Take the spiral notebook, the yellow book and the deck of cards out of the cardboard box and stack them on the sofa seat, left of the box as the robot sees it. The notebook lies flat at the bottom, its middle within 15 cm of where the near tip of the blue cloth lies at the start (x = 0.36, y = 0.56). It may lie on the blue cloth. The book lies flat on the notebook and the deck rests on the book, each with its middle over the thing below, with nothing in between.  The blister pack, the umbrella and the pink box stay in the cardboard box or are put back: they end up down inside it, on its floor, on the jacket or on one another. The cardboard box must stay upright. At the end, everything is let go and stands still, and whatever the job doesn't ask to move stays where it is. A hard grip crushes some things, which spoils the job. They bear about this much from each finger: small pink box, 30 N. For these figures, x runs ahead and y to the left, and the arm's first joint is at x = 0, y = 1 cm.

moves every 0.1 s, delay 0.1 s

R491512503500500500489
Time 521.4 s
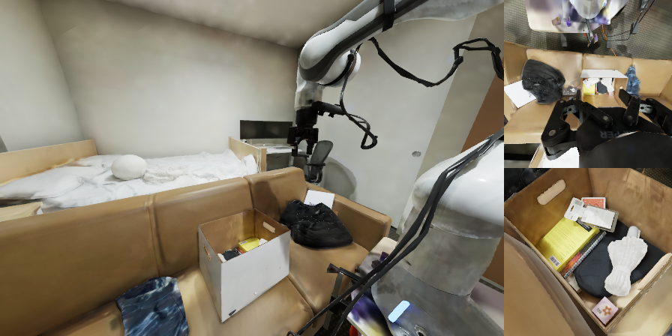C516 R544532384501600495418498443089e607450286

R482523506499500500489
R475533508499500500491
R469539509
R466541510497501500500
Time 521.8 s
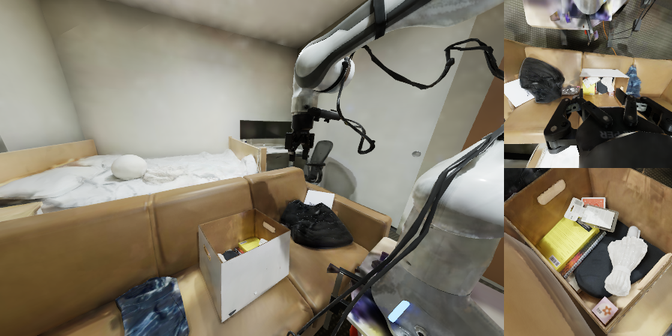C516 R540539386501600495419498442077e604449290

R466540510497501501500
R466539510497501501500
R465539511498502501500
R465537511498502501500
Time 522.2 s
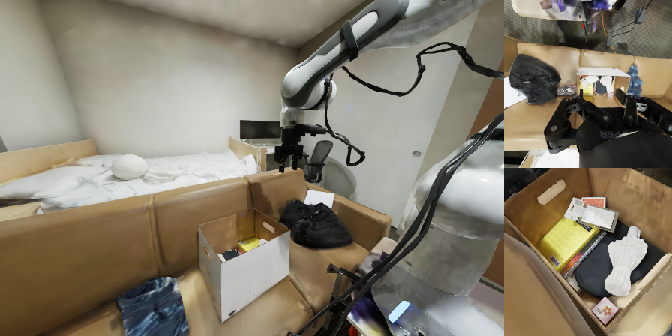C516 R532551389501600494419497441077e597447300

R464536511498502501500
R464536511497502501500
R464535512497502501500
R463536513497502501500
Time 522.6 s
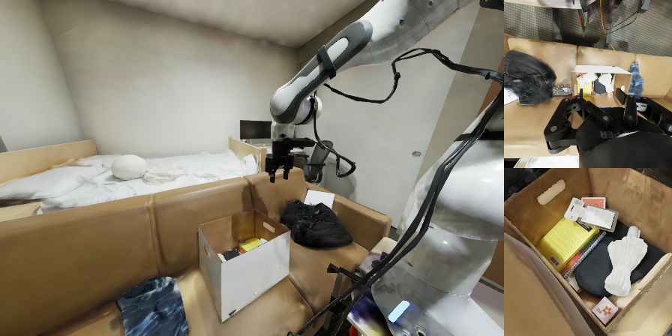C516 R524562391501600492419496441077e590446310

R462537514497502501500
R462537513497502501500
R462538513497502501500
R461538514498502501500
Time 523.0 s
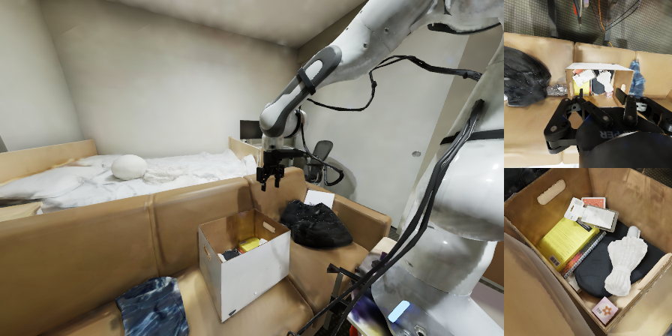C516 R516573394501600491419495441077e582448320

R462537514
R462538514498502501500
R462538514497502500500
R463538514
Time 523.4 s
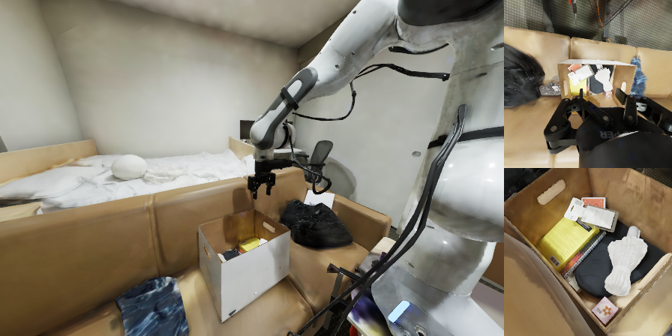C516 R508583396500599490419494441077e574451330

R462539515
R463539515498501500500
R465537515
R472528513
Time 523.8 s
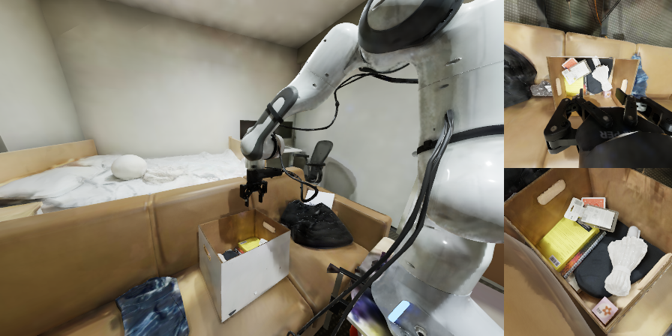C516 R498595399500599487420492441077e566457340

R476523512
R479519511
R481516511
R483515510
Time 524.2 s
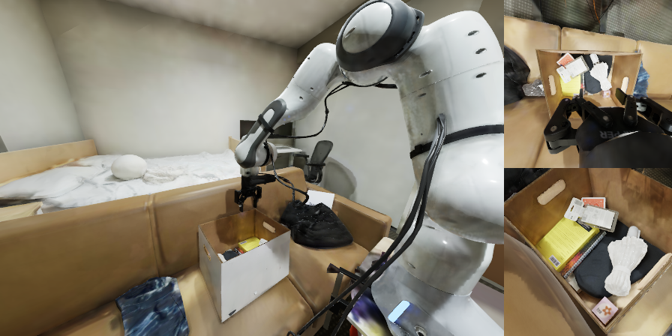C516 R493602400500599486419491441077e561462346

R485513509
R487511509501501500500
R488509508
R489508508
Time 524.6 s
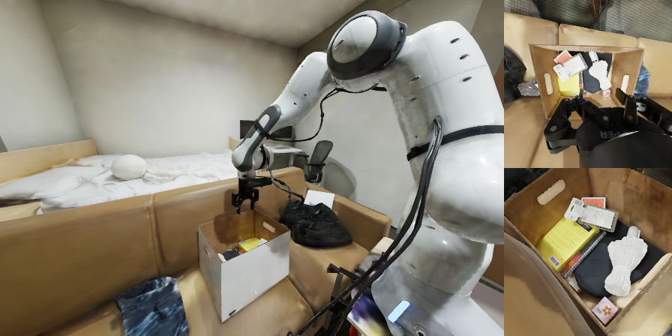C516 R490606401499599485419491442077e558465348

R489508507
R489508507
R491506506
R493504505
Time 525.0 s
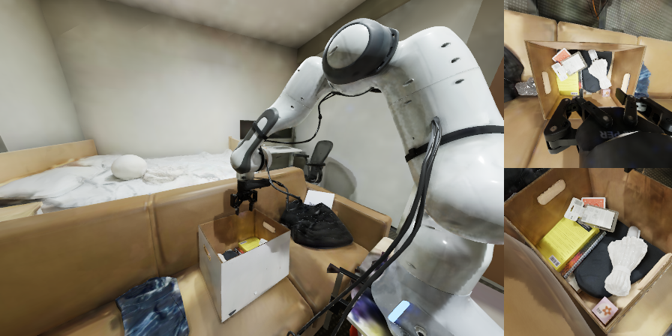C516 R488608402499599485419491442077e557467350

R494502505
R495500505
R495500504
R496500504
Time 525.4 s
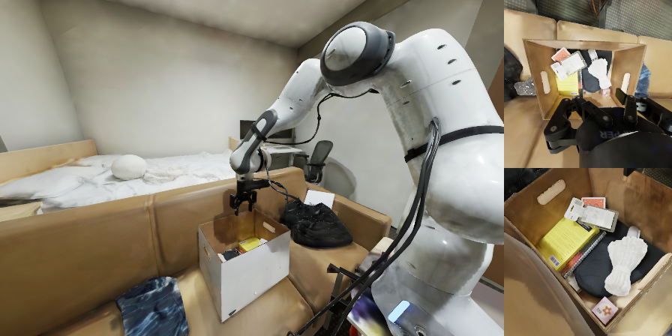C516 R488608402499599485419491442077e556468350

R497500503
R498501502
hold
hold
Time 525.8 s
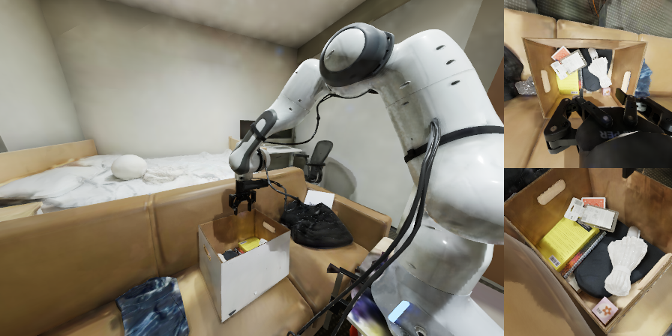C516 R487608403500599486419492442077e555468351

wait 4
R495513499498497501500
R490527498496494503500
R485540497494491505500
R487535499495492505500
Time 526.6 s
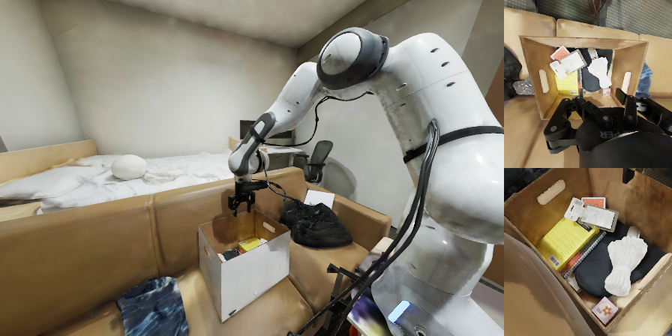C516 R486611402500599485420491441077e554470352

R485538500494492507500
R483538500494491508500
R479541499493490509500
R483531499494493508500
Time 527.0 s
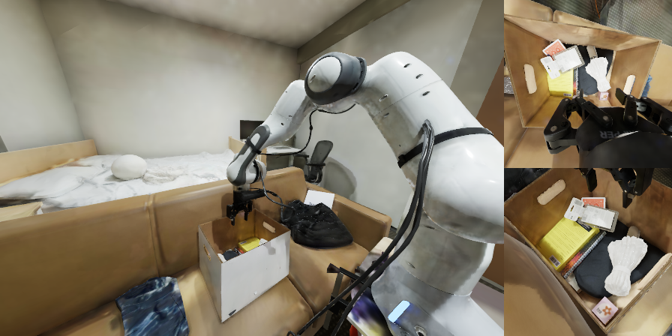C516 R482624402498598481426485434077e551479359

R481534499493493508500
R480536499493492509500
R477540498492490510500
R481532499493493508500
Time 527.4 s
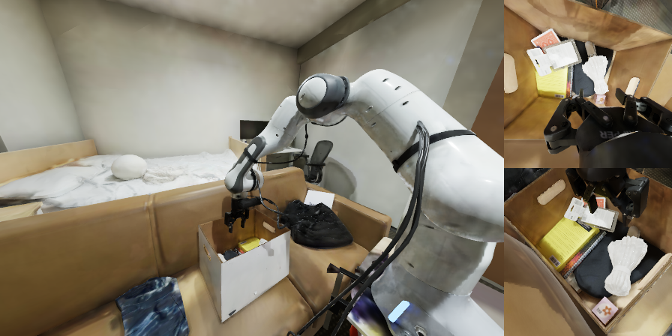C516 R478635400495597476432479429077e548488365

R481534499493493509500
R479536499493492509500
R477540498492491510500
R481531499493493509500
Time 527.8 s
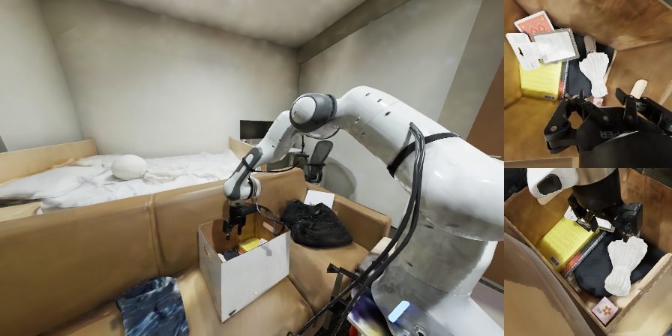C516 R474646400492595471439472426077e547499370

R481534498493493508500
R481535496493492508500
R481536495493492508500
R482537492494494507500
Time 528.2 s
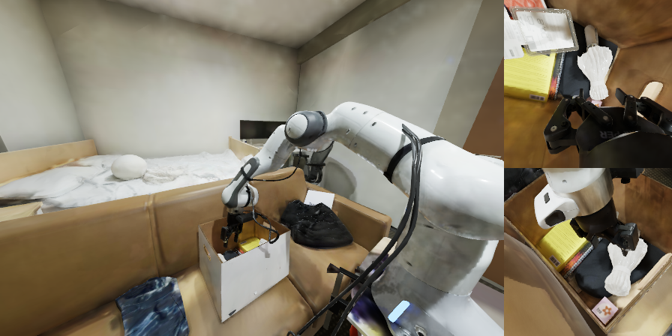C516 R471657398489594467445466423077e545511373

R485537491495496505500
R487536489496497504500
R487535488497497503500
R487532488498498503500
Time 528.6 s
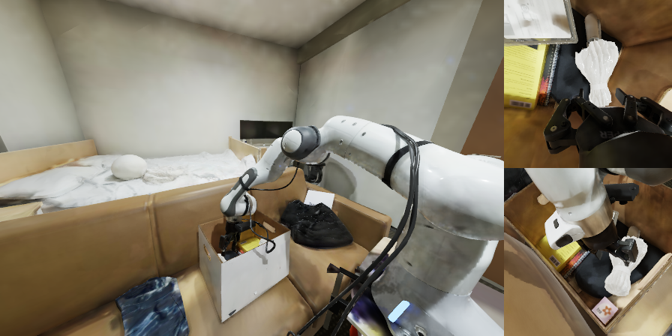C516 R468668395488592463447463424077e544521374

R487529489499498503500
R488524492499498503500
R490516496500498503500
R491513498500498503500
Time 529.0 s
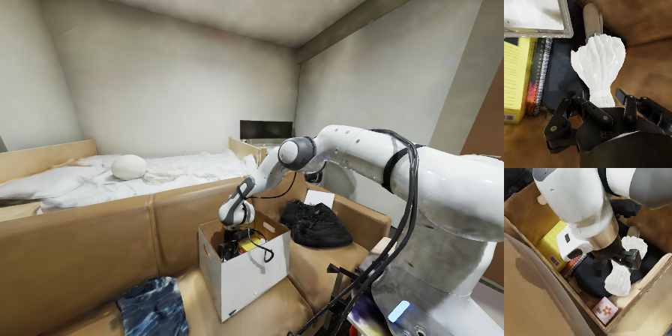C516 R467676391488592462448462424077e542529373

R492510499500498503500
R493510499500498503500
R494510498500498503500
R494510498500498503500
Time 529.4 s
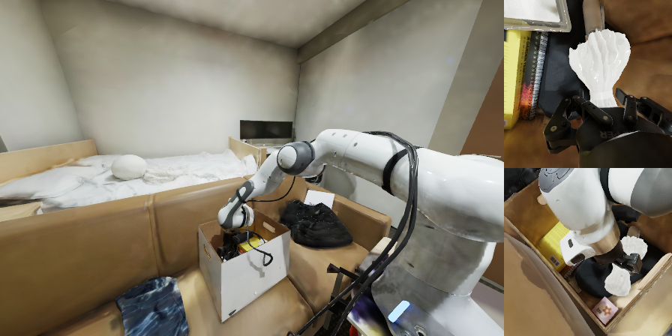C516 R466679390488592462448461424077e541532372

R494510498500498503500
R493509498500499503500
R494507499500499503500
R494504500500498503500
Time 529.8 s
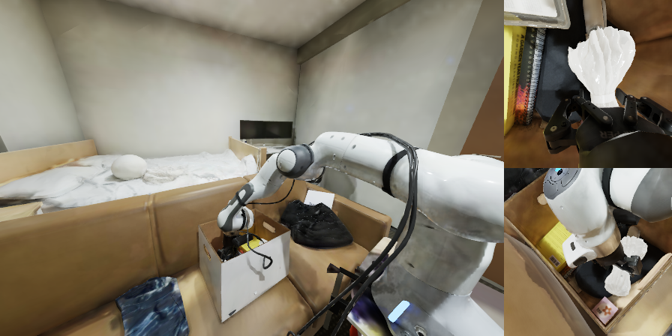C516 R466681389488592462448461424077e541534372

R494501501500498503500
R494500501500498503500
R495499501500498503500
R495499500500498503500
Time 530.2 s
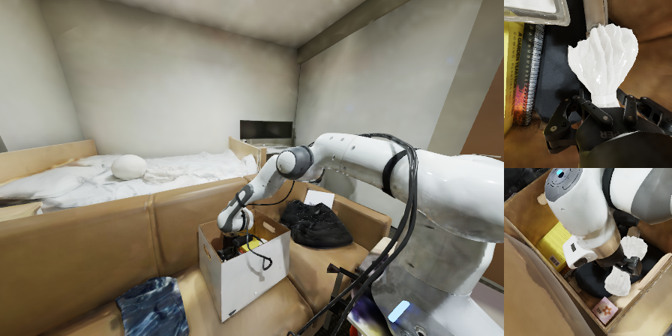C516 R465682390488592462448461424077e541535371

R496499500
R496500499
R497500499
hold
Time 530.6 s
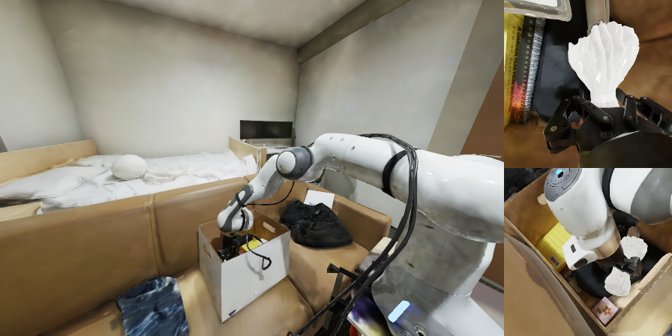C516 R464682390486591462450460423077e541536371

hold
R500500500500501500460
R500500500500501499460
R501500500500500499460
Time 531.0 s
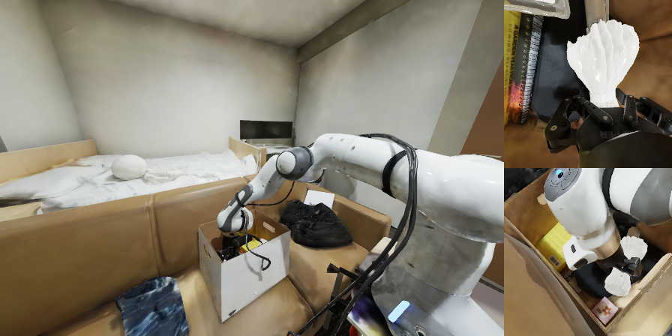C516 R464682389486591462450460423071e541536371

R501500500500500499460
R502500500500500499460
R504501501500500499460
R504501501500500499460
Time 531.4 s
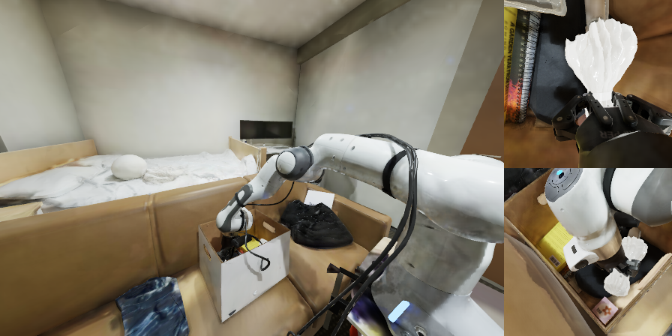C516 R463682389485591462450460423040e541536371

R504501501500500499460
R504501501500500499460
R504501501
R504501501
R504501501
R504501501
R504501501
R504501501
R504501501
R504501501
R504501501
R504501501
R504501501
R504501501
R504501501
R504501501
R504501501
R504501501
R504501501
R503483504
R502466506
R502448509
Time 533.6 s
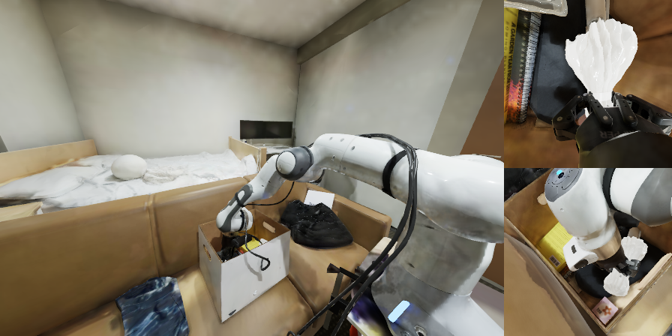C516 R463681389486591462450460423040e541534371

R501431511
R500413510
R499426501
R500421495
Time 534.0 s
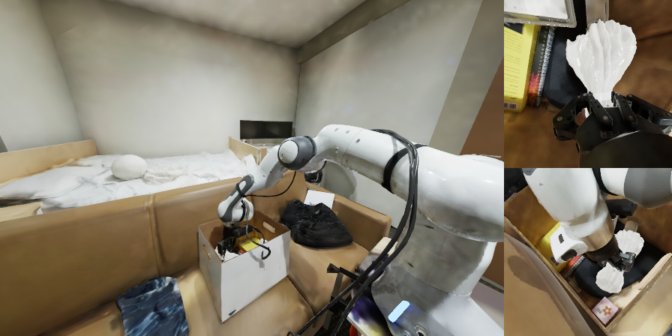C516 R464667397486592464450462422040e543524373

R500418491
R500411490
R498426488
R499422488
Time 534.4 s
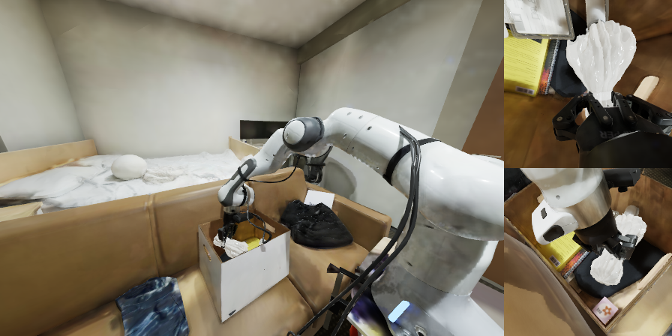C516 R465652399487592464450462422040e545511373

R500419489
R500411490
R499427489
R500423489
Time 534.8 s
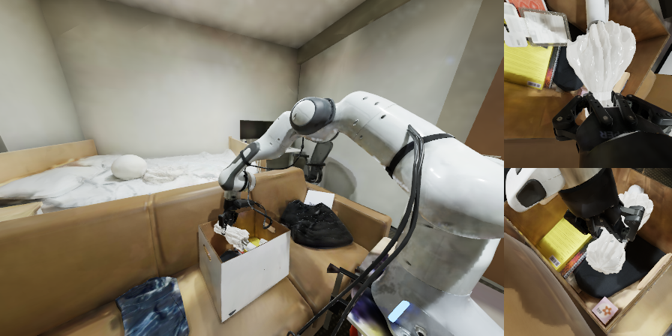C516 R466633402487592463450462422040e549498371

R510424490499501501490
R519421493
R531432495500503501490
R539446495501505501490
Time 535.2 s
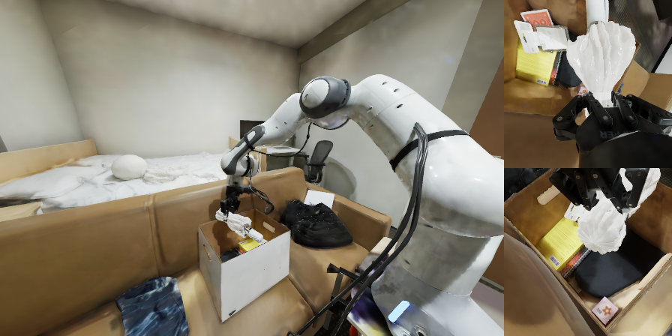C516 R470616405487592464448462423040e554486368

R543460493501506500490
R532472488501504501490
R531479490502503501490
R532482492503503502490
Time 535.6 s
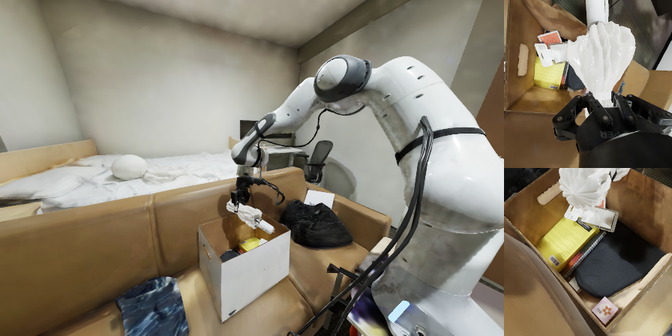C516 R483607408487593465442464427040e562476364

R536483496504503502490
R529484496503502503490
R531483497504502503490
R532482498504502503490
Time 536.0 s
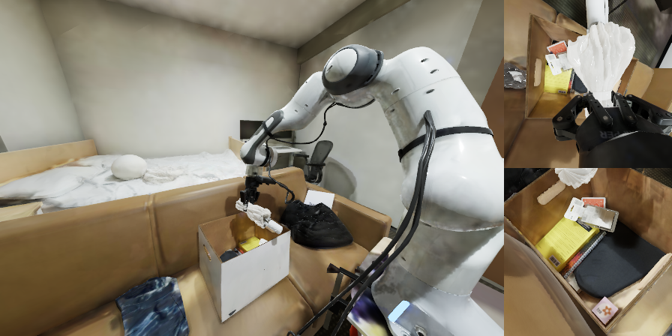C516 R494607409486593467438466430040e567471362

R536483499505503502490
R528483497504501502490
R530483497505502502490
R531483498505502502490
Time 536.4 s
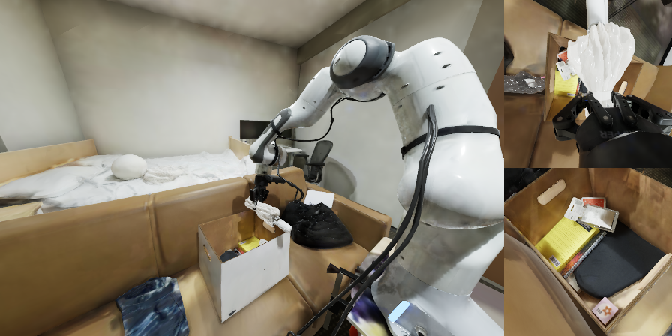C516 R507606412485594470434468432040e572466359

R536483499505503502490
R528484498505501502490
R529484499505501502490
R530484500505502502490
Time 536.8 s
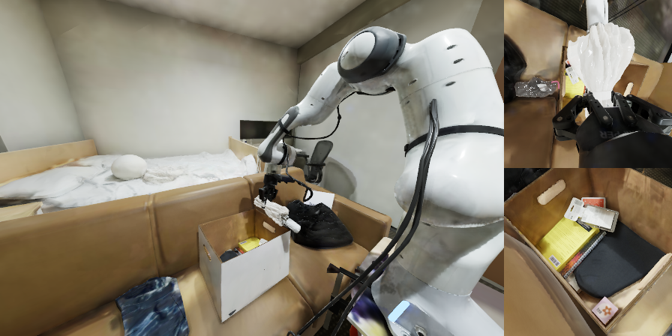C516 R519605415485595473430470435040e575463357

R535485501505502502490
R527485500505501502490
R529485500505501502490
R530485501506502502490
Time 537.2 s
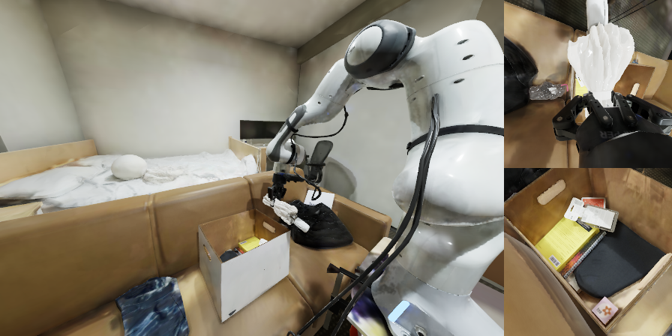C516 R531604417484596475427472438040e579461355

R534485502506503502490
R526486501505501502490
R528486501505501502490
R529486503506502502490
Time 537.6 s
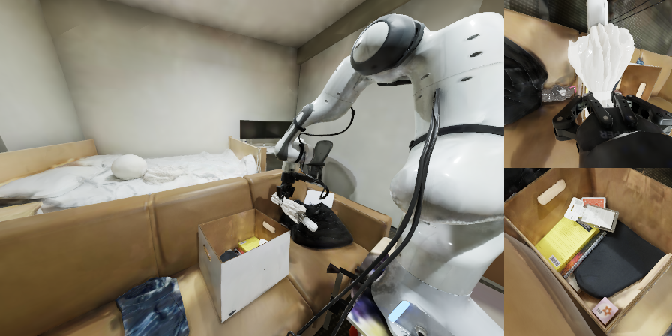C516 R541603419484596478424474441040e582459353

R534486504506502501490
R526487502505501501490
R527490502506501501490
R529494503506502501490
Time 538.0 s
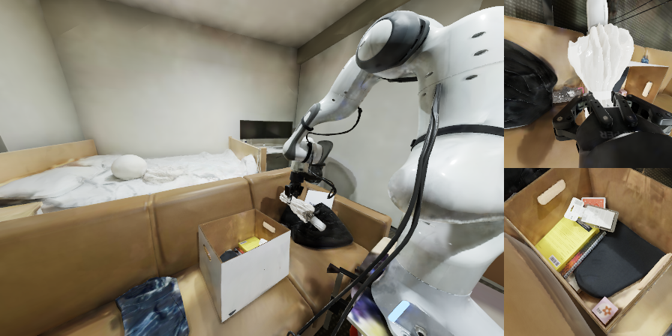C516 R553603422483597481420476445040e585457351

R533497504506503501490
R525496502506502501490
R520507501505500501490
R515517500505499501490
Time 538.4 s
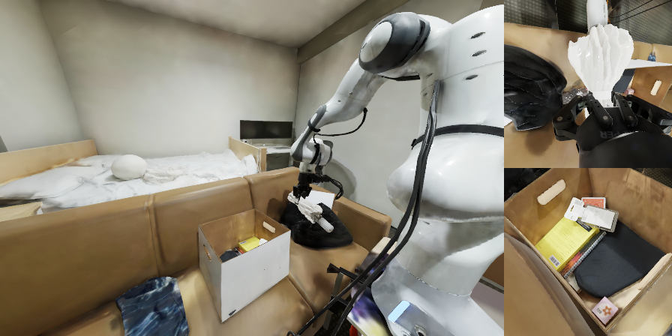C516 R566605424484598485417478449040e588457352

R514527499504499502490
R508524500503498502490
R503531500503497502490
R497536501503497502490
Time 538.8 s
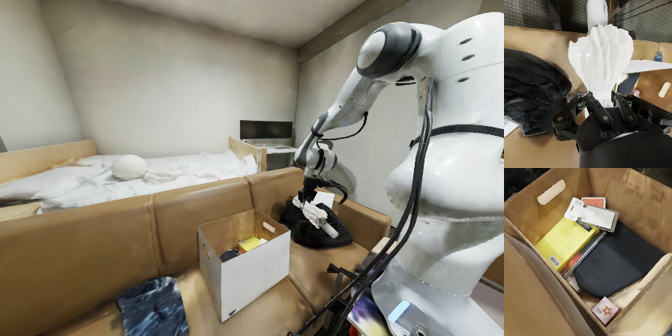C516 R572611423484598486416479450040e589459355

R494541500503497502490
R492534501503497502490
R491536502503497502490
R490537504503497503490
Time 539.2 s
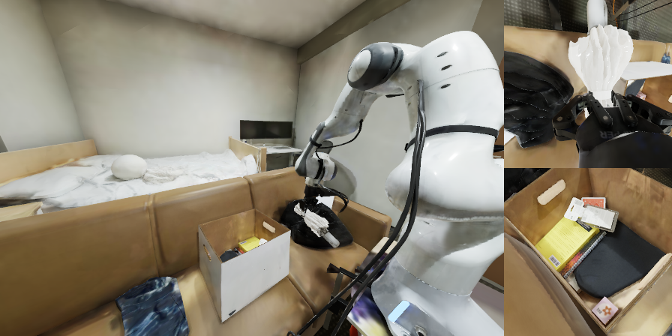C516 R574623421485598486416480450040e590465363

R489541505503497503490
R488533505503497503490
R488536505503497503490
R487538506503497503490
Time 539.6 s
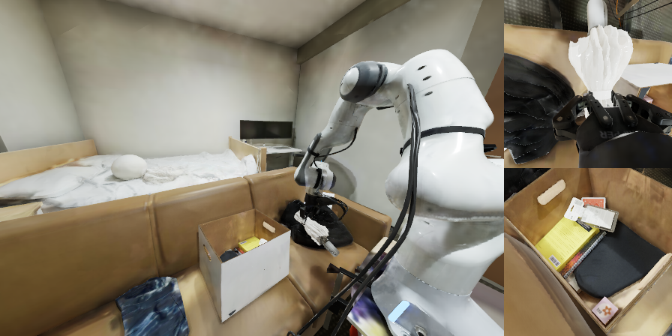C516 R575635420485598486416480450040e590472370

R487542506503497504490
R487534506503497504490
R487537506503497504490
R487538506503498504490
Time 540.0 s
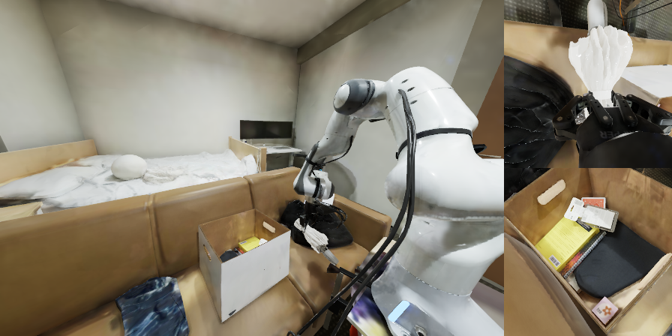C516 R576647418485598486416480449040e591481377

R487542506503498504490
R486534506503498504490
R486536506503498504490
R486538507504498504490
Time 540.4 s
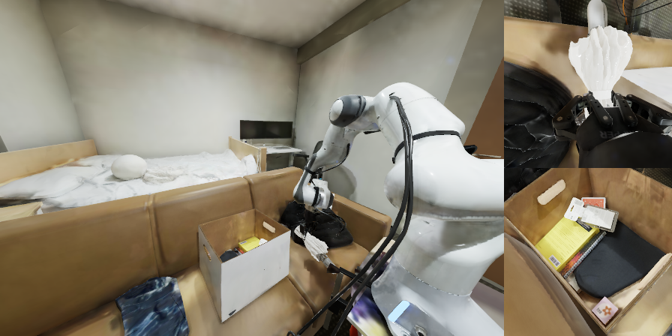C516 R578660417485598485416480449040e593493384

R486542507504498504490
R485534507504498504490
R484535507503498504490
R484533508503498504490
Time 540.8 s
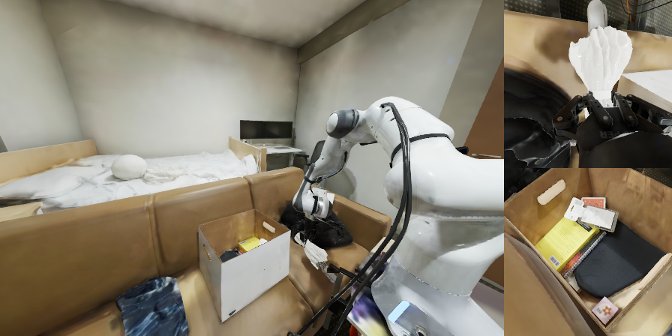C516 R579672416485598486416480449040e594503388

R484530510504498504490
R484527510504497504490
R484523510504497504490
R483518510504497504490
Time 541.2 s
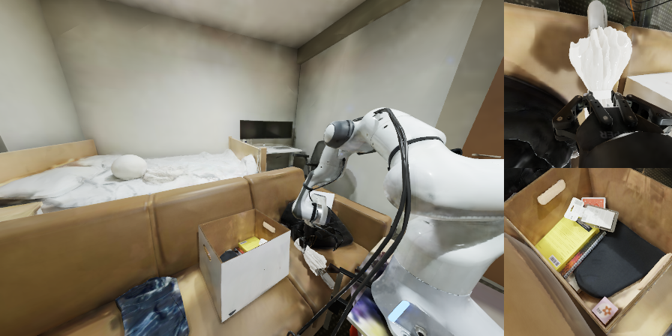C516 R579681415485598486416480449040e595512390

R483510511504498503490
R482507510504498503490
R482505510503498503490
R482505509503497503490
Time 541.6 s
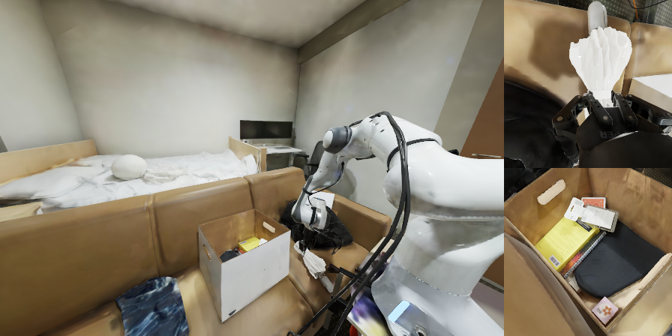C516 R579685416485598486416480450040e595516391

R483506509503497503490
R483508509503497503490
R483508508503497503490
R484506508503497503490
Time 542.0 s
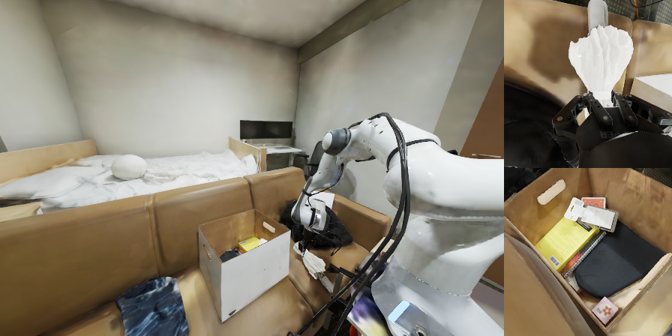C516 R579687416485598486416480450040e595518391

R484503507503497503490
R485502506503497503490
R485502506503497503490
R485502506503497503490
R485501506503497503490
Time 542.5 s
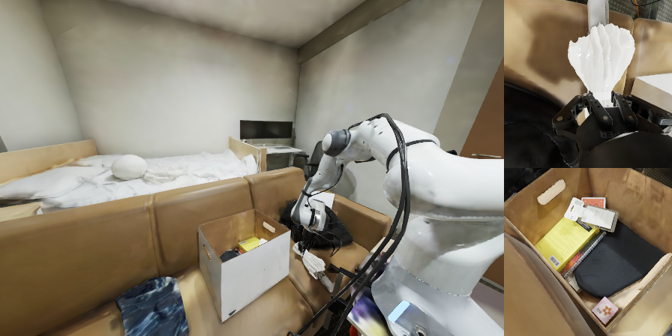C516 R578688416485598486416480449040e595519391

R486501506503498503490
R488500506502499502490
R491498505
R495497504
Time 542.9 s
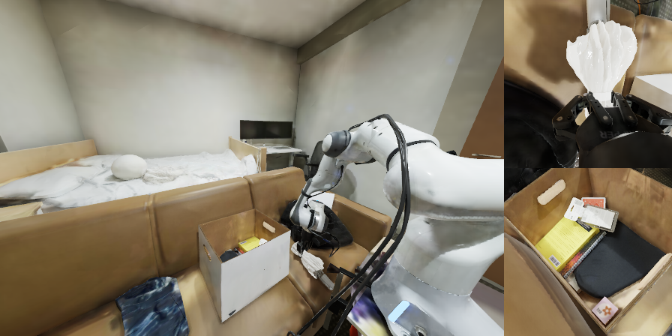C516 R575689417483598488418479447040e595521392

R498497502
R502498500
R504498498
R504498498
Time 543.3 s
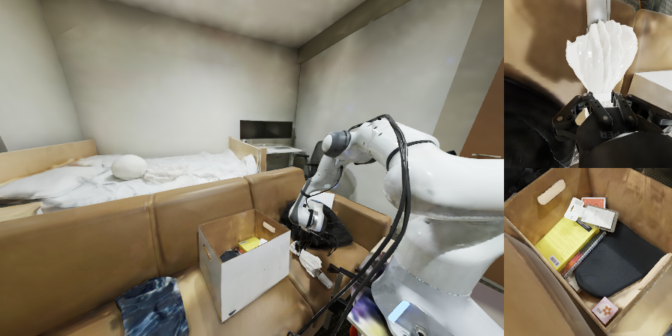C516 R574689419482598489418479447039e595521392

R504498498
R503498498
R503498497
R503498497
R503498497
R503498497
R503498497500500500540
R502498497500500500540
R501498498500499500540
R498498499500499500534
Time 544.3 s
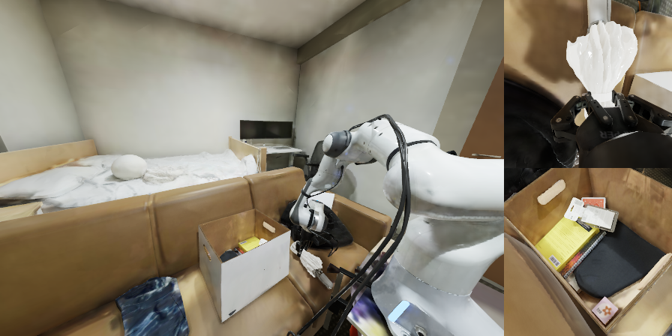C516 R575689418483598488417479448050e596521392

R497498500500499500525
R497499501500499500517
R497500501500499500508
R497501500
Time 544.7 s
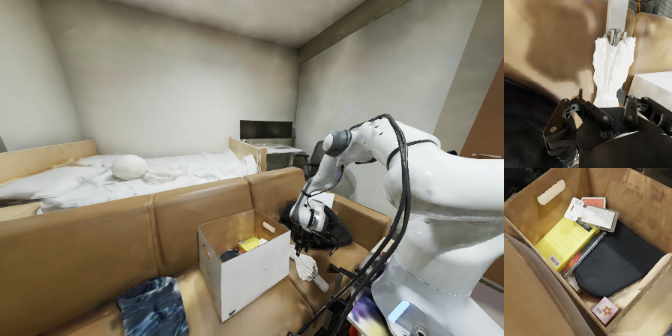C516 R575688418483598488417479447080e596520391

R497501500
R498501500
hold
hold
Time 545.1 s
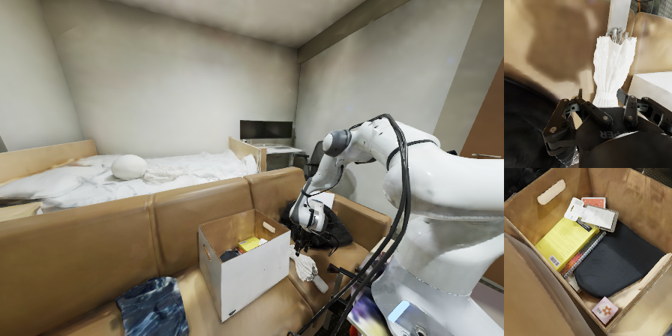C516 R575688418483598488418479447080e595519391

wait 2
R504484502
R507467504
R508451505
R509439503
R506427500500494501472
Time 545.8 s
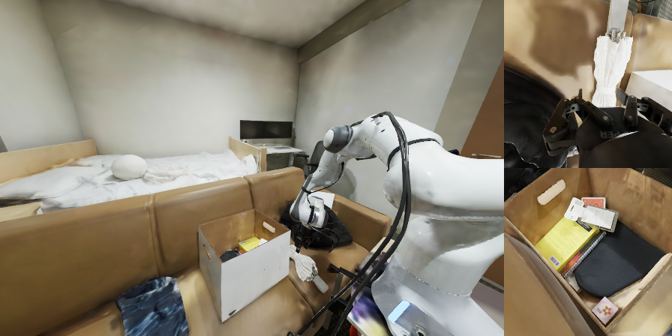C516 R575682420483598489418480446080e595513390

R504419496501488501472
R500414492502482500474
R497411489503479500484
R495411488503478500493
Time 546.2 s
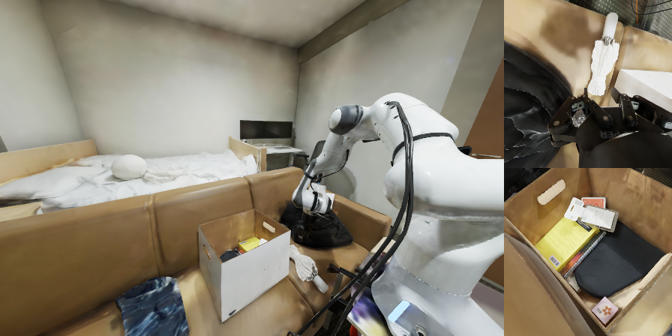C516 R576661423484598490425481436055e595495385

R494411487504477500500
R492412487504477500500
R492412487504476500500
R483419486504475500500
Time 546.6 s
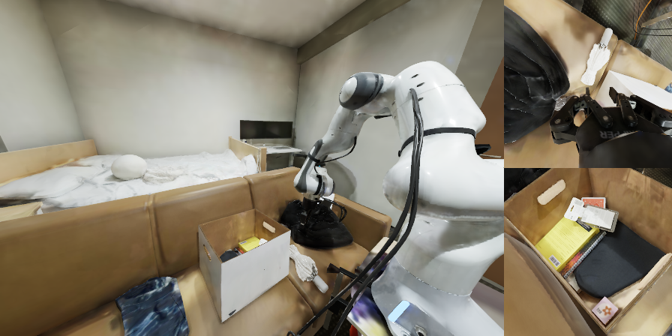C516 R573637422486599491442484420051e593475372

R476425485505474500500
R469443483503474498500
R465459482501475496500
R471475486499480495500
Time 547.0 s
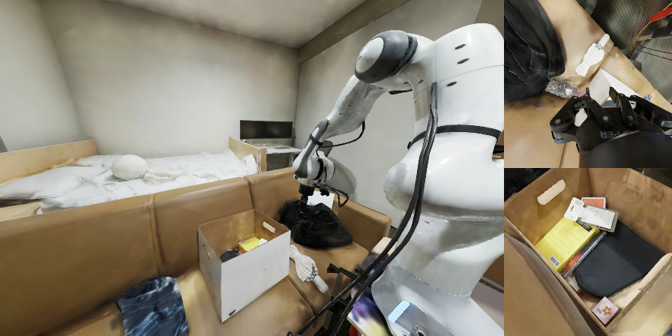C516 R563615418490599490467488406051e590461357

R467486488499482495500
R463493490499484495500
R460497491499485495500
R456498493498485495500
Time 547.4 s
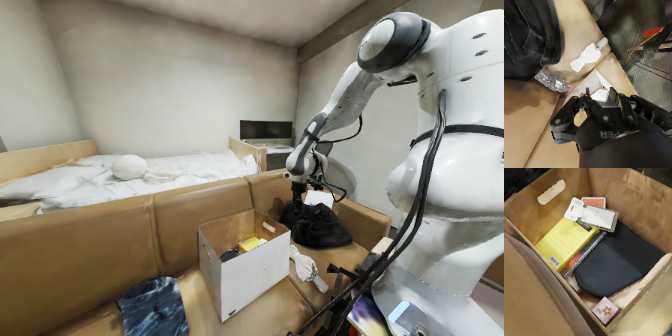C516 R553613412498599488487488402051e585458352

R453499494498485495500
R451500496498485495500
R463502500499490497500
R462505500499490497500
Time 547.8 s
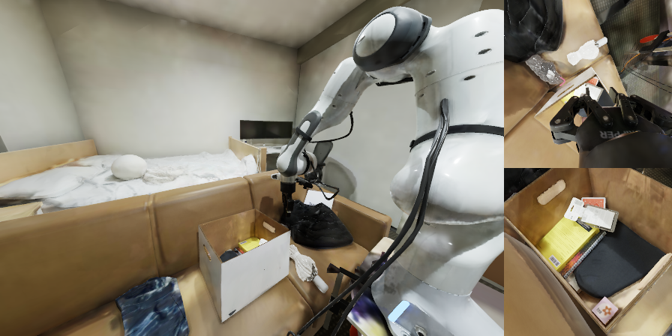C516 R542611408504599487501487401051e580458351

R460507499498489496500
R454508498498487495500
R461507500498491497500
R458507499498490497500
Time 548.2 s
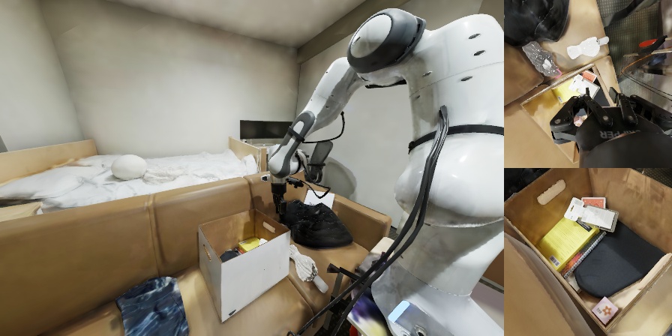C516 R531612405511598486516485403051e575460352

R457508499498489496500
R452508498498487495500
R447513495498484495500
R446518494498482495500
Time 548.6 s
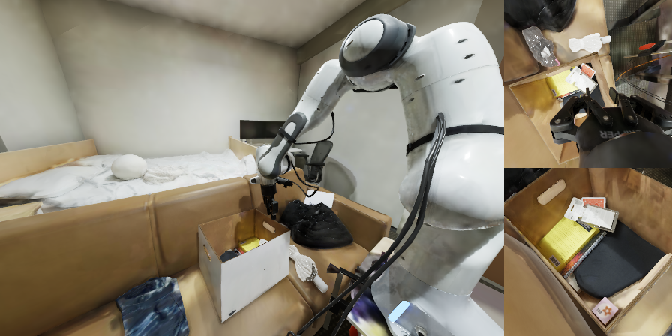C516 R520612402518598487530482406051e569463354

R454519496498485495500
R461526497495484495500
R467532498492482494500
R472539499489480494500
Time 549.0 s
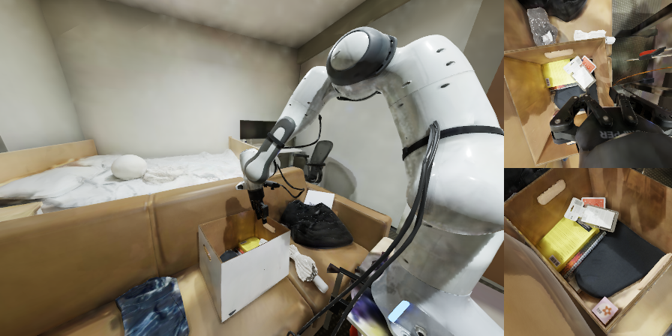C516 R511616399525596488544478413051e562468357

R476546499487478495500
R481552500486477495500
R485556500486477495500
R487544502489483497500
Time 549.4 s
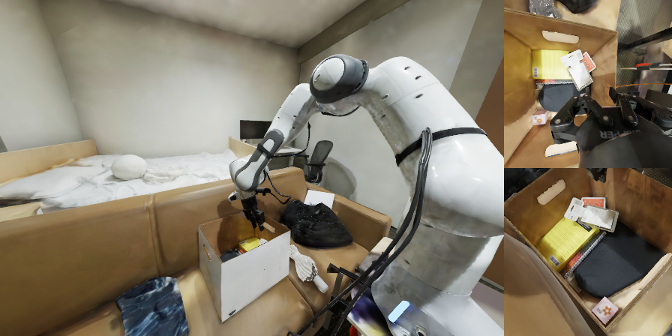C516 R508628396536592484562463430051e555480364

R489545501489484496500
R490546501489482496500
R490537502491485497500
R489541502490484497500
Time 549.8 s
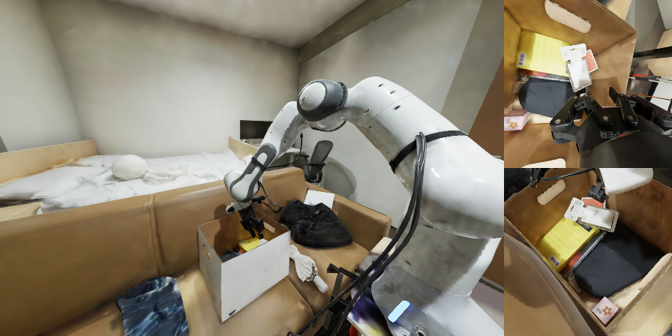C516 R507639395544588482570454445051e550492368

R490545502489481496500
R488548504491485497500
R486549505494491498500
R485545505496495499500
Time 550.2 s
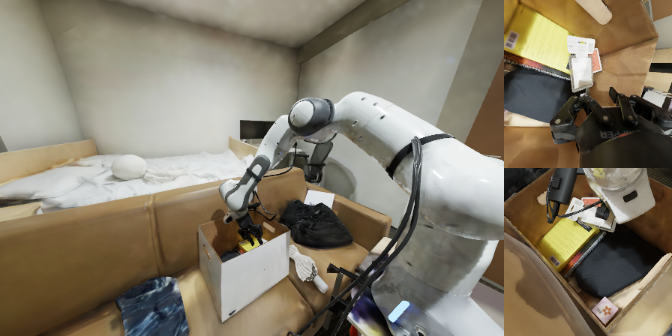C516 R507649394550585481575447460051e546502370

R487533506498498500500
R487527507
R488522508
R488520507
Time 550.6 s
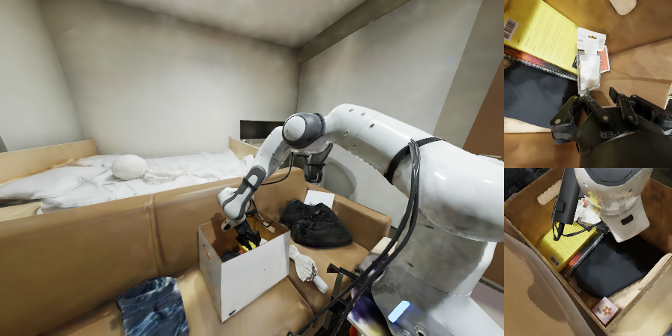C516 R505656394551584481575446462051e543510371

R489520506
R490520505
R491520504
R491519504
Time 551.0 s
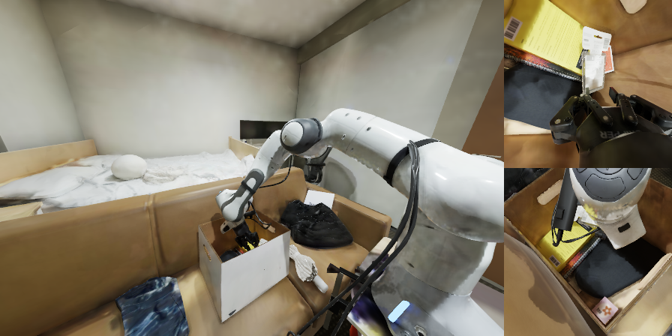C516 R503659395550584481575446462051e542514371

R491519504
R492516504
R493513504
R494510503
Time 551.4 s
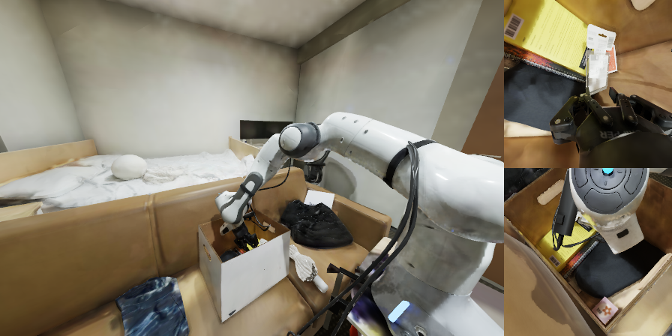C516 R502662395550584481575446462051e541517371

R495509503
R495507502
R497506501
R498503501
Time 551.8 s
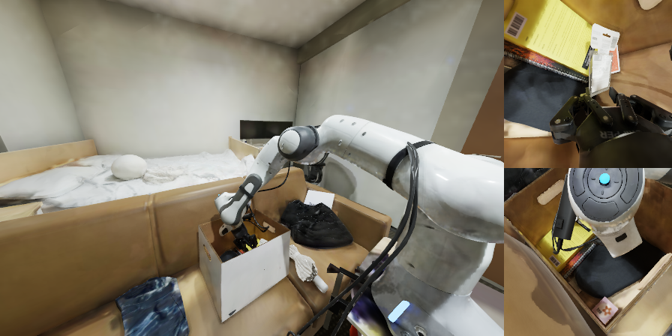C516 R501664396550584481576446462051e540519371

hold
hold
R500498500
R500498499
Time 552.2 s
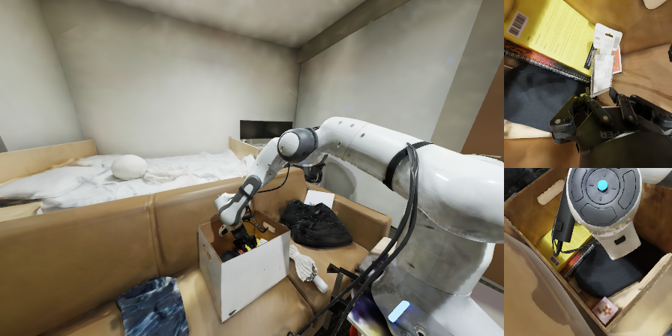C516 R501665396550584481576446463051e540521371

R501498498
R501498498
R501498498
R501498498
R501498498
R501498498
R503506497499500500513
R505514497499500500513
R506520496500500500511
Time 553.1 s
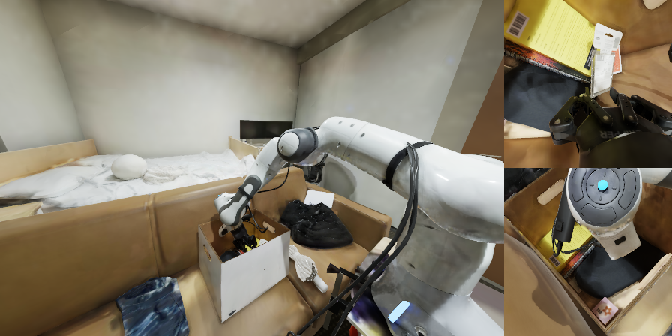C516 R501665396550584481576446463058e540521371

R505524497
R503524498
R499520501
R497518503
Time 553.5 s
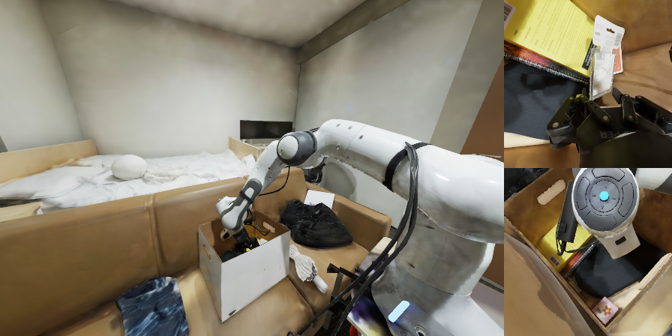C516 R504669394552583480575444464065e540523371

R496517504
R496517505
R496518504
R496519504
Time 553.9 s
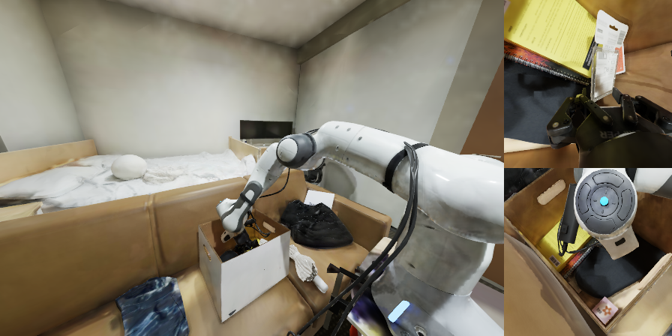C516 R505671394552583480575444463065e540525371

R496517504
R495515505
R495512505
R494510506
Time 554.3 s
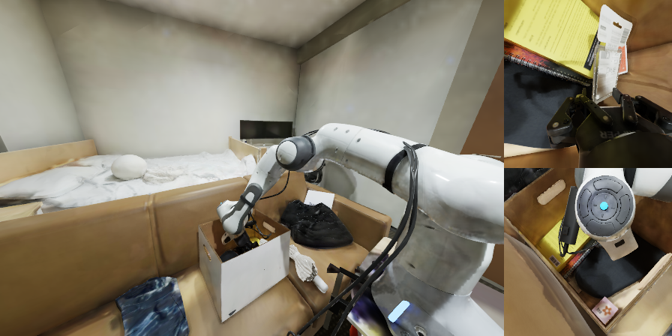C516 R505673393552583480575444463065e540527371

R494509506
R495509505
R496508504
R498507503
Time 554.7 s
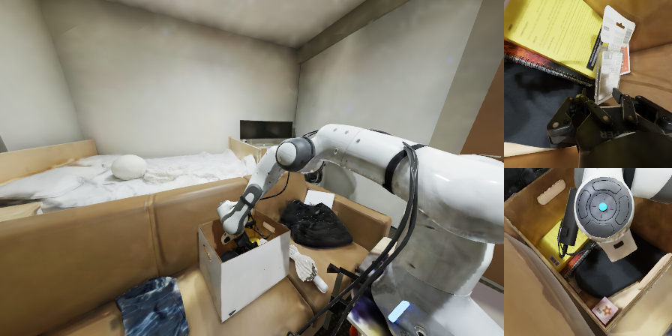C516 R504675394551584480575446463065e540528371

R499504502
R499501501
R500499501
hold
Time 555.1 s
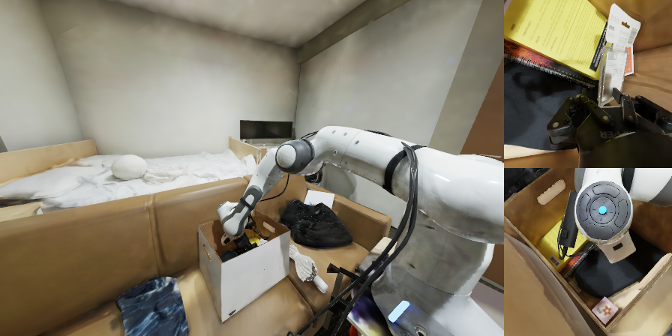C516 R504676395550584481576446463065e540529370

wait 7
R505499497
R509499495
R514499493
R517498492
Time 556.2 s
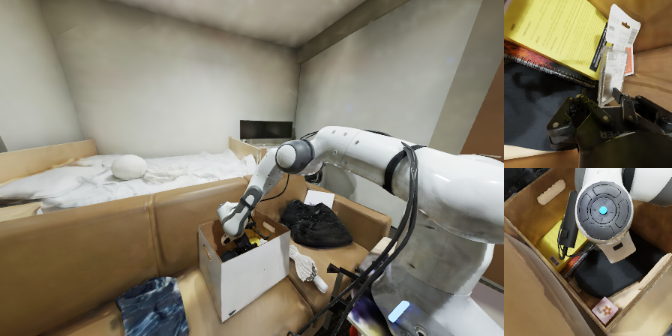C516 R504677394551584481576446463065e540529371

R514496494
R512496495
R508494496500501500481
R506492497500501500481
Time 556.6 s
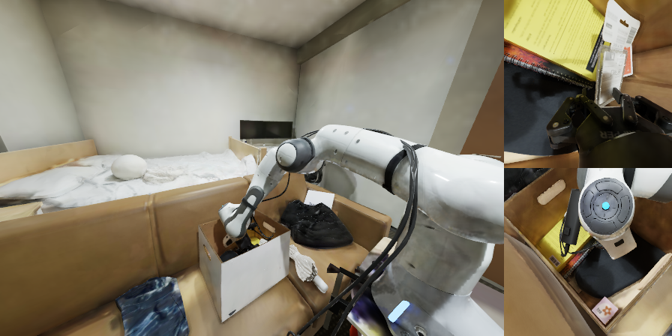C516 R507677393551584481576446464063e540527371

R506488497500501500466
R505487497500502501476
R508483496500502501468
R511479495500502501472
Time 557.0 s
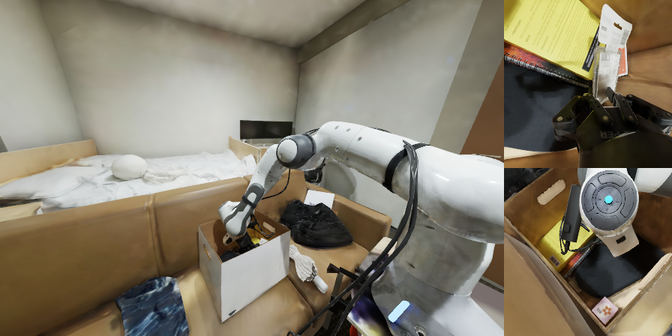C516 R507673393552584482576446464036e540523371

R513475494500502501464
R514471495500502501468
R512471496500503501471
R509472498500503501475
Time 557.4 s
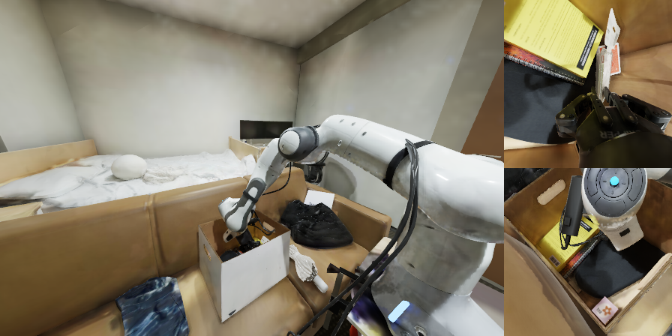C516 R508667392551584482576446465022e541517371

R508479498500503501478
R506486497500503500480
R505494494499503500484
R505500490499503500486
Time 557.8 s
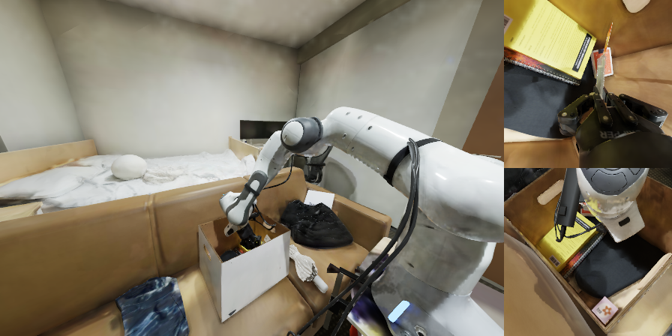C516 R508661395551585483577447464014e543512371

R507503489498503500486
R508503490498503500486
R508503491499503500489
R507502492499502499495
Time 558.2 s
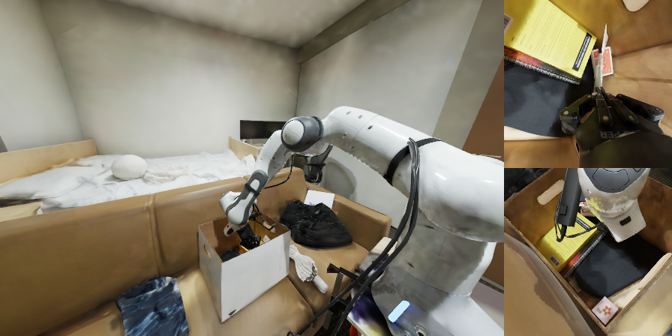C516 R508661394550585483577447464005e543512371

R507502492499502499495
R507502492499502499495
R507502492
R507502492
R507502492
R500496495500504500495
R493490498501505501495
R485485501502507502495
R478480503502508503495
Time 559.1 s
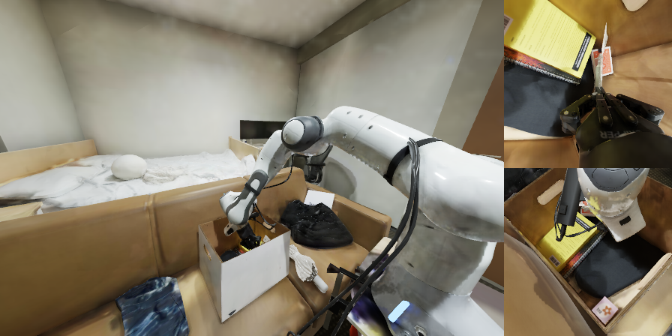C516 R508660394550585483576447462005e543511371

R472479504504513505495
R469479505506518506496
R468482505507523506496
R468485504508525507496
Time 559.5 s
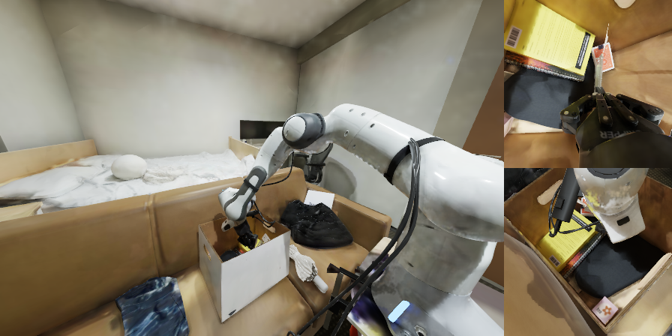C516 R502657395544588481572453448005e543509371

R469487503508526507496
R469488502508526507496
R470488501508526507496
R471487500508526507496
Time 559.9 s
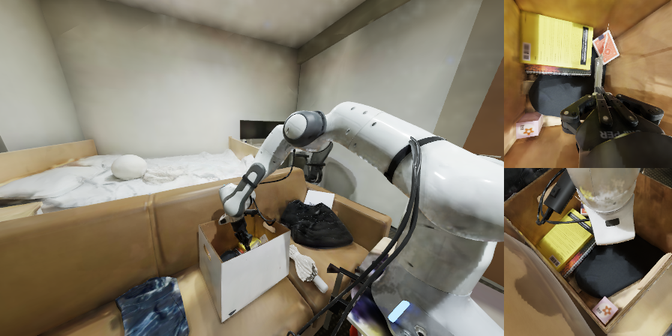C516 R493656395533592479559463428005e544507371

R472487500509526506496
R473487500509526506496
R474488500508526506496
R476489500507526505496
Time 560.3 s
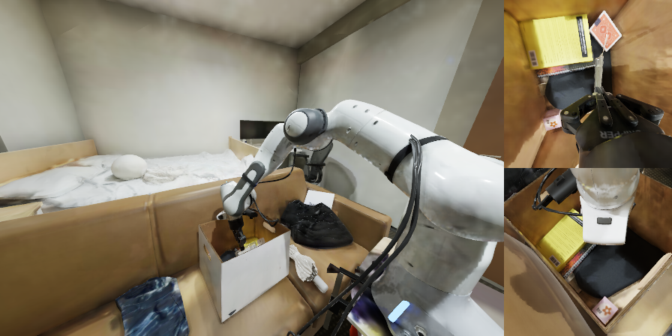C516 R486655395521595479540472412005e544506371

R479490500503526504496
R481491500499526503496
R481492501496526503496
R481494502495527503496
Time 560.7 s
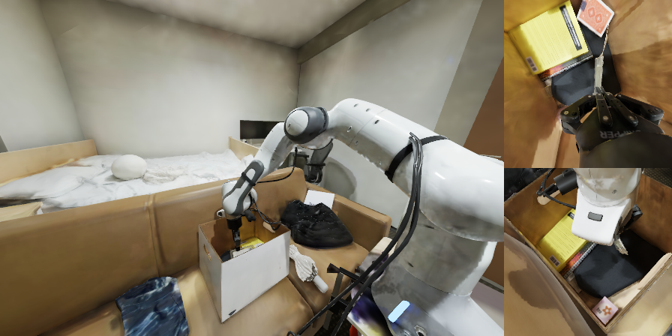C516 R481655394513596475516473405004e544505371

R479496503494527504496
R477497502493527505496
R475500501493527505496
R474503501492528505496
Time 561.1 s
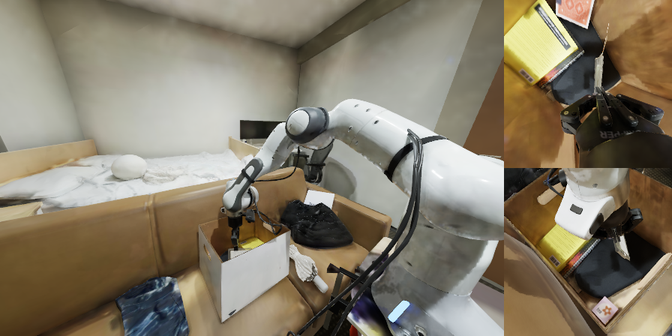C516 R479654393505595469495469405004e546506372

R473504501492528505496
R473505501492528505496
R473505502493527506496
R474504502493527506496
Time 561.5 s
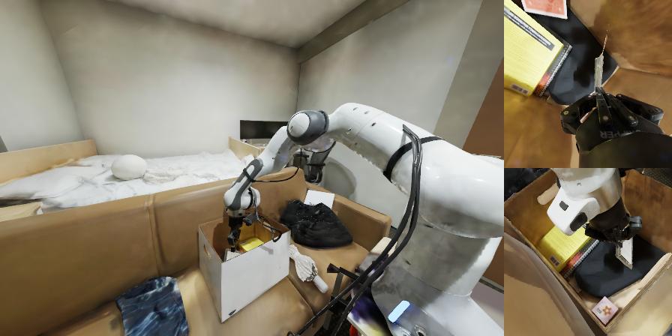C516 R475656392491592462468461413004e549509375

R475504502492528505496
R477504501492528505496
R478506500492527505496
R479507499493525505496
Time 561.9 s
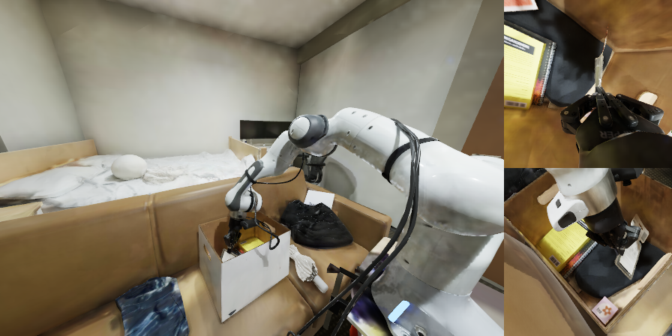C516 R470658392477589460448454428004e551512378

R478511497493522506496
R478515496493518506496
R479518496494515506496
R480520496495513506496
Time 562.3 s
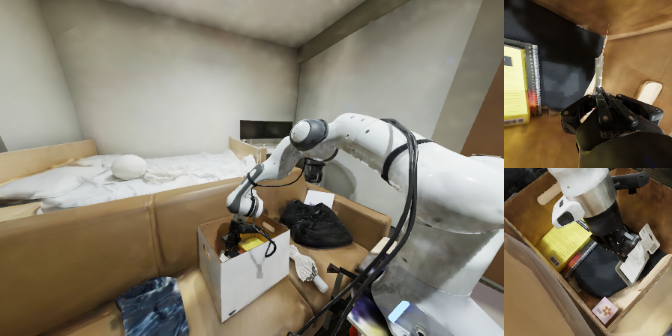C516 R467661391466585460438448441004e554516380

R481523496496511505496
R484521496497508504496
R485522496498507504496
R500500500500500500496
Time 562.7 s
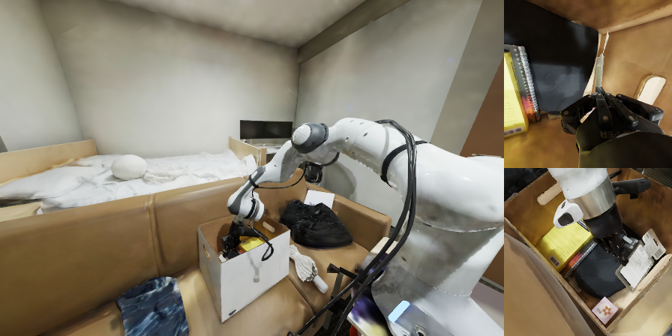C516 R465662390461583460436445447004e556519381

hold
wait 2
R503503501502502498496
R504506503503504496496
R501511501504505495496
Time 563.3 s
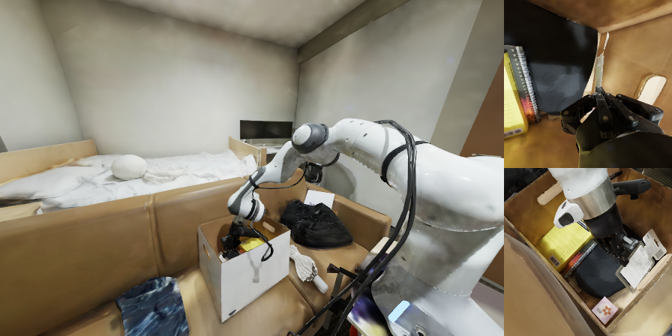C516 R465662390461583461435445448004e556519381

R499517500504504495496
R499517501504503496496
R498520500503502496496
R497524499503502497496
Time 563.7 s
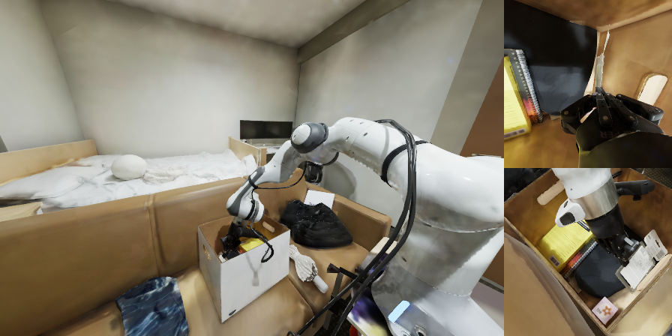C516 R464662390462584462432447450004e555519381

R496526499503502497496
R496526499503502497496
R496529498503502497496
R495531497503501497496
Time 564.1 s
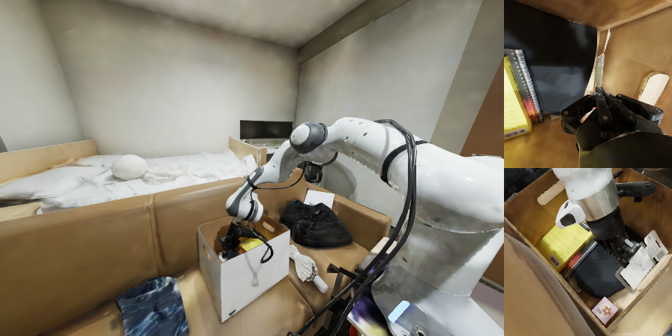C516 R464663390462585463431448450005e553519380

R495533496502501497496
R496534496502501497496
R498533496502501498495
R500530496
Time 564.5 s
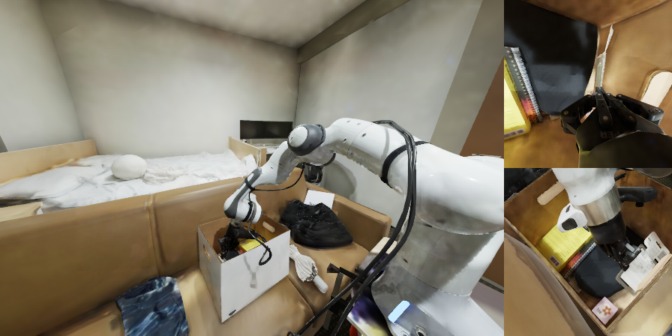C516 R462665390463586464430449450005e551520379

R502527496
R502525496
R502525496
R502525496
R502524496
R502524496
R502524496
R502524496
R502524496
R502524496
R502524496
R502524496
R500500500500500500495
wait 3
R504500503
R508500506
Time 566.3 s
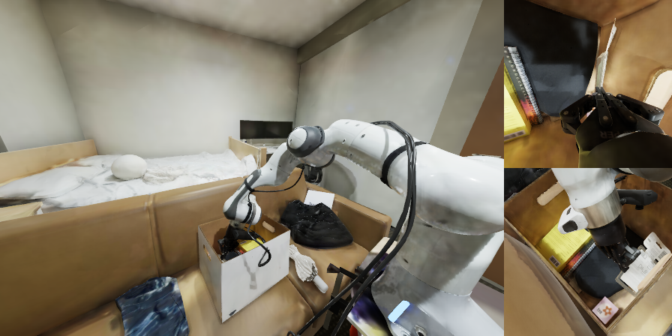C516 R462666390463586464429449451005e551521379

R511505507
R514509508
R514514508
R514518507
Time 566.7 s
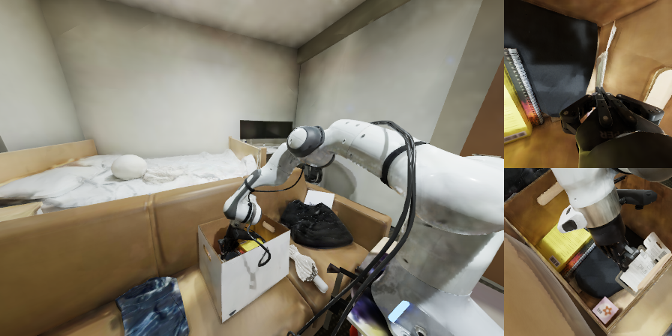C516 R462666391463586464429449452005e551521379

R513521506
R513523506
R512524505501498500519
R510526504501497500518
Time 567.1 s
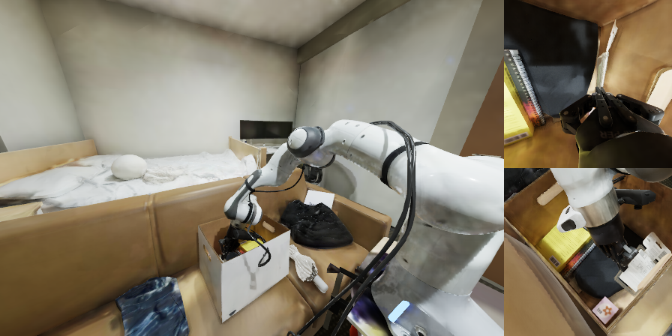C516 R463667391463586464428449453006e551522379

R509528503502497500536
R501523502501498501528
R499522502501498502528
R499523504501498502519
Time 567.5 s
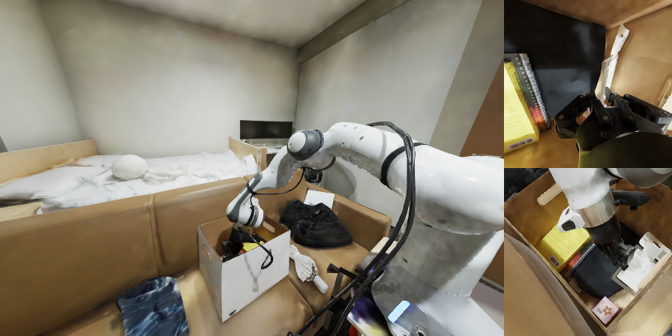C516 R467672390464586464428450452039e552524380

R502522508502499502514
R504521511502499502505
R510516515502499501507
R515512519
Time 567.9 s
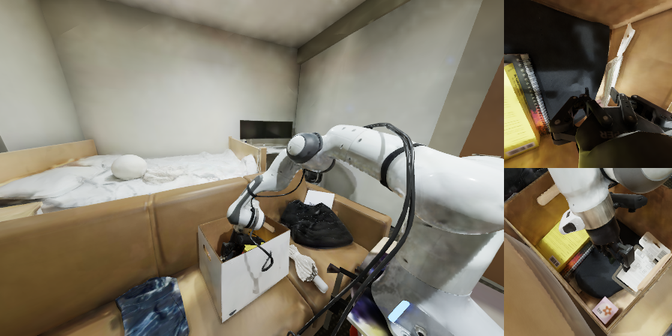C516 R468674391464586463429449451054e552527380

R515512519
R519499524
R522485527
R518485522
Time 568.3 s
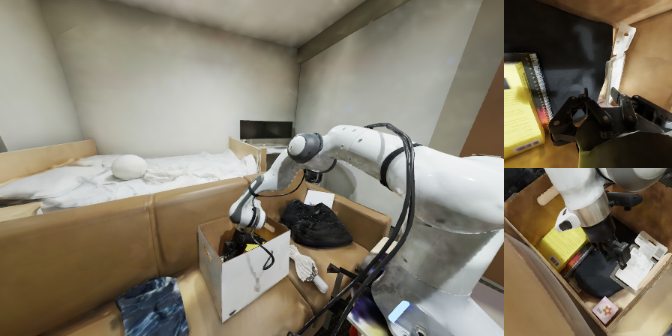C516 R472675395464586465428450452058e554526381

R510484513
R504487504
R500490499500497501500
R499492497500497501500
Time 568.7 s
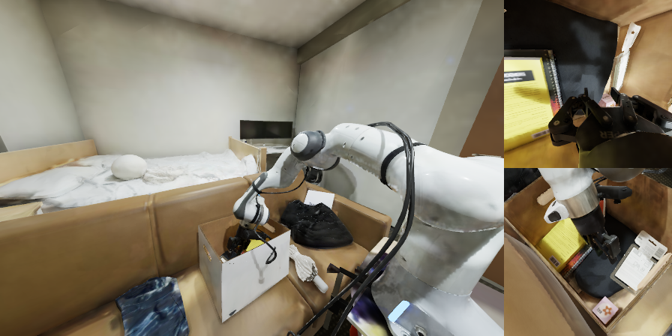C516 R475673399463586466428450452058e557524382

R498492498500497501500
R498493499
R499494500
R500496501
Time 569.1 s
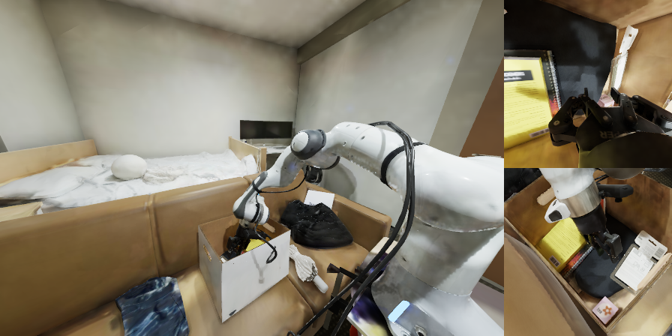C516 R474671398463586465429450450058e557523382

hold
hold
hold
hold
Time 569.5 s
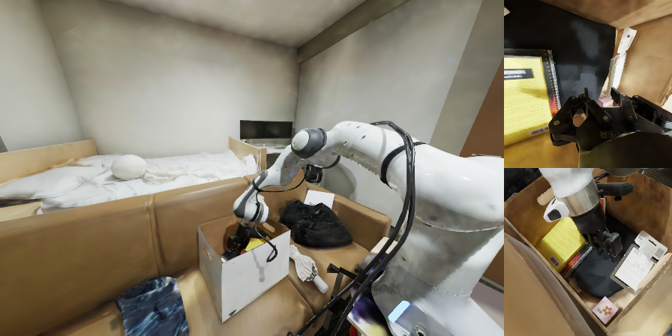C516 R475670398464586465430450450058e557523382

hold
R498501500
R498502500
R499502500
R499502500
R499502500
R496494496501500498460
R493485491503500495460
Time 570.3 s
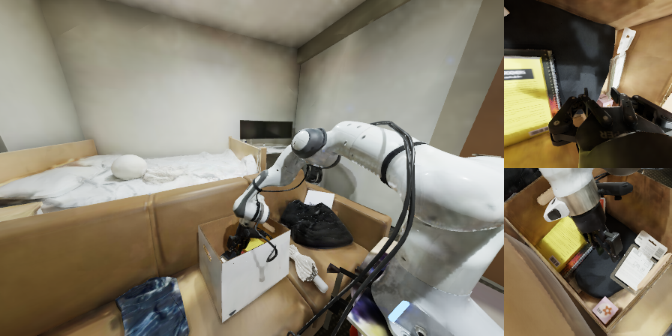C516 R474670398463586465430449450055e556522382

R489478486504500493460
R487473483506501490460
R486480481506501491463
R486489480505502493473
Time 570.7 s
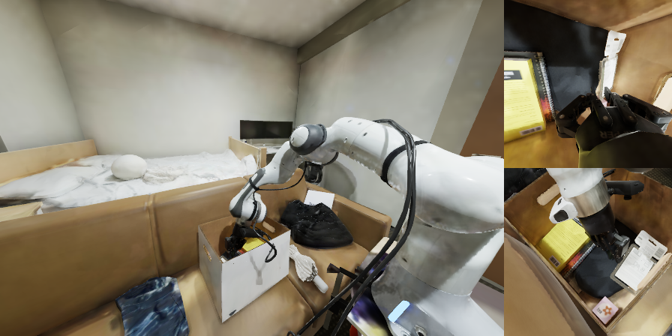C516 R470666393466587465429452448023e553519380

R491502483504503495482
R496513488503503496491
R502519496503504496500
R504523501503504497500
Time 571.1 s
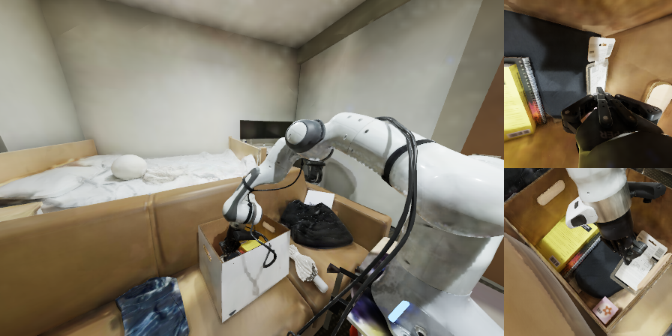C516 R466665386470589466428456446000e548516376

R503526504503504498500
R501528505502504499500
R499529506502503499500
R498530507503503499500
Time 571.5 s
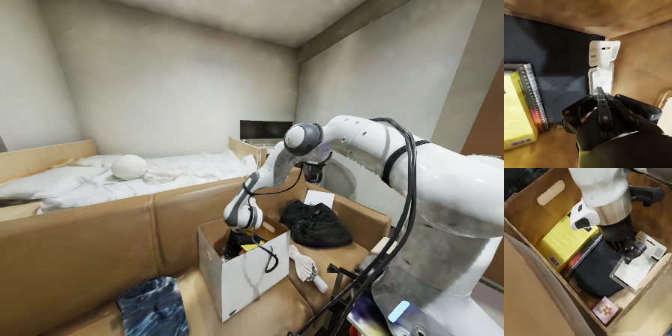C516 R469671385471589466427456447000e547519376

R498529508503502500500
R499529508504502500500
R501532509504502500500
R503535510504502500500
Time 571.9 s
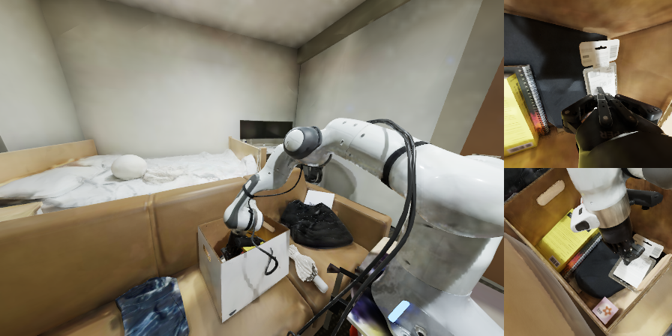C516 R469672385471589466427456448000e547521376

R507532513504502500500
R510529516504502500500
R513519519504502500500
R516508523504502500500
R516508523504502499500
R516509521504502499500
R514509517504501499500
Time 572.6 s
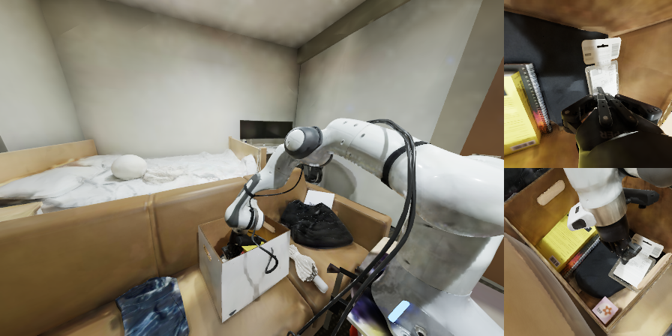C516 R470672387470589466427456448000e548521377

R511509512503501499500
R509509509503500499500
R507509507503500499500
R505508505503500499500
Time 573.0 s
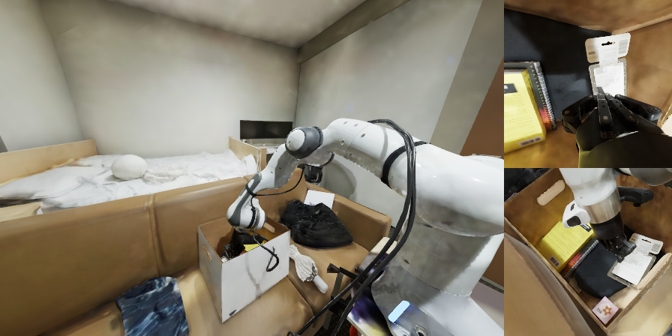C516 R472672390470590467426456448000e549521378

R503507503
R499505499
R498503497
R498503497
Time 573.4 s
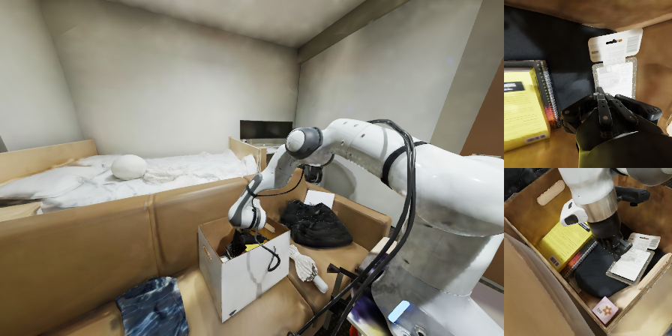C516 R473673391470590469426458448000e550521378

R498503497
R498503497
R498503497
R498503497
R498503497
R498503497
R498503497
R500494499
R502485502
R507478508
R513471514
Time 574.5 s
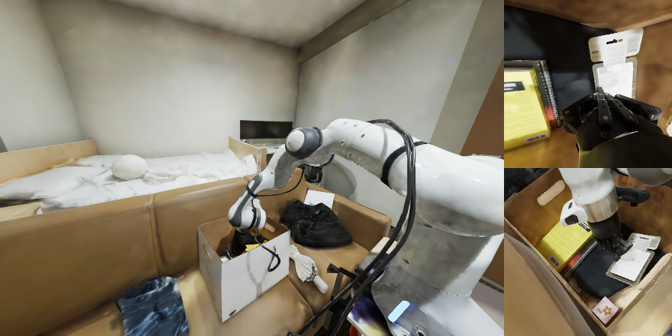C516 R474673392471591470426458447000e550520378

R512472512
R509475507
R505479500
R502483496
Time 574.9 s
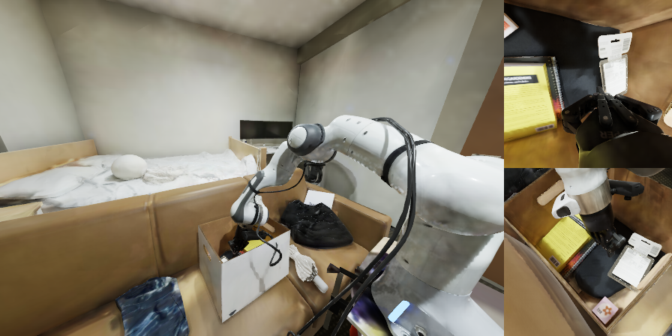C516 R476670396470591471426459447000e551517379

R500486495
R499489496
R499494498
R499498499
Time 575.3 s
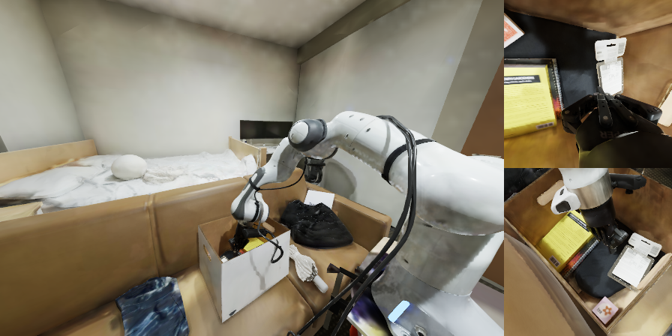C516 R477666395471591470426459446000e552514379

hold
R498502500
R498502501
R497502501
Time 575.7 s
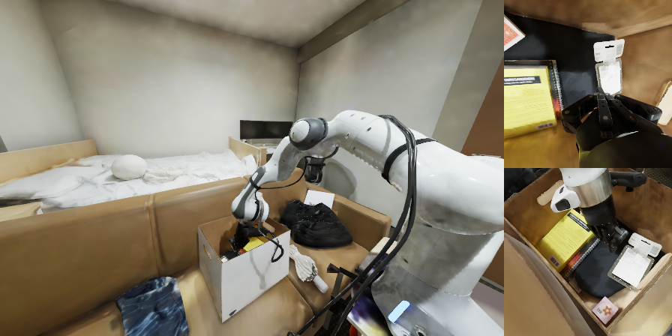C516 R477665395471591469426458447000e553513379

R498502501
R498502501
R498502501
R498502501
R498502501
R501499504501493499540
R504495506502485497540
R507491509504477496540
R510489513506473495540
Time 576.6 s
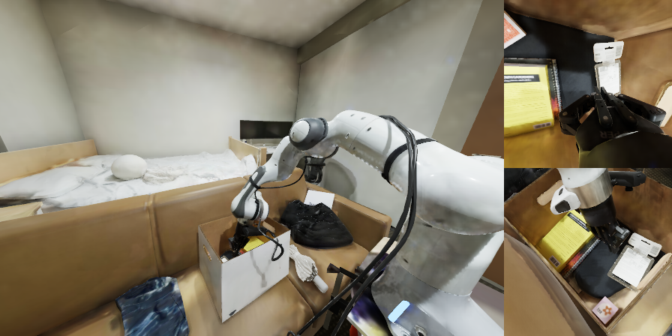C516 R477665395474591466431458441020e552513378

R511486514507471494540
R512484513507470493540
R512483513507469493540
R512483513508469493534
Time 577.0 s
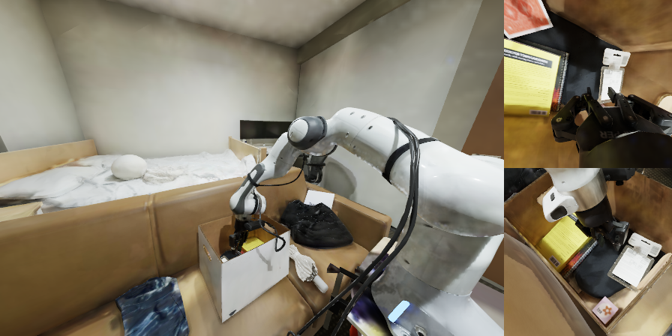C516 R480662397486593465445463425050e550511377

R513483514508469494526
R514484514507469494517
R515485513507469494509
R515485513507469494500
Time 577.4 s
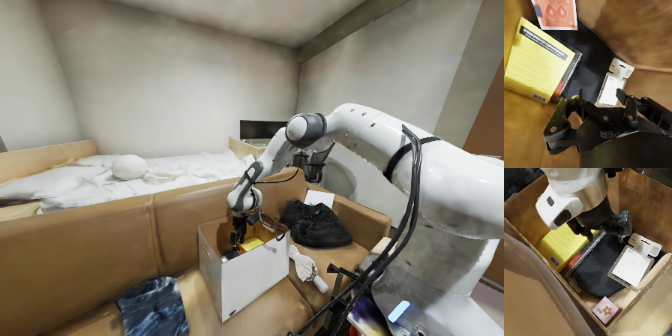C516 R483658400501595469470470409080e547508373

R515486513507469494500
R515486512507469493500
R515487511506469494500
R515488511506469494500
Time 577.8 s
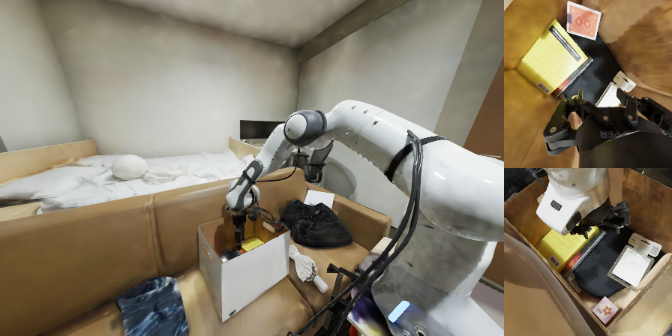C516 R486656402512596475492475403080e545506371

R515489510503469495500
R516490509501469496500
R517490509498469497500
R518491509497469498500
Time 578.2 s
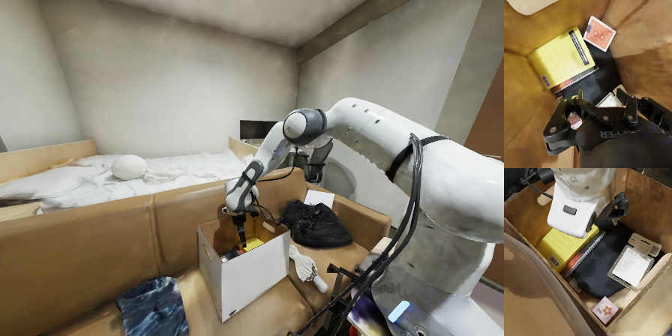C516 R491655404523596481522476405080e543505370

R518492508497469498500
R518493507496469499500
R518494505496469499500
R519495503495469499500
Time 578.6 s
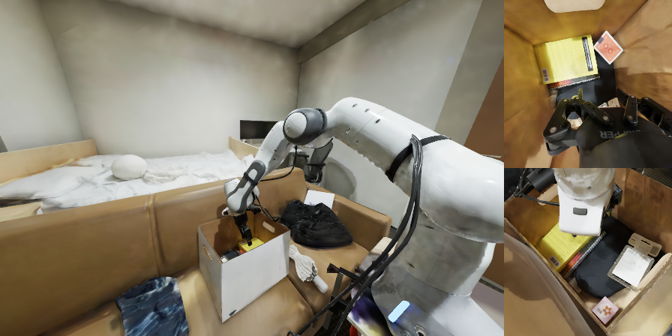C516 R495654406529594485547472417080e544505370

R519496501495469499500
R519496499495469499500
R519496499495469499500
R518496498495469499500
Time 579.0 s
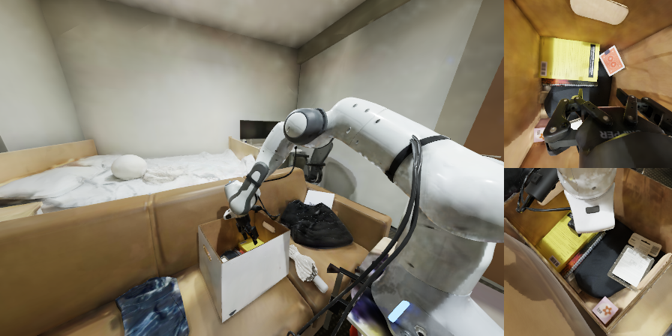C516 R501656406534593489568467435080e544505371

R518496498494469499500
R517496498494469499500
R516497497494469500500
R516498497494469500500
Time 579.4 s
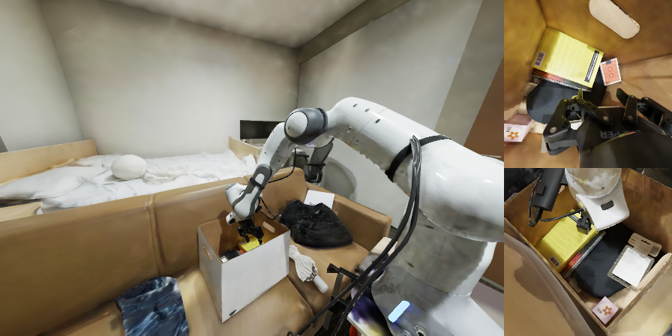C516 R506657406539592494583462459080e545505371

R522504495495472501500
R529510493495474501500
R534516490495478501500
R534518490496481501500
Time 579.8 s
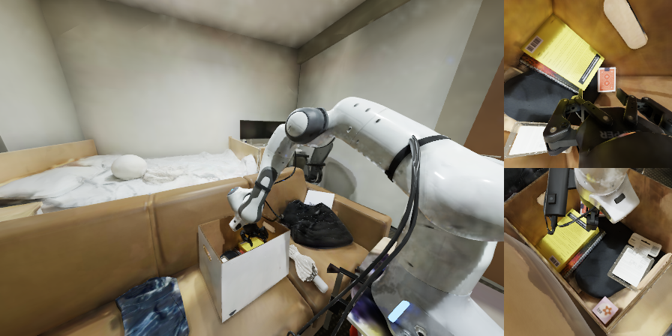C516 R514661405542591499589459481080e546504372

R528518490497484501500
R517512493498488502500
R512512494498489502500
R509511496498490502500
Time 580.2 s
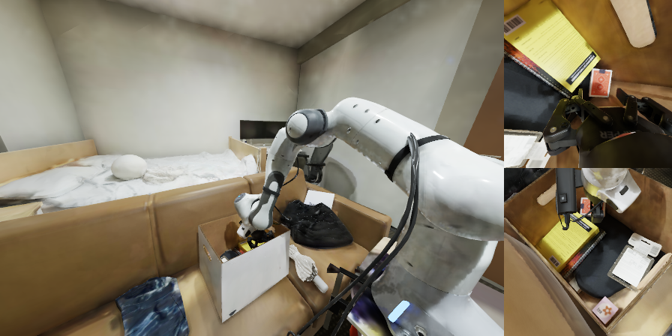C516 R522665402543590500590457492080e547505373

R509511497498491502500
R508511497498491502500
R507510498499492502500
R505509498499493503500
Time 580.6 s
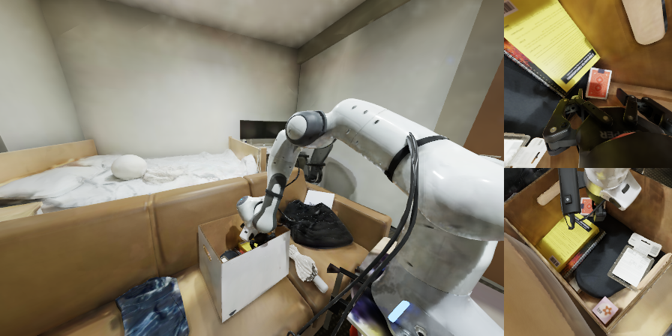C516 R525668401543590501590457497080e547506373

R505509498499493503500
R505508498499493502500
R504508498499493502500
R502506499499494502500
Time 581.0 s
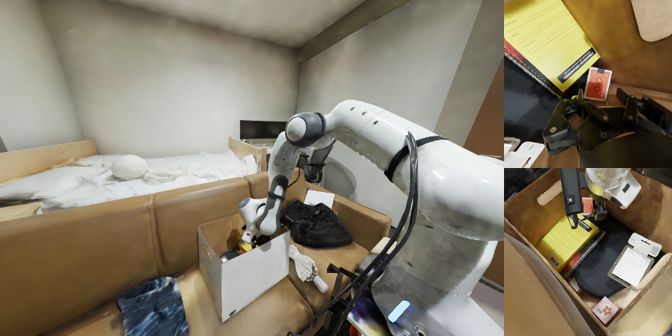C516 R527670400543590502590457500080e547507374

R499504499499495502500
R498503500500495502500
R497502501500495503500
R497502501500496503500
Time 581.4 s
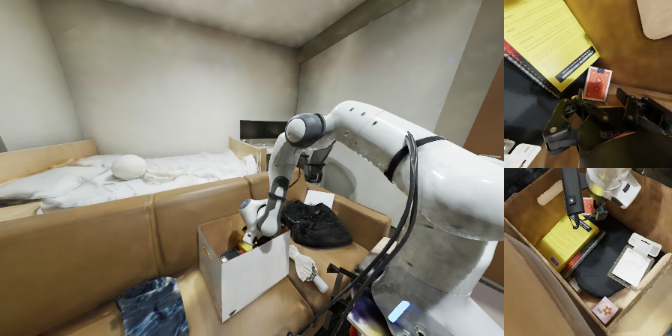C516 R528670400543590502590457501080e547507374

R498502500500496502500
R499501500500497501500
hold
hold
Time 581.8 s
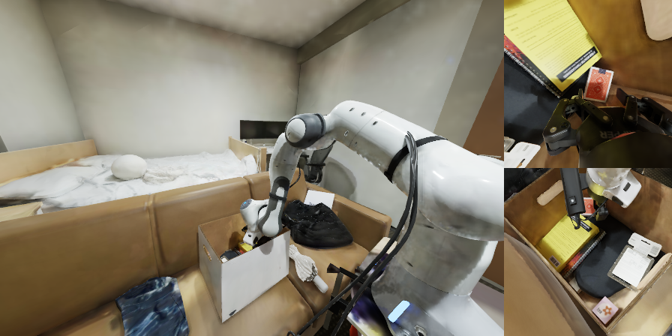C516 R527671400541591503591459504080e547507374

hold
hold
hold
hold
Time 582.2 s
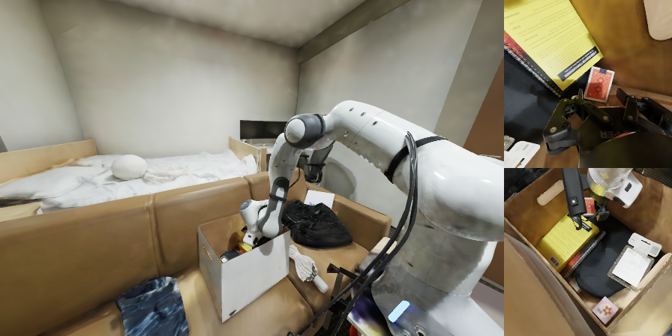C516 R527671400541591503591458505080e547507373

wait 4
R503507500
R507514501
R509520501
R509524500
R507525500
R503520501
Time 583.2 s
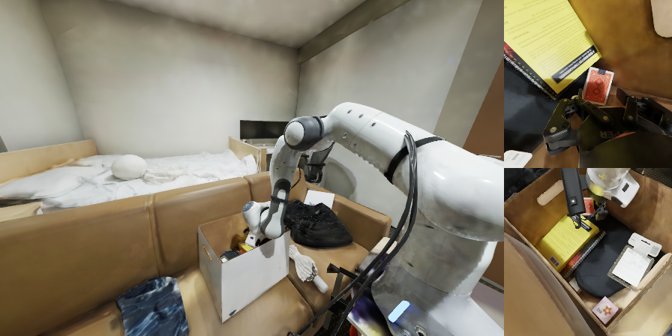C516 R530674400542591503591458505080e547509374

R502518501
R501517501
R502517501
R502518500
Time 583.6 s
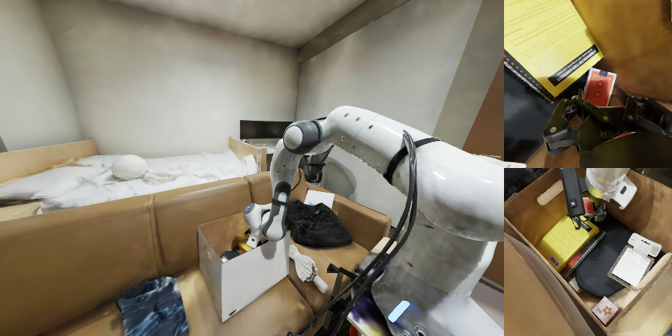C516 R532677400541591503591459505080e547512375

R503518500
R502517500
R501514500
R500512500
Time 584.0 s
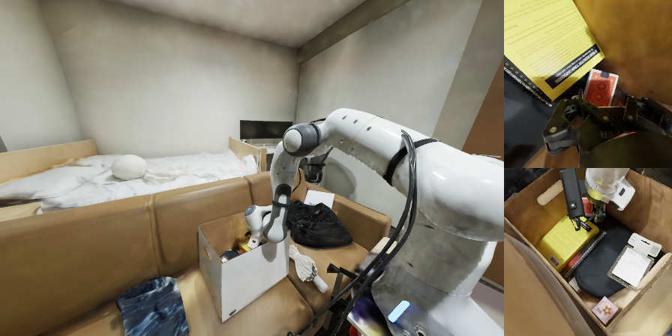C516 R532680401541591503591459506080e547514375

R500510499
R499509499
R499509499
R499509499
R499508500
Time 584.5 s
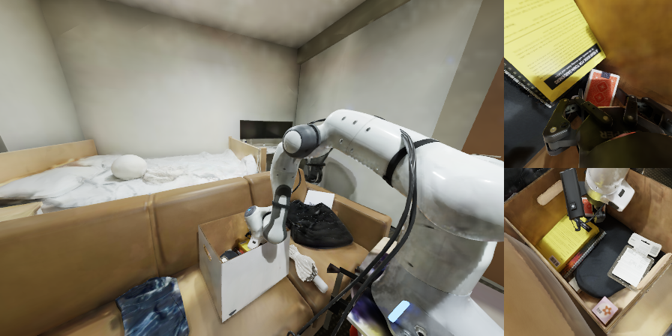C516 R533681400541591503591459506080e546515375

R499506500
R499503500
R499502500
R499502500
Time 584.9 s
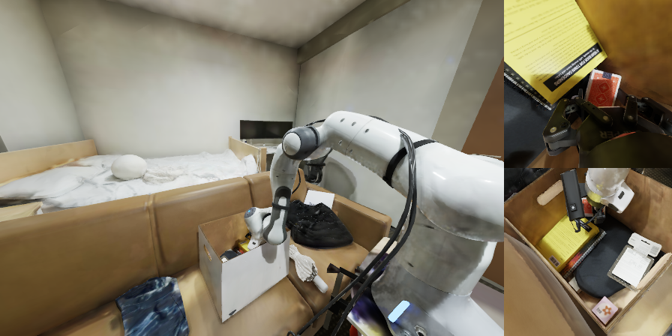C516 R533682400542591503591458505081e546516375

R499502500
R499502499
R499502499
R499502499
R499501499
R499501499
R499501499
R499501499
R499501499499500501460
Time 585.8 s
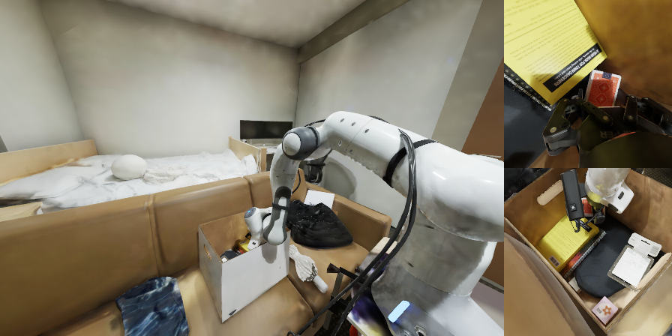C516 R533682401542591503591458504081e546516375

R499501499499500501460
R498501499499499501460
R495501499499499502460
R495501499499499502460
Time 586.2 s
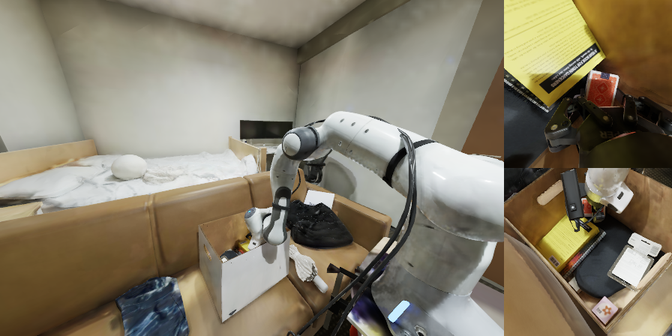C516 R534682401543590503590457504073e546516375

R495501499499499502460
R495501499
R495501499
R495501499
R495501499
R495501499
R495501499
R495501499
R495501499
R495501499
R495501499
R495501499
R495501499
R495501499
R495501499
R495501499
R495501499
R495501499
R489489501
R484478503500500501490
R478467504
R473457506500500500490
R462439511500498504490
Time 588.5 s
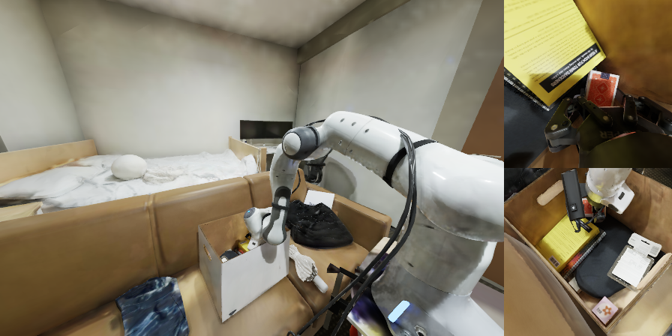C516 R532681401543590504590457504073e546514375

R453423513499496507490
R461430511498496506490
R460424513498494508490
R461422513498493510460
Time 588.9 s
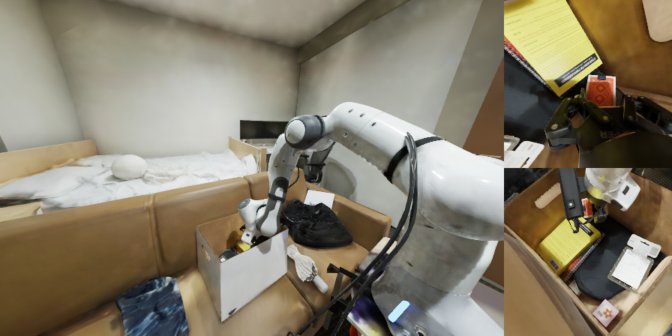C516 R522669403539592505592461505071e548507374

R467418509496492509460
R475416506495492509460
R481414499495492508490
R485414493496492508490
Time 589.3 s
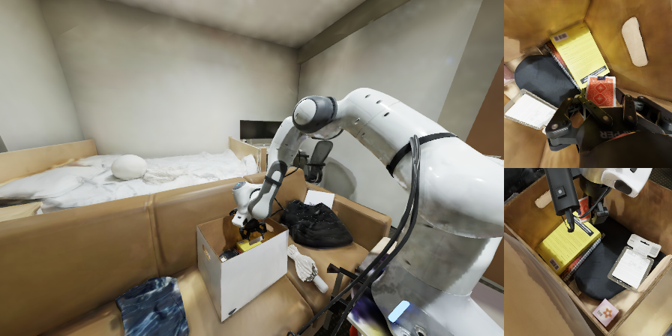C516 R503648409524597507596475513070e553493371

R490414480498491505490
R495415468500490503490
R505436469500492500490
R510438463501492499490
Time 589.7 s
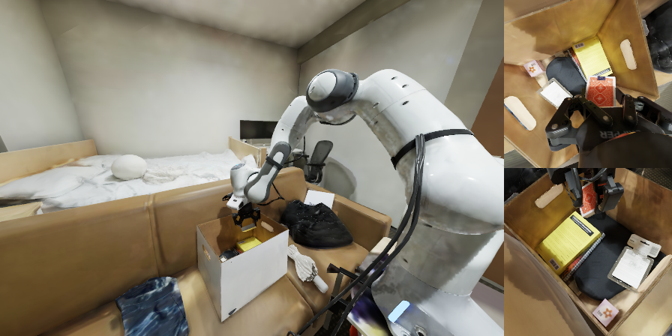C516 R494630407515598509597483520070e558482367

R513437459502491499490
R511431454502490500490
R510425451503489501490
R517440464503492500490
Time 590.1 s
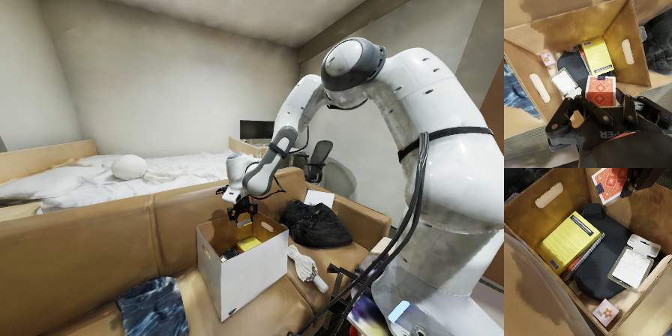C516 R488613395510599512595487529070e561469356

R523447459505492499490
R526453451506492500490
R531467445506493500490
R536478444508494499490
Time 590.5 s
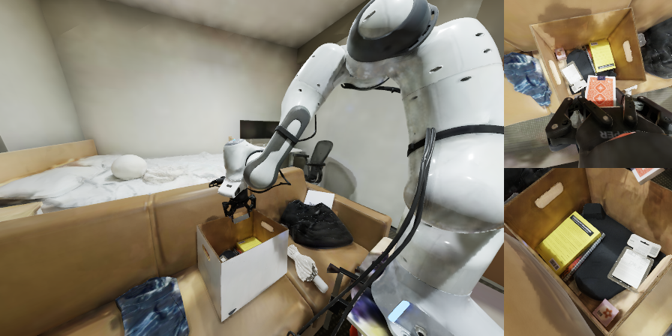C516 R486602384505598517593489535070e565460345

R541487448509497498490
R538491465508499498490
R537496468508500498490
R536500470509500499490
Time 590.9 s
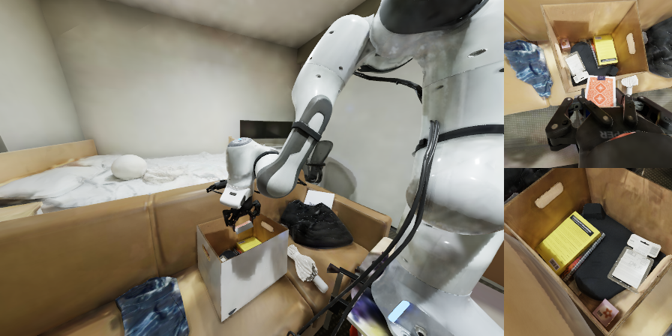C516 R490600369502598521591490540070e567454334

R537504465510500499490
R534502473509500499490
R534502472509500499490
R533502473510500500490
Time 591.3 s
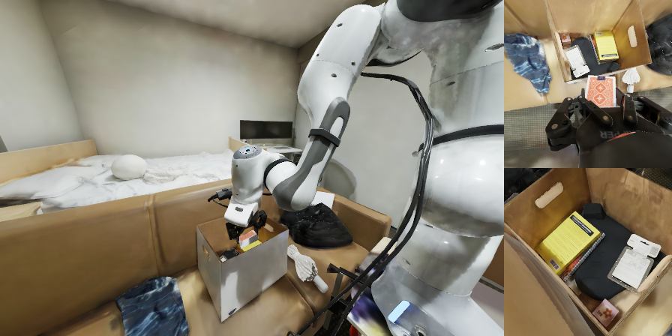C516 R494603357500597526590489541070e567453330

R533504469511500500490
R530502477509501499490
R529508480509501500490
R528513484510501500490
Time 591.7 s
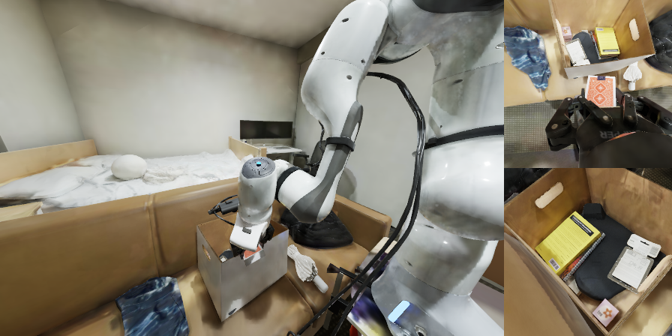C516 R498607345498595530590489543070e566453327

R529521482511500500490
R526519489509501499490
R521527495507502498490
R518534503506502498490
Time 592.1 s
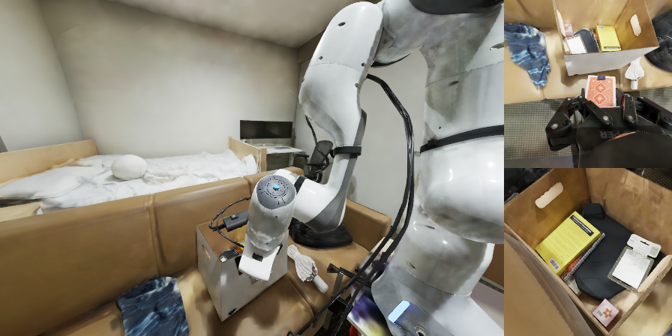C516 R503613337495593535589489544070e562455329

R515542506505502498490
R512535508504502497490
R509538510504503497490
R506540513504502498490
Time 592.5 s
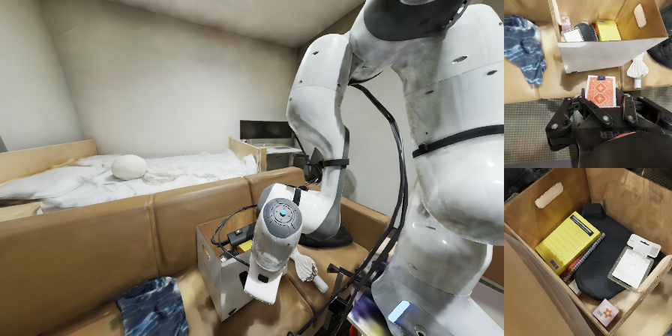C516 R505624336496593536589488543070e554462336

R505545515505502499490
R505536514504501498490
R505538514504501498490
R504540515504501499490
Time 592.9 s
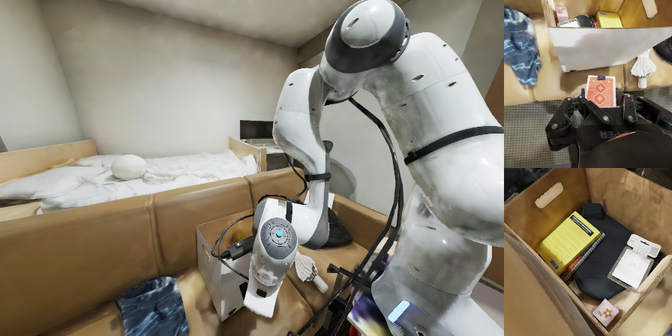C516 R505636337496593536590487542070e546472344

R504543516505501499490
R505534514505501499490
R504536513505501499490
R503538514505501499490
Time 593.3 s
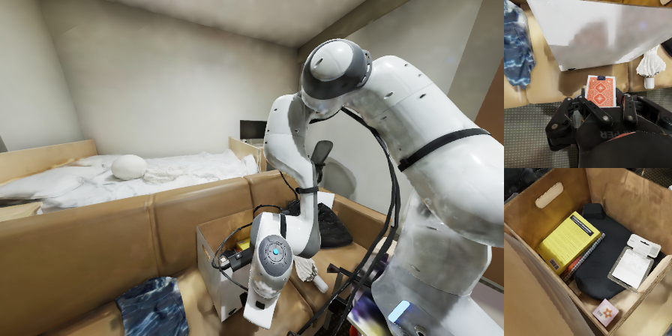C516 R506647338497593536590487542070e540481349

R502542516505500500490
R503532515505500500490
R503534515505500500490
R502536515505500499490
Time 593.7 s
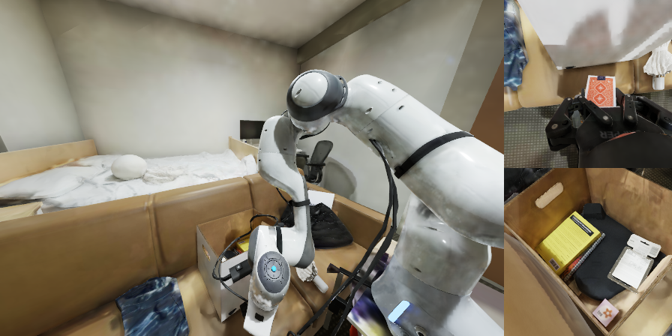C516 R506660339497593536590487542070e534494353

R501540516505500500490
R501531515505500500490
R501534514505500500490
R500536515505500500490
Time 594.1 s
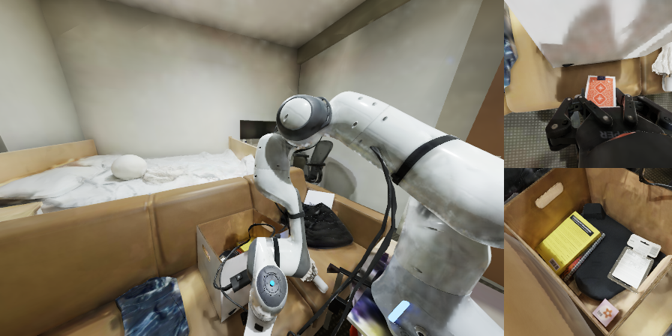C516 R506672340498593536590486542070e530505355

R499540516505500500490
R499530515505500500490
R499530516505500500490
R498527516505500500490
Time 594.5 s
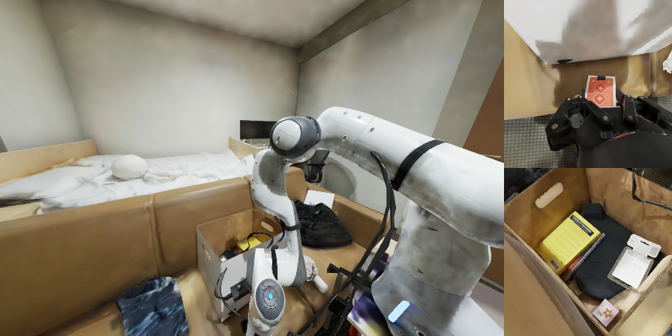C516 R507682340498593536590486541070e528515356

R497519516505500501490
R497516516505500501490
R497513516505499501490
R494512518505499501490
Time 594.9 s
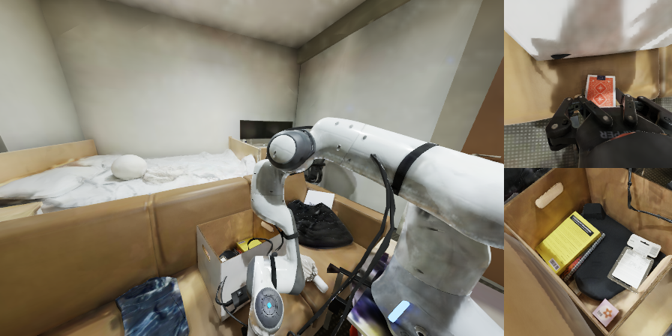C516 R508690340499594535590486541069e528523357

R491513520506499501490
R490512522506499501490
R489508522506499501490
R488506522506499502490
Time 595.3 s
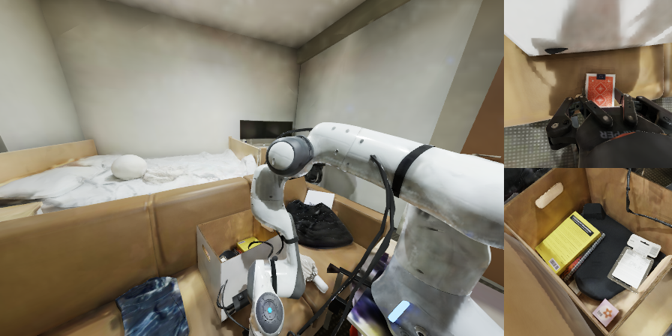C516 R508695340499594535590485541068e527527357

R487505522505498502490
R487505521505498502490
R487506521505498502490
R487504520505498502490
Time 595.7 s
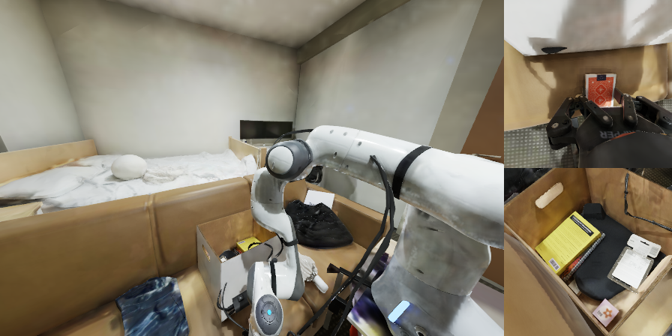C516 R508696341499593536590485541067e527529357

R487504520505498502490
R487504520505498502490
R487504520505498502490
R487504520505498502490
R487504520505498502490
R487504520505498502490
R487504520505498502490
R487504520505498502490
R487504520505498502490
R487504520505499502490
R487504520505499502490
R487504520505499502490
R487504520505499502490
R500500500500500500490
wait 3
R500500500500500500522
R500500500500500500522
R500500500500500500522
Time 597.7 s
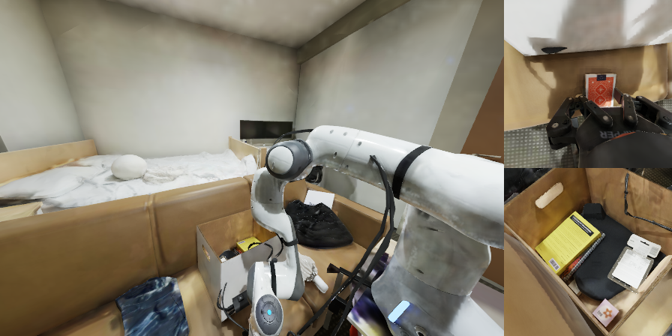C516 R508697341499594535590486541073e527529357

R500499502501500500516
R499496505502500500507
R498494507
R499494507
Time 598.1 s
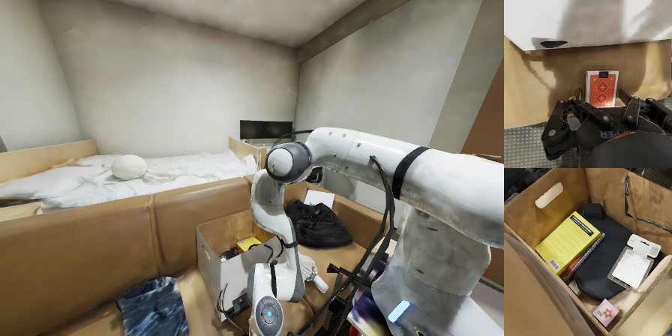C516 R508698339499594534590486541089e527530356

R500494506
R501494505
R501494504
R501495503
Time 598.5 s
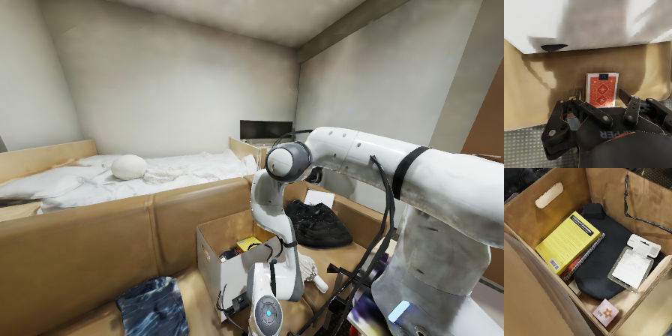C516 R508698341499594535590486541089e527530356

R502496501
R505480497
R508465493
R508450492
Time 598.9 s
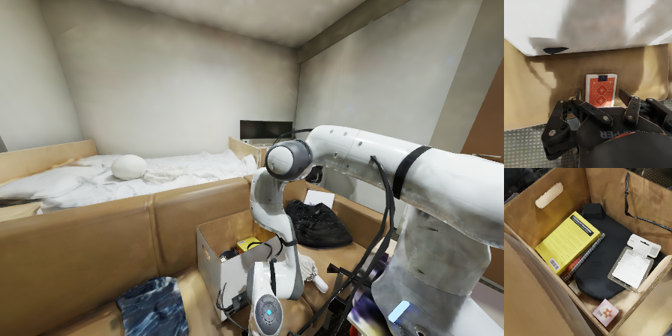C516 R508695340499594535590486541089e527525355

R507440491
R506432493500505500460
R506426494499509500460
R506421498497516501460
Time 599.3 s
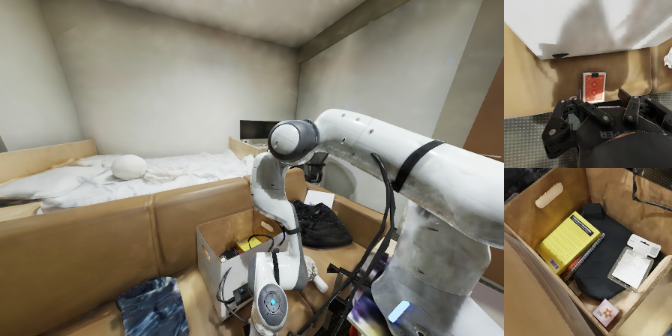C516 R509679338500593536592486538077e529511354

R505417501495521501460
R505414504494524502460
R505413506493524502460
R505413506493524502460
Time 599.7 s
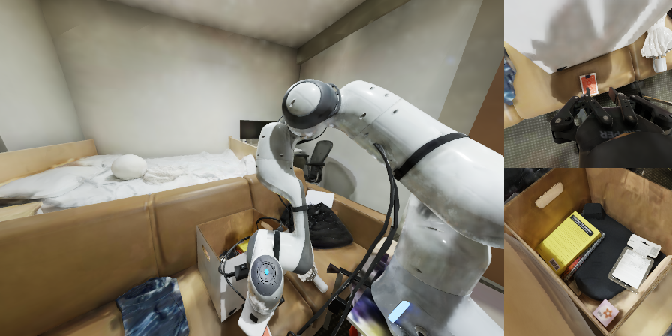C516 R509656338506595531598488515041e536490352

R504413505494523502460
R503414506494522502469
R502414507494522502478
R501418512494522503487
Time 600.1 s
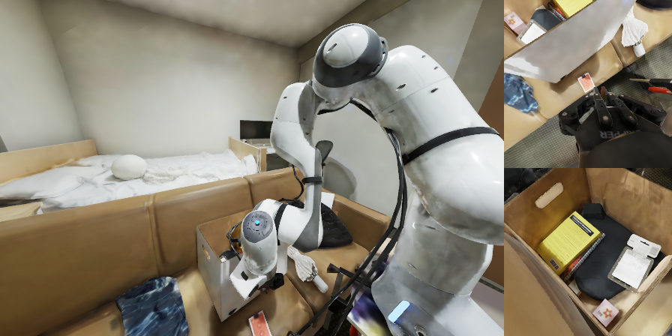C516 R510636338512596524599490491009e549472347

R499422519495522503500
R496435526496522503500
R493446531497521503500
R492462531499522502500
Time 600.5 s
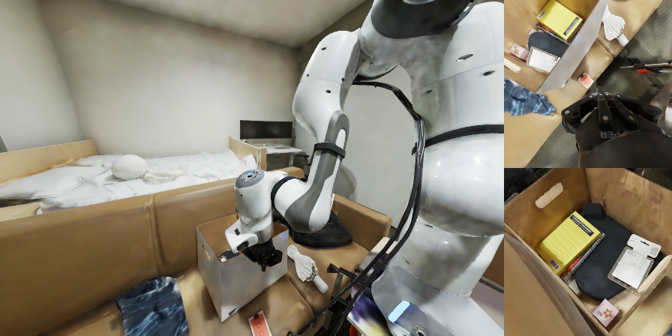C516 R508613343516598514592491461000e564456335

R492473528501522501500
R491482525501522500500
R487485524501524500500
R483488526501526500500
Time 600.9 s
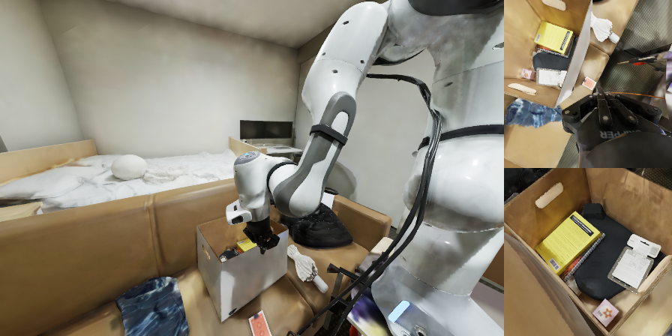C516 R508607349518598513581492442000e569452329

R481489528501527500500
R480493531500527500500
R479496530499527499500
R477501530499527499500
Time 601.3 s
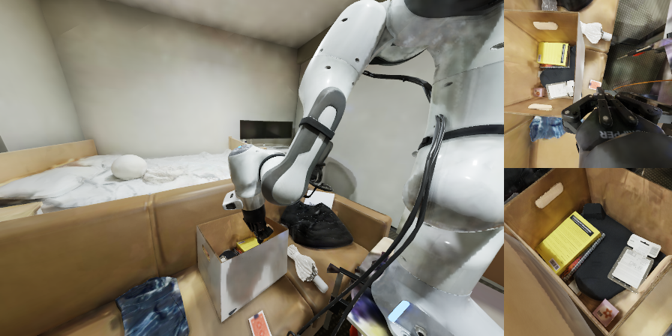C516 R506603357522597512563495422000e569452330

R476504530498527499500
R475506530498527500500
R475507531498528500500
R475508532498528500500
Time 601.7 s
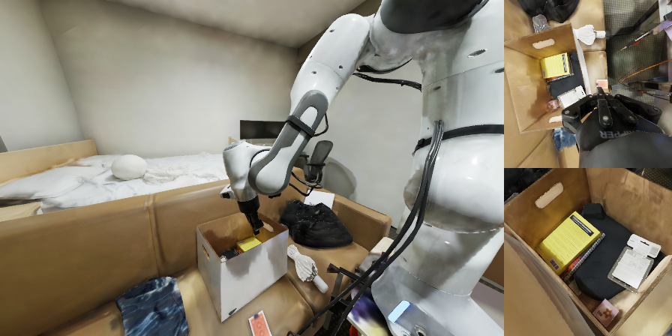C516 R503602366524597508539498408000e567455336

R475508532498528499500
R475508532498527499500
R475509533498527499500
R477510532498528499500
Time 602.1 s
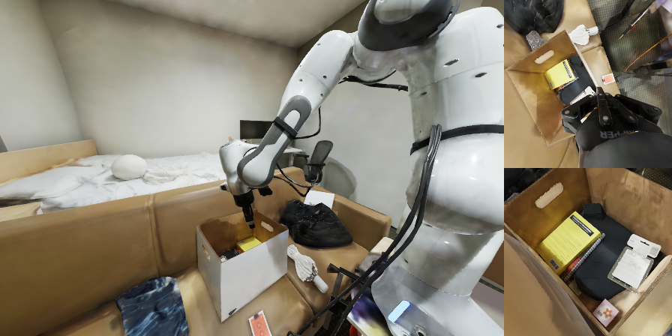C516 R498603375526597503508501400000e564459343

R479512532498528499500
R481514531498528499500
R482515530498528499500
R484516529499528499500
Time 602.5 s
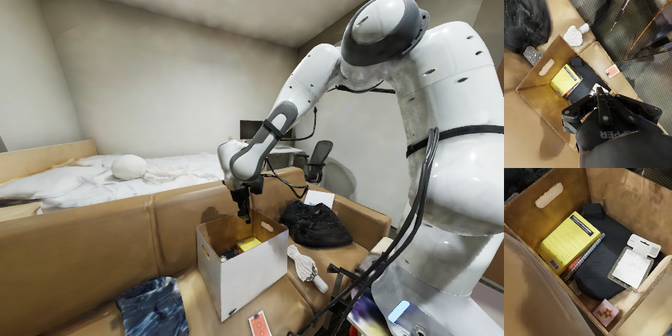C516 R495604382526597498483502402000e561463348

R485518528499527499500
R487519527499527499500
R488521526499528499500
R492529529498523498500
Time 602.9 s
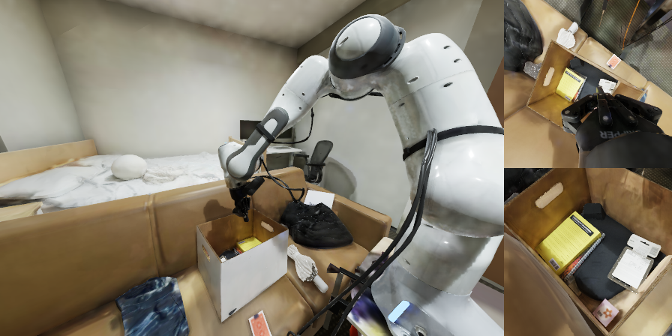C516 R492608390525597492453505412000e558468353

R495537532497519497500
R496541532497515497500
R500548529496512497500
R503552525496511496500
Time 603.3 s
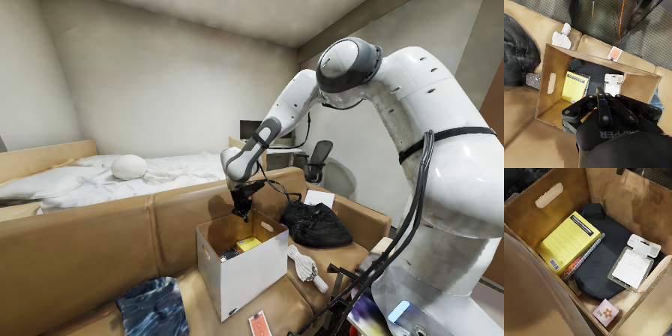C516 R493616397525596489439507421000e555475358

R506554523496510496500
R503543518497507497500
R504544517497506498500
R506546516498506498500
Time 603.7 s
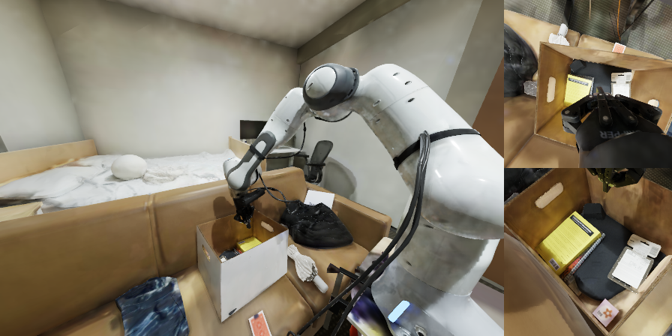C516 R496627400528595485433508426000e552482363

R509551517498507498500
R506544515499506499500
R507547515499506499500
R508549515499506499500
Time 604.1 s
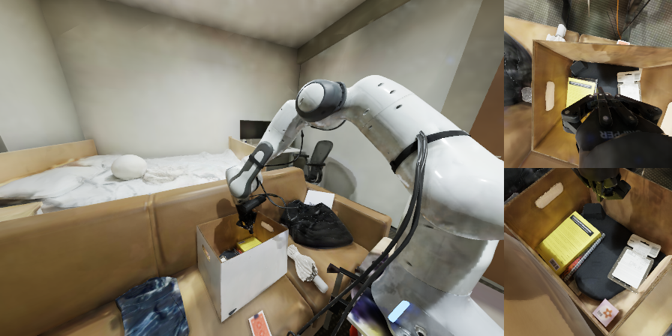C516 R500638402530594482428510431000e549490367

R510553516499507498500
R507545515499505499500
R508548512498504499500
R507547509498503500500
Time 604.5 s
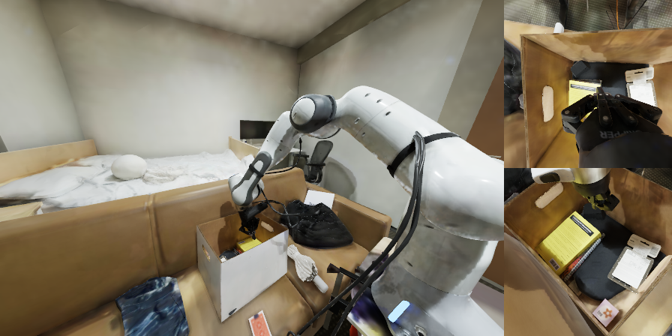C516 R503648404531593481425512435000e548498370

R507546508499503500500
R505539507
R505535506
R504531505
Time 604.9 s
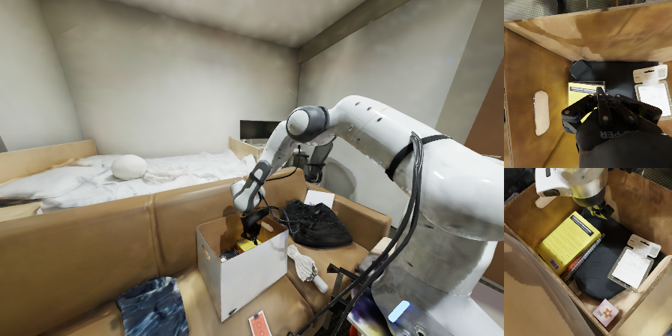C516 R506656404532593480424512437000e547503372

R504529505
R504527504
R504525505
R503524505
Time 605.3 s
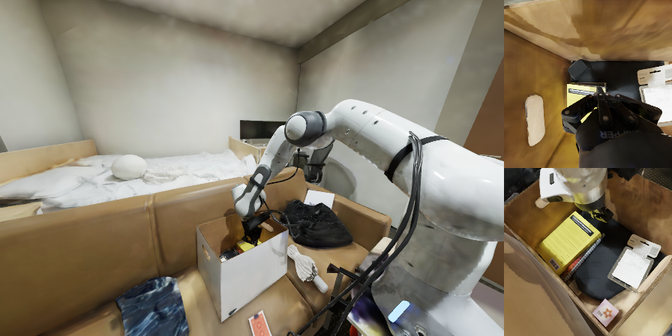C516 R507661403532593479423512437000e546507372

R503523505
R503523505
R503522505
R503520506
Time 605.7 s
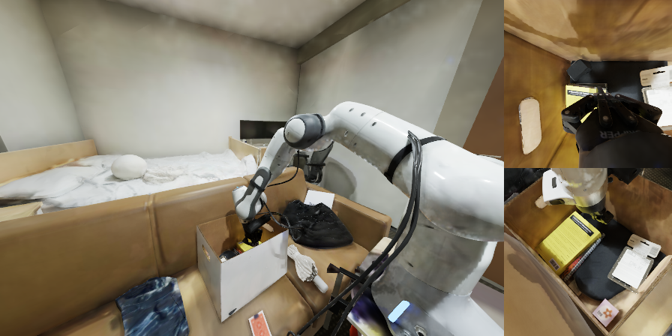C516 R508664402531593479423512437000e546508373

R502517507
R501515507
R501514507
R501514507
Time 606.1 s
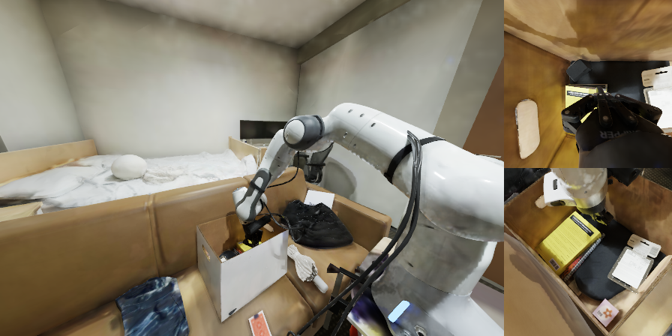C516 R508665402531593479423512437000e546509373

R501514507
R502513506
R501510504
R501506503
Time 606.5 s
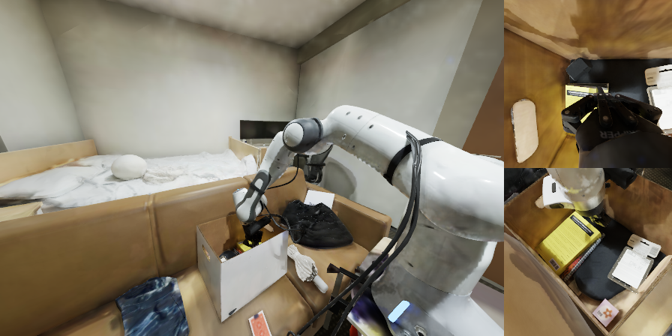C516 R508668403531593479423512438000e545512373

R500501502
R500498502
R500497501
R501497499
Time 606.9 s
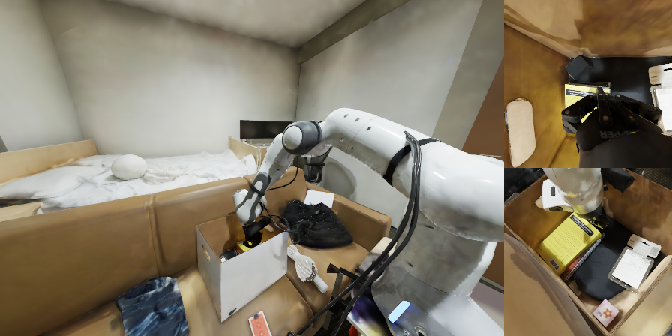C516 R508669404531593480423512437000e545513374

R501497498
R500497497
R500497497
R500498497
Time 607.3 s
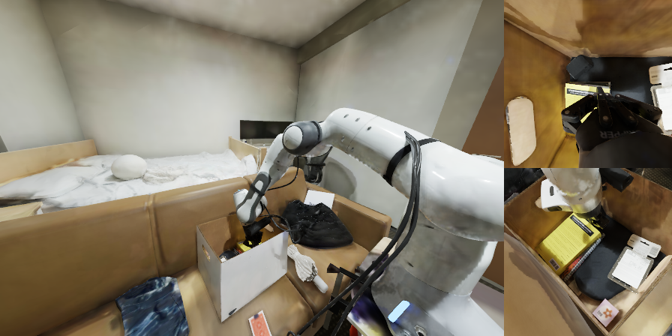C516 R508669405531593479423511437000e546513374

R501498497
R502498498
R502498498
R502498498
R502498499
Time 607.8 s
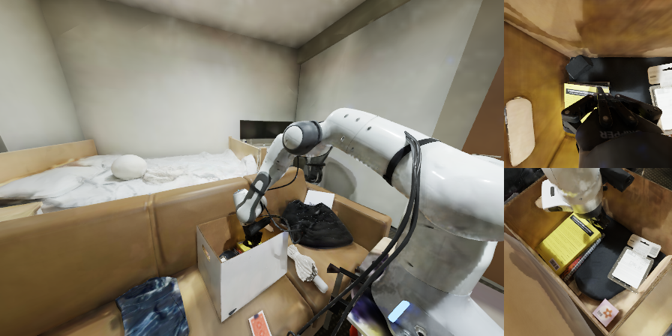C516 R508669404531593479423511437000e546513374

R502498499
R501497500
R501497500
R500498500
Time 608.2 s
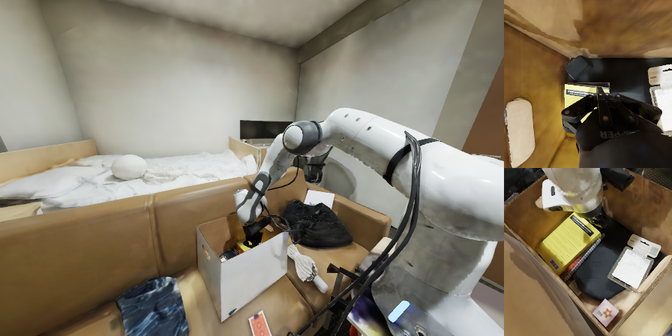C516 R508669404531593479423511437000e546513374

hold
hold
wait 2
R501508493500502499500
R501515486500504499500
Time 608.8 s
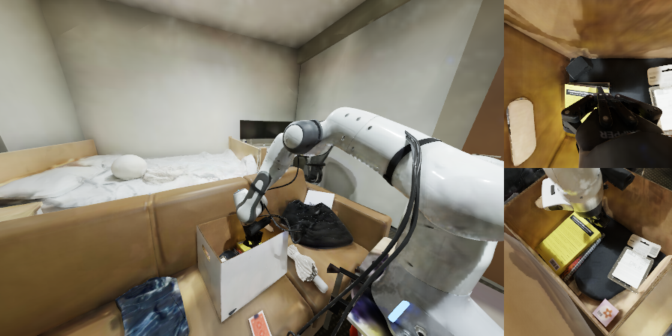C516 R508668404531593479423511437000e546513374

R501521483500505499500
R499526483501506499500
R498529488502505500500
R497530492502504501500
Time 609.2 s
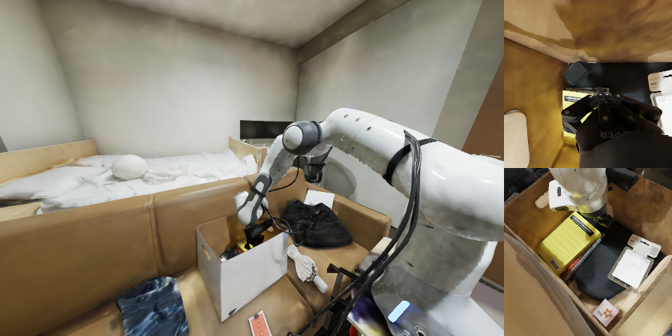C516 R510671399532592477422511438000e546514374

R498530496502503501500
R499529499502503500500
R494525508503503500500
R488522517503503500500
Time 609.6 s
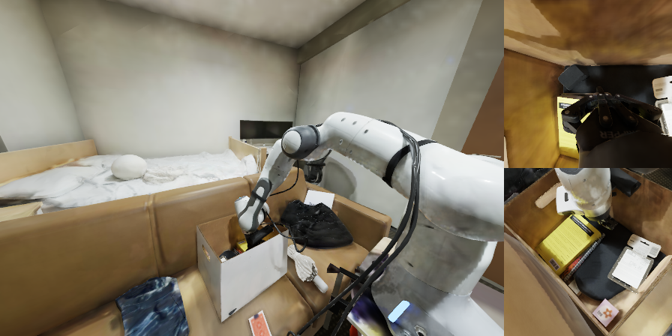C516 R511676396532592476422511438000e545517374

R481519519504503501500
R477518517503502500500
R473515506
R469514498
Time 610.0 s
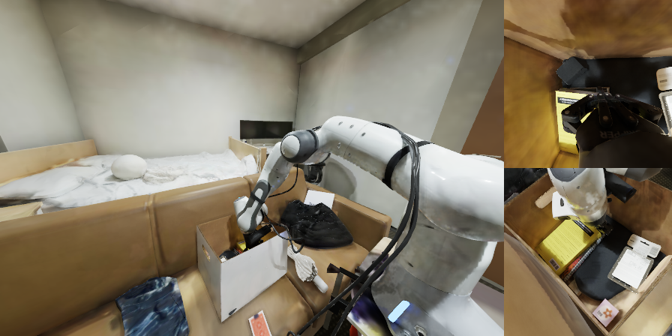C516 R508678400532592477422511439000e544521374

R462514494502502500500
R456514493502503501500
R461514496502504503500
R460515497502504503500
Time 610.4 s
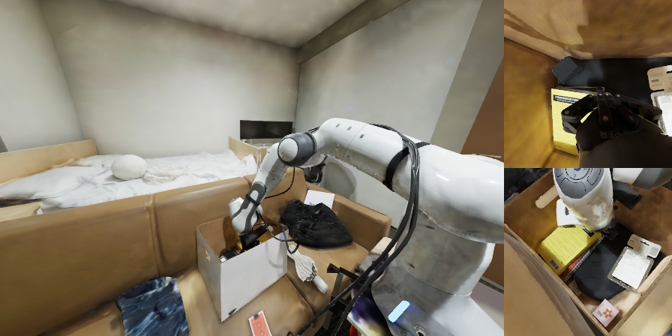C516 R503678396535591477423514437000e541523372

R461515499502504504500
R461515499502505504500
R463516501502505505500
R464516502503504505500
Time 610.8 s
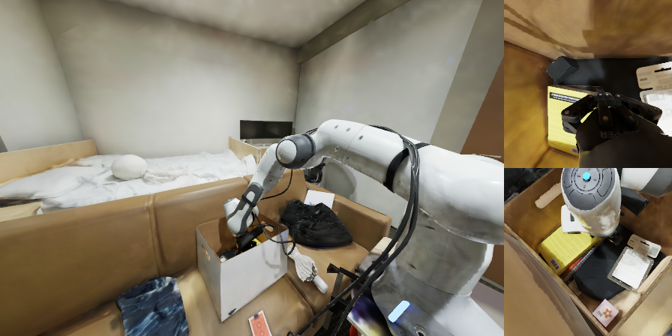C516 R499677394535591477423514438000e539524370

R466516504503504505500
R466516504503504505500
R465517505503504505500
R465517505503504505500
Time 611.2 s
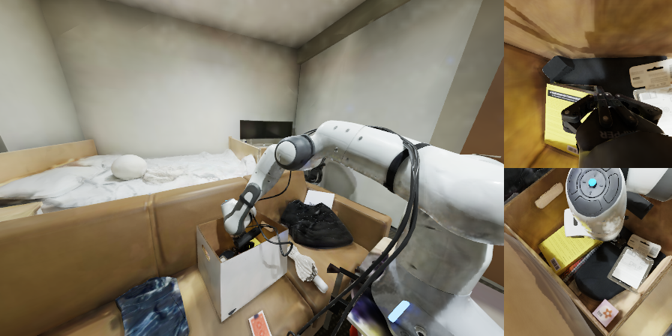C516 R496677393535591477423514438000e538525369

R468517504503504504500
R478516501502504503500
R485515499501504502500
R489514499501505501500
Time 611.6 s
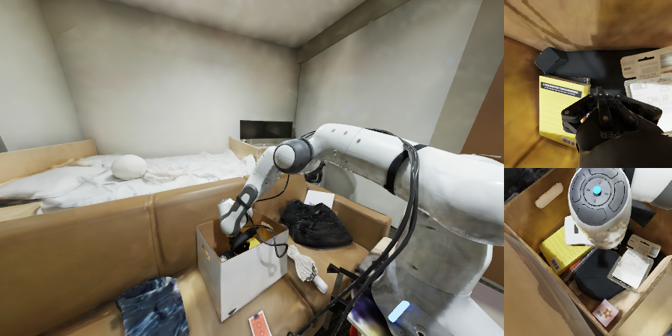C516 R490678394532592479423513437000e537527368

R491513500500505501500
R491512500500504501500
R492512499500504501500
R493511499501503500500
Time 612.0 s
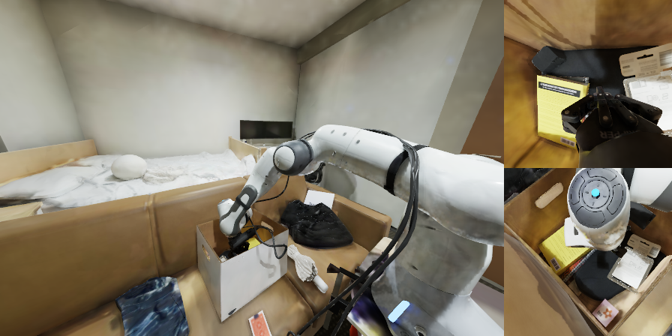C516 R489679394531592478422512439000e537529368

R495508500
R497504501
R499501503
R501498503
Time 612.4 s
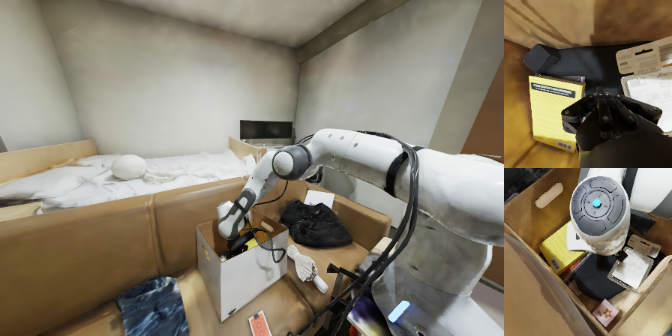C516 R487682394531593478420512441000e536532367

R503497502
R503497501
R503497499
R502497499
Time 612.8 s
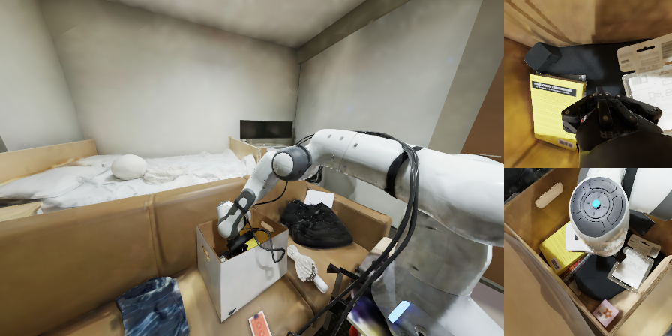C516 R488682395531593478420513441000e536532367

R502497498
R502497498
R501497499
R501497499
R503493487498504501500
R505489476496508501500
R515488477496507501500
R523489483498505502500
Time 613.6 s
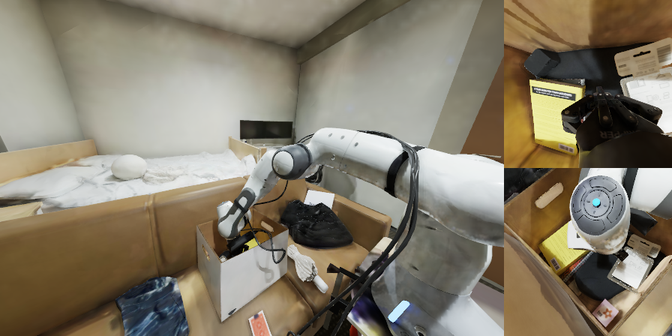C516 R489681391531592475418512444000e536530367

R534493497499503502500
R541496507499502503500
R536497510
R535499515
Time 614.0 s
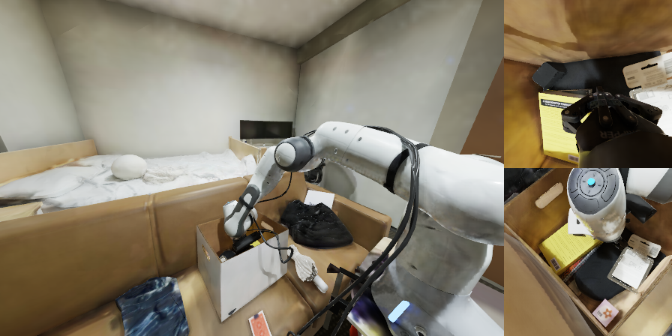C516 R499680391531591472416512447000e539525370

R535500517500498503500
R523502519500497503500
R511503521501497503500
R499504520501497503500
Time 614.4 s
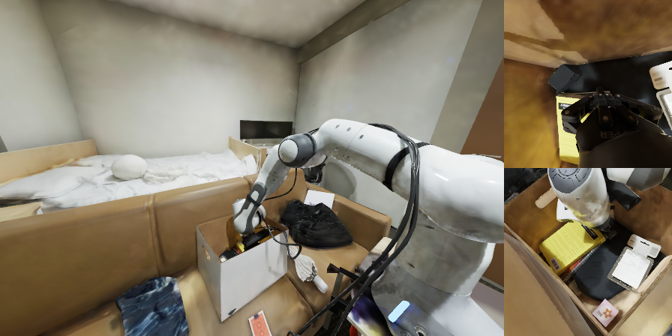C516 R508680396530591471415512449000e543523373

R491506520501496503500
R487506515500496503500
R483507513500496503500
R477508510501497504500
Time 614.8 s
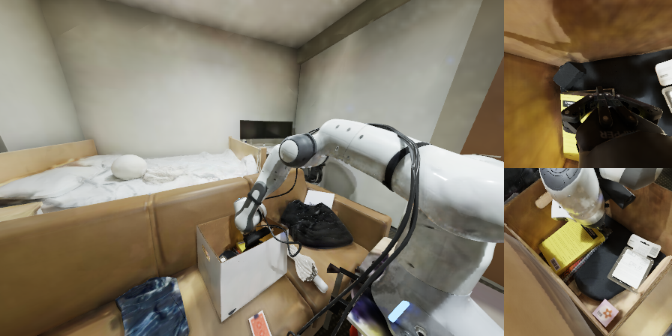C516 R509680398531591471415513448000e543523373

R470508506501497504500
R465508503502497505500
R462507502502498505500
R465507504502499505500
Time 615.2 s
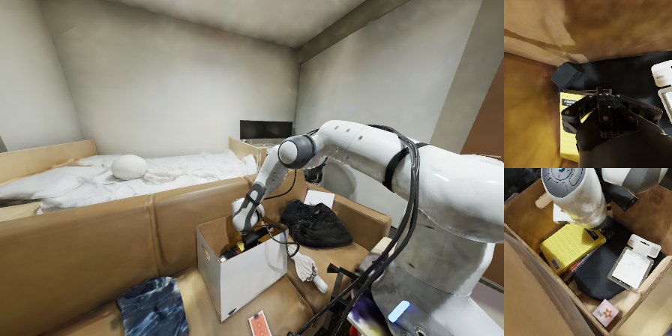C516 R507679397533590471417513447000e542524373

R465508504502500505500
R467509504502500505500
R468510505502500505500
R472511507502501505500
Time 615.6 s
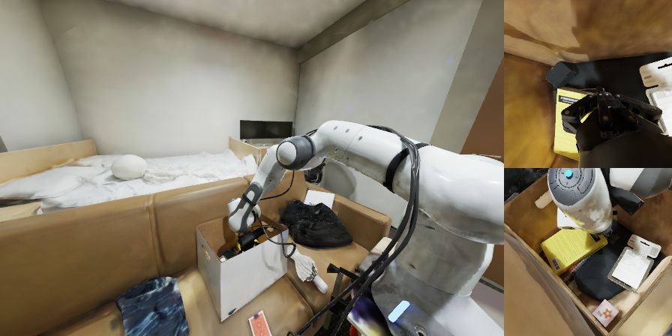C516 R502678394533590471417513445000e540525371

R472511507502501506500
R472512507503501506500
R471512506503501506500
R469512506503501506500
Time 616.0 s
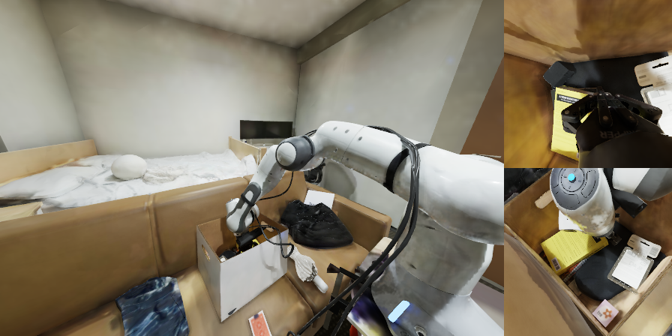C516 R500678394533590471417513445000e539525370

R470512506503501506500
R473513507502501506500
R476513508502501506500
R478513509502501505500
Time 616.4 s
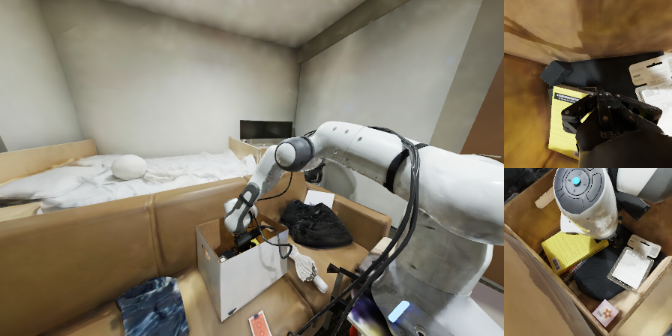C516 R498678393533590471417513445000e539525370

R479513509502501505500
R479513509502501506500
R479513509503501506500
R479513509503501506500
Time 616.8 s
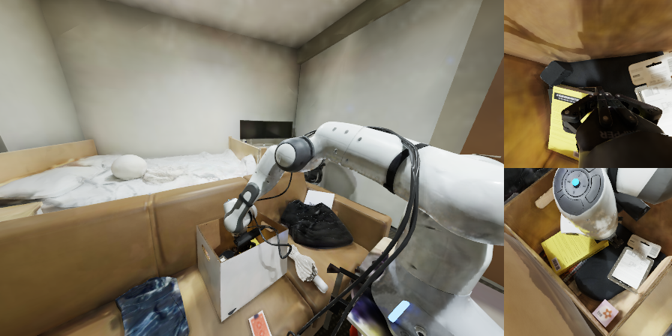C516 R498678393533590471417513445000e539526370

R479513509503501506500
R479513510503501506500
R480512510503501505500
R481512511503501505500
R481511511503501505500
R481511511503500505500
R481511511503500505500
R481511511503500505500
R481511511503500505500
R481511511503500506500
R481511511503501506500
R481511511503501506500
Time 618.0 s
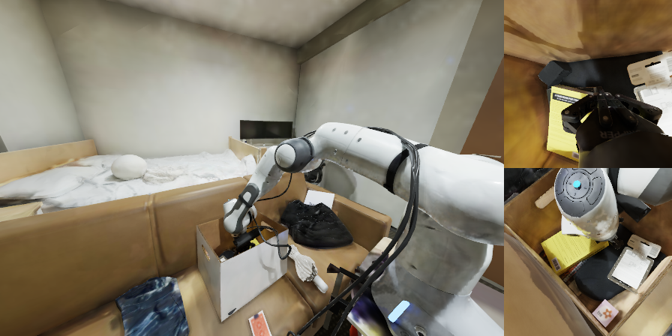C516 R498678393533590471417513445000e538526369

R500500500500500500500
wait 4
R499490501
R498480501
R497479504504501496540
R497480506509503492540
R498484509513503487540
R501490512516503484540
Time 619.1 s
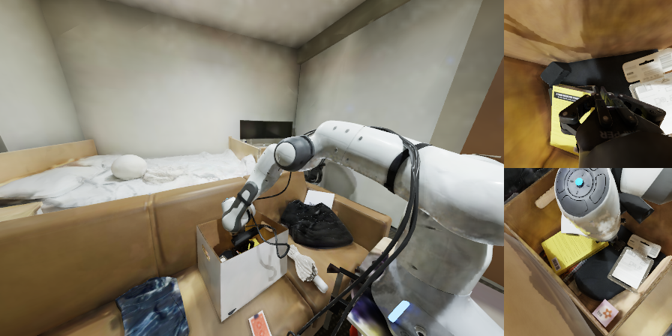C516 R496675393536590474416519449019e536525367

R501495513517502483540
R501499515517502483540
R502502515514501486540
R503506517514501487533
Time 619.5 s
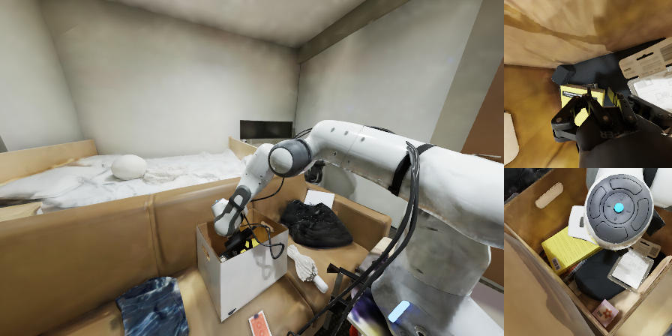C516 R495673394547587484418536456049e530526361

R504507519515502487524
R504507519513502488515
R502506516509500492507
R502505513506499495500
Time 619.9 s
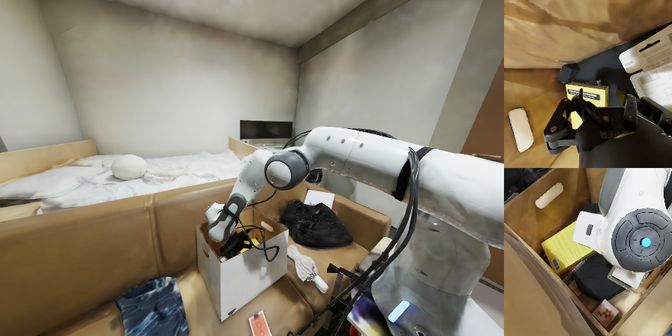C516 R494674396556582492422550464078e527531356

R503504512504499496500
R505502511503499497500
R505501510503499497500
R504501507
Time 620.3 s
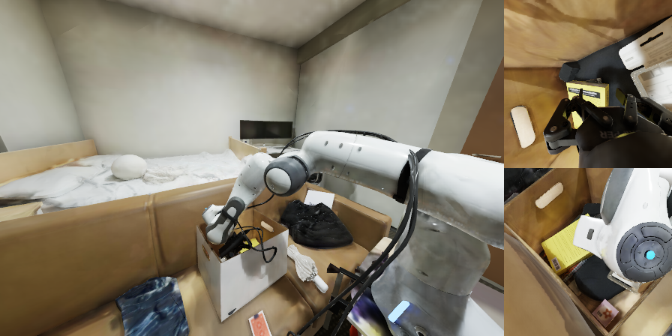C516 R495674398558581495423553465078e526534355

R502501504
hold
hold
hold
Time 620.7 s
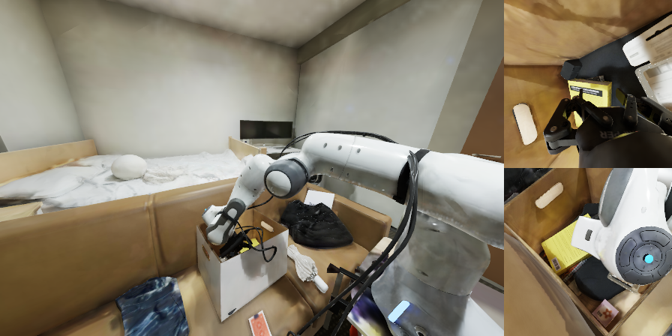C516 R495675400559581496424554465078e527536355

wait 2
R504506498
R509512498
R512517498
R513519499
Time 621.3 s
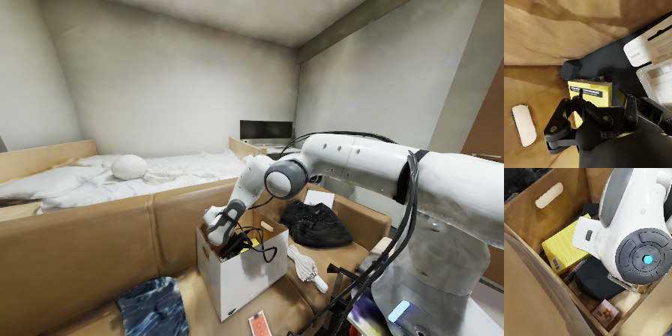C516 R497676399560580496424555465078e527537355

R510517500
R507515501
R505512501
R504511501
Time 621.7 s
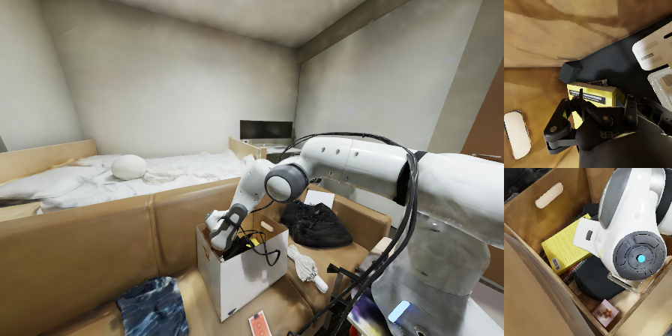C516 R500680398561579496425556465078e527539355

R505511501
R505512501
R506512501
R504510501
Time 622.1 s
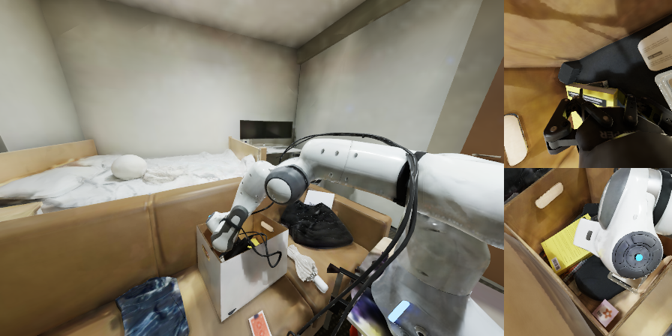C516 R501682398561579496425556465078e527540355

R503508501
R503508501
R503508501
R503508501
R503508501
R503508501
R503507501
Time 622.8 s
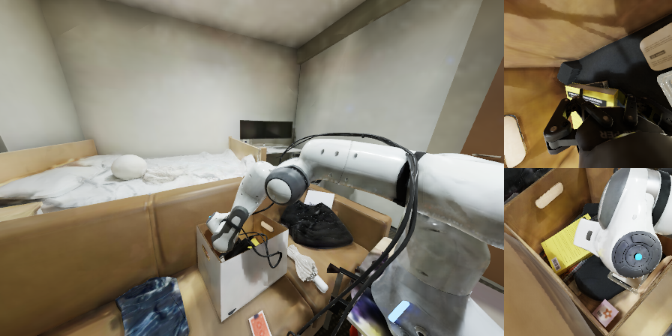C516 R501683398561580496425556465078e527540355

R503507501
R503507501
R503506501
R503506501
R503506501
R503506501
R503506501
R503506501
R503506501
R503506501500500502460
R503506501500500502460
R504506501499500502460
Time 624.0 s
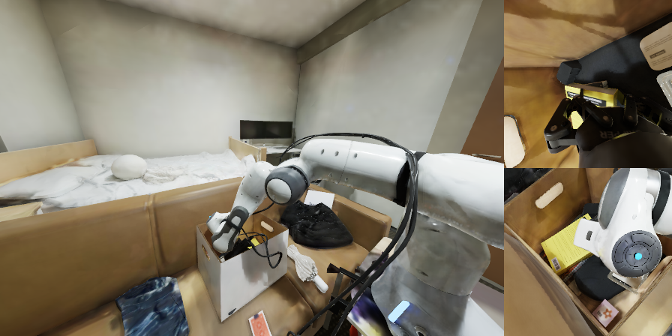C516 R500683398559580496424555465067e527540355

R507506501499500501460
R507506501499500501460
R507506501499500501460
R507506501
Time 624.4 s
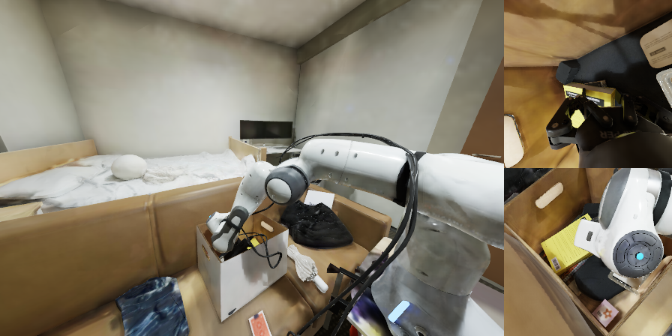C516 R500683398559580497424555465067e527540355

R507506501
R507506501
R507506501
R507506501
R507506501
R507506501
R507506501
R507506501
R507506501
R507506501
R507506501
R507506501
R507506501
R507506501
R507506501
R507506501
R503501501
R498497501
R496493502
R495490502
R494487503
R493484503
R493480504
R492476505
R492472506500500500490
R492470506500500499460
R494468506500500497460
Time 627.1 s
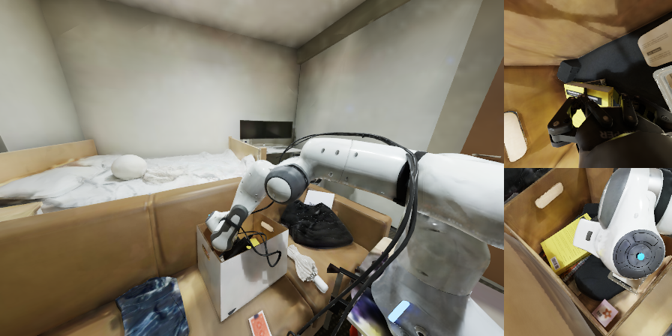C516 R499681399559580497424555465058e527539355

R498467505500499495460
R501466506501498493460
R503466507501498491460
R505466509502498490460
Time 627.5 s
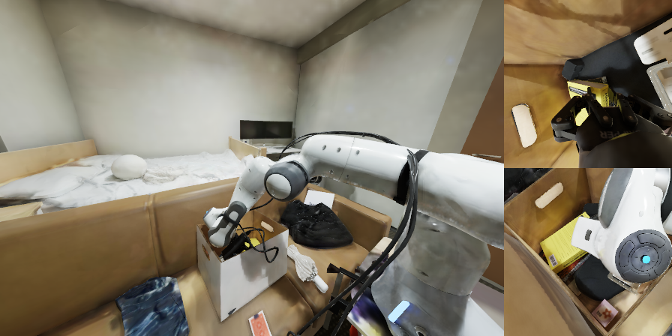C516 R498676400561579498426557465043e527537354

R507465511502498489460
R509465512503498489460
R511466514503498489462
R514466515503497489464
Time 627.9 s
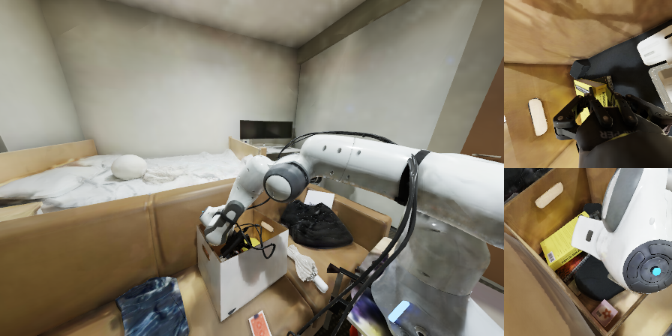C516 R499670401567574500431563464036e525537353

R516466517503497488464
R515470515503498490465
R512473514502499492490
R511477512502499494490
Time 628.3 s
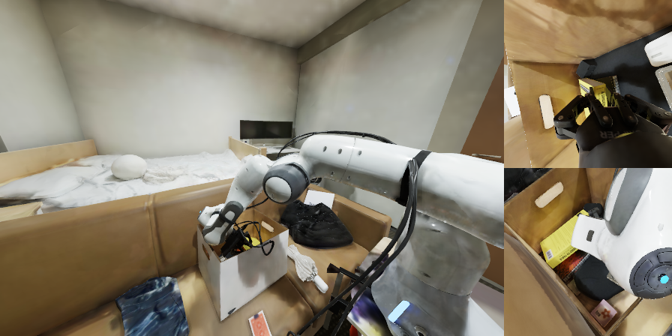C516 R500667403571570503435567464034e525537352

R510478512502500494490
R510479511502500494490
R510479511502500494490
R508482510501500495490
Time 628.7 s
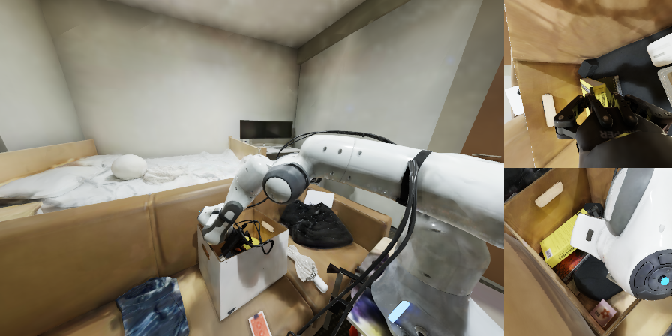C516 R501665404573568503437569464034e525537351

R506486507
R503492503
R502496500
R501499498
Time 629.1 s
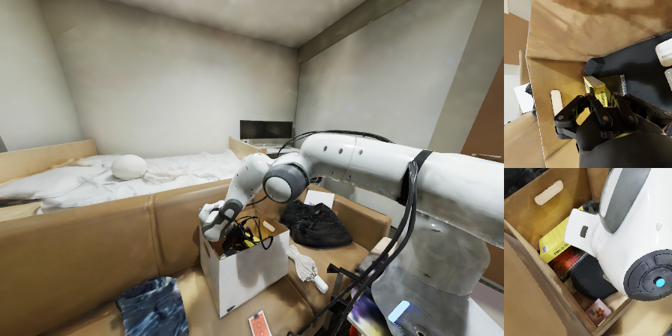C516 R503661406575567504439571465033e525536352

R501501497
R500502496
R500502496
R500502496
R500502496
R500502496
R500502496
R500502496
R497501492499498501490
R494500489498495502490
R491497487497494504490
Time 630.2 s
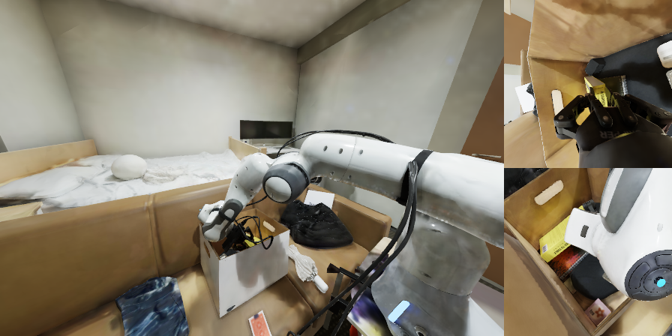C516 R504661405576565505440572464033e524535351

R488494487496493507490
R490490493494496514490
R495486497491498520490
R503483502488501525490
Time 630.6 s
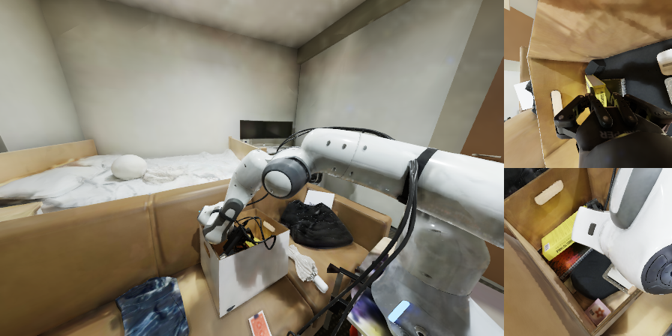C516 R504661404572569507439568461031e525527352

R509482505486503529490
R513483506486504532490
R515485505486505532490
R510489502490504525490
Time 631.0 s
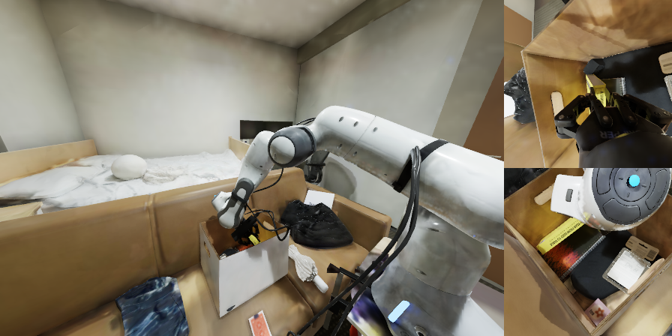C516 R508657408558582497426551457031e531513358

R507491501492504522490
R504494500494504520490
R502496500494504518490
R499495500495503516490
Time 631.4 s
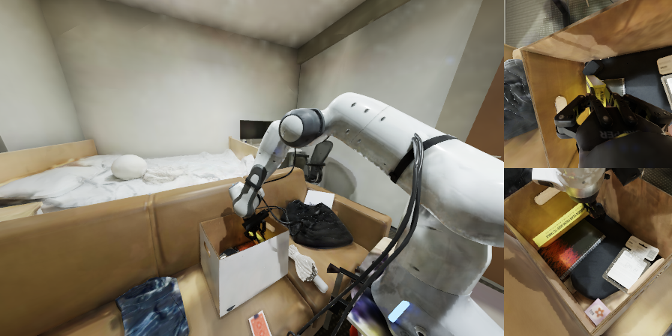C516 R515655409541590488416532456031e541502366

R497495501496503515490
R496496501496503514490
R496496501496503514490
R496496502496503514490
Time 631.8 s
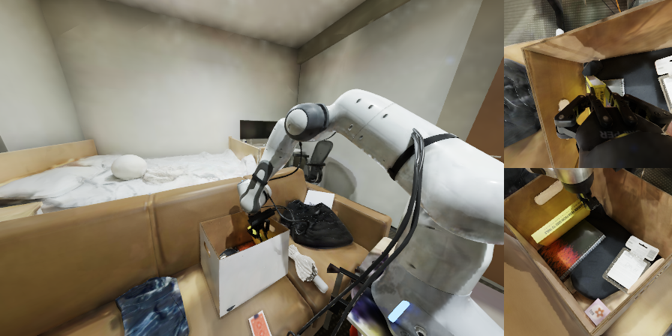C516 R517655410534593483413524456031e546499369

R497497502497503514490
R494497501498503512490
R492497500499502509490
R489498499499502507490
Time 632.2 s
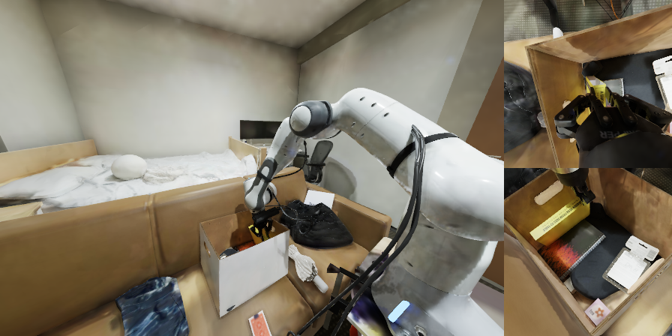C516 R519654411528594481412517456031e550498372

R488498499500502506490
R488498498500502506490
R488498498500502506490
R488498499500502506490
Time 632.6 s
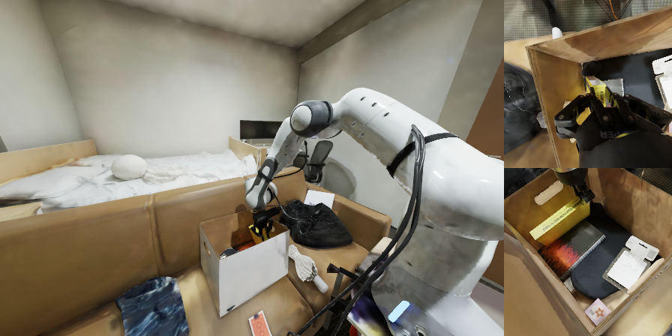C516 R519654411526594480411516457031e551497372

R489498499500501505490
R490499499500500504490
R493499501
R494498503
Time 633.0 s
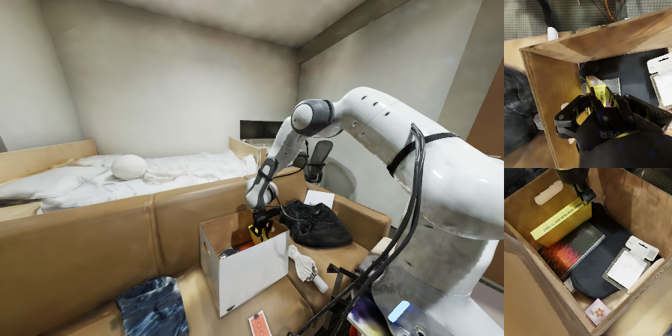C516 R518654410523595479410513458030e551497372

R495499503
R497499503
R499499504
R500499504
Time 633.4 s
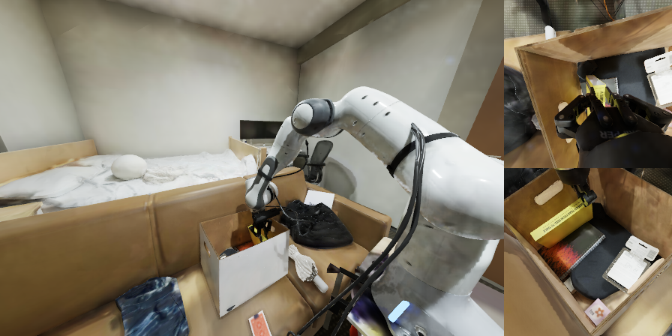C516 R516654410522595479410511458030e551497372

R501499504
R501499503
R501499503
R501500503
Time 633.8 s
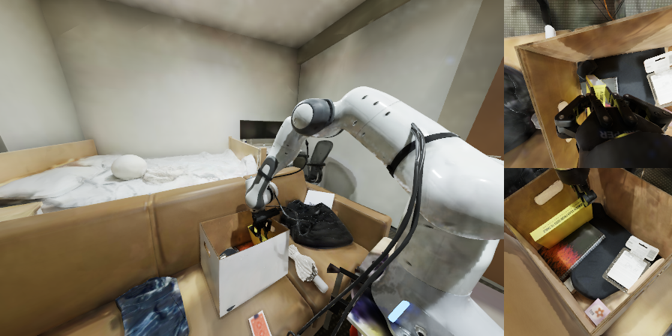C516 R516654410521596480410511458030e551497372

R501500503
R501500502
R502500502
R502500501
R502500501
R502501501
R502501501
R502501500
R505501501
R507501502
R508502502502497498490
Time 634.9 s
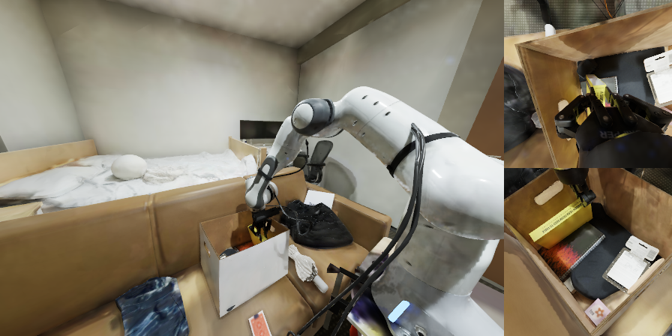C516 R516654411521596480410511458030e551496372

R508504502505494497490
R506507501505495497518
R504510499505496498518
R502515498504498499518
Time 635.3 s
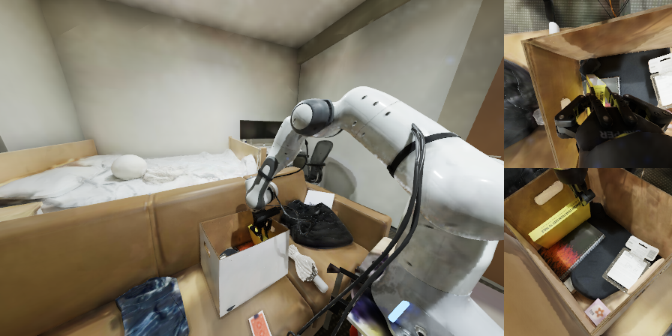C516 R517654412523596482412513455033e551497372

R502521498503499499512
R497526510
R491529521
R489527523
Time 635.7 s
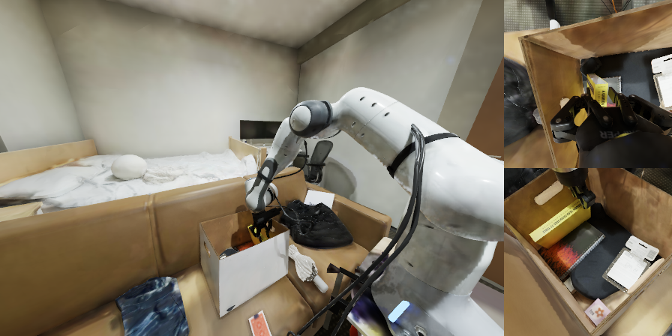C516 R517656413524596483412514454048e549498372

R489526524
R490524522
R491522521
R493520516
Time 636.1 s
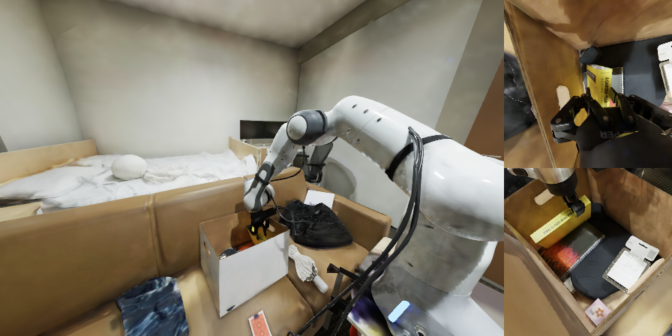C516 R514659420523596485412514455048e548504373

R494519513
R495519511
R496518509
R497517509
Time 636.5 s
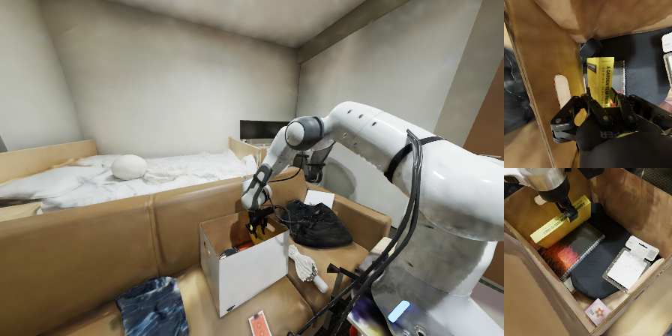C516 R512661425524596485412515455048e548509375

R497517508
R497517507
R497517507
R498516504
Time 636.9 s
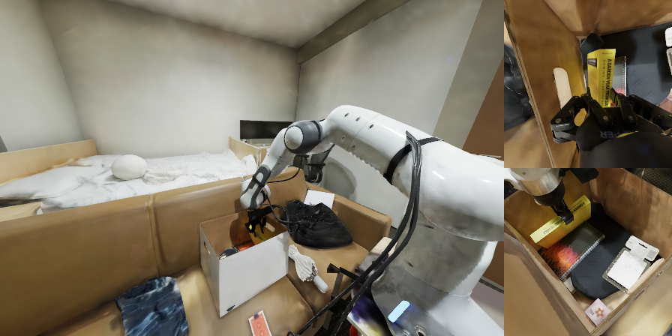C516 R511661428524596486412515454048e548511375

R499515502
R500514499
R501513498
R501513497
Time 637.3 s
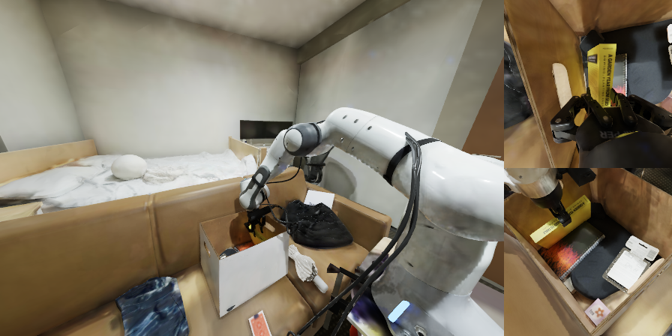C516 R510662429524596486412515454048e548513375

R501513497
R501512498
R500509498
R499504500
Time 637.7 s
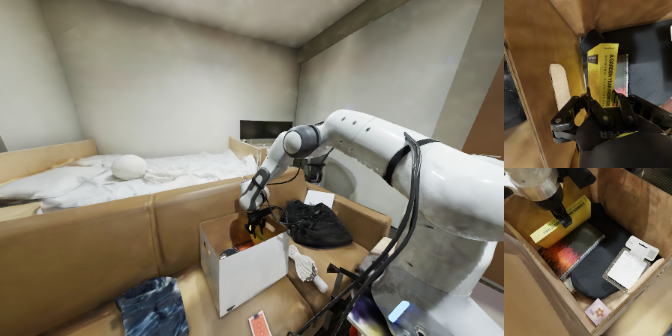C516 R511665428525596485413515454048e547515376

hold
R498498501
R499497500
R499498499
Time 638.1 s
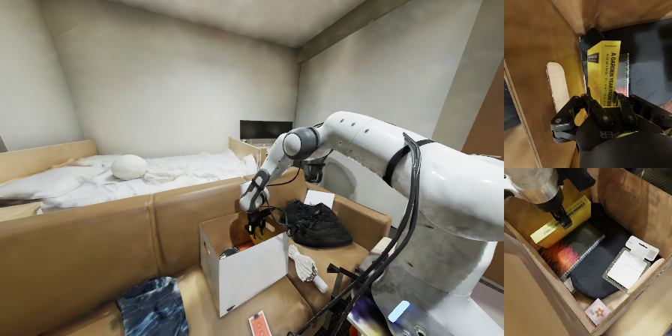C516 R511666429525596485413515454048e547516376

R500498498
R500498498
R500498498
R500498498
R500498498
R500498498
R501498498500500500460
R501498499500500500460
R501498499500500500460
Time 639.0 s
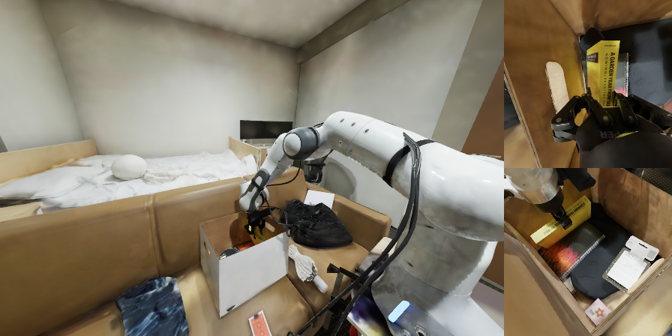C516 R510666429524596485413515454036e547516376

R501499499500500500464
R501499499500500500468
R501499499500500500468
R501499499500500500468
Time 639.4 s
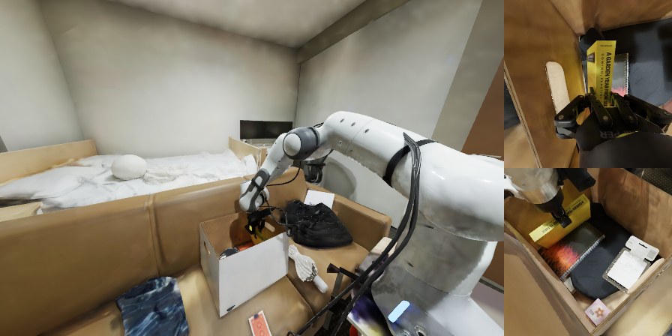C516 R510666429525596485413515454032e547516376

R501499499
R501499499
hold
hold
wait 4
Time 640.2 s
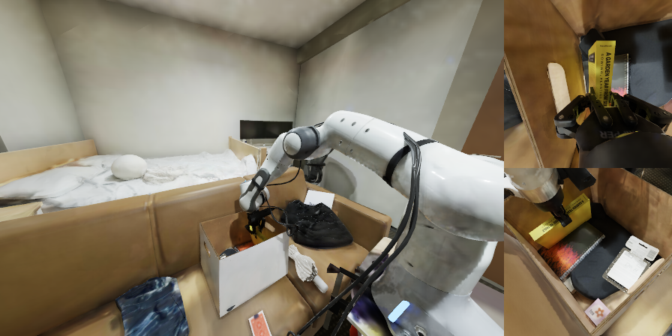C516 R511665429525596485413515454031e547515376

hold
R496485498
R493470496
R490454494
R489441495501501500490
R489428491502506502490
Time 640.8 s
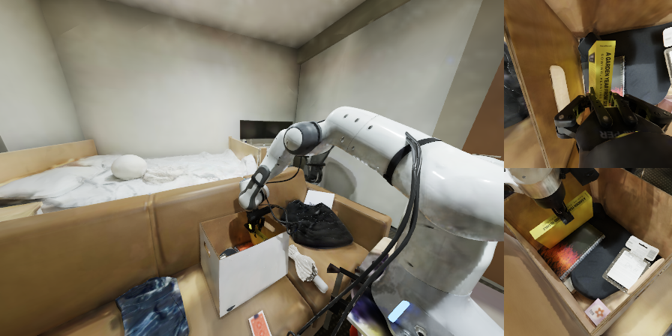C516 R509660427524596485413514453031e548510375

R490420487503510503490
R491415482503513505490
R492413479504515507490
R492413479505515508490
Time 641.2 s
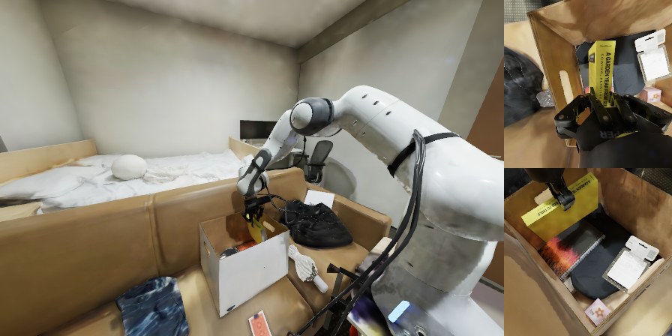C516 R504637424518597486409511460031e551491368

R492414479505516509490
R495416478506516509490
R497417477506516510490
R503427477506520507490
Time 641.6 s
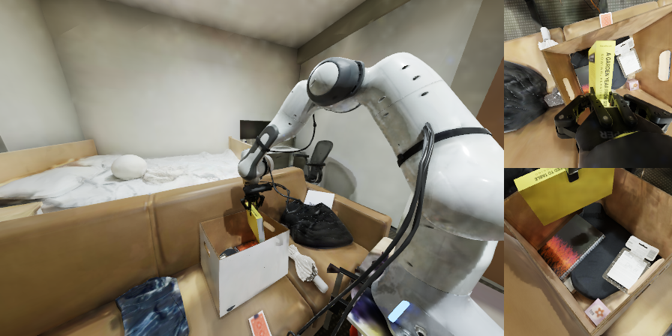C516 R501614417508599488404505473031e558473358

R508437477506525505490
R513446476507528503490
R515452476507529502490
R516456474507530501490
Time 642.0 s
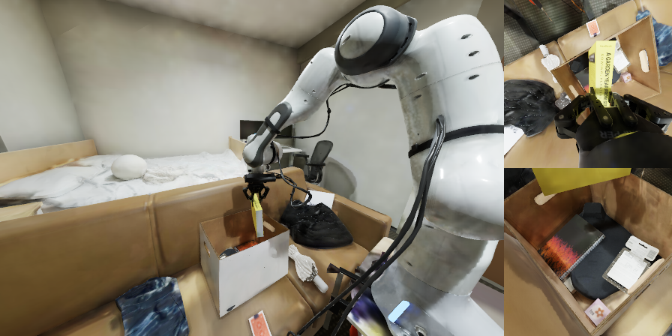C516 R505600410504600491400503493031e565461347

R516457474507530501490
R516460474507530501490
R517462473508530502490
R519468471507529503490
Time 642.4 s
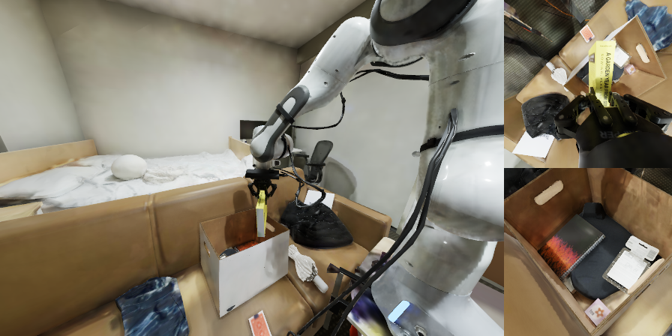C516 R512590399504600495403505525031e573452333

R521473469506527504490
R518477473505523504490
R518482473504522504490
R517486473504521504490
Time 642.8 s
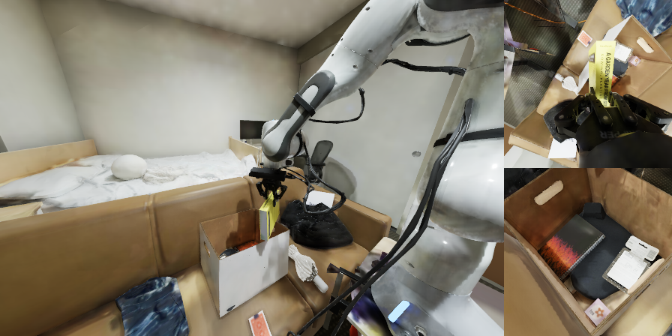C516 R521586388503600498411504546031e581448321

R515488473504521505490
R515490471505521505490
R515490470505521505490
R514490471505520505490
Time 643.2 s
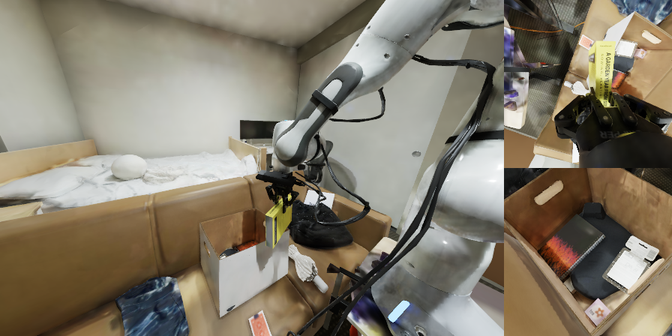C516 R529588379502600498420503561031e587446313

R513495472505522505490
R512500473505524505490
R505500481505520505490
R500509488504514505490
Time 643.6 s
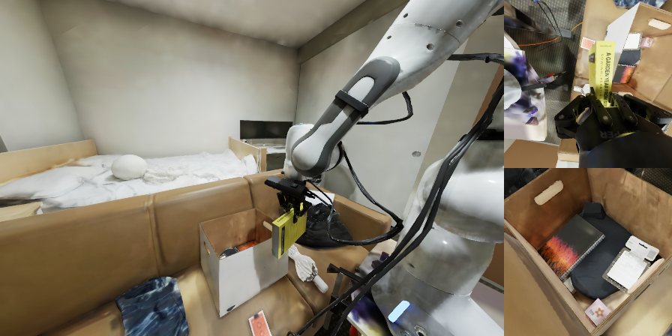C516 R538591367501600500436500577031e593446303

R495518494504509504490
R492527497503506504490
R488536501502504503490
R483543505501503503490
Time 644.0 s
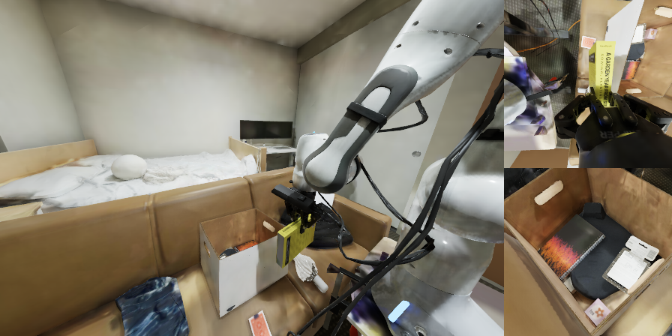C516 R542598363499600503441497580031e591446305

R481548508500503503490
R483540508500503502490
R483542509499503502490
R480543512
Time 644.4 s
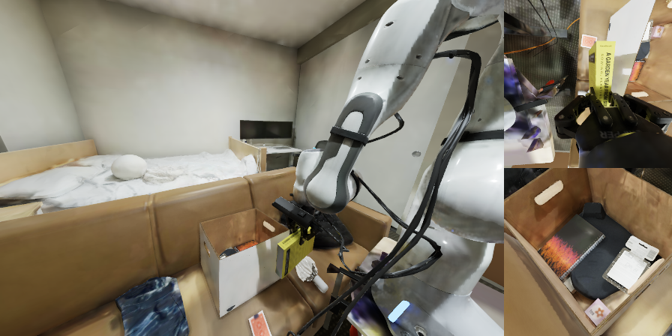C516 R543610361499600503441496581031e579448320

R478548516
R478540518
R478545517
R478549517
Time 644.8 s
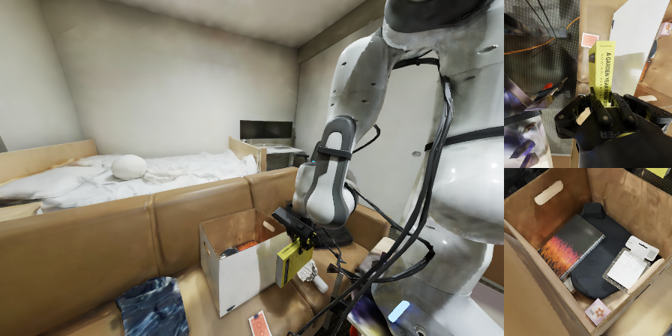C516 R543621361498600503442497581031e568454334

R479554517
R480546516
R482549516e455550541
R482552517e456554538
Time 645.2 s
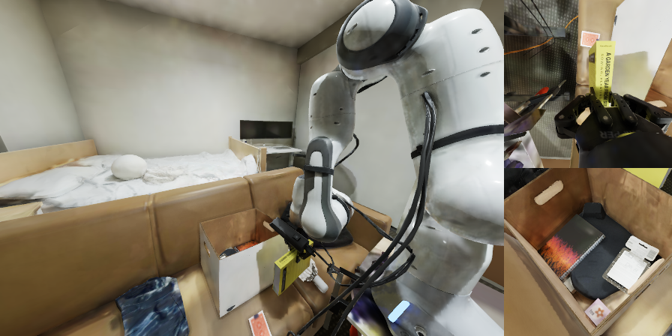C516 R541632362498600502442497582031e558464346

R483556517
R484547516
R484550515
R484553515
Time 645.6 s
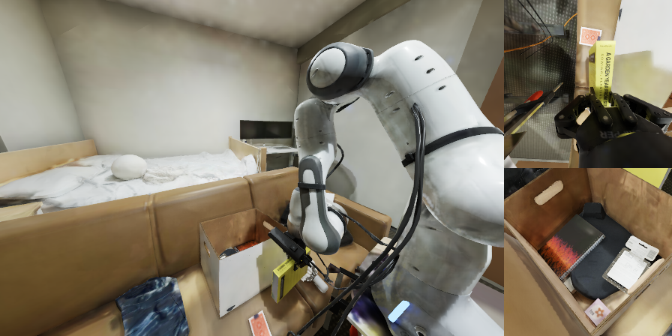C516 R541643363498600502442498582031e549477354

R484557515
R485549514
R486545513
R486540513
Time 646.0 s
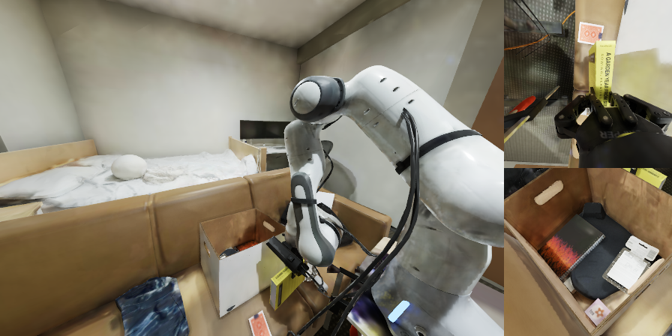C516 R540655363498600501442498582031e543488360

R486536514503501502490
R486534514503501502490
R487532513e491534511
R488529513e494531510
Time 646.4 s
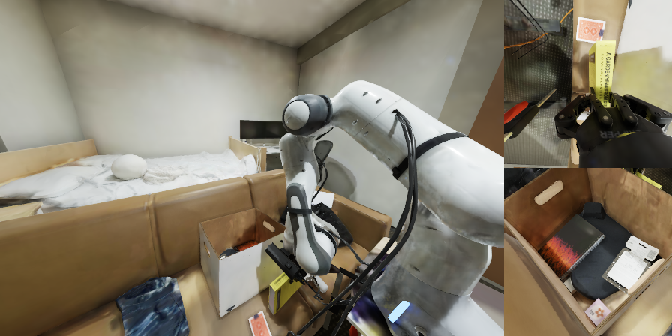C516 R539662364498600502442497582031e540497362

R488526512
R489520512
R489518512
R490517512
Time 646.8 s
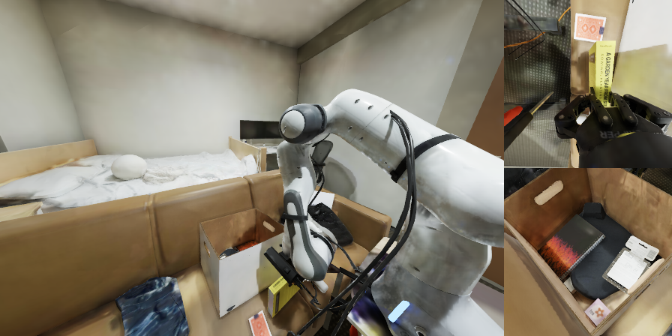C516 R539666365498600502443497582031e539501364

R490518512
R490519512
R491517511
R491515511
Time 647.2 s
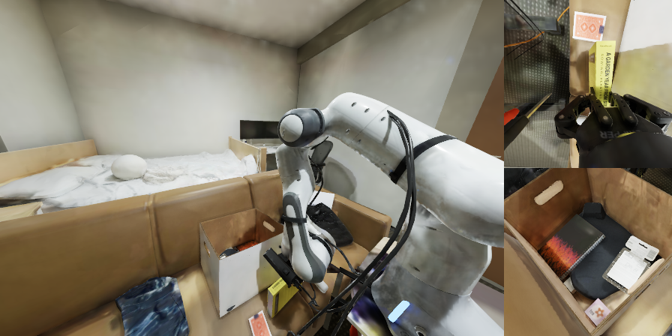C516 R538669365498600502443497582031e538504364

R491512511
R491510511
R492509511
R492508510
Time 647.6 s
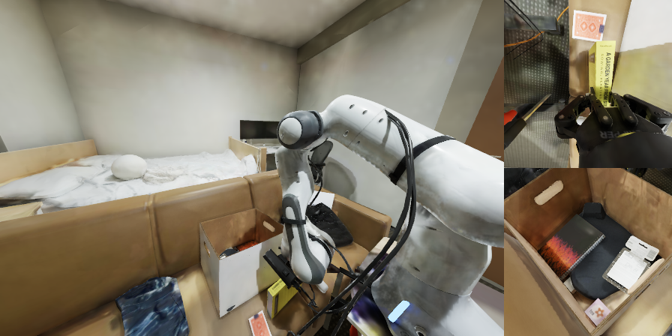C516 R538670365498600502443497582031e538505365

R492508509
R492507508
R492507508
R491507507
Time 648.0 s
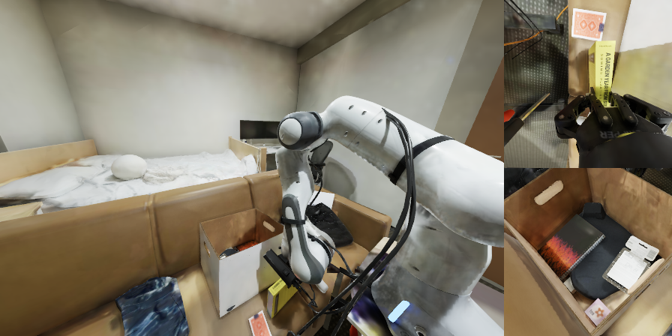C516 R539670366498600503443497582031e538506365

R490506507
R490506506
R490506506
R490506506
R490506506
R490506506
R493505505501500501490
R495504504
R498502502500500500490
R500501501
R502501500500500499490
R502500500500500499514
R503500500500500499514
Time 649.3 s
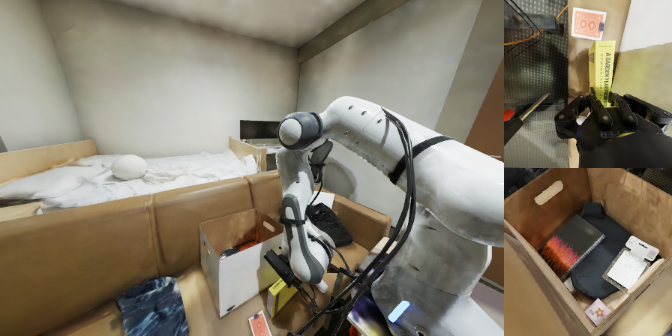C516 R539671366498600503443497582031e538506365

R503499500500500499531
R503498499500500499531
R504499498499500499523
R505499497499500499515
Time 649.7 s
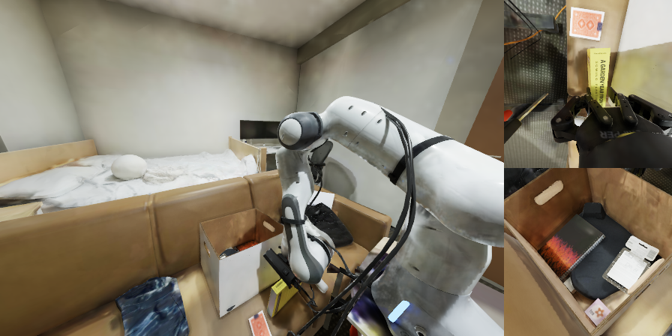C516 R538671367498600503443496582055e538506365

R505499496499500499506
R505499496
R505499496
R505499496
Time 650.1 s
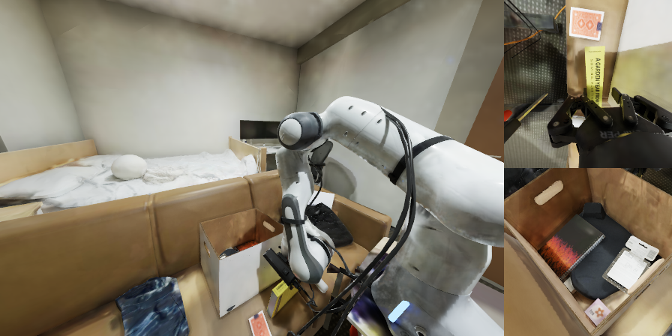C516 R538671367498600503443496582062e539506366

R504499496
R503499498
R502499499
hold
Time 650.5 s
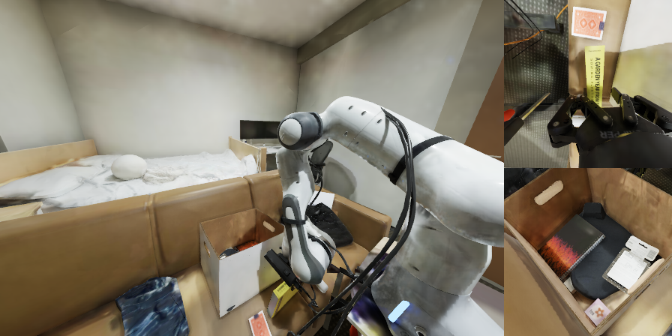C516 R539671366498600503443497582062e539506366

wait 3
R500499501500500499507
R500499501500499499507
R499499501500499500507
R499498501
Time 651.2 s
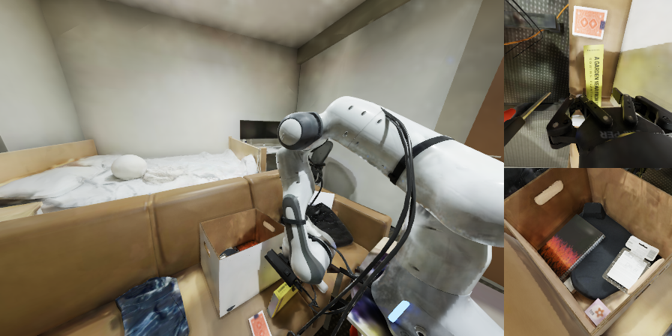C516 R540671366499600503443497582069e539506366

R498498500
R498498500
R498498500
R498499500
hold
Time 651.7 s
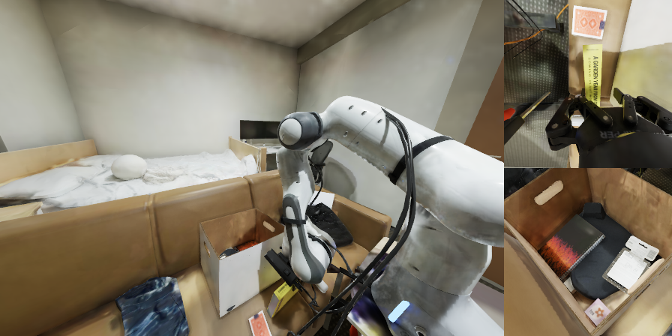C516 R540670366499600503443497582069e539506366

hold
hold
R501500499500500499507
R501500499500500499507
R501500500500501499506
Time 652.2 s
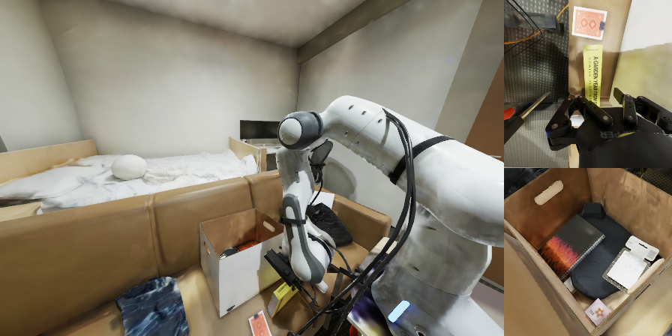C516 R539670366499600503442497581073e538505365

hold
hold
hold
hold
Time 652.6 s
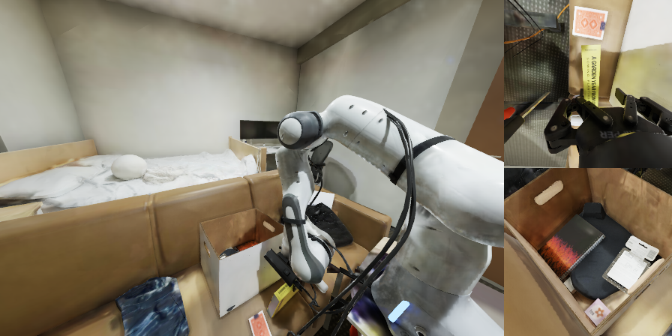C516 R539670366499600503442497581076e538505365

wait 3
R500500500500501500508
R500500499500501500508
R499500499500500500506
hold
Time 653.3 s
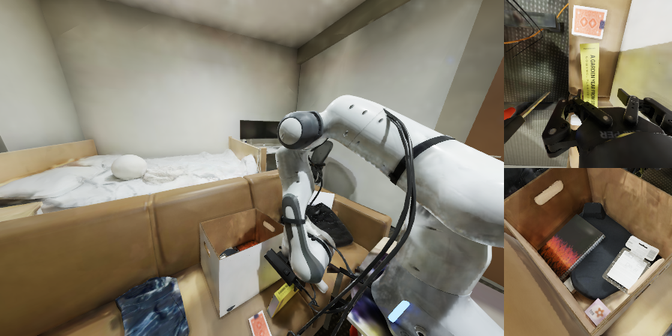C516 R540670366499600503443497582085e538505365

hold
hold
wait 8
R501501498500500501476
R502502497500500501476
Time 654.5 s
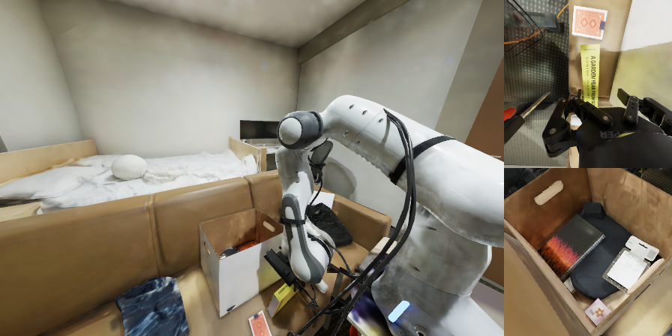C516 R539670366499600503442497582083e538505365

R502502498500500500460
R501502499500500501460
R499502501500500501460
R499502502501500501460
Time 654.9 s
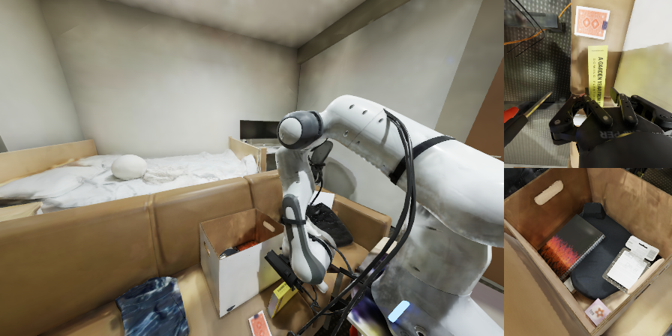C516 R540670365500600502442498582050e538505365

R499502502501500501460
R498502502501500501464
R498502502501500501469
R498502502501500501469
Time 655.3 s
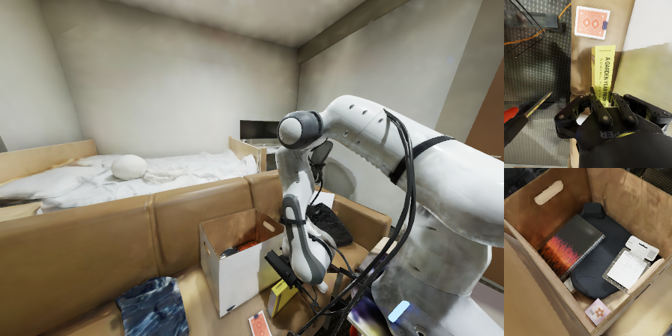C516 R540670365500600502442498582031e538505365

R499502502501500501469
R499502502
R499502502
R499502502
R498502502
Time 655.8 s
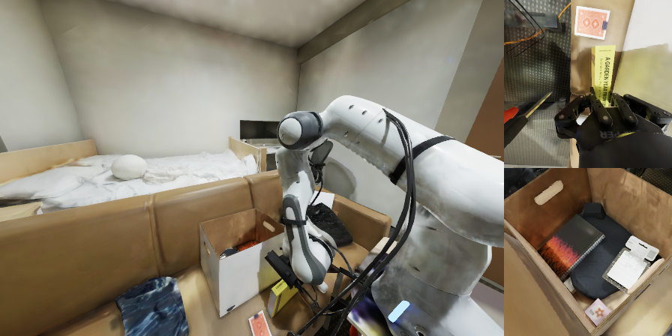C516 R540670365500600502442498582031e538505365

R498502503
R498502503
R498502503
R498502503
R498502503
R498502503
R498502503
R498502503
R498502503
R498502503
R498502503
R498502503
R498502503
R500487503
R501473503
R507459506500499500490
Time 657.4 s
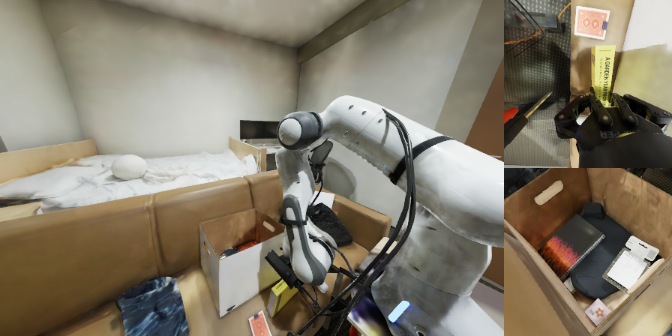C516 R540670365499600503442497582031e539504365

R515446507499498500490
R530445510498493499490
R542449512497488498490
R550456513496485497490
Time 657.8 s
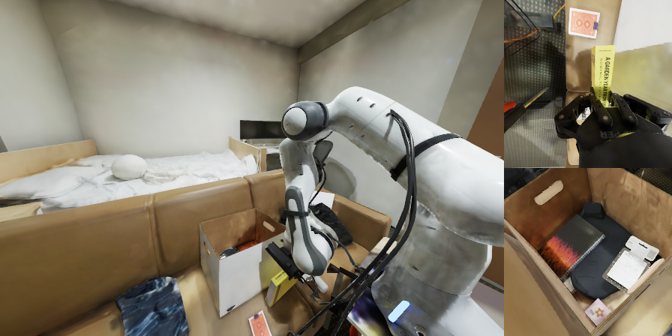C516 R542661371497600506440493580031e543497366

R542467506495488497490
R541470505495488497490
R540471506495486497490
R543470509495484497490
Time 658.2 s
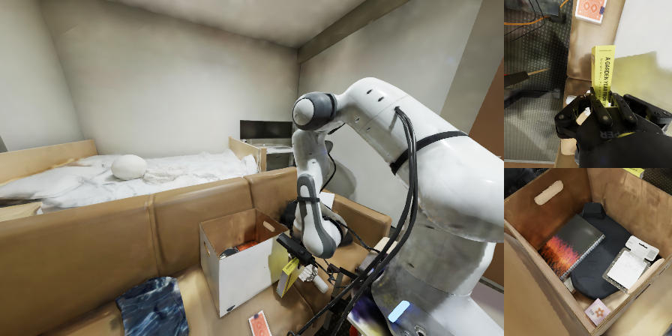C516 R553655378497600504433495574031e553490370

R535473505496487497490
R537474506496487498490
R538474507496485498490
R543475510496484498490
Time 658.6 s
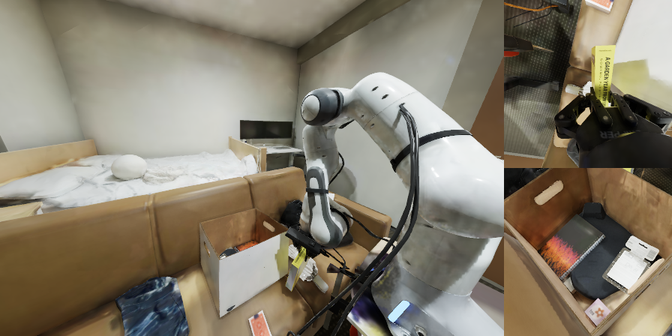C516 R561652383498600504426496567031e561486372

R535477506496487498490
R535479507497483497490
R533482509497478497490
R534485512498473497490
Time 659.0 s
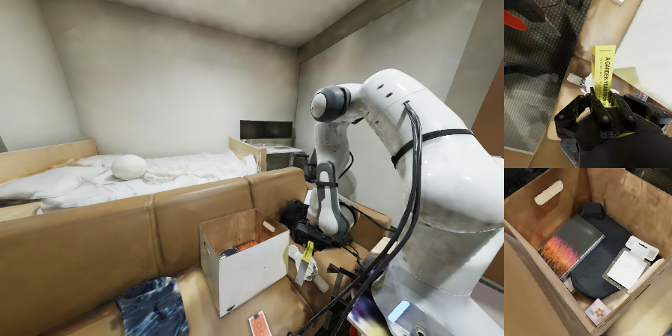C516 R572649389498600503416497555031e572483375

R537487515498471498490
R540489517498470498490
R542490518498470497490
R542491519499469497490
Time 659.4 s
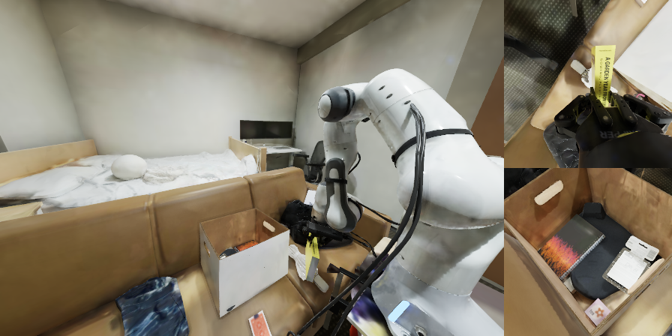C516 R579648395497600503406497534031e579482376

R541493519499469497490
R539495518499469497490
R537498517499469497490
R534503515499469497490
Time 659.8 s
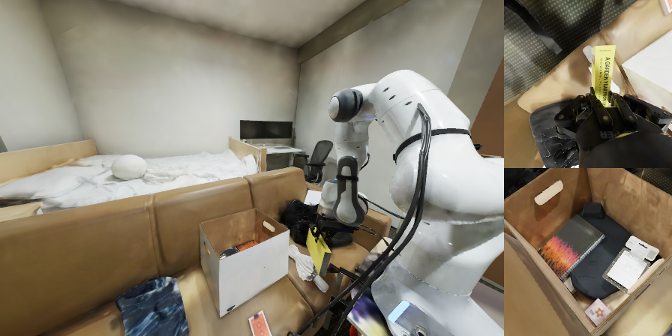C516 R590647402498600503400497506031e590482378

R530507514499469497490
R527512512499469497490
R525516511500469497490
R522520510500469497490
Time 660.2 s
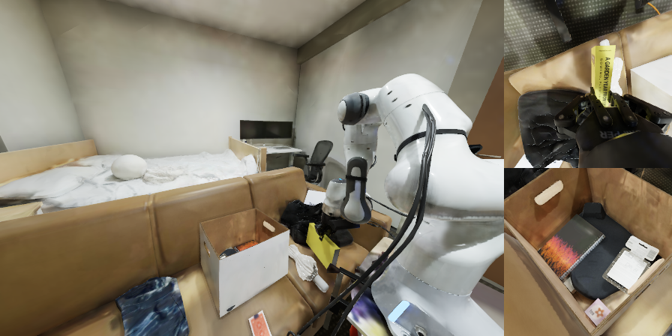C516 R599650409497600504403499475031e599486380

R520523509501469496490
R518524508502469497490e492529515
R517525507502469497490e487531516
R513524504501477497490
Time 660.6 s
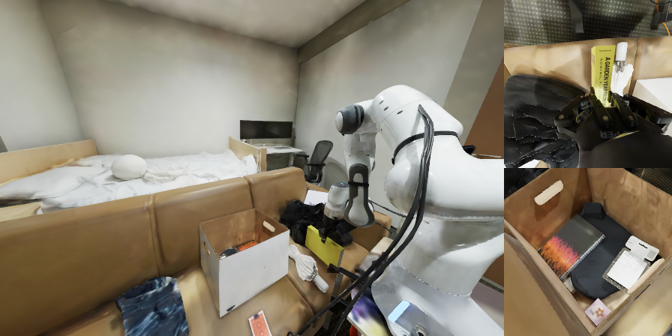C516 R604657412498600506414501449031e600494384

R510521503501485497490
R507519501500491498490
R506517500500494498490e493517506
R506515499500496498490
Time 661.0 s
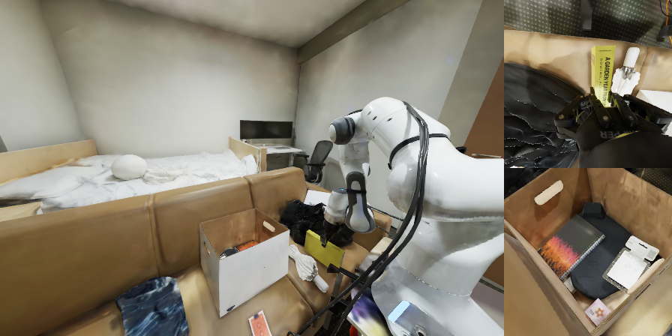C516 R605665413498600506419502441031e598502388

R507514498500496498490
R507511495500497498490
R507511495500497498490
R506511496500497498490
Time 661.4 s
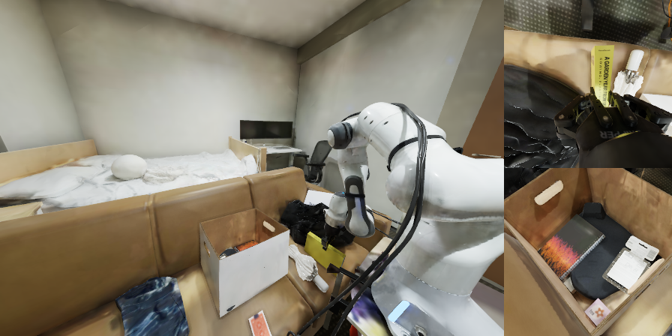C516 R607668411497600506420502441031e597505389

R505509498500497498490
R505508498500497498490
R505508498500497498490e498506502
R505509498500497498490e499507502
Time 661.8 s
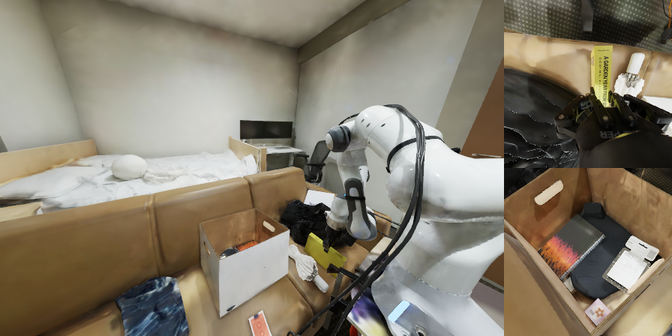C516 R608670410497600506420501440031e597508389

R506511497500497497490
R505511497499498498490
R505511497499498497490e499508502
R506511497499498497490
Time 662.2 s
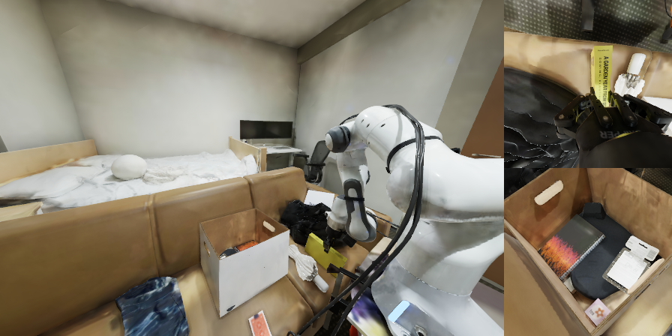C516 R608670410497600508420502440031e596508389

R506511497498498497490
R506511497498498497490
R506511498498498497490
R506511498498498497490
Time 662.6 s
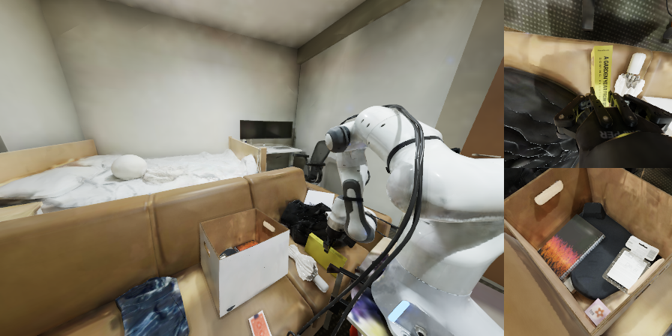C516 R608670410497600508420502440031e596508389

R506511498498498497490
R506511498498498497490
R506511498498498497490
R506511498498498497490
R506511497498498497490
R506511498498498497490
R504511497498498497514
R503511495498498497506
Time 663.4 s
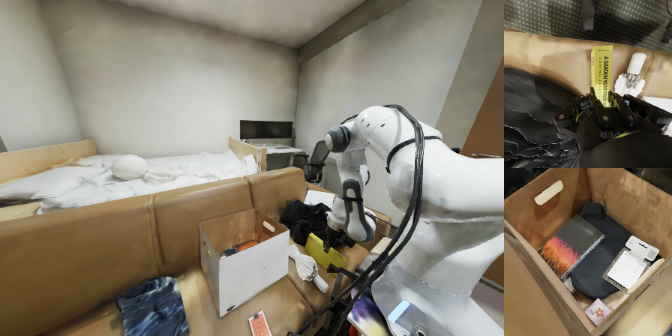C516 R608670410497600508420502440031e596508390

R503511495498498497507
R503509495497497497500e500505501
R503506495498497498500e501501500
R505502496498497498500
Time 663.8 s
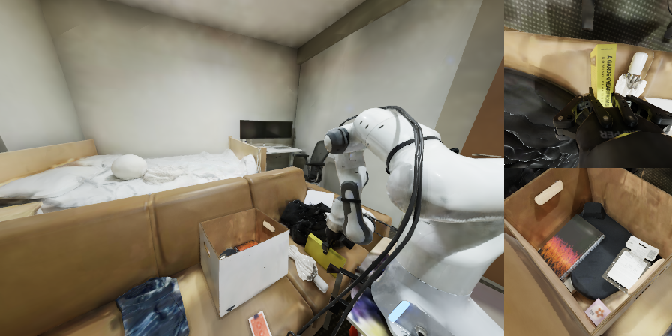C516 R607672410497600508420502440037e596510390

R506501495498498497500
R507500495498498497500
R506500494498499498500
R504500495
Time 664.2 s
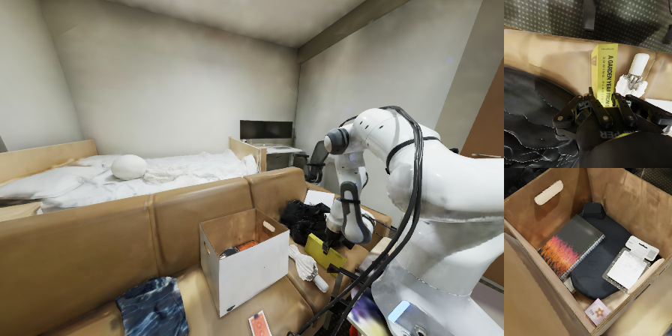C516 R608673410498600508421503439037e596510390

R502499495
R501498497499500499512
R501498498499500500512
R500497498499500500510
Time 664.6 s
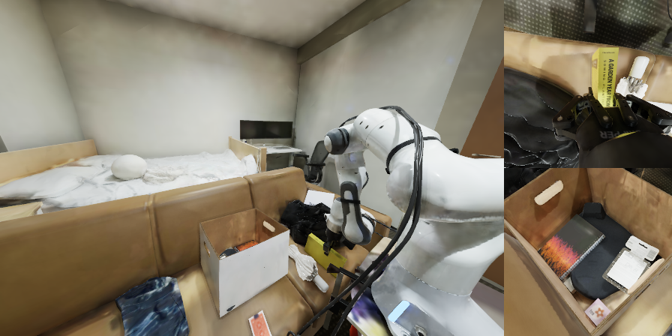C516 R609673409499600506421503438048e596510390

R499497499
R499496500
R500496500
R499496500
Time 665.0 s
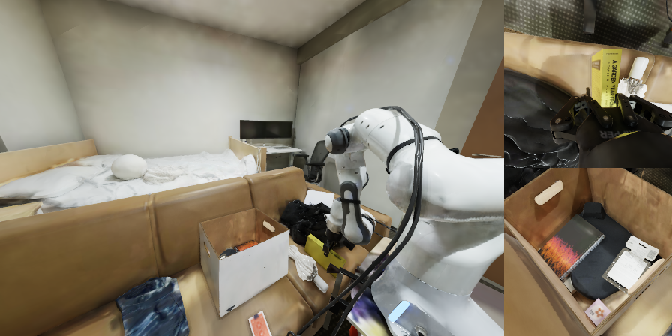C516 R609673409499600506421503439050e597510390

R499497500
R499498500
hold
hold
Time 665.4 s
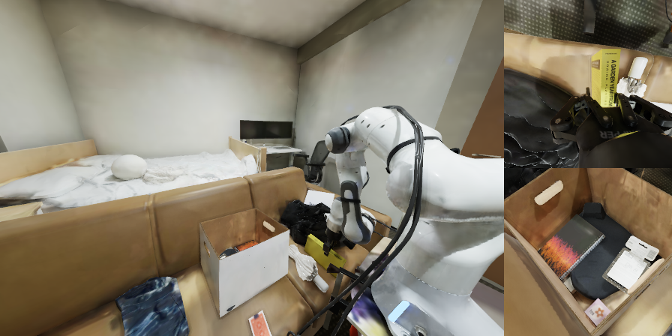C516 R609672409499600506421503439050e597509390

R499500500500500500516
R500500500500500500516
R500500500500500500514
R500501500500500500505
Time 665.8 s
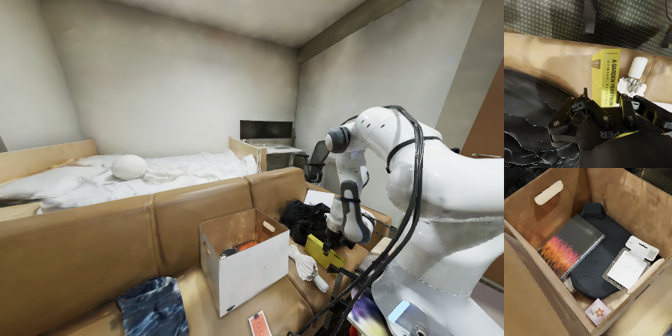C516 R609672409499600506421503439063e597509390

hold
hold
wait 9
R496497497500500500514
R492493495500500500514
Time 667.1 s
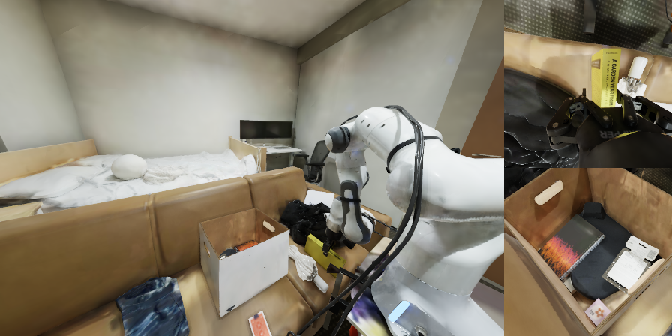C516 R608672409499600506421503438067e597509390

R493493495500500500512
R493493497
R495492500
R496492501
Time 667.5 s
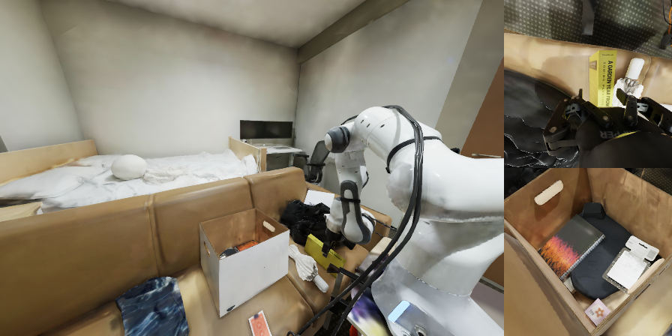C516 R607672407499600505422502438080e596509390

R497493502
R497494501
R498496501
R499498500
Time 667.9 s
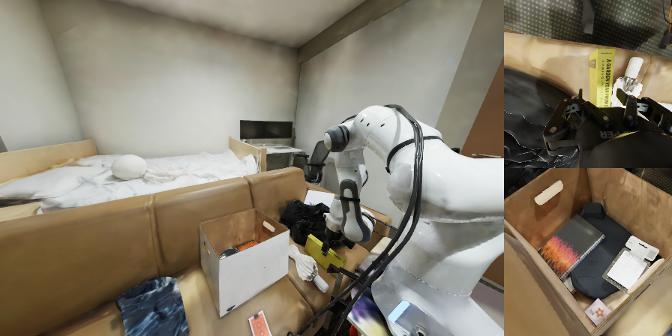C516 R607670407499600506422503438080e595508389

hold
hold
hold
hold
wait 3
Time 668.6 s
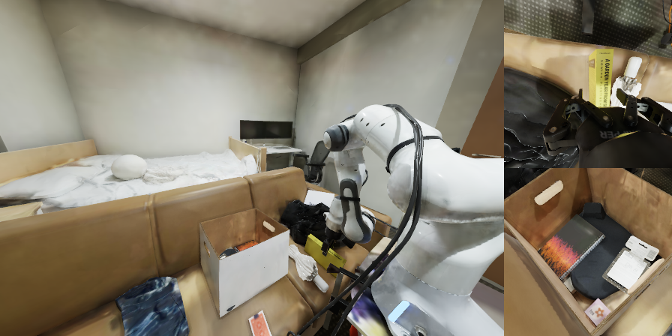C516 R607670407499600506421503438080e594507389

hold
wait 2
R498484500
R497467500
R496450500
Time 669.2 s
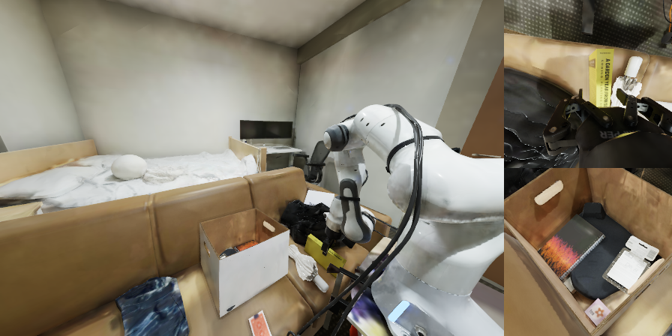C516 R606669408499600506421503439080e594504388

R496437498
R492428496499499499466
R487424495498500499466
R476421495497501498468e524414443
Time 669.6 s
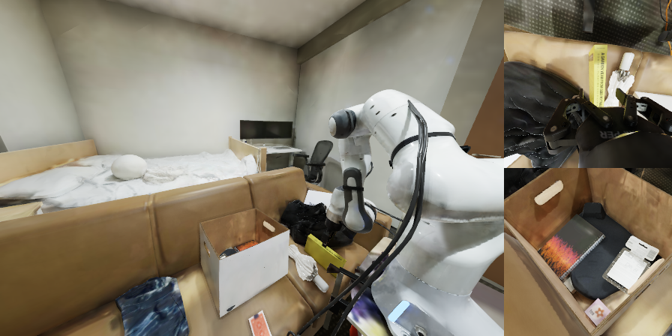C516 R604655409499600508421504439073e596492383

R468419496497502498478
R466418497497501497487
R467417497498501496500
R469419496498502495500
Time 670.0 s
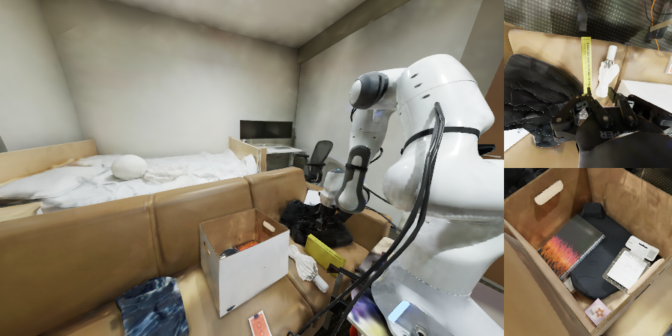C516 R590632411498600506420502440045e602469366

R469423495498501495500
R463432494497500494500
R457440494497499493500
R458456495498499493500
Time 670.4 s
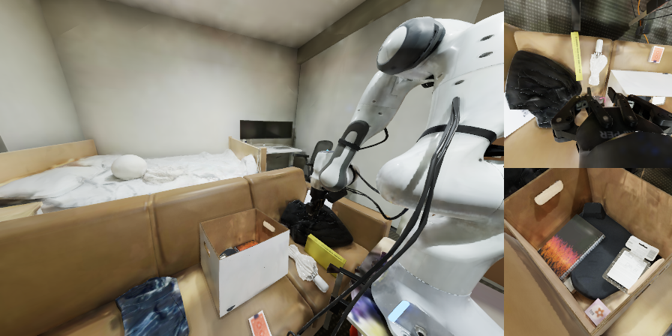C516 R578614412500600504418502443045e601457351

R459470497499498493500
R463480499500499494500
R473487501500501495500
R470492505500502496500
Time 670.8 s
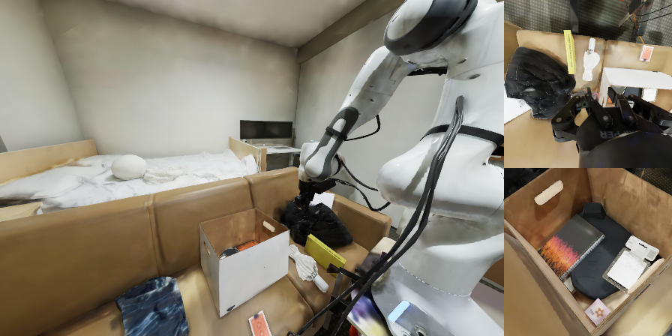C516 R563606409504600503419505441045e593452342

R465494507500502496500
R458496508500502495500
R465498509499501496500
R463500509499501496500
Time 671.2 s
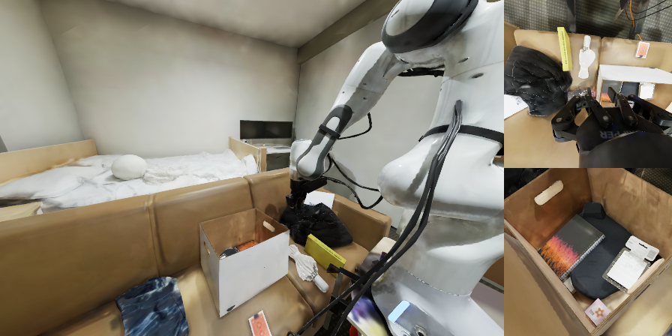C516 R553604409506600503418507443045e590452342

R462502511499501496500e489511521
R456504511500501496500
R464504511500500496500
R463504511500501496500
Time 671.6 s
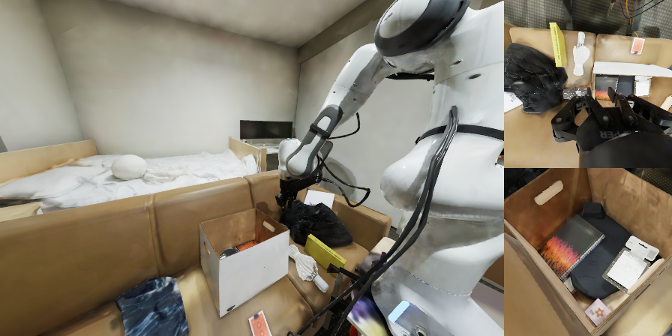C516 R539604409508600503418508443045e586455346

R463504513500501495500
R458505514500501495500
R466504514500501496500
R464505514500501496500
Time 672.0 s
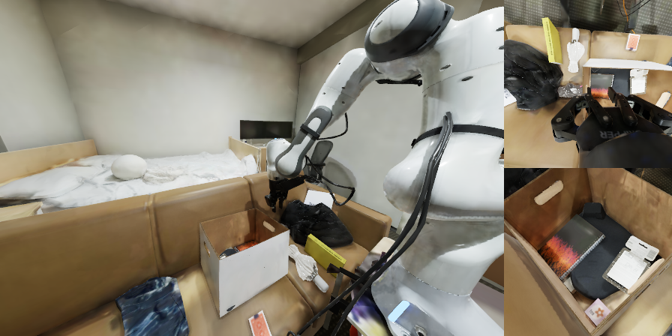C516 R528605408511599502418510443045e582457350

R463505514501501495500
R458506515501501495500
R465505514501501495500
R463508514501501495500
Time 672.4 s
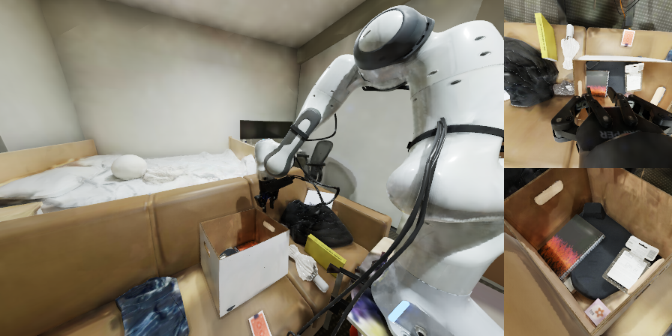C516 R518605409512599501418511444045e578461354

R462510516501502495500
R457512516501502495500
R465511516501501495500
R466517516502501495500
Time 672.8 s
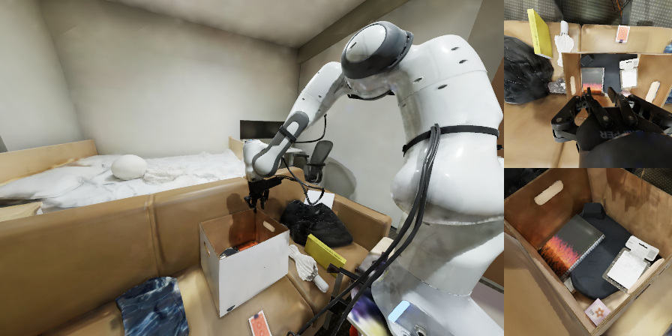C516 R504607408515599500418512444045e572466359

R467523518502501495500
R464528518502502495500
R470525517502501496500
R472530518502501496500
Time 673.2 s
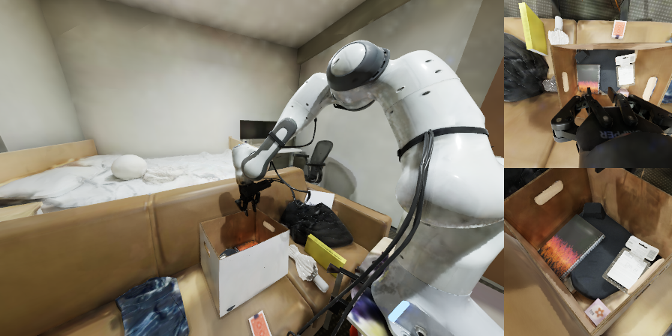C516 R495613409517599500418514444045e565474364

R475535519502501496500
R475540519502501496500
R480534518502501496500e473537513
R481537518502501496500e473539511
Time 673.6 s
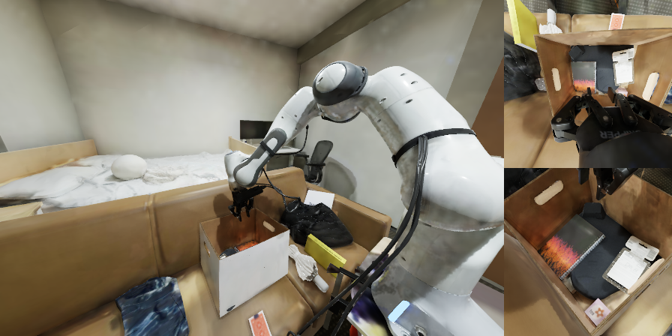C516 R487622410517598499418514444045e559483368

R481539518502501496500
R479543517502501497500
R483536516502501497500
R483539517502501497500
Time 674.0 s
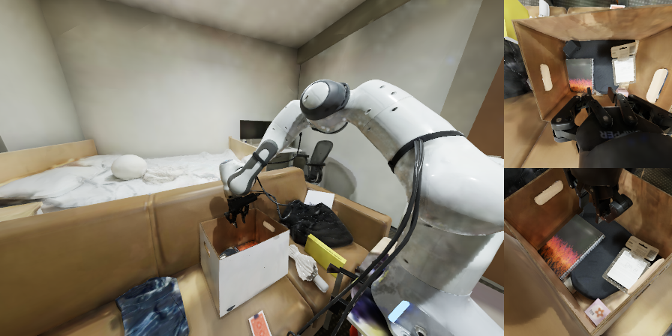C516 R482633410518598499418514444045e553492371

R483541518503501497500
R481544519503501496500
R485537518503501496500
R483539518503501496500
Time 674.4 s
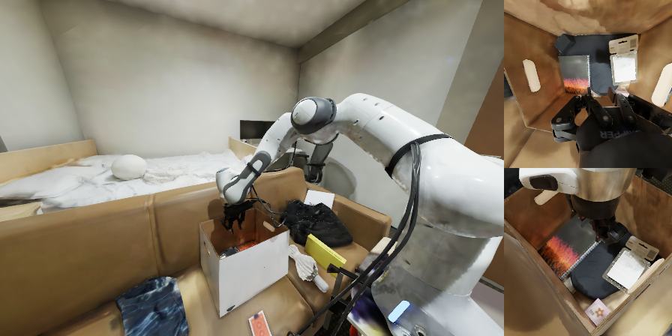C516 R478642411519598498418514444045e548501372

R482541519504501496500
R482544519504501496500
R485538518504500496500
R487536518504500496500
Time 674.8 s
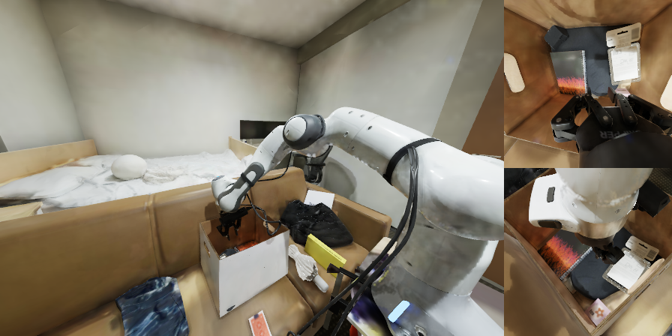C516 R473653411520598497418515445045e543513372

R489531518503500497500
R490527519503500497500
R492524519503499497500
R494520518503499497500
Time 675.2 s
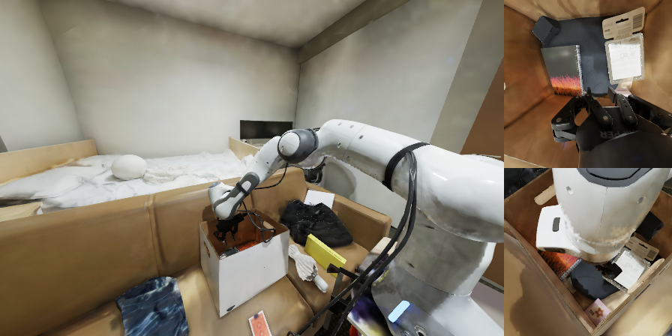C516 R469661412520598497418515446045e540523371

R496517516503498497500
R498515515503498497500
R499513515503498497500
R499512515502498497500
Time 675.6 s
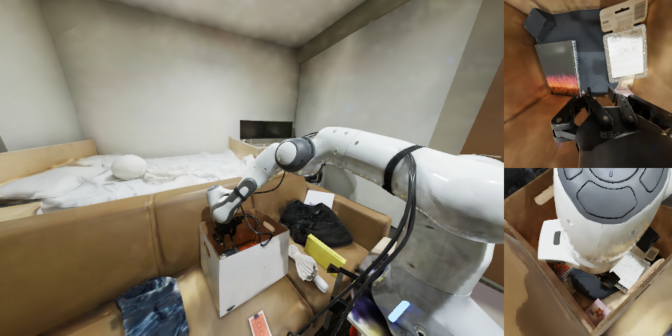C516 R466665413520598498417516446045e538530369

R499512515502498496500
R500510514502498497500
R501508512502499497500
R503505511502499497500
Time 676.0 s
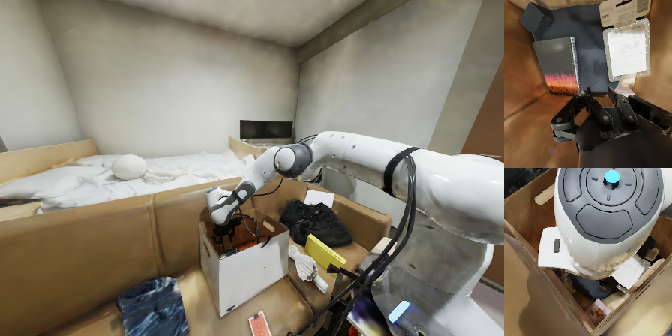C516 R465668413521598498418516446045e537534368

R504503511502499497500
R505502512502499497500
R505502511502498497500
R504502510502498498500
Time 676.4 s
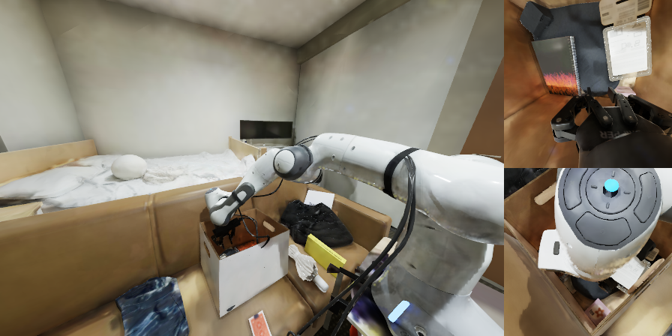C516 R465668414522598499418517446045e537535368

R502502507
R501501505
R500500503
hold
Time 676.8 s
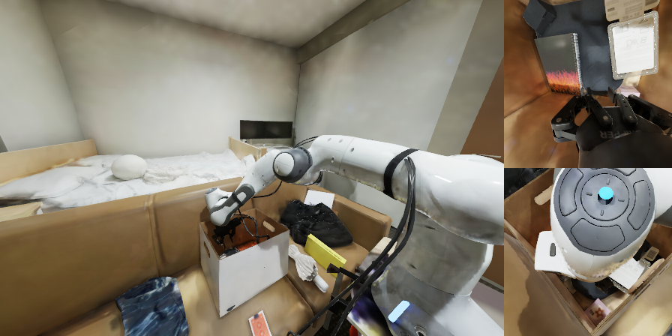C516 R466669416523597500419519445045e537537367

hold
hold
hold
hold
R505493503504493500534
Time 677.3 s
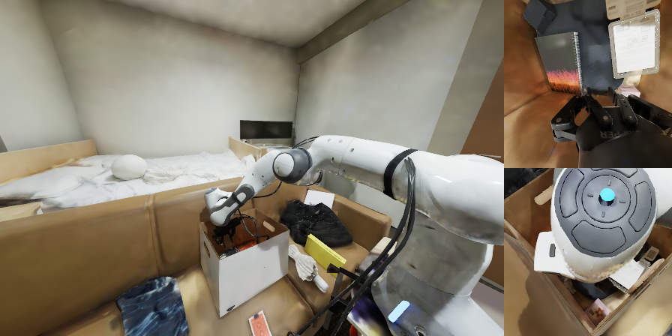C516 R466669416523597501419520445045e537537367

R510486506508487499534
R514479508511481500532
R518473507512478499523
R522468505513477499514
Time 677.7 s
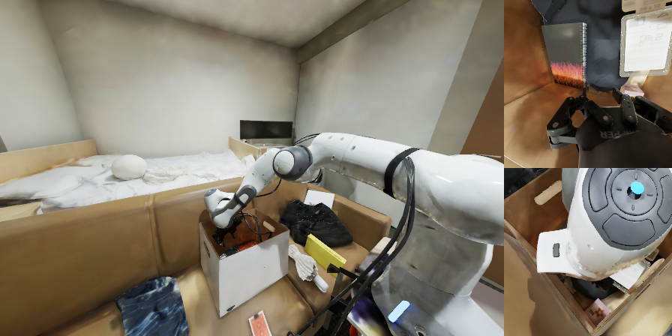C516 R467668420523597512427525437069e537533367

R525466503513477499506
R527467501513478499500
R529468499512479499500
R530471496510479501500
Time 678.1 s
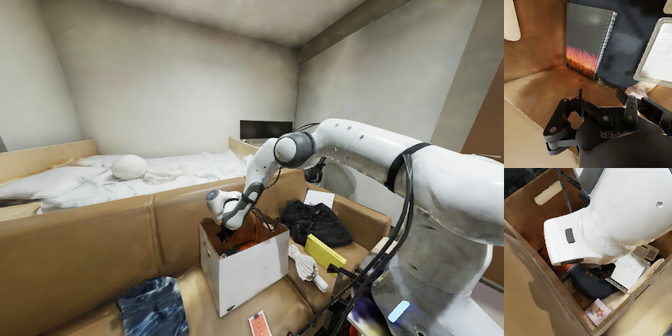C516 R470661426518592534449538423080e536520367

R530473495508479502500
R530476493505478503500
R529479492502477503500
R528481490500477504500
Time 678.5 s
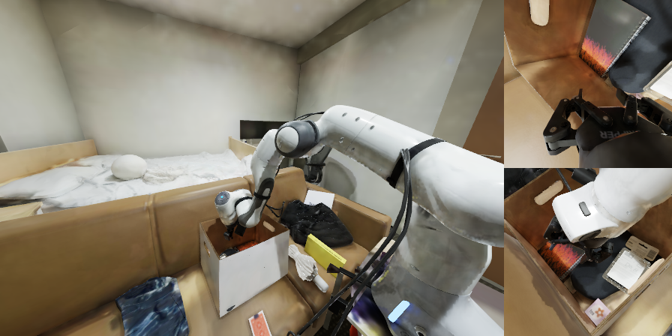C516 R476656429506588546470546416080e537511365

R528483489499477504500e503469492
R527485488499477504500e501475491
R527486487499477504500
R524488485498477504500
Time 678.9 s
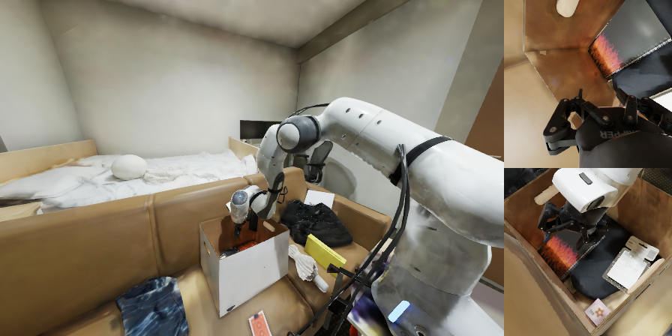C516 R481653431493587549491548413080e538507365

R523490485497478504500
R523493486496478503500
R522495487494478503500
R525499485490479500500
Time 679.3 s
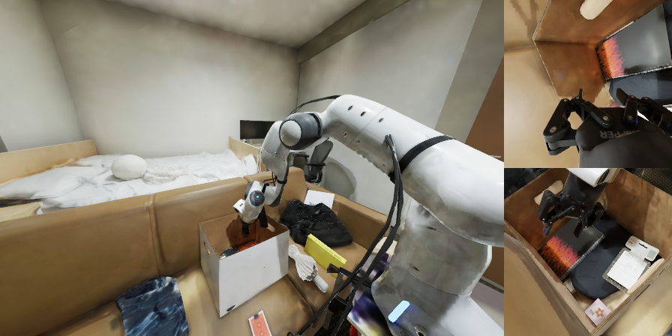C516 R487651431477585547518551416080e543504369

R528503483487480497500
R527508478485480493500
R523514474485478492500
R520526468484481489500e492527503
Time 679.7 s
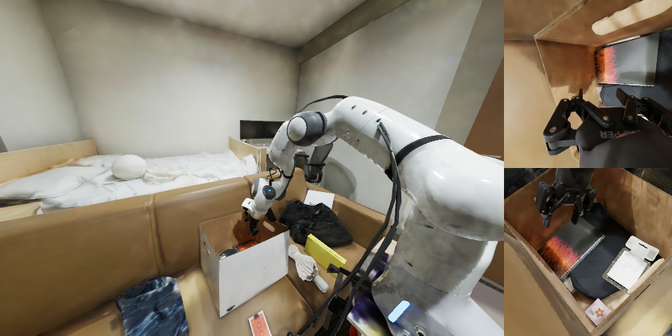C516 R494652429473590535539543418080e549506374

R522537465484485486500
R518534470487490488500
R514537468487492487500
R511537467487495488500
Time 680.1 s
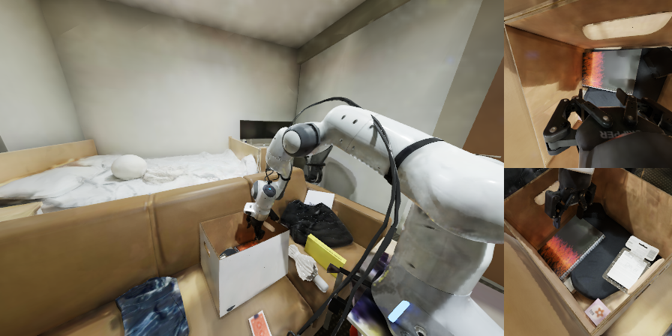C516 R500660423481596522555530422080e544514372

R513536469487498487500
R511527477490501491500e479541484
R510525480491503494500
R511523483492503496500
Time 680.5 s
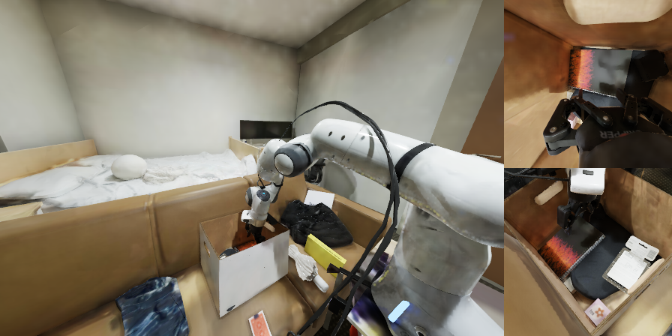C516 R501669418490598517561519423080e537525368

R512521485493503497500
R512516487493503498500
R511514487493503499500
R510511487493504500500
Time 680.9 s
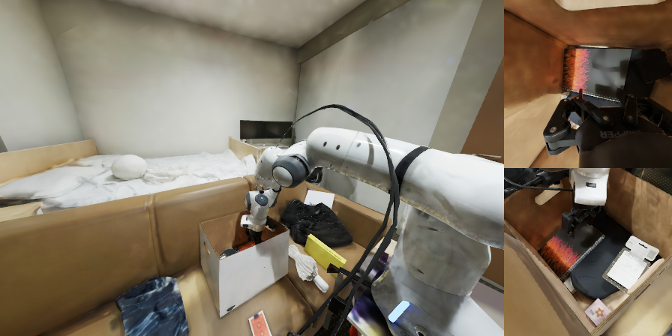C516 R502674416492598516562517424080e535531366

R509510487494504500500
R509510487494504500500
R509510487494504500500
R508510488494504500500
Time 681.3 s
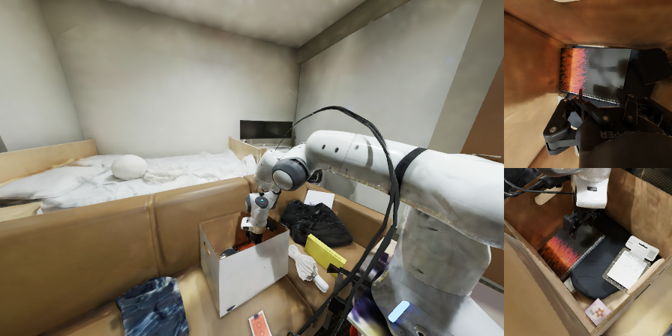C516 R503677415493599515562516424080e535533366

R508508489494504501500
R507506489495504501500
R507503490495504501500
R506502491495504501500
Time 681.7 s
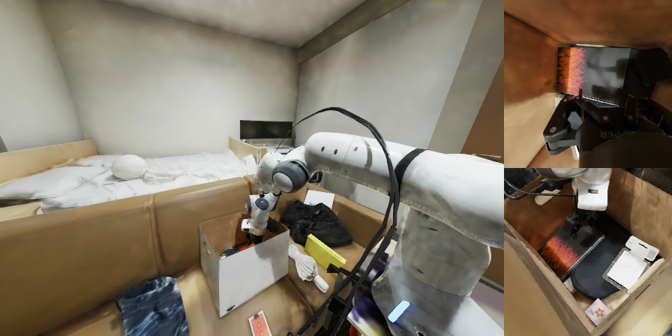C516 R504678415493599515563516424080e536534366

R506501491495504501500
R506501491495504501500
R506501491495504501500
R506501492495503500500
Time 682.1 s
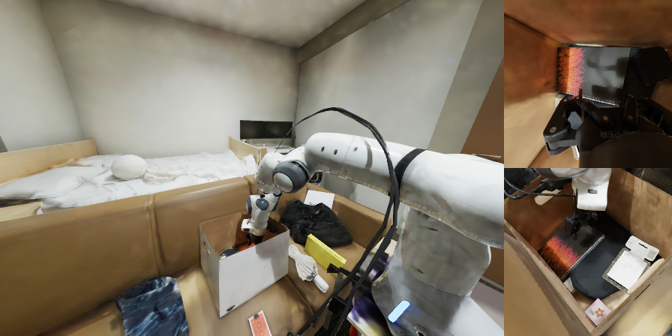C516 R504679414492599514561515423080e536534367

R505500493497502500500
R502499496
R499499497
R499498498
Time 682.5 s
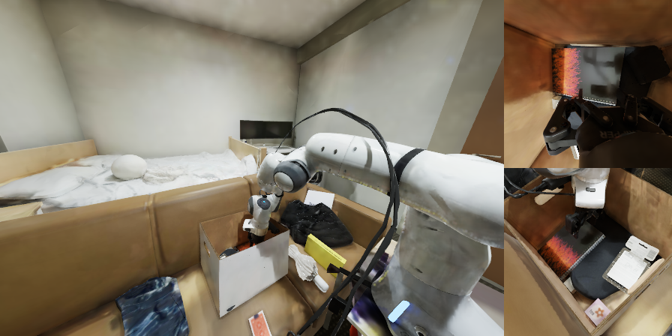C516 R506679413492599511559513421080e537535368

R499498499
R500498500
R500498501
R500498501
R500498500
R500498500
R500498501
R500498501
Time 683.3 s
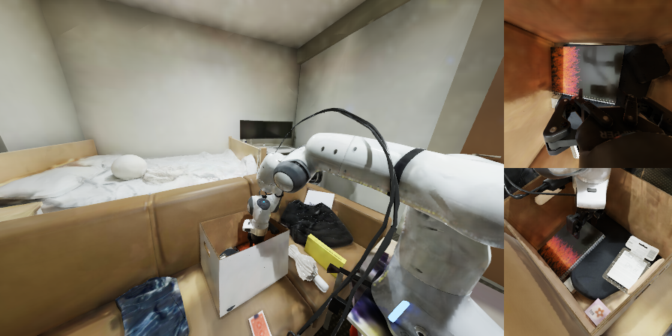C516 R505679412492599510560513421080e537535368

R501498502
R502499502
R502499502
hold
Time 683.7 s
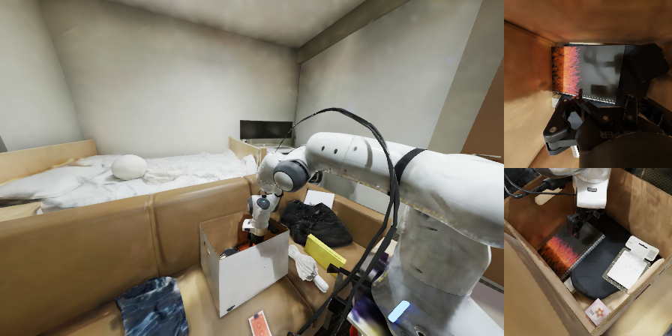C516 R505679412492599510560513421080e537534367

hold
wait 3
R502508495
R504515490
R504520488
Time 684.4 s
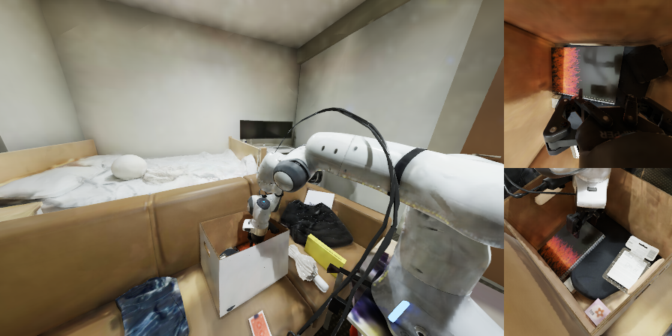C516 R506679412493599511560513421080e537534367

R502523487
R500523490
R499523493
R498522495
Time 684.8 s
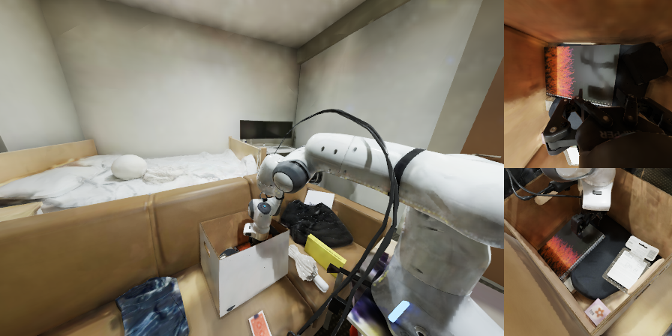C516 R508684409494599511560513421080e536535367

R496522497
R493520499
R492519501
R491517503
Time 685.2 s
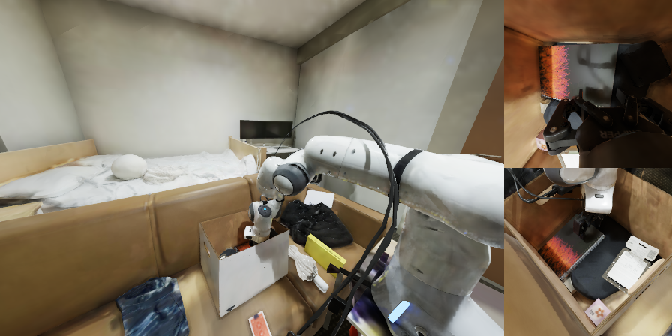C516 R508687408494599511560513421080e536538366

R490515505
R490513507
R490512508
R492512505
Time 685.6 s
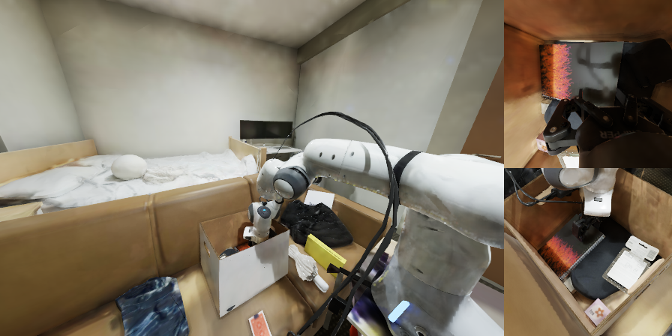C516 R507688409493599512560514421080e537540366

R494512501
R494512501
R494511501
R494511501
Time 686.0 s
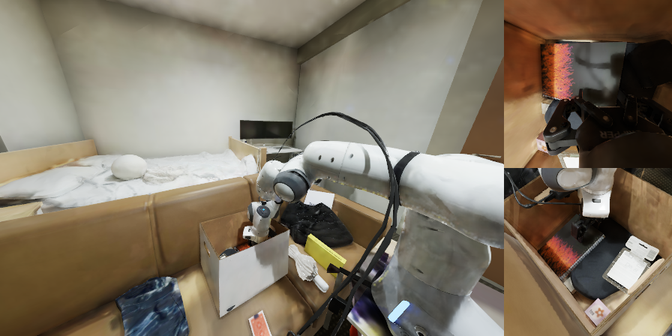C516 R506688410494599511561513422080e537542366

R494511501
R494510501
R493509501
R493509501
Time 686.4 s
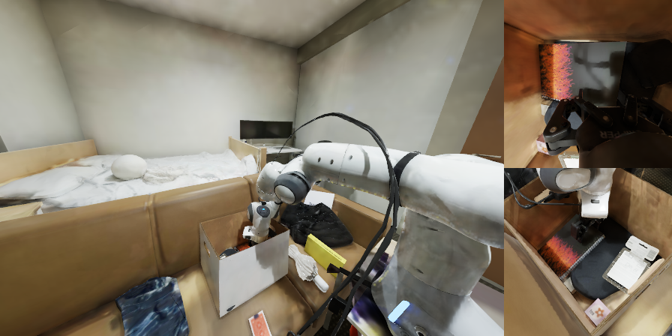C516 R507688410494599510560512421080e537544366

R493509501
R493509501
R493509501
R493509501
R493509501
R493509501
R493509501
R492509504
R491508507
R491506508
R491503508502500502500
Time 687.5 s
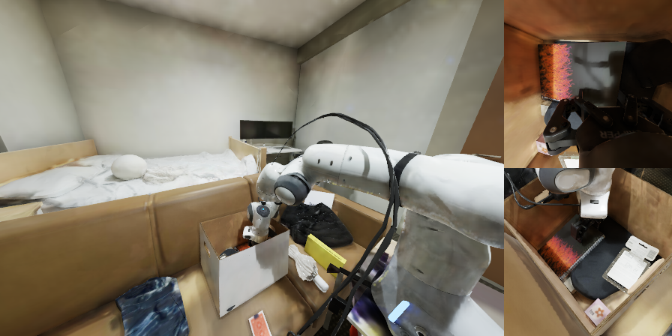C516 R507689410494599509560511421080e537544366

R491498509504500503500
R491494510505500504500
R490488512507501506500
R490482513508501507500
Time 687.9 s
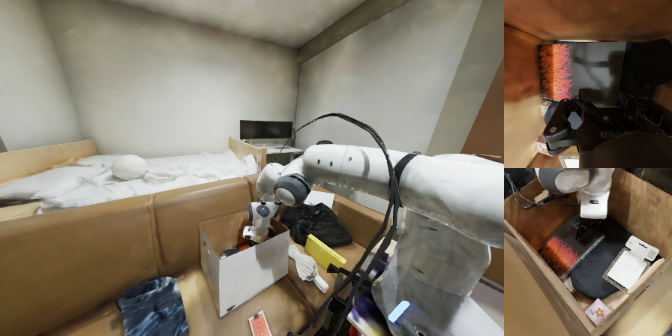C516 R507688410494599510559511420080e538543366

R490475515509500507500
R489468517509499507500
R487460519510498507500
R486453521510498508500
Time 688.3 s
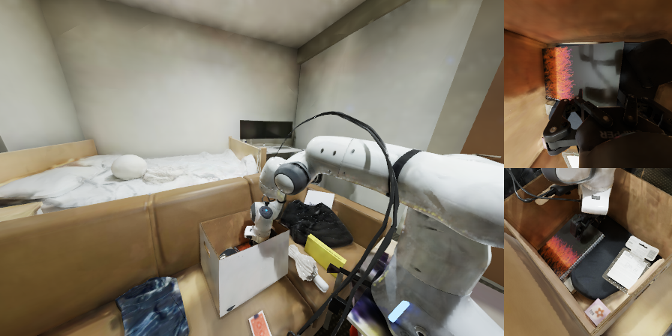C516 R507687411491599514557517419080e539536369

R484449523511498508500
R482447525511498508500
R481448526511498508500
R480449528511498508500e522451512
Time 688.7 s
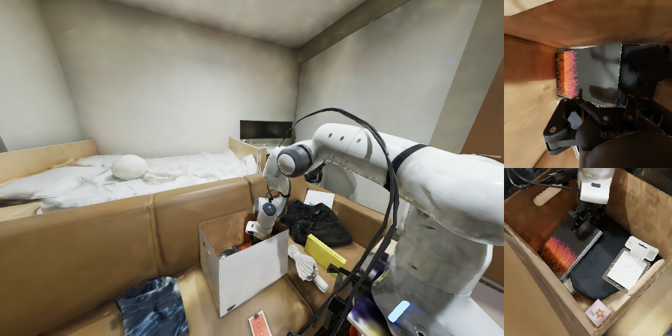C516 R506678414486597520554525420080e543525373

R480458524510497507500
R481467521508497505500
R482474518507497504500
R483480515507497503500
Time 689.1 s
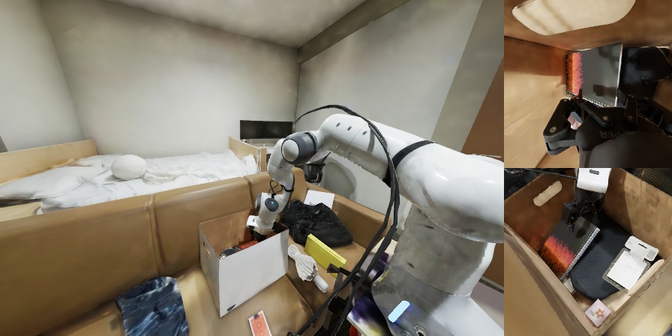C516 R506672417483596523553529420080e546518375

R484482514506497503500
R484483514506497503500
R484483514505497503500
R485485513505497503500
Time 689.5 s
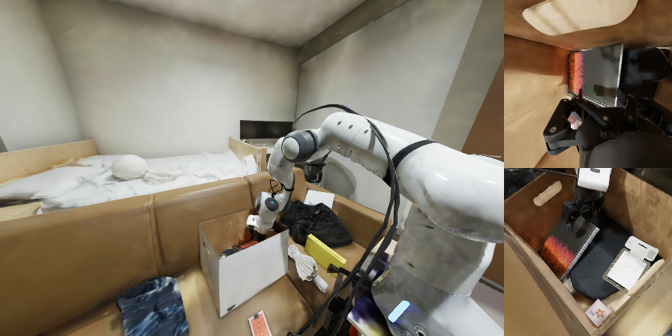C516 R505671417483595525554530421080e546517375

R485486513504498503500
R485487512504498503500
R485488512504498503500
R485488512504498503500
R485488512504498503500
R485488512504498503500
R485488512504498503500
R485488512504498503500
R485488512504498503500
R485488512504498503500
R485488512504498503500
R500500500500500500500
hold
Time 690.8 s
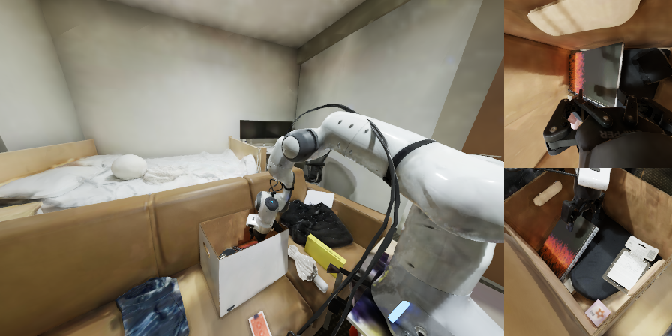C516 R505671417483595525554530422080e546516375

hold
hold
hold
hold
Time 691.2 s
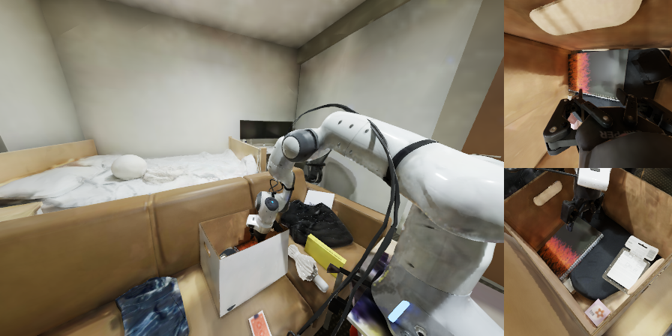C516 R505671417483595525554531422080e546517375

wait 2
R498508491495500498500
R497517482491499496500
R495526476487498494500
R491532474486496494500
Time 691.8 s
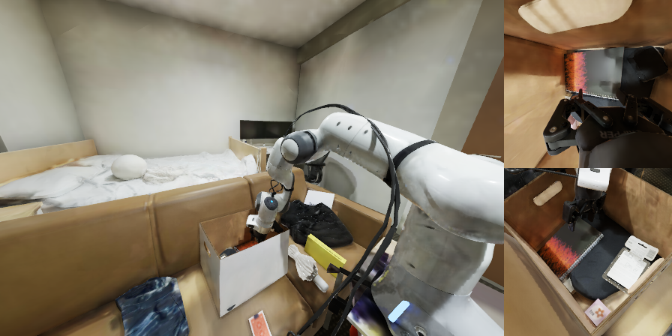C516 R506673413486597519553524419080e543520373

R490527481489496496500
R492527486493498497500
R495525490495499498500
R499523493496500498500
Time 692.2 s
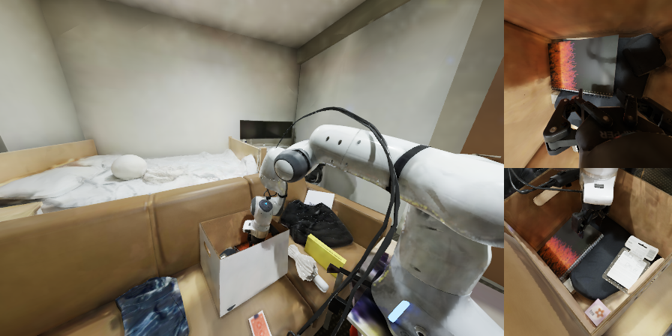C516 R504680407489599511557515419080e538530369

R499521494496500499500
R499517496497501499500
R499515497
R499513497
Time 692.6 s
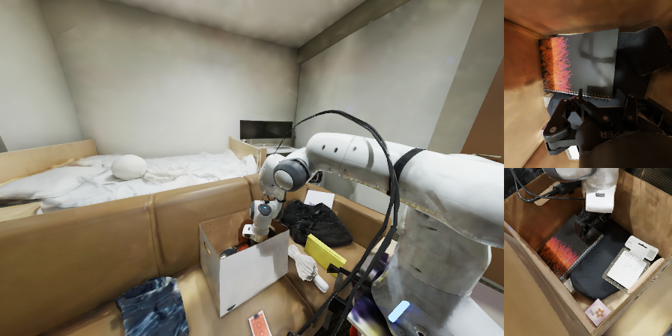C516 R504685406490599509557513419080e538536368

R498511497
R499511497
R499511497
R499511497
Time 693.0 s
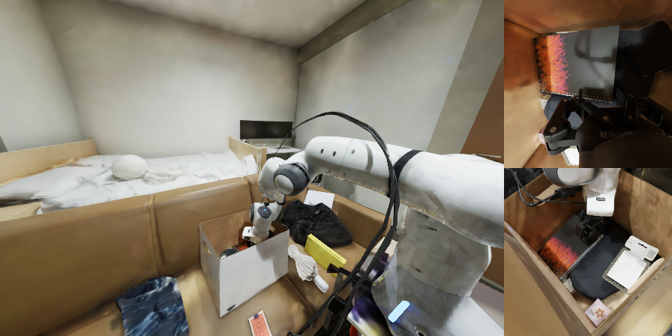C516 R504688405490599509557513419080e538538368

R499509498
R499508498
R499508498
R499508498
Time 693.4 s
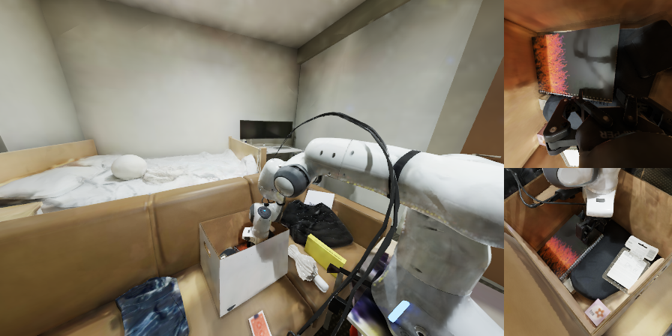C516 R504688405490599508557513419080e538539367

R499507498
R499507498
R499507498
R499507498
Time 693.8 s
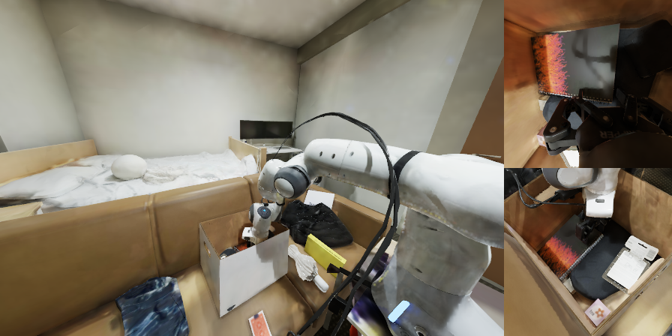C516 R504688405490599508557512419080e538540367

R499506498
R499506498
R499506498
R499506498
R499506498
R499506498
R499506498
R499506498
R497506502
R495505505
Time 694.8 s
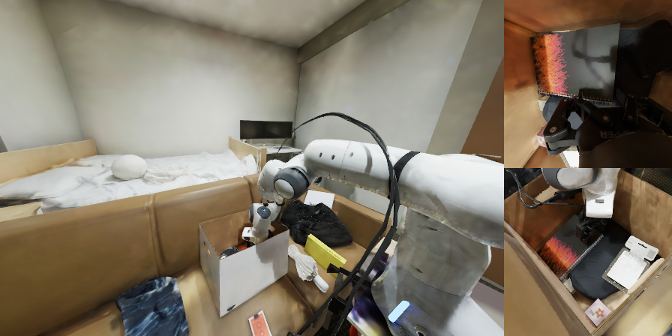C516 R504688405490599507557512419080e537541367

R492505508
R490505511
R490505511
R490505511
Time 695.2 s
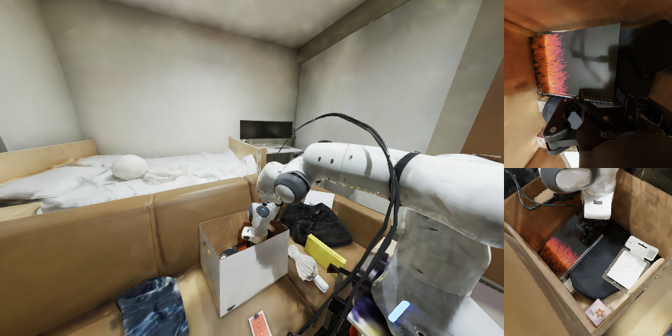C516 R503688406492599505557509419080e537544366

R491505510
R492504510502500502500
R493499511503500503500
R493493511504501503500
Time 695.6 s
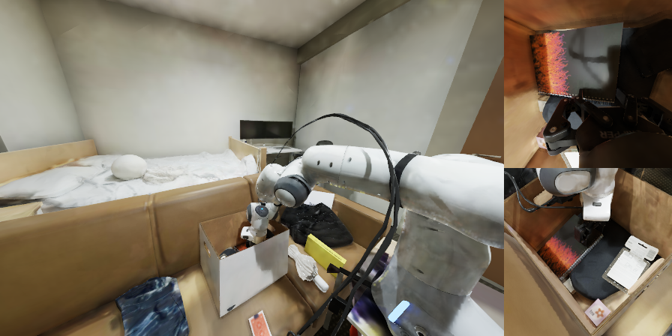C516 R503689406492600505558509419080e537545365

R493489512505501504500
R492484513506501504500
R493480513506500505500
R496477511506499504500
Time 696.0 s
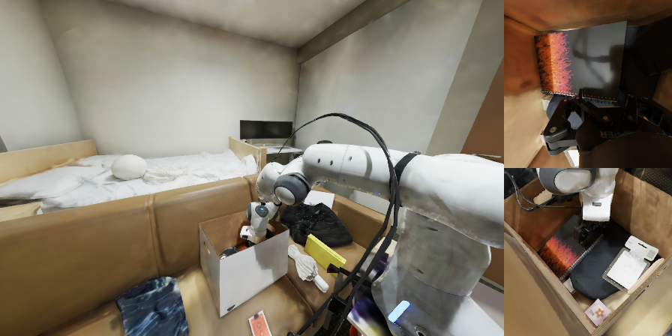C516 R501688407490599508556512418080e537544366

R496474512506499504500
R495470513506499504500
R494467514506498504500
R493465515506498504500
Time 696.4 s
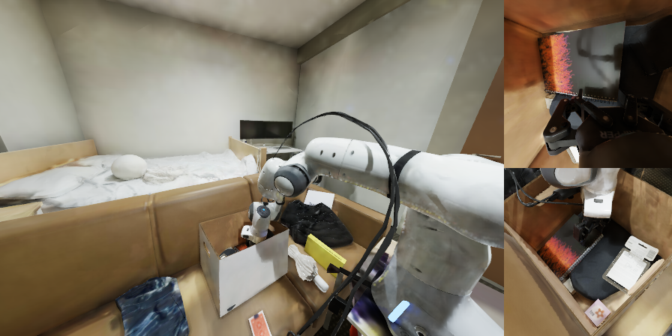C516 R501686408488599510555516418080e538538368

R493465516506498504500
R492465516507497504500
R492465517507497504500
R491465517508497504500
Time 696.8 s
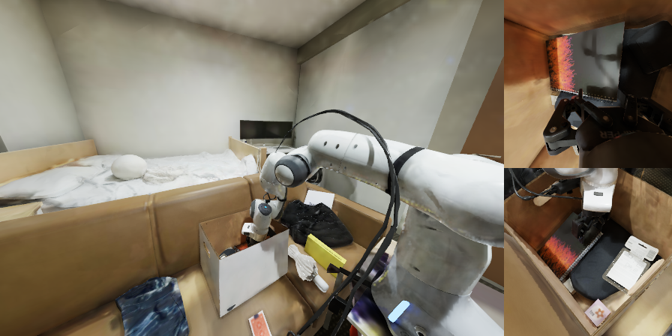C516 R501682409486598512554518418080e540531370

R491465518508497504500
R490465518508497504500
R490465519508497504500
R489466519508497505500
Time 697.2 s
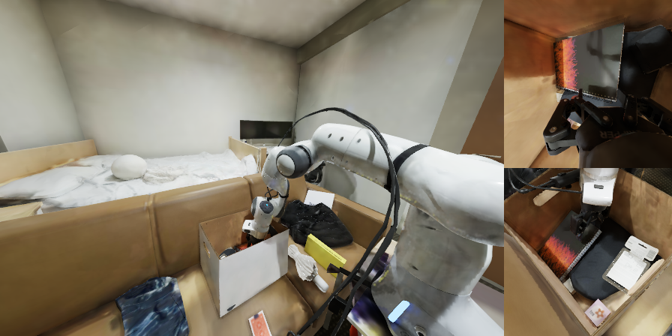C516 R501677410484598515554521418080e542526372

R488466519508497505500
R488466520509498505500
R487466521509498504500
R486465521509497504500
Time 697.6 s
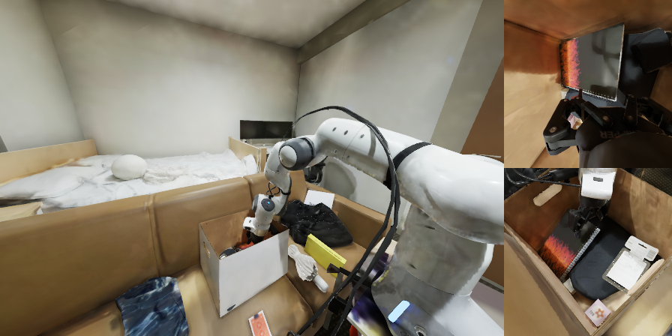C516 R500674412481597517552525418080e544521374

R485466521509497504500
R485467522510497505500
R485469523510497505500
R485469524510498505500
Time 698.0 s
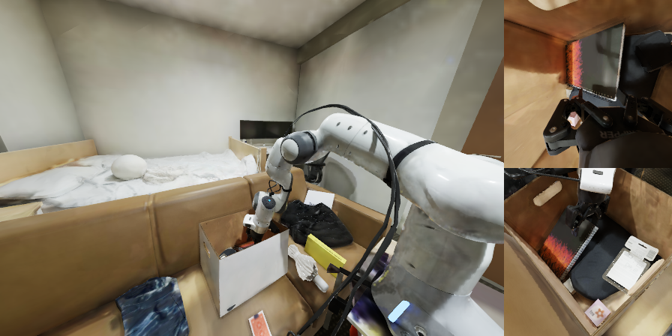C516 R500670413480596520552527419080e545518375

R484470525510498505500
R483470525510497505500
R483470524510497504500
R488472519509496503500
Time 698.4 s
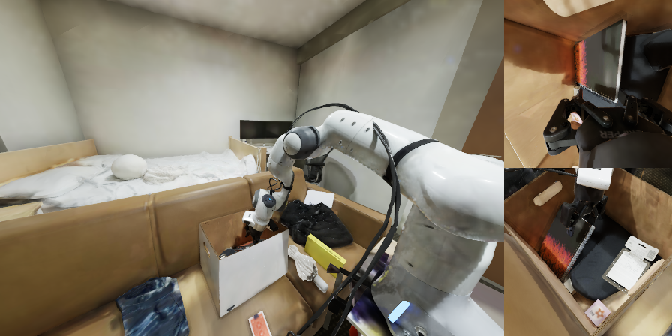C516 R496666418476594525549534420080e548515376

R492474517508496503500e516479506
R493475515507496503500e518479507
R496475513506497503500
R497475513506497502500
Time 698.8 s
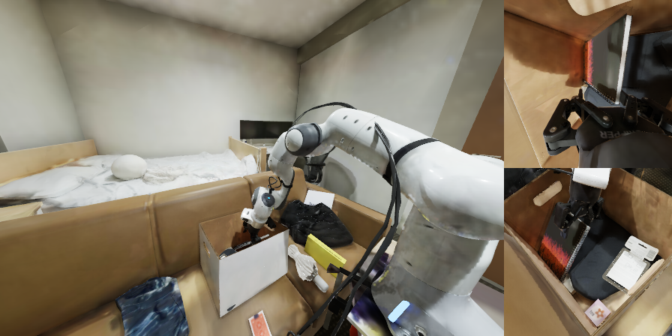C516 R493663422473592530548539422080e550513377

R497475512506497502500
R496475512506496501500
R495476511506496501500
R495476511506496501500
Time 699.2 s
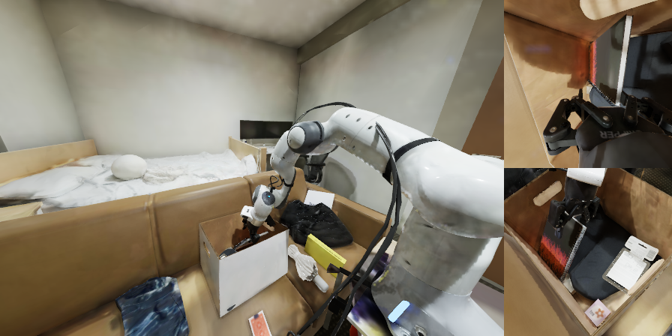C516 R492660426472590532546542422080e552512378

R494476512506496502500e515482504
R494476512506496502500e516483505
R496479509505496501500
R499481506504496500500
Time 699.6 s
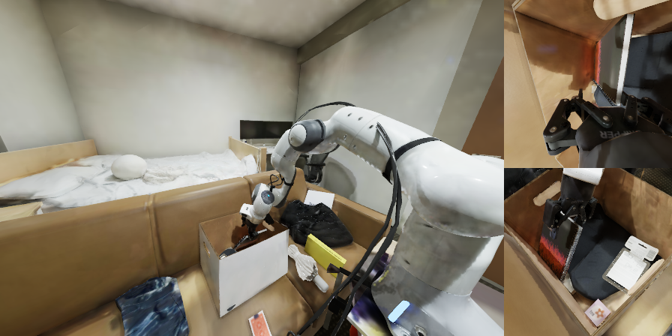C516 R490658428470589535545545423080e553511379

R501483503504496500500
R500484502504496499500
R501484501503496499500
R501485500503496499500
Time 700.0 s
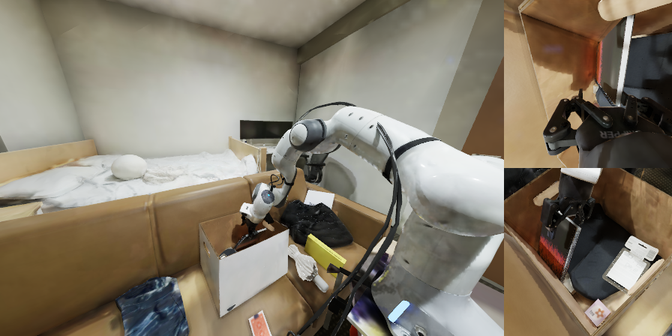C516 R489657429470588536545546424080e554511379

R502486500503497500500
R503489499
R503493498
R503497498
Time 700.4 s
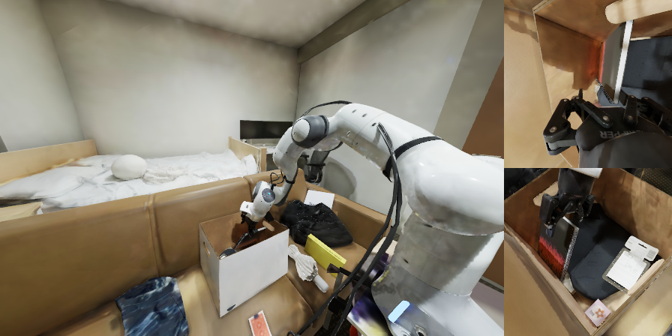C516 R489654430469587537547548426080e555508379

hold
R499502499
R498503500
R498502501
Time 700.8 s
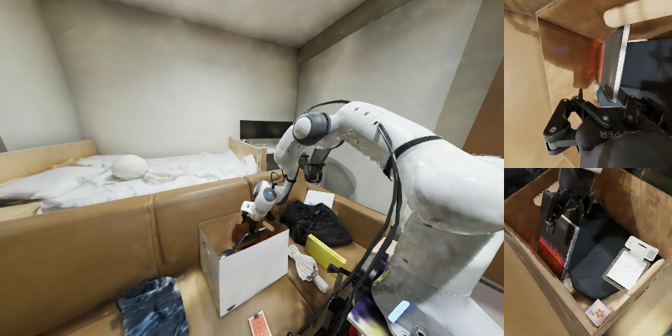C516 R490653429469587537548548427080e556507379

R497502501
R498502501
R498502501
R498502501
R498502501
R501506505499503499500
R504509509499507499500
R510512517499507498500
R514515520498505498500
R513514518497503498500
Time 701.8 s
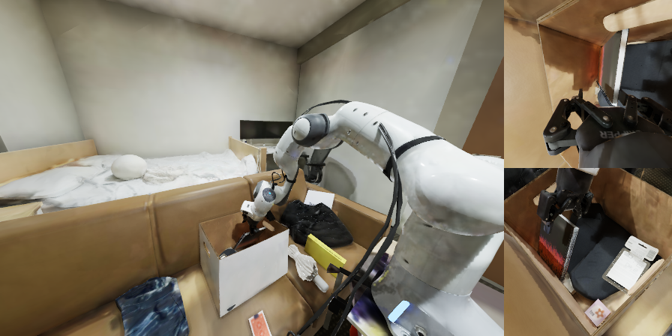C516 R492654432471587539546549426080e555507379

R513513516496502498492
R512511513495501498492
R510509511496500498494
R508507511497499498500
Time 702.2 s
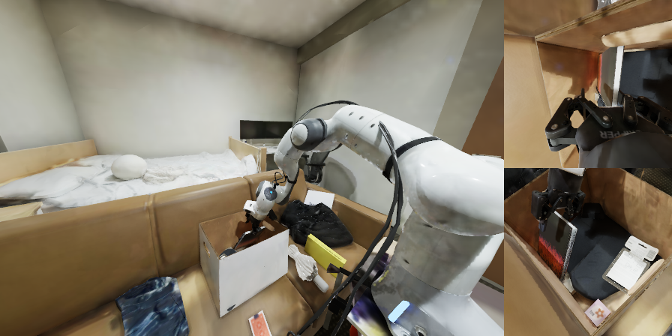C516 R497656436474589537545546423071e555510380

R505506508
R505504507497499498482
R506503507495499497482
R505502506494498495466
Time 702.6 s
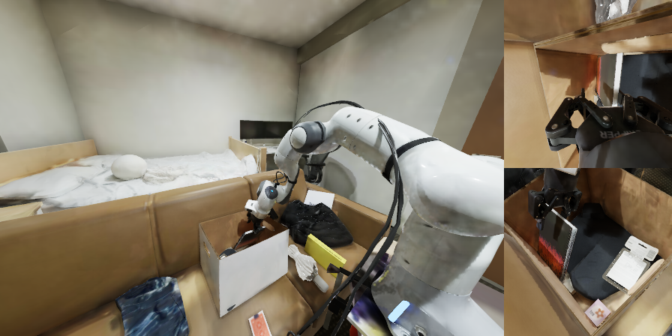C516 R499657436475591534545542421061e553512379

R501500509494498495475
R499500510496497495468
R497500512497498496477
R495498516500499499466
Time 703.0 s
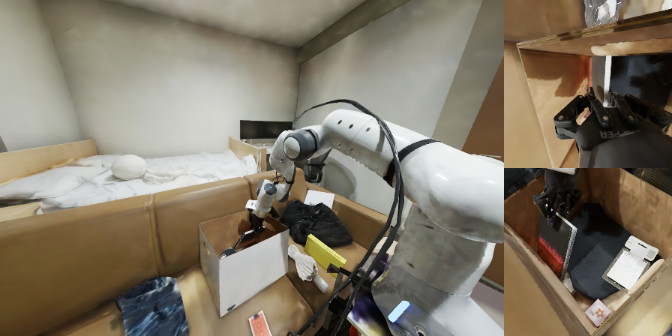C516 R502659433480595525550532419029e548515376

R492497521502501501476
R491496523503502502480e496512499
R490495525504502502486
R490495525504501502486
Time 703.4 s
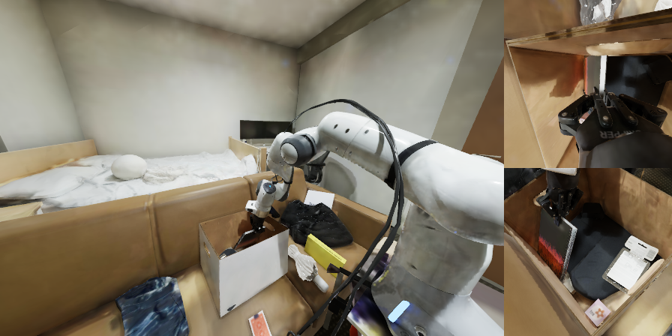C516 R503659431481596522551528419014e545517374

R490495525504501502486
R490495525504500502490
R490495525505500502490
R490495525505500502490
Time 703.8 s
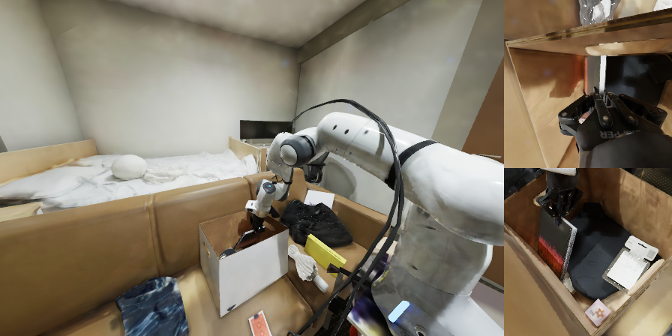C516 R503659431482596522551528419014e545516374

R490495525505500502490
R490495525505500502490
R490495525505500502490
R490495525505500502490
R490495525505500502490
R490495525505500502490
R490495525505500502490
R490495525505500502490
R490495525505500502490
R490495525505500502490
R490495525505500502490
R490495525505500502490
R490495525505500502490
R490495525505500502490
R500500500500500500490
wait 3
R497500498506500503490
R495499495511501506490
R490497491515502506490
R485495487516502506490
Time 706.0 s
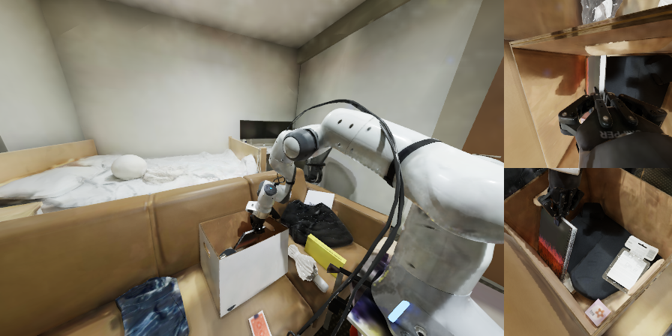C516 R503659431480594528549534420013e549513376

R485495487511501503488
R486495486506500502489
R488487487503499501489
R491479487501498501489
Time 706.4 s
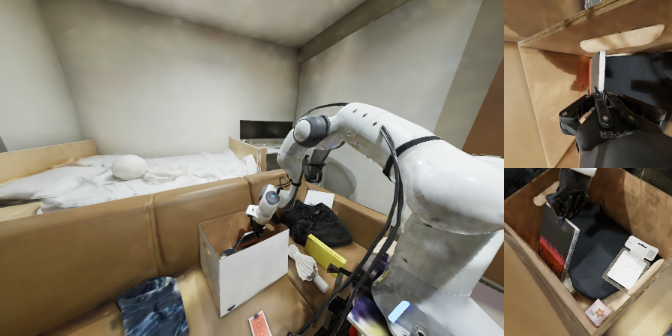C516 R501659428478590538546544423011e558507380

R496472488
R502465491
R505460491
R506459490
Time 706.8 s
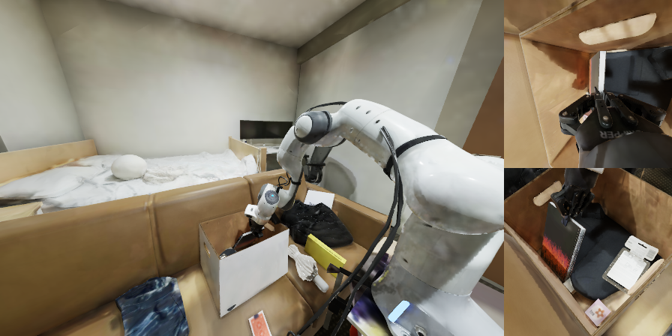C516 R500655425477590537547544423011e558503379

R505466492
R503474494
R502481496
R501486498
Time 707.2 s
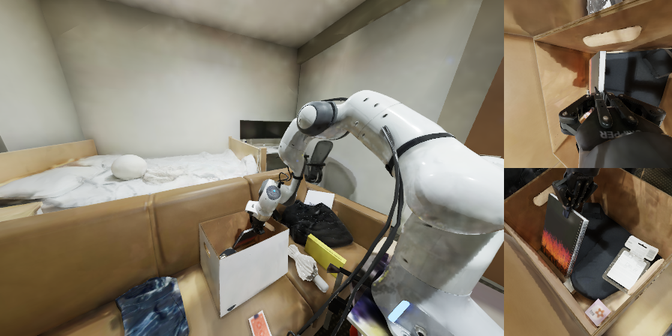C516 R501649424478590538548544424011e558498377

R500488499
R500489500
R499489500
R499491500
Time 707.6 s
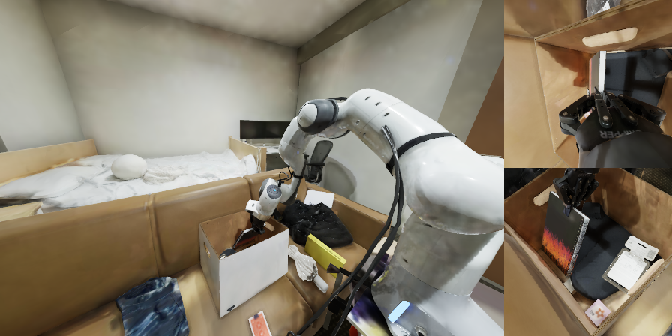C516 R501648423477590538547544424011e559496377

R499494500
R499498500
hold
R500503500
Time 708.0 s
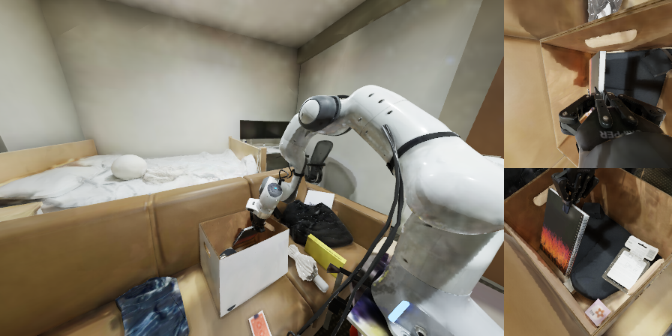C516 R501646423477589538547545424011e559493375

R500503500
R499503500
R499502501
R499502501
R499502501
R499502501
R499502501
R495484494
R490465488
R487447482500499500490
R486432478
R489424477501498499490
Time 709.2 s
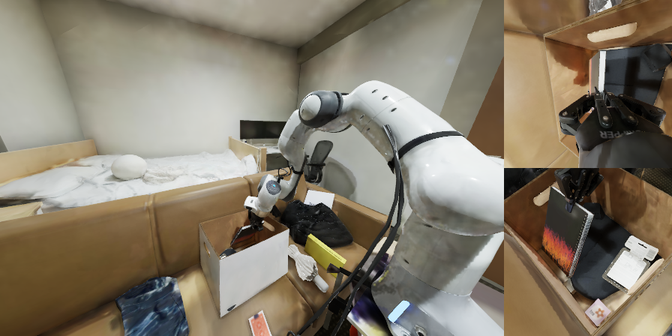C516 R498640421476589538547545424011e557490372

R492422476e502439450
R495422475e506440445
R498423473
R501423472
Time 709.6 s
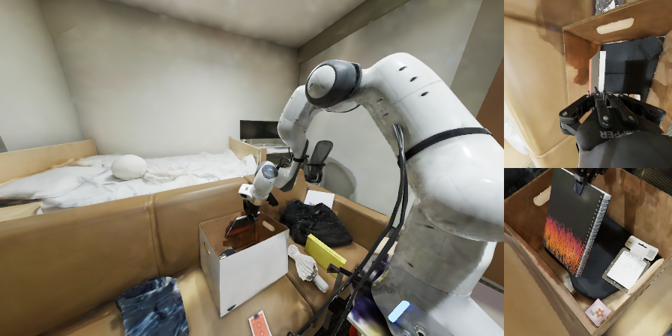C516 R491618414475589538547545424011e556474357

R503441478
R503443478
R506458483
R505450482
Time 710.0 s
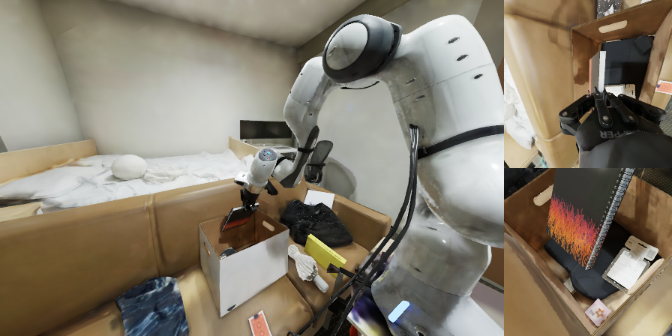C516 R488604408475589538547545424011e558463345

R504440481
R499430475
R499423469
R496429460502497498490
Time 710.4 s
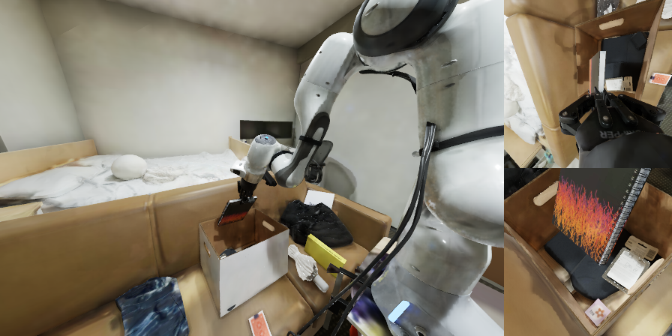C516 R484589402475589537546545424011e566455336

R494437452502497499490
R492456452502497499490
R491472454502497499490
R489483458502498499490
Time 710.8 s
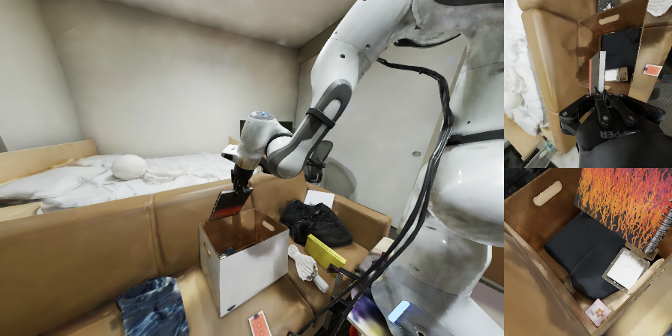C516 R479572386474589538549546426011e576449321

R492490473
R489492474
R486492473501500501490
R482492467
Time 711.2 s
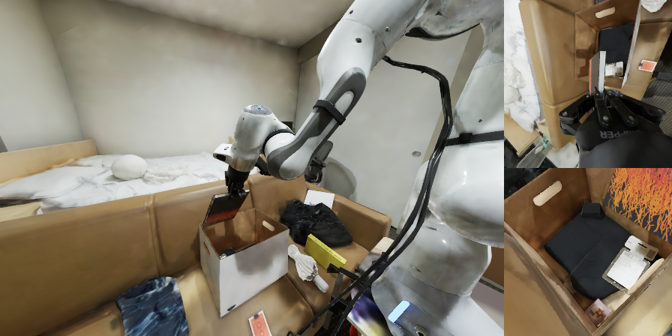C516 R475571377474589538550546427011e578448317

R485491475
R483490475502500501490
R481490474503499501490
R477490470503499501490
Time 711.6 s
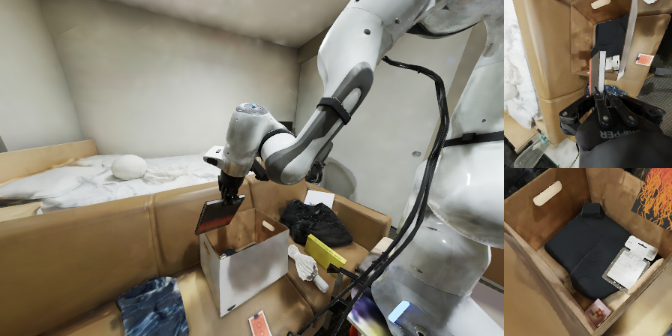C516 R471572365473589537551546427011e577448315

R481490478
R479490476
R477491475
R473492469502500501490
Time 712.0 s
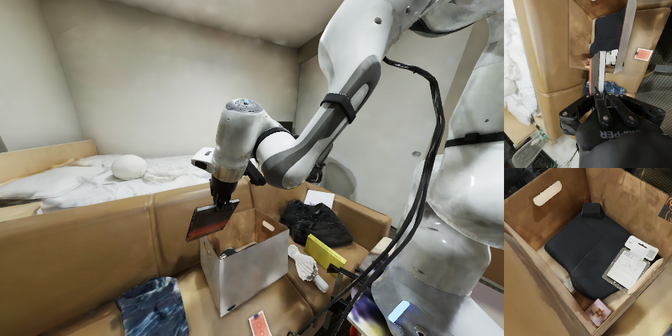C516 R467571356472588538552547428011e576448313

R477493477
R475496474502499501490
R474498473
R471499468
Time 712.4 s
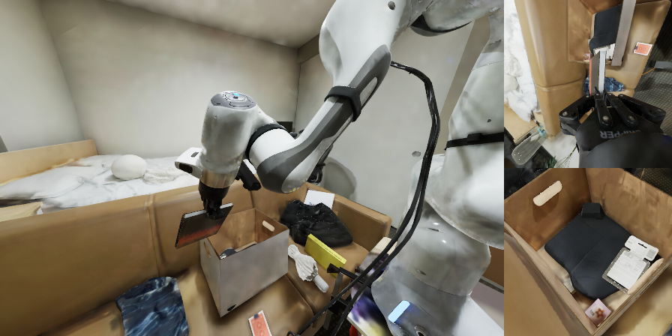C516 R461570345471587539552549430011e575448312

R475499476501499500490
R474504475
R474510474501499500490
R472515469501499501490
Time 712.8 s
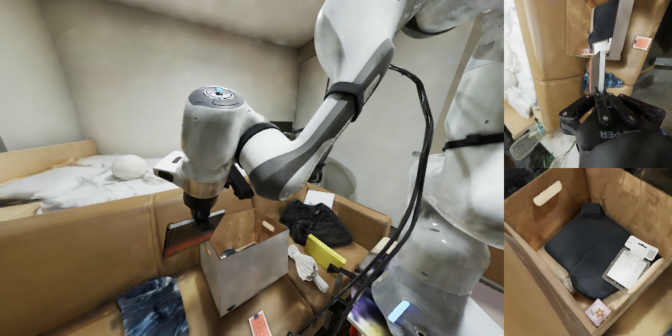C516 R457571335470587540553550431011e571449312

R476513477
R479521480
R481528484
R481536483
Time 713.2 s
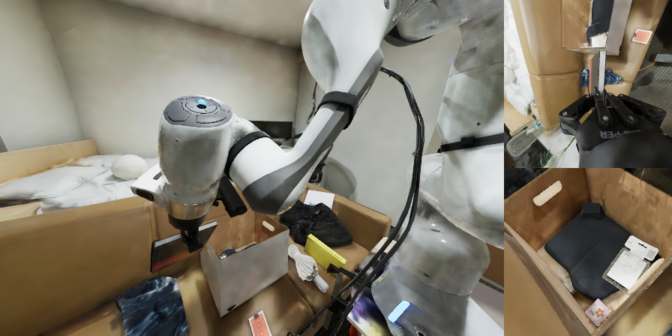C516 R453576327469586540553550432011e565451314

R484529487
R485533490
R487536494
R489542496
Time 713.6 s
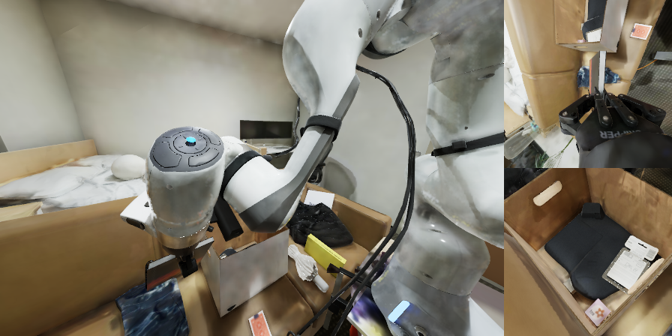C516 R451586322469587539553550432011e557455317

R490534498
R491537498
R490539498
R491544498
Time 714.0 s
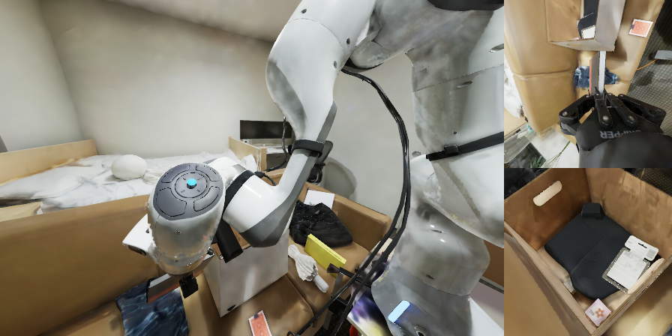C516 R452598321469587539553550432011e550460320

R491535499
R491538499
R491540500
R491543501
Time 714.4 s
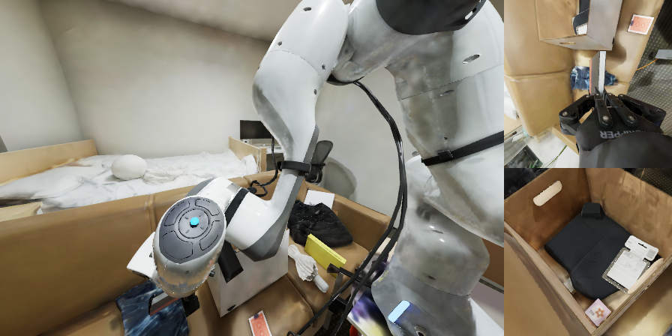C516 R452609319469587539553550431011e542466322

R493549502
R494549503
R494546504
R493533504
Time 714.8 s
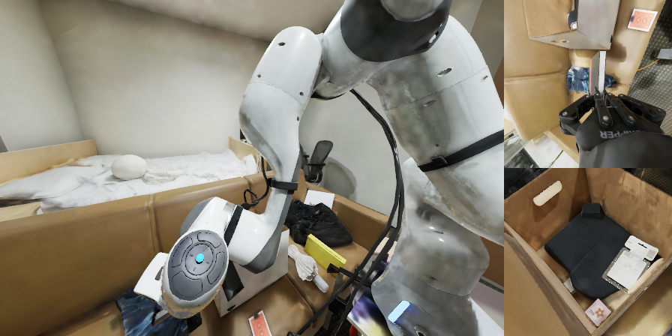C516 R453620319469587539553549431011e536472323

R492527504
R492522504
R492520504
R494518504
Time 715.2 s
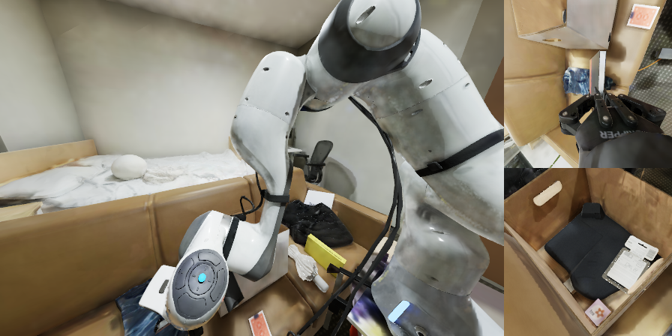C516 R453629319470587539553549431011e531478325

R494517504
R495515504
R495514504
R495513504
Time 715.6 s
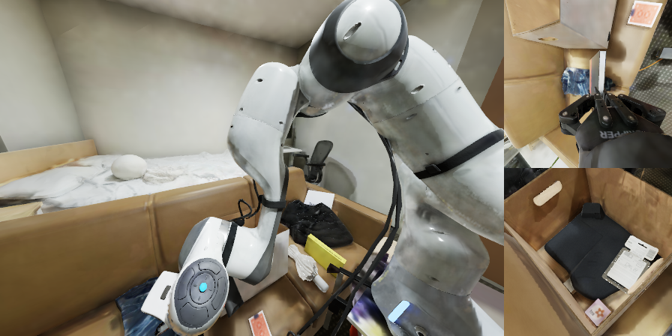C516 R453633320470587538553549431011e529481325

R495513504
R495511504
R496508504
R496506504
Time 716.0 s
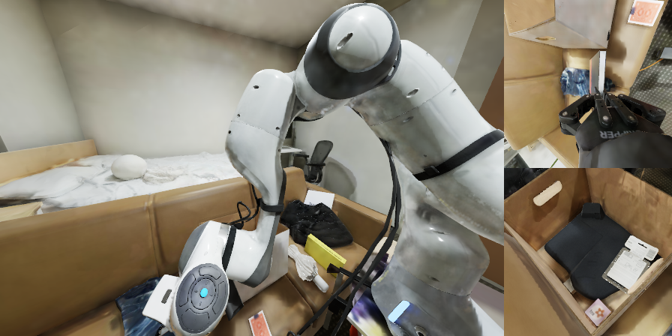C516 R453635320470587538553549431011e528483325

R496504504
R496503504
R496503503
R496503502
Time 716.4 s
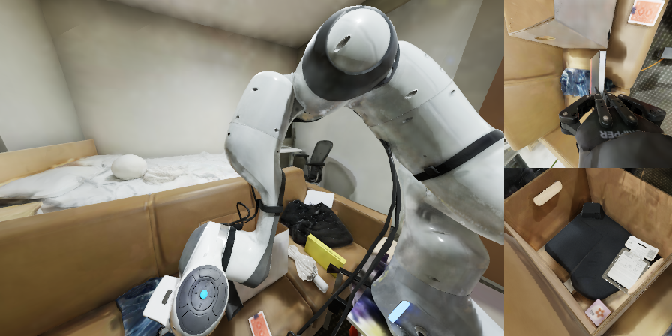C516 R452636320469587539553550431011e527483325

R497502501
R499501501
hold
hold
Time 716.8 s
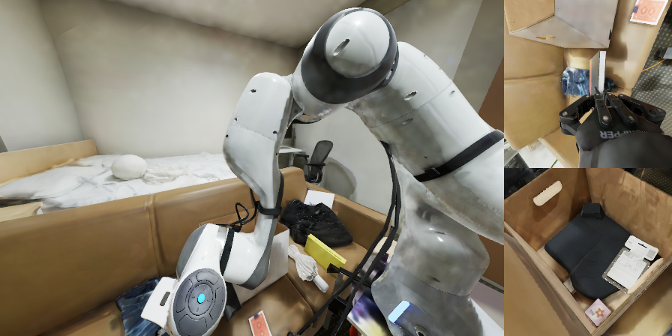C516 R451636320469586540553550432011e527484324

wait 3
R487505505505499502490
R474511510510499505490
R469514510511499506490
R463520509513499507490
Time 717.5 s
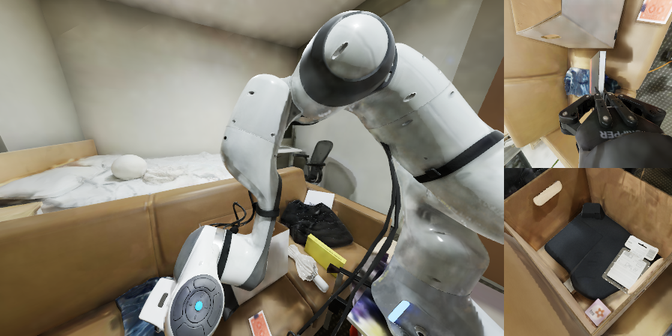C516 R447637323466582546552557436011e525487323

R460523510514500507490
R463522510513500507490
R461523511513500507490
R461523513513499507490
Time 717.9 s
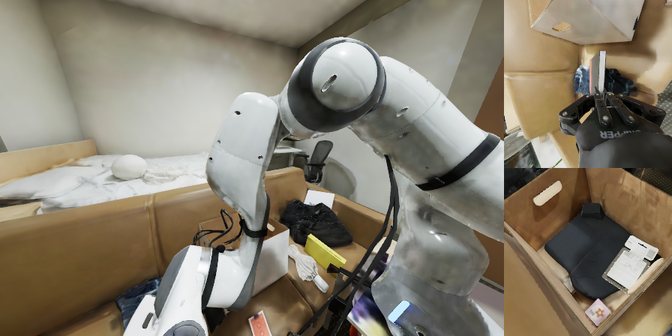C516 R437642326460572556547569445011e520496318

R462522514513499507490
R469524511511500505490
R476525508508500504490
R483522506506500502490
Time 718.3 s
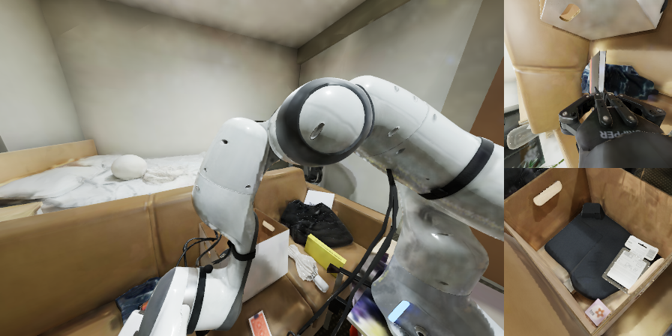C516 R428646329456563563543577453011e516505315

R489520505504500501490
R494518505
R496516504
R498512504
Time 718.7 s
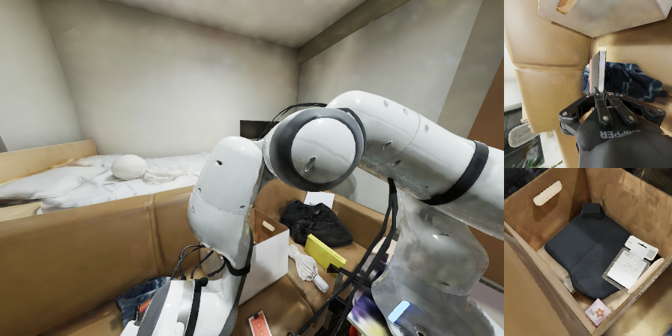C516 R425651330454561565542579456011e514513313

R499511503
R500511503
R500512503
R501512503
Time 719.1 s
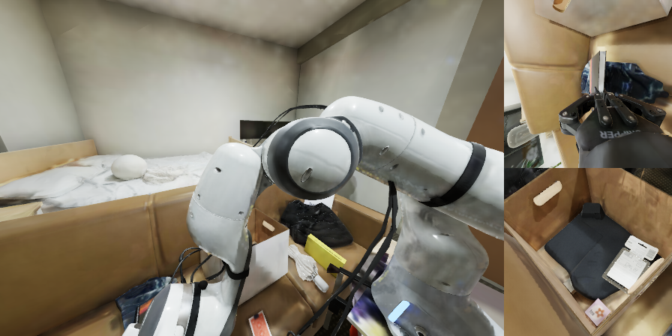C516 R425653330454560565542579456011e514515313

R501510503
R501507502
R500505502
R500503503
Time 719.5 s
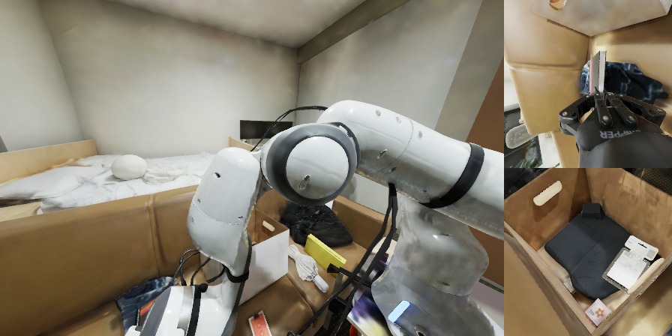C516 R425655330454561565542579456011e514517313

R501503503
R501503503
R502503502
R501503501
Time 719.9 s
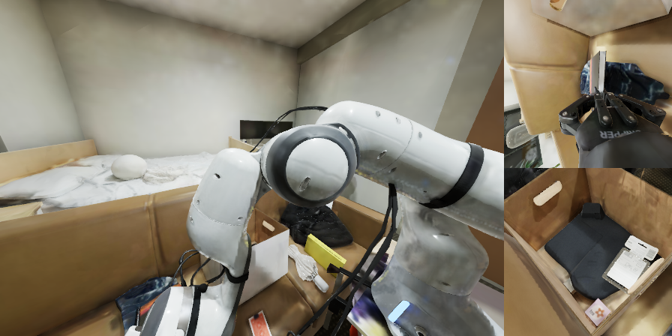C516 R425656330454560566542580456011e514518313

hold
hold
hold
hold
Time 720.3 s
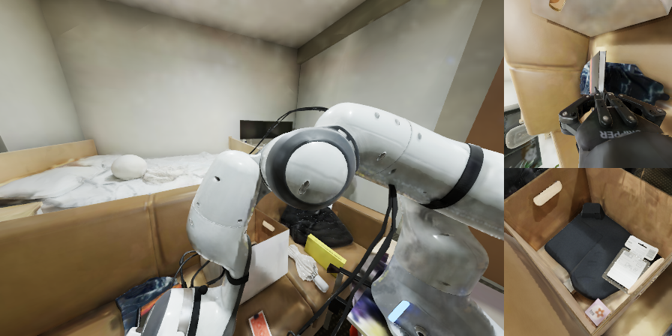C516 R425656330455560566542580457011e513518312

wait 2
R501503500
R501506500
R501509500
R501511500
R504516497499500500534
R507521494499500500534
R510528491499500500533
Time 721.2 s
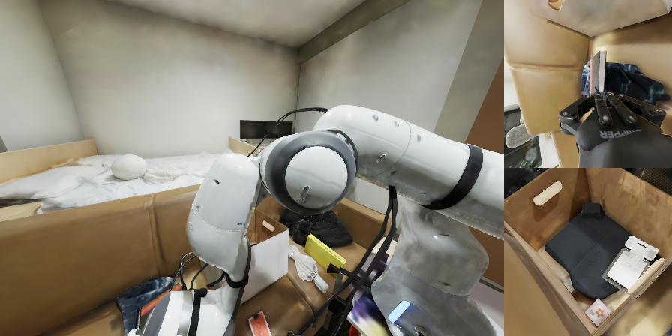C516 R425658330455559566542580457020e513521312

R511531489499500500525
R512535487499500500516
R512538485499500501507
R512540485
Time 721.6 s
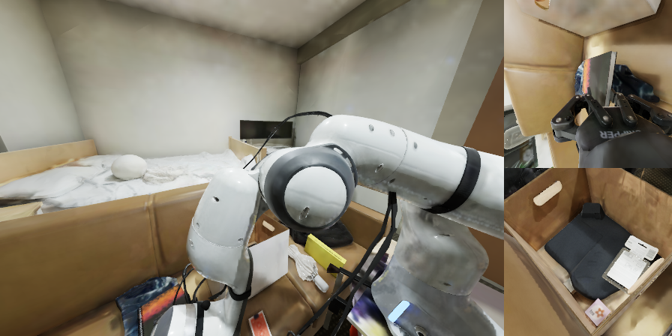C516 R429667327455560566543580457045e513527310

R511541485
R509539487
R507536489
R505530492
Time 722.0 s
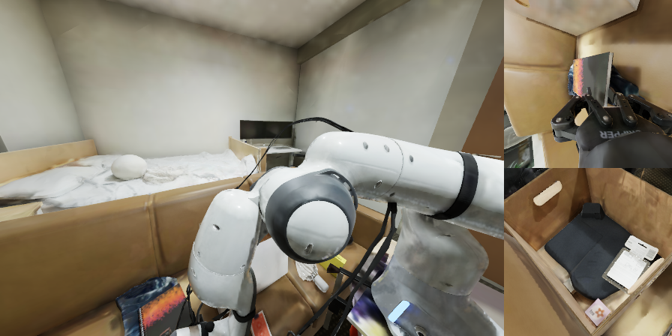C516 R432677323454559566542580458045e513535307

R503525494
R506517490
R511513487
R516508482
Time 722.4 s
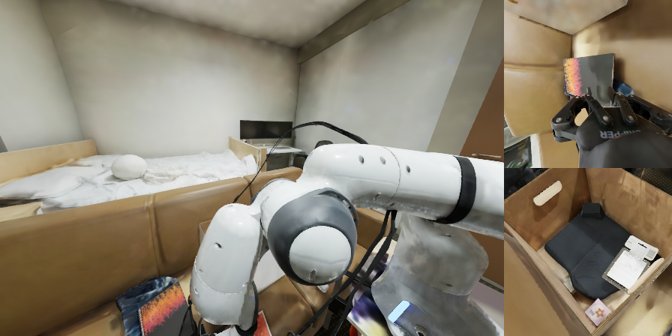C516 R433682321454559567542581458045e514539305

R520504479
R521490480496501497500
R522476483494501495500
R521465490488501492500e496440514
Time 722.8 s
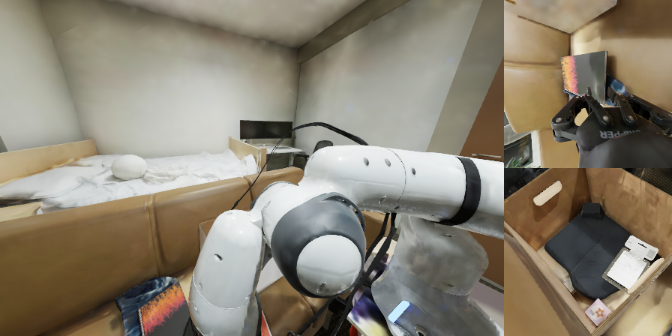C516 R436681315453559566542581458045e514537304

R522457495484501490500e497427525
R525455500479500488500
R529454505477500487500
R532455506476499486500
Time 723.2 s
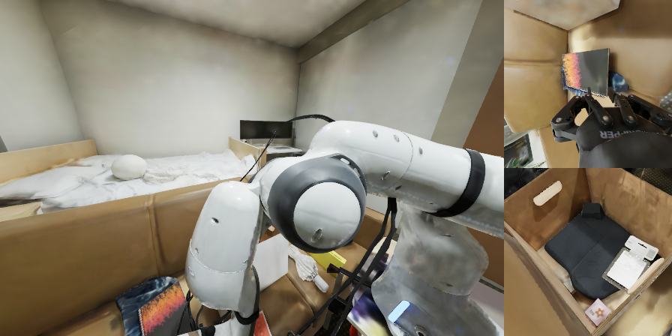C516 R436671314455570556546572448045e513523309

R532456503476498486500
R529467498482498488500
R526478495489499491500
R523489490494499493500
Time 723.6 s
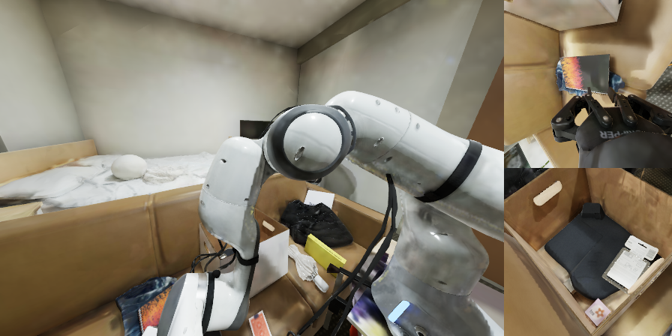C516 R439660318461581543552558437045e515510319

R520496486496499495500
R517498487496499495500
R514497491496500496500
R511496494497500497500
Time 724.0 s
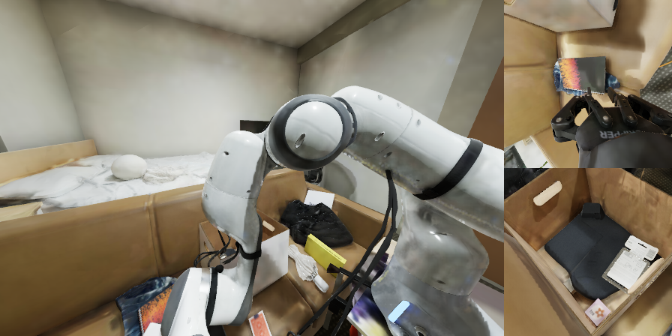C516 R442661315462583541554556437045e516508320

R506495498
R503496500
R501498502
hold
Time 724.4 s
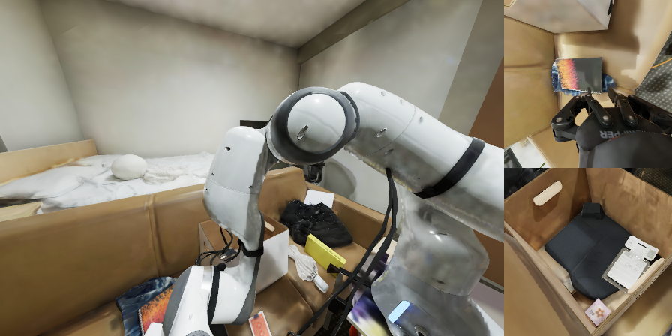C516 R444659314464585539555553436045e516506320

hold
R500502499
R499502498
R499502498
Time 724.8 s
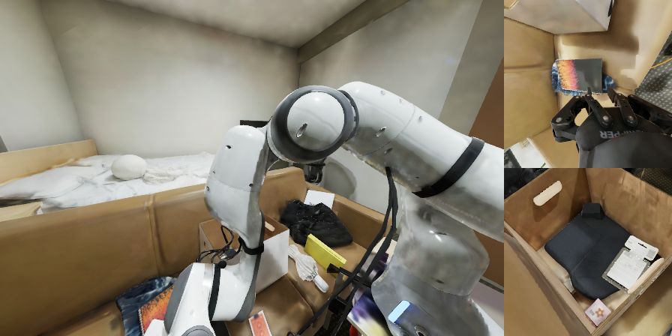C516 R444659315464585539555553435045e517505321

R499502499
R499502500
R499502500
R499502500
R514485501496505500513
R529467501491510500513
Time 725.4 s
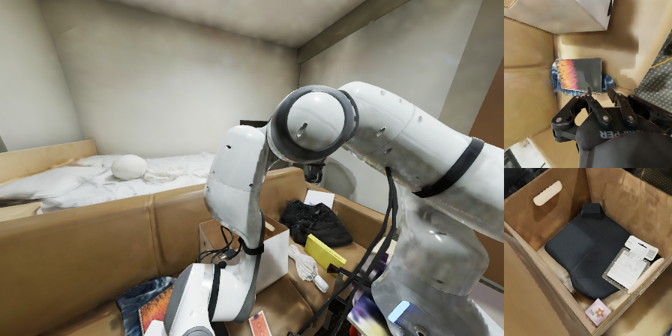C516 R444659314464585539555553435045e517504322

R544450502486515501511
R553435505484518501500
R543445507489514501500
R549446511489515501500
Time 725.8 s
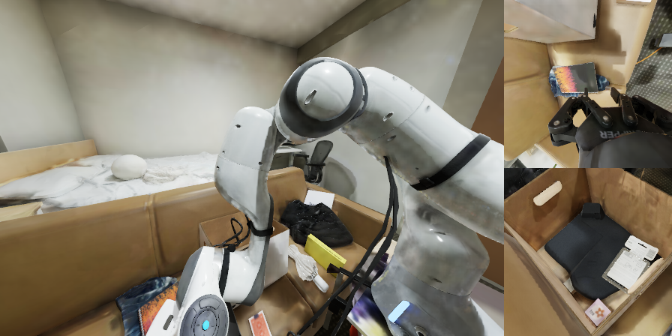C516 R454648314469590531546542422058e523493326

R556449511488517501500
R559457513488518500500
R558462518490518500500
R555466520492518500500
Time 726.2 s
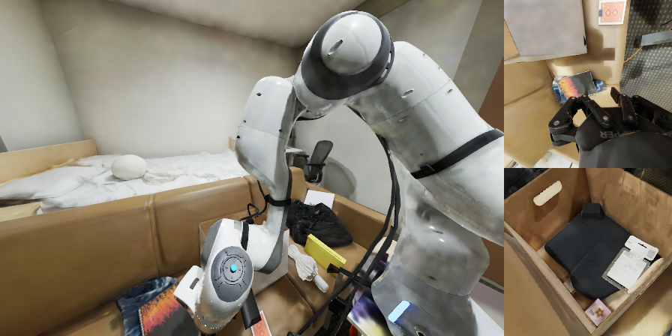C516 R468637318474593524534533412058e531480329

R540474514495514500500
R538479515496513501500
R538482517495514501500
R542483520494515501500
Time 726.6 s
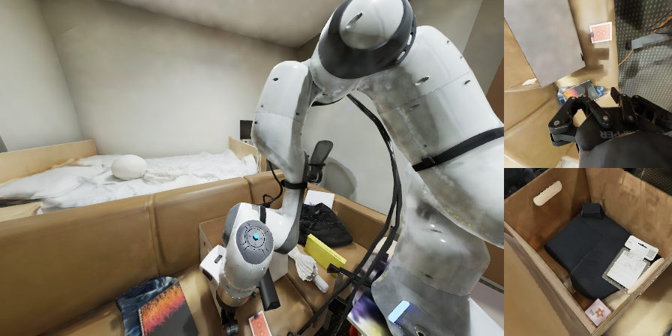C516 R480632322478595522523527406058e539472332

R534485518496511501500
R535485521496511501500
R536485522496512501500
R541484524495514501500
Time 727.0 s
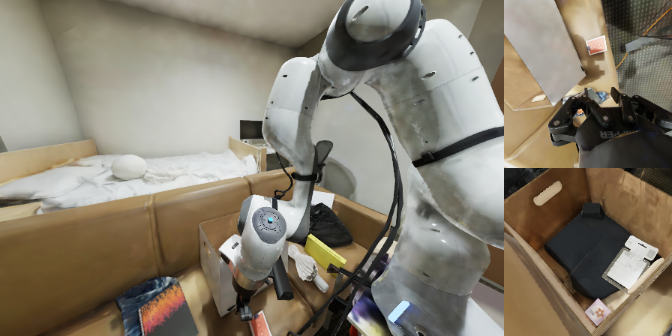C516 R490630328482596520512522403058e544468334

R533486520496511502500
R534485521496511502500
R536485521496512502500
R540485523495514501500
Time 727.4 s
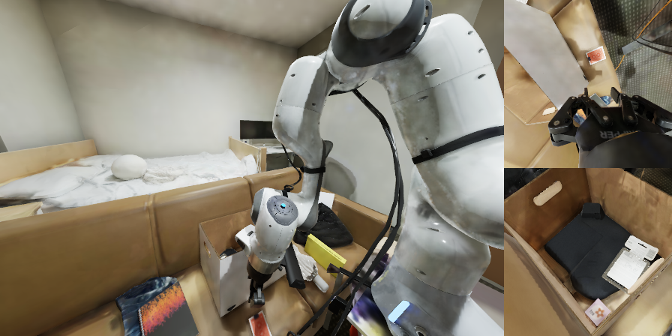C516 R500628334484597517501518402058e549465337

R532486519496511501500
R533486521496511501500
R535487522496512501500
R540487524495514501500
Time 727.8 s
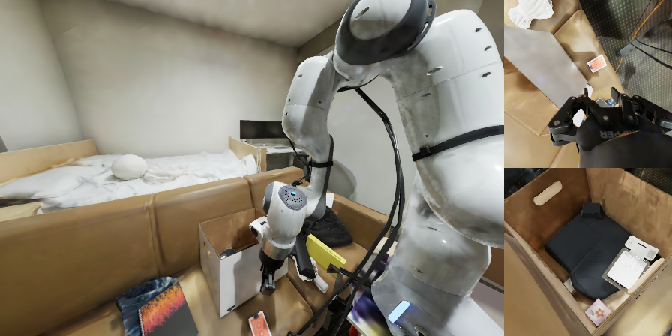C516 R509627339487598514492513401058e553463339

R532488520496511501500e525489508
R534489521496512501500e526490510
R535489522496512501500
R539490523495513501500
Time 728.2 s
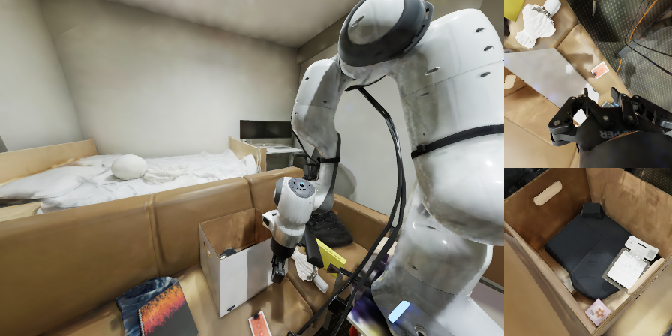C516 R521625346490599511479508403058e560461343

R531490518496510501500
R532491520498510501500
R534492522500510501500
R539492525501511501500
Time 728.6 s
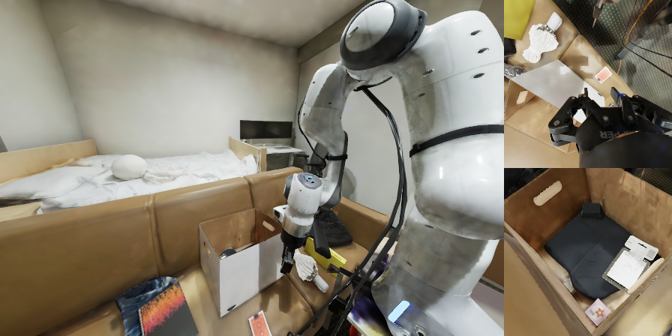C516 R529625351491599508470505405058e565461347

R531493520501509501500
R532493521501509501500
R532494522501509501500
R536494525502510501500
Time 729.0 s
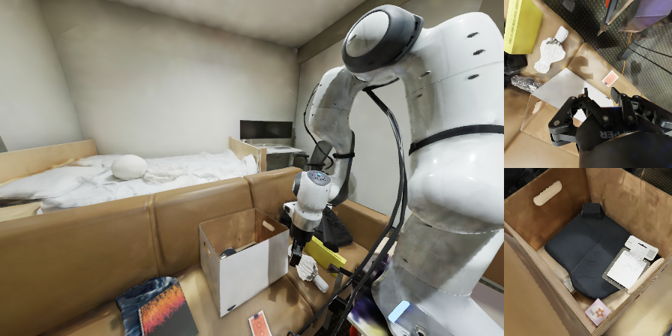C516 R541625358492599509461505408058e572460350

R528494520502508501500
R530495522502509501500
R532497523502509501500
R536498527502510501500
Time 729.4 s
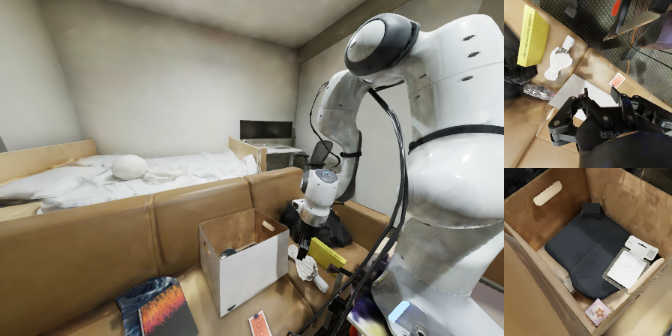C516 R550625365493599510454506411058e578460353

R529498523502508501500
R530499525502509501500
R531501527501509501500
R535502530501510501500
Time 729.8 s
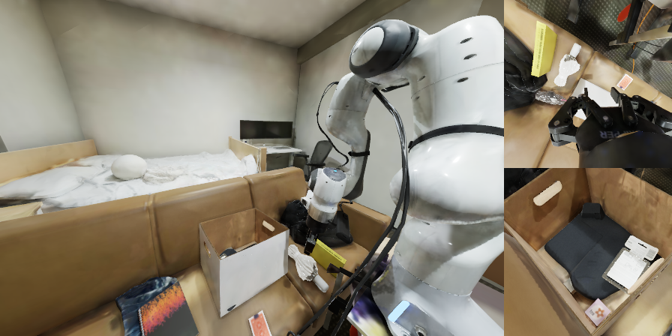C516 R560625371494599512447507415058e584460355

R528502525501508501500e525504510
R531504525500509501500e527506512
R533506525500508501500
R536507528500509500500
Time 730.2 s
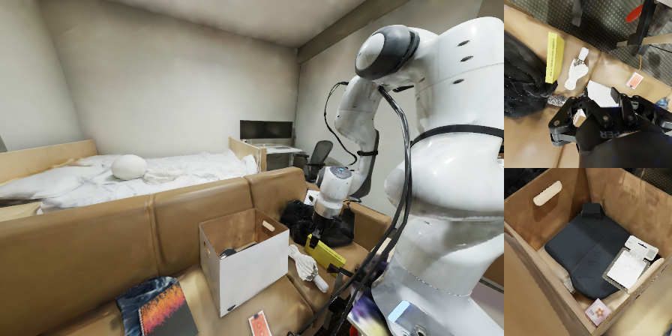C516 R569625378496599514439509421058e590460356

R528507523499506500500
R530507524499506500500e523510513
R532507525499506501500e525511513
R537508528499508501500
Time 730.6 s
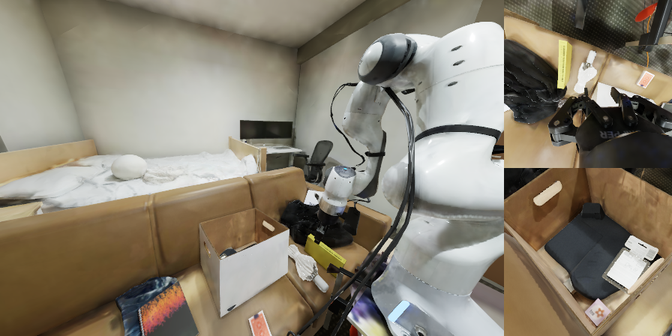C516 R577626384498599516434510426058e595461358

R531507522498507501500
R531511522498507501500
R530516524499508501500
R533519528499510501500
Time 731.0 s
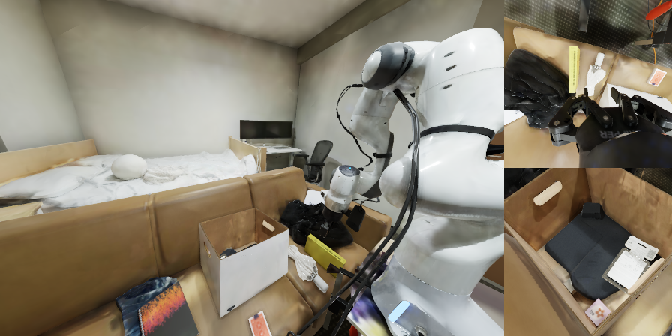C516 R588627392499599516427511432058e602464361

R527517522499508501500
R526524521498505501500e527525521
R524531520498502502500e530530524
R522533520
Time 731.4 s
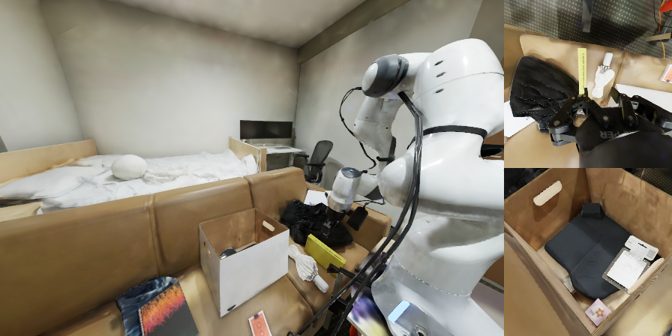C516 R595632398501599516423511437058e607469366

R520541520
R515545519
R511545517
R507536514
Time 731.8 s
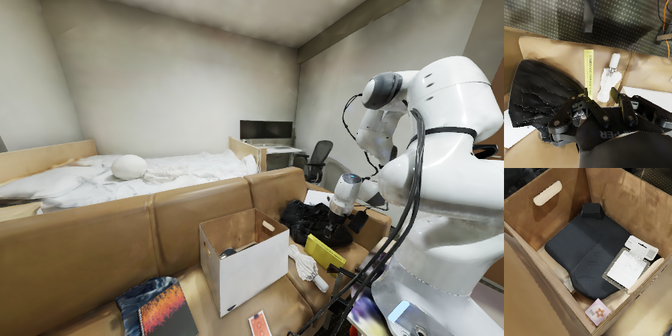C516 R601640402500599515422510439058e613476371

R506531512
R506526512e519526511
R507523512e519523508
R507521511
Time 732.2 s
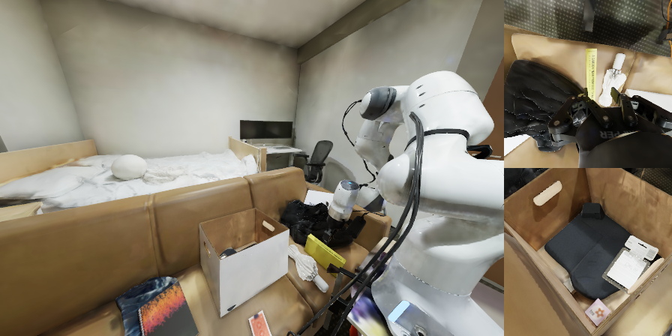C516 R602649404500599514422509438058e617484376

R507519509
R505517509
R504516509
R504515509
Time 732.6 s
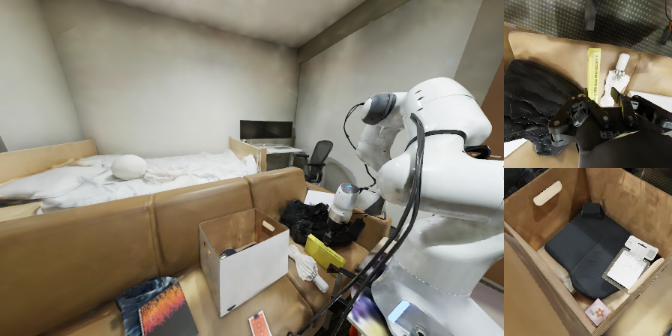C516 R603652405499599514422508437058e620488377

R504515508
R504513507
R503510506
R503508505
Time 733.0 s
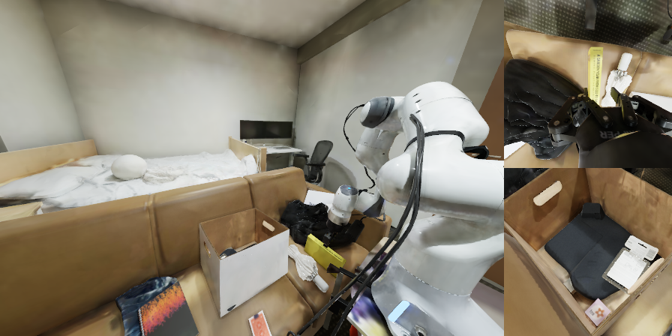C516 R604655406499599514422508437058e621490378

R503506505
R503505505
R503504505
R503504503
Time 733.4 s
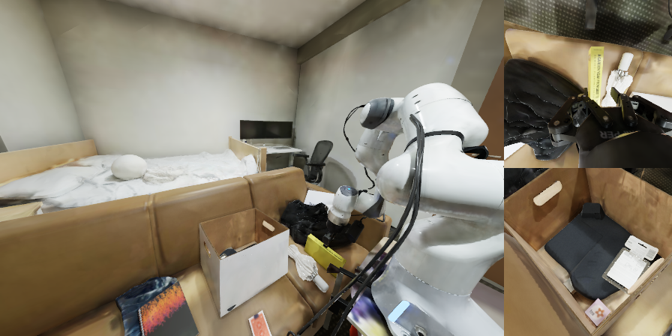C516 R604656407499599515422509437058e621491378

R502503502
R501502501
hold
hold
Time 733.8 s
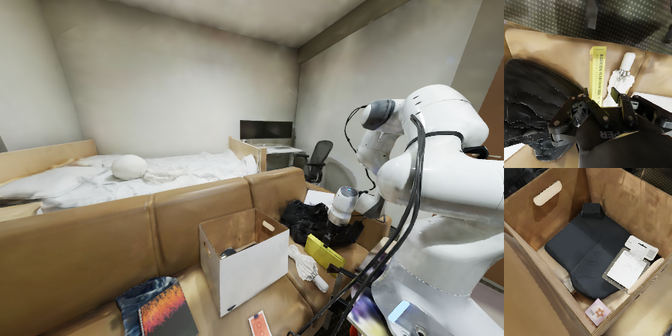C516 R605657407499599515422509438058e622492378

hold
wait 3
R500509501
R499519502
R499527503
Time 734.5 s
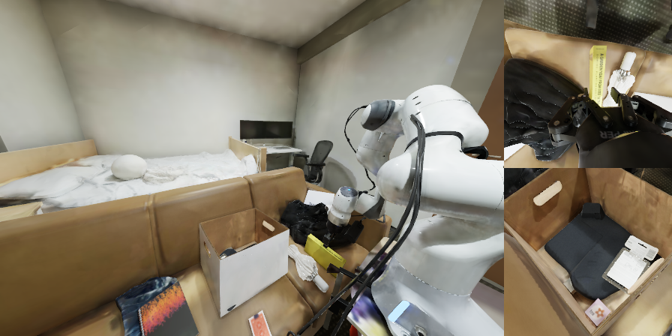C516 R605658408500599515422509438058e623494379

R497531503
R497529502
R498521502
R499517502
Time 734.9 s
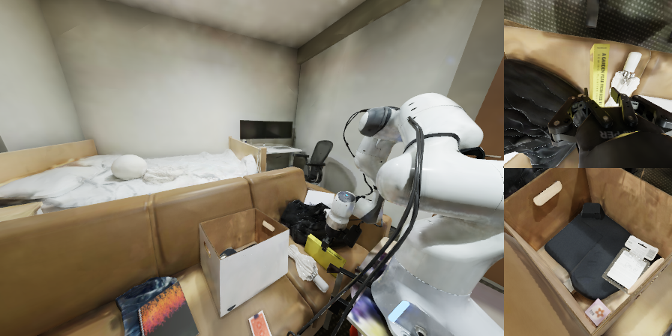C516 R604665408500599515422509438058e624499381

R499513503
R500512503
R499512503e510512500
R499512502e510513500
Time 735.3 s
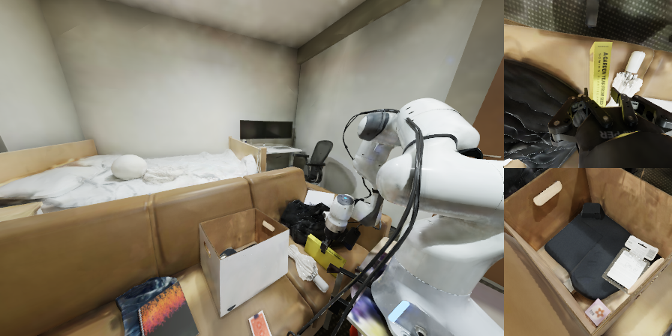C516 R604668409500599515423509437058e624503382

R499513501
R500511500
R500508500
R500505501
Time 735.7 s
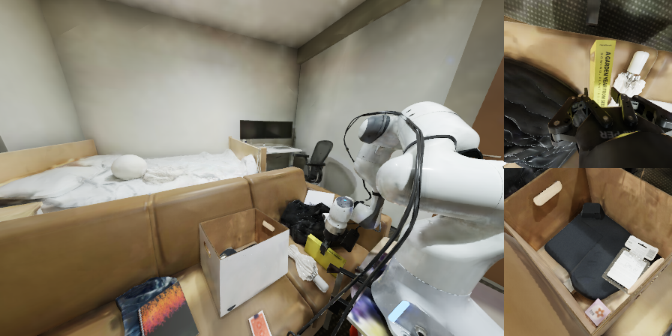C516 R604671409499599515423509437058e626505382

R499503501
hold
hold
hold
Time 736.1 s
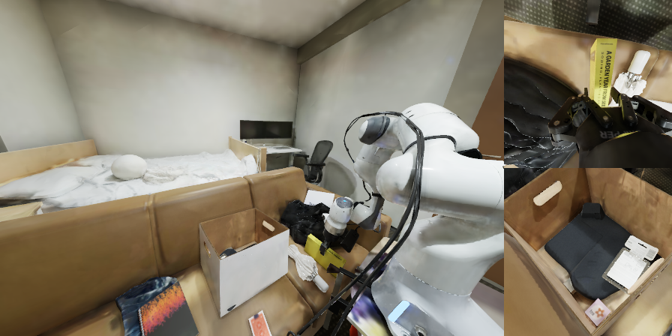C516 R604672410499599515423509437058e626506382

R501501499500501500460
R501500499500501500460
R500500499500501499460
R500500500500500499460
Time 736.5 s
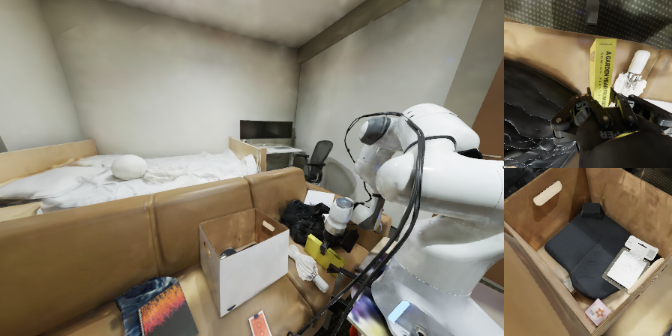C516 R604672410499599515422509438037e627507382

R499499500500500499463
R499499499500500500469
R499499499500500500469
R499499499500500500469
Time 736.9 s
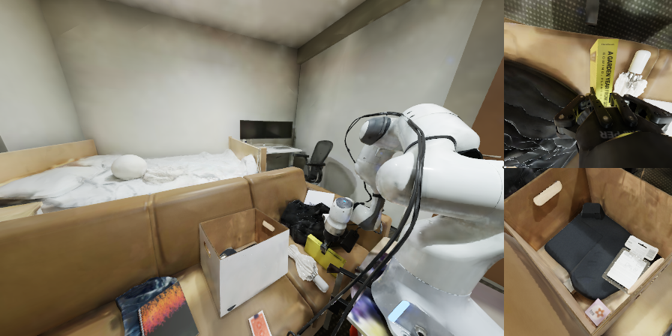C516 R604672410499599515422509438031e627506382

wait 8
R499484497
R499469494
R500454493
R503440495
R503434496499496499490
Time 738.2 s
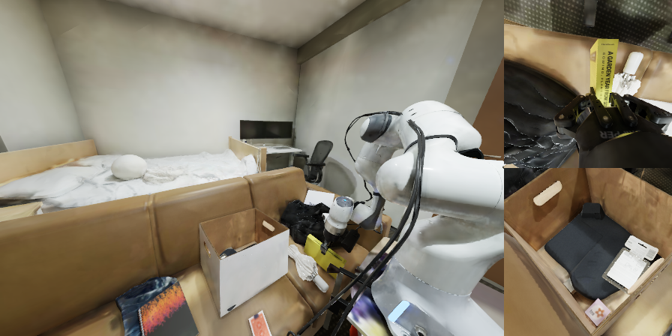C516 R602668407499599514423508437031e626503381

R502432496498492498490
R499436494496485497490e452443487
R496439495494479497490e440450490
R492443494493476497490
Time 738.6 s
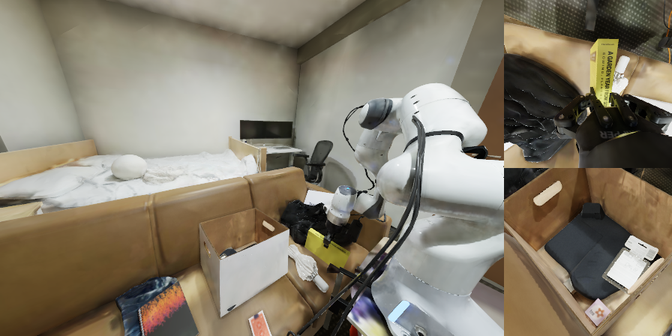C516 R601652404498600509431506428031e615489379

R490446494493475497490
R486450493494474497490
R482453491495474498490
R479459488497473499490
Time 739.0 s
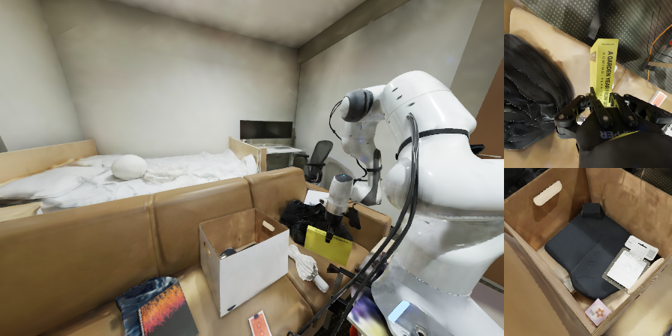C516 R598642401500600502449502414031e598481377

R480463484499472500490
R480466481500472500490
R480467478500472501490
R475468477501472501490
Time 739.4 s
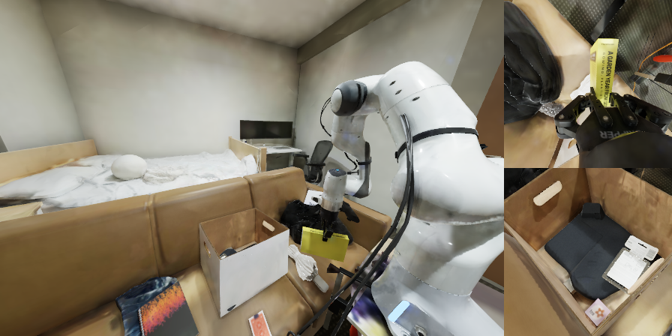C516 R589635394501600499477499403031e586476373

R470469478501471501490
R467472478502472501490
R465474479503472501490
R474478487503479501490
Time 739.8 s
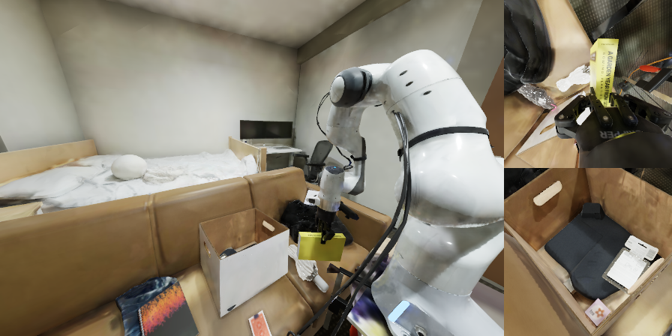C516 R580631386500600497501497400031e582471368

R475480487505483501490
R474481486506486501490
R470481482507487502490
R477482487506490502490
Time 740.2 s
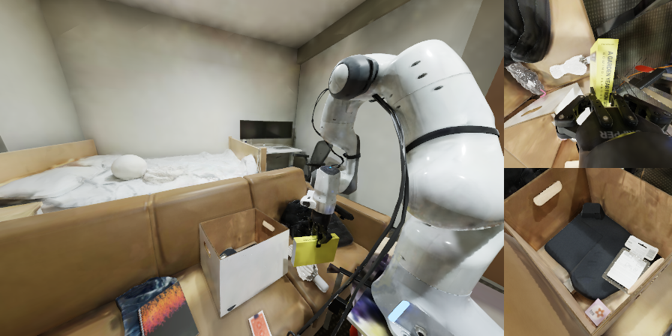C516 R569629378500600499519499402031e577467363

R474482487507491502490
R472483488507491503490
R466484485507491503490e502480473
R472485489506493503490
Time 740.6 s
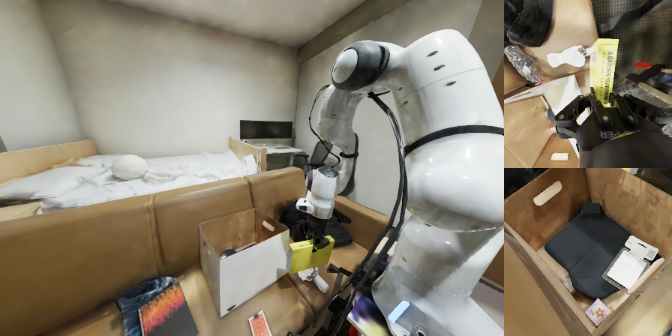C516 R561628371498600503529504404031e575464358

R471485488506493503490
R470485487506492503490
R464485485507491503490
R471486491506493503490
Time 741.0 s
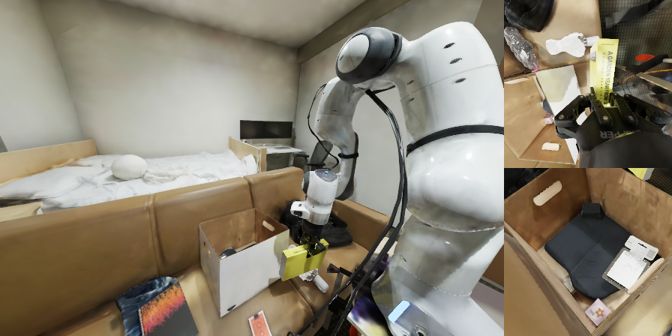C516 R552627364496600506536507407031e573462354

R469486490506493503490
R466486488506493503490
R461487485506492503490
R467487489506494503490
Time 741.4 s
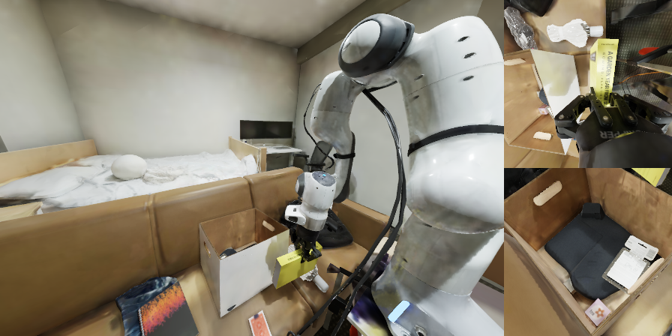C516 R543626358494599509544511411031e570461351

R464487488506493503490
R463487488506493503490
R458488485506493504490
R466488490505494504490
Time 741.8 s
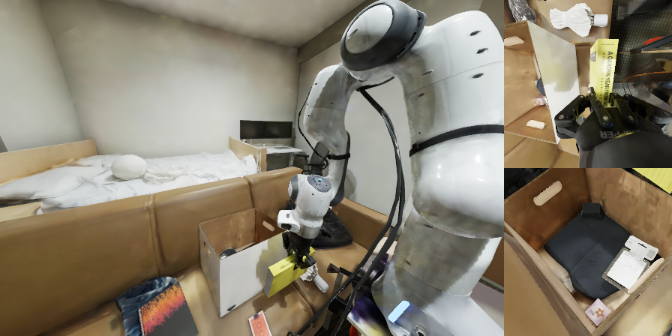C516 R534626351492599512551515415031e565460346

R464489489506494504490
R461489489506496504490
R456489486507496505490
R462489490505496505490e497495485
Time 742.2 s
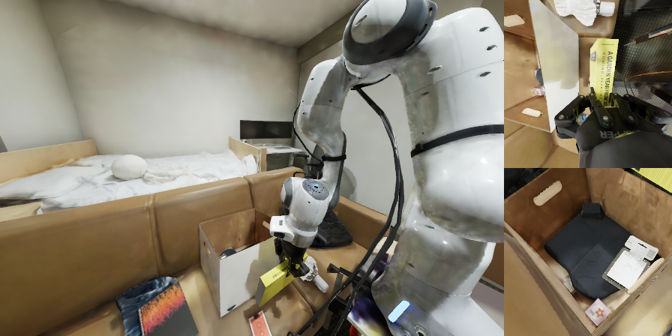C516 R525626345490598516555519419031e561460342

R458489489506497506490e496496486
R456490489506498506490
R451491487506499507490
R458492490505499506490
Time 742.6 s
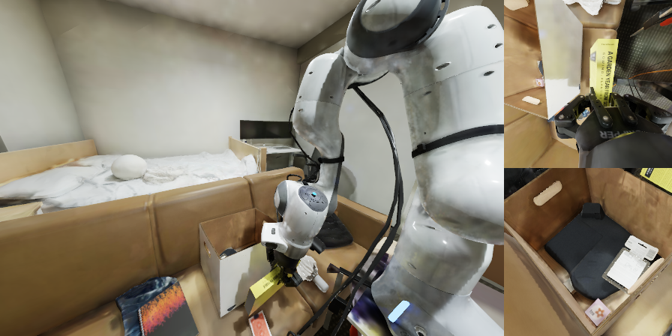C516 R516625339486597520557525422031e558460339

R455494487505499506490
R453496485504500506490
R448498481505500507490
R455499485503500506490
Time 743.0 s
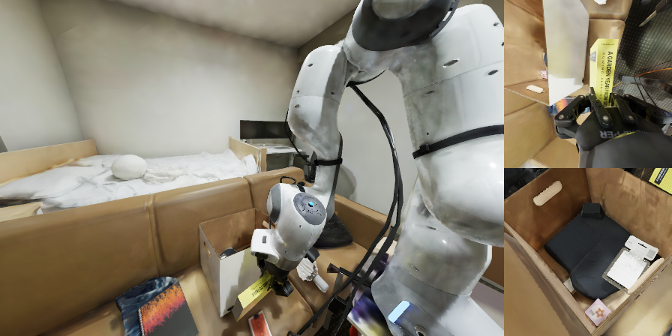C516 R507625334482595525559531425031e555461336

R453500483503500506490
R452500482503501506490
R447501480504501507490
R454500484503500506490
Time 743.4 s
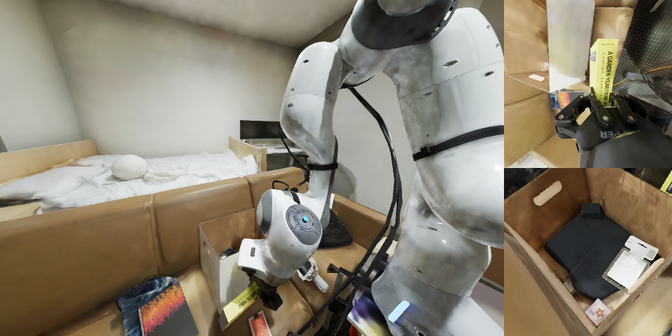C516 R499625328478593528559536427031e551462334

R452500482503500506490
R450500481503501506490
R446500479504501507490
R454500483503500506490
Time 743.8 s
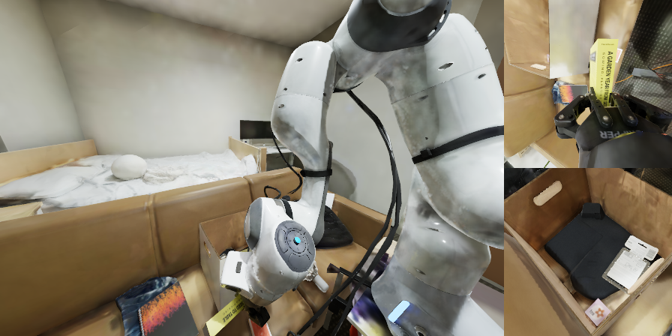C516 R489626322474591532558541430031e546465332

R452500481503500506490
R451501481503500506490
R445501479504500506490
R453500482503500505490
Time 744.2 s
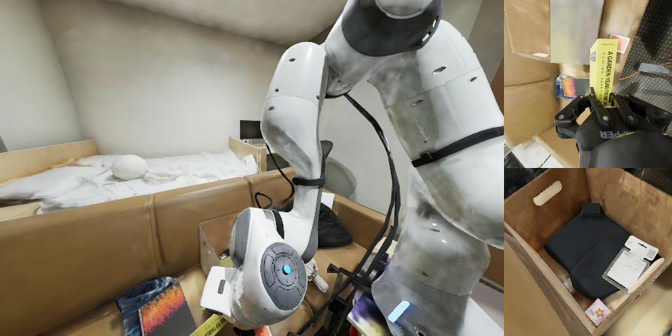C516 R478627316470588536558547433031e540469329

R451501481503500505490
R449501482504499506490
R444502482505499506490
R452501486504499505490
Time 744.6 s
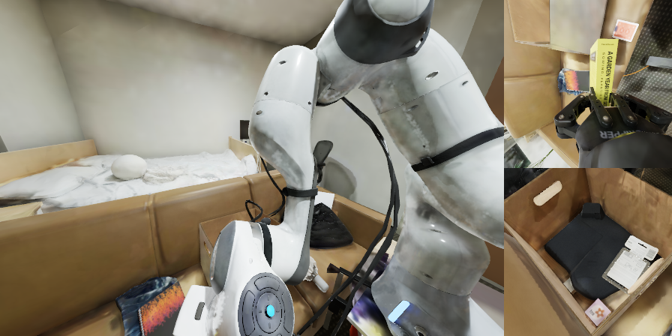C516 R468628310465585539556552436031e535474327

R449504488504499505490
R446507492505498506490
R440509494507498506490
R449508496505498506490
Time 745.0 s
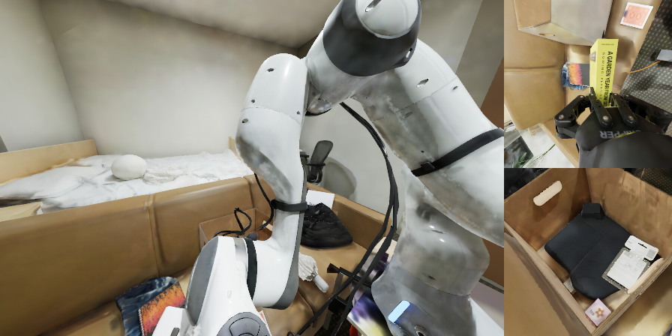C516 R458630306462582542555557439031e530480324

R448512503507498507490
R447516512509498508490
R442518518512497510490
R450514515509498509490
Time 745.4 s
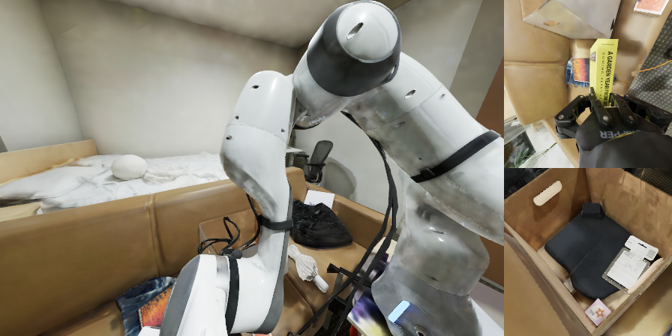C516 R448634307458577548553564445031e525487323

R453516519509498509490
R455517525509499510490
R454519532510499511490
R460514526508499510490
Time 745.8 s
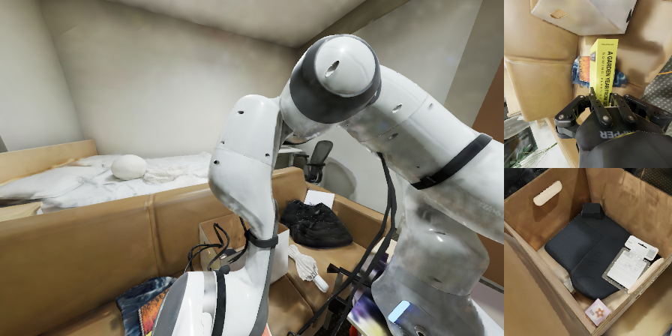C516 R440640313453570554551571452031e520496321

R461515528508499510490
R461516530508499510490
R460516533509499511490
R464513528507499510490
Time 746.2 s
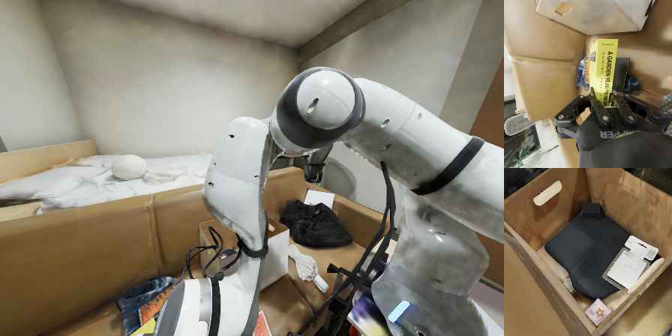C516 R435646321449563559548577458031e517504321

R466512525507499510490
R468509522506499509490
R469506520506499509490
R470504518505499508490
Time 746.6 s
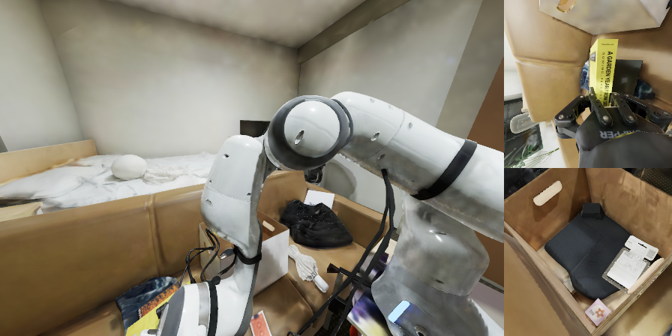C516 R431651326447559562545581462031e515510321

R472502516505499508490
R474501514504499508490
R476500513504499508490
R477499512504499507490
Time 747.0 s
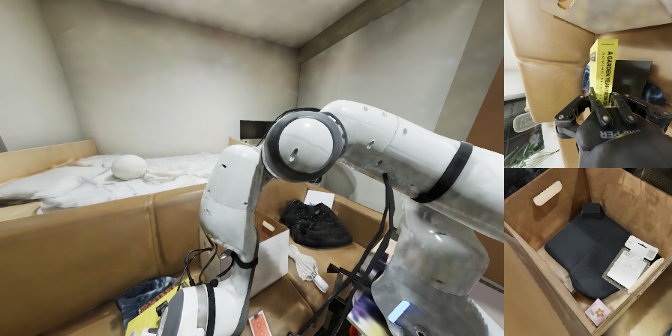C516 R428654330446555563543583464031e514515320

R477499512504499507490
R477498512504498507490
R479497510503498507490
R481495508503499506490
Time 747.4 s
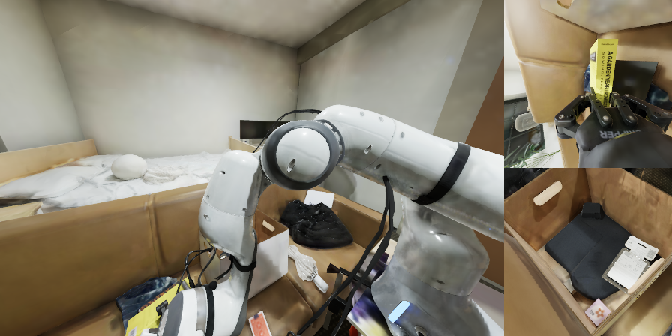C516 R426655332445553564542584466031e514518320

R482494507502499506490
R482493506502499506490
R483493505502499505490
R483493506502499505490
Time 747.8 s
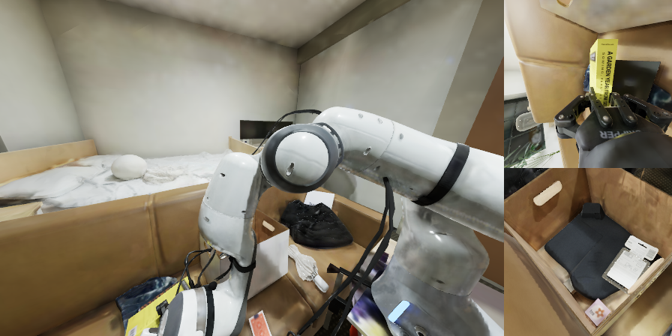C516 R425655333444552565541585467031e514519320

R486494505502499505490
R491496503501499503490
R496499501
hold
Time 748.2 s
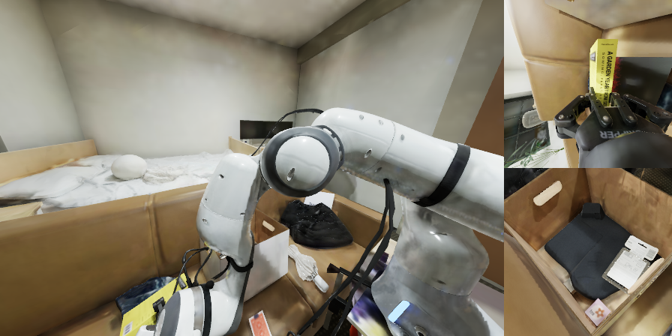C516 R422654334442549565538587468031e514520319

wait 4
R498513504
R496526508
R495530508
R496530505
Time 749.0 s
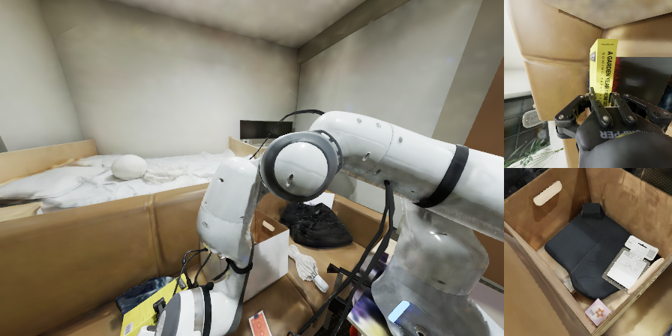C516 R421656335442548565538587469031e514522319

R496526501
R496521499
R497518496499500500533
R499518495499499500533
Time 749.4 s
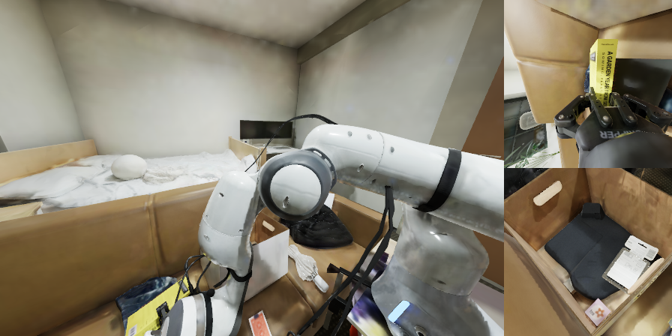C516 R421664336442548566538587469031e513530319

R501519495499499500533
R502522495499500500526
R506526494498500500517
R509530492498500499509
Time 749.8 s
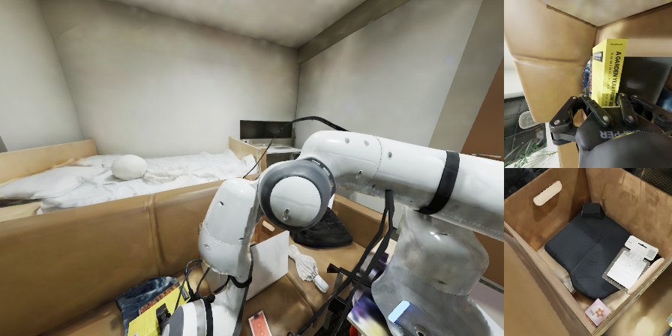C516 R421667335441548565537588469059e514533318

R510530491
R510529492
R508523493
R507519495e502515491
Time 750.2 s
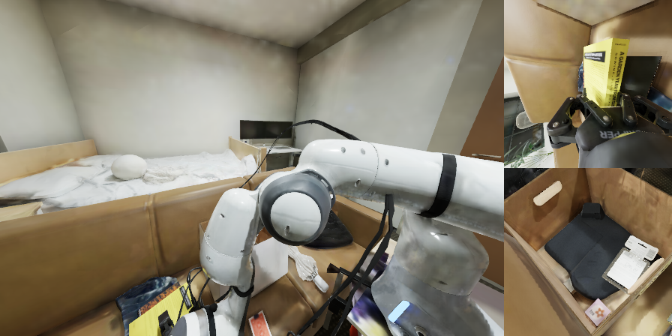C516 R424674333441549565538587469064e514538317

R510515492e501509489
R513512488
R518510483
R523507480
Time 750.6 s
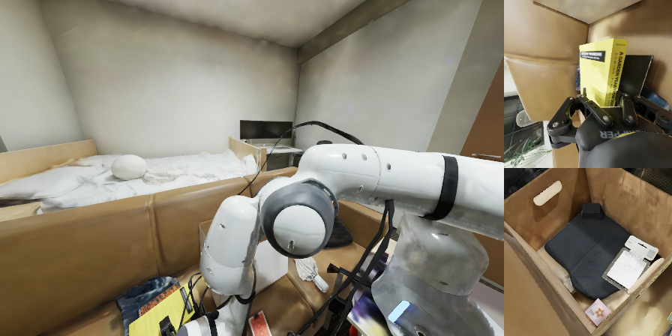C516 R425677330439548564537588470064e514540314

R530494478497503496525
R536480475494503493525
R531479482495503493523
R526481490496503494514
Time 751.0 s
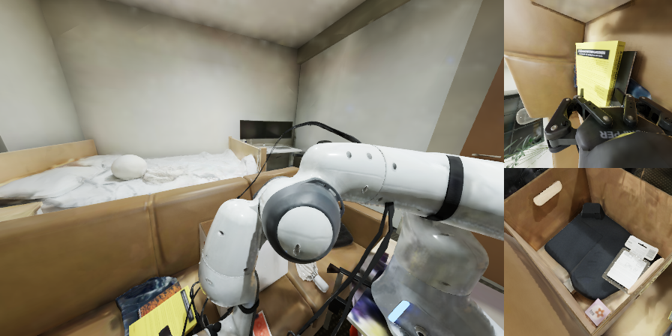C516 R429675323440549562538587468083e514537312

R522488498497503495505
R522496501497504495500
R521501502497504495500
R520503503497504495500
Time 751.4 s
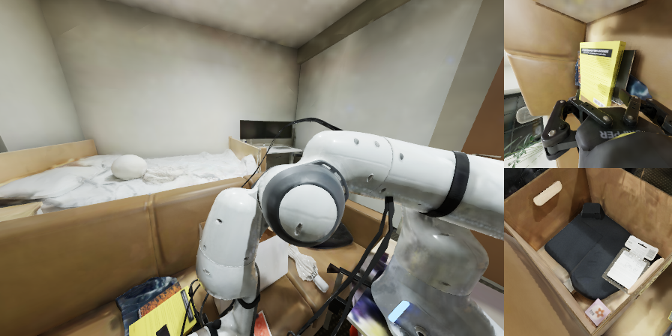C516 R431672322440551562539586468089e513532312

R515502502498503496500
R509501500498502497500
R504500499
R500500498
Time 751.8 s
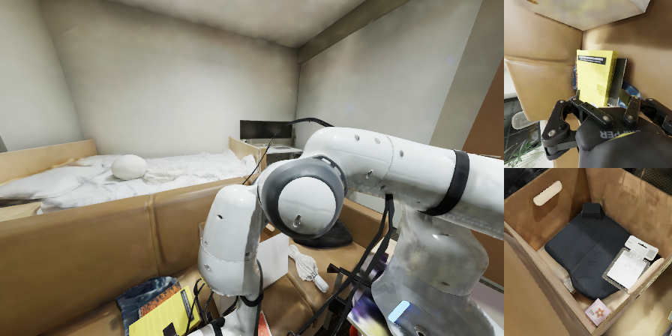C516 R435672323444553563541584465089e513530313

R499501498
R499502498
R499502499
R499502500
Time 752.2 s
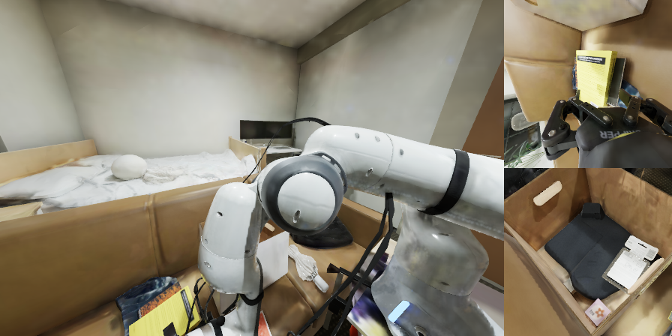C516 R435672322444554563541584464089e513529313

R499502500
R499501500
R499501501
R498501501
R498501501
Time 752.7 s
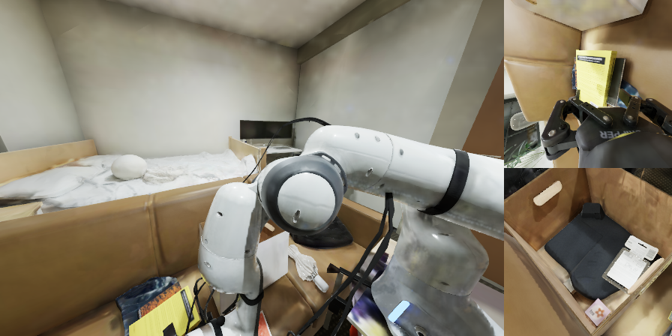C516 R435672322444554563541584465089e513529313

R512491491496497494500
R526481480492495487500
R540470475489493482500
R548460474488492480500
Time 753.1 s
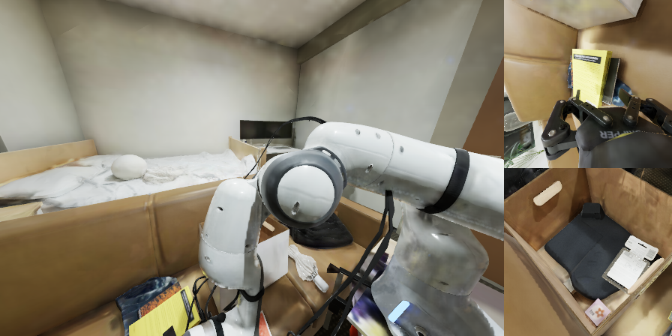C516 R439671318448563557551577461089e514523315

R553460483489490480500
R557465492491489480500
R547475500494491485500
R545483505497489486500
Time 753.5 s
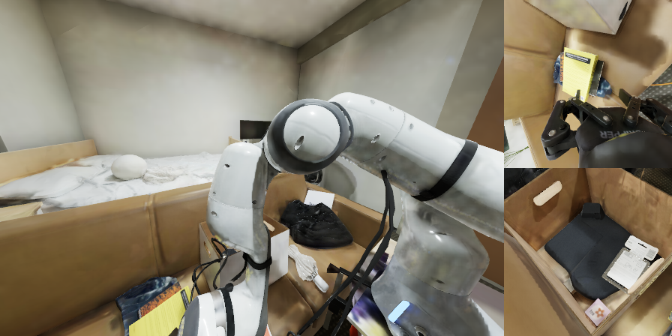C516 R452663313457579544569560459089e516509321

R543488507499486486500
R545493510500482484500
R546495514500480484500
R547496519500479484500
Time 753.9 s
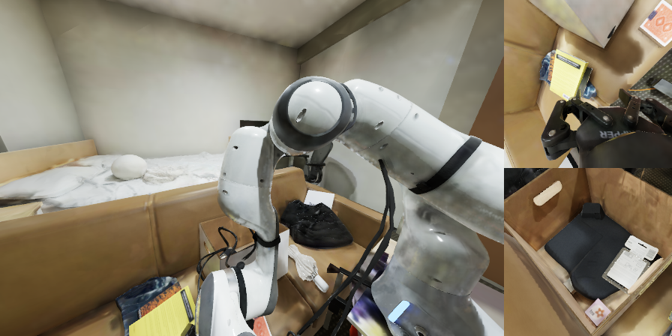C516 R464662314465586536583547469089e519501326

R547496522500478484500
R547498523500477484500
R545499522500477484500
R543502521500477485500
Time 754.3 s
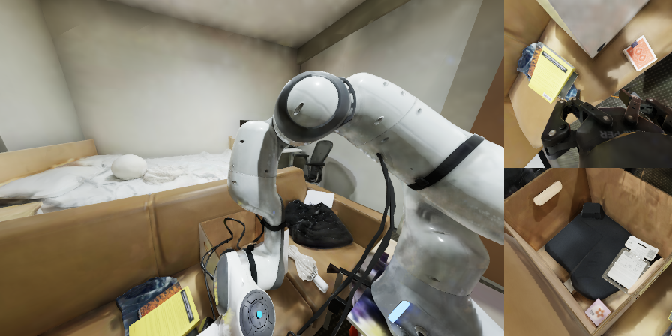C516 R477663319473592529594532485089e521498329

R542504520500477485500
R541508521500478487500
R541512522499479490500
R537513520499481492500e503507518
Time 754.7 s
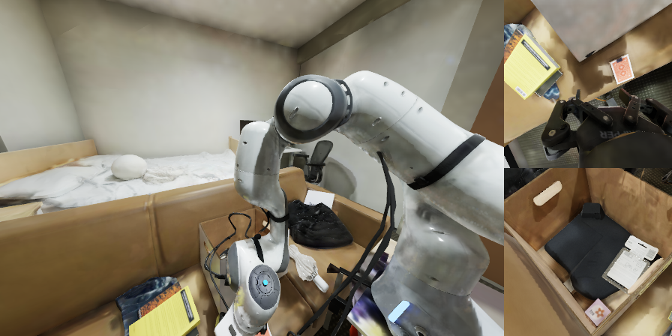C516 R489665325482596523598517505089e522498332

R537519519499481493500
R536524518498482493500
R534526517498483493500
R524522512498488495500
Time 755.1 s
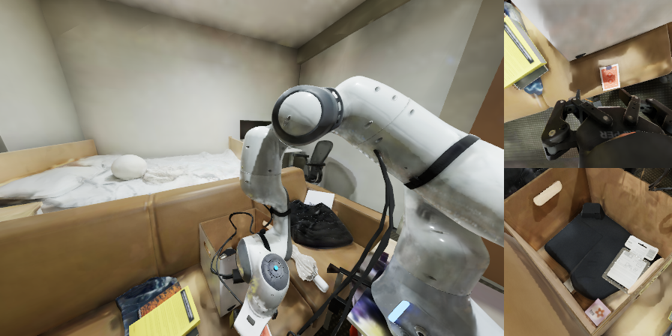C516 R499669331486597519597510523089e523500337

R518520510498489496500
R512518508498490497500
R511518508499490497500
R510517509499492498500
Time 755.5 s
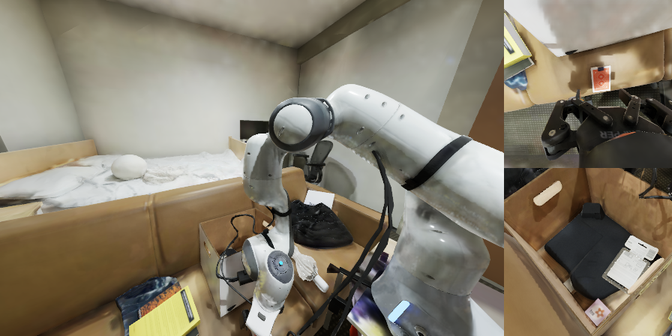C516 R506673334489598516594505533089e523504341

R509516508499493498500
R508515507499493498500
R508514507499494498500
R507513507499494499500e501513511
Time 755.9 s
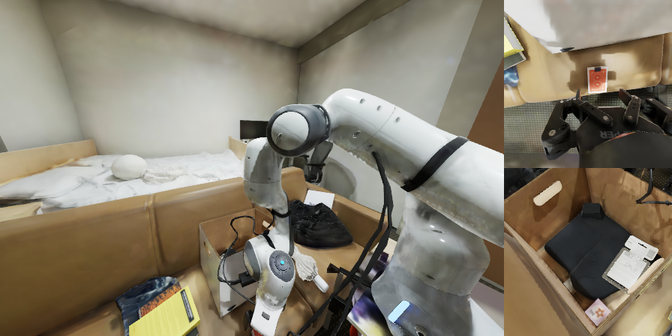C516 R509676335491598515592503538089e522506342

R507513507498494499500e502513513
R506511506498495499500
R503510504499497500500
R501508502
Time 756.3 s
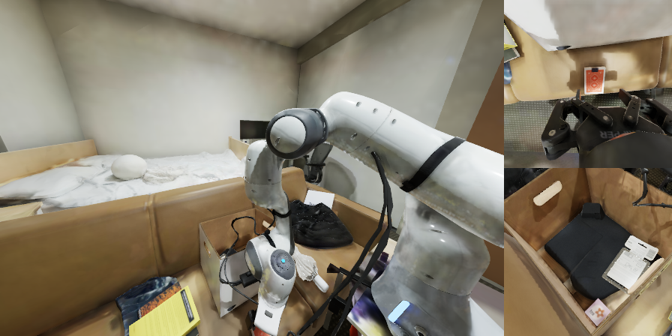C516 R511677337492599515591501541089e523507343

R499507500
R499507500
R498507500
R499506500
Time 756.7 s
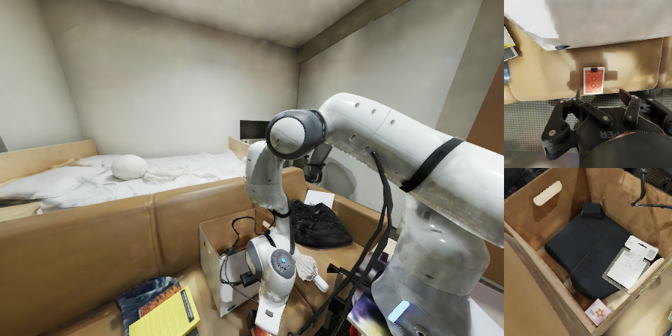C516 R511678337492599514590502543089e523508344

R499505500
R499503500
hold
hold
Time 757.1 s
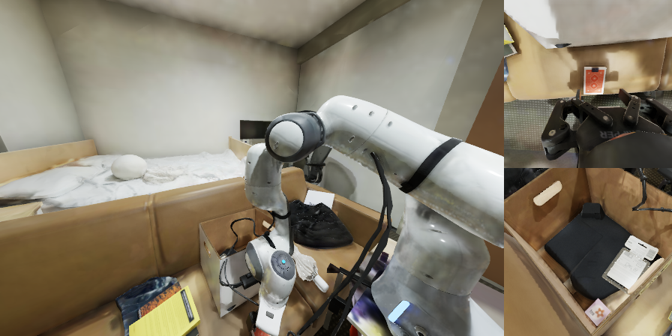C516 R511679337491599514590502544089e523509344

hold
hold
hold
hold
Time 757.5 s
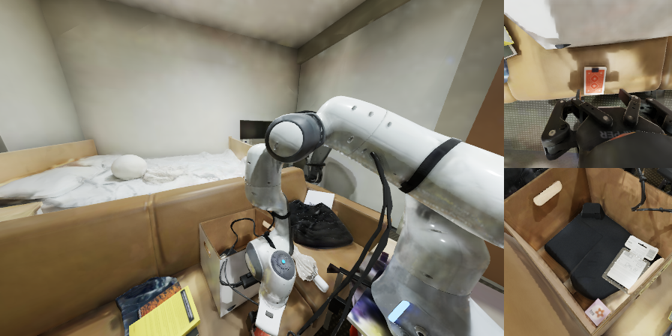C516 R511679337491599514590502543089e523510345

R499513503
R497526504
R498526503
R498532503
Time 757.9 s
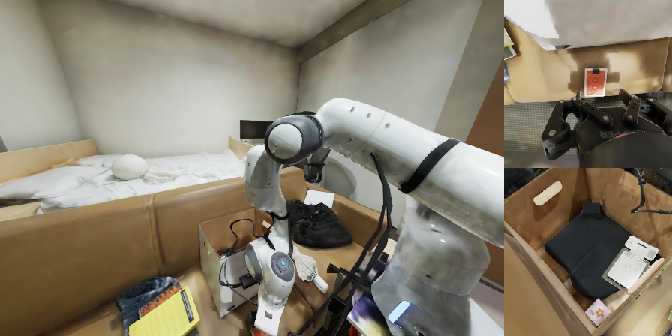C516 R510681338490598514590503543089e522512345

R499532503
R497531503e502532511
R498526503e503527511
R498523503
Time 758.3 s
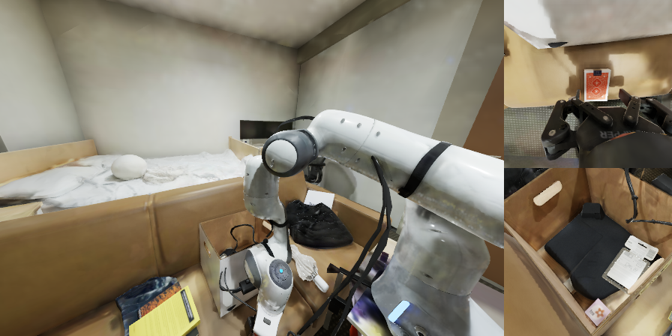C516 R510690338490598514591503542089e522520346

R499520503
R498517503
R499513502500497499500
R499512501500497499500
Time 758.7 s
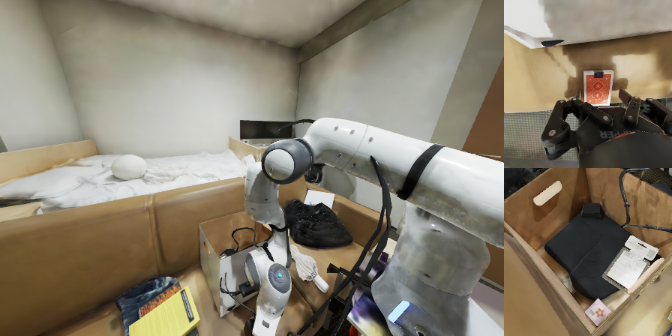C516 R509694339490598514591503541089e522524348

R499511501500497498500
R500512501499497498500
R500512501499497498500e504513507
R501510501499498498500
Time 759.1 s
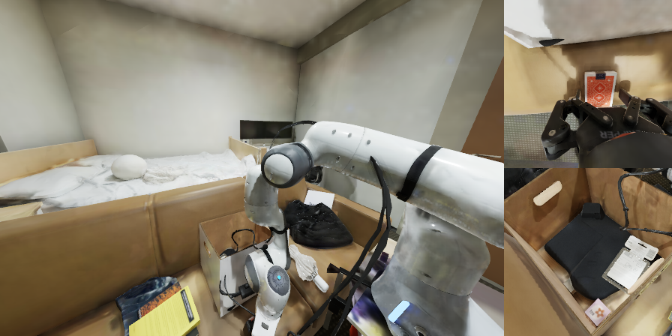C516 R509697340490598514591503541089e522527348

R502507500
R503505500
R502503500
R502502499
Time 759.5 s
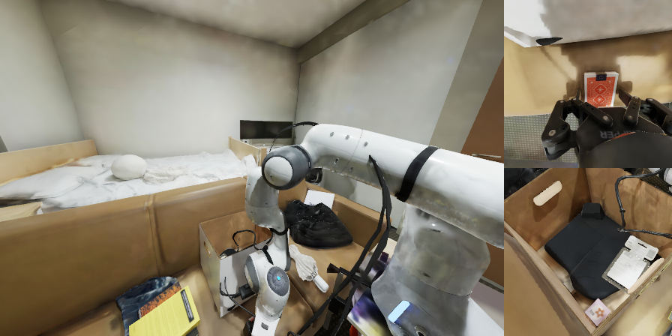C516 R509698340490599514591504542089e523529349

R502502499
R502502499
R502502499
hold
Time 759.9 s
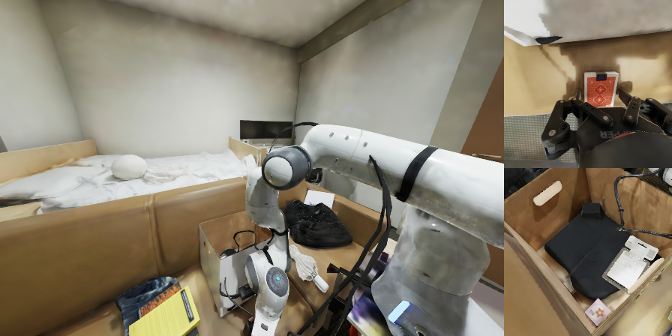C516 R509699340491599514590502542089e523529350

hold
hold
R500499500500500500460
R500499500500500500460
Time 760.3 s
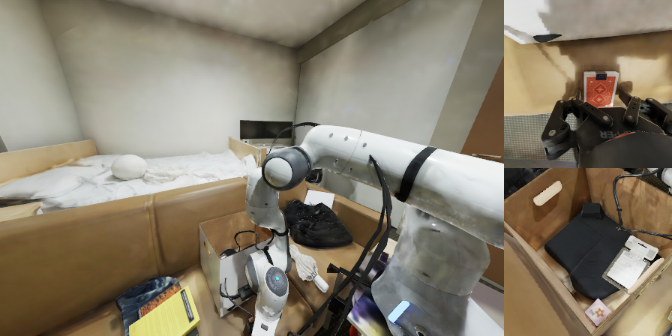C516 R509699340491599513590502543087e523529350

R500499500500500500460
R500499500500500500460
R500499500500500500460
R500499501501500500460
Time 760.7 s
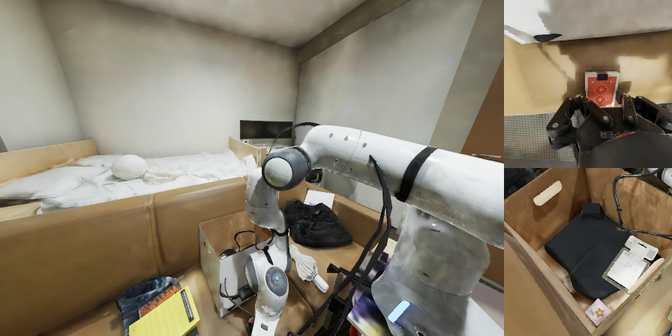C516 R509699339491599513590502543067e523529350

R500499501501500500460
R500499501501500500460
hold
hold
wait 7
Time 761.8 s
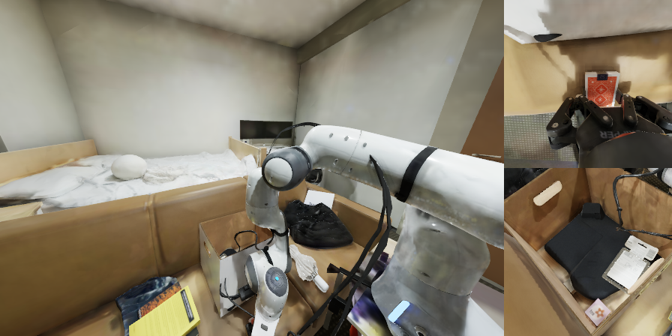C516 R509699339491599513590502543067e523529350

R502482499
R504465496
R501449492
R496438489500501501490
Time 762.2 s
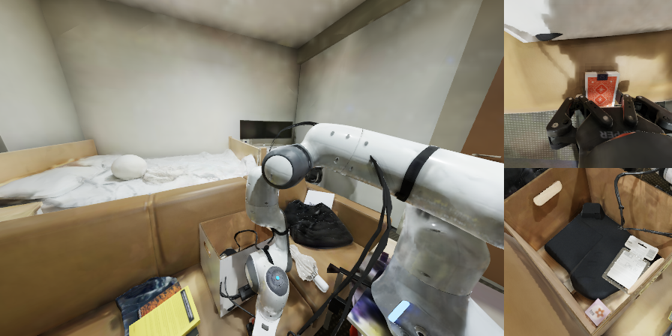C516 R510695338492599513590501543067e523524349

R480437482500509503490e502439487
R468440475499517505490
R463450471498520505490
R463459472499520505490
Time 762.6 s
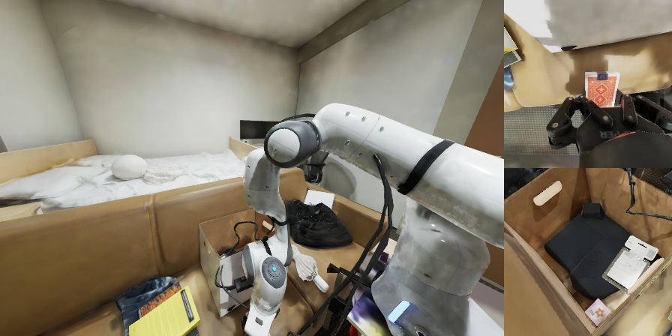C516 R501679333490599514594504533067e522512345

R465467474499520505490
R465471475498520505490
R464473477498520505490
R464474479498519505490
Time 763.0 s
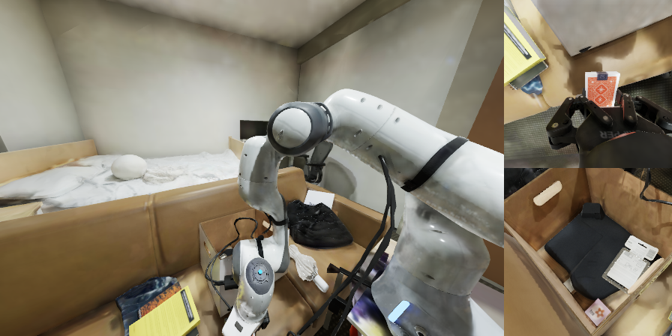C516 R490672325489598515599508515067e522505339

R461476483498520505490
R457477486499520505490
R457480489499519505490
R453484493499520505490e501497499
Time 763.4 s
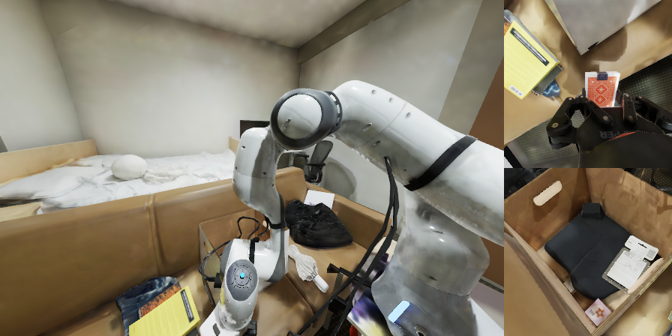C516 R479666320489598516599512494067e521501335

R451487496499521504490
R461491499499516503490
R459494503499517503490
R457497506498518503490
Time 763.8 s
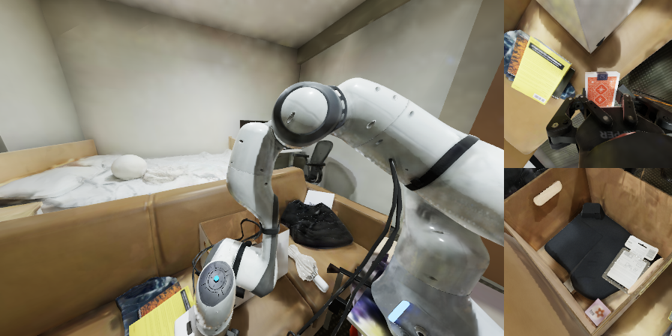C516 R468662318489598518596515475067e521501333

R462500506498516503490
R457504507497517503490
R455507509497519503490
R458508508497517502490
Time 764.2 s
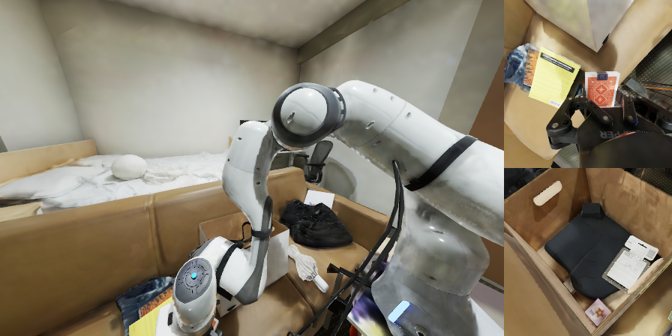C516 R459660320490598520590517460067e520502333

R454509509497518503490
R451509510497519503490
R455509509497517503490
R452509511497519503490
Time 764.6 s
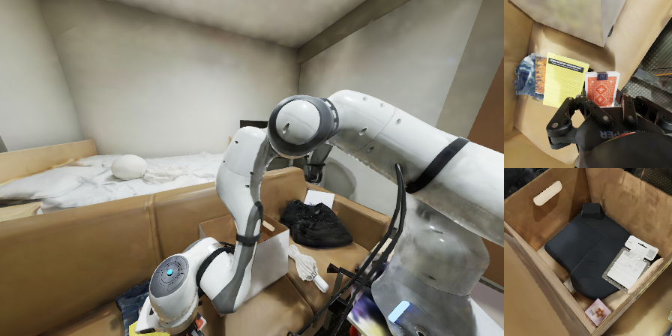C516 R446660322492598520580518443067e519508334

R450510513497521503490
R457510512497518503490
R457513516498514503490
R461516519498511502490
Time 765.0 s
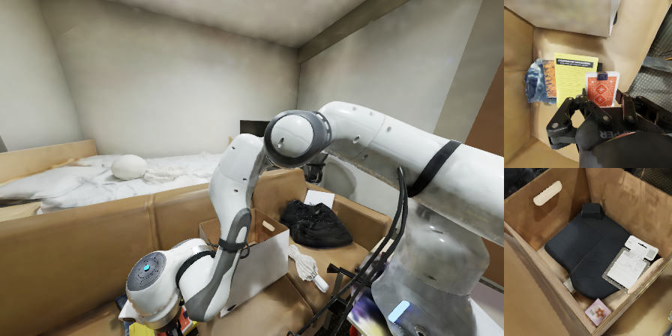C516 R436661324493598519570518431067e518514334

R463518521499509502490
R472515517499506501490
R476515516499503501490
R479514516
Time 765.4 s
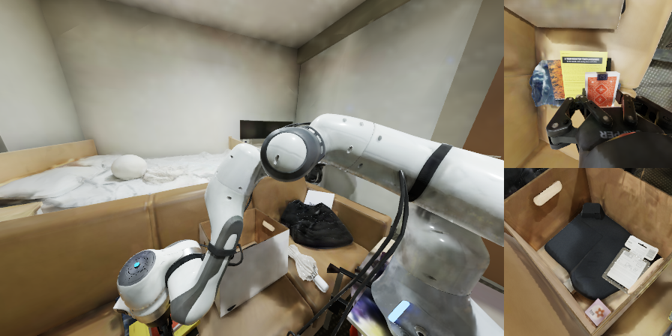C516 R428665328494598519565519426067e517522334

R480512516
R482511516
R484510515
R485509515
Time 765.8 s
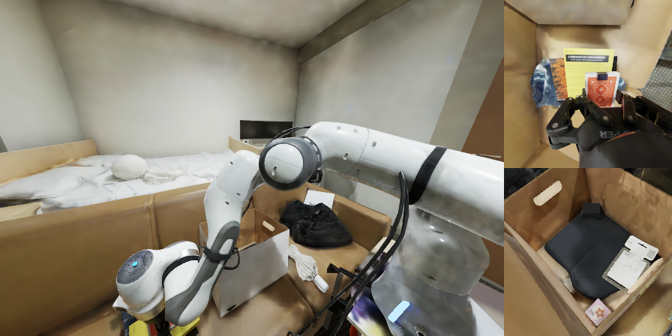C516 R425667330494598519565519426067e517526334

R486509514
R486509514
R488508513
R490506512
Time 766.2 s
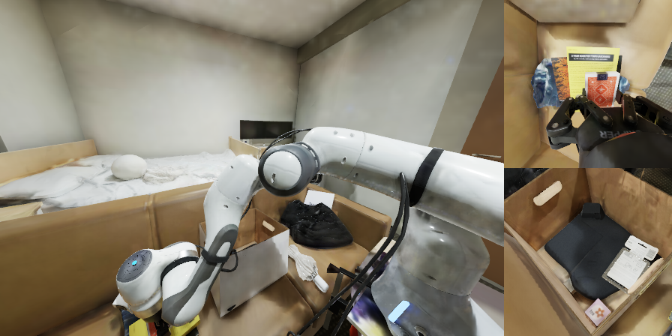C516 R423669332494598519565519427067e517530334

R491505510
R493503509
R493503508
R494502508
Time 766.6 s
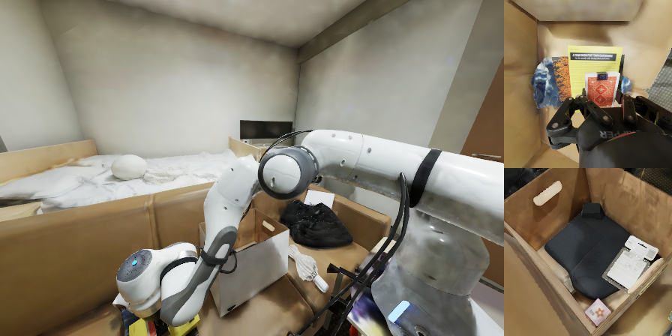C516 R422669332493598519565519426067e517532334

R494502509
R495502508
R497503506
R499502503
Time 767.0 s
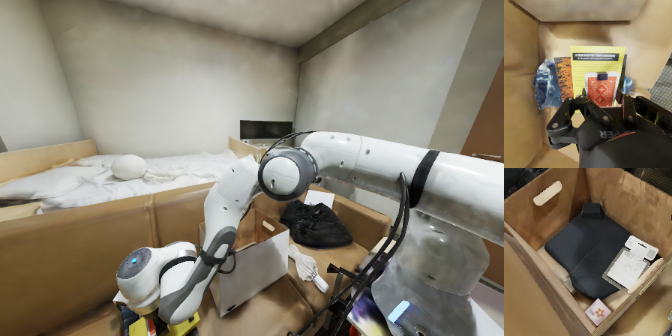C516 R421669334494598519564519426067e517533335

hold
hold
R500498498
R500498499
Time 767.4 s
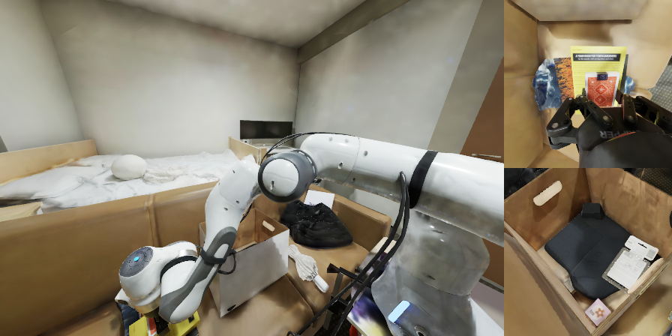C516 R421670335494598518564518425067e517534335

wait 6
R500505503
R499511504
R498512504
R497516505
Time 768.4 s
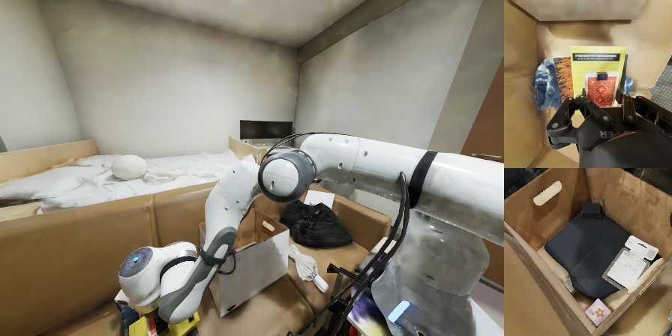C516 R421671335494598518564518425067e517535335

R496517505
R496516504
R495515504
R495514503
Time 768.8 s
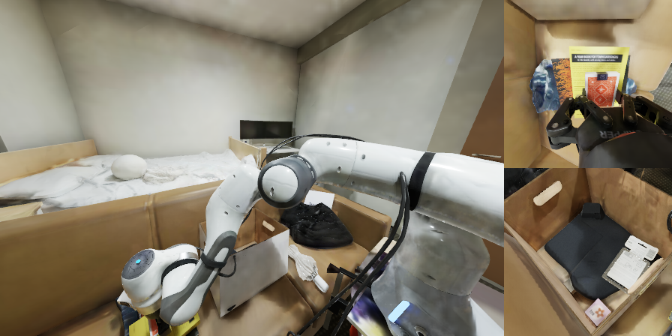C516 R421674336494598518564518425067e518538335

R495514503
R495514503
R496512502
R496509502e499510491
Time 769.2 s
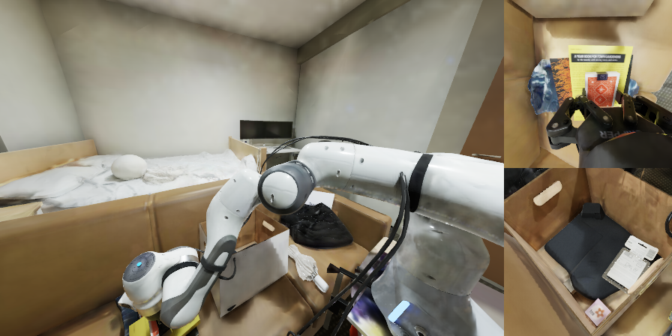C516 R421677336494598518564518426067e518541334

R496506502e499507492
R496504501
R495503499
R496504500
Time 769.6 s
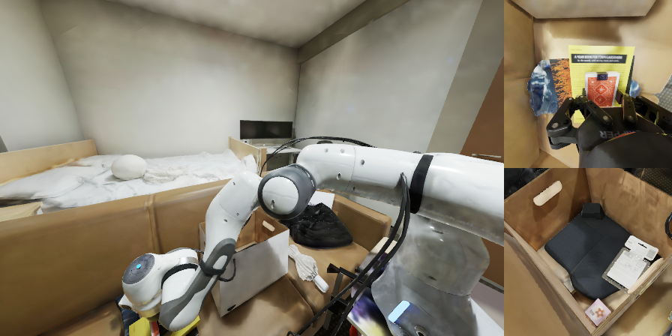C516 R421677337495598519565518426067e518542333

R497504500
R497504500
R498503500
R499502499
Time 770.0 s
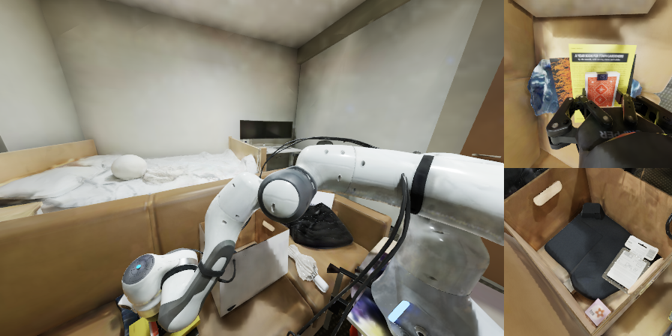C516 R420678337494598519564519426067e517543332

hold
hold
hold
R500501500500500500523
R500500500500500500523
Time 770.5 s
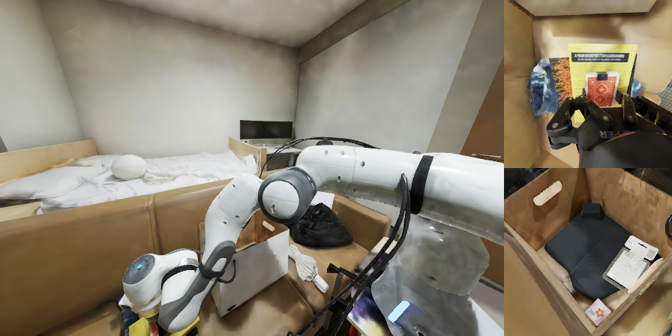C516 R420678337493598519564519426067e518543332

R500500500500500500522
R501500500500500500516
R501500500500500500508
hold
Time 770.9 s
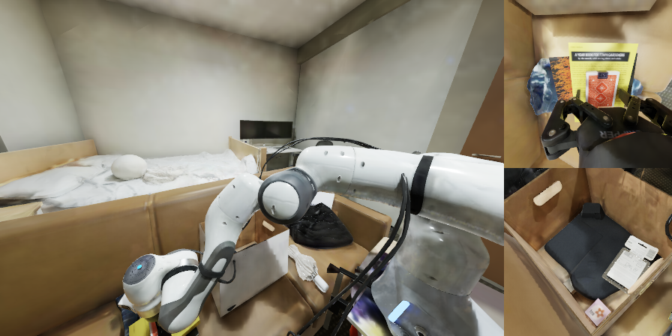C516 R420678337493598519564519425089e517543332

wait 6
R503487496
R505475493
R507463489
R510453488
R513448489
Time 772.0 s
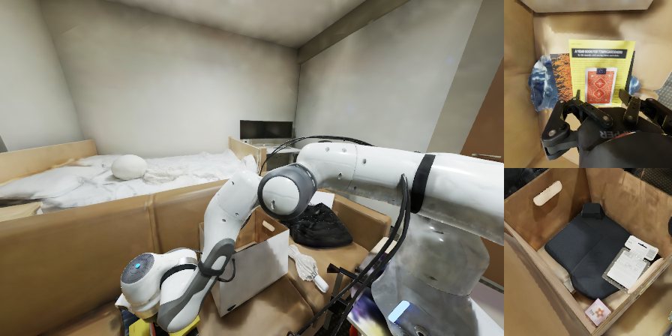C516 R418673334492598518565519426089e517538332

R517447489
R518460494
R518473497
R517485499
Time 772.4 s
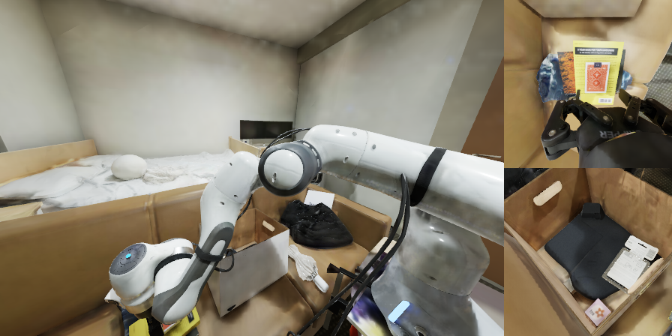C516 R419662331492598518565519426089e516527333

R515492500
R512494500
R508494500
R505494499
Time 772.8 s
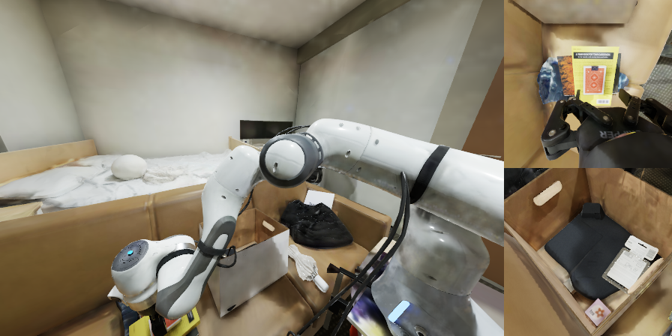C516 R422661332493598519564519425089e517523334

R502496498
R501498498
hold
hold
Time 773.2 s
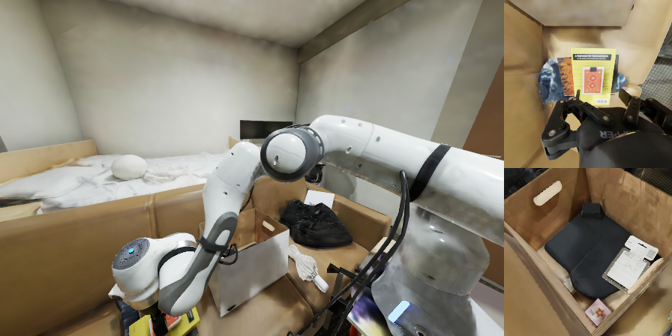C516 R423659331493598519564519425089e517521335

R499502501
R498502501
R498502501
R498502501
R498502501
R498502501
R498502501
R517488498498506498491
R535473496495512497491
R553459493493516496493
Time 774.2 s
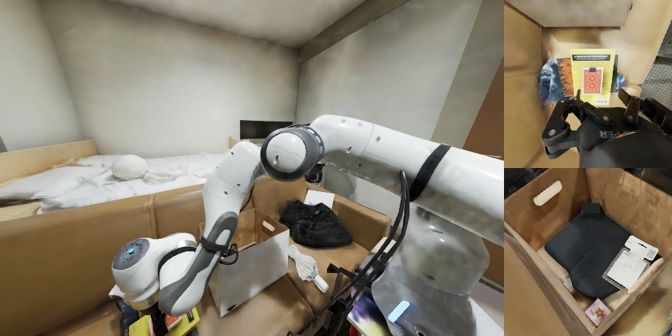C516 R425659331494598518561518423079e518518336

R566448492492518494500
R555455493493514495500
R560454492493514495500
R566454491493516494500
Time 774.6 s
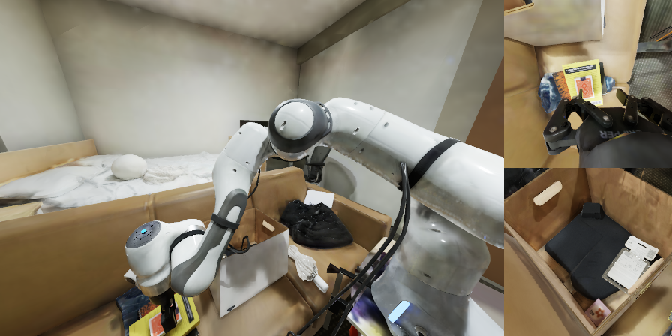C516 R437648330500599512549511414080e523505342

R567457491492517494500
R565459495492516495500
R562462498493515496500
R547471499495511498500
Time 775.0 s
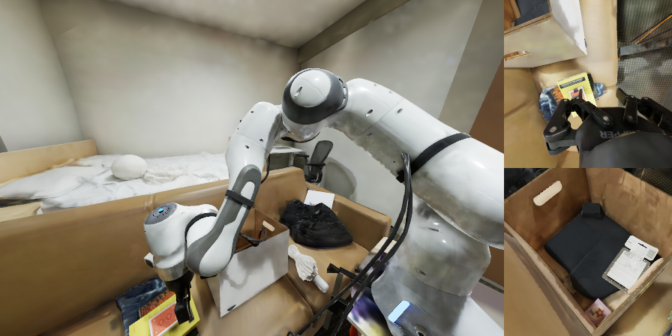C516 R452638329507600505536502407080e530492345

R545475501496511498500
R546477502496513499500
R549476503496514499500
R540479503496512500500
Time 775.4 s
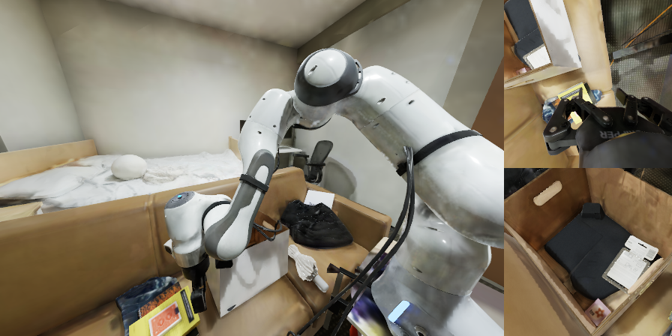C516 R464633331509600501526499403080e537484348

R541480507497512500500
R543481510498513500500e527466492
R547481512498514500500e528465490
R538483510499511501500
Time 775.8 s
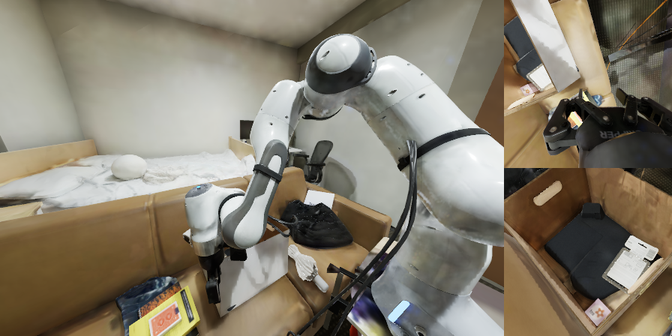C516 R475630334511599497515496401080e543477349

R538485514500512501500
R540486518500513501500
R544488521500514501500
R536489517500511501500
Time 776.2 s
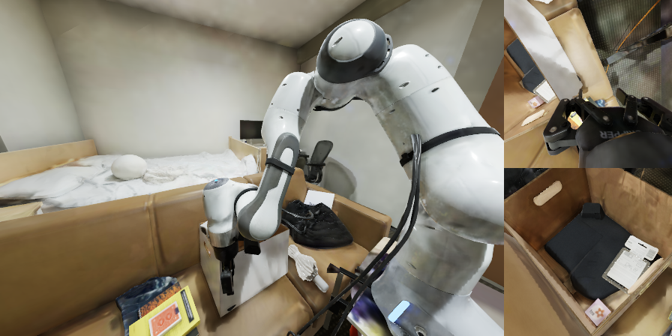C516 R485628339511599496505495400080e549472348

R537489518500512501500
R538489518500513501500
R542489521500514501500
R533489517500511501500
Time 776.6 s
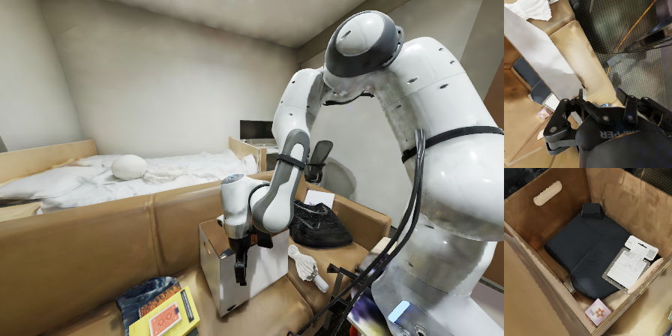C516 R495627344512599494495495400080e554468349

R535489518500511501500
R536489519500512501500
R541489522500513501500
R533490518500510502500
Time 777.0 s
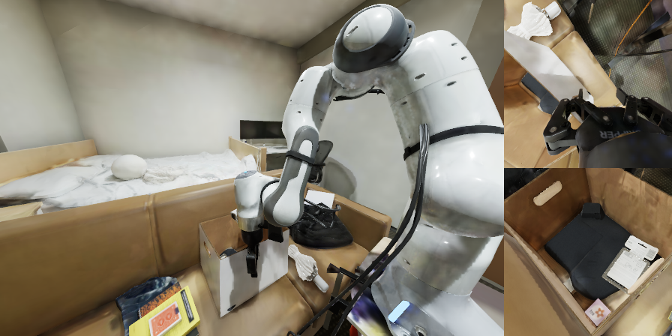C516 R505626350512599493484495401080e560465349

R535490519500510502500
R536490520500510502500
R541490523500511501500
R533490519501509502500
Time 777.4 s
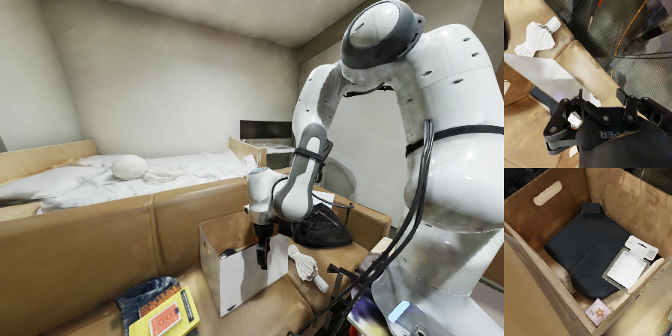C516 R515625356512599491473494404080e565462350

R534490520501509502500
R536490521501510502500
R541490524500511501500
R533491520501508502500
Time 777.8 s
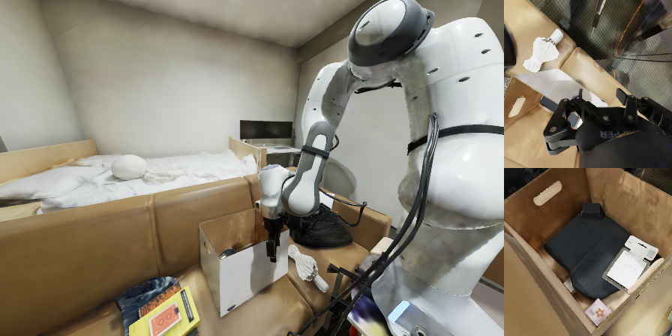C516 R525624362512599489463494407080e570460349

R533493522501509502500
R534495523501510502500
R538496526501512501500
R530496521501509502500
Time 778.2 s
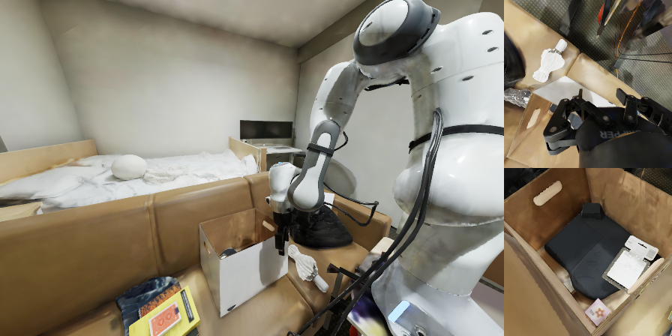C516 R535623368511599488454495411080e575459350

R530498523501509502500
R531500525501510502500
R535502530501512502500
R527502524500509502500
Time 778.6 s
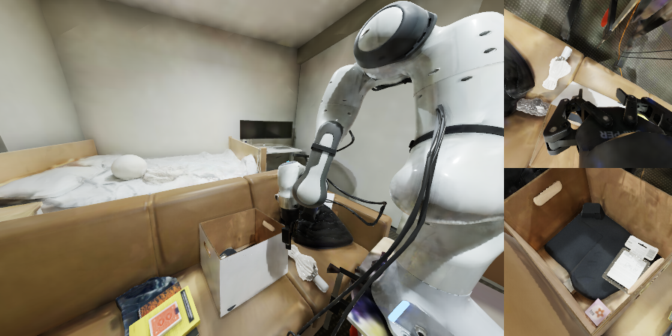C516 R544624375511599487445495417080e579458351

R526506526500510504500
R524510528501511505500
R526514533501512506500
R519514526500509505500
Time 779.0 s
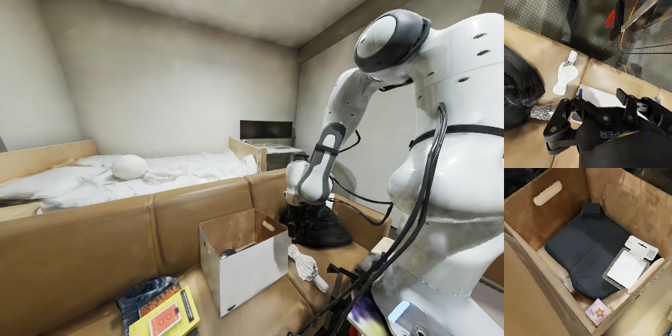C516 R553625383508599487436496423080e583459354

R518518529500509505500
R517521532500510505500
R520524537501512506500
R516520530501509505500
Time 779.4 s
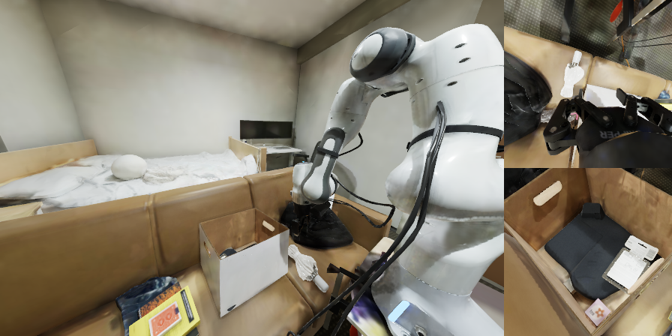C516 R559629390505599487429494430080e587463360

R517523532501510505500
R516524534501510505500
R518527539501511505500
R514522532501509505500
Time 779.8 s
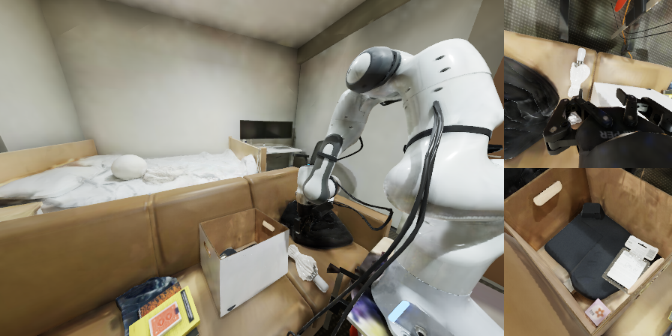C516 R565634399501599487422493438080e591468366

R516524533501509505500
R517526534501510505500
R520528539502511505500
R516523532502509504500
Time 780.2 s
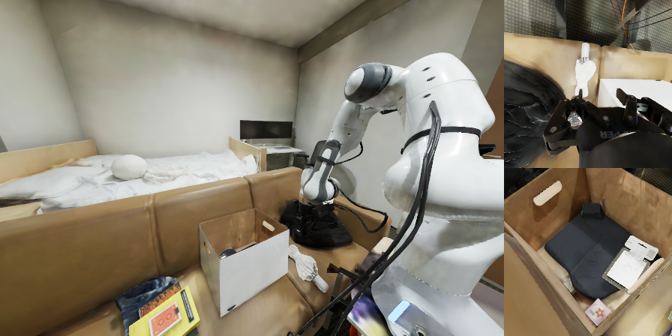C516 R570640407497599487417490446080e596474372

R515527532502509504500
R514531533502510505500
R515535537502512505500
R512529529502509504500e510531519
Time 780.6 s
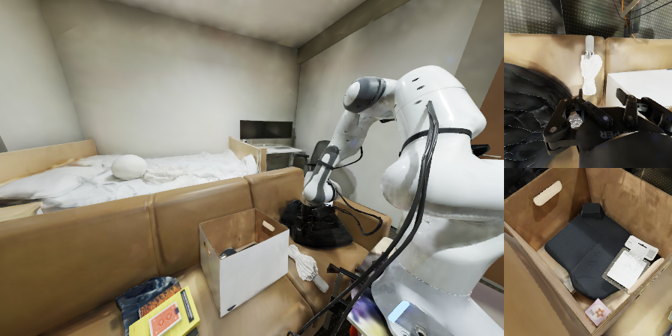C516 R573645414494599488412489453080e600480377

R506536524502506503500
R500539520502503502500
R497541518
R498533515
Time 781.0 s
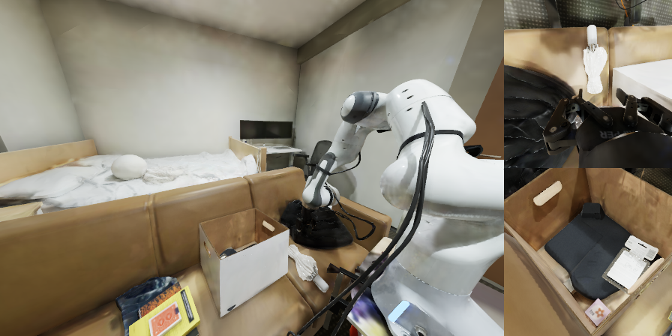C516 R575655420490599489410487459080e602490382

R498530513
R499526512
R499523511
R500521511
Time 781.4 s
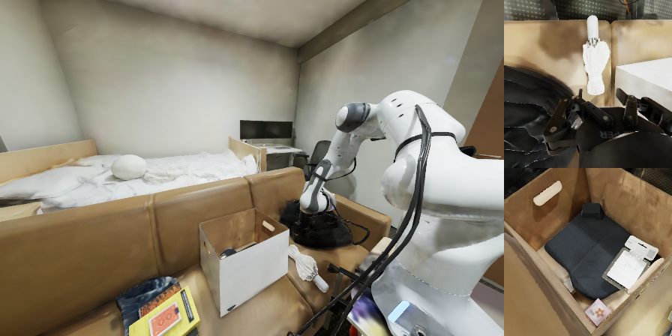C516 R573662421490599489410486459080e601497386

R500519510
R501517509
R501515509
R502515508
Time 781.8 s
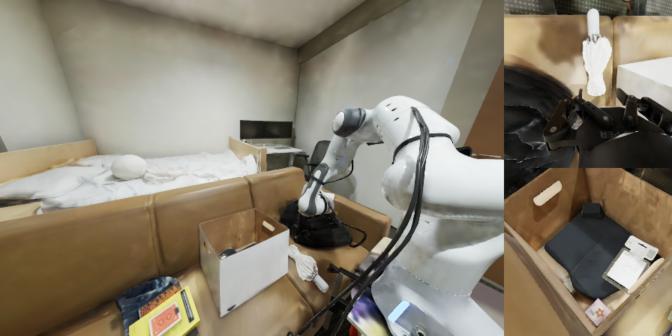C516 R572666422490599489410486459080e600500387

R502514508
R502512508
R503509507
R504507507
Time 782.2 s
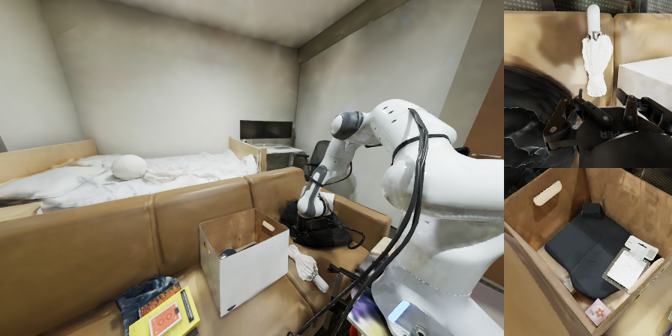C516 R571669422490599489410486459080e599503388

R504505507
R504504507
R504504506
R503504505
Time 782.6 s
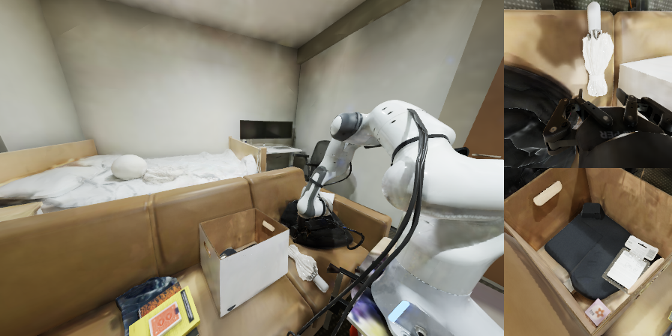C516 R572669423490599490410486459080e599504388

R502503503
R501502501
hold
hold
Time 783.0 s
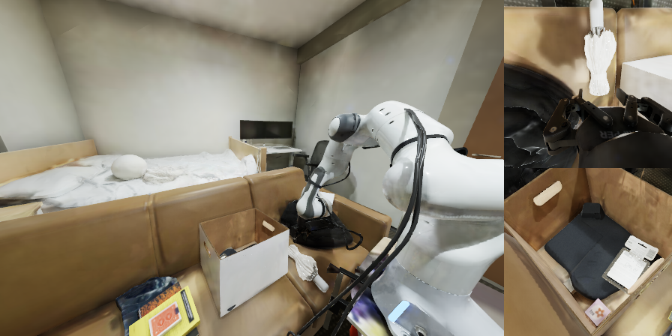C516 R572670424490599491410487459080e597504388

hold
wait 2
R497512494505498501500
R494526489510497501500
R493529485510496501500
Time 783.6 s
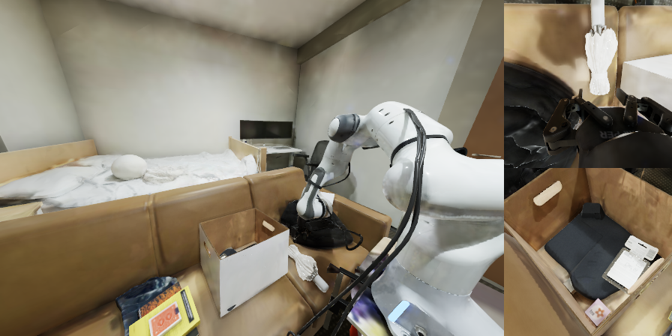C516 R572672425489599495410489458080e596507389

R491536479511495501500
R490536481512496501500
R491532485511496501500
R493529490507498501500
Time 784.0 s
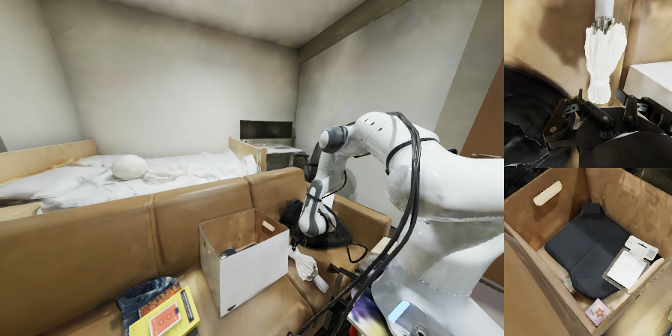C516 R570683419489599507413493452080e589517391

R494525496504500500500
R495521503
R496514505
R496513504
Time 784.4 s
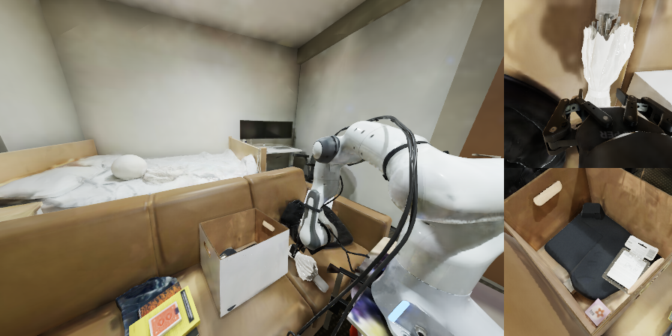C516 R569689418489599510413495450080e585524391

R496512503
R496512502
R496512501
R496512501
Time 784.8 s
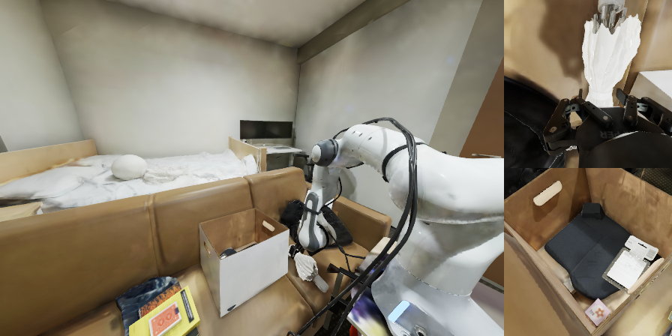C516 R569692419489599510413495450080e585527391

R496512501
R496510500
R496507500
R496505499
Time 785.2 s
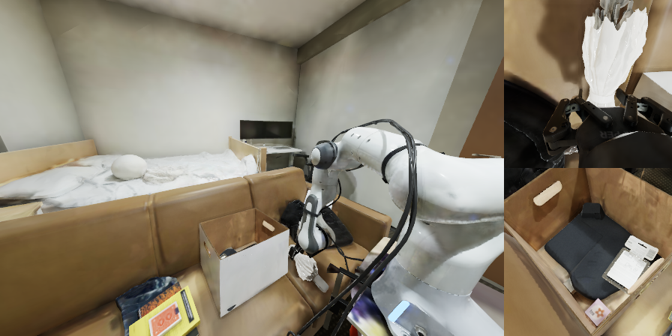C516 R568694419489599511413496450080e585530391

R497503499
R497502499
R497501499
R497501499
R497500499
R498500499
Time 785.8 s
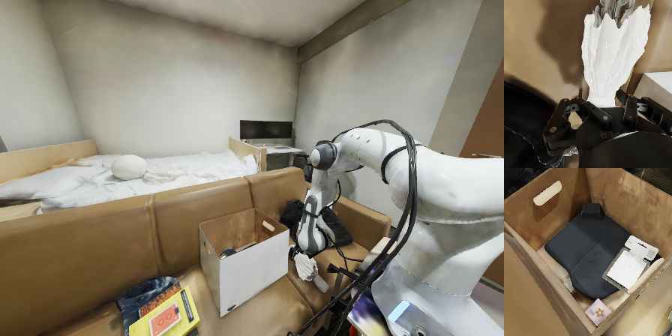C516 R568695419489599511413496450080e584531391

hold
hold
R499500500499500501460
R499500500499500501460
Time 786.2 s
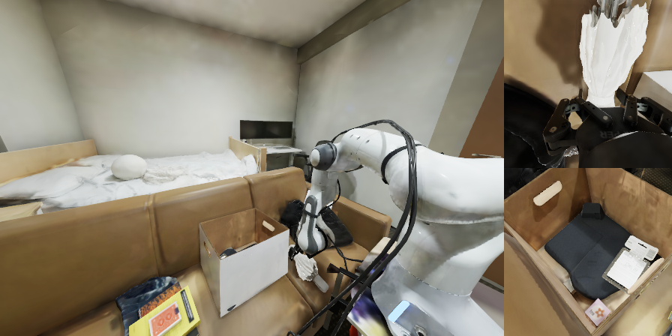C516 R568695419489599511413495451078e584531391

R499500500499500501460
R500500499499500501460
R500500499499500501460
R500500499499500500460
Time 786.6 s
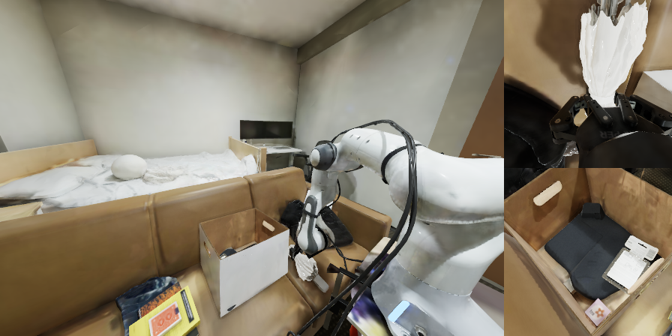C516 R567695419488599511413495452047e584531391

R500500498499499500460
R500501498499499500460
R500500498499499500460
R500500498500499500460
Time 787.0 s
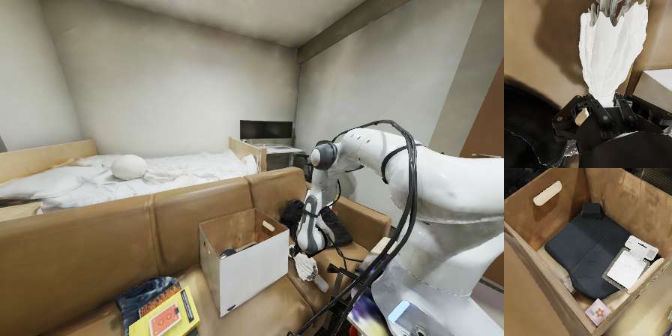C516 R567695419488599510412495452041e585531391

hold
hold
hold
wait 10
R504484500
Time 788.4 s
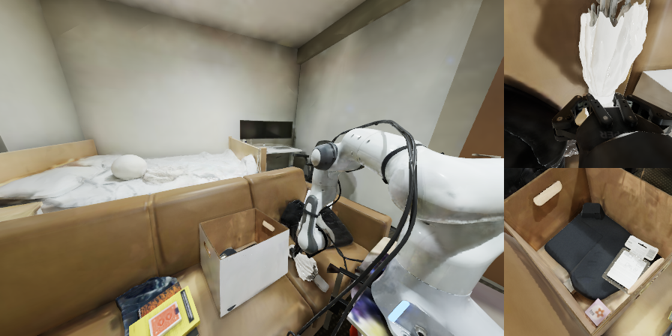C516 R567695419488599510413494452041e585530391

R507467502
R509451504
R511436508
R511423512
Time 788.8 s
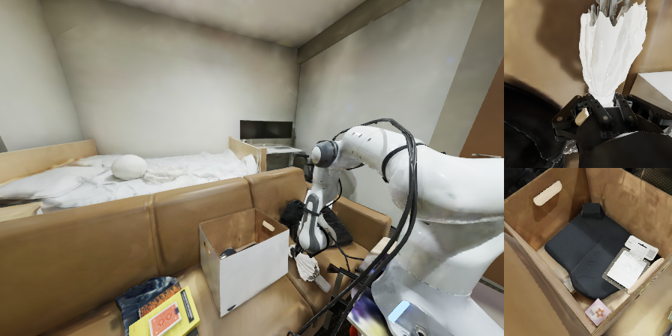C516 R568690418488599510413495451041e585524391

R512415512
R512409510
R510428506
R508426505
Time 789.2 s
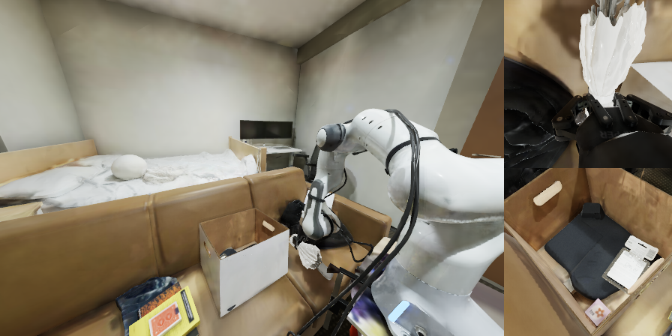C516 R571670421488599512413495451041e588507389

R506422504
R506415506
R506430506
R508425506
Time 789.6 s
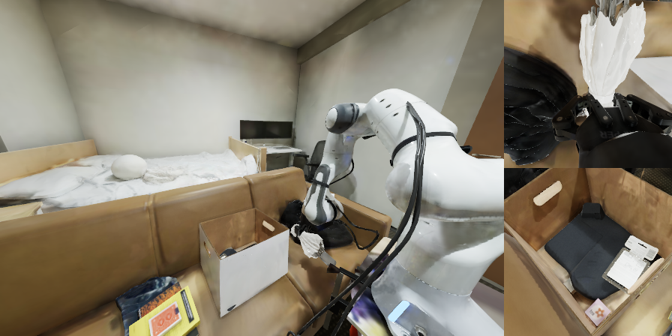C516 R571653422488599511413494451041e593491383

R509422506
R508414506
R509430506
R512426506
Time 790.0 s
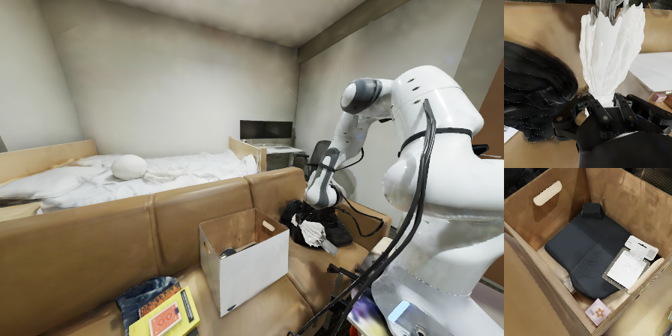C516 R571638424486599510413493451041e598478375

R506425505
R498418507
R487428508500495498490
R479440507500490497490
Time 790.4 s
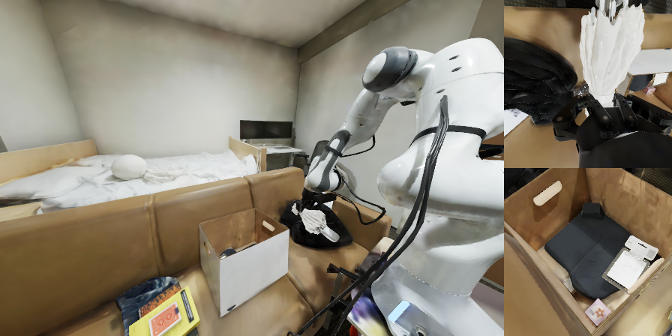C516 R568618426485598509414492450041e603465362

R474455505500487497490
R467471505500487498490
R463480507500487498490
R460486511500487499490
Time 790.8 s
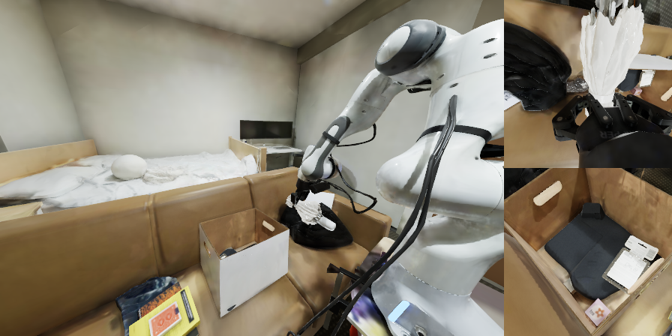C516 R558610424486599507422493438041e601459355

R470488513500491499490
R466489516500490499490
R463492517500489499490
R457493518500487500490
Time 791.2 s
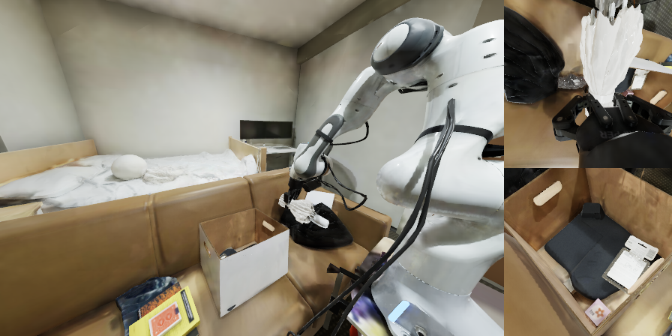C516 R547609424486599504429493430041e598460356

R465493518500490500490
R463494518500490500490
R462494518500489500490
R456494519500488500490
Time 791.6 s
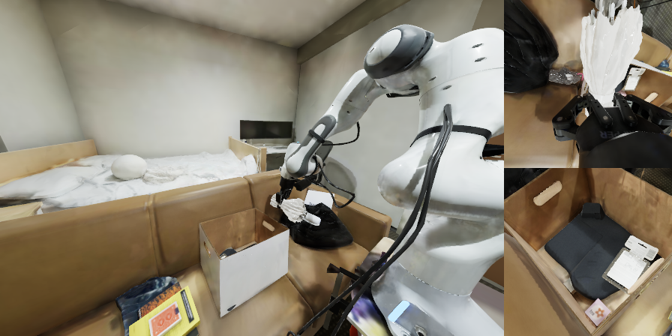C516 R536609424486599502437492423041e595463360

R464493518500491500490e488509512
R462493518500490500490e486511512
R460493519501489500490
R455493519500488500490
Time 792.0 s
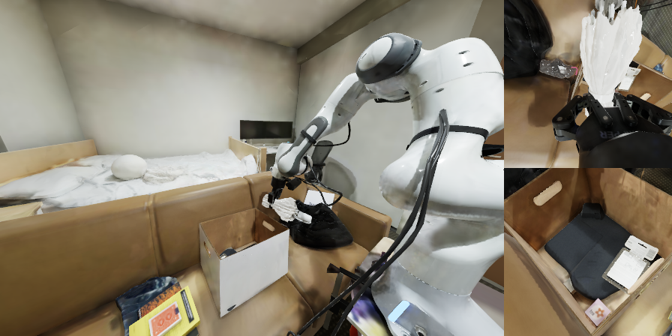C516 R524610424485599500446492416041e591466364

R465493519500491500490
R463493520500490500490
R461494521501489500490
R455494521501487500490
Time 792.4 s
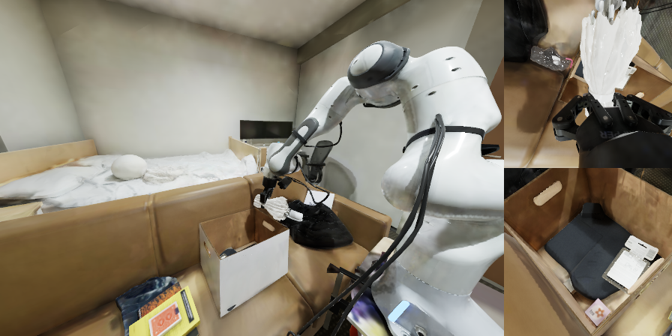C516 R513610425485599497456491411041e587469367

R464493519501490500490
R461493519500490500490
R459493519500489500490
R453493520500488500490
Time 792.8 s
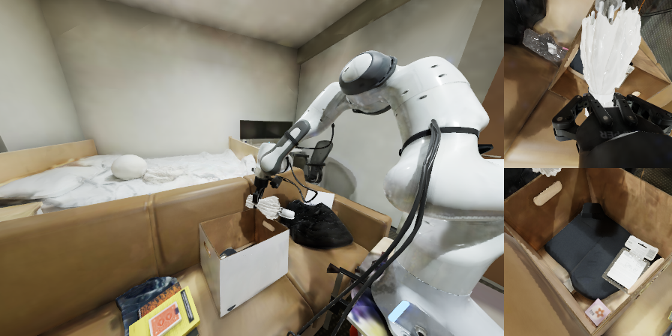C516 R502611425486599495466491406041e582474371

R461492519500491500490
R459496518500490500490
R458499518500488500490
R457501518500487500490
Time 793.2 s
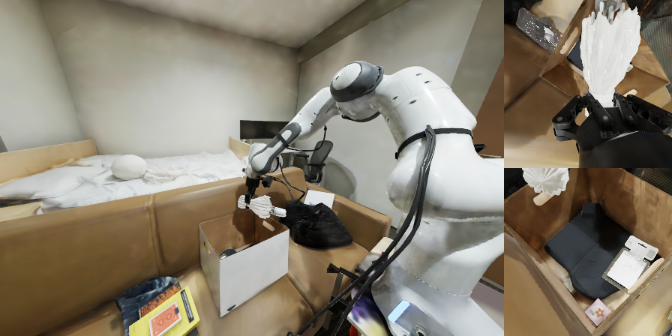C516 R491612426487599493477490403041e577479374

R466499518500491501490
R476505517501495501490
R486508516
R493510516
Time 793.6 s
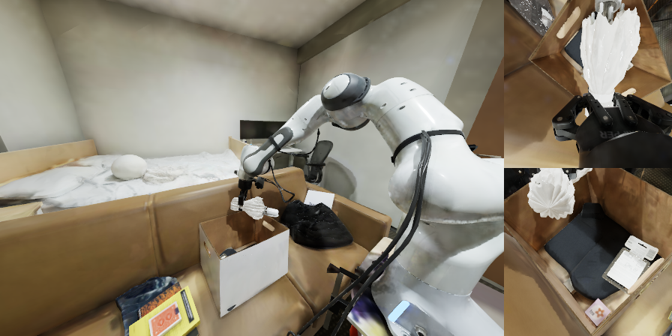C516 R483616425488599491485489402041e573485377

R493509516
R492505516
R491501517
R490499517503501501490
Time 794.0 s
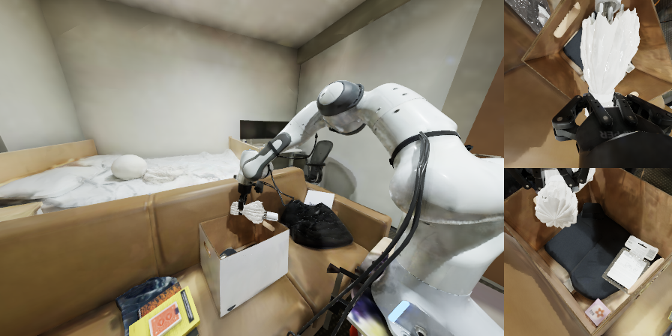C516 R484622425489599490486488402041e572489379

R491498517503501501490
R491498517503501502490
R491498517503502502490
R492496518503502502490
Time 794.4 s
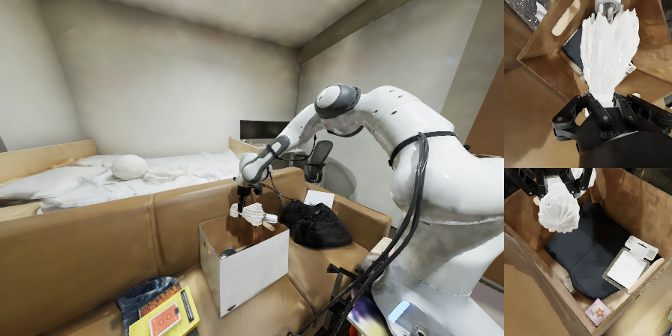C516 R483624424489599490487488402041e571491379

R492493518503502501490
R493490518503502501490
R493489518503502501490
R493488518503502501490
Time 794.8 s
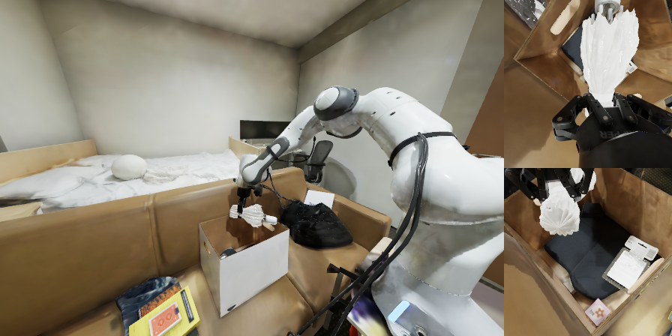C516 R483626424488599490487488402041e571492380

R494489518503502501490
R495490515
R497493509
R499497503
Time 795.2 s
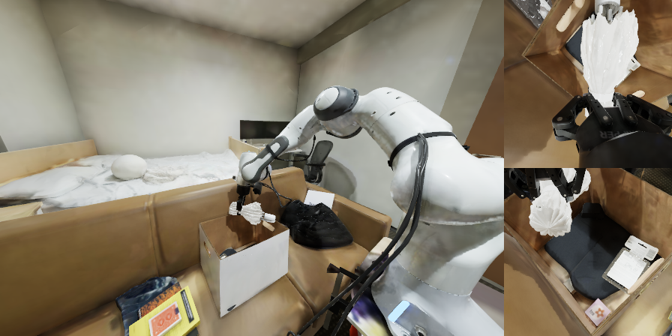C516 R481623429487599492486490401041e570492380

hold
R502500498
R502500498
R502500499
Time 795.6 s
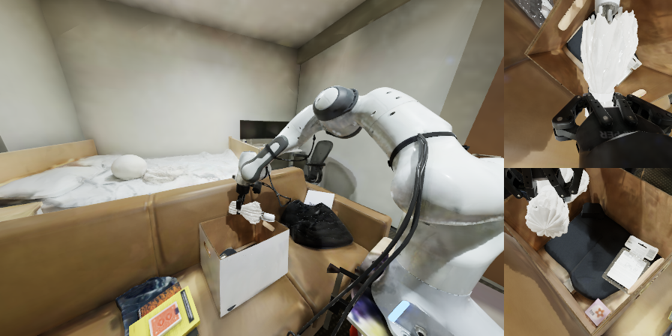C516 R481623429487599493486491401041e570492379

R502499499
R502499499
hold
hold
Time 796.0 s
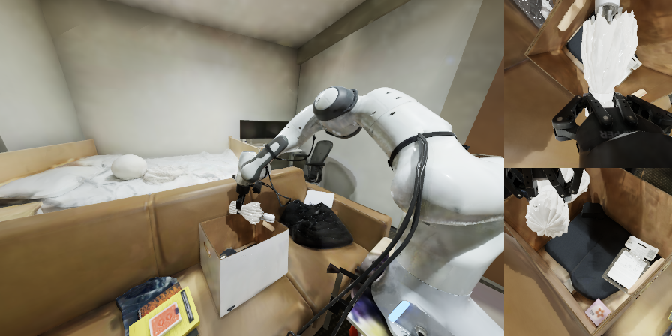C516 R481623429488599492485491402041e570492380

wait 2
R499514498
R498529496501500501490
R497532496
R494542495502500503490
R492547496503500504490
R491541498503500504490
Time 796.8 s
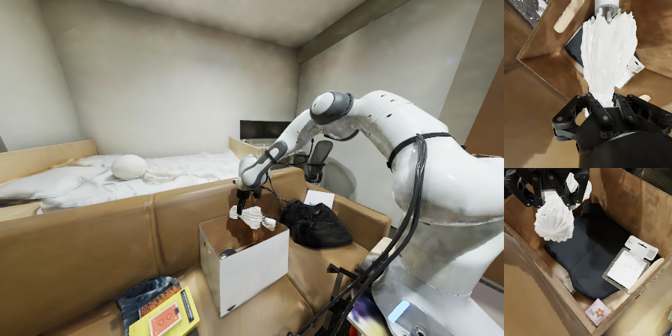C516 R482632427488599493485492401041e568496381

R491544498502500503490
R491546498501501503490
R491544499501501503490
R491548499501501503490
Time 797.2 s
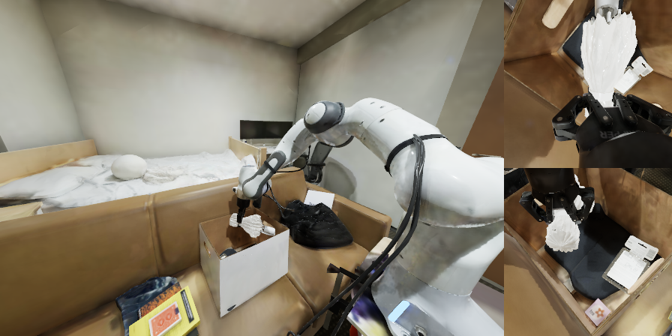C516 R482644425488599494485492401041e565503382

R492551498501500503490
R492549499501500503490
R491551498501500503490
R491553498501501503490
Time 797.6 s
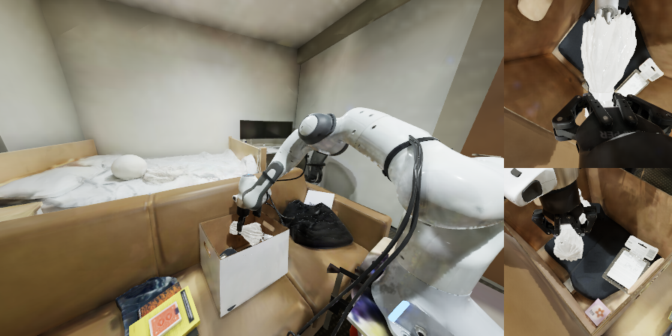C516 R482657423488599494486492401041e561512383

R491550498502501503490
R492551498502501503490
R492549498502500503490
R492543499501500503490
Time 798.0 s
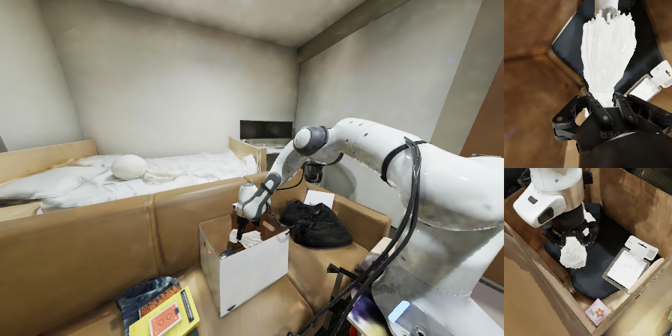C516 R482669421488599494485492401041e559522383

R492537500501500503490
R493532501501500503490
R493529501502500503490
R494526501502499503490
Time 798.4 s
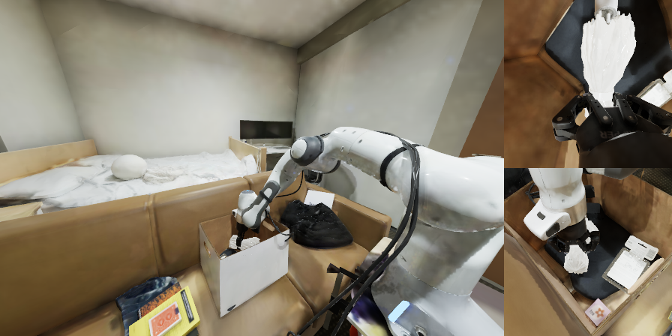C516 R482678420488599494484492402041e557530383

R494523500502499503490
R495518500502499503490
R495517500502499503490
R496517500501499503490
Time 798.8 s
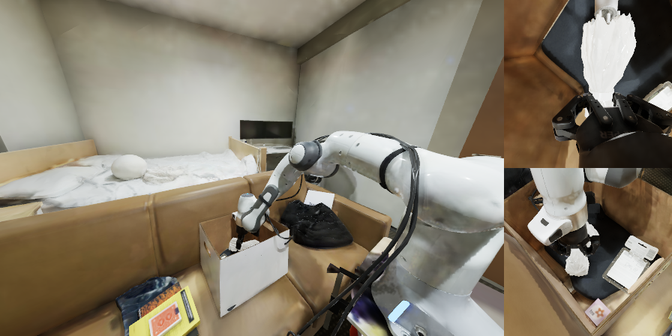C516 R481681420488599494484492402041e556533382

R496519500501499503490
R496520500501499503490e494518494
R497520499501499503490e494517494
R497517499501499503490
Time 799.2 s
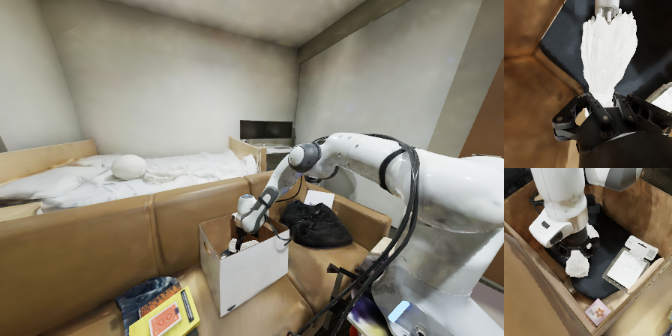C516 R481683420488599494484492402041e556535382

R498515499501499503490
R499514499501499504490
R499513499500499504490
R499513499500499504490
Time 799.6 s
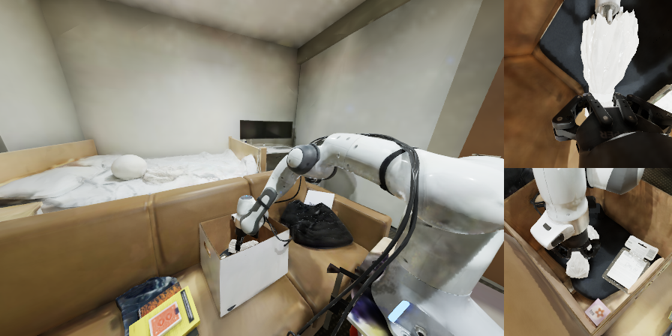C516 R480684420488599495484493402041e554536381

R500511499500499503490
R501509499
R502506499
R503503499
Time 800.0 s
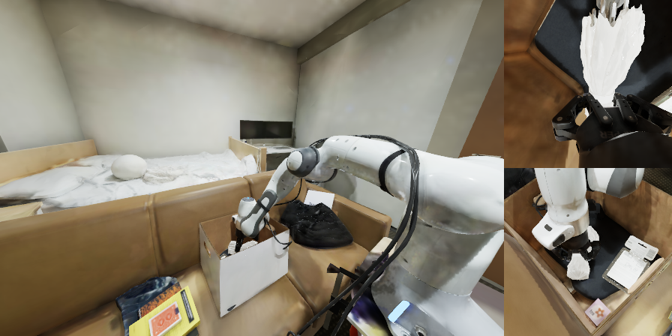C516 R479686420484599495485493401041e555538381

R504501500
R504500500
R503500500
R503500499
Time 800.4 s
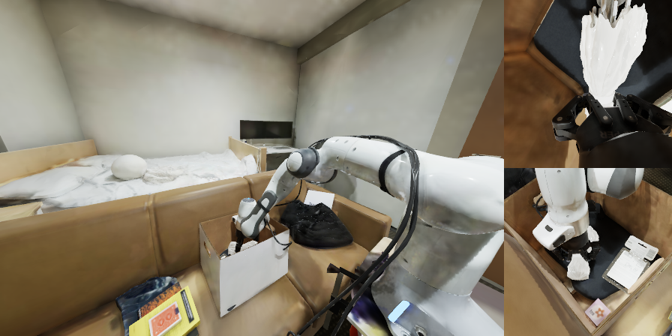C516 R480687420484599495485493401041e555539380

R502499499
R502499499
R501499499
R500499498
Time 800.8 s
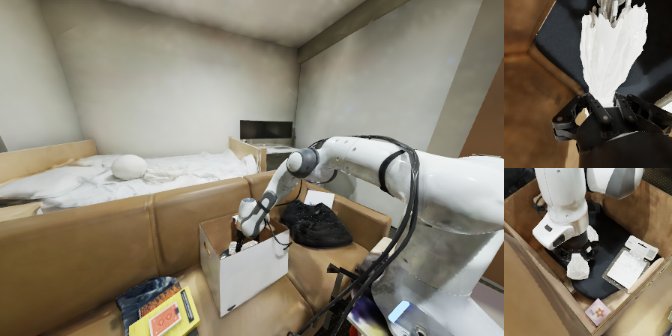C516 R480687420485599495485493401041e555539380

R500498498
R500498498
R500498498500500499530
R500498498500500499530
R500498498500500499530
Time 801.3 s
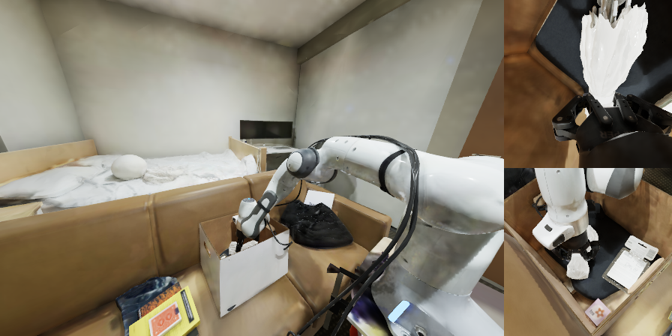C516 R481687420486599495485493401047e555539380

R498497499500500500523
R496496500500500501514
R496496500500500501505
R496496500
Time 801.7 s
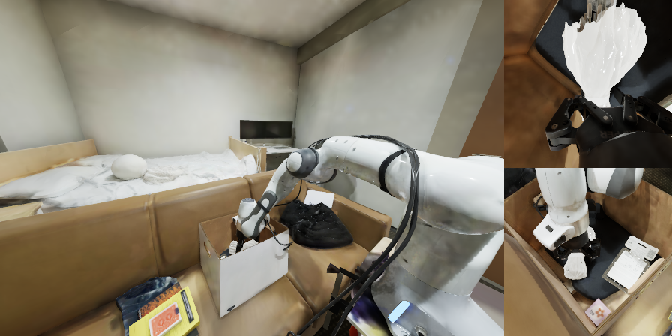C516 R481688420486599495485493401070e554539380

R497496500
R497497499
R498498499
R499499498
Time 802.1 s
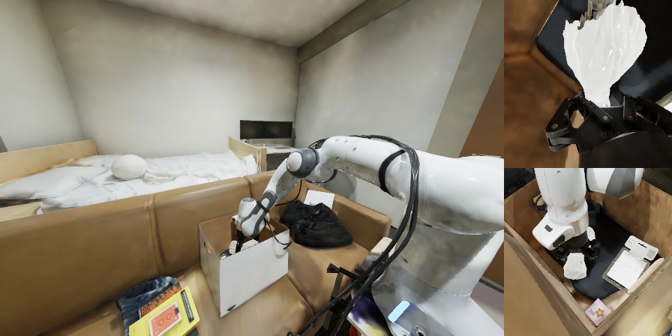C516 R480687420486599495486493401070e554538380

hold
hold
R500486500
R501472502
R501459505
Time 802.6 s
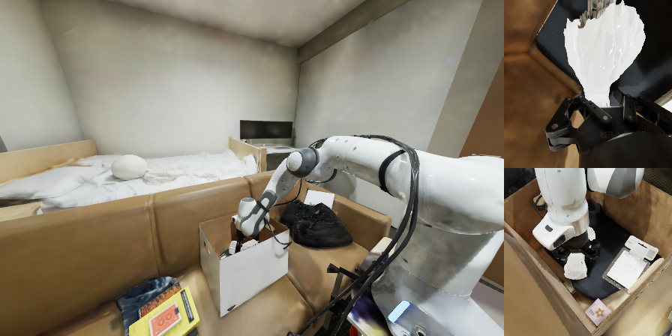C516 R480686420486599495486493401070e554537381

R503451506
R506441507
R509435505
R510429505
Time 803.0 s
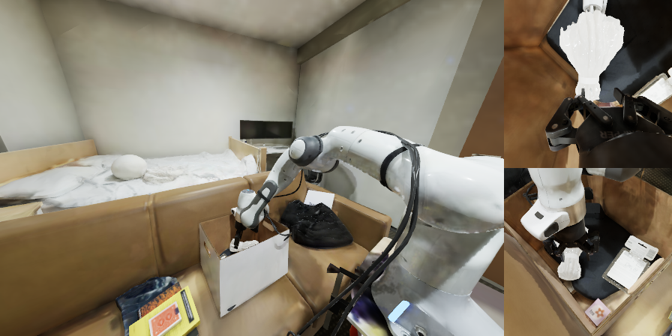C516 R478670423484599496487494401070e557524382

R511424504499502498500
R511422504499502498500
R512422504499502498500
R513422501498502498519
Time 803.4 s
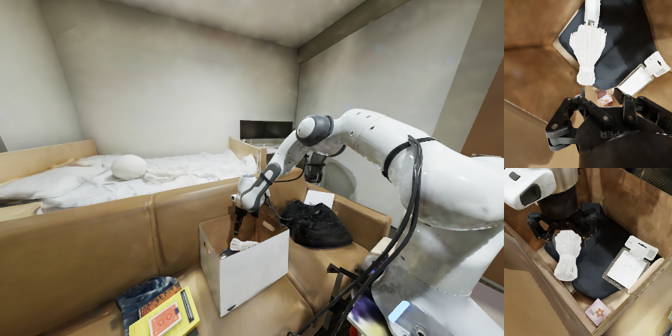C516 R478651426484599496487494401070e561509382

R514423499498502498519
R516426494500510496517e513436474
R518429491501517495508e506434466
R520432485502523494500
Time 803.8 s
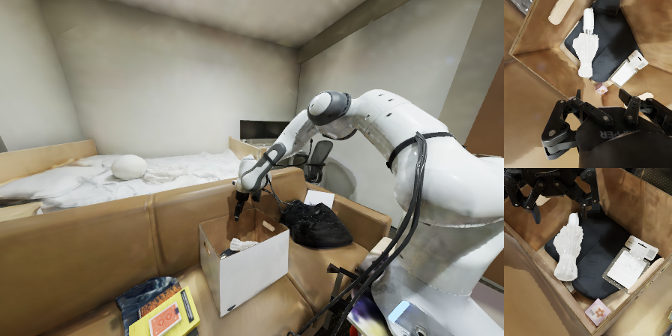C516 R480626426485599496480493402089e566490376

R522432482503526493500
R524432482504527492500
R525431483504528492500
R520449489503521494500
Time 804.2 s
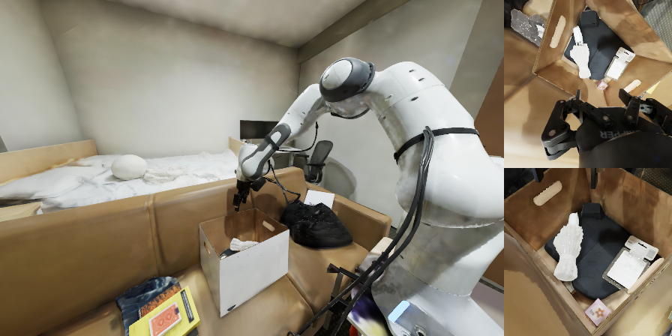C516 R484608420491600501457497410089e567474366

R514468495503513496500
R509486500502507498500
R505497503501505499500
R502501504500504500500
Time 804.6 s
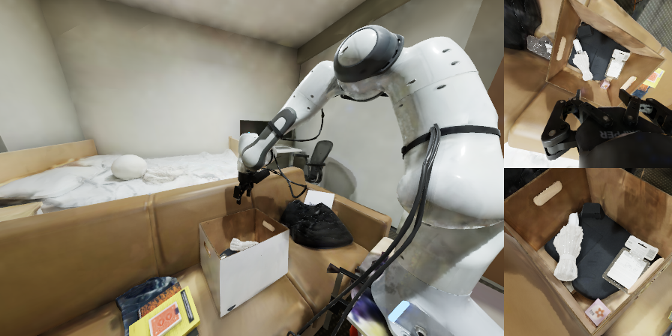C516 R488599418494600504449501414089e568466358

R499500506
R497498505
R495498504
R494497504
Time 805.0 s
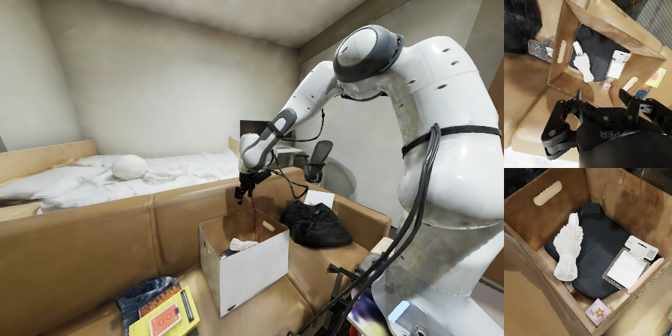C516 R489600418495600504447501415089e568466357

R495498504
R497499503
hold
hold
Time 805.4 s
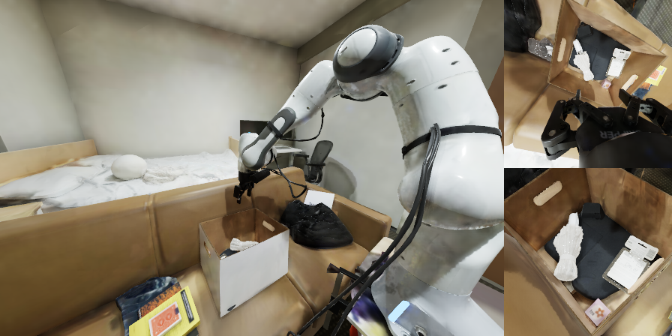C516 R488599419495600505446501416089e568466357

hold
hold
hold
hold
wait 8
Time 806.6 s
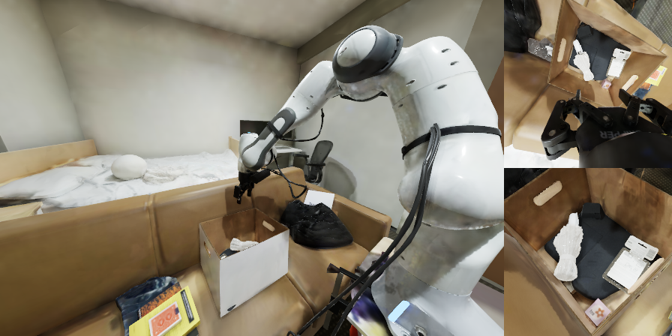C516 R488600419495600504446501416089e568466358

hold
hold
hold
hold
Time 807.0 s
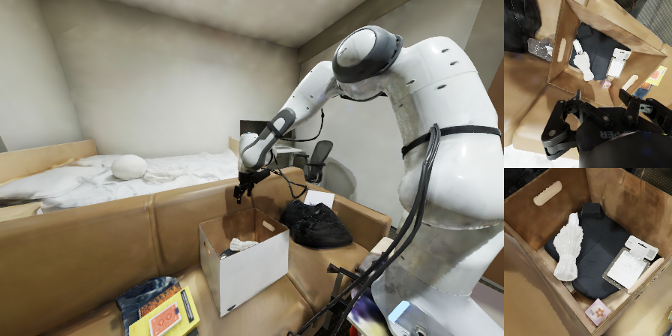C516 R488600419495600504446501416089e568466358

hold
hold
hold
hold
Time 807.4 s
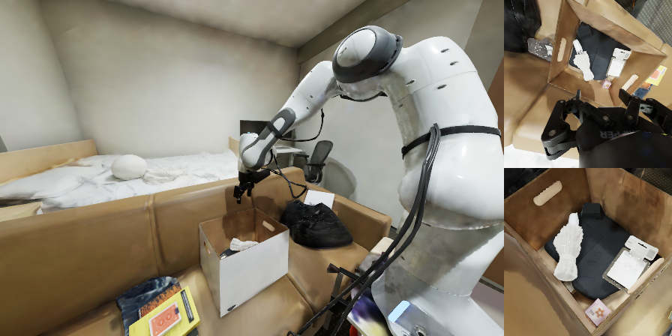C516 R488600419494600504446501416089e568466358

done
